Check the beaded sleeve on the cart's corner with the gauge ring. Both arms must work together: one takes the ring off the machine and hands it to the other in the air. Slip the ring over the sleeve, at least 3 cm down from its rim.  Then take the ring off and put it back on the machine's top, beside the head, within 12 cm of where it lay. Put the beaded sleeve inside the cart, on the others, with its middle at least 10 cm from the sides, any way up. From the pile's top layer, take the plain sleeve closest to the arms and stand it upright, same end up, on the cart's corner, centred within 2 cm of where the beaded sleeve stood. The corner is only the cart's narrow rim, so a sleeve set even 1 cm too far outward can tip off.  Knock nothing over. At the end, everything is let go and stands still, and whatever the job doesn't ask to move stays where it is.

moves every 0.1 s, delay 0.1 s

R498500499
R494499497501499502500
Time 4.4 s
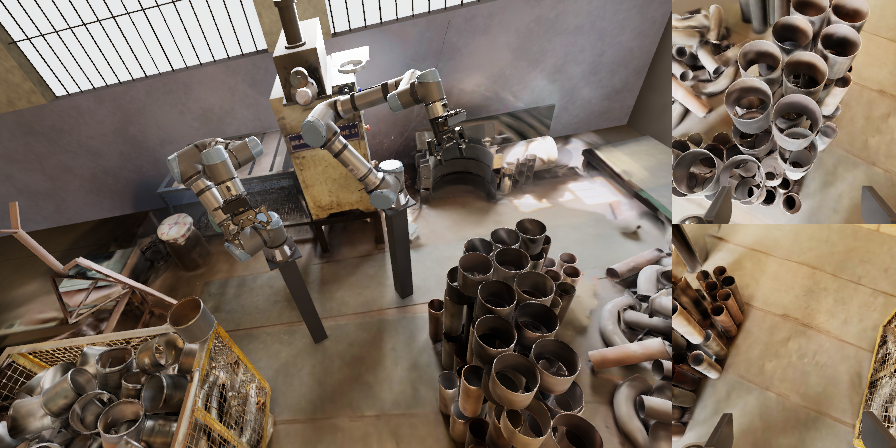C542 R399689442522586455408503460087 L571692518520587455410498457087

R487497494501498504500
R478495491502497506500
R468492487503495508500
R458491484505494509500
R449490482506492510500
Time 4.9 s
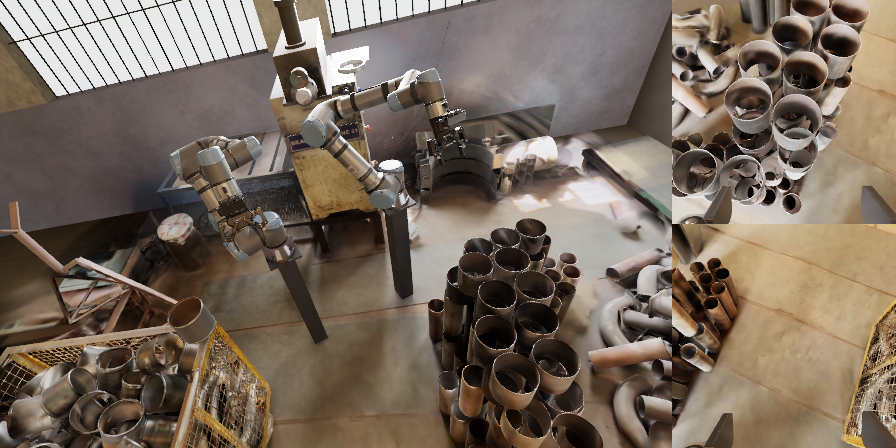C542 R394688440519588457409499458087 L571692518520587455410498457087

R440489481508491511500
R433488481508490510500
R426488482509489509500
R420488483509488507500
R415488486509488505500
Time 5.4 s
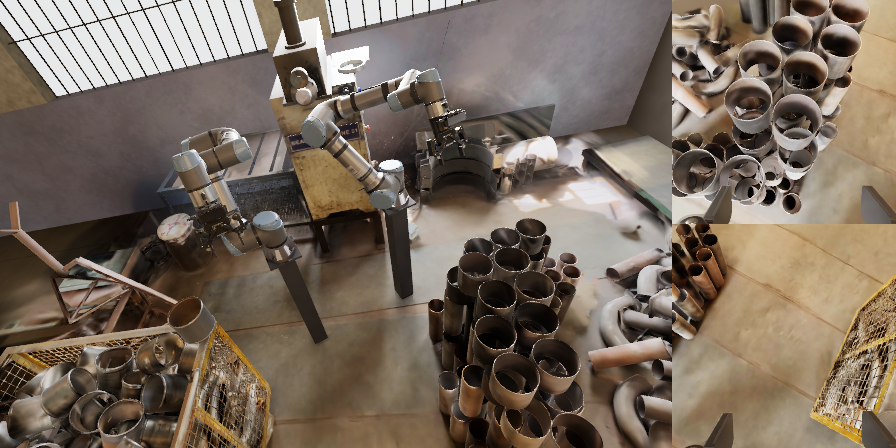C542 R376685434513593465414493449087 L571692518520587455410498457087

R412488489509488503500
R411489493508488502500
R412489497507489500500
R415490501505490499500
R420492504504491497500
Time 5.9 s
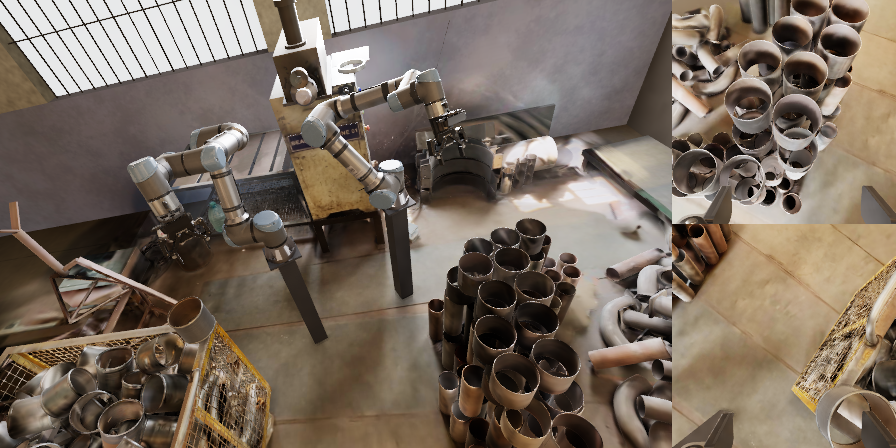C542 R350682431513596476422495438087 L571692518520587455410498457087

R427493507503492497500
R436494508502493497500
R448495508501494497500
R462496506500496497500
R476497504500497498500
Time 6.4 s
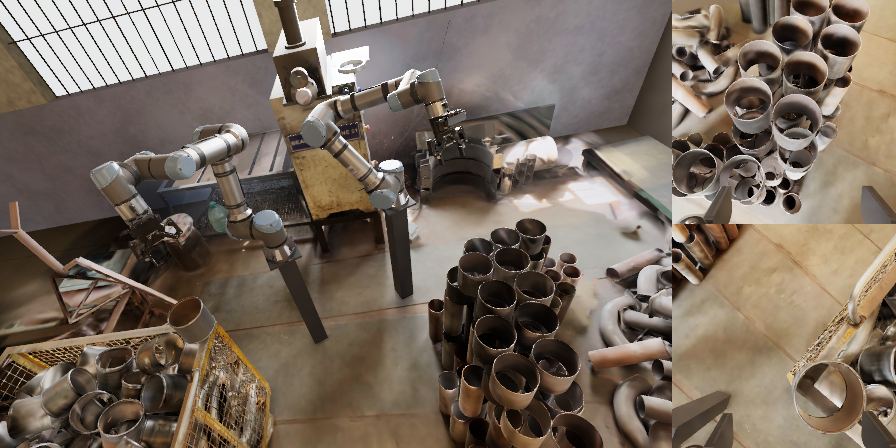C542 R329680433518596480427499432087 L571692518520587455410498457087

R486498502
R493499501
R496499500
hold
hold
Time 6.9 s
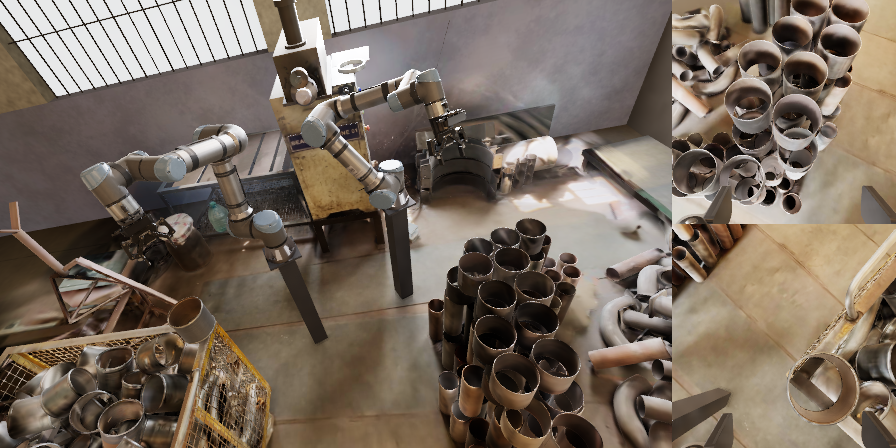C542 R324680433519596481428500430087 L571692518520587455410498457087

hold
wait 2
L504499502500499500500
L515496509500495500500
L532490520500489500500
L552484534501481500500
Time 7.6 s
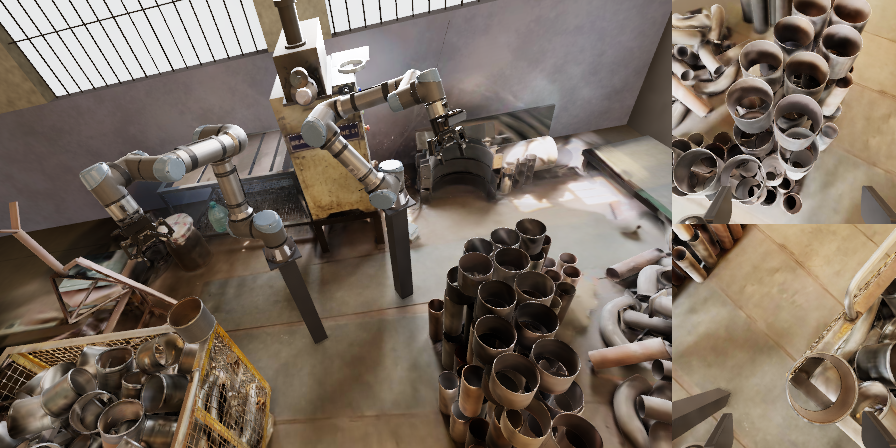C542 R324680433519596481428500430087 L572692519520587455410498456087

L571478552501473500500
L586473571501466500500
L595468592501460501500
L575474577501468501500
L575472593501465501500
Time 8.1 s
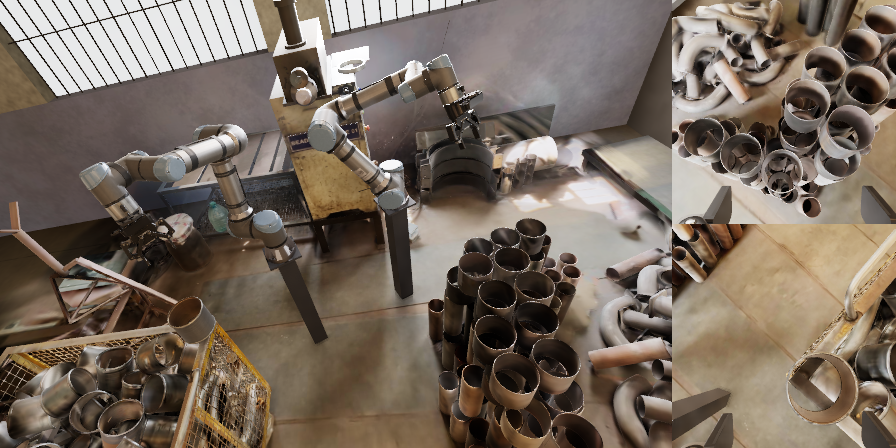C542 R324680433519596481428500430087 L593685535532587463426499432087

L572469609501461501500
L555475590501469500500
L554472609501464500500
L548470624501461500500
L536476601500469501500
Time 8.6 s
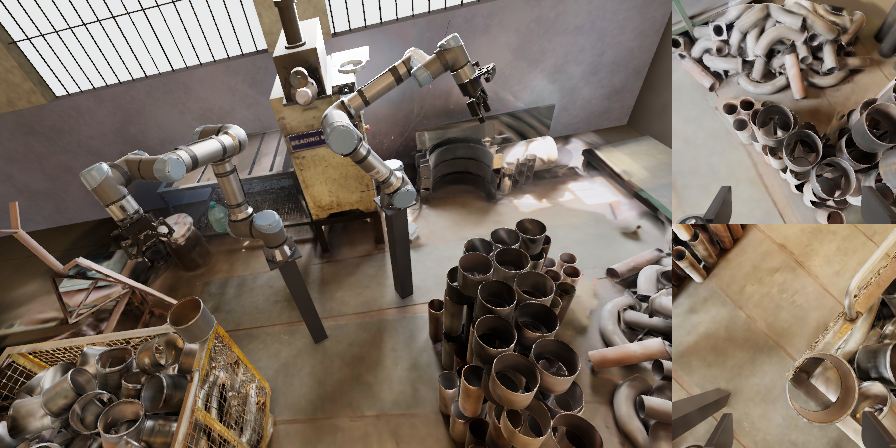C542 R324680433519596481428500430087 L613677564543588478455499411087

L530474616500465501500
L521473623500464501500
L514479599500471501500
L507478606501470500500
L499478604501470500500
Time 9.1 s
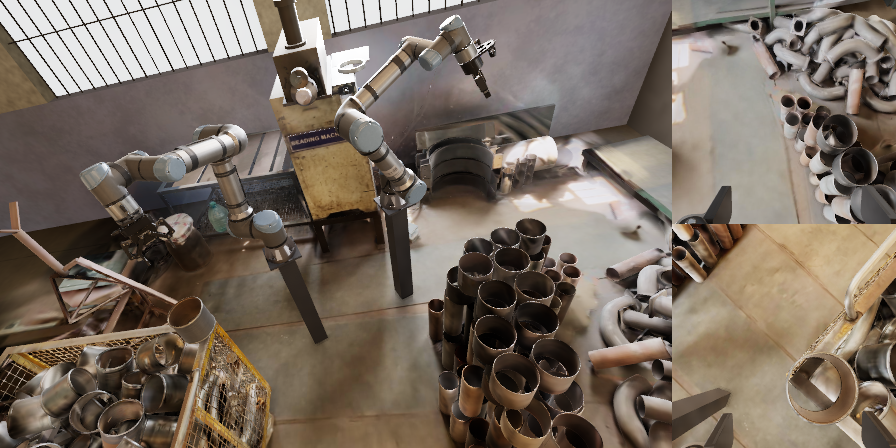C542 R324680433519596481428500430087 L622669598547588494490499401087

L494479603501471500500
L490481593500473501500
L490485572500479501500
L492490548500486501500
L494494528500492500500
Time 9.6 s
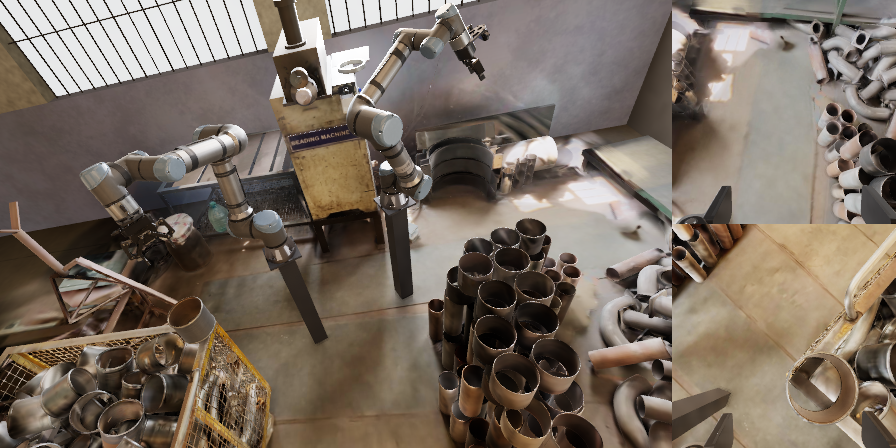C542 R324680433519596481428500430087 L621663626546588508517500402087

L497497514500496500500
L498499507
L499500503
hold
hold
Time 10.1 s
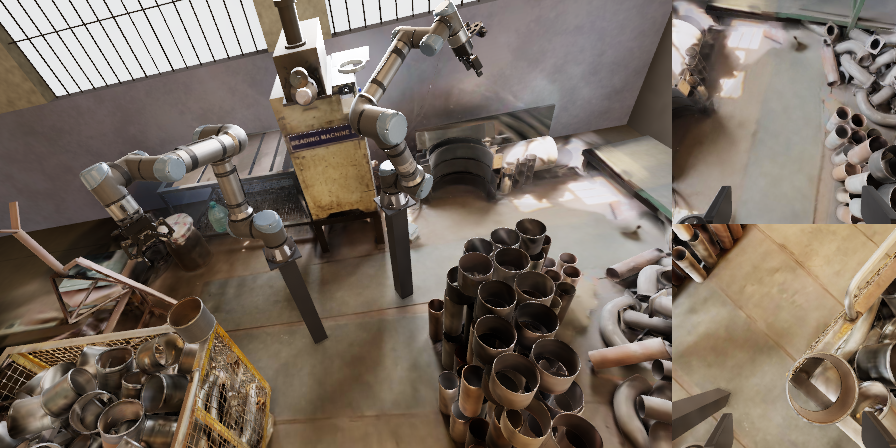C542 R324680433519596481428500430087 L620662632546588511522500403087

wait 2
L500499505500499500500
L498497521500495500500
L494494546500489500500
L487491576500481500500
L475488607500473500500
L459485635500466501500
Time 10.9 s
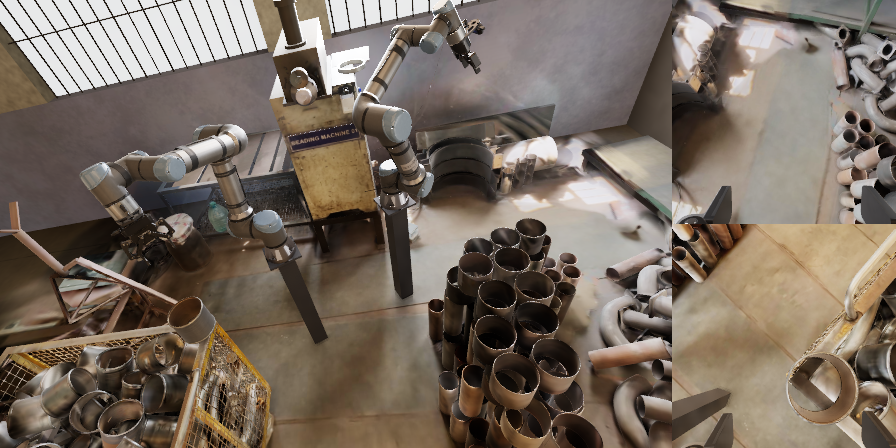C542 R324680433519596481428500430087 L618661641545588514530500405087

L463488611500471501500
L446486626500467501500
L456490592500476500500
L434489612500470500500
L408488629500464500500
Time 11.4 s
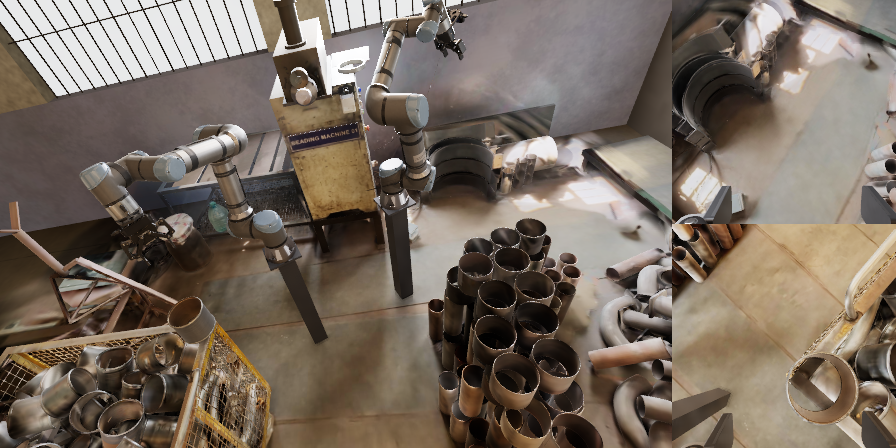C542 R324680433519596481428500430087 L606657677537589527559500419087

L420490606500470500500
L393489618500464500500
L417492585500473500500
L390492594500468500500
L414494569500476500500
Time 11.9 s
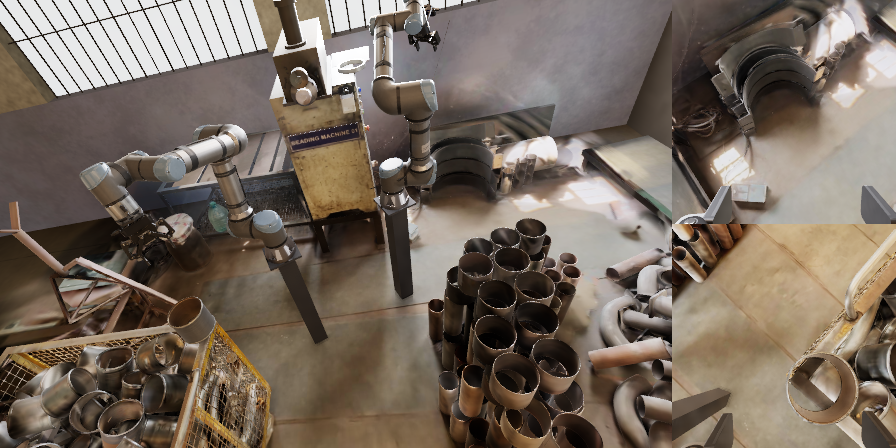C542 R324680433519596481428500430087 L580655710527589537582500443087

L385493577500470500500
L410495557500477500500
L383495562500472500500
L409496545500479500500
L386496546500475500500
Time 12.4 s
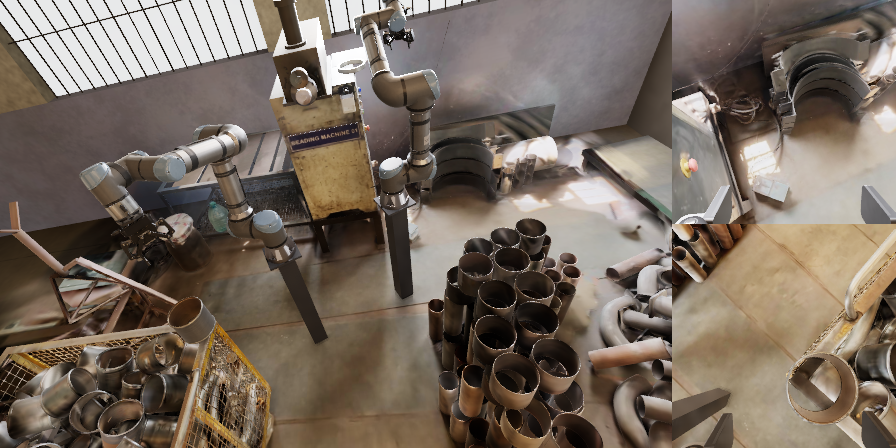C542 R324680433519596481428500430087 L550653731515589543594499467087

L373497542500473501500
L396498532500478501500
L394498527500477500500
L405498520500480500500
L422498514500484500500
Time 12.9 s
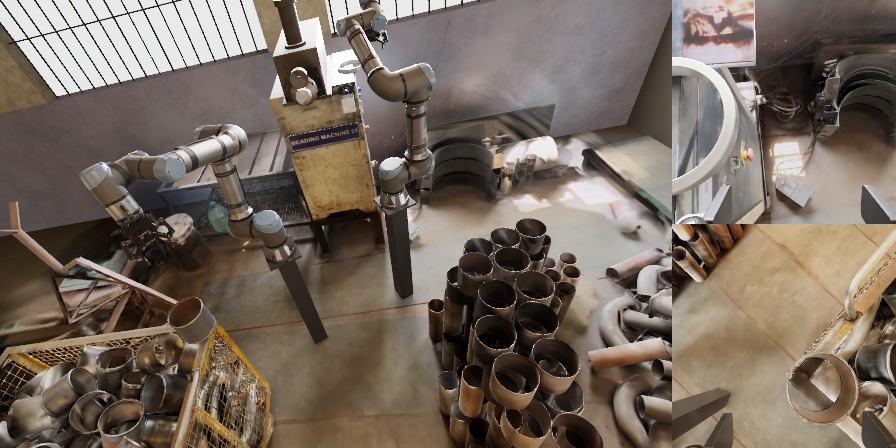C542 R324680433519596481428500430087 L517652742504589545600500491087

L444499509500489500500
L466499505500493500500
L482500503500496500500
L491500501
L496500501
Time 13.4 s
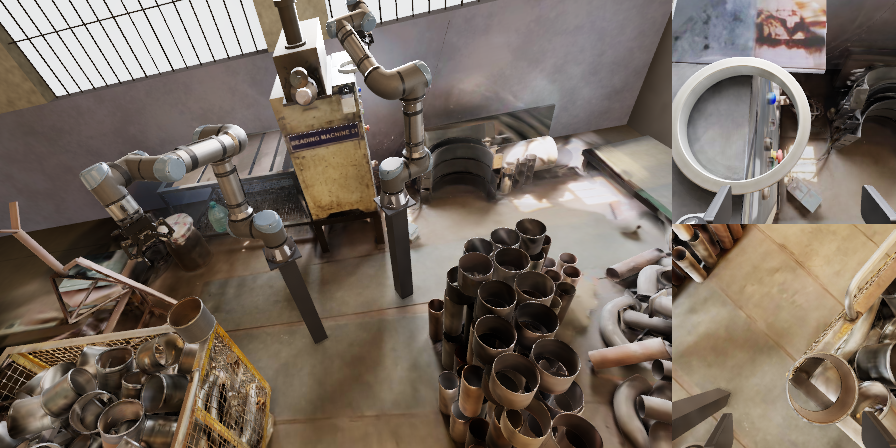C542 R324680433519596481428500430087 L501652745499589545600500503087

hold
hold
hold
hold
hold
R500500500500500500461 L502503505499500500460
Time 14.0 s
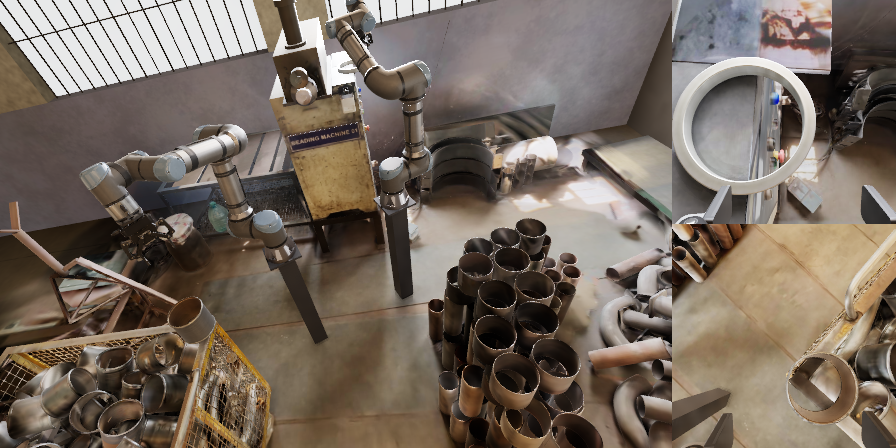C542 R324680433519596481428500430087 L500652745499589545600500504087

R500500500500500500461 L504506510497500500460
R500500500500500500461 L504506510497500500460
L505508512496501500490
R500500500500500500474 L505509514496501500460
R500500500500500500489 L505511517495501500471
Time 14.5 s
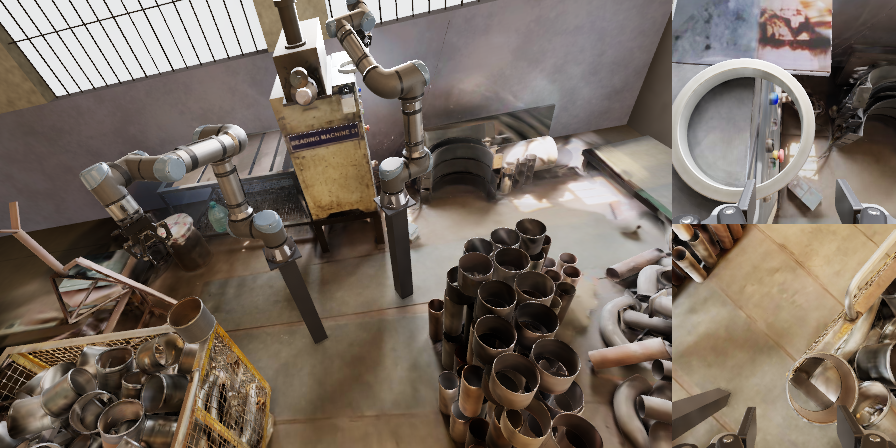C542 R324680433519596481428500430053 L500653747499590543600500504053

L506512518494500500481
L506512519494500500481
L505510516495500500491
L505511516495500500500
L505512516495500500500
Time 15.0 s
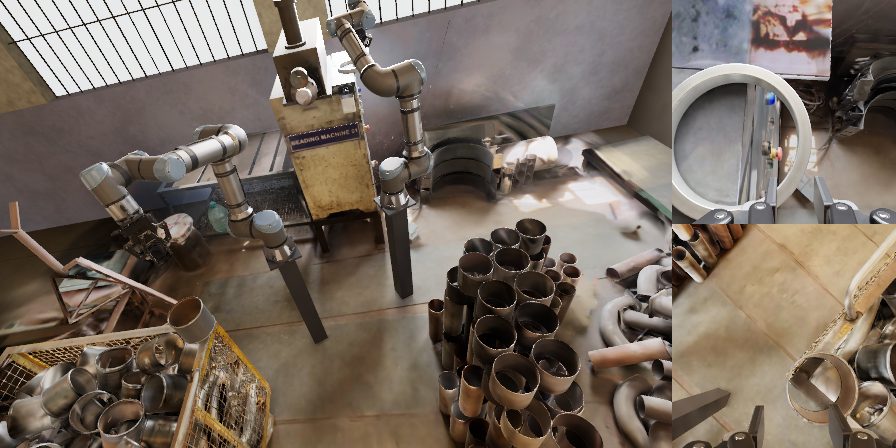C542 R324680433519596481428500430048 L502656753499592538600500504028

L506513517495500500500
L506514518494500500500
L506514519494500500500
L506515519494500499500
L505513517495500499500
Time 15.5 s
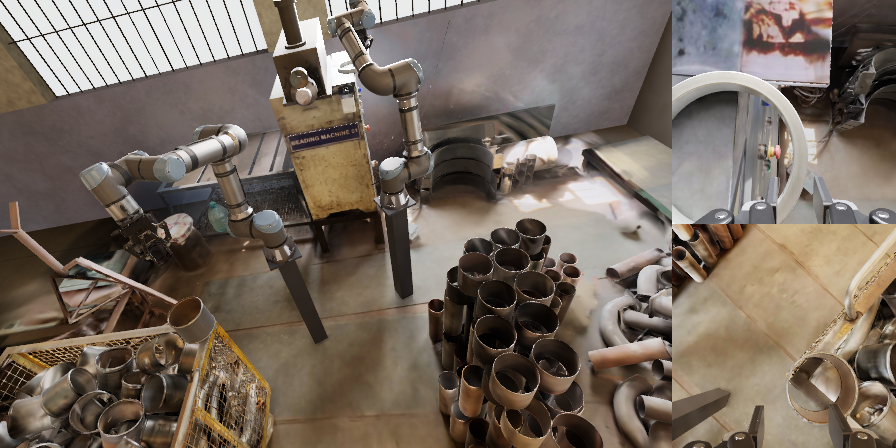C542 R324680433519596481428500430048 L503660758498594533600500504028

L504515513496500499500
L503516510497500500500
L503516508
L503516506
L502516506
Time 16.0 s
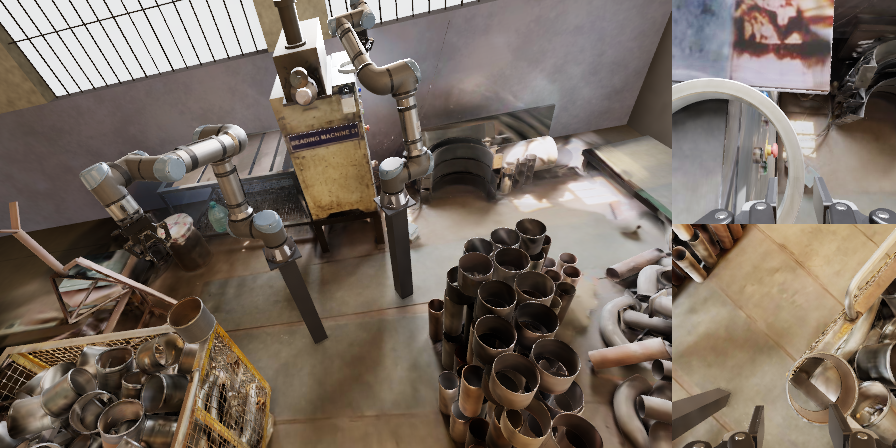C542 R324680433519596481428500430048 L504664762499596529600500504028

L502515505499501500500
L501514505
L501512504
L501511504
L501510503
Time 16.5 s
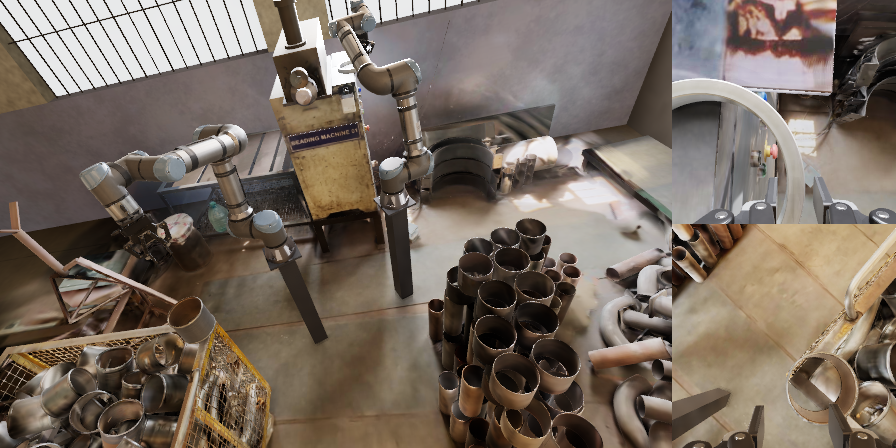C542 R324680433519596481428500430048 L504669763499596528600500504028

L501509503
L501508502
L501507502
L501506501
L501505501
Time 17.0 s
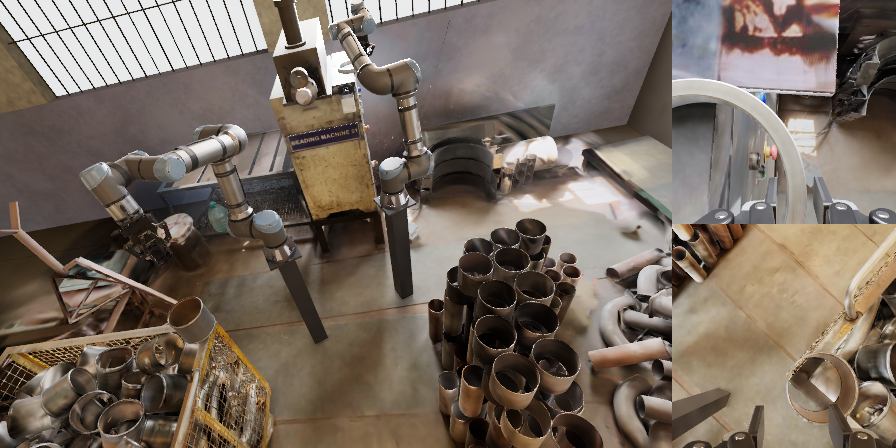C542 R324680433519596481428500430048 L504672764499596528600500504028

L501504500
L501504500
L501504500
L501504500
L501503500
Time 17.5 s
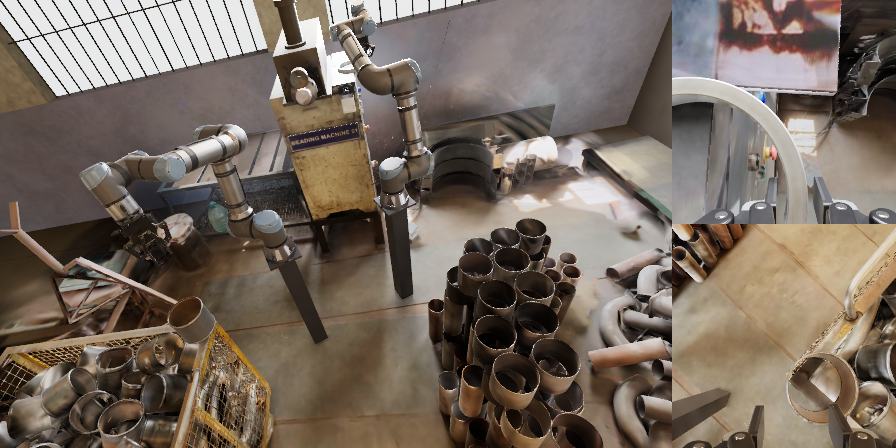C542 R324680433519596481428500430048 L504673764499596528600500503028

L501503500
L501503500
L501503500
L501503500
L501503500
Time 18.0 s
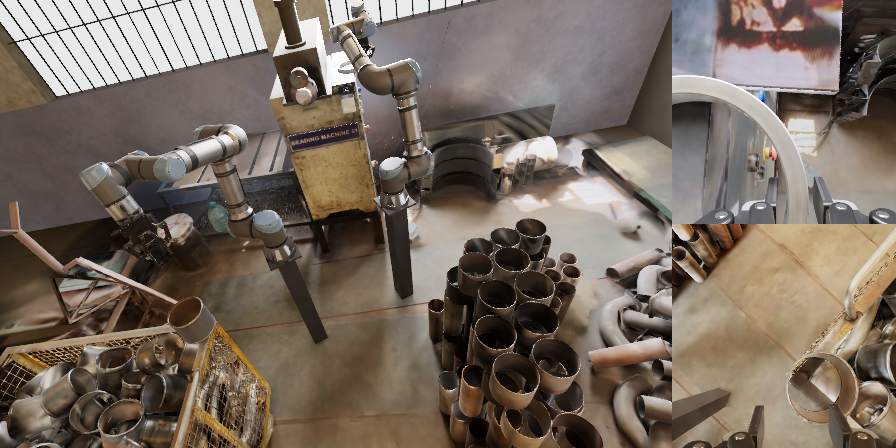C542 R324680433519596481428500430048 L504674764499596528600500503028

L501503500
L501502500
hold
hold
hold
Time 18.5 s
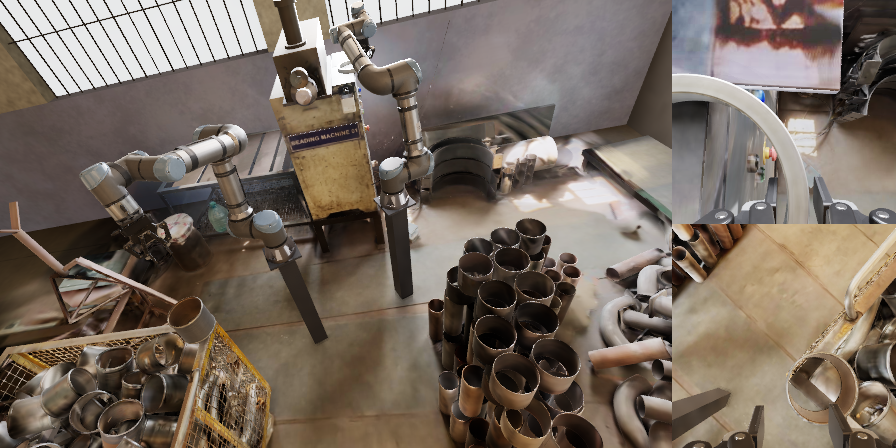C542 R324680433519596481428500430048 L504675765499596528600500503028

hold
L501499500499500500472
L501499500499500500472
L500499500499500500472
hold
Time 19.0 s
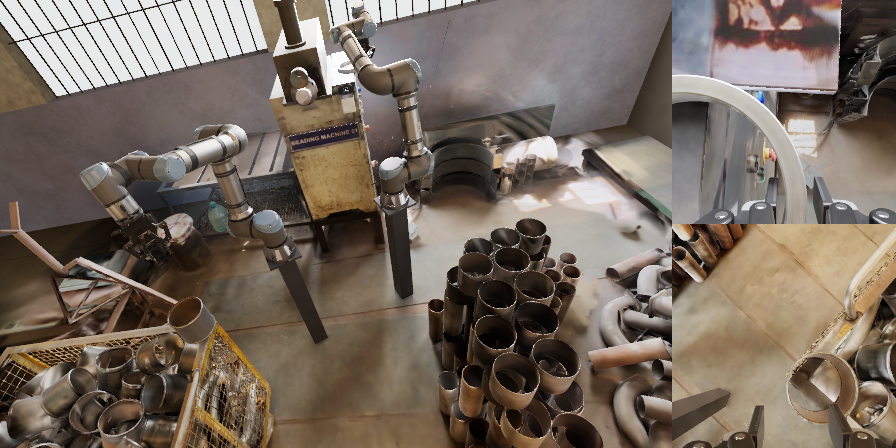C542 R324680433519596481428500430048 L505675764499596528600500503021

L500502500499500500485
L500502500500500500485
L500501500500500500485
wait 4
L501496500
L502490500
L504478500
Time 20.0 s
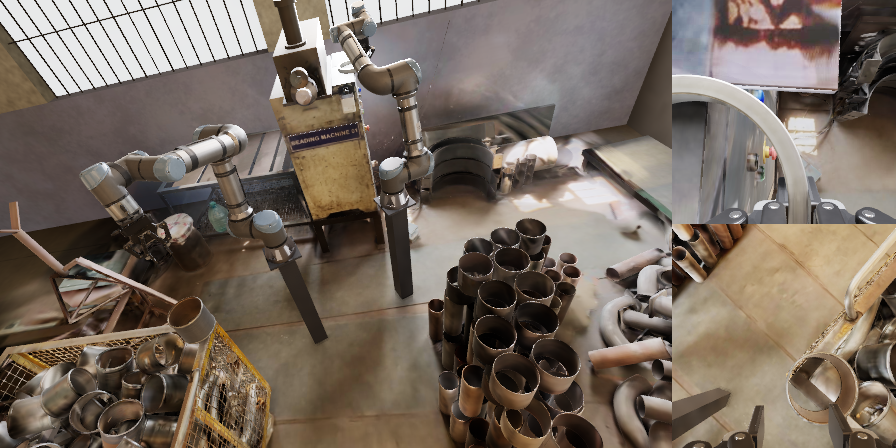C542 R324680433519596481428500430048 L505675764499596527600500503015

L505466500
L506462500
L505461500
L504470500
L502479500
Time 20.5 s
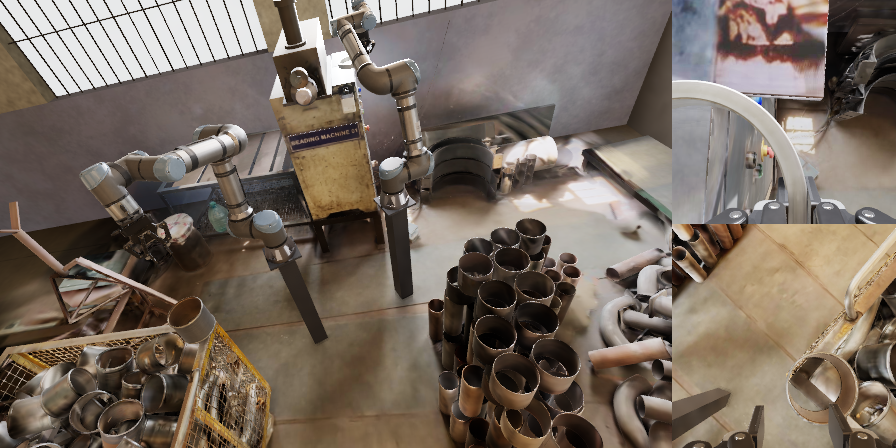C542 R324680433519596481428500430048 L506667765499596527600500503015

L501487500
L500492500
L500495500
L500496500
L500497500
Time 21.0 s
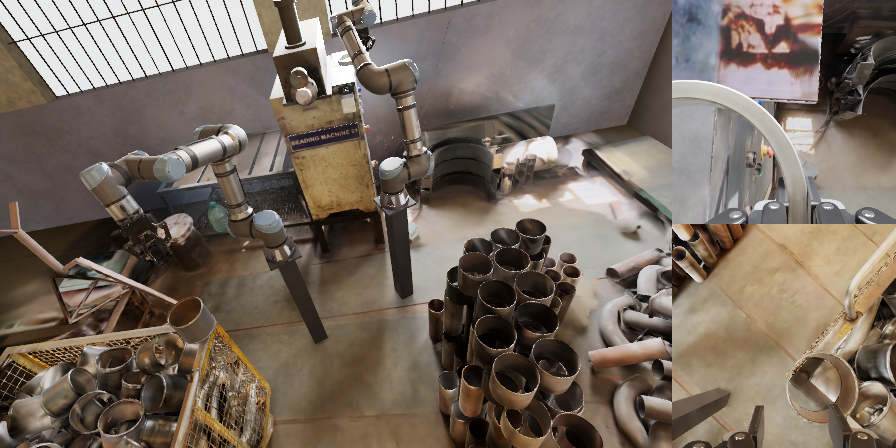C542 R324680433519596481428500430048 L507663765499596527600500503015

hold
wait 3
L504499499500501500490
L516498496501505501490
L534496492502512502490
L556493486503520504490
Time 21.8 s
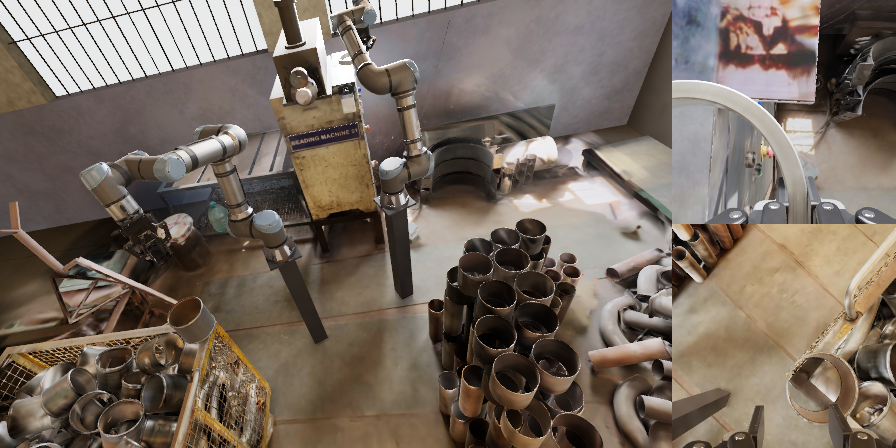C542 R324680433519596481428500430048 L508663764499596527600500502015

L580491478505529506490
L602490467506537507490
L620489454508545509490
L597492461506536507490
L607493449508542508490
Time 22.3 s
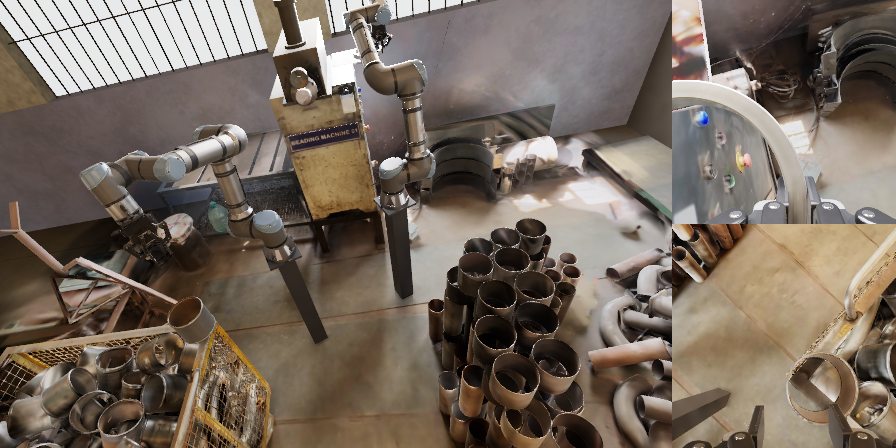C542 R324680433519596481428500430048 L533660757502595532596507472015

L615494434509547510490
L593496444508538508490
L604497427510546509490
L610500409512552511490
L588501424510542509490
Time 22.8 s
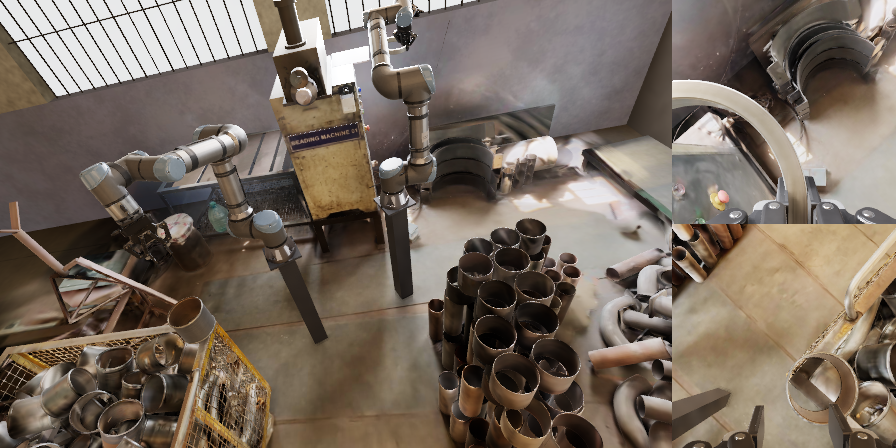C542 R324680433519596481428500430048 L564658740509592537573519435015

L596504405512550510490
L597508388515555511490
L576507407512545509490
L578511388515551510490
L573516374517556510490
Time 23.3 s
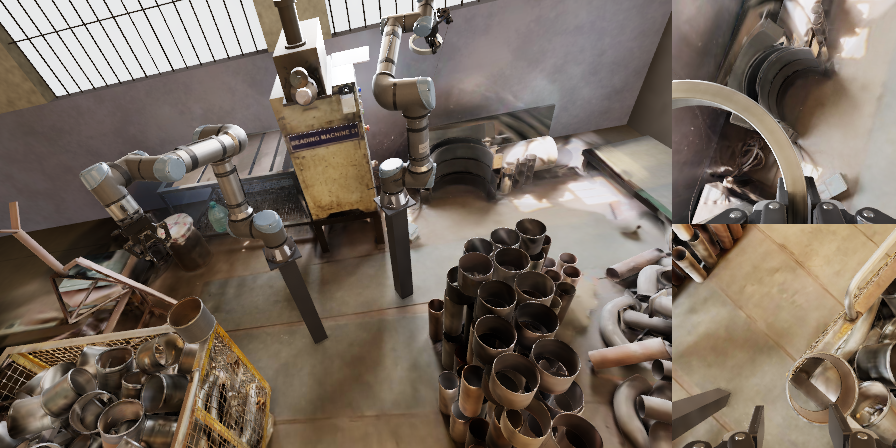C542 R324680433519596481428500430048 L594659711521589541529535411015

L556514397514545508490
L553519381517550508490
L546524371519554508490
L534521396516543507490
L529525385518548507490
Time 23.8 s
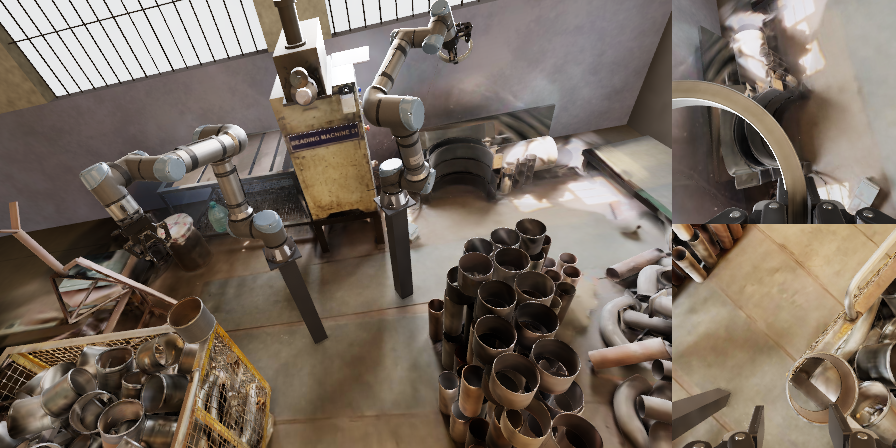C542 R324680433519596481428500430048 L612664676535584541478550416015

L521529380520550506490
L515535371522554506490
L509528398517542504490
L502531400518542504490
L496532405518540503490
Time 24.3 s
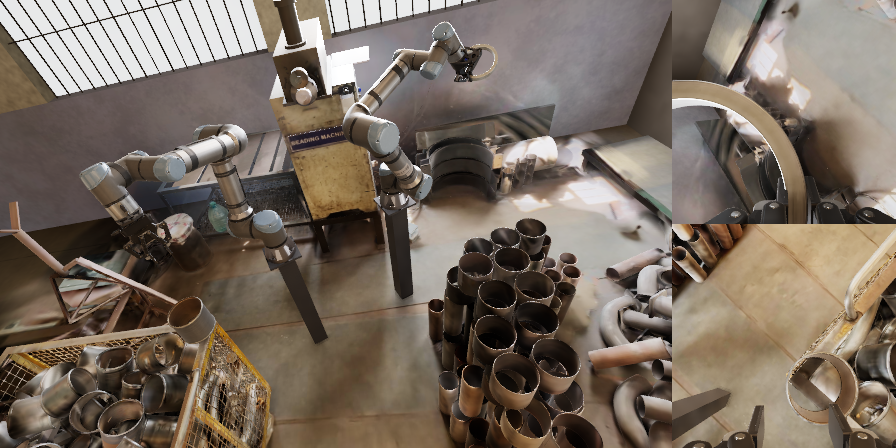C542 R324680433519596481428500430048 L618672641549579536439561449015

L492534406519541503490
L489534411518539502490
L487531422517535501490
L488526437514529501490
L490519455510521500490
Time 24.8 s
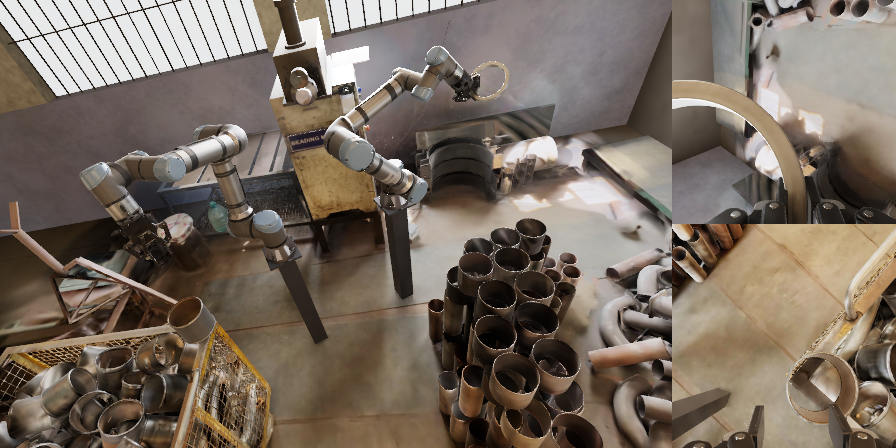C542 R324680433519596481428500430048 L616682614560575528425565489015

L493513471506513500490
L496507484504508500490
L498504491502504500490
L500502496
L500501498
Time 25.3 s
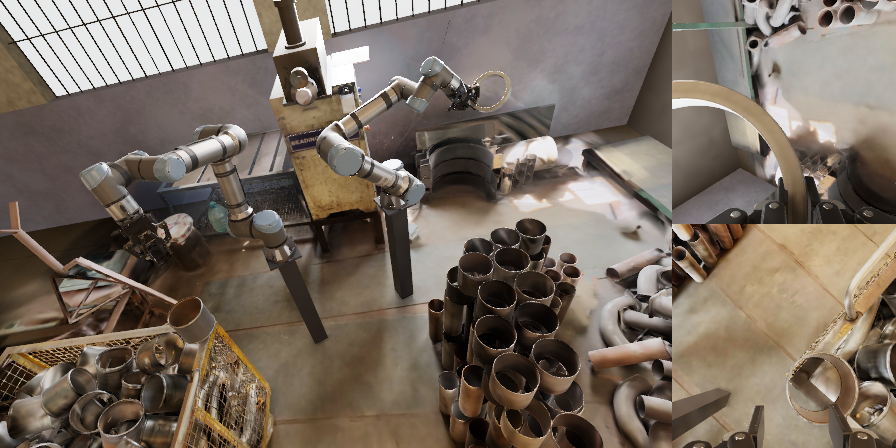C542 R324680433519596481428500430048 L614686605564573525424565505015

hold
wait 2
L501500498
L504499493499502499490
L507498484499504499490
L510497472498507498490
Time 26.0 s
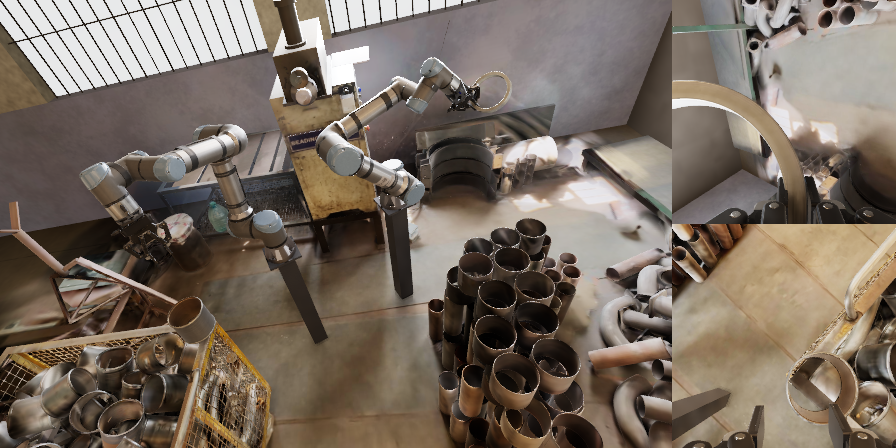C542 R324680433519596481428500430048 L614686604564573524424565506015

L513496458497509497490
L516494444497512496490
L516493430496515495490
L515492417495518495490
L511492403494520494490
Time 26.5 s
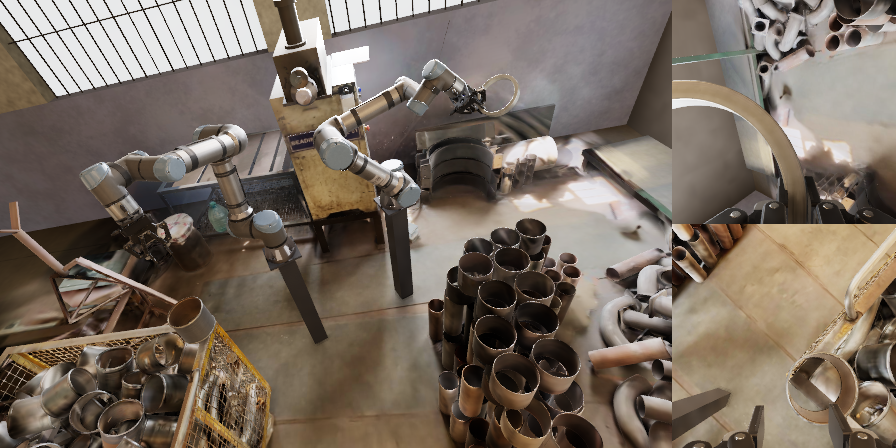C542 R324680433519596481428500430048 L618685590569571515427567512015

L506491390493522494490
L498491378491524494490
L487491368490525495490
L486493396492520496490
L476493391491521497490
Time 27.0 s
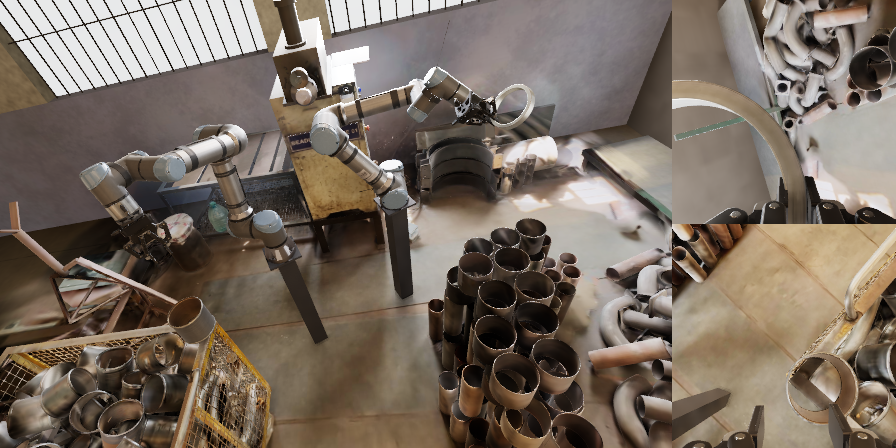C542 R324680433519596481428500430048 L620683557574567493436573523015

L465494384491522497490
L449494370489525498490
L456495396491520498490
L442495390490522499490
L428495388489523500490
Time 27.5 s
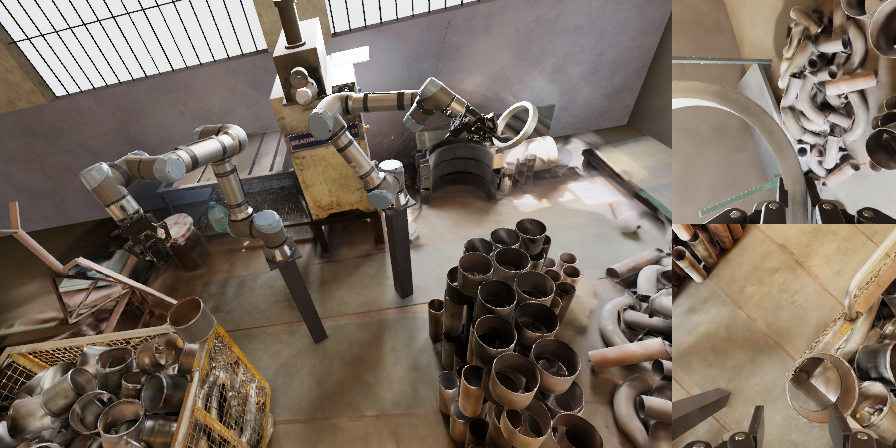C542 R324680433519596481428500430048 L610681522571563470444577530015

L440496411491518500490
L424496405490520501490
L409497404490522502490
L424497424492518501490
L408498421491520502490
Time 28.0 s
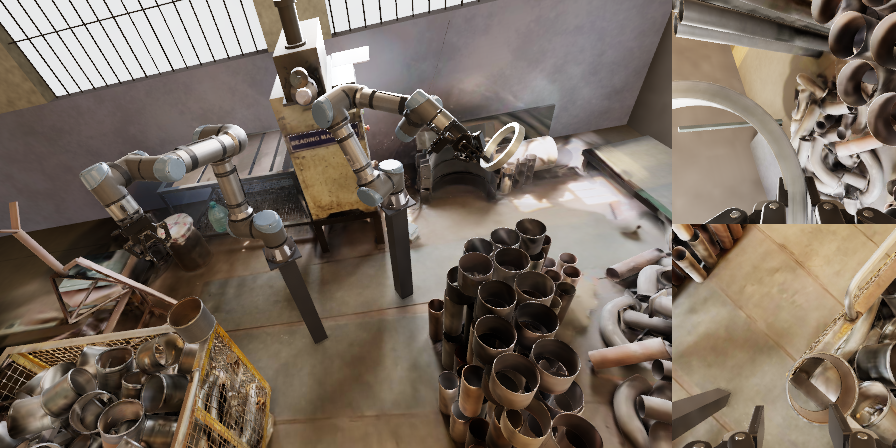C542 R324680433519596481428500430048 L589680493562559449451580534015

L396498422490521503490
L415498440492516503490
L402498440492518504490
L393499444492518505490
L381499446491520505490
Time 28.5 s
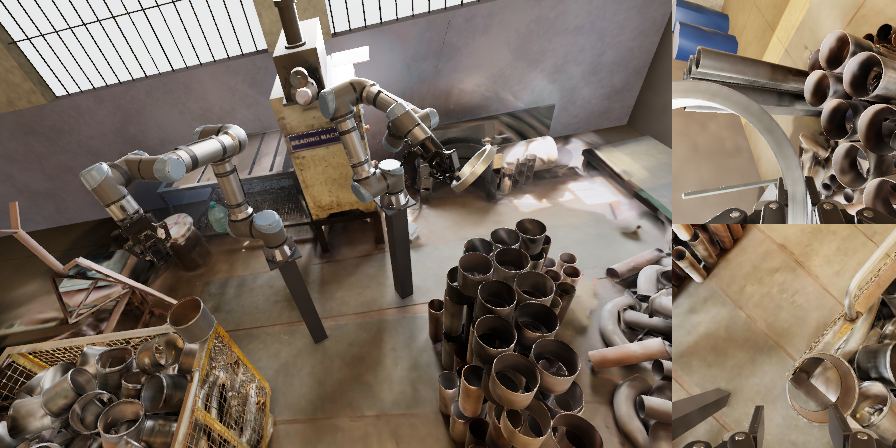C542 R324680433519596481428500430048 L561680471549556433456582536015

L405500460493516504490
L404500466493516505490
L407500473494515505490
L407500477494515505490
L412500481495513505490
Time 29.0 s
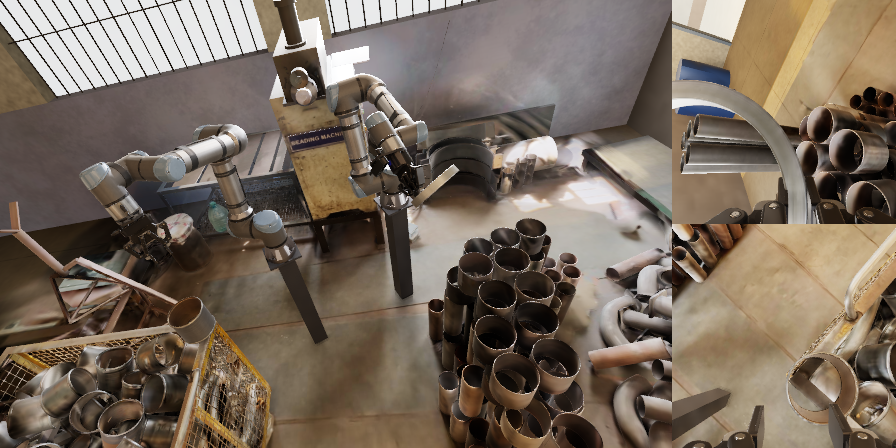C542 R324680433519596481428500430048 L530680458533552421458583537015

L426500486496511504490
L445500491497508503490
L465499495498505502490
L480499497499503501490
L490499499
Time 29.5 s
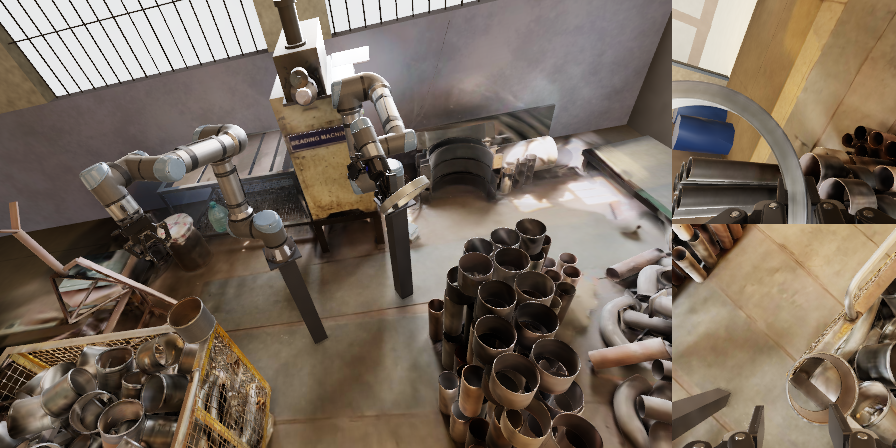C542 R324680433519596481428500430048 L510681454522550416459583539015

L496499499
L499499499
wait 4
L497498496500501501490
L488495486499503500490
L474490470497508500490
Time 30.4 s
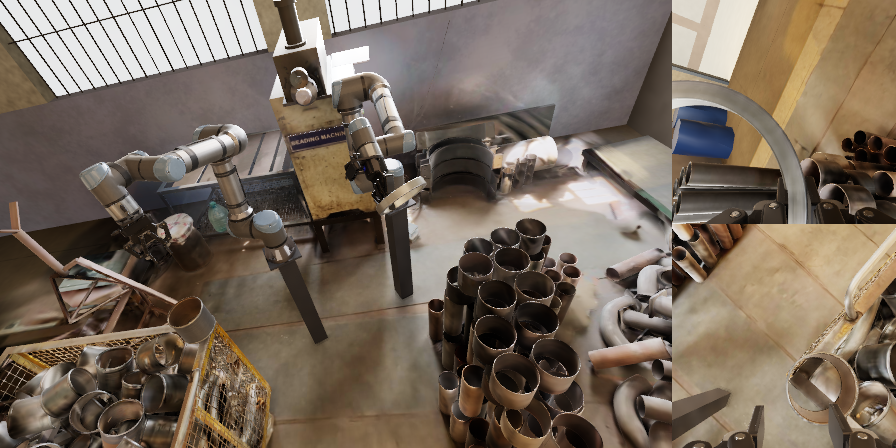C542 R324680433519596481428500430048 L508680453521549416459583539015

L455485450495513500490
L434481431492519499490
L411480414490525499490
L425484430491520499490
L407487422490524499490
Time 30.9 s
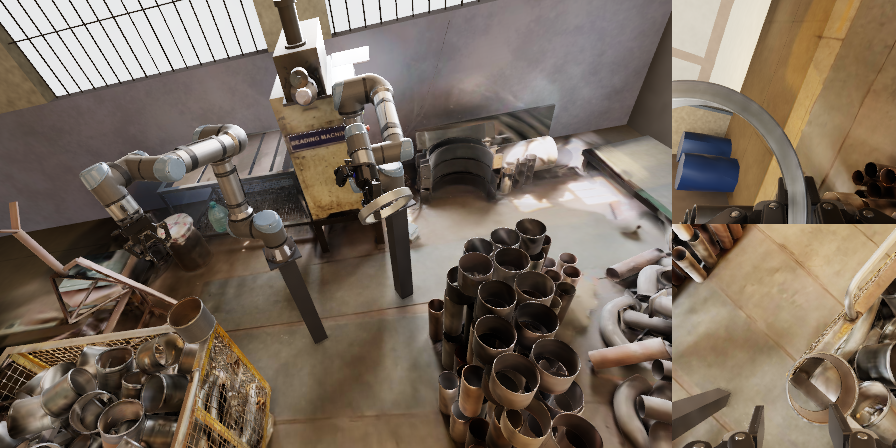C542 R324680433519596481428500430048 L493676437508544411465585539015

L386493417488527499490
L405496434490523499490
L381502429488527498490
L410504450491520499490
L382512446488525498490
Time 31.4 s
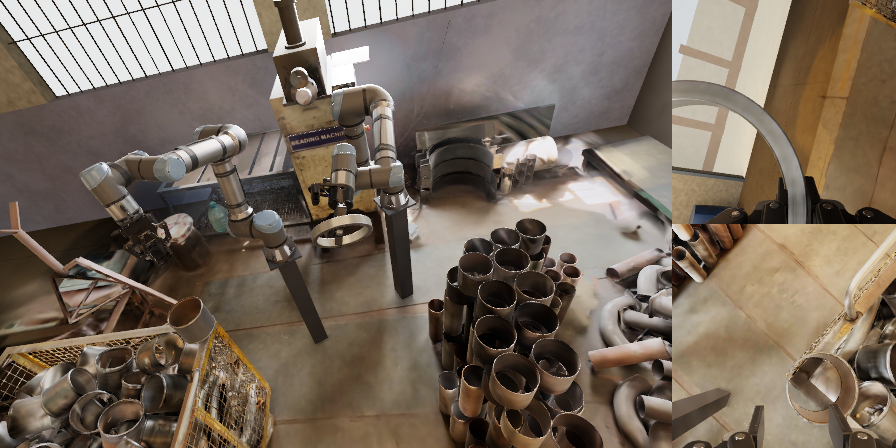C542 R324680433519596481428500430048 L464673414485534407476590537015

L355523447486530498490
L378521459488525499490
L353533465486529499490
L391527478489521499490
L367540485487526499490
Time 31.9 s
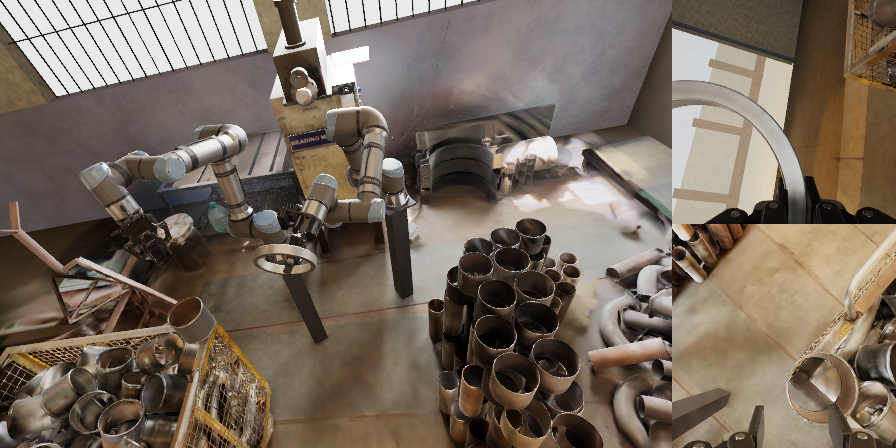C542 R324680433519596481428500430048 L427678399461523411486594530015

L399532492490519499490
L374546501487524499490
L404537504490518500490
L381552516487523500490
L367565530485526500490
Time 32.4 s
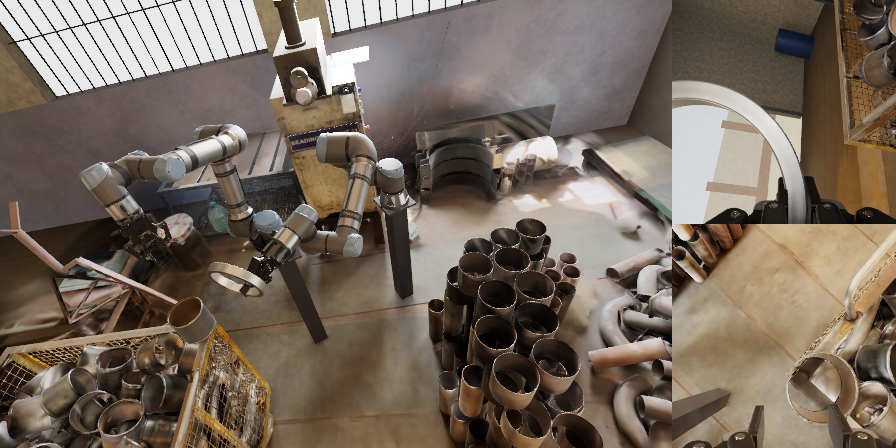C542 R324680433519596481428500430048 L392690396441513420493597521015

L391555528487522500490
L383565541486523500490
L417548532490517500490
L412556542489518500490
L412560550488519500490
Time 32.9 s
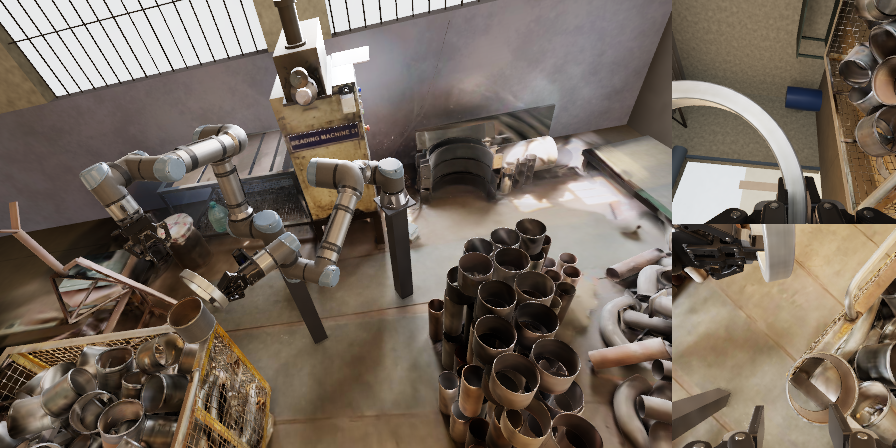C542 R324680433519596481428500430048 L358707405424503435496600509015

L413563556488519501490
L423559555489517501490
L442547545491513501490
L462531531494509500490
L478519519496505500490
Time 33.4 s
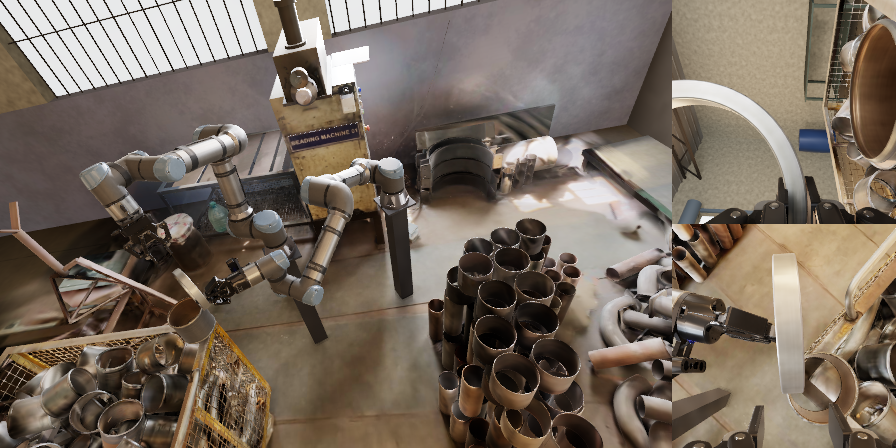C542 R324680433519596481428500430048 L335723419414496449496600498015

L489510510498503500490
L495505505
L497503503
L498501502
hold
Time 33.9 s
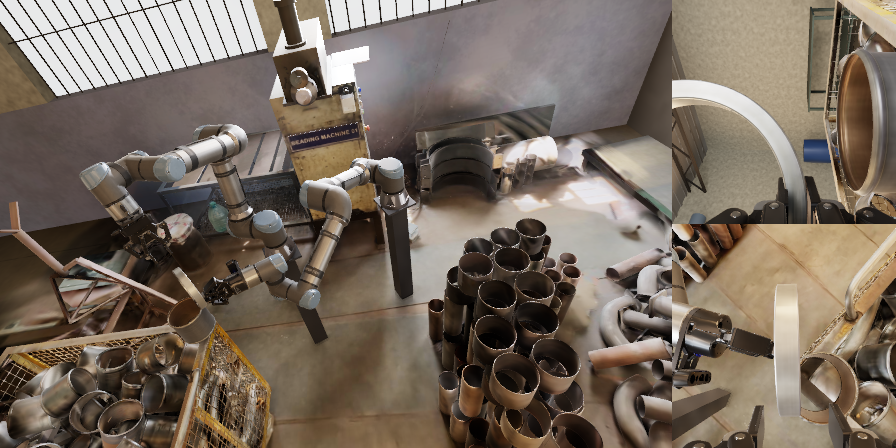C542 R324680433519596481428500430048 L331727423412494452496600496015

hold
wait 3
R508507493499500501500
R525521476498499503500
R543535461496499504500
R548538458495498504500
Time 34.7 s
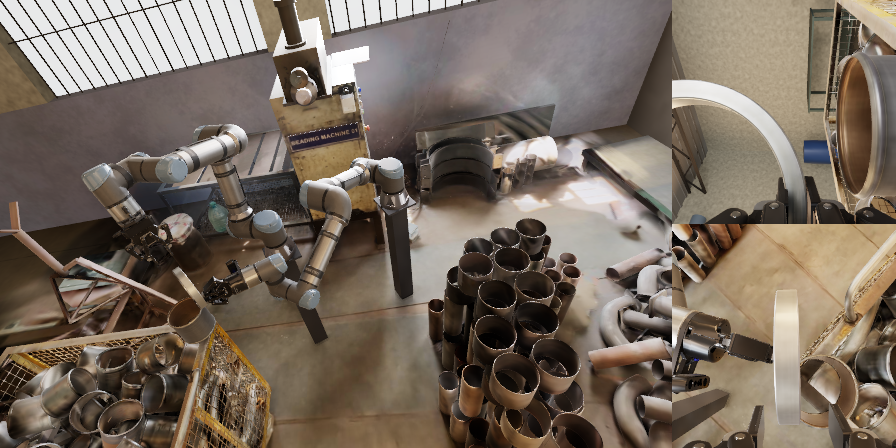C542 R326682431519596480428499430048 L330727423412494453496600496015

R540530467496499503500
R527520479497499502500
R515511489
R508505495
R504502498
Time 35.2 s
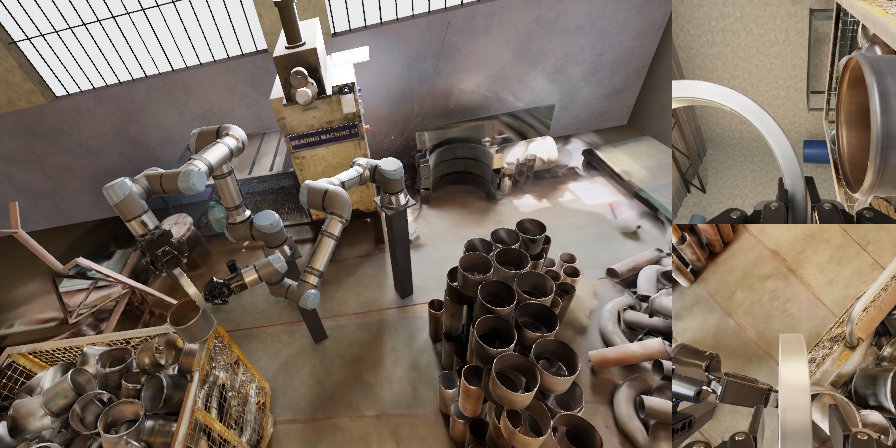C542 R336690422516596477429495429048 L330727423412494452496600496015

R502501499
hold
hold
hold
hold
R499500501500500500460
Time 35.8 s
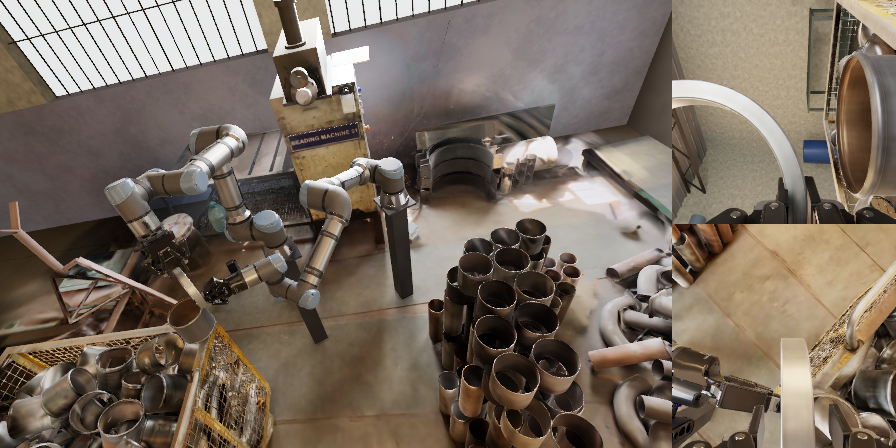C542 R337690422516596477430494429048 L330727423412494452496600496015

R499500501500500500460
R499500500500500500460
hold
R500500500500500500465
R500500500500500500476
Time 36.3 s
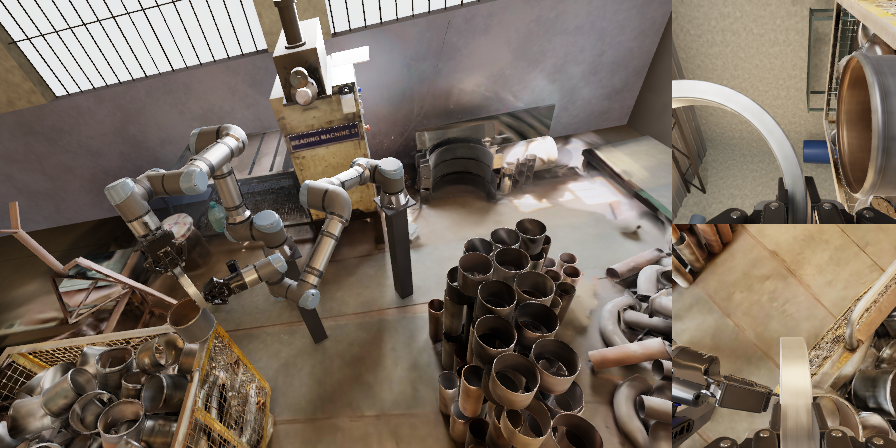C542 R337690422516596476429494429024 L330727423412494452496600496014

R500500500500500500476
R500500500500500500476
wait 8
L501500500500500500531
L500500500500500500531
L500500500500500500531
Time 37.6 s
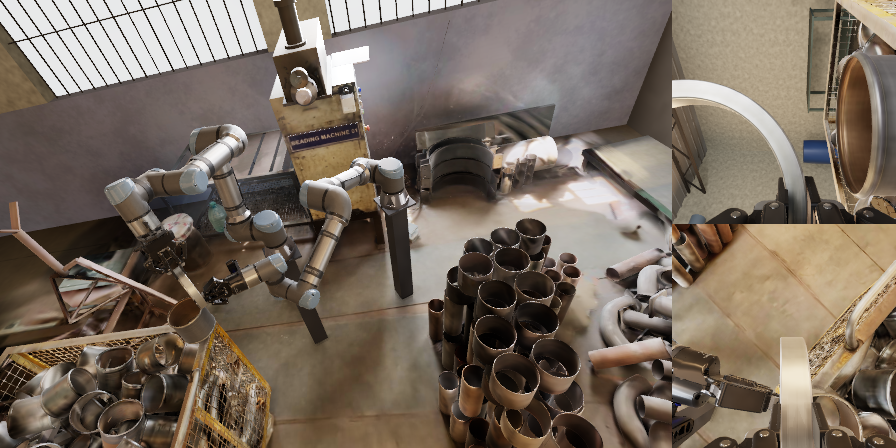C542 R337690422516596476429494429024 L331727423412494452496600496014

L500500500500500500531
L500502500500500500522
L500503500501500500506
L500503500
L500503500
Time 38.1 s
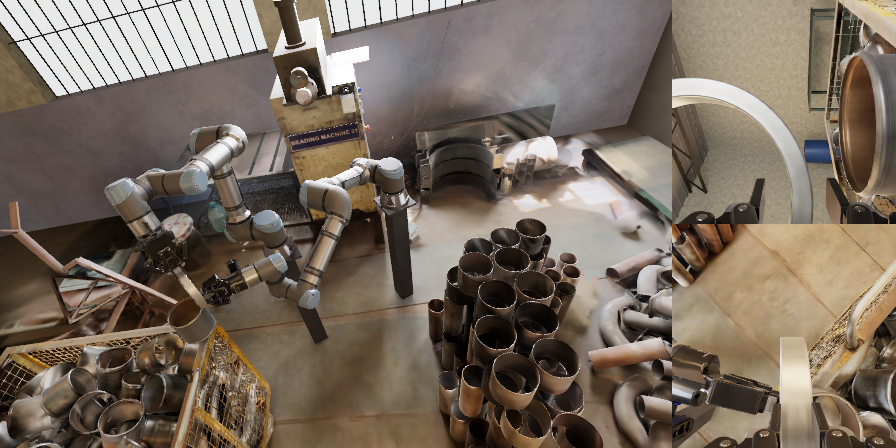C542 R337690422516596477429494429024 L331726423412494452495600496045

L500503500
L500502500
hold
hold
hold
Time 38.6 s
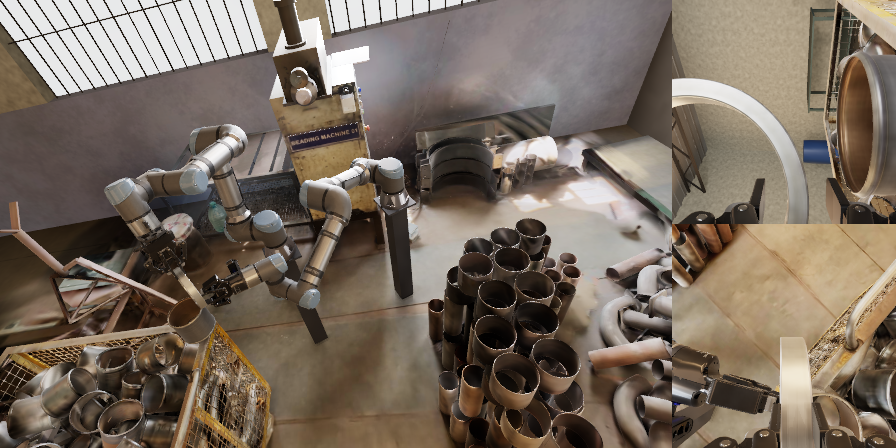C542 R337690422516596476429494429024 L331727423412494452495600496045

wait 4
L502500502
L509500508500500499500
L519500516501500498500
L530497527502501497500
L538497535503501496500
L540498539503501496500
L535498535502501497500
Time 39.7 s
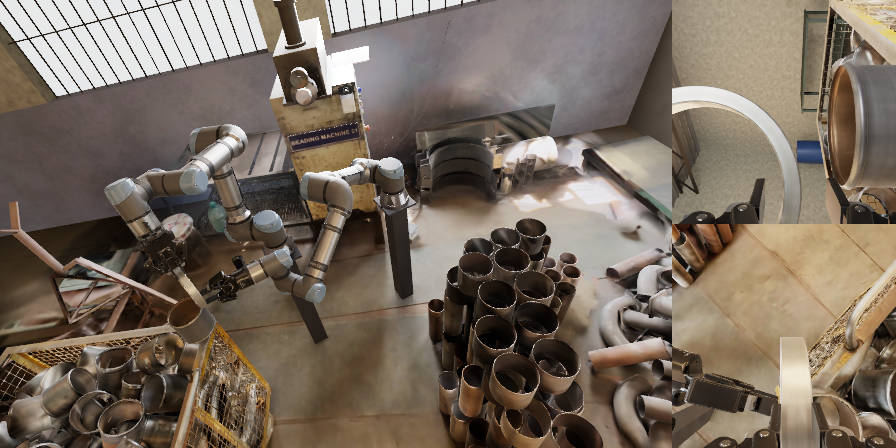C542 R337690422516596476429494429024 L337727428412498453498600499045

L525498526
L516498517
L508497509
L504497505
L502497502
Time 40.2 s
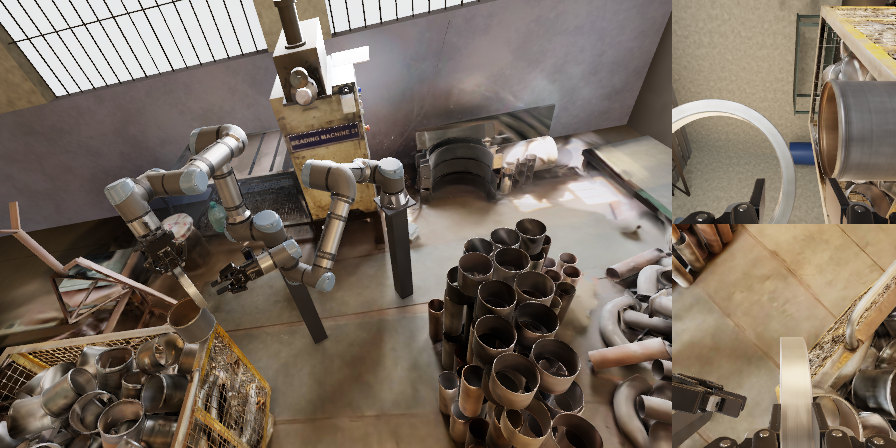C542 R337690422516596476429494429024 L344728436412501453500600501045

L501497501
L501498501
hold
hold
hold
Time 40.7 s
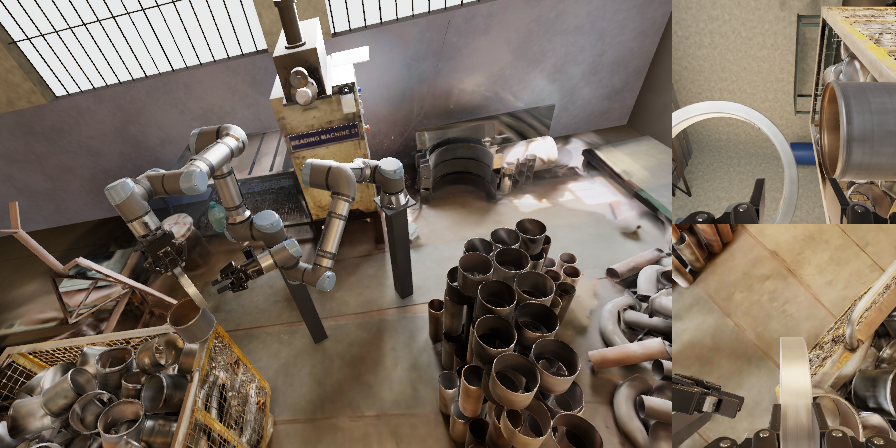C542 R337690422516596476429494429024 L344727436412500453500600500045

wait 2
R496500496503502497490 L497500496
R492500492506505494490 L494501494
R492500491507505493490 L494501493
R489501488508506492490 L490504490
R487502487509507490490 L487504488
R485503486510508489490 L484503486
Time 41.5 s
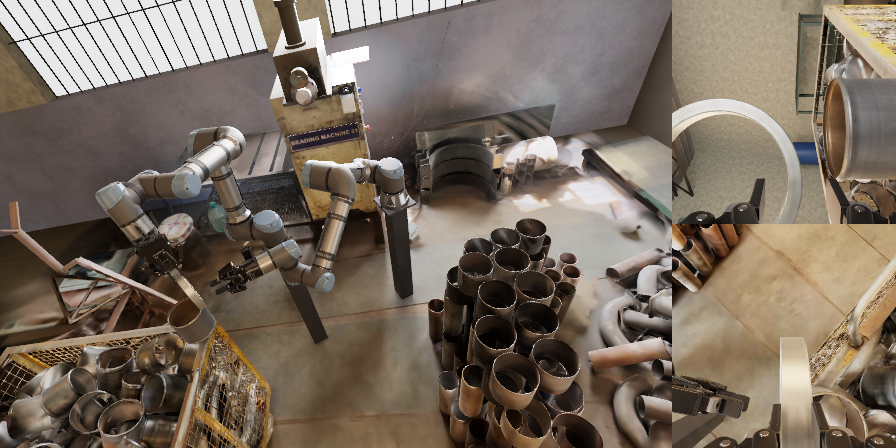C542 R335690420520596481427501432024 L343726434412500453500600499045

R486503487509508490490 L485503486
R486503488509508490490 L484503485
R486504489508507490490 L484503484
R485504490508507489490 L483503484
R485505490508507489490 L482503483
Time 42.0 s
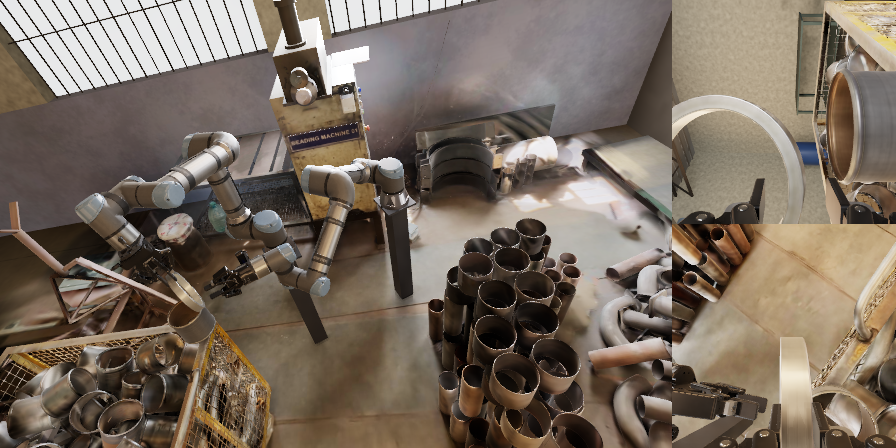C542 R331691416529595488422515439024 L339726430412500453500600499045

R487504491507506490490 L484503486
R486505491507507490490 L484503486
R485506491507507489490 L483503485
R483507491508508488490 L483503484
R484507492507507488490 L483503485
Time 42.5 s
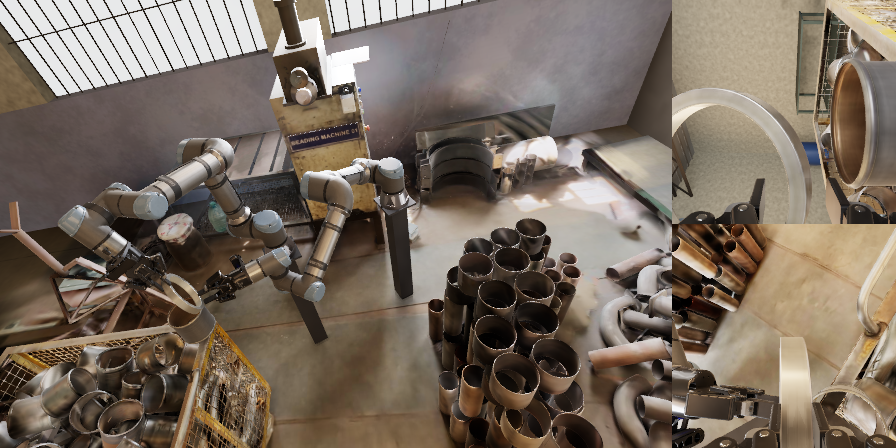C542 R326692414538592493421528446024 L334726425412500453500600499045

R483508493508508488490 L485503487
R482509493508508487490 L488503489
R481510493508508487490 L489503491
R483510494507508487490 L491503492
R482510495507508487490 L493503495
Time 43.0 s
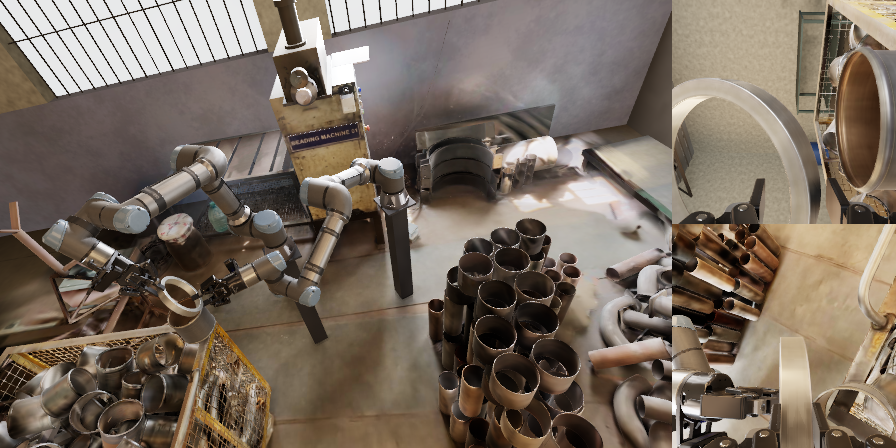C542 R321694411549587496421542456024 L330725421412500453500600499045

R482511495506508487490 L495503497
R481512496507508486490 L497503498
R483512496506508487490 L498504499
R483512497506508486490 L498504500
R483513498506508486490 L499504500
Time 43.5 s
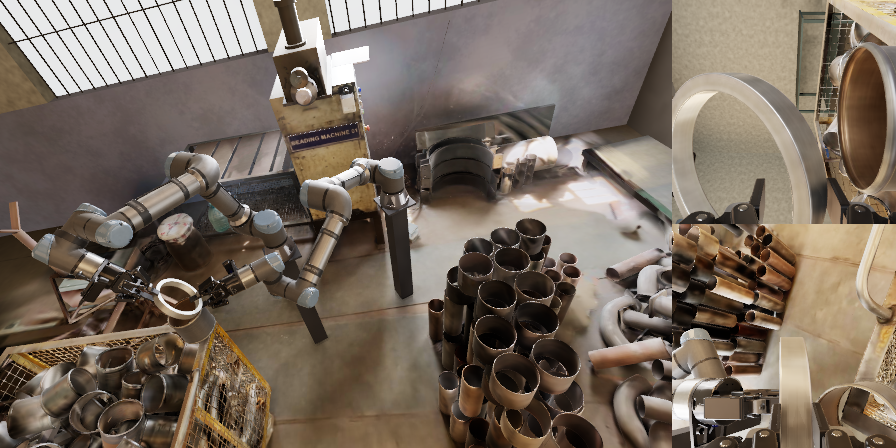C542 R316697410560580497424555465024 L329725420412500453500600500045

R482514499506508486490 L499503500
R483514499505508486490
R483514500505508486490
R483515501505508486490
R483516501505508485490 L501500500
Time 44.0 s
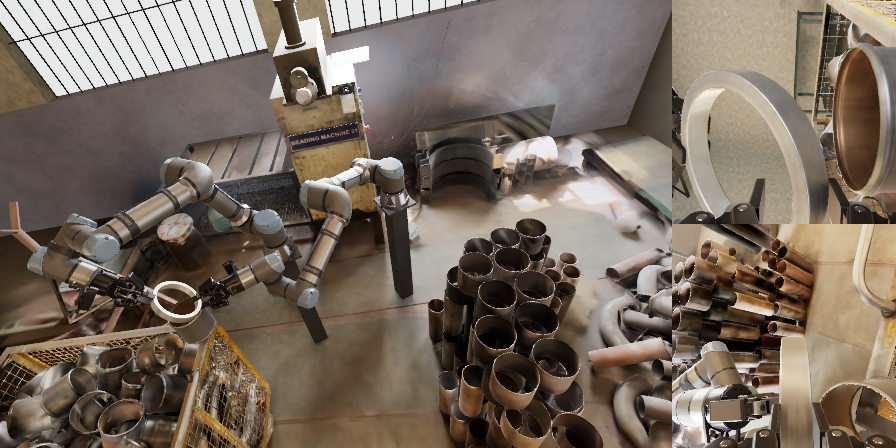C542 R311701410570571496431567475024 L329727420412500453500600500045

R484516502504508486490
R485516502504508486490
R485517503504508486490 L501500500
R485518504504508485490
R485518504504508485490
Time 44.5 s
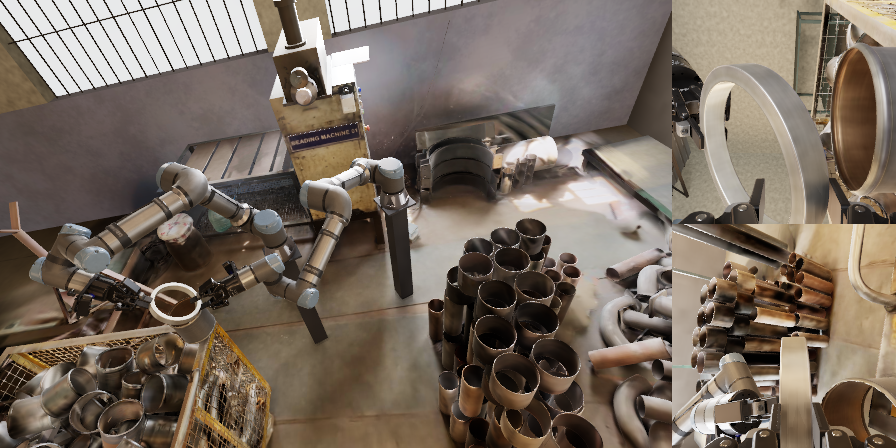C542 R306705410579560493439578483024 L329727420412501453500600500046

R486519505504508485490 L501500500
R487519505503508485490
R487520506503508485490 L501501500
R487521507503508485490
R488522507503508485490 L500502500
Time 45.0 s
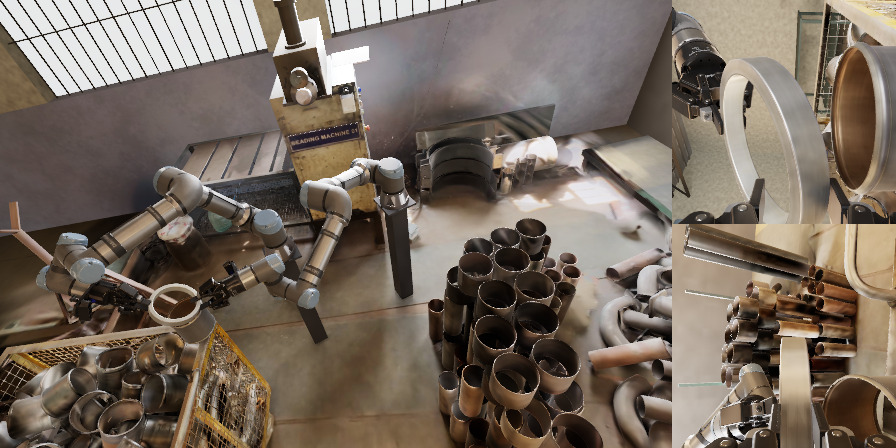C542 R301710412587548488451586491024 L329727420412500453500600500046

R489522508503508485490 L500502500
R490522508502508485490 L500502500
R490522509502508485490 L500502500
R491522509502508485490 L500502500
R492522509502508485490 L500503500
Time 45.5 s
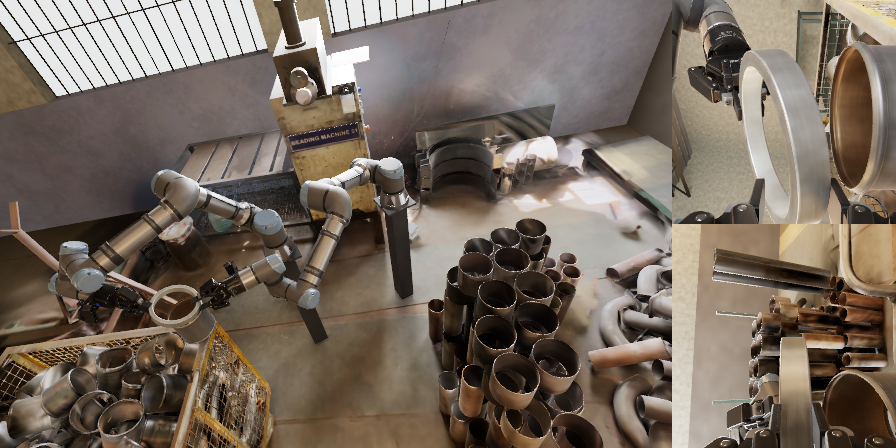C542 R298716414592535481464593496024 L330728420412500453500600500046

R493522509501507486490 L500503500
R494521509501507486490 L500503500
R495519508501506488490 L499503500
R496517507501506489490 L499502500
R496516507501505490490 L499502500
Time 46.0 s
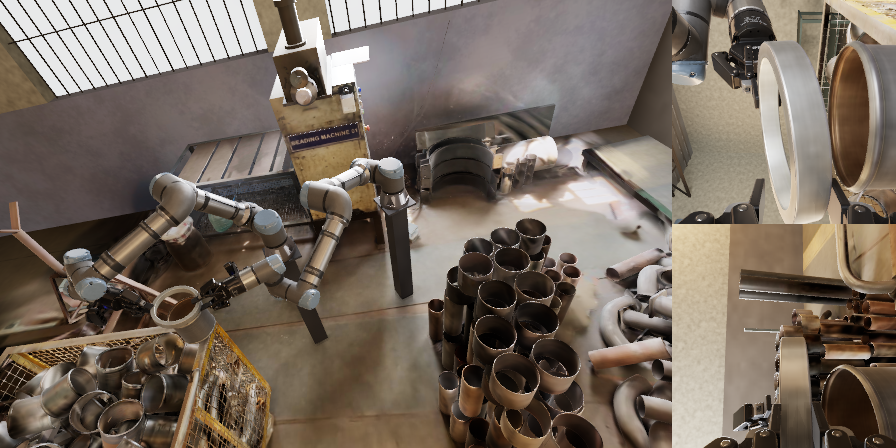C542 R296721416594522474477597499024 L330728420412500453500600500046

R497515506501505491490 L499502500
R498514506500504491490
R498513506500504492490
R498512505500504493490 L499502500
R499511505500503493490
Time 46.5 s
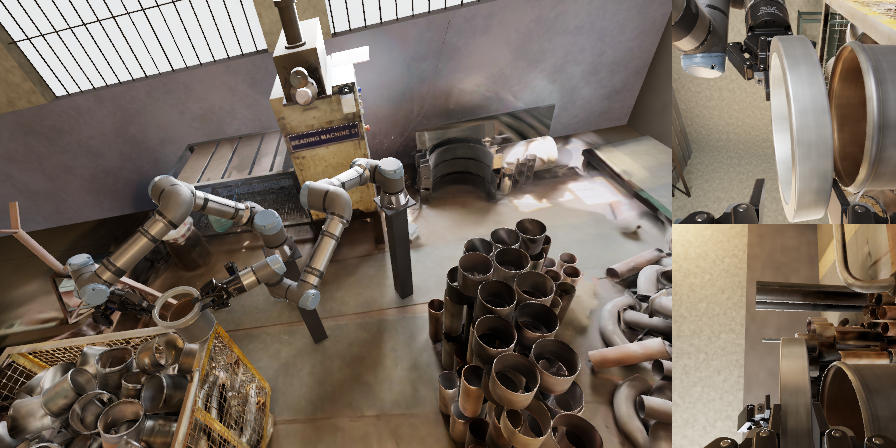C542 R295725418594514470486599500024 L330728420412500453500600500046

R499510504501503494490
R499510504501503494490
R499508503501502495490
R500508503500502496490
R500507503500502496490 L500501500
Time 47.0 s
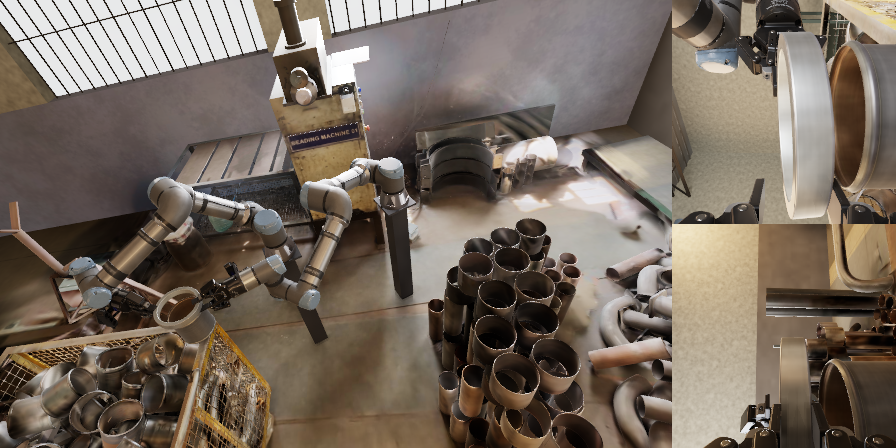C542 R294728419594508467491600500024 L330729420412500453500600500046

R500507503500502496490
R500506503500502496490
R500506502500501497490
R500506502501501497490
R500506502501501497490
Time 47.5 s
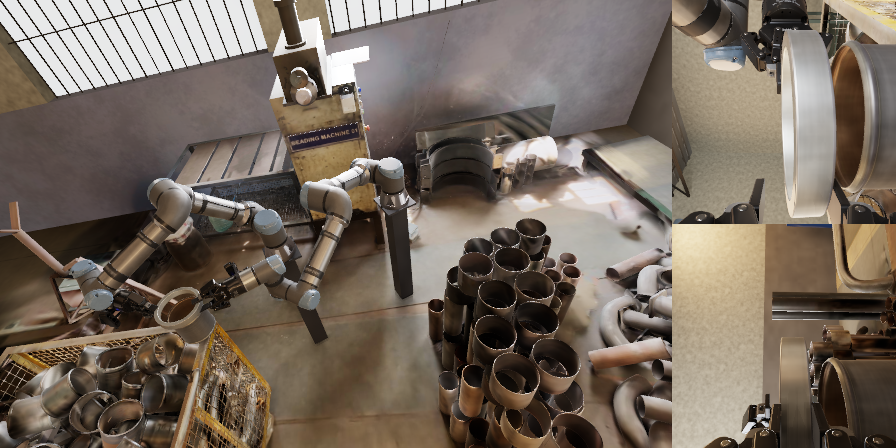C542 R294729420594505465494600500024 L330729420412500453500600500046

R500506502501501497490
R500506502500501497490 L500501500
R501506502500502497490
R501506502500502497490
R501506502500502497490
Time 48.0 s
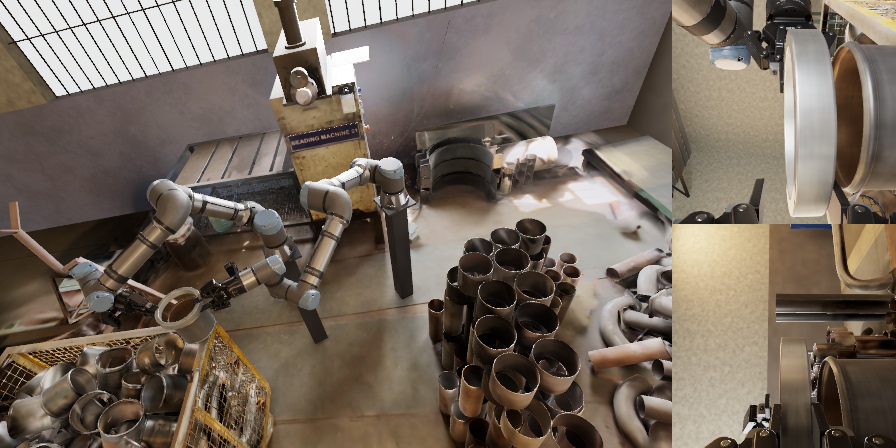C542 R294730420593503464497600500024 L330729420412500453500600500046

R500506502500501497490
R500505502501501497490
R500504502
R500503502
R500503501
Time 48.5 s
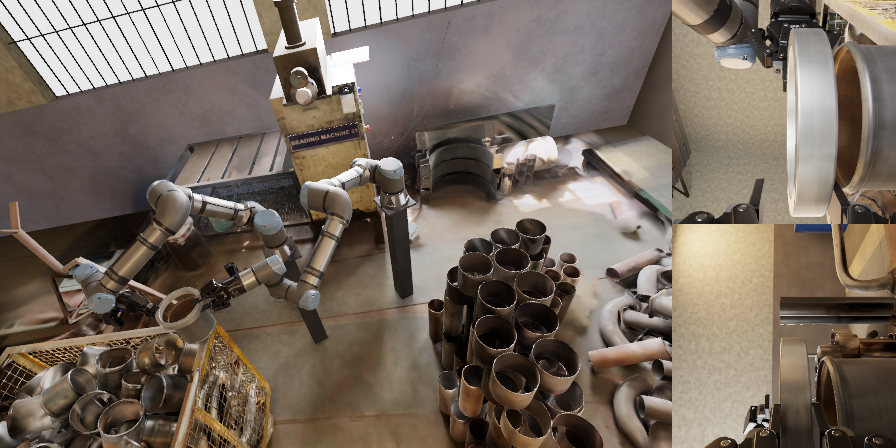C542 R294731421593501463499600500024 L330729420412500453500600500046

R500502501
R501502501
hold
hold
hold
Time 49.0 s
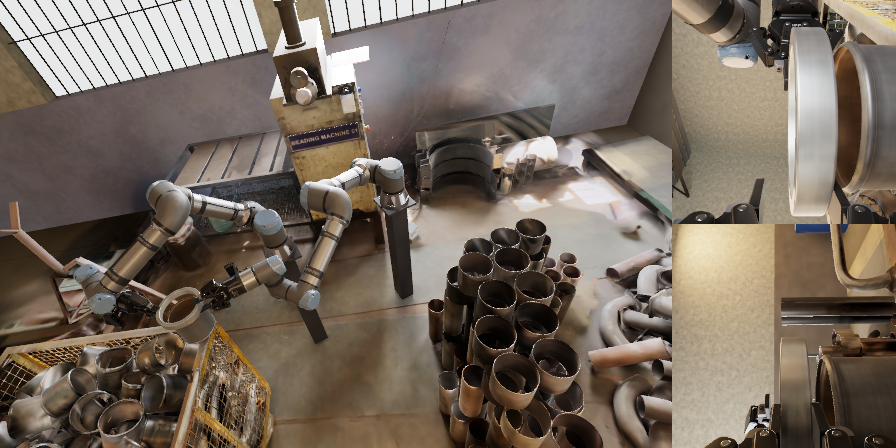C542 R294731421593500462500600501024 L330729420412500453500600500046

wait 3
R500501501 L504501500
R499503503 L507502500
R499507503 L507506500
R499510502 L506509500
R499513502 L504511499
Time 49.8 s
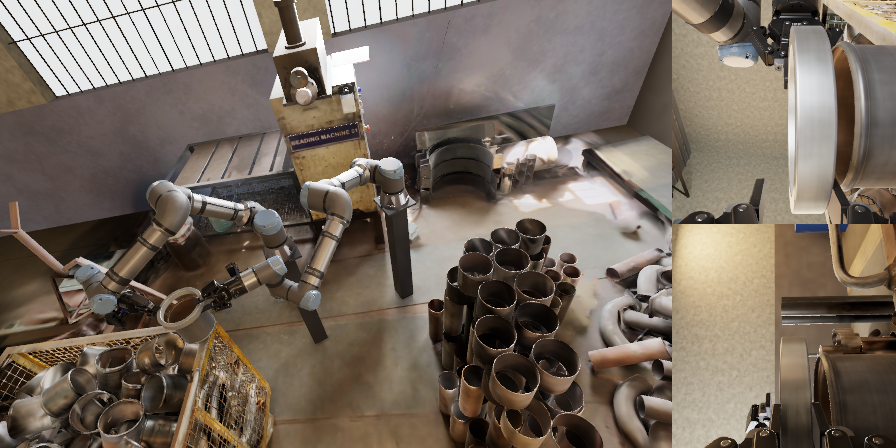C542 R294733422593500463501600501024 L330730420412500453500600500046

R499511501 L503509499
R499512500 L503511499
R499513500 L502513499
R499514500 L502514499
R499515499 L502516499
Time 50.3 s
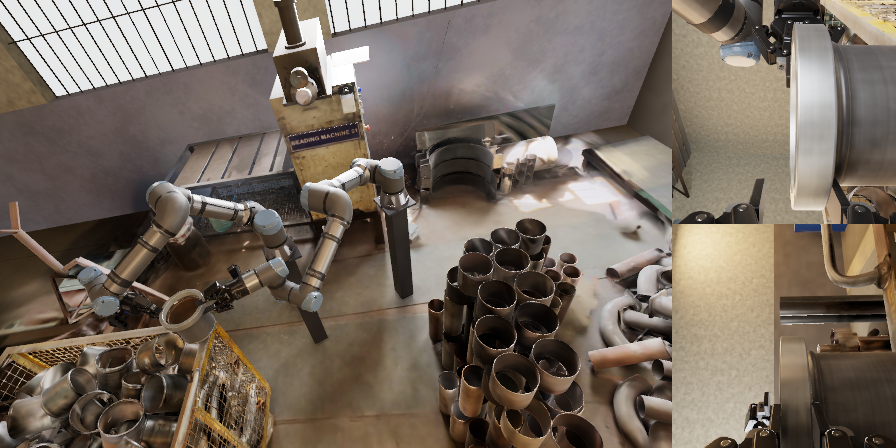C542 R294736422593500463501600501024 L331733420411500453500600500046

R499514499 L502514498
R499514499 L502515498
R500514499 L502515498
R500514500 L501515498
R500514500 L501515499
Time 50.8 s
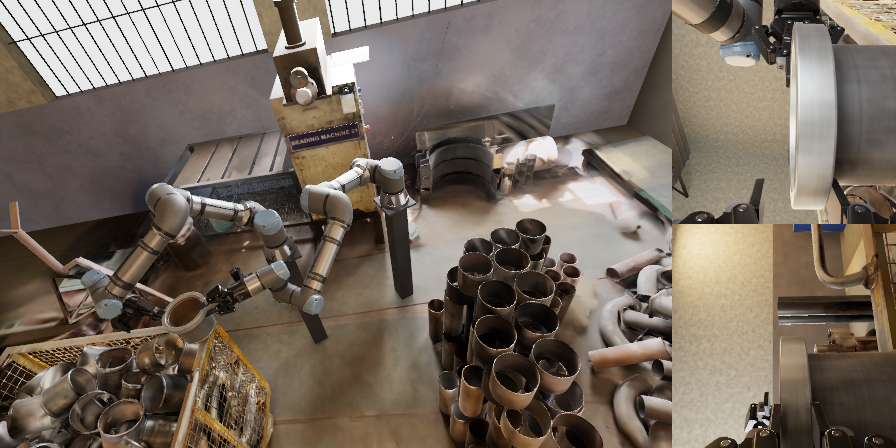C542 R294741422593500463501600501024 L331738420411500453500600500046

R500514500 L501514499
R499513500 L501513499
R499510499 L501510499
R499509499 L501509499
R499508499 L501509499
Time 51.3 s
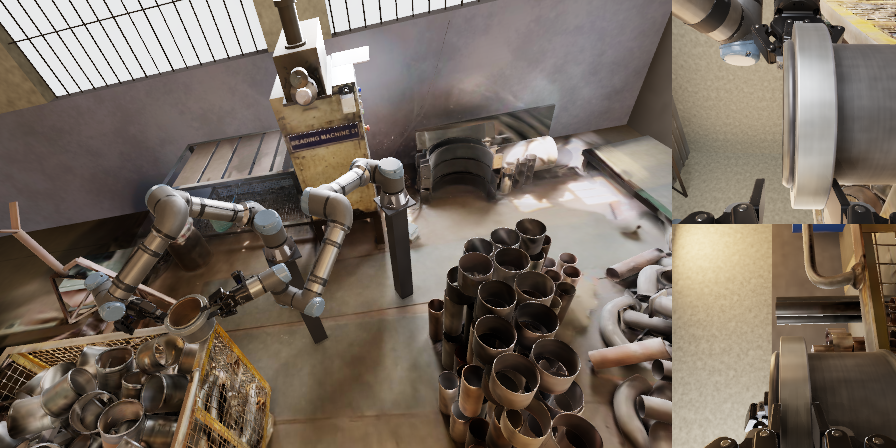C542 R294745422593500463501600501024 L331742420412500453500600500046

R500508499 L501508499
R500507499 L501508499
R500507499 L501507499
R500506499 L501507499
R500506499 L501506499
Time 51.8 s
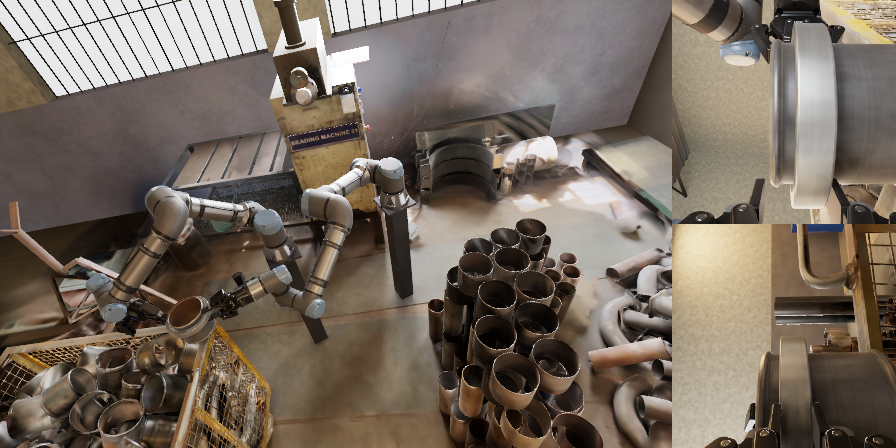C542 R294747422593500463501600501024 L331744420412500453500600500046

R499505499 L501506499
R499505499 L501505499
R499504499 L501505499
R500504500 L501505499
R500504500 L501504499
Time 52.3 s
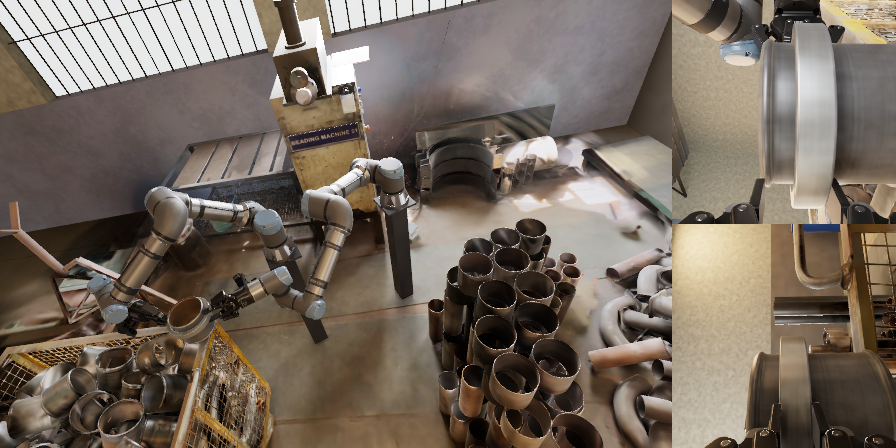C542 R294749422593500463501600501024 L331746420412500453500600500046

R500504500 L501504499
R500504500 L501504499
R500504499 L501504500
R499504499 L501504500
R499504499 L501504500
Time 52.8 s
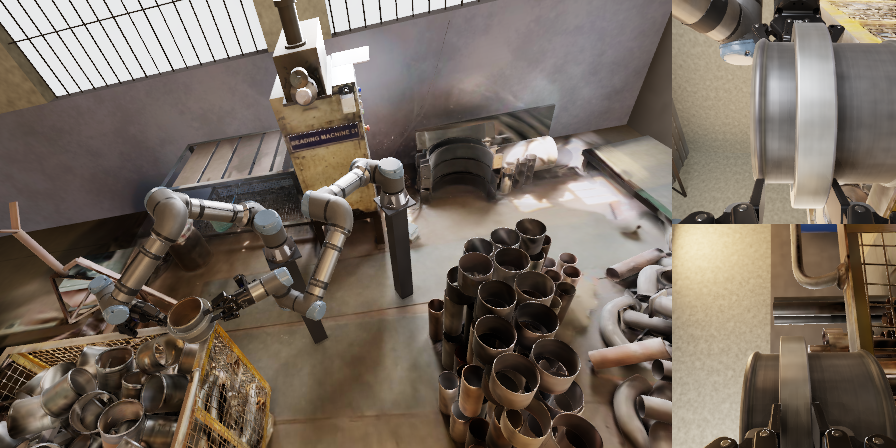C542 R294750422593500462501600501024 L331747420412500453500600500046

R499504499 L500504500
R499503499 L500503500
L500502499
hold
hold
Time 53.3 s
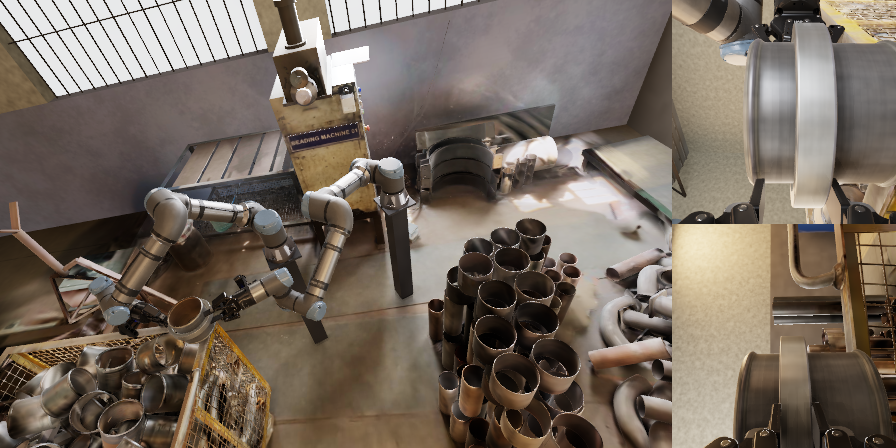C542 R294751422593500463501600501024 L331748420412500453500600500046

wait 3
R500493500 L501493500
R500486500 L501487500
R500477500 L501478500
R500468500 L501469500
R500462500 L501463500
R500457500 L500459500
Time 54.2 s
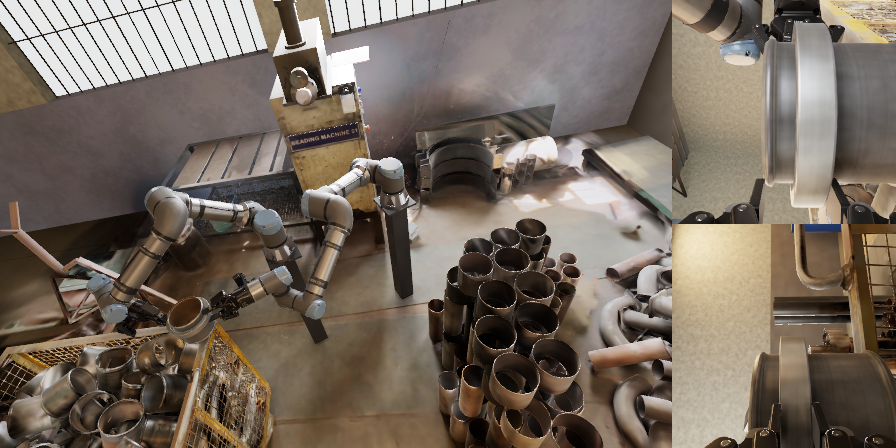C542 R294747422593500463500600501024 L331744420412500453500600500046

R501454500 L500455500
R501452500 L500453500
R501458497500498503490 L499463500
R502464494501496506490 L498473500
R502472493501495508490 L497484500
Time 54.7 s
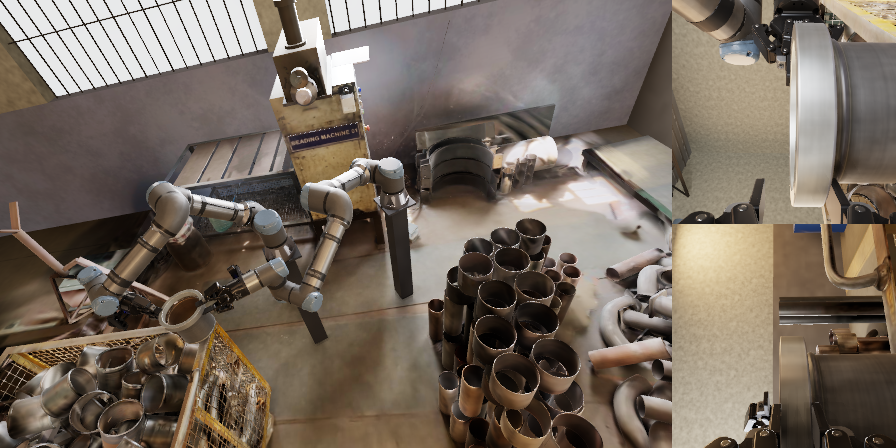C542 R294735422593501463499600501024 L331732420412500453500600500046

R503475491501494510490 L496490500
R504477491500494512490 L496494501
R504478490500493513490 L495495502
R505478490500493513490 L495496502
R504482491500494511490 L495497503
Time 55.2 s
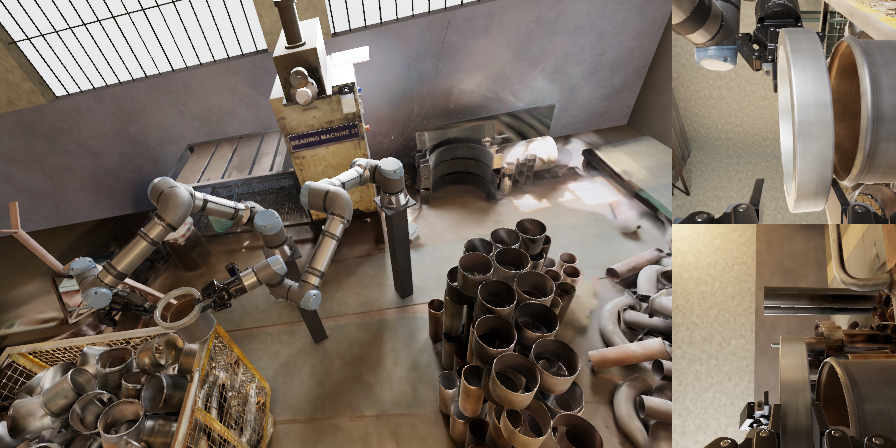C542 R294727419594511468489599501024 L331729419412500453500600500046

R505482491500494511490 L496497503
R506481492500493512490 L497498503
R507480491500493513490 L497499502
R508478491500492514490 L497498502
R506483493500494511490 L498498502
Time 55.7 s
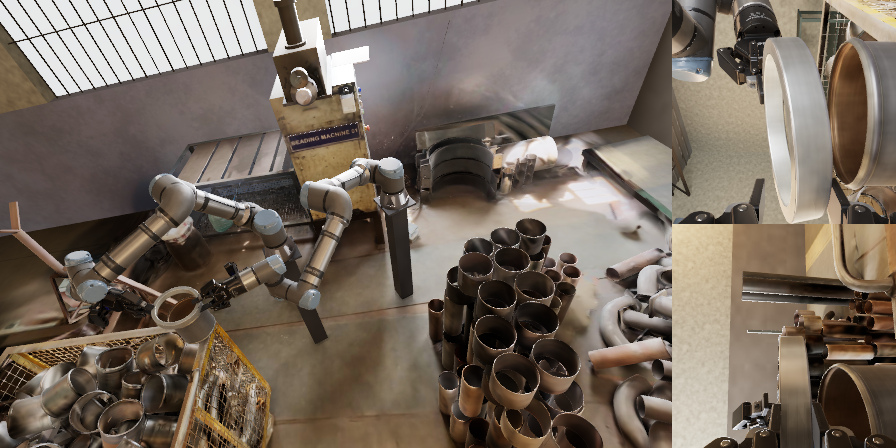C542 R296722416594523475476597500024 L330728419412500453500600500046

R507483493499494511490 L498498502
R508483494499494511490 L498499502
R509481493499493512490 L498498502
R510480493499493513490 L498498502
R511479493498492514490 L498497502
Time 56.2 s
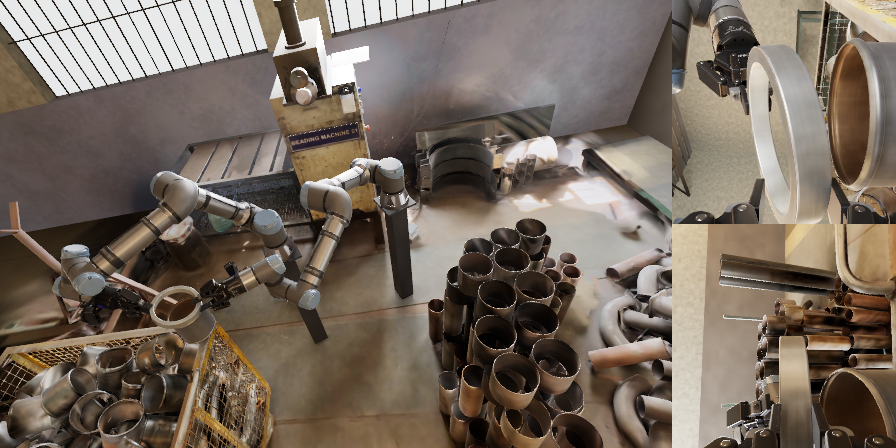C542 R298718414592534481465594497024 L330728419412500453500600500046

R512479493498492515490 L498497502
R513478493497492515490 L499497502
R513479493497492515490 L499496501
R514479494497492515490 L499496501
R515480494497492515490 L499496501
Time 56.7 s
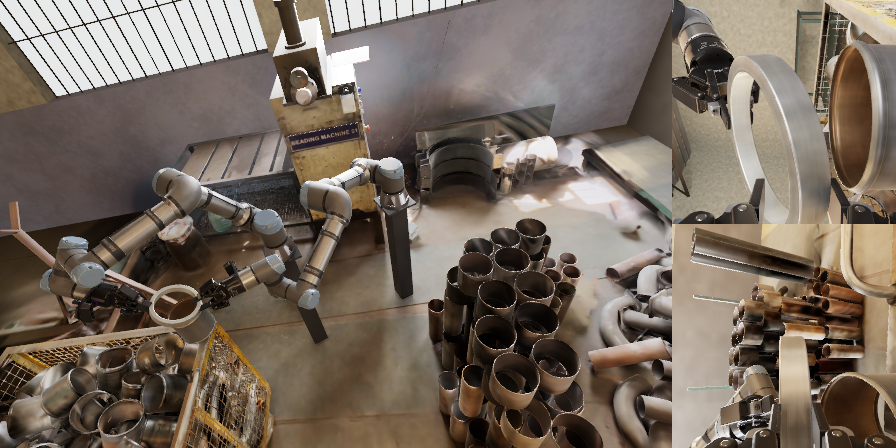C542 R301712412587547488452587491024 L329728420412500453500600500046

R515480495497492515490 L500496501
R515481495497492514490 L500496501
R516481496497492514490 L500496501
R516482497496492514490 L500497501
R517483498496492514490 L500498501
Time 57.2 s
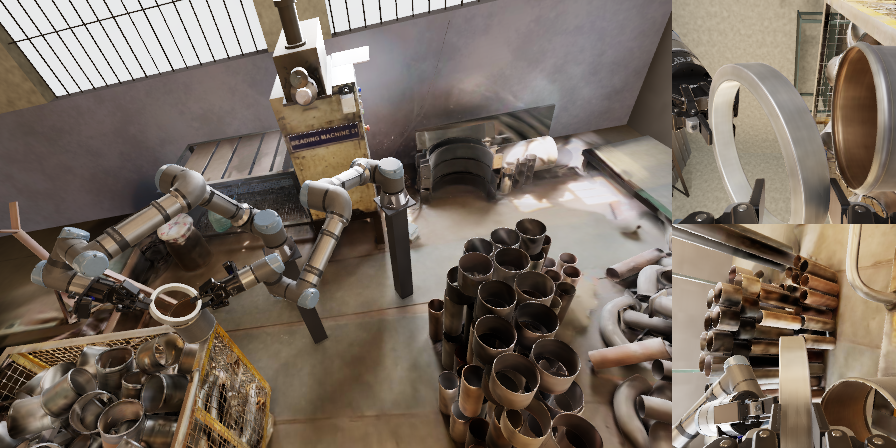C542 R305706410580560493440578484024 L329727420412500453500600500046

R517484498496492514490
R517484499496492514490
R518485500495492514490
R519485501495492514490 L500501500
R518486501495492513490
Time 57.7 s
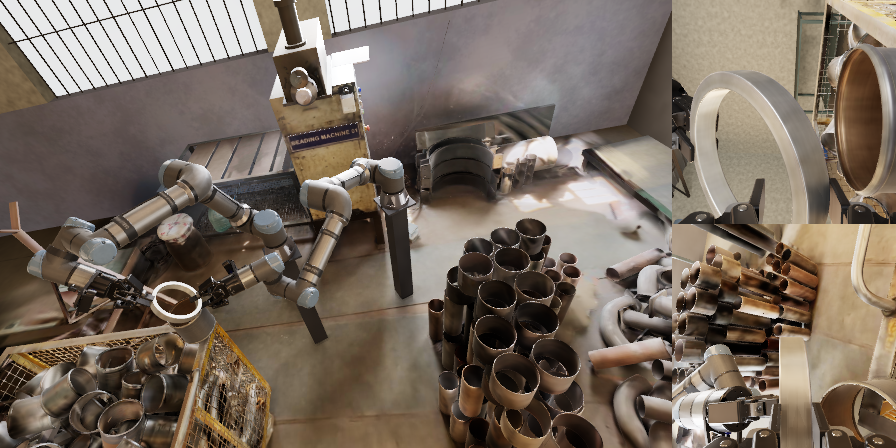C542 R310702409571571496431568475024 L329726420412500453500600500046

R518486502495492513490
R519486503494492514490
R519486504494492514490
R518487504494492513490 L499502499
R519488505494492513490 L500502499
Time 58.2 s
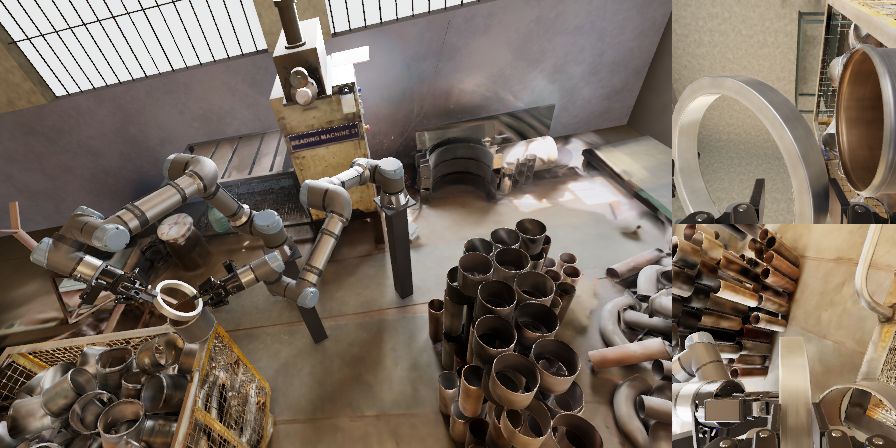C542 R316698410560580498425556465024 L329726420412500453500600500046

R520488505493492513490 L500502500
R520489506493492513490 L500504500
R519490506493492512490 L500504500
R519490507493492513490 L501504501500499500500
R519490508492492513490 L501504502
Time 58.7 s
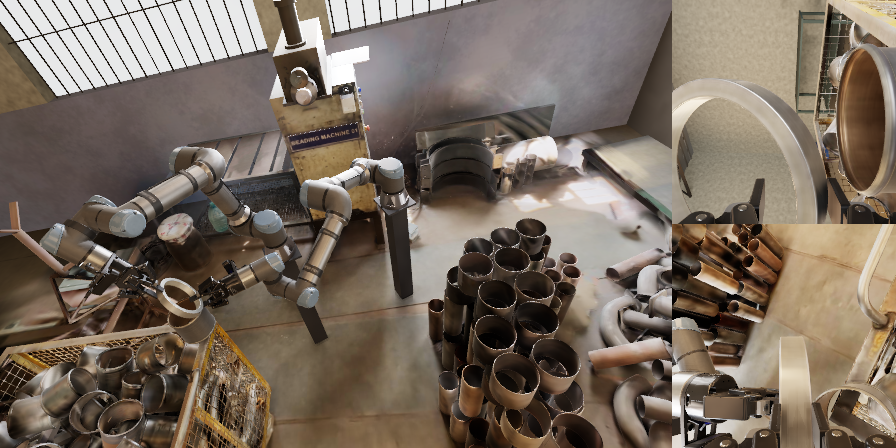C542 R321695411549587496421543456024 L329726420412500453500600500046

R520490509492492513490 L502503502
R518491509492492512490 L502502503
R518492510492492512490 L503500503500499501500
R517493511492492511490 L503498503
R516494511492493511490 L503498503
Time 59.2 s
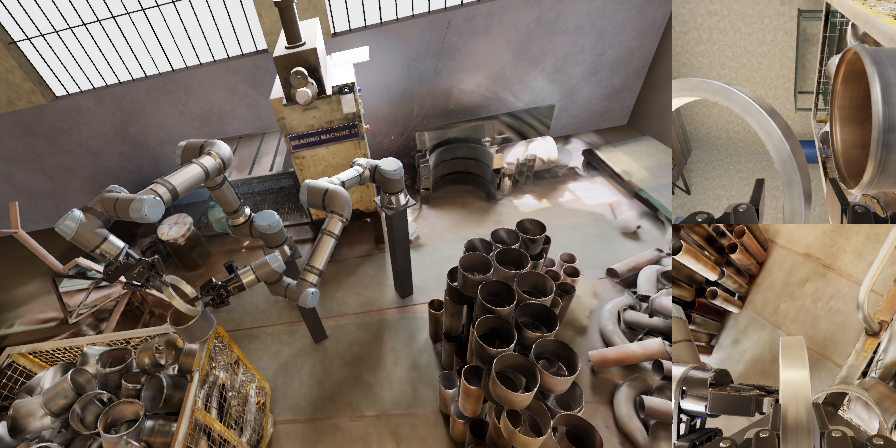C542 R326692413538592493421528446024 L330728421412500452500600500046

R516495511492493510490 L502498503499499501500
R513496509493494509490 L502498503
R512496509494494508490 L502497503
R511497508494495507490 L502497503
R510497508494495507490 L502497502
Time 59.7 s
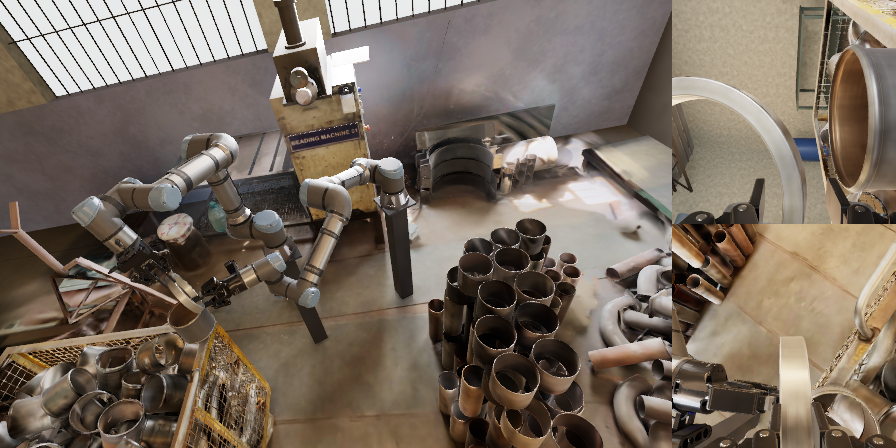C542 R331691416529595488422516439024 L330728421413499452499600500046

R509497508495495506490 L501497502499499500500
R508498508495496506490 L501497502
R508498507495496505490 L501497502
R507498507496496505490 L501498502
R507498506496497504490 L501498501
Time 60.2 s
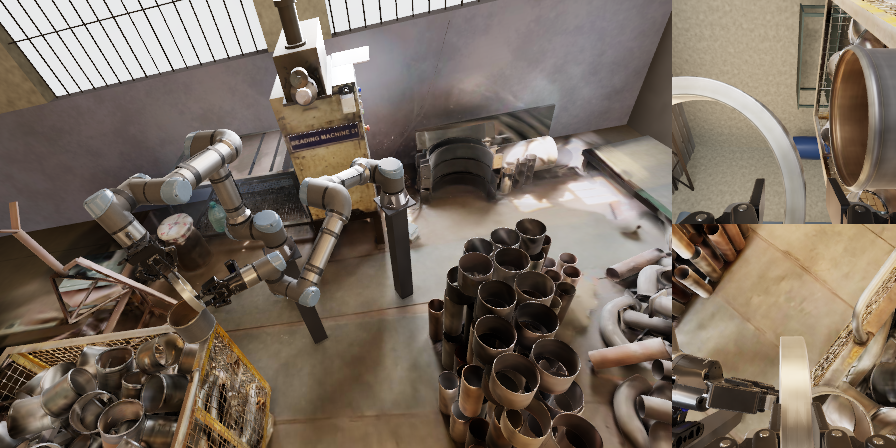C542 R333690418523596484425508435024 L331727422413499451499600499046

R506498505497497504490
R505499505497497504490 L501500501
R504499505497498503490 L500500500
R504499505497498503490
R504499504497498502490 L500500500
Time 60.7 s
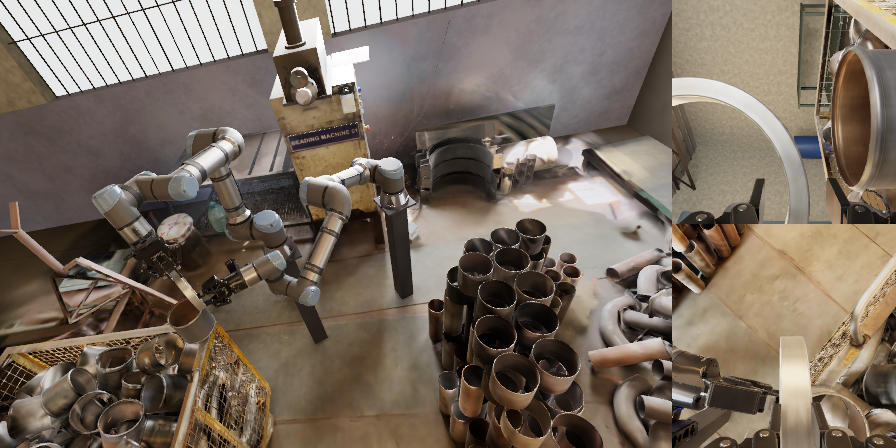C542 R335690419520596481426502433024 L331727422413499451499600499046

R504499504498498502490
R503499504498498502490
R503499504498498502490 L500500500500499501500
R503499504498498502490
R503499504498498502490
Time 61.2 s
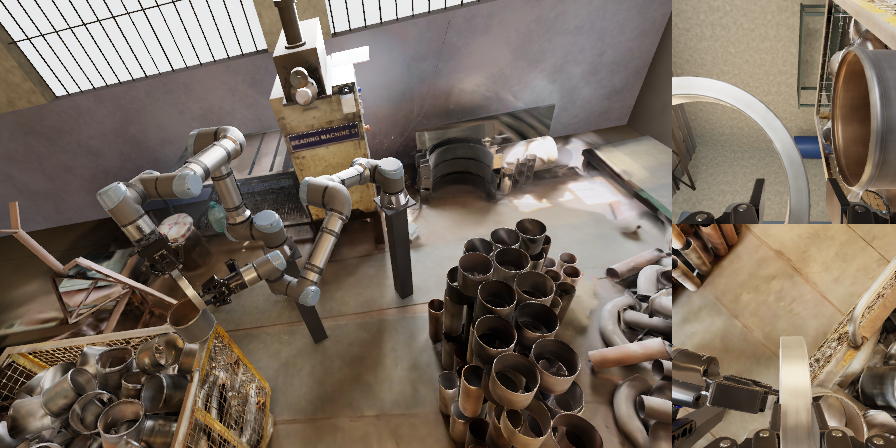C542 R336690420518596480427499431024 L331727422413499451499600499046

R503499504498498503490
R503499504497498503490 L500502500
R503499504497498503490 L500502500
R503499504497498502490 L501502500
R503499503
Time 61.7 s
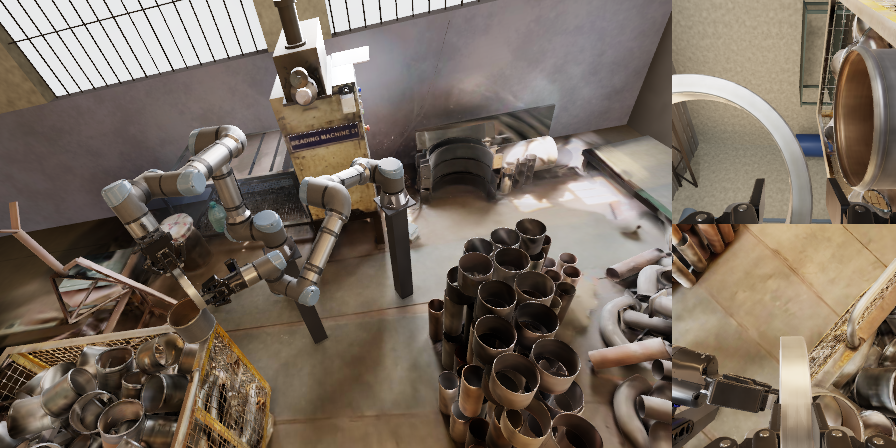C542 R336690421516596478429496430024 L331727422414498450498600498046

R502499502
hold
hold
hold
hold
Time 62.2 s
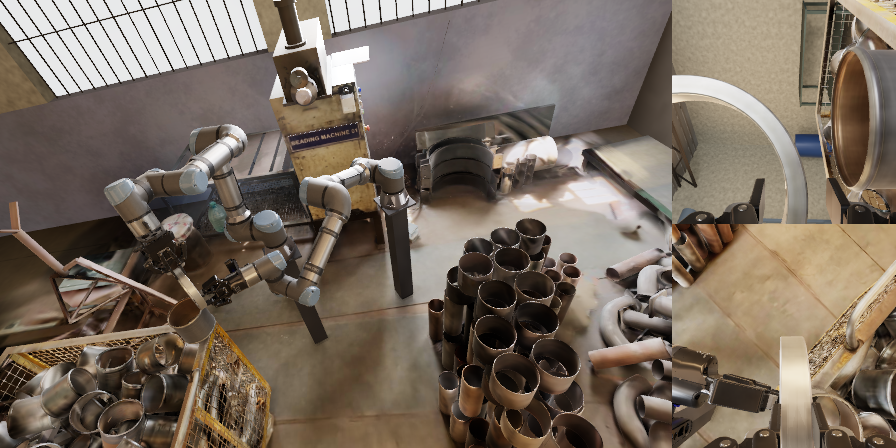C542 R337690422516596477430494429024 L331727422413498450498600499046

hold
hold
hold
hold
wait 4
L499501500500500500460
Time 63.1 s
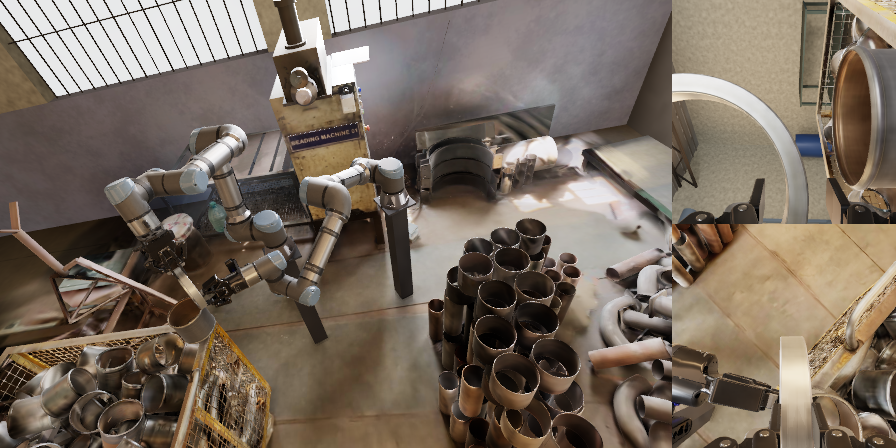C542 R337690422516596476430494429024 L331727422413498450498600499046

L499501500500500500460
L499501500500500500460
hold
L499502501501500500468
L500501501500500500484
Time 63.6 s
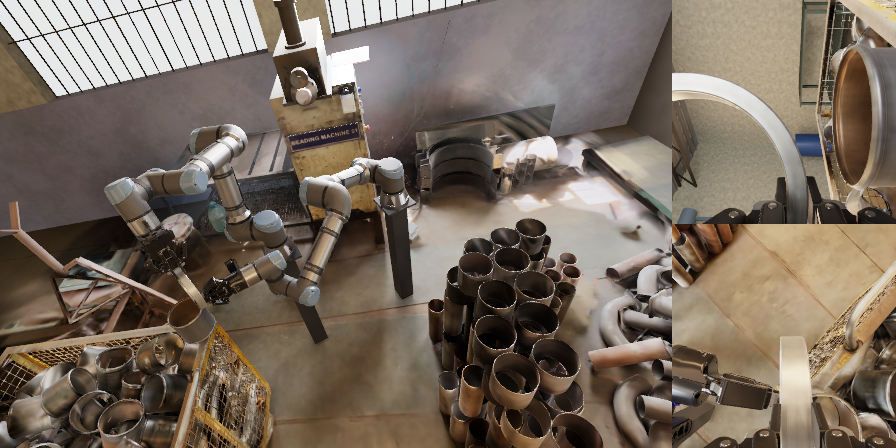C542 R337690422516596476430494429024 L331727422414498450499600499016

L500500501500500500485
L500500501500500500485
L500500501500500500485
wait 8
R500500500500500500519
R500500500500500500519
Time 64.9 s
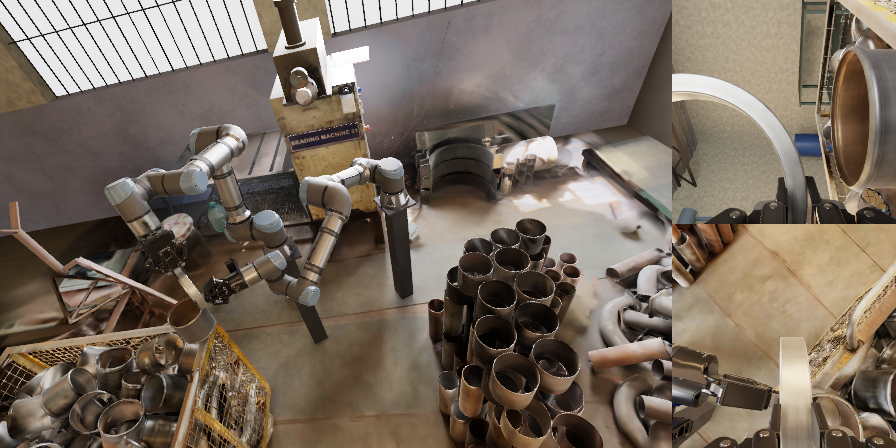C542 R337690422516596476430494429024 L331727422414498450499600499015

R500500500500500500519
R500500500500500500519
R500501501501500500515
hold
hold
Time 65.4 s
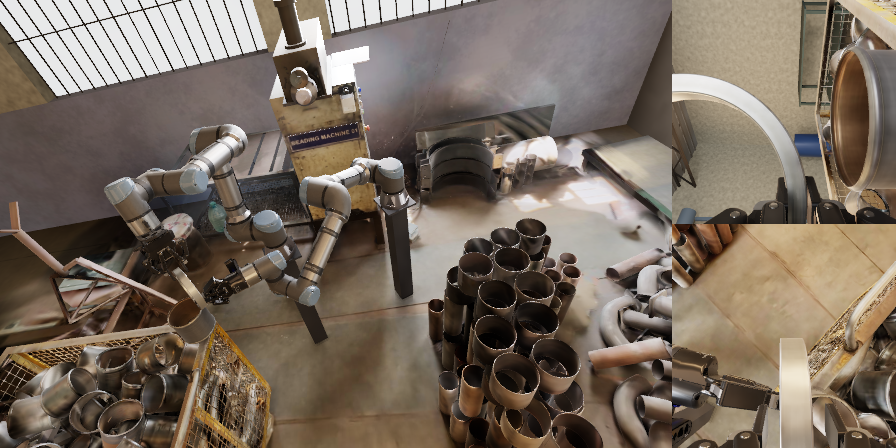C542 R337690422516596476430494429043 L331727422414498450499600499015

hold
hold
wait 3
R500493499
R500487499
R500473500
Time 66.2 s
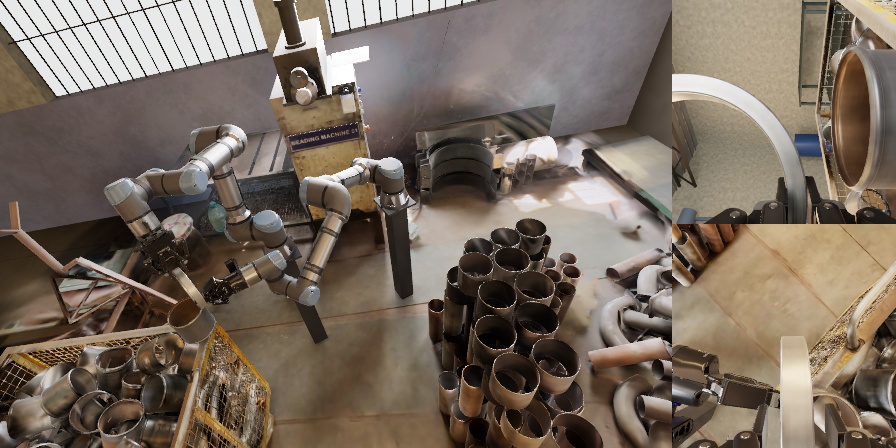C542 R337690422516596477430495429043 L331727422414498450499600499015

R500460500
R500456500
R500456500
R500468500
R500479500
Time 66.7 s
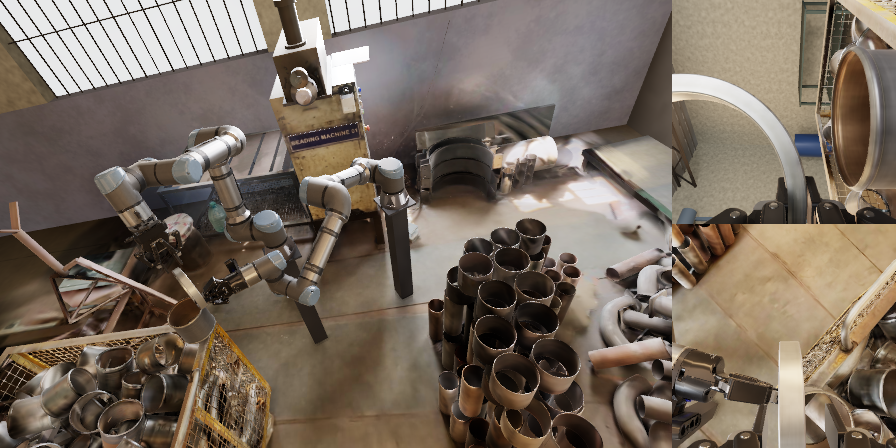C542 R337679422516596477430495429043 L331727422414498450499600499015

R500488501
R500494501
R500497501
hold
hold
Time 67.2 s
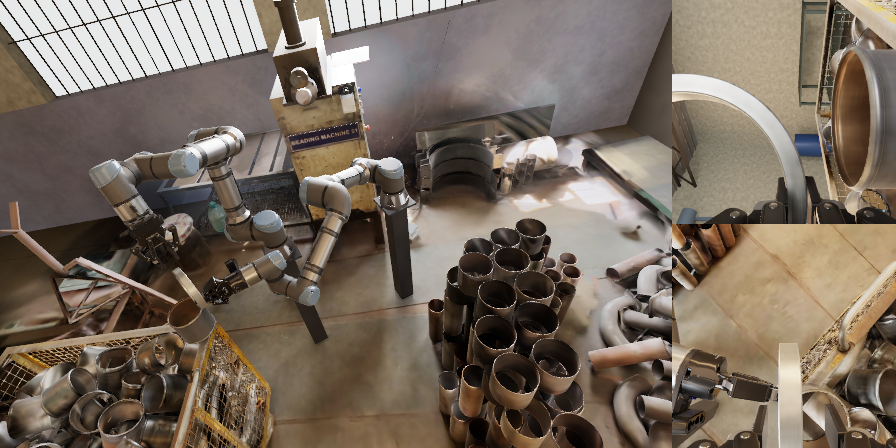C542 R337675422516596477430495429043 L331727422414498450499600499015

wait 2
L504497497
L515488488502497500490
L532474475505493499490
L555457460508488499490
L581441448511482499490
L607428440514477499490
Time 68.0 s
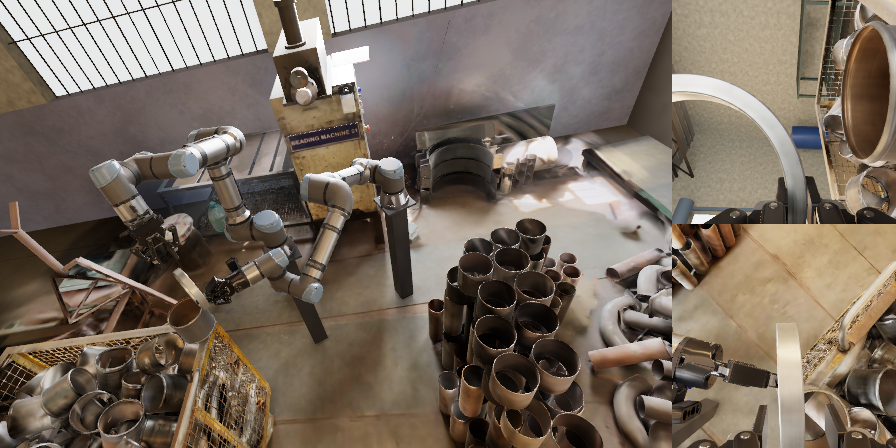C542 R337675422516596477430495429043 L338722417416500446499600502015

L590441453511481499490
L610434455513478500490
L631430461515475500490
L608444471512479500490
L633438477514474500490
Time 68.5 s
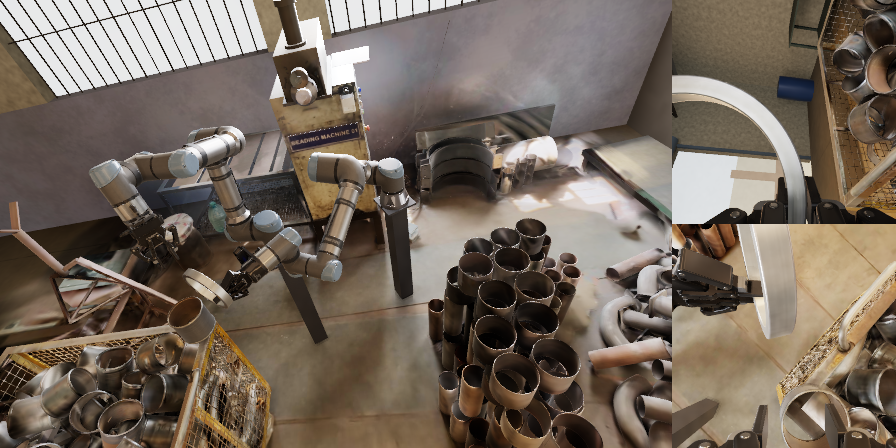C542 R337675422516596477430495429043 L369702402430509429498599515015

L600455487511481500490
L626450495513476501490
L597463499510482501490
L626459510512476501490
L597470511510481501490
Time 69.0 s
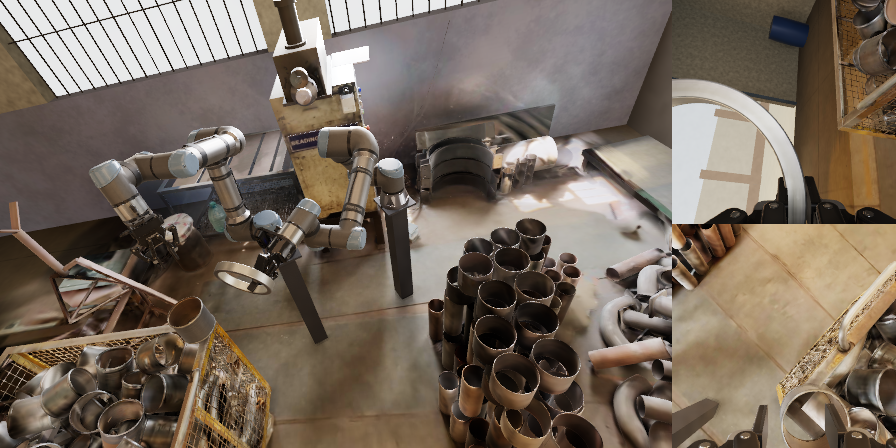C542 R337675422516596477430495429043 L404687397448518416492596526015

L626467524512475501490
L597476522509481501490
L622475538512476501490
L640478556513471501490
L616484549511476501490
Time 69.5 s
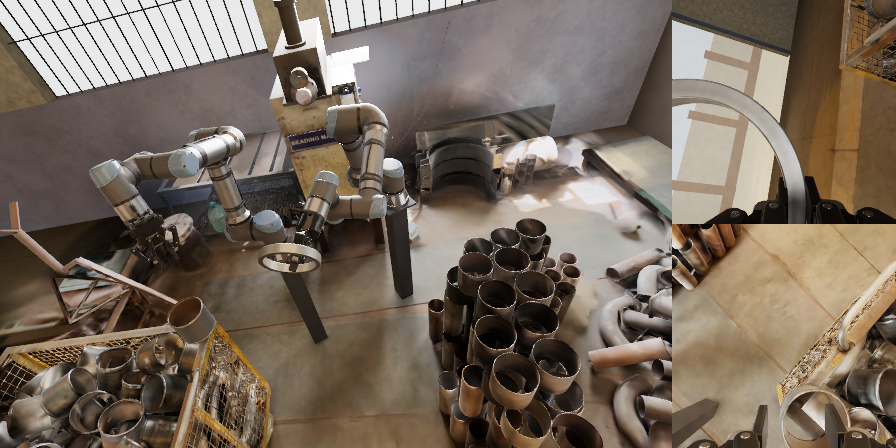C542 R337675422516596477430495429043 L438678404468528409484593534015

L627489565512473501490
L591495551509480501490
L601500565510477501490
L605506577511475502490
L584507564509479501490
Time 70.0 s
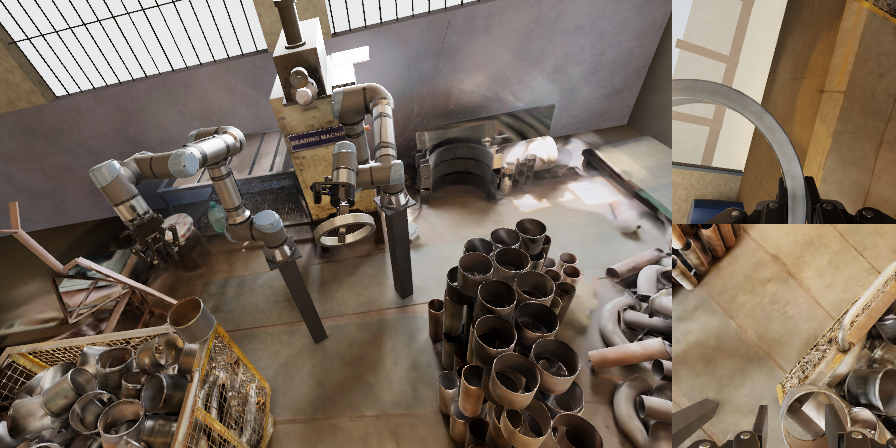C542 R337675422516596477430495429043 L472674421492538408474589539015

L585512572509478502490
L579516574509478501490
L575519575508479501490
L565519568507481501490
L548516554506486501490
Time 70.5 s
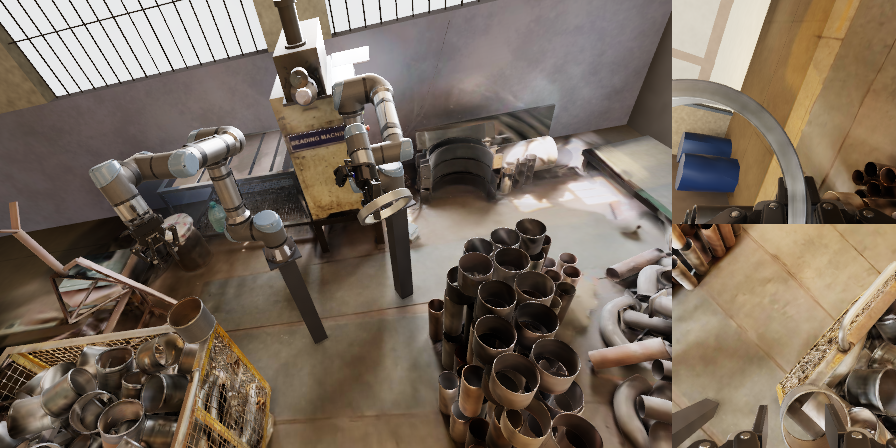C542 R337675422516596477430495429043 L498677443512546412463584539015

L531512536504491501490
L518508521502495500490
L509505511501497500490
L505503505
L502502503
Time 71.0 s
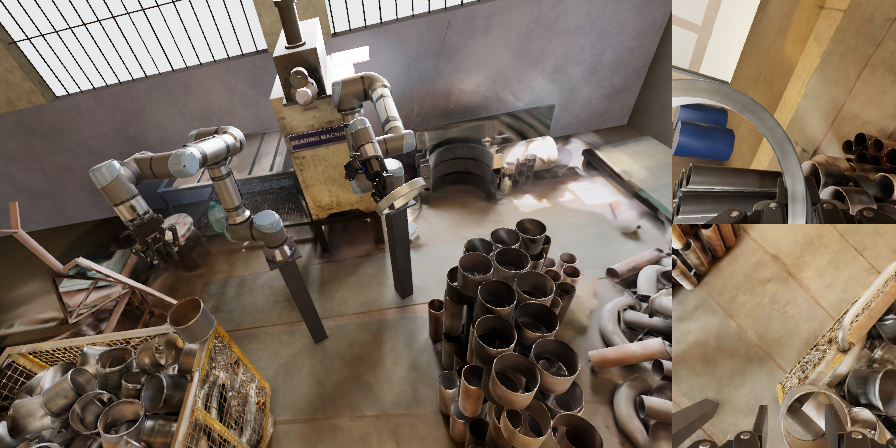C542 R337675422516596477430495429043 L508680453520549415459583538015

L501501501
hold
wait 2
L503500500
L513500501501498499490
L529499504502496499490
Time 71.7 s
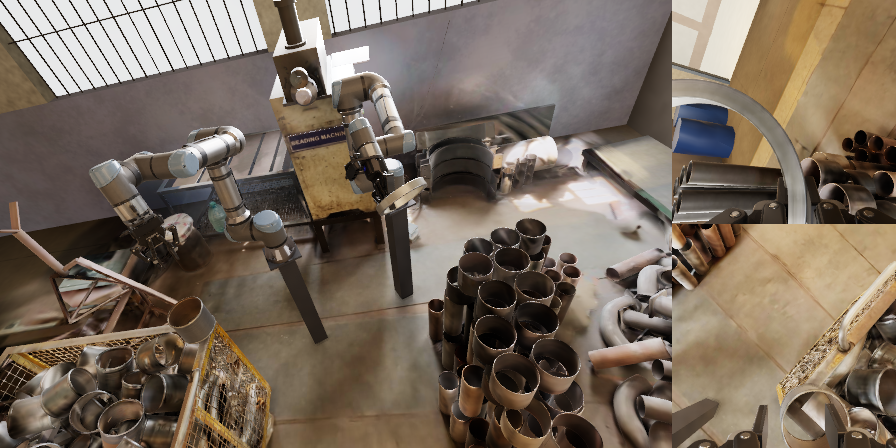C542 R337675422516596477430495429043 L508680454521549416459583538015

L548499507503493497490
L569499512504490496490
L588498519505486495490
L606499528506483494490
L620499538508481494490
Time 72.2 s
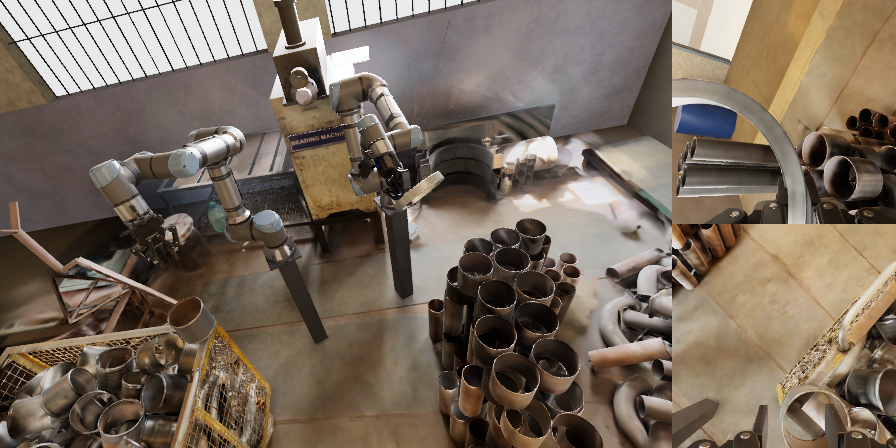C542 R337675422516596477430495429043 L524680456530551419458583537015

L631499551509478494490
L602499543507483496490
L606499554508481496490
L610500567509480496490
L587500556508484497490
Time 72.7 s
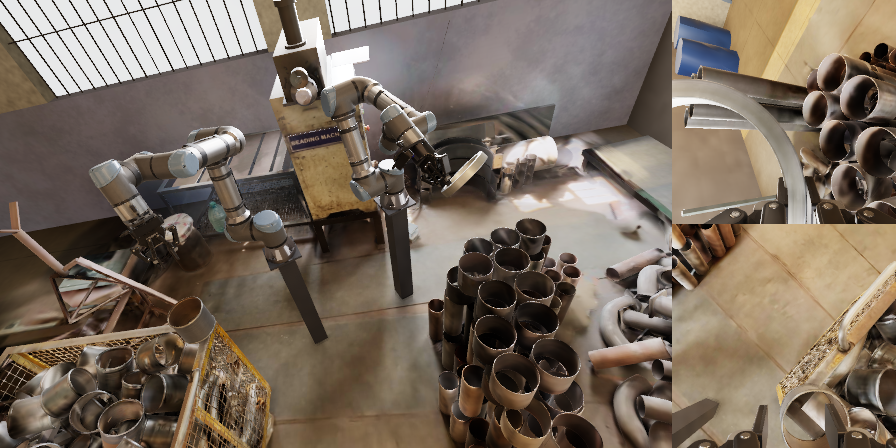C542 R337675422516596477430495429043 L559680469548555431455582535015

L595501571509481497490
L599501586510479497490
L578501572508483498490
L583502588509480498490
L582503603510478499490
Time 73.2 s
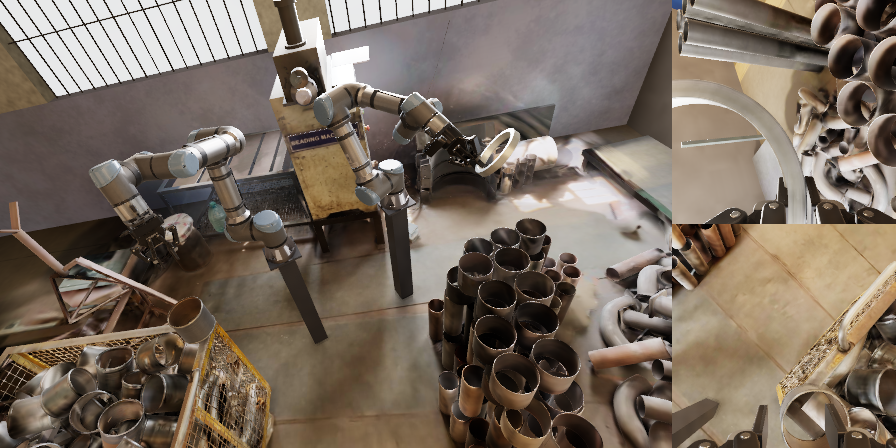C542 R337675422516596477430495429043 L588680491562559448451581533015

L564502585508482500490
L564503600510479500490
L560504612510478501490
L546503591508482501490
L543504604509480502490
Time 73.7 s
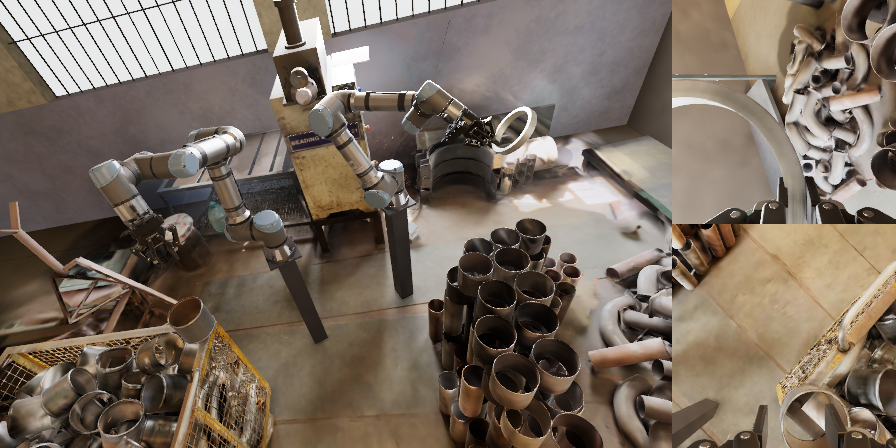C542 R337675422516596477430495429043 L609681520571563468445578530015

L536505612509479503490
L531506624510476504490
L523507631510475505490
L514506601507481504490
L506506598507481504490
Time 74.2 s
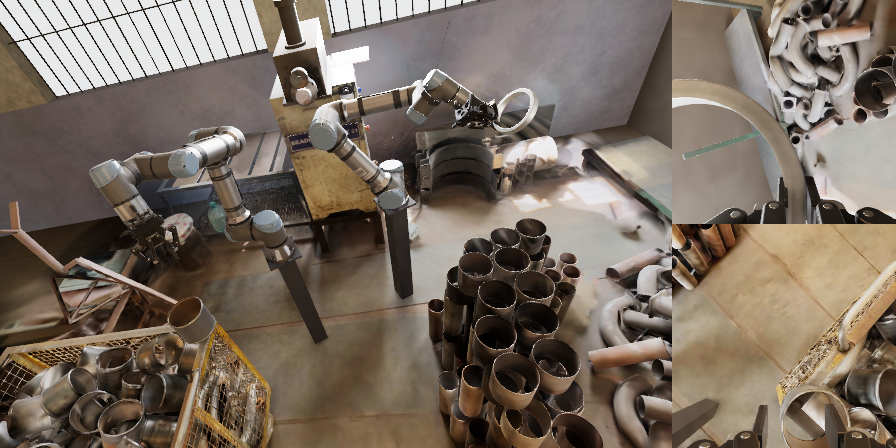C542 R337675422516596477430495429043 L620682555574567492436573523015

L499506594506482505490
L494507595506481505490
L489507593506481505490
L485507586505482505490
L483507575504484505490
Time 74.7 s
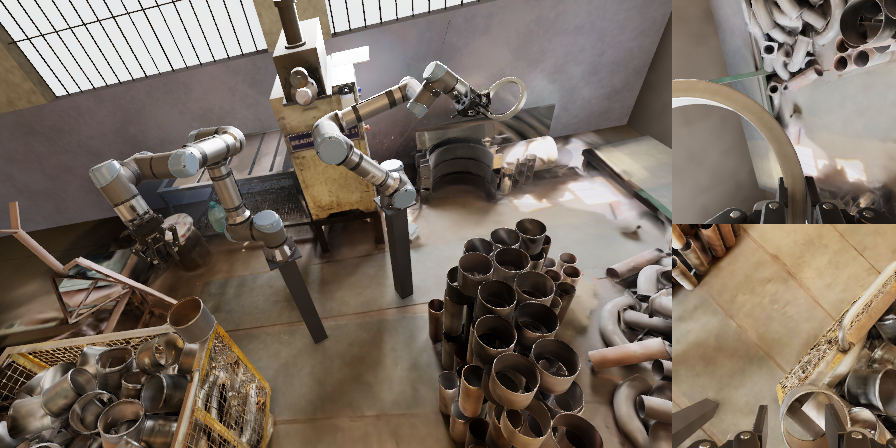C542 R337675422516596477430495429043 L620684584570570511429569515015

L484506562503486504490
L486505549502489504490
L489504534502492503490
L493503521501495502490
L496502512
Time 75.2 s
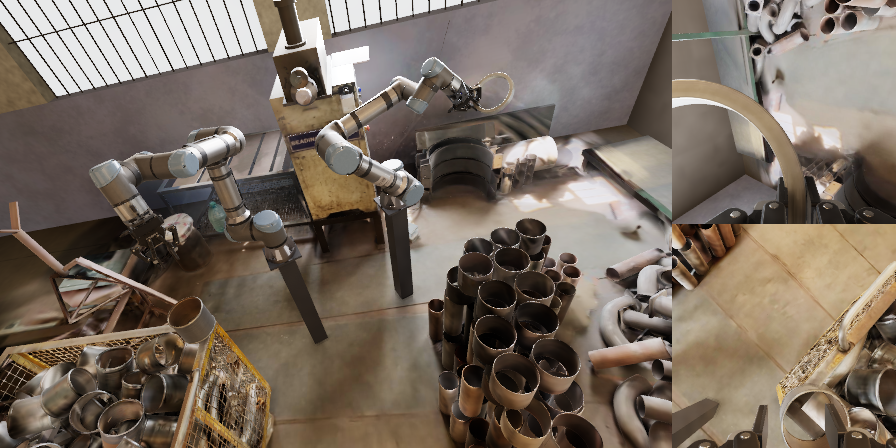C542 R337675422516596477430495429043 L615685602565573523425565506015

L498501506
L499501503
hold
hold
hold
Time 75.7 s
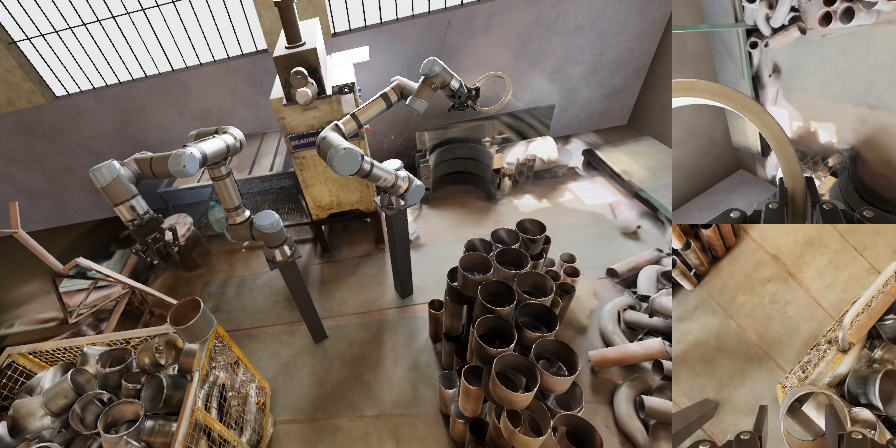C542 R337675422516596477430495429043 L614686605564573524424565505015

hold
L501499503499499500490
L503495512497495500490
L506490526494488500490
L509482545491479499490
L511476566487470499490
L511471587483462499490
L507467607480453498490
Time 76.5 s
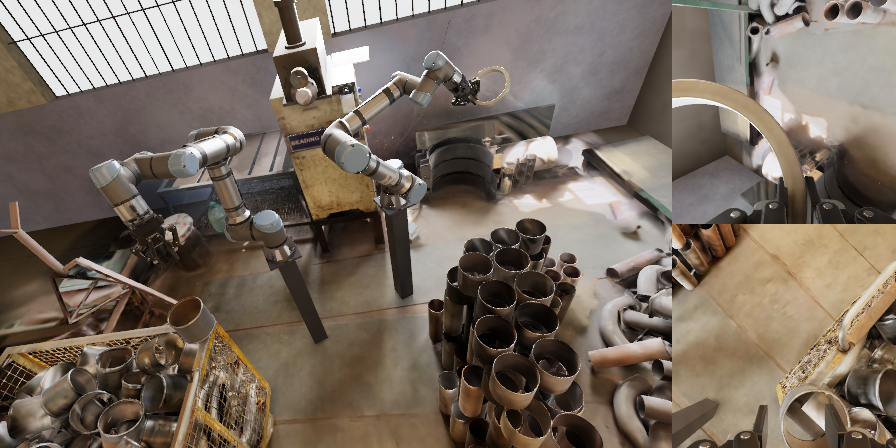C542 R337675422516596477430495429043 L616683614560575528425565489015

L501464626478446496490
L498471602482456497490
L489471615481452495490
L477471628480446494490
L478477604484456495490
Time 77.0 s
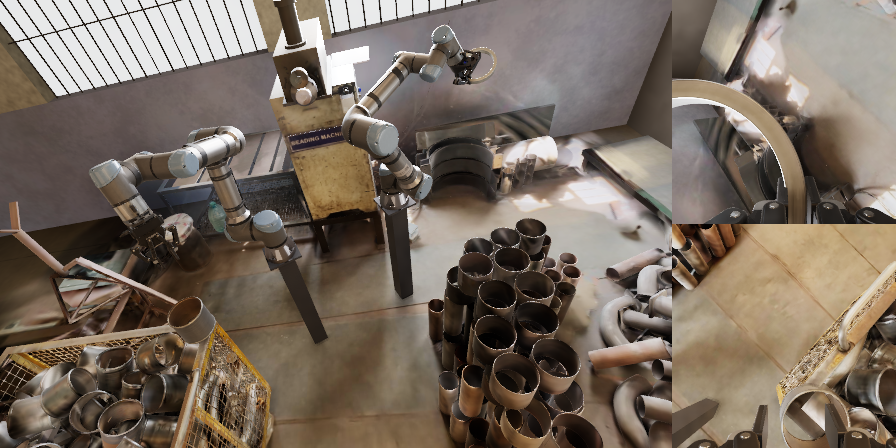C542 R337675422516596477430495429043 L617673647546580538444559443015

L465476622483449493490
L448477635481442491490
L455481610485453493490
L436482625484445491490
L449487591489460493490
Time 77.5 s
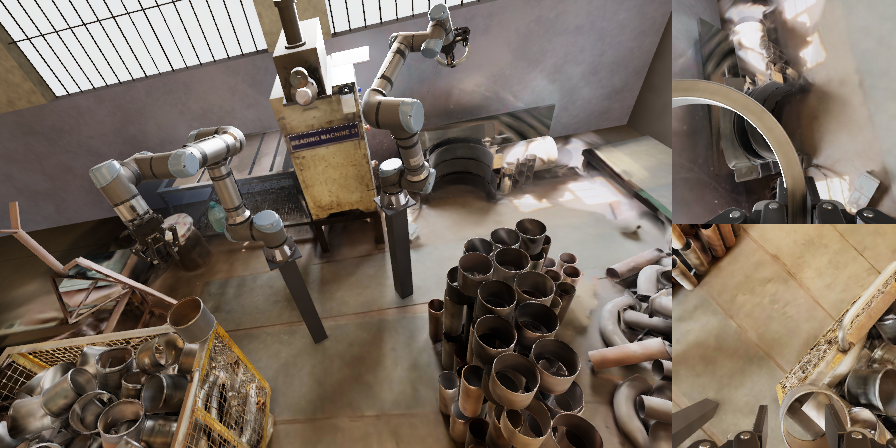C542 R337675422516596477430495429043 L606666684529585543488548413015

L429488606487451491490
L407489618486443490490
L420492596488453491490
L399493604488446490490
L423496574491460493490
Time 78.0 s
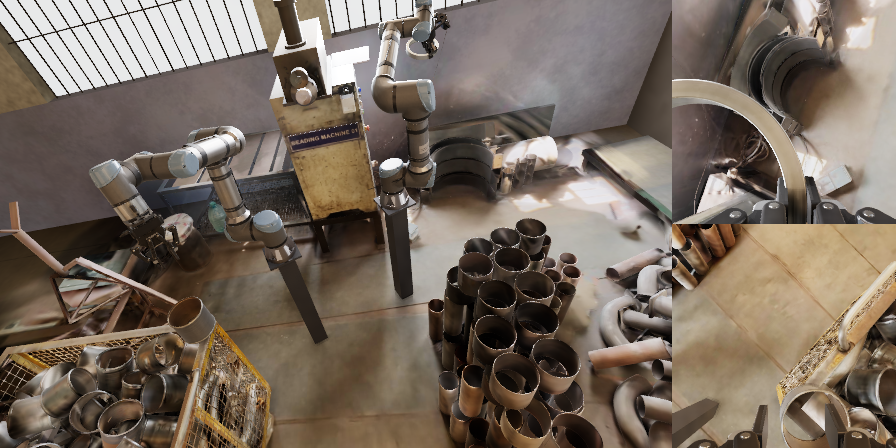C542 R337675422516596477430495429043 L584663716515589542538534414015

L402498580490453491490
L382500582490447490490
L401501566492457492490
L385503565492453491490
L377505560492451491490
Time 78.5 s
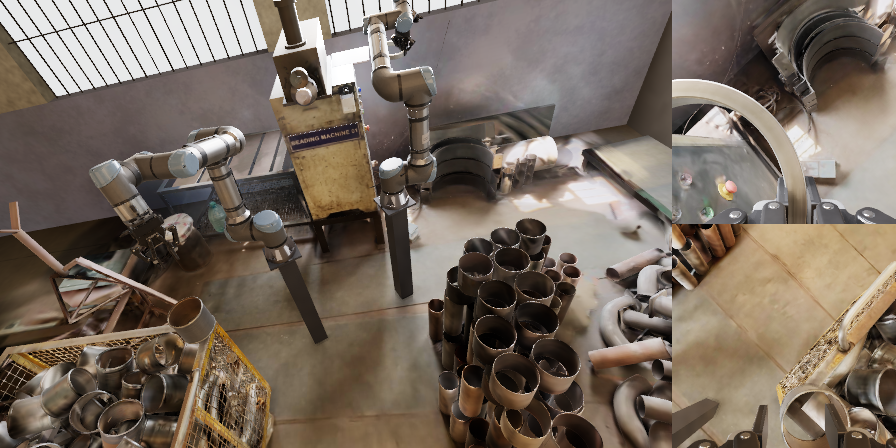C542 R337675422516596477430495429043 L554662740504593537578521440015

L401505545494462493490
L394506541494460493490
L396508533495462493490
L398508528495463494490
L408508522496467494490
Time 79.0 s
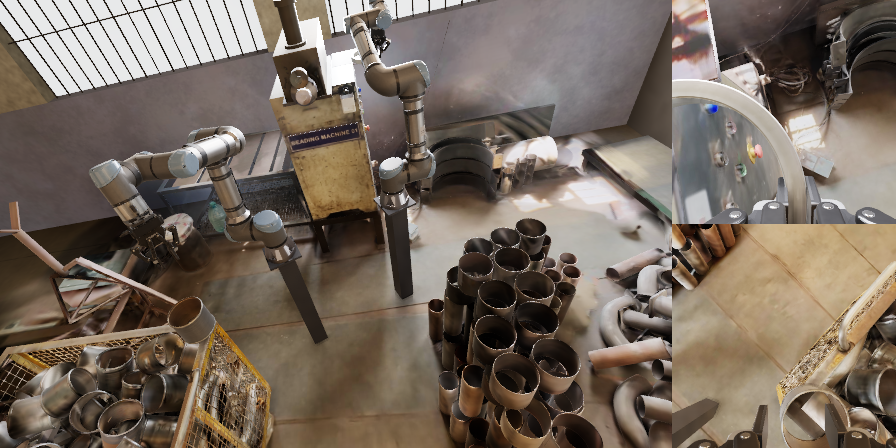C542 R337675422516596477430495429043 L522664754497595531597510478015

L429506515497474496490
L453504509498483497490
L472503505498490499490
L486502503499495499490
L493501501
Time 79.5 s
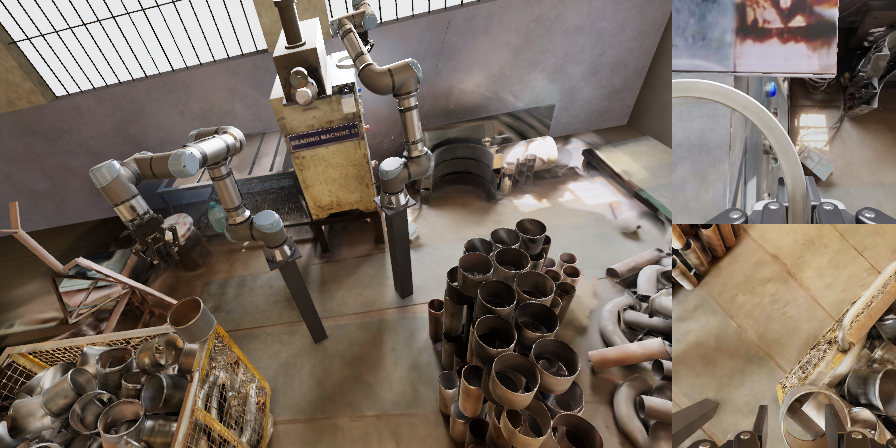C542 R337675422516596477430495429043 L503666759494596527600506502015

L497500501
hold
hold
hold
hold
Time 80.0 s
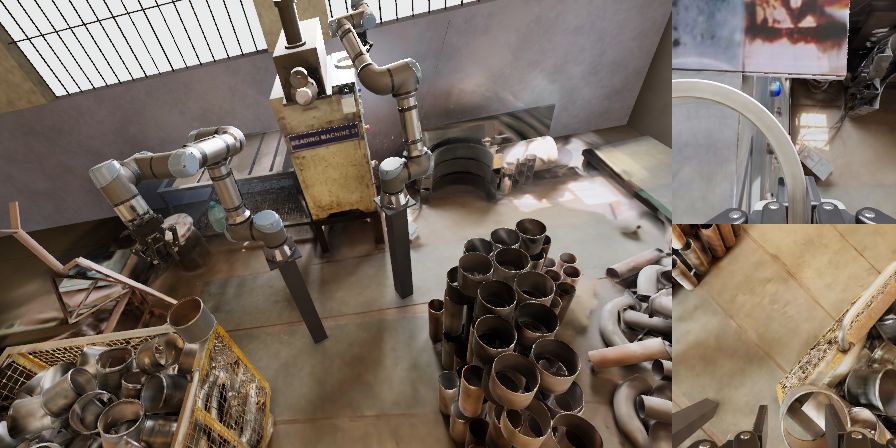C542 R337675422516596477430495429043 L501666759494596526600505503015

hold
L500504500
L499507499
L499510500
L499510500
L499510500
L499508500
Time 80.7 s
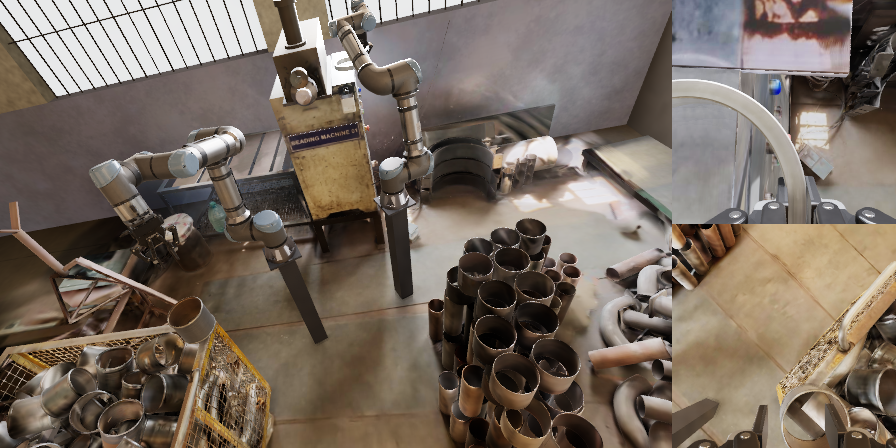C542 R337675422516596477430495429043 L501668759494596526600505504015

L499507500
L499506500
L499506500
L499506500
L499505500
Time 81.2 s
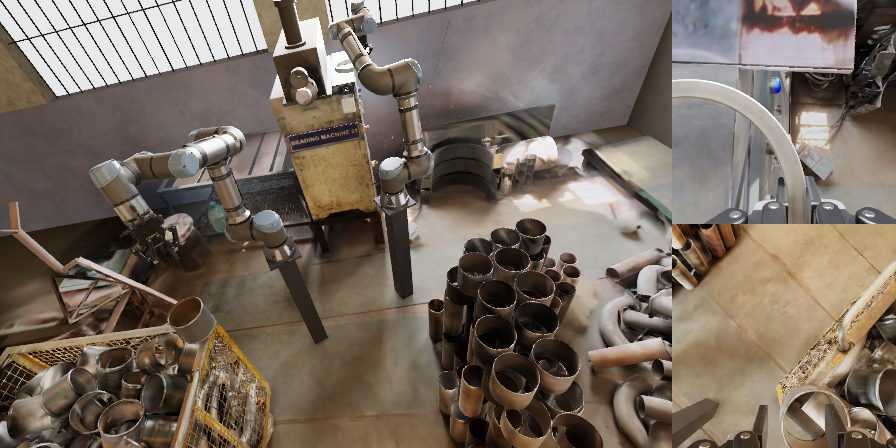C542 R337675422516596477430495429043 L501671759494596526600505504015

L500505500
L500504500
L500504500
L500503500
L500503500
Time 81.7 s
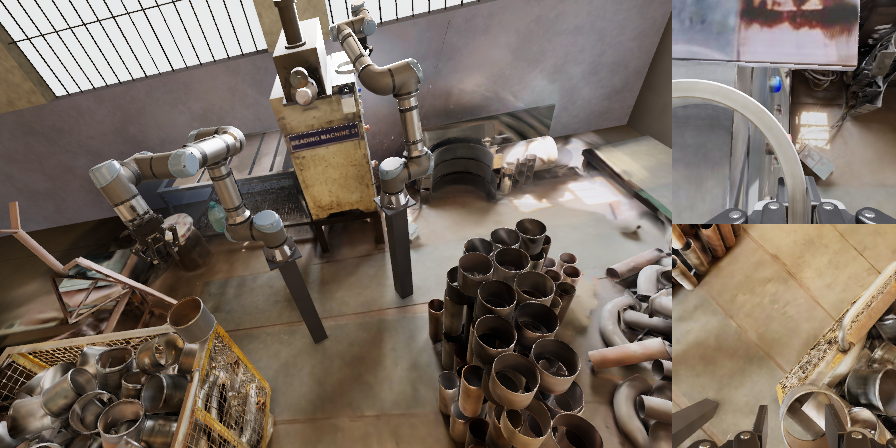C542 R337675422516596477430495429043 L501673759494596526600505504015

L500503500
L499503500
L499503500
L499503500
L499503500
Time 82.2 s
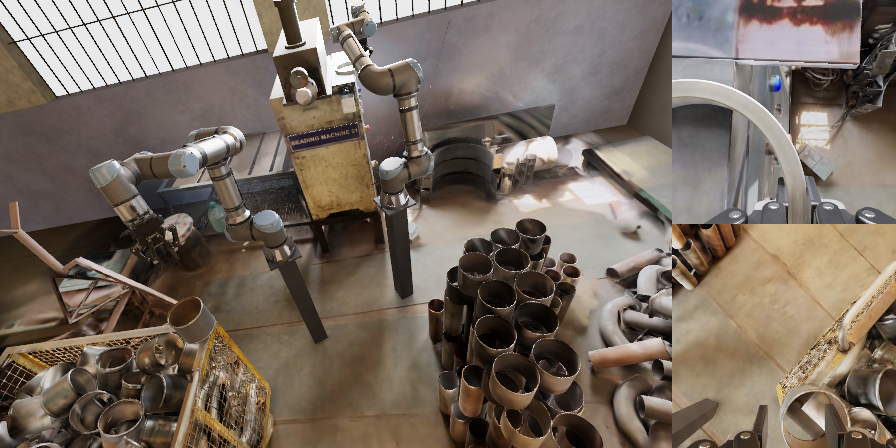C542 R337675422516596477430495429043 L501674759494596526600505504015

L500503500
L500504500
L500504500
L500504500
L500504500
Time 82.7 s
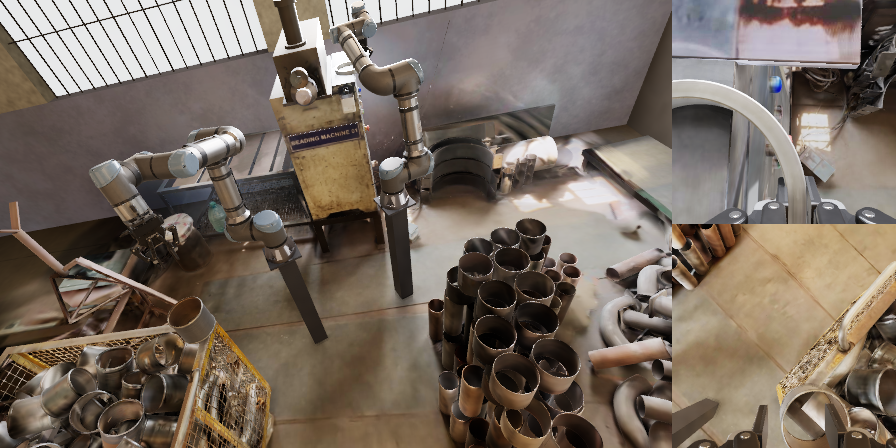C542 R337675422516596477430495429043 L501674759494596527600506504015

L500500500
hold
hold
hold
hold
hold
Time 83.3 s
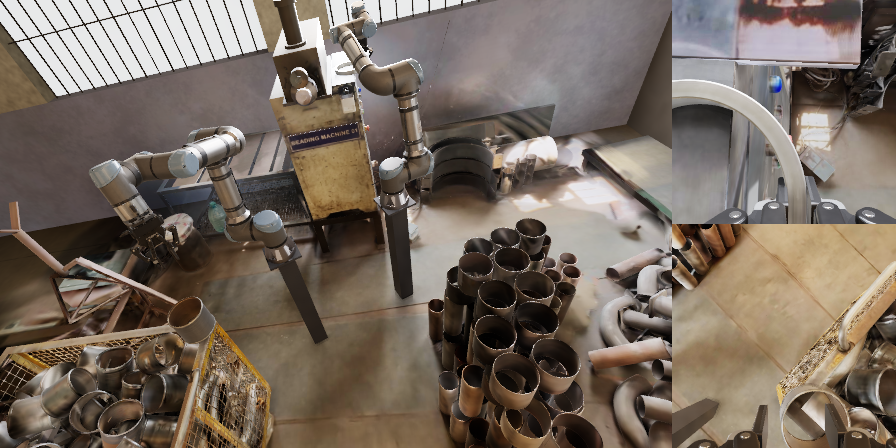C542 R337675422516596477430495429043 L501674759494596526600506504015

hold
L500501500500500500525
L500501500501500500525
L500501500501500500525
L500500500501500500525
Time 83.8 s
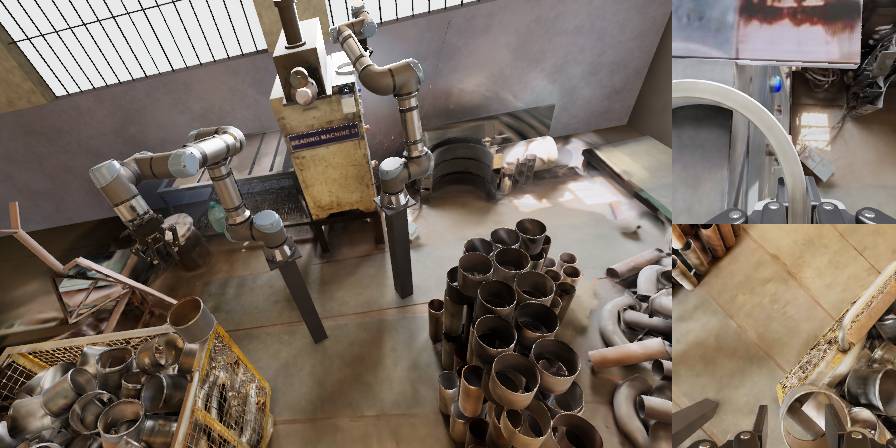C542 R337675422516596477430495429043 L501674759494596526600506504019

L500500500500500500517
hold
hold
hold
hold
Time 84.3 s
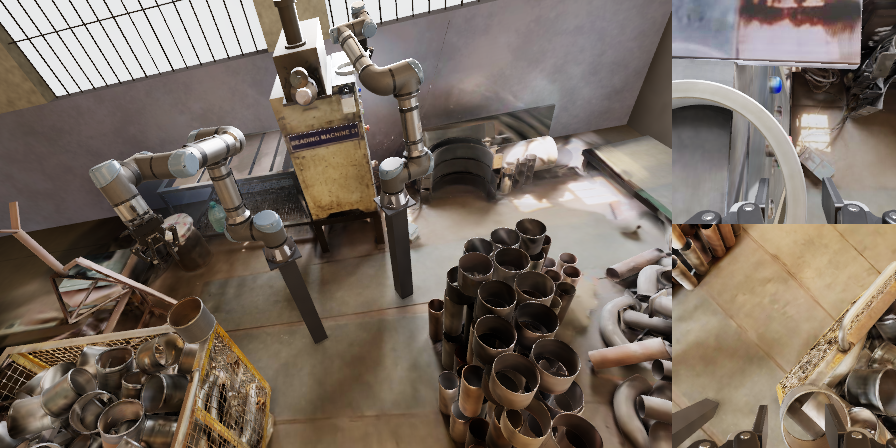C542 R337675422516596477430495429043 L501674759494596527600506504040

hold
hold
hold
hold
L500492498503500499500
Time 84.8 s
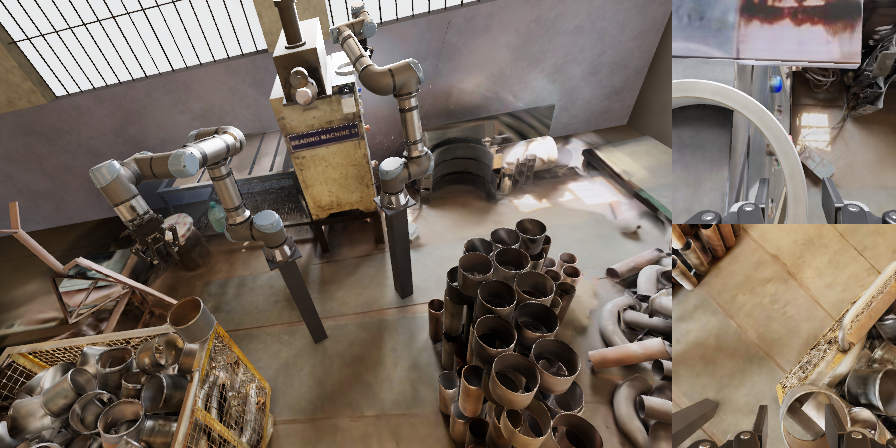C542 R337675422516596477430495429043 L500674759494596526600506504040

L500484495505500499500
L500465490511500497500
L499448485516500496500
L499443483518501496500
L500443483518501496500
L500458487513501497500
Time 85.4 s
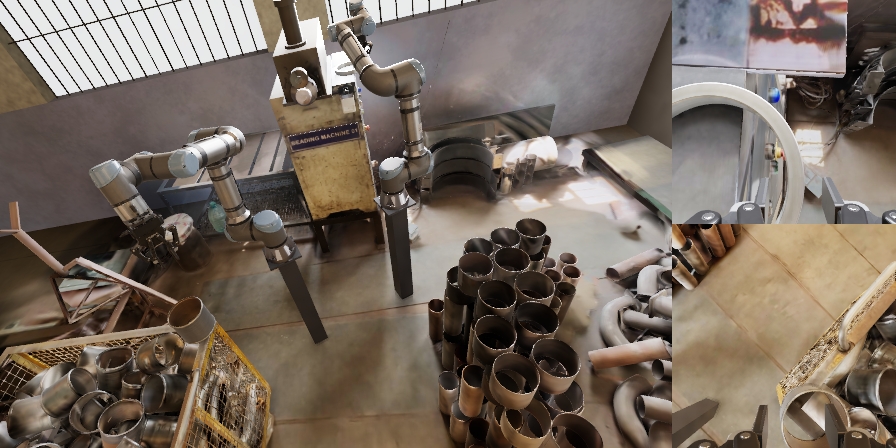C542 R337675422516596477430495429043 L500664756497593537600502504040

L500472491509500499500
L500484495505500499500
L499491498
L499495499
L499497499
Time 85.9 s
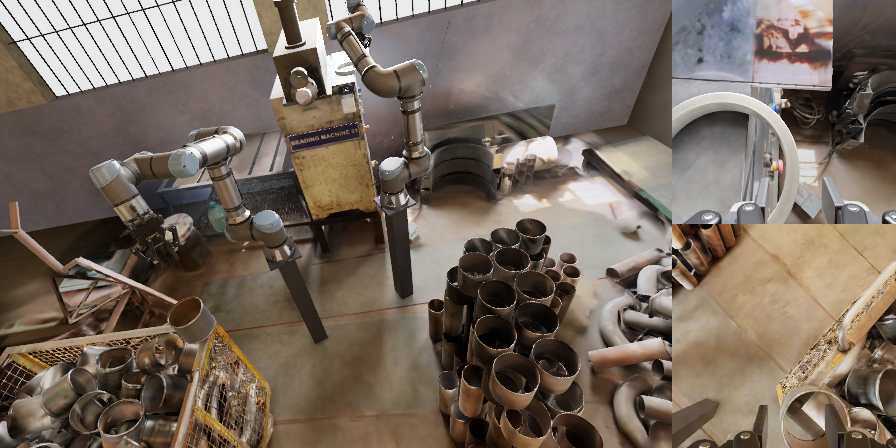C542 R337675422516596477430495429043 L501656753499590545600500503040

L500497500
L500498500
hold
hold
hold
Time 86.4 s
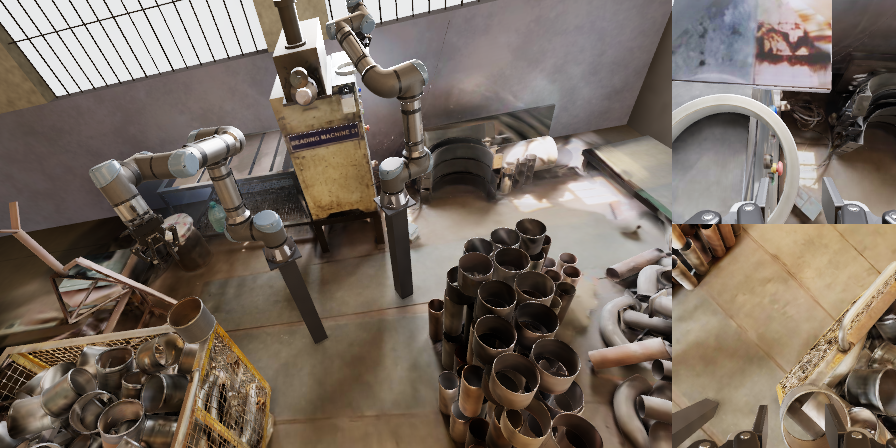C542 R337675422516596477430495429043 L500655753499589546600500503040

hold
R499502499500502500500
R495507499501506500500
R489515499503512499500
R481524499506519499500
R474534500508526498500
R467543501510533498500
R461551503511539498500
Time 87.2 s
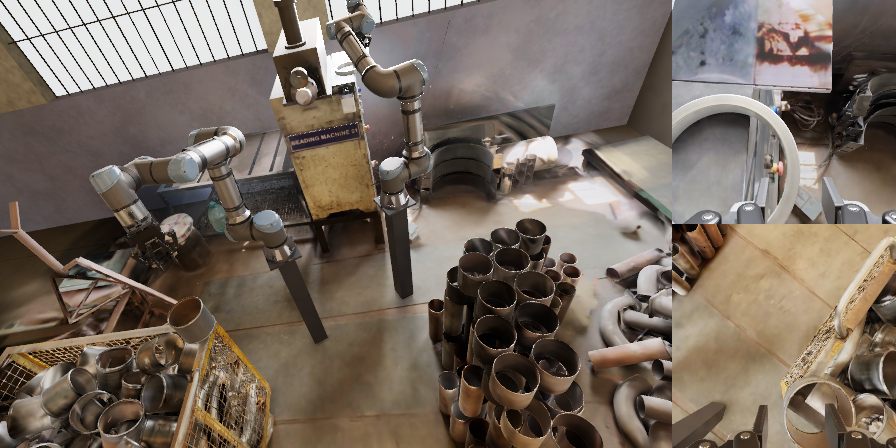C542 R333680422514597479420498440043 L500655753499589546600500504040

R457557505512544498500
R454562509512548498500
R452565512513550499500
R452566515513551499500
R453565518512551500500
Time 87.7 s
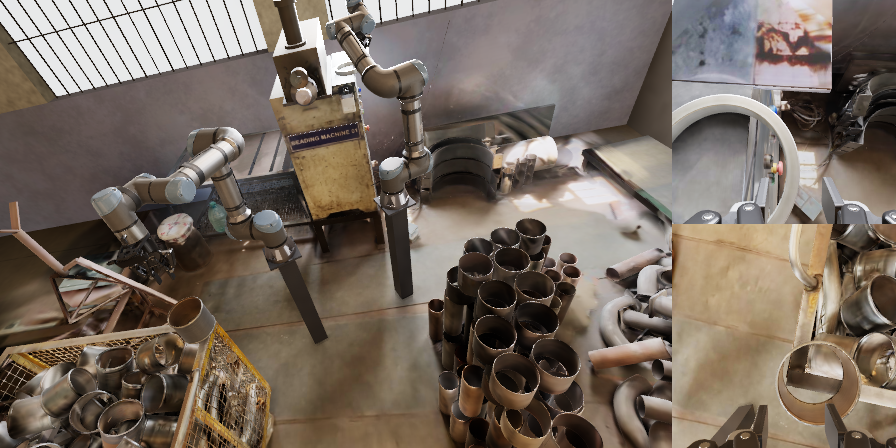C542 R320697424507599486402505482043 L500655753499589545600500503040

R455563521511549501500
R458559522510547501500
R463554522509542502500
R468547521508537502500
R475538518507530502500
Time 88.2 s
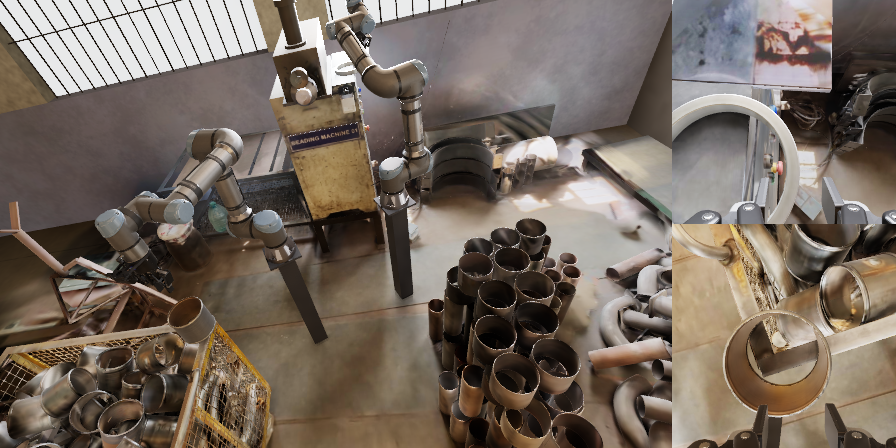C542 R307715429502600495405503532043 L500655753499589545600500503040

R481528514505522501500
R488518510503514501500
R493511506502508500500
R496506503501504500500
R498504502
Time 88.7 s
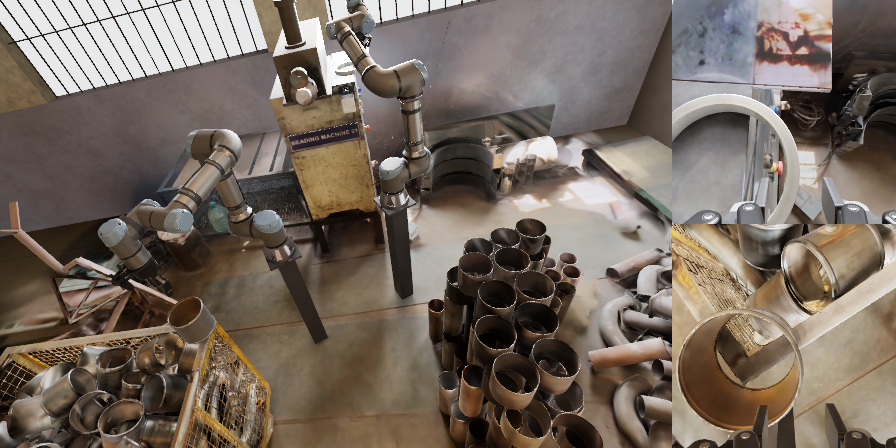C542 R302723433500600500414500552043 L500655753499589545600500503040

R499502501
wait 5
R498514497
R494545495
R491575494
R491583496
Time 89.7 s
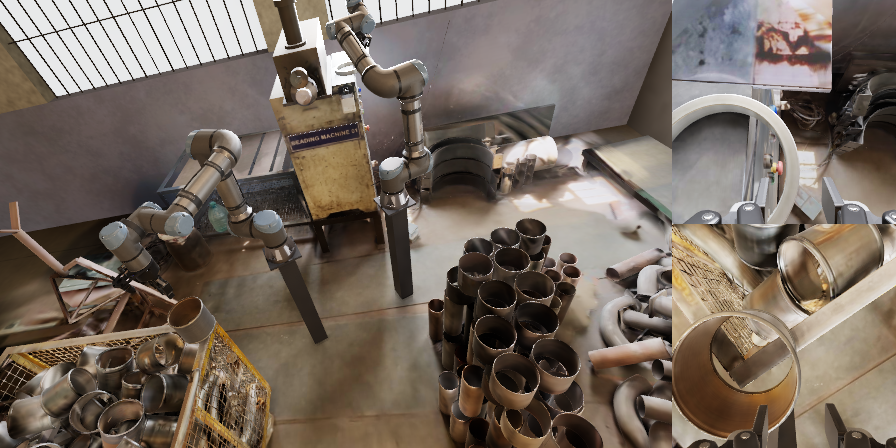C542 R301727433500600500415500553043 L500655753499589545600500503040

R493566498
R496544500
R498524501
R499512501
R500505500
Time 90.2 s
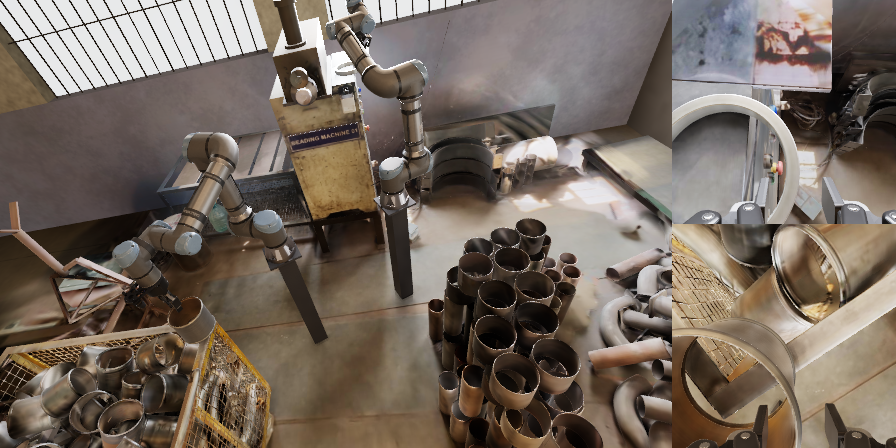C542 R299745432500600500415500553043 L500655753499589545600500503040

R500502500
hold
hold
hold
hold
R500499500500500500460
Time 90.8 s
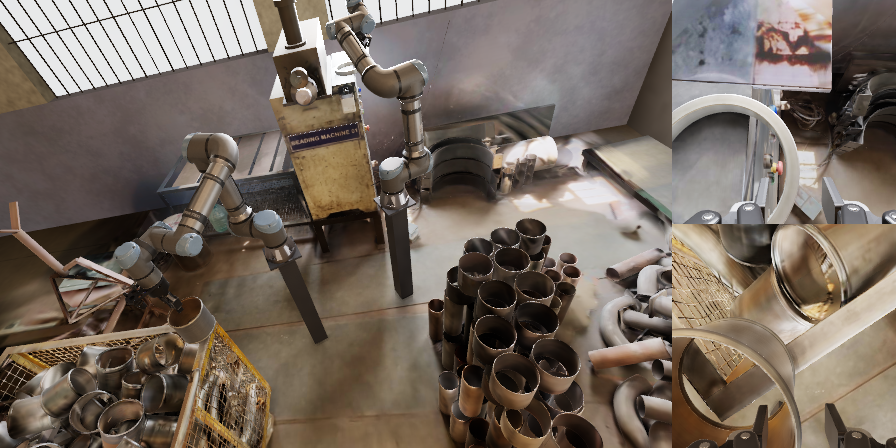C542 R299746432500600500415500553043 L500655753499589545600500503040

R500499500500500500460
R500499500500500500460
hold
R500499499500500500470
R500499499500500500485
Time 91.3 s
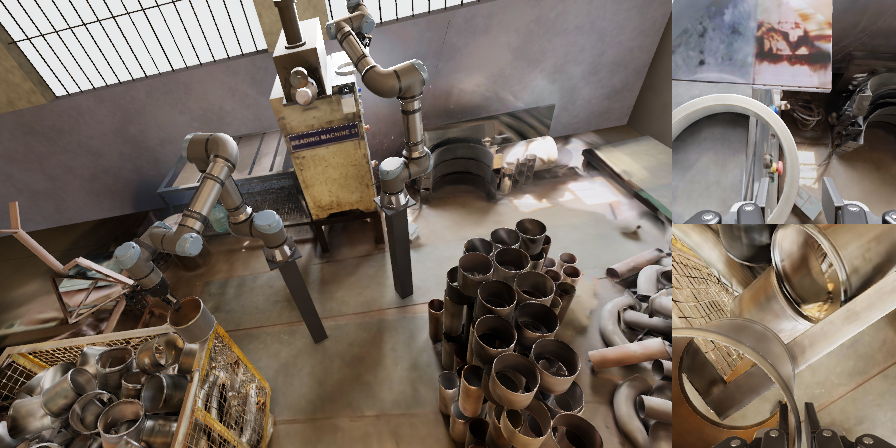C542 R299746432500600501415500553010 L500655753499589545600500503040

R500500499500500500495
R500500499500500500495
R500500500500500500495
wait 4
R500493500
R500486500
R500468500
R500453500
R500448500
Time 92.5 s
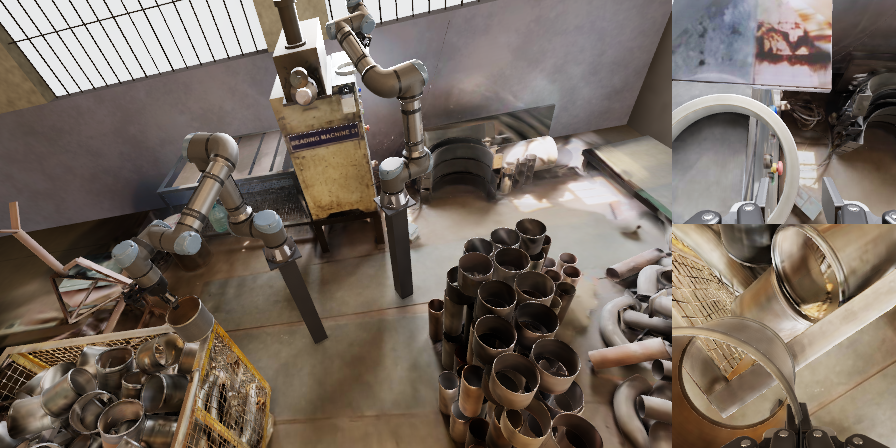C542 R299743432500600501415500553005 L500655753499589545600500503040

R500448500
R500461500
R500474500
R500485500
R500492500
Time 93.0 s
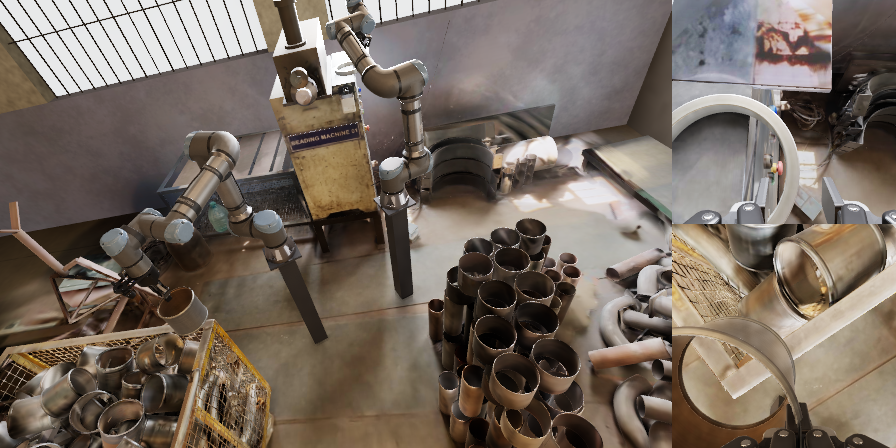C542 R299730432500600501415500553005 L500655753499589545600500503040

R500496500
hold
hold
R500503500
R500503500
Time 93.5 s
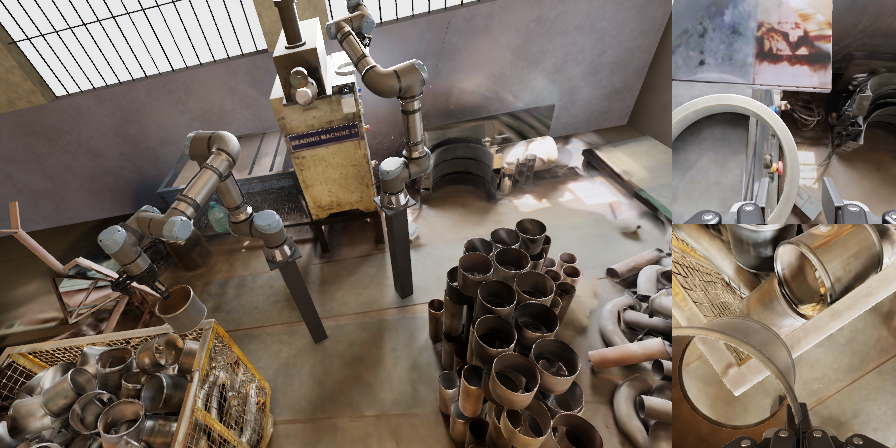C542 R299728432500600500415500553005 L500655753499589545600500503040

R491503494499500502495
R468504479496500507495
R435504457493499513495
R397503437489499521495
R409501445491499518495
R386502439490499523495
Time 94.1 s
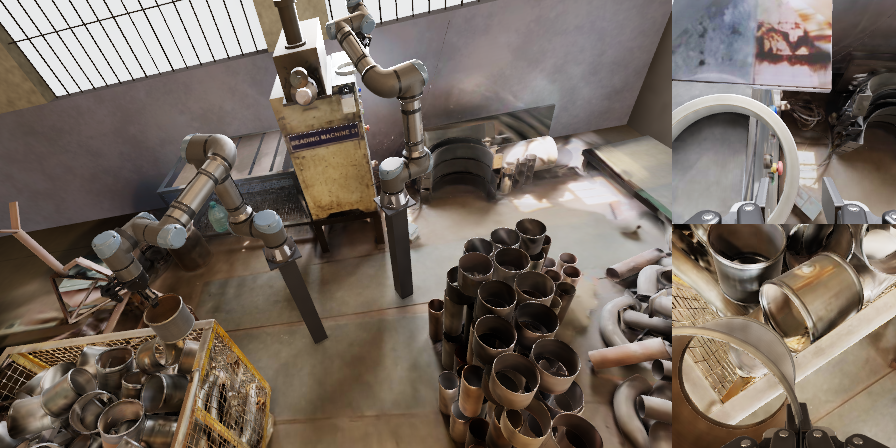C542 R286729423491599495415495552005 L500655753499589545600500503040

R371502439490500526495
R394502453492500522495
R386502456493501524495
R393502465494502522495
R409502473495502519495
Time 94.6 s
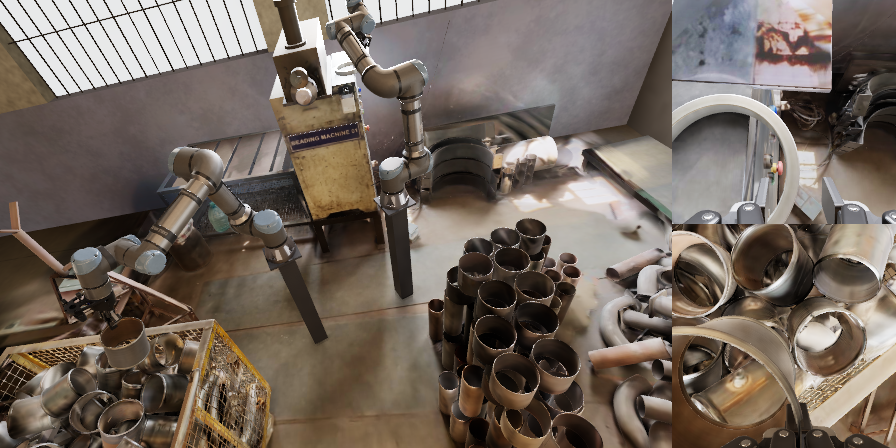C542 R253730407468594486418480553005 L500655753499589545600500503040

R434501482497502513495
R459501490498502508495
R478500495499501504495
R488500497
R494500499
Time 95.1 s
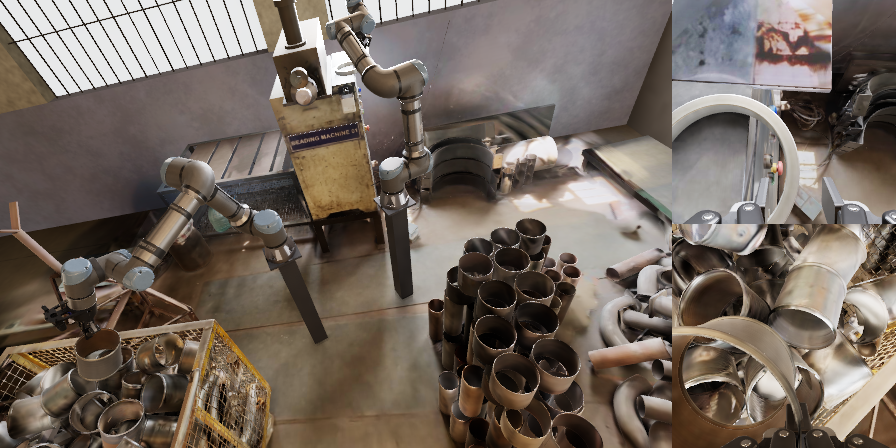C542 R234730401456588483422471555005 L500655753499589545600500503040

R496500499
R498500500
hold
hold
hold
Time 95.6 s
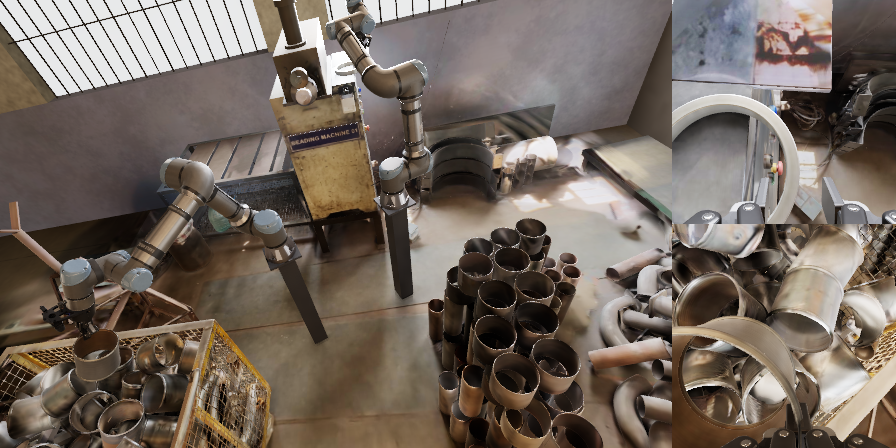C542 R233730401455588483422471556005 L500655753499589545600500503040

hold
R500519500
R499553503
R499572506
R499564506
R500546506
R500527504
R501514502
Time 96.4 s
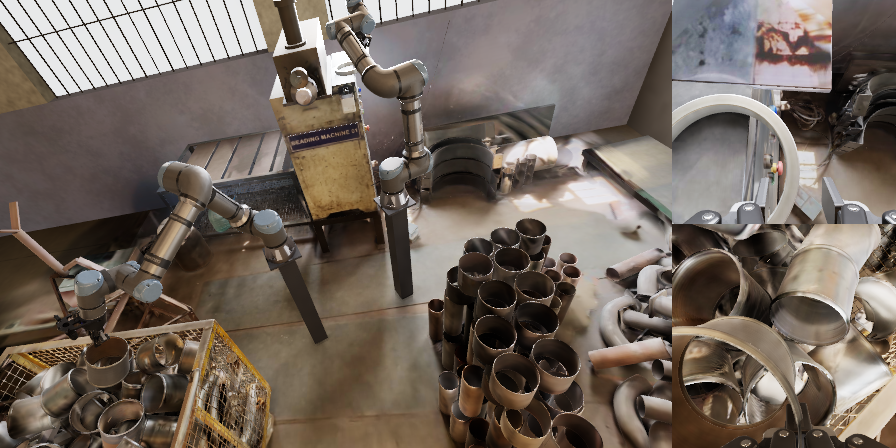C542 R232745402455588483422471556005 L500655753499589545600500503040

R501507501
R501504501
R501502501
hold
hold
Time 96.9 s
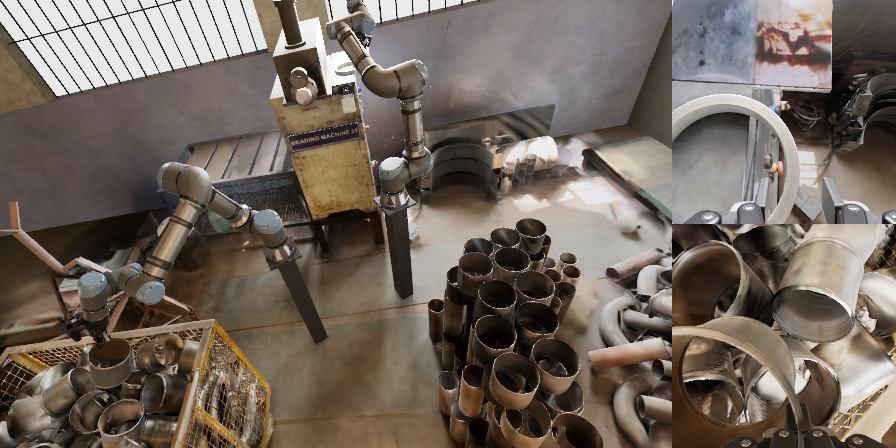C542 R233748402455588483422471556005 L500655753499589545600500503040

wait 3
R500500500
R500501500
R499502500
R499503500
R499504499
R500505500
R500506500
R500506500
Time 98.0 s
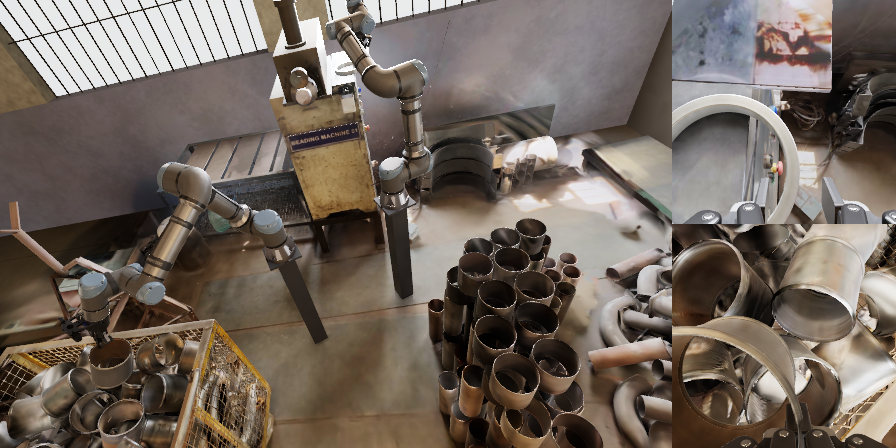C542 R233749403455588483422471556005 L500655753499589545600500503040

R500506500
R500506500
R500506500
R500505500
R500505500
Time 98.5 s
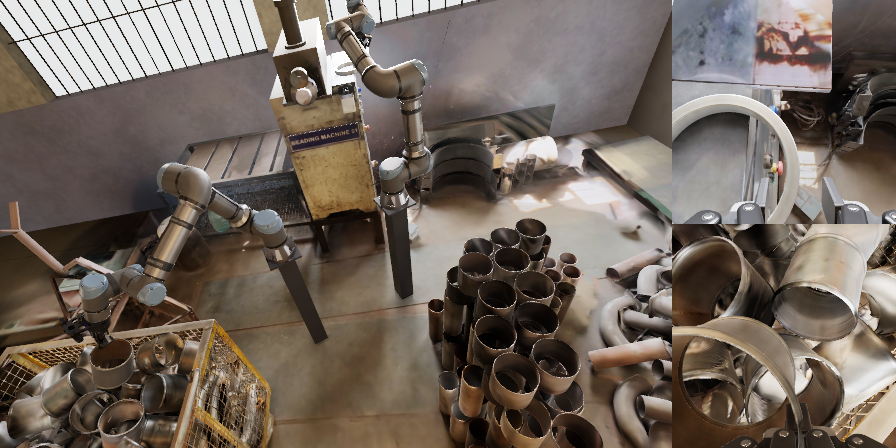C542 R233750403455588483422471556005 L500655753499589545600500503040

R500505500
R500506500
R500506500
R500506500
R500506500
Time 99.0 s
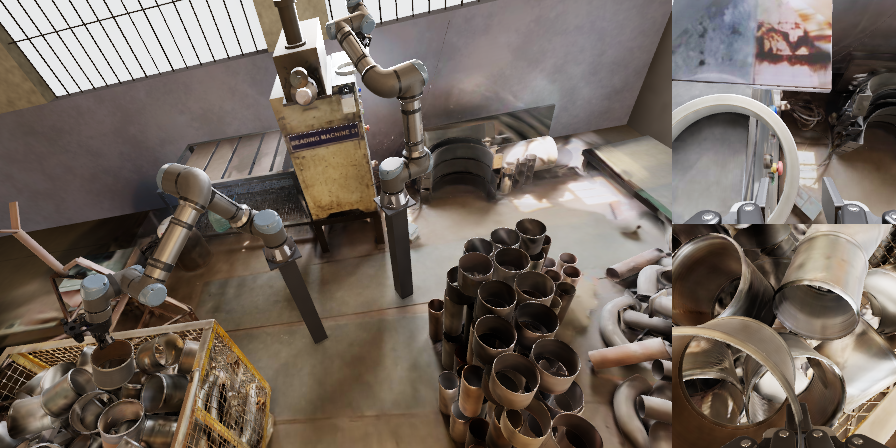C542 R233751403455588483422471556005 L500655753499589545600500503040

R500506500
R500507500
R500500500
hold
hold
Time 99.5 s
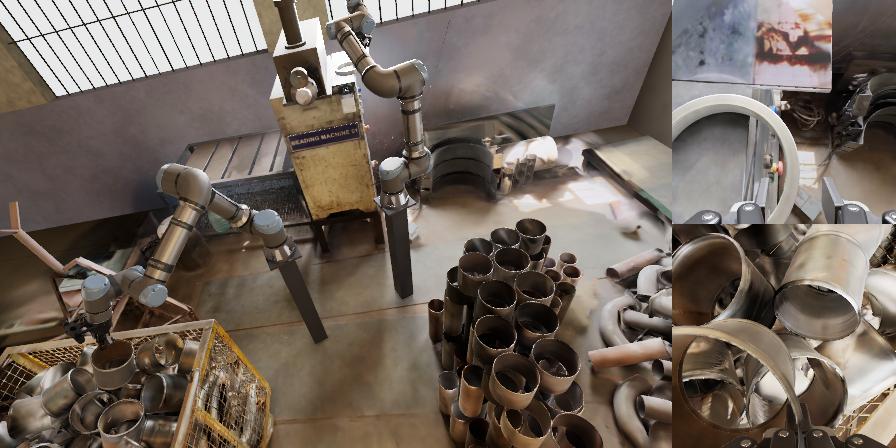C542 R233752403455588483422471556005 L500655753499589545600500503040

R500498500
R500497499
R500498499
R500498499499500500534
R500499499499500500534
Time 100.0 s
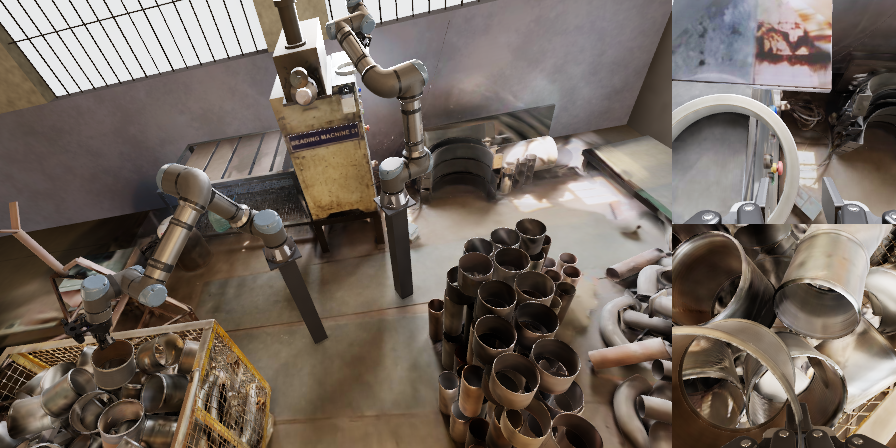C542 R233752403455588483422471555005 L500655753499589545600500503040

R500499500499500500534
R500500500499500500534
R500502501500500500523
R500503501501500500508
R500503502
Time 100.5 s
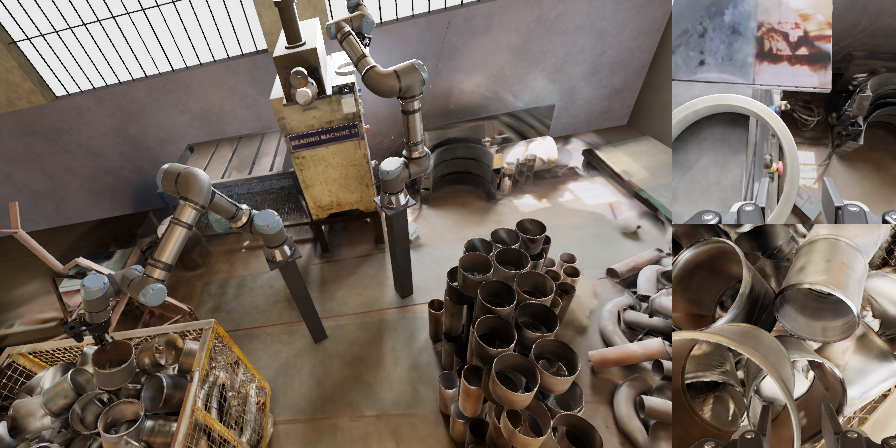C542 R233751402455587482422471556039 L500655753499589545600500503040

R500503501
R500503501
R500502501
hold
hold
hold
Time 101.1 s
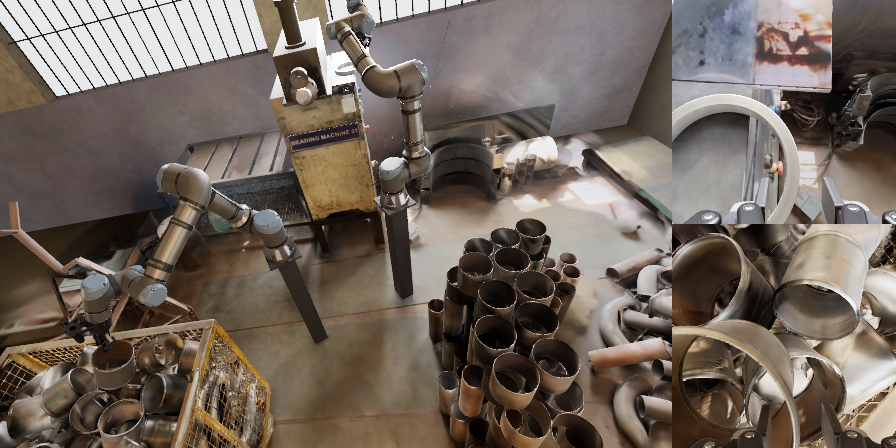C542 R233751403455588483422471556039 L500655753499589545600500503040

R503494500
R505487501
R510473503
R515458505
R519446506
R522437507
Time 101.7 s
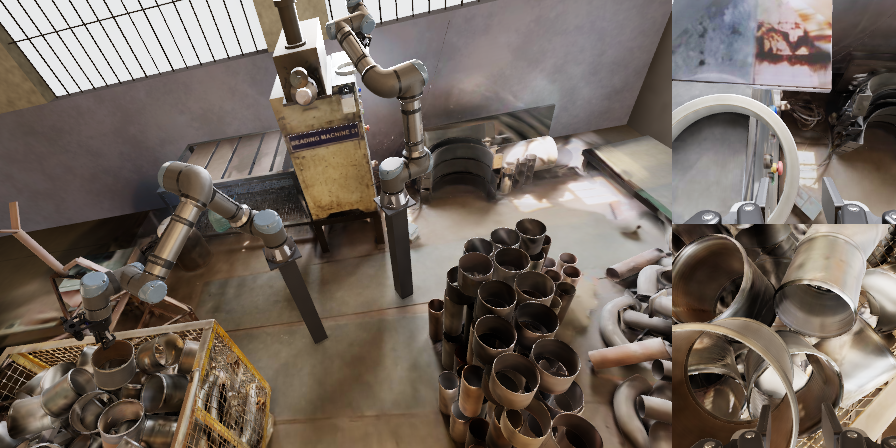C542 R235747404455588484422471555039 L500655753499589545600500503040

R521441507
R518447507
R513462505
R508474503
R504484501
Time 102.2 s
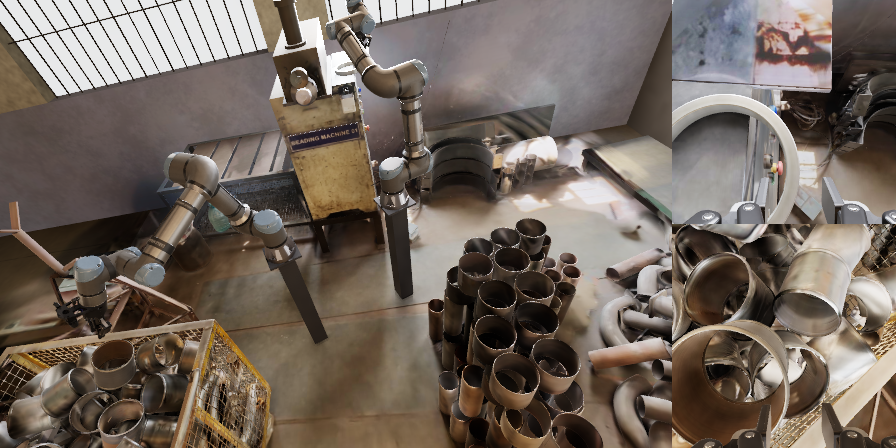C542 R240732406455588484422471555039 L500655753499589545600500503040

R502490500
R501494500
R501495500
R500496500
R500497500
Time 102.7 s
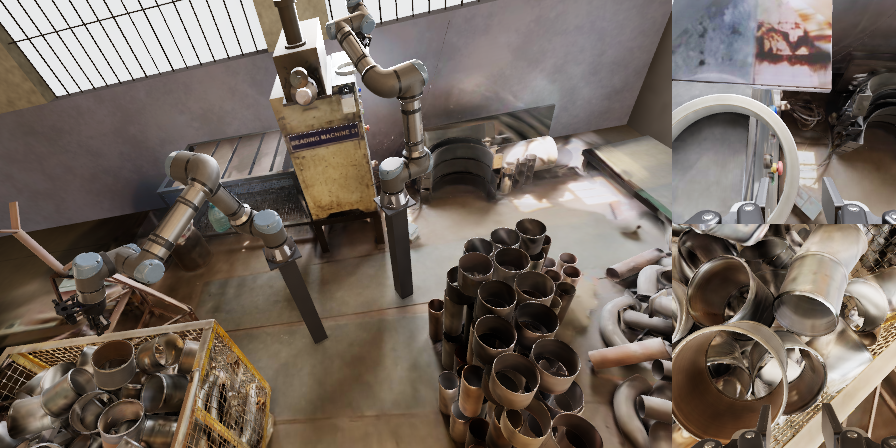C542 R241729406455588483422471555039 L500655753499589545600500503040

hold
hold
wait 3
R507501496
R526501486499498498500
R557501472499495495500
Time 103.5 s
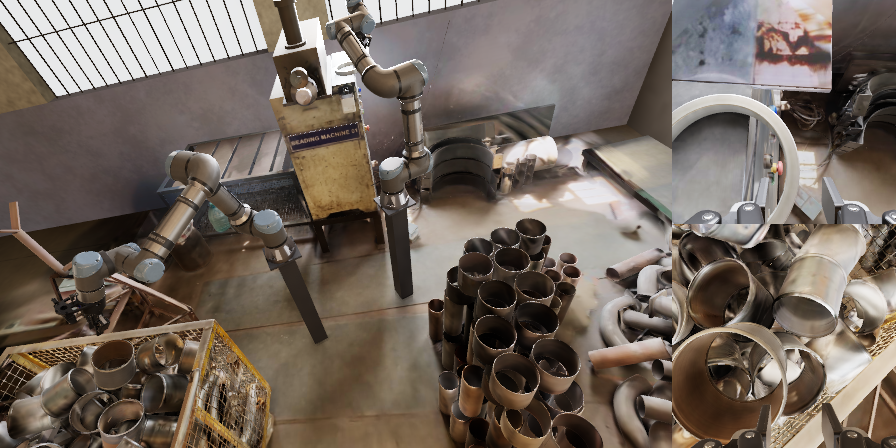C542 R242728405455588483422471556039 L500655753499589545600500503040

R595501460499492492500
R635501450499489488500
R615501460500491490500
R642501462501489488500
R607501475501492491500
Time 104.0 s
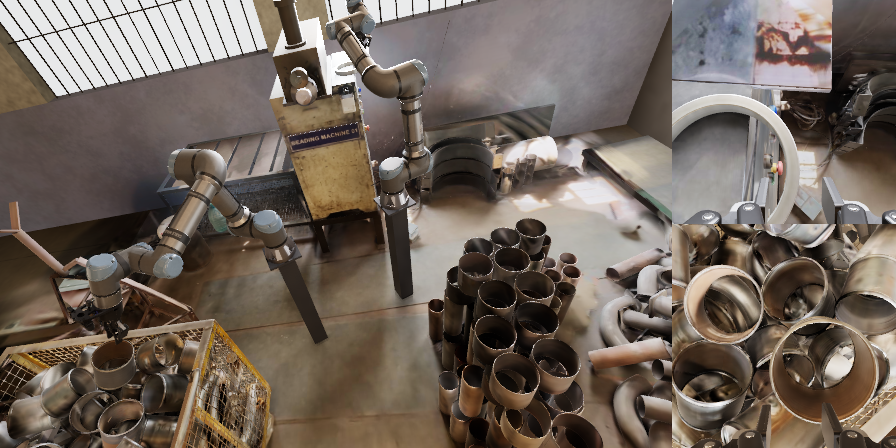C542 R269728394464591478416478550039 L500655753499589545600500503040

R639501478502489489500
R607501487502492491500
R642502493504489489500
R610502498504492491500
R643503508506489489500
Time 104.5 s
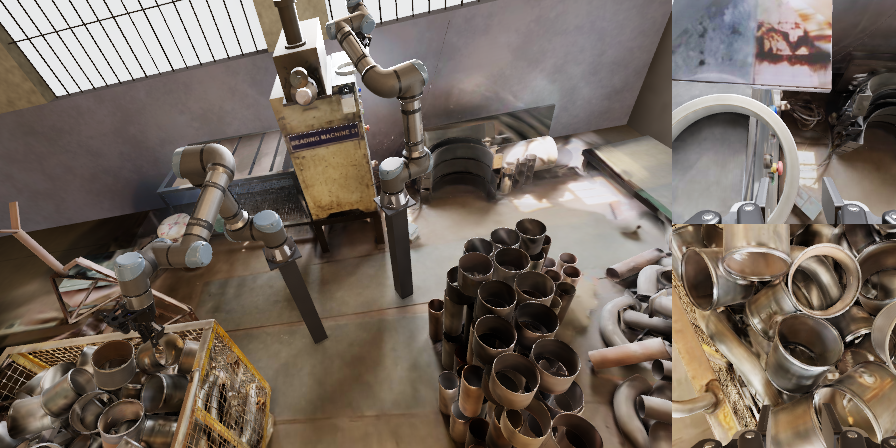C542 R307728387476594477410487540039 L500655753499589545600500503040

R610502510505492492500
R639503524507490490500
R606502522505492493500
R631503538508490491500
R599503532506493494500
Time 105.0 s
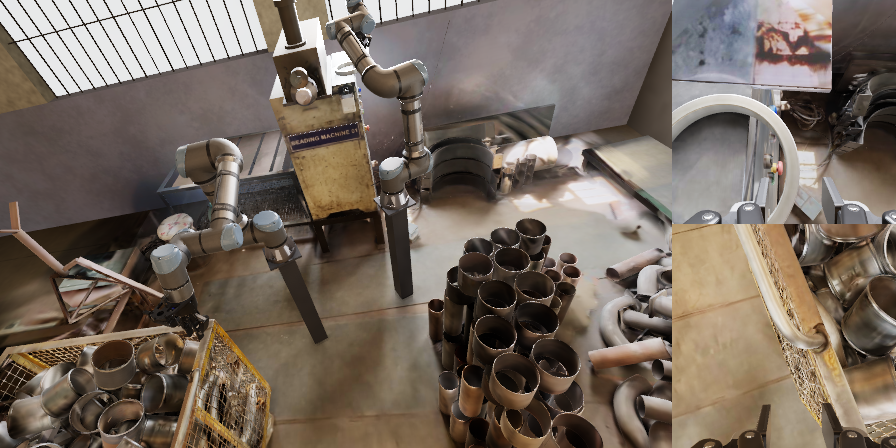C542 R344728391487597480405494531039 L500655753499589545600500503040

R618504549509491493500
R627504564511490493500
R602504556509492494500
R604504567511491495500
R595504573511491496500
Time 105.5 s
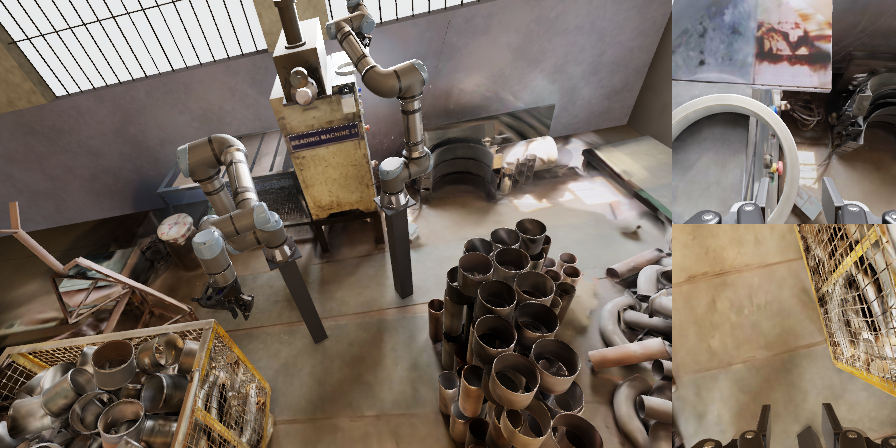C542 R380729405496599488402499522039 L500655753499589545600500503040

R588504576511491497500
R575504571510492498500
R555504557508494499500
R535503539505496499500
R519503523503498500500
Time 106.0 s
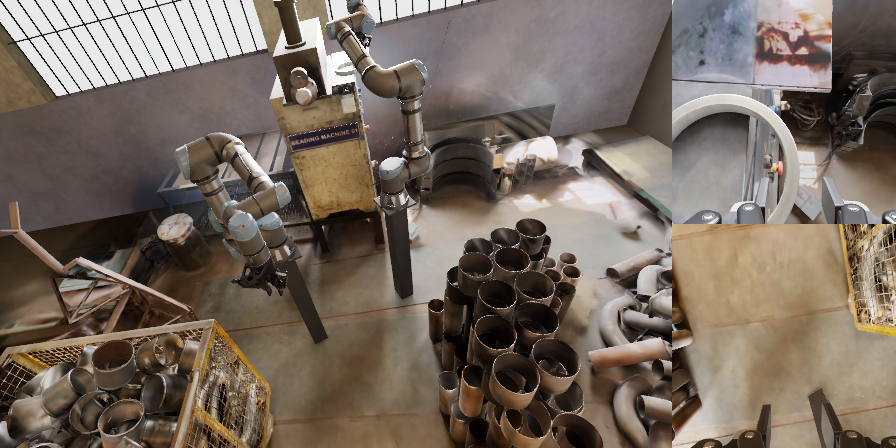C542 R404730425500600498401500513039 L500655753499589545600500503040

R509502513
R504502506
R501501504
R500501502
hold
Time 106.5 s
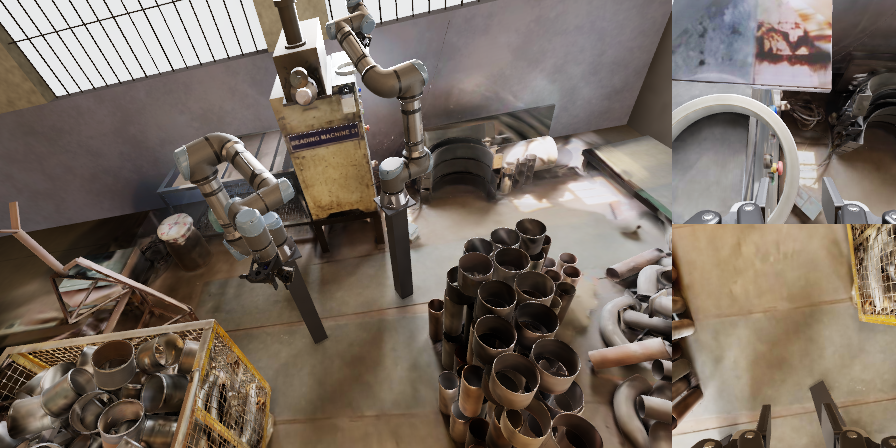C542 R408730430500600500401500512039 L500655753499589545600500503040

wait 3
R507500497
R526498490500498500500
R556496480500496500500
R594494470500492500500
R634496466500489500500
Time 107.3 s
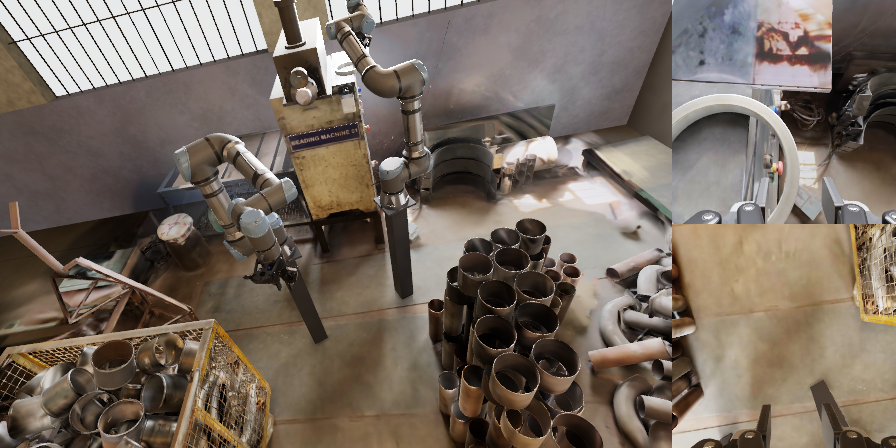C542 R413730428500600500401500511039 L500655753499589545600500503040

R615498473500491500500
R644504478500489500500
R609505487500492500500
R644513494500490500500
R612511499500492500500
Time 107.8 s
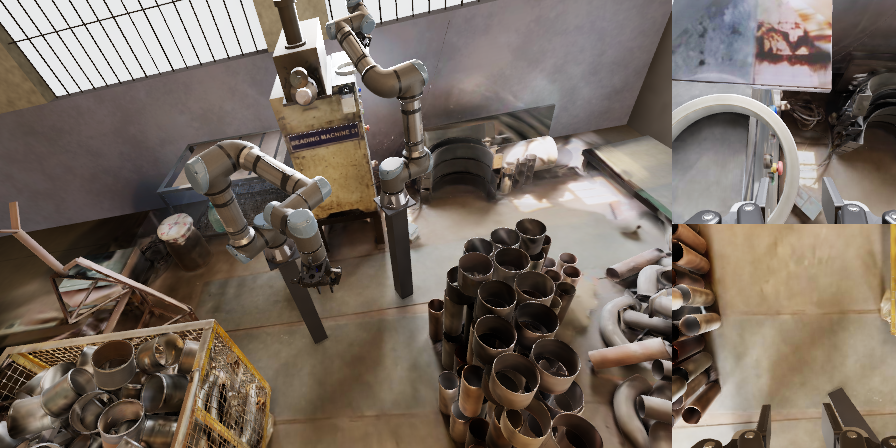C542 R450730420499600500400499500039 L500655753499589545600500503040

R650522511500490500500
R616519512500492499500
R652531529500489499500
R618525526500492499500
R649538546500489500500
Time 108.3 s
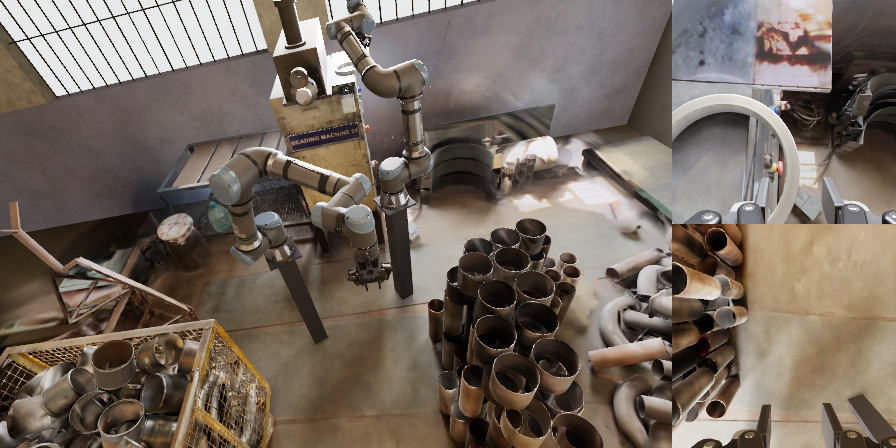C542 R489735423499600500400500491039 L500655753499589545600500503040

R614531539500492500500
R639545561500490500500
R605536550500492500500
R623548571500490500500
R591537556500493500500
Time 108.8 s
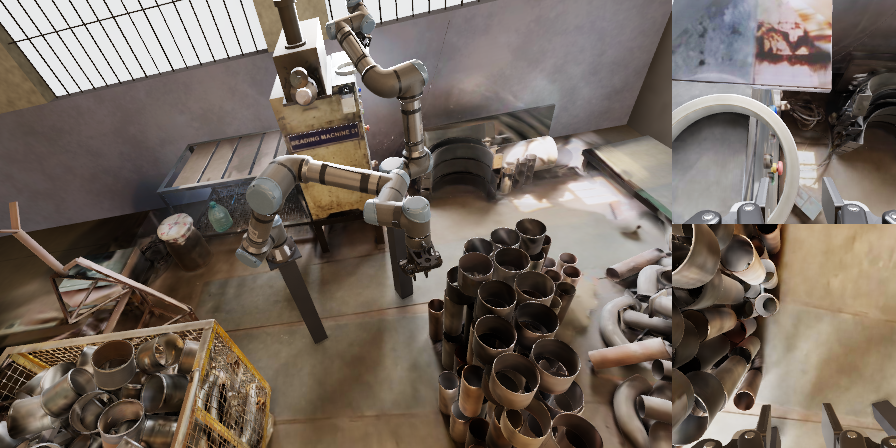C542 R528746437500600500402500481039 L500655753499589545600500503040

R602547573500491500500
R575536557500494500500
R580542568500493500500
R574542569500493500500
R562537561500494500500
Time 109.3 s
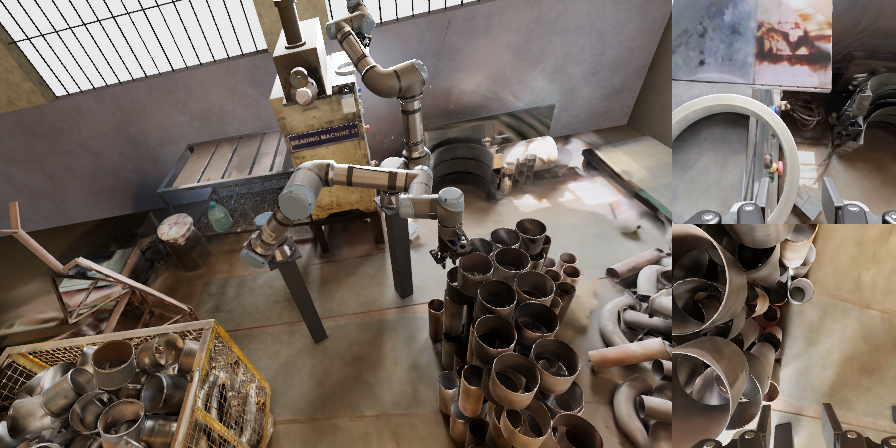C542 R555758456499600500404499473039 L500655753499589545600500503040

R544527545500496500500
R527517528
R515509515
R508505507
R504503503
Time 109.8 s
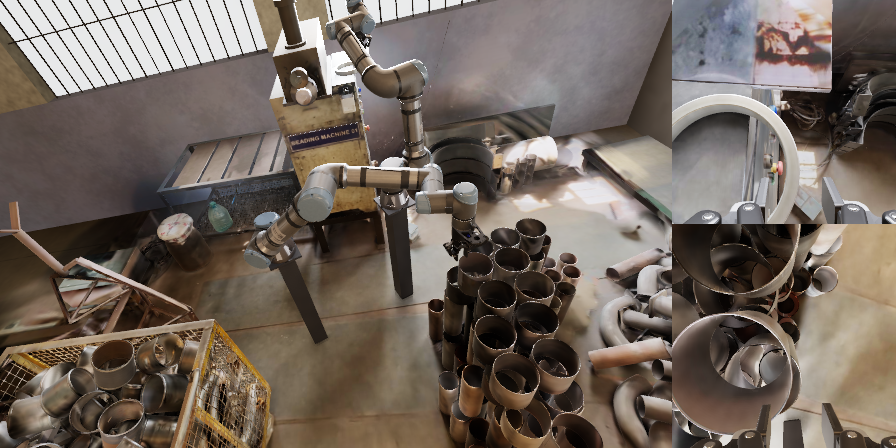C542 R567766469499600500405499469039 L500655753499589545600500503040

R502502501
hold
hold
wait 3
R501522496
R500564491
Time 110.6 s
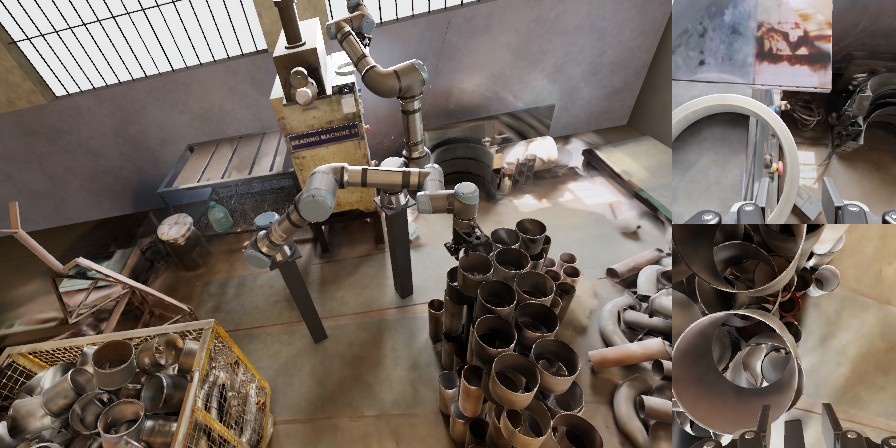C542 R568767469499600500405500469039 L500655753499589545600500503040

R498586488
R497577489
R496555493
R496532496
R497517498
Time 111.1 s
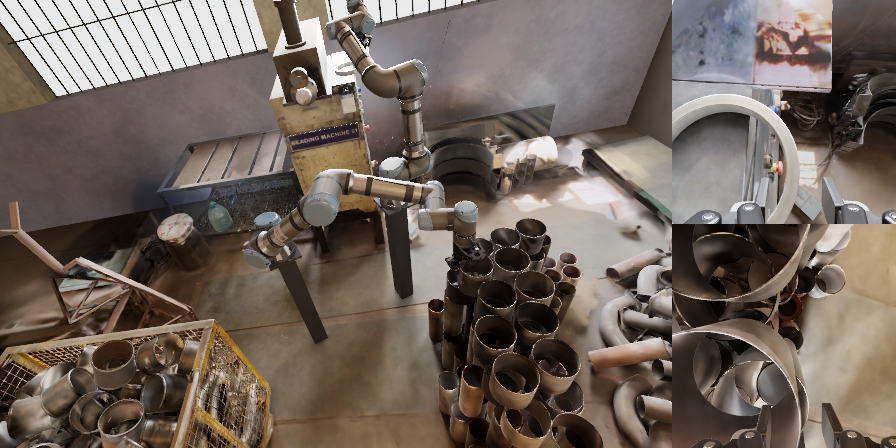C542 R568785467500600500405500469039 L500655753499589545600500503040

R498509499
R498505499
R499502499
hold
hold
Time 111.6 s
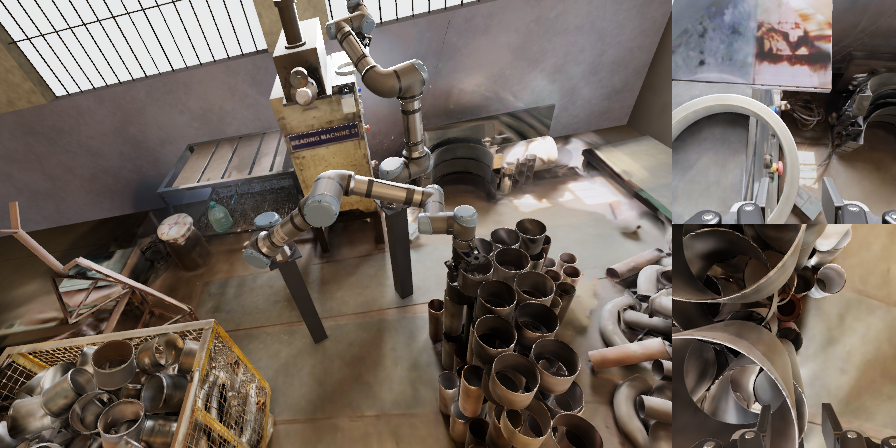C542 R568789466499600500405500469039 L500655753499589545600500503040

hold
hold
R500499500500500500461
R501498500500500499461
R501499500500500499461
hold
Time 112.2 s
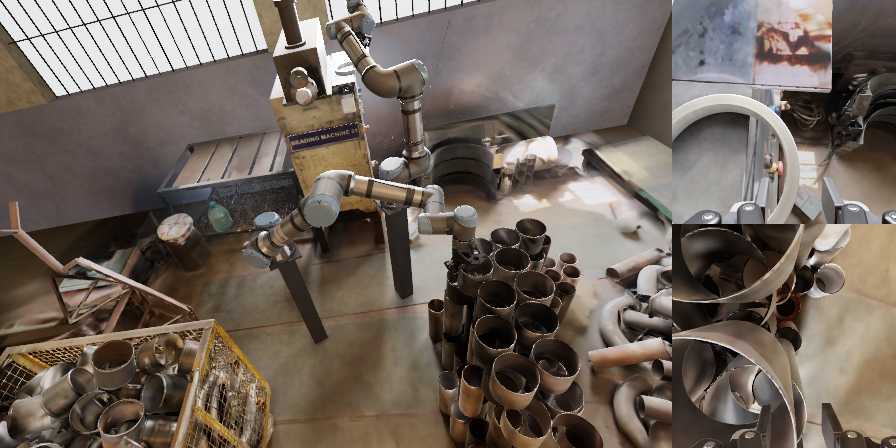C542 R568789466499600500405499469032 L500655753499589545600500503040

R500499501500500500474
R500499501500500500490
R500498500499500500495
hold
hold
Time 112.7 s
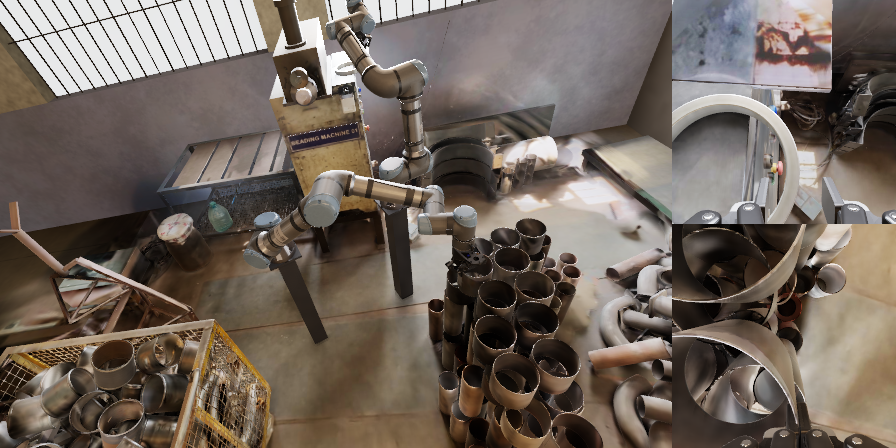C542 R568789466500600500405500469004 L500655753499589545600500503040

hold
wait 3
R500491500
R499482500
R499460500
R499441500
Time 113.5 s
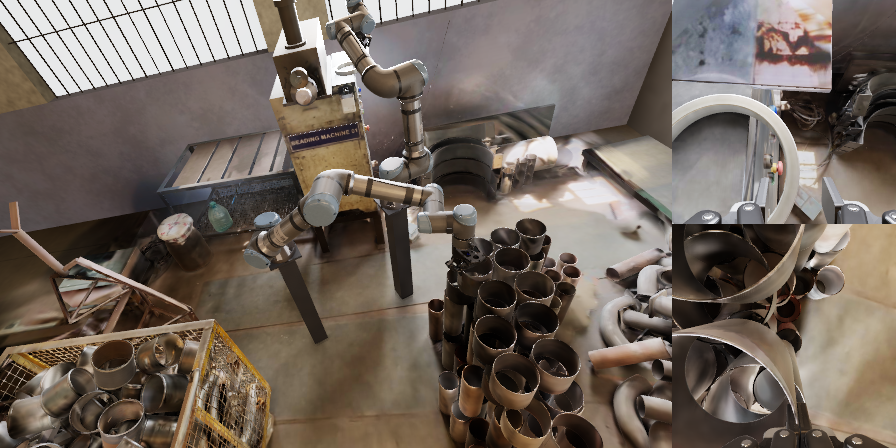C542 R568787466500600500405499469004 L500655753499589545600500503040

R498424500
R498413500
R497418500
R497426500
R498448500
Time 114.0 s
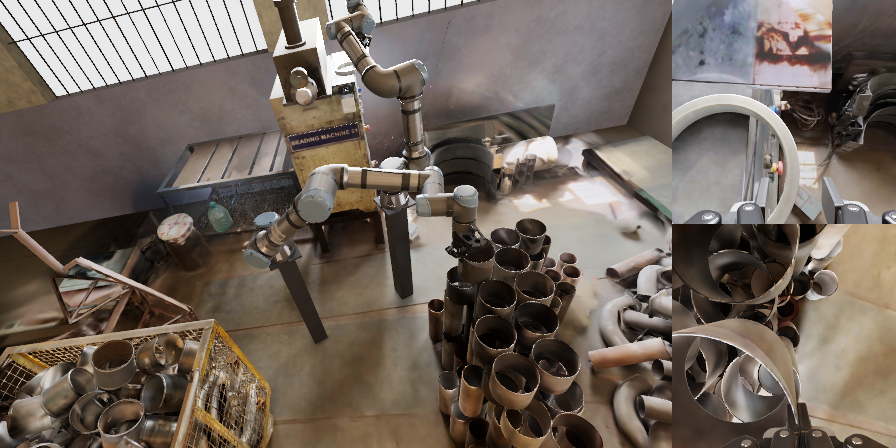C542 R567765466500600500405499469004 L500655753499589545600500503040

R498467500
R499482500
R499491500
R500495500
R500497500
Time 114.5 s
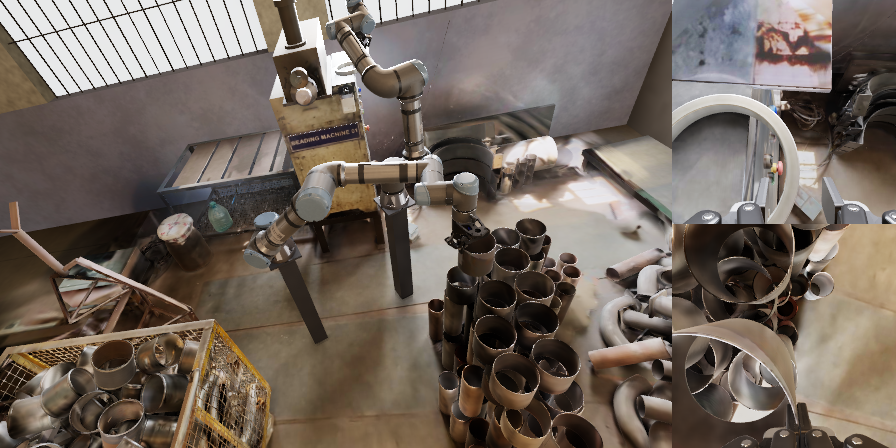C542 R567755467500600500405499469004 L500655753499589545600500503040

hold
hold
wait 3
R496498496
R483491484500501500496
R463480467500503500496
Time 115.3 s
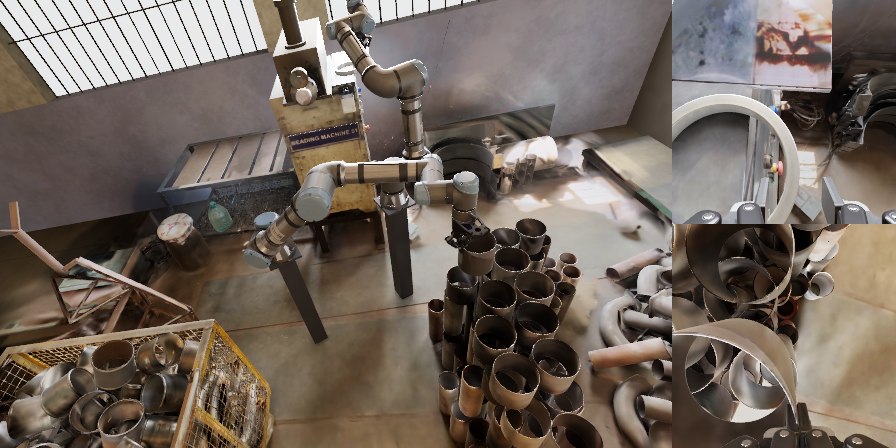C542 R567754466500600500405500469004 L500655753499589545600500503040

R437467448500505500496
R408455432500508500496
R421462443500506500496
R398457437500508500496
R374454434500509500496
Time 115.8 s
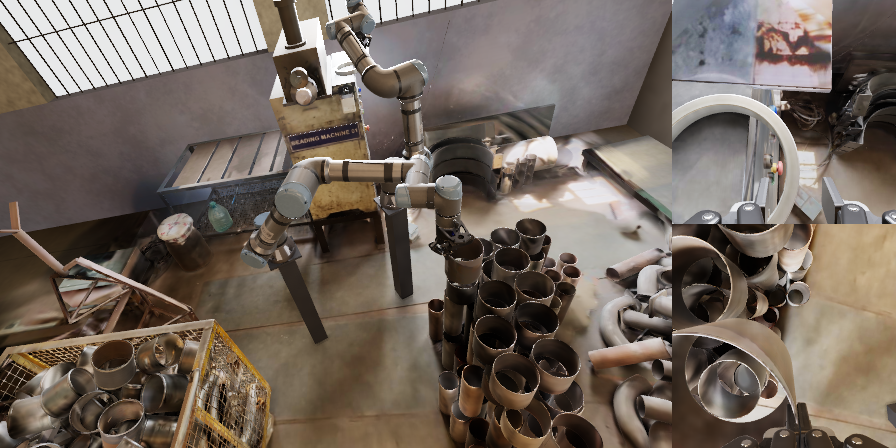C542 R548744451500600500403500474004 L500655753499589545600500503040

R394464448500508500496
R368461447500509500496
R401474464500507500496
R373472464500509500496
R403480475500507500496
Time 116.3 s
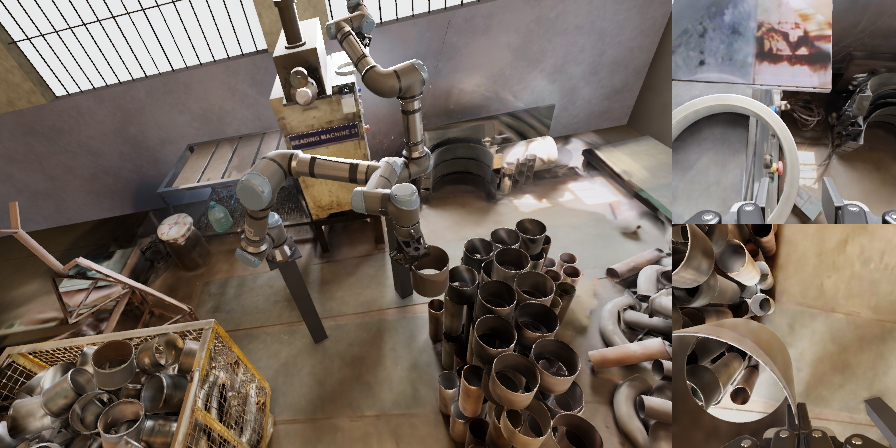C542 R514732435500600500401500483004 L500655753499589545600500503040

R372480477500509500496
R401486485500506500496
R373487489501508500496
R353491497500510500496
R378495500500508500496
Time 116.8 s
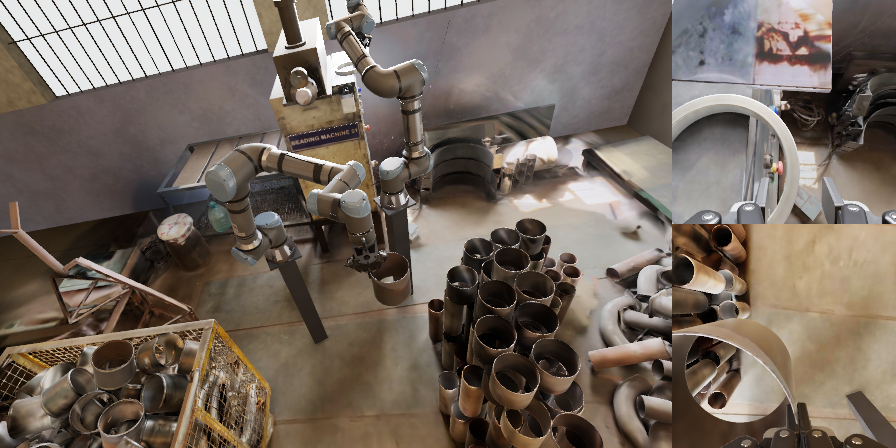C542 R480726428500600500400500491004 L500655753499589545600500503040

R366500509500509500496
R365506518500509500496
R394507517500507501496
R394511523500508501496
R404514526500507501496
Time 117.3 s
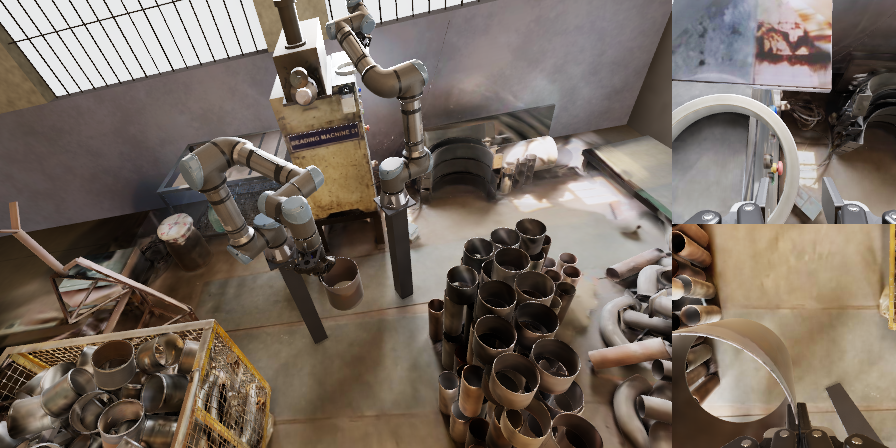C542 R441725430500600500400500500004 L500655753499589545600500503040

R413515527500507500496
R431514523500505500496
R453511516500504500496
R473507510
R486505505
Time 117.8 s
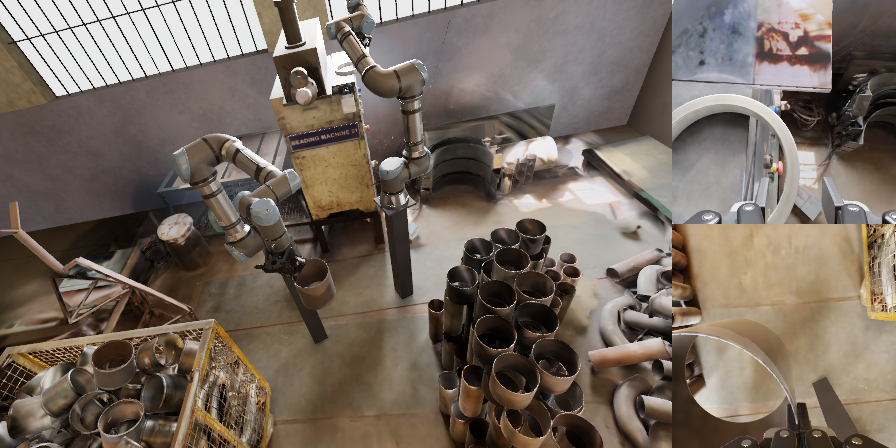C542 R417728437500600500400500506004 L500655753499589545600500503040

R493503503
R497502501
R498502501
R499502500
hold
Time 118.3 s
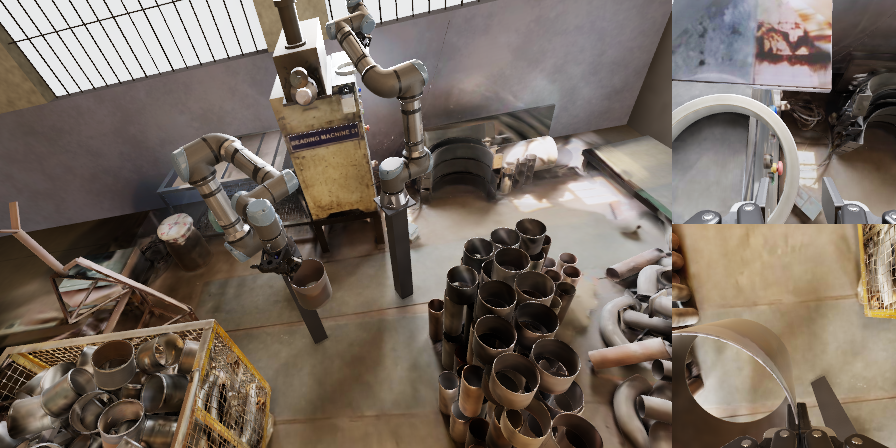C542 R415729438500600500400500507004 L500655753499589545600500503040

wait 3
R497500498
R488501491501501500496
R473501482501504500496
R454502471500507500496
R433503462500510500496
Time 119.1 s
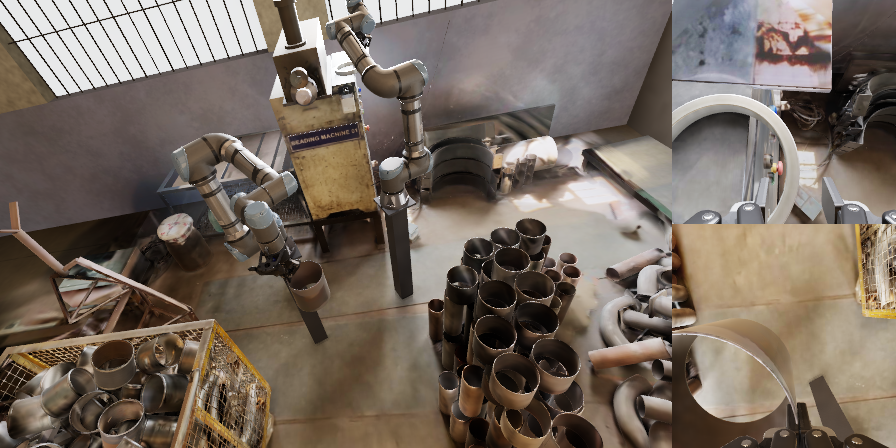C542 R412730436500600500400500508004 L500655753499589545600500503040

R412504456500512499496
R391506454500514499496
R373507457500516499496
R397505469500513499496
R386506475500514500496
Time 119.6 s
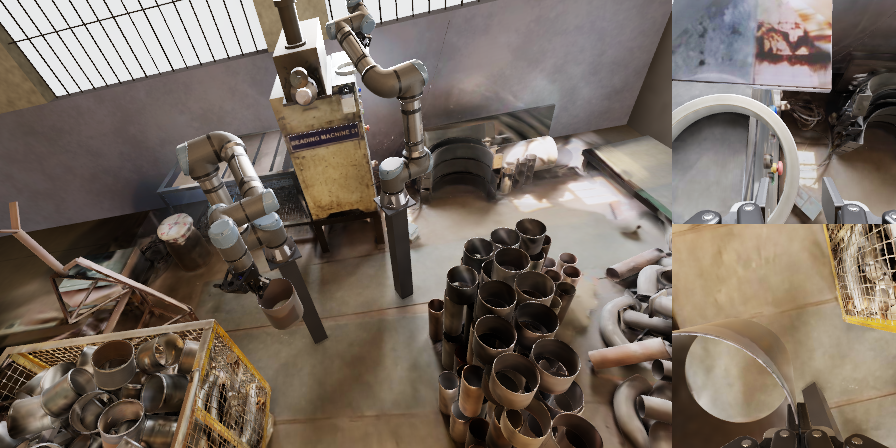C542 R385732423500600501402500521004 L500655753499589545600500503040

R375507483500514500496
R399506489499511500496
R385507496499513500496
R376508506499514499496
R400506507499511499496
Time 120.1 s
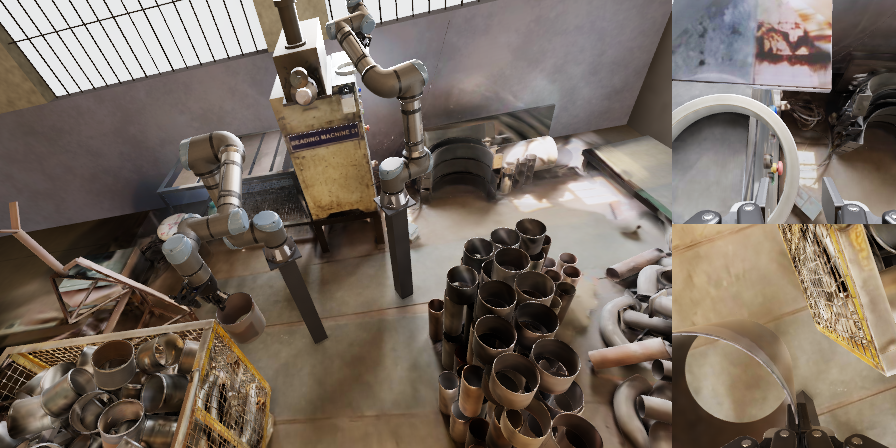C542 R351734418500600500406500534004 L500655753499589545600500503040

R391507515500512499496
R390507523500512500496
R387508530500512500496
R392508534500512500496
R407507534499510500496
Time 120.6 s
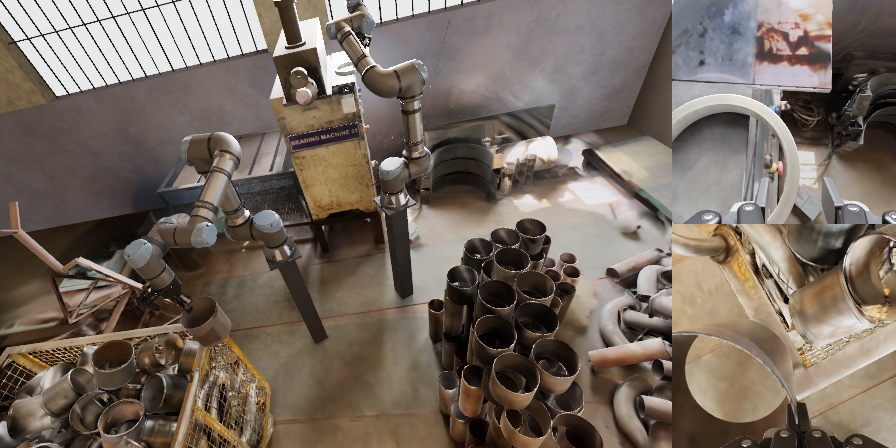C542 R317737423501600500411501546004 L500655753499589545600500503040

R431505528499508500496
R455503519499505500496
R475501511
R487500505
R494499502
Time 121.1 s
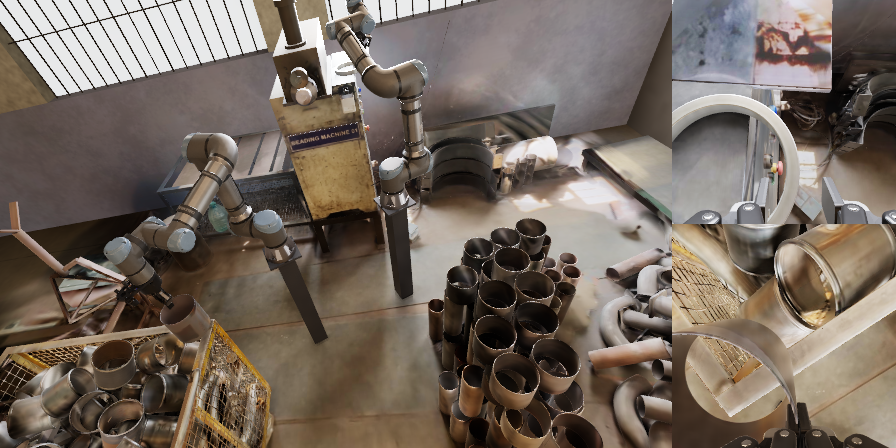C542 R297738430501600500415501553004 L500655753499589545600500503040

R497499500
hold
hold
hold
hold
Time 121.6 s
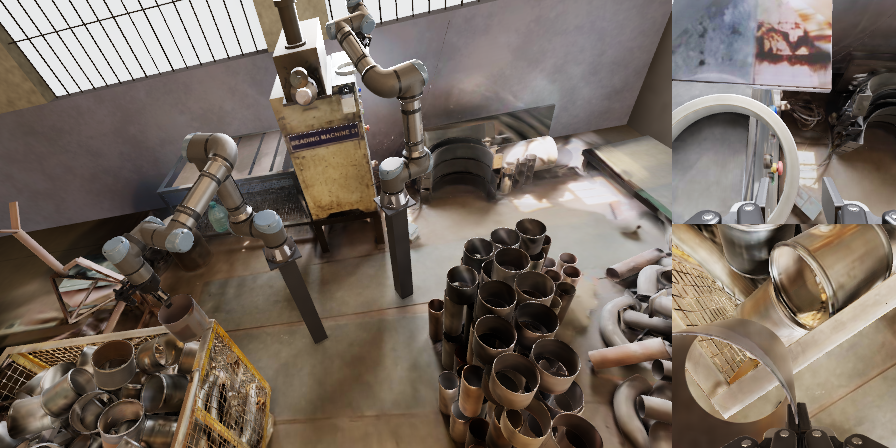C542 R296738430501600499415501553004 L500655753499589545600500503040

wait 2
R502503500
R503505501
R503508502
R504509503
R503509502
R503508502
R503508502
R502507502
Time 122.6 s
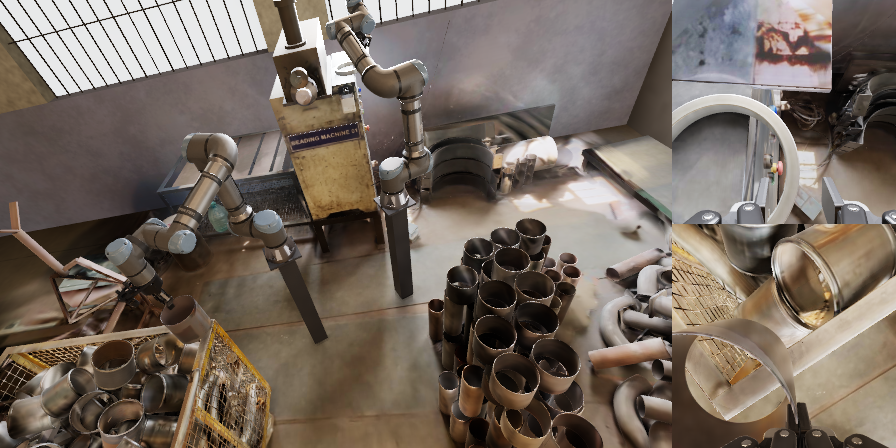C542 R297741430501600499415501553004 L500655753499589545600500503040

R502506502
R501505502
R501504502
R501504501
R501504501
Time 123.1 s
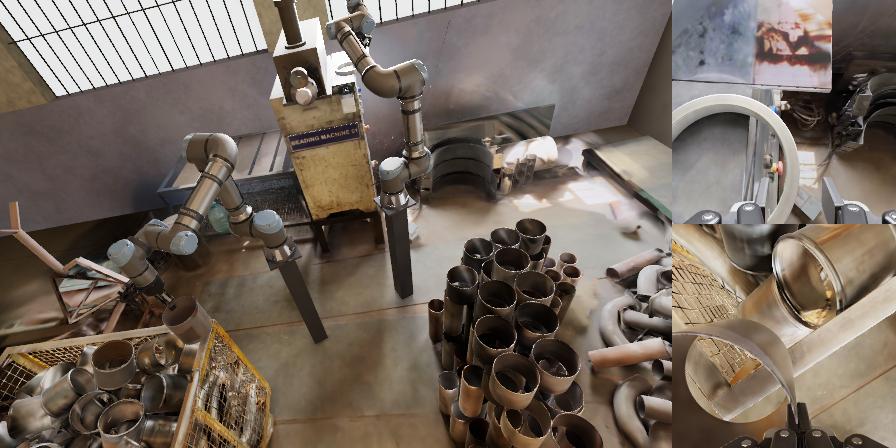C542 R298742431501600499415501553004 L500655753499589545600500503040

R500504501
R500505501
R500505501
R500506501
R500506501
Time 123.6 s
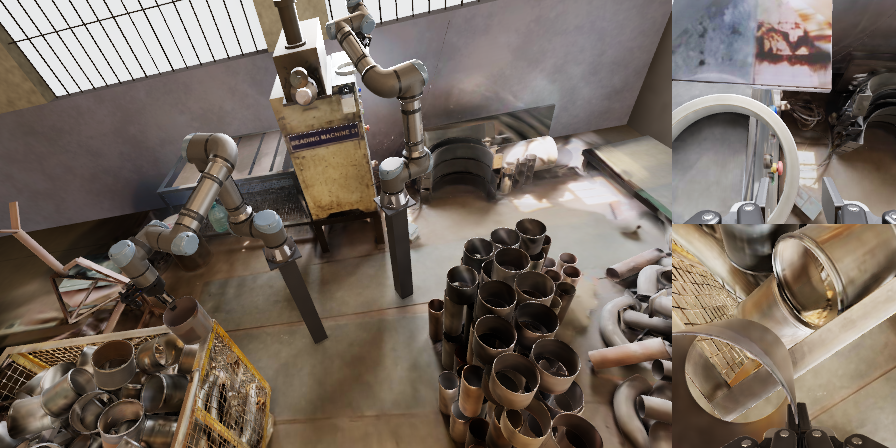C542 R298743431501600499415501553004 L500655753499589545600500503040

R500506501
R500505501
R500505502
R500505502
R500504502
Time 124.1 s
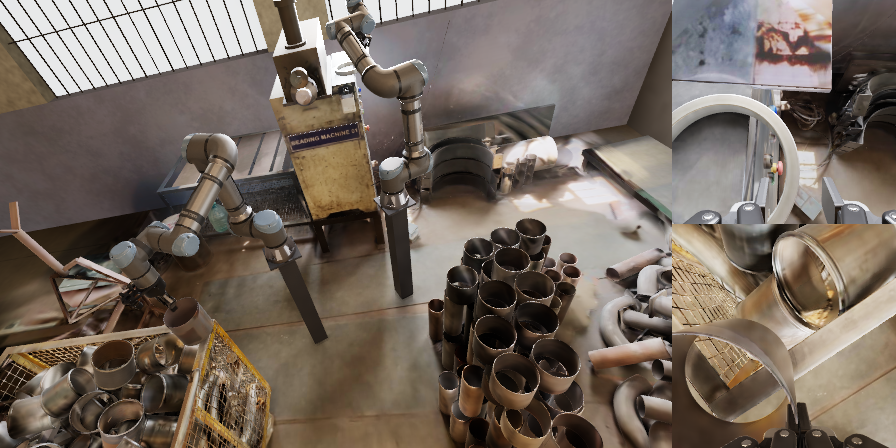C542 R298744431501600499415501553004 L500655753499589545600500503040

R500503502
R500500500
hold
hold
hold
hold
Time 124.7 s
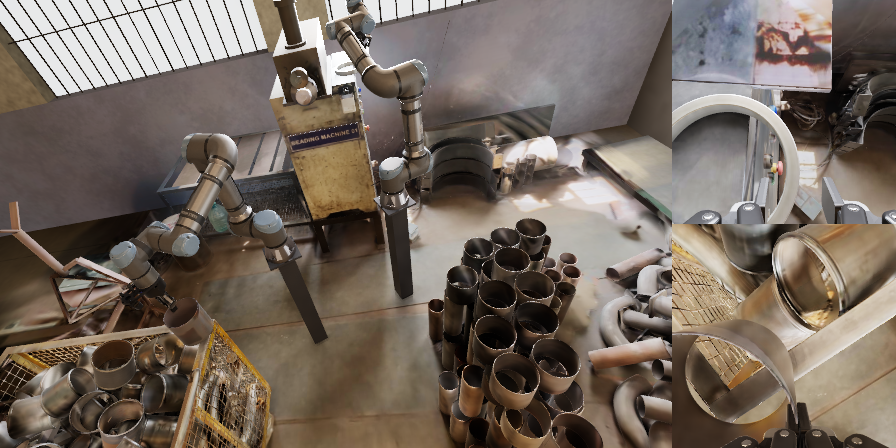C542 R298744430501600499415501553004 L500655753499589545600500503040

hold
R500500500499500500531
R500500500499500500531
R500500500499500500531
R500500501500500500531
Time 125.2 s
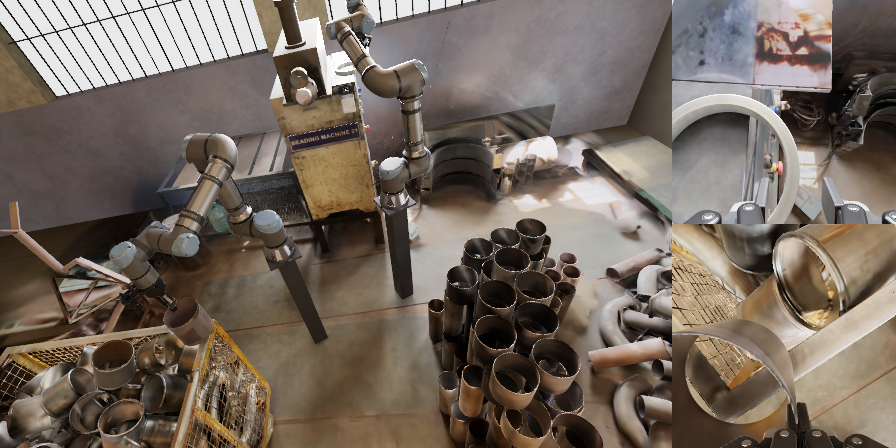C542 R298744430501600499415501553010 L500655753499589545600500503040

R500501502500500500520
R500501501500500500505
hold
hold
hold
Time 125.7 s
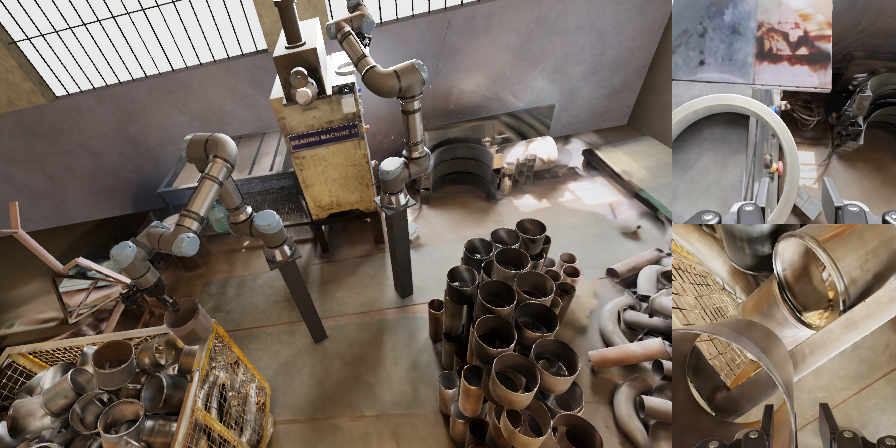C542 R298745431501600499415502553035 L500655753499589545600500503040

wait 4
R500494500
R500488500
R500474500
R500461500
R500449500
R500441500
R500444500
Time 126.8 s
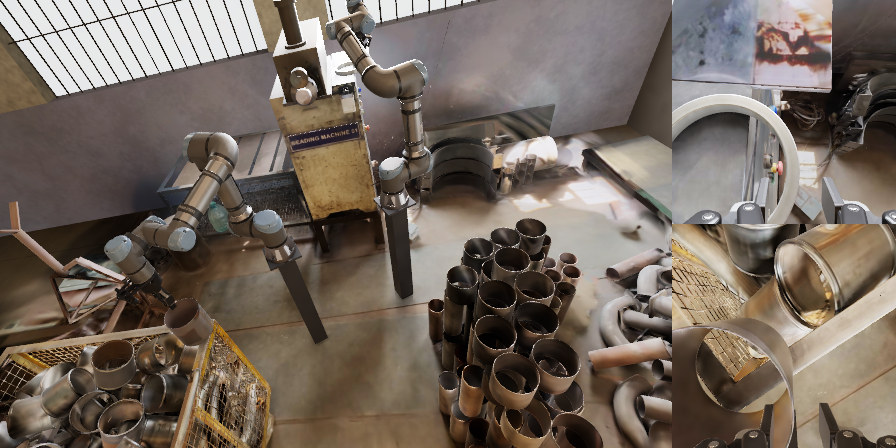C542 R298736430501600499415502553035 L500655753499589545600500503040

R500449500
R500464501
R500477501
R500487501
R500493500
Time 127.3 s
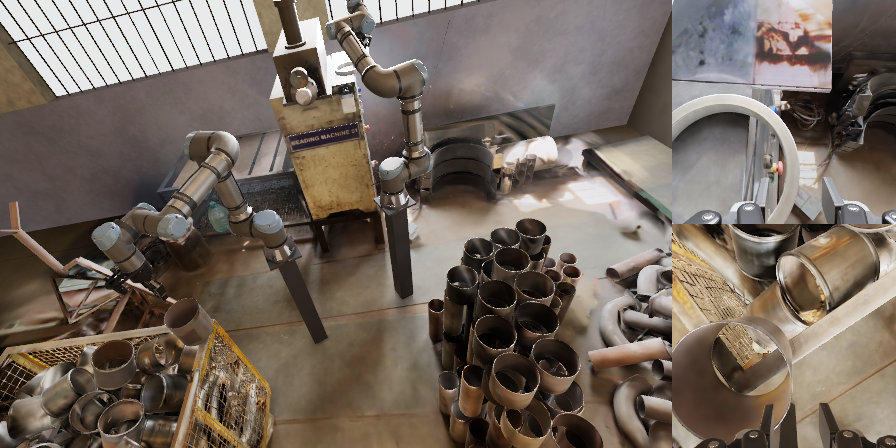C542 R298723430501600499415502553035 L500655753499589545600500503040

R500496500
R500498500
hold
hold
hold
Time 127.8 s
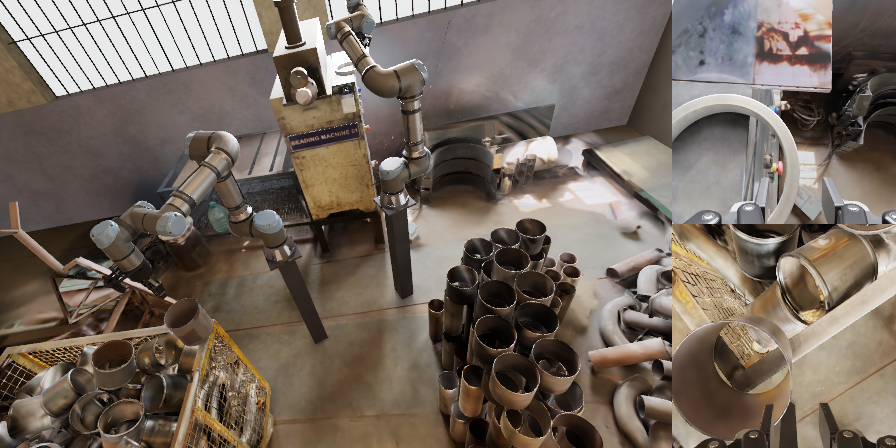C542 R298722431501600499415502553035 L500655753499589545600500503040

hold
hold
hold
hold
hold
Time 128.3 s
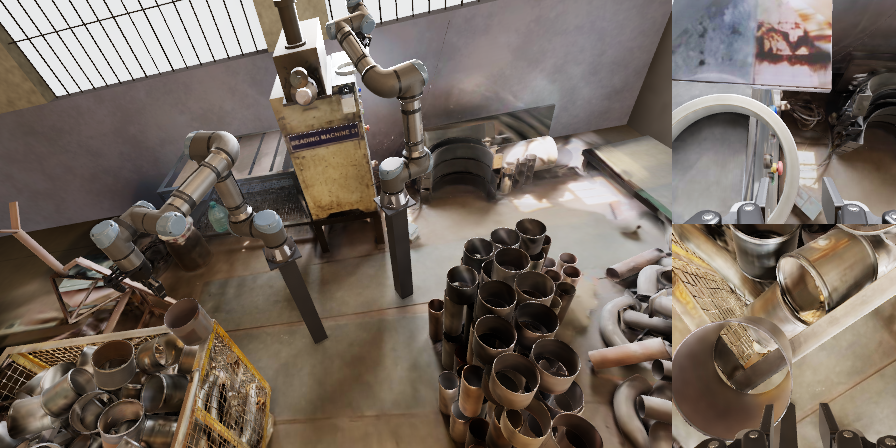C542 R298722430501600498415502553035 L500655753499589545600500503040

hold
hold
hold
hold
hold
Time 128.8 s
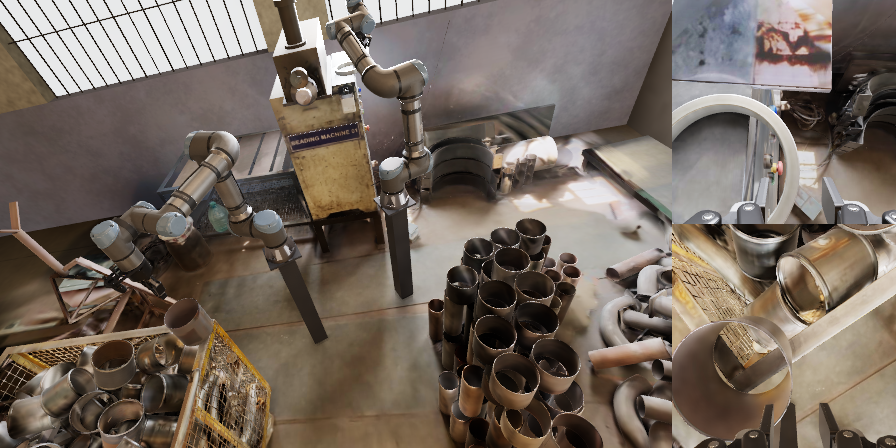C542 R298722431501600498415502553035 L500655753499589545600500503040

done
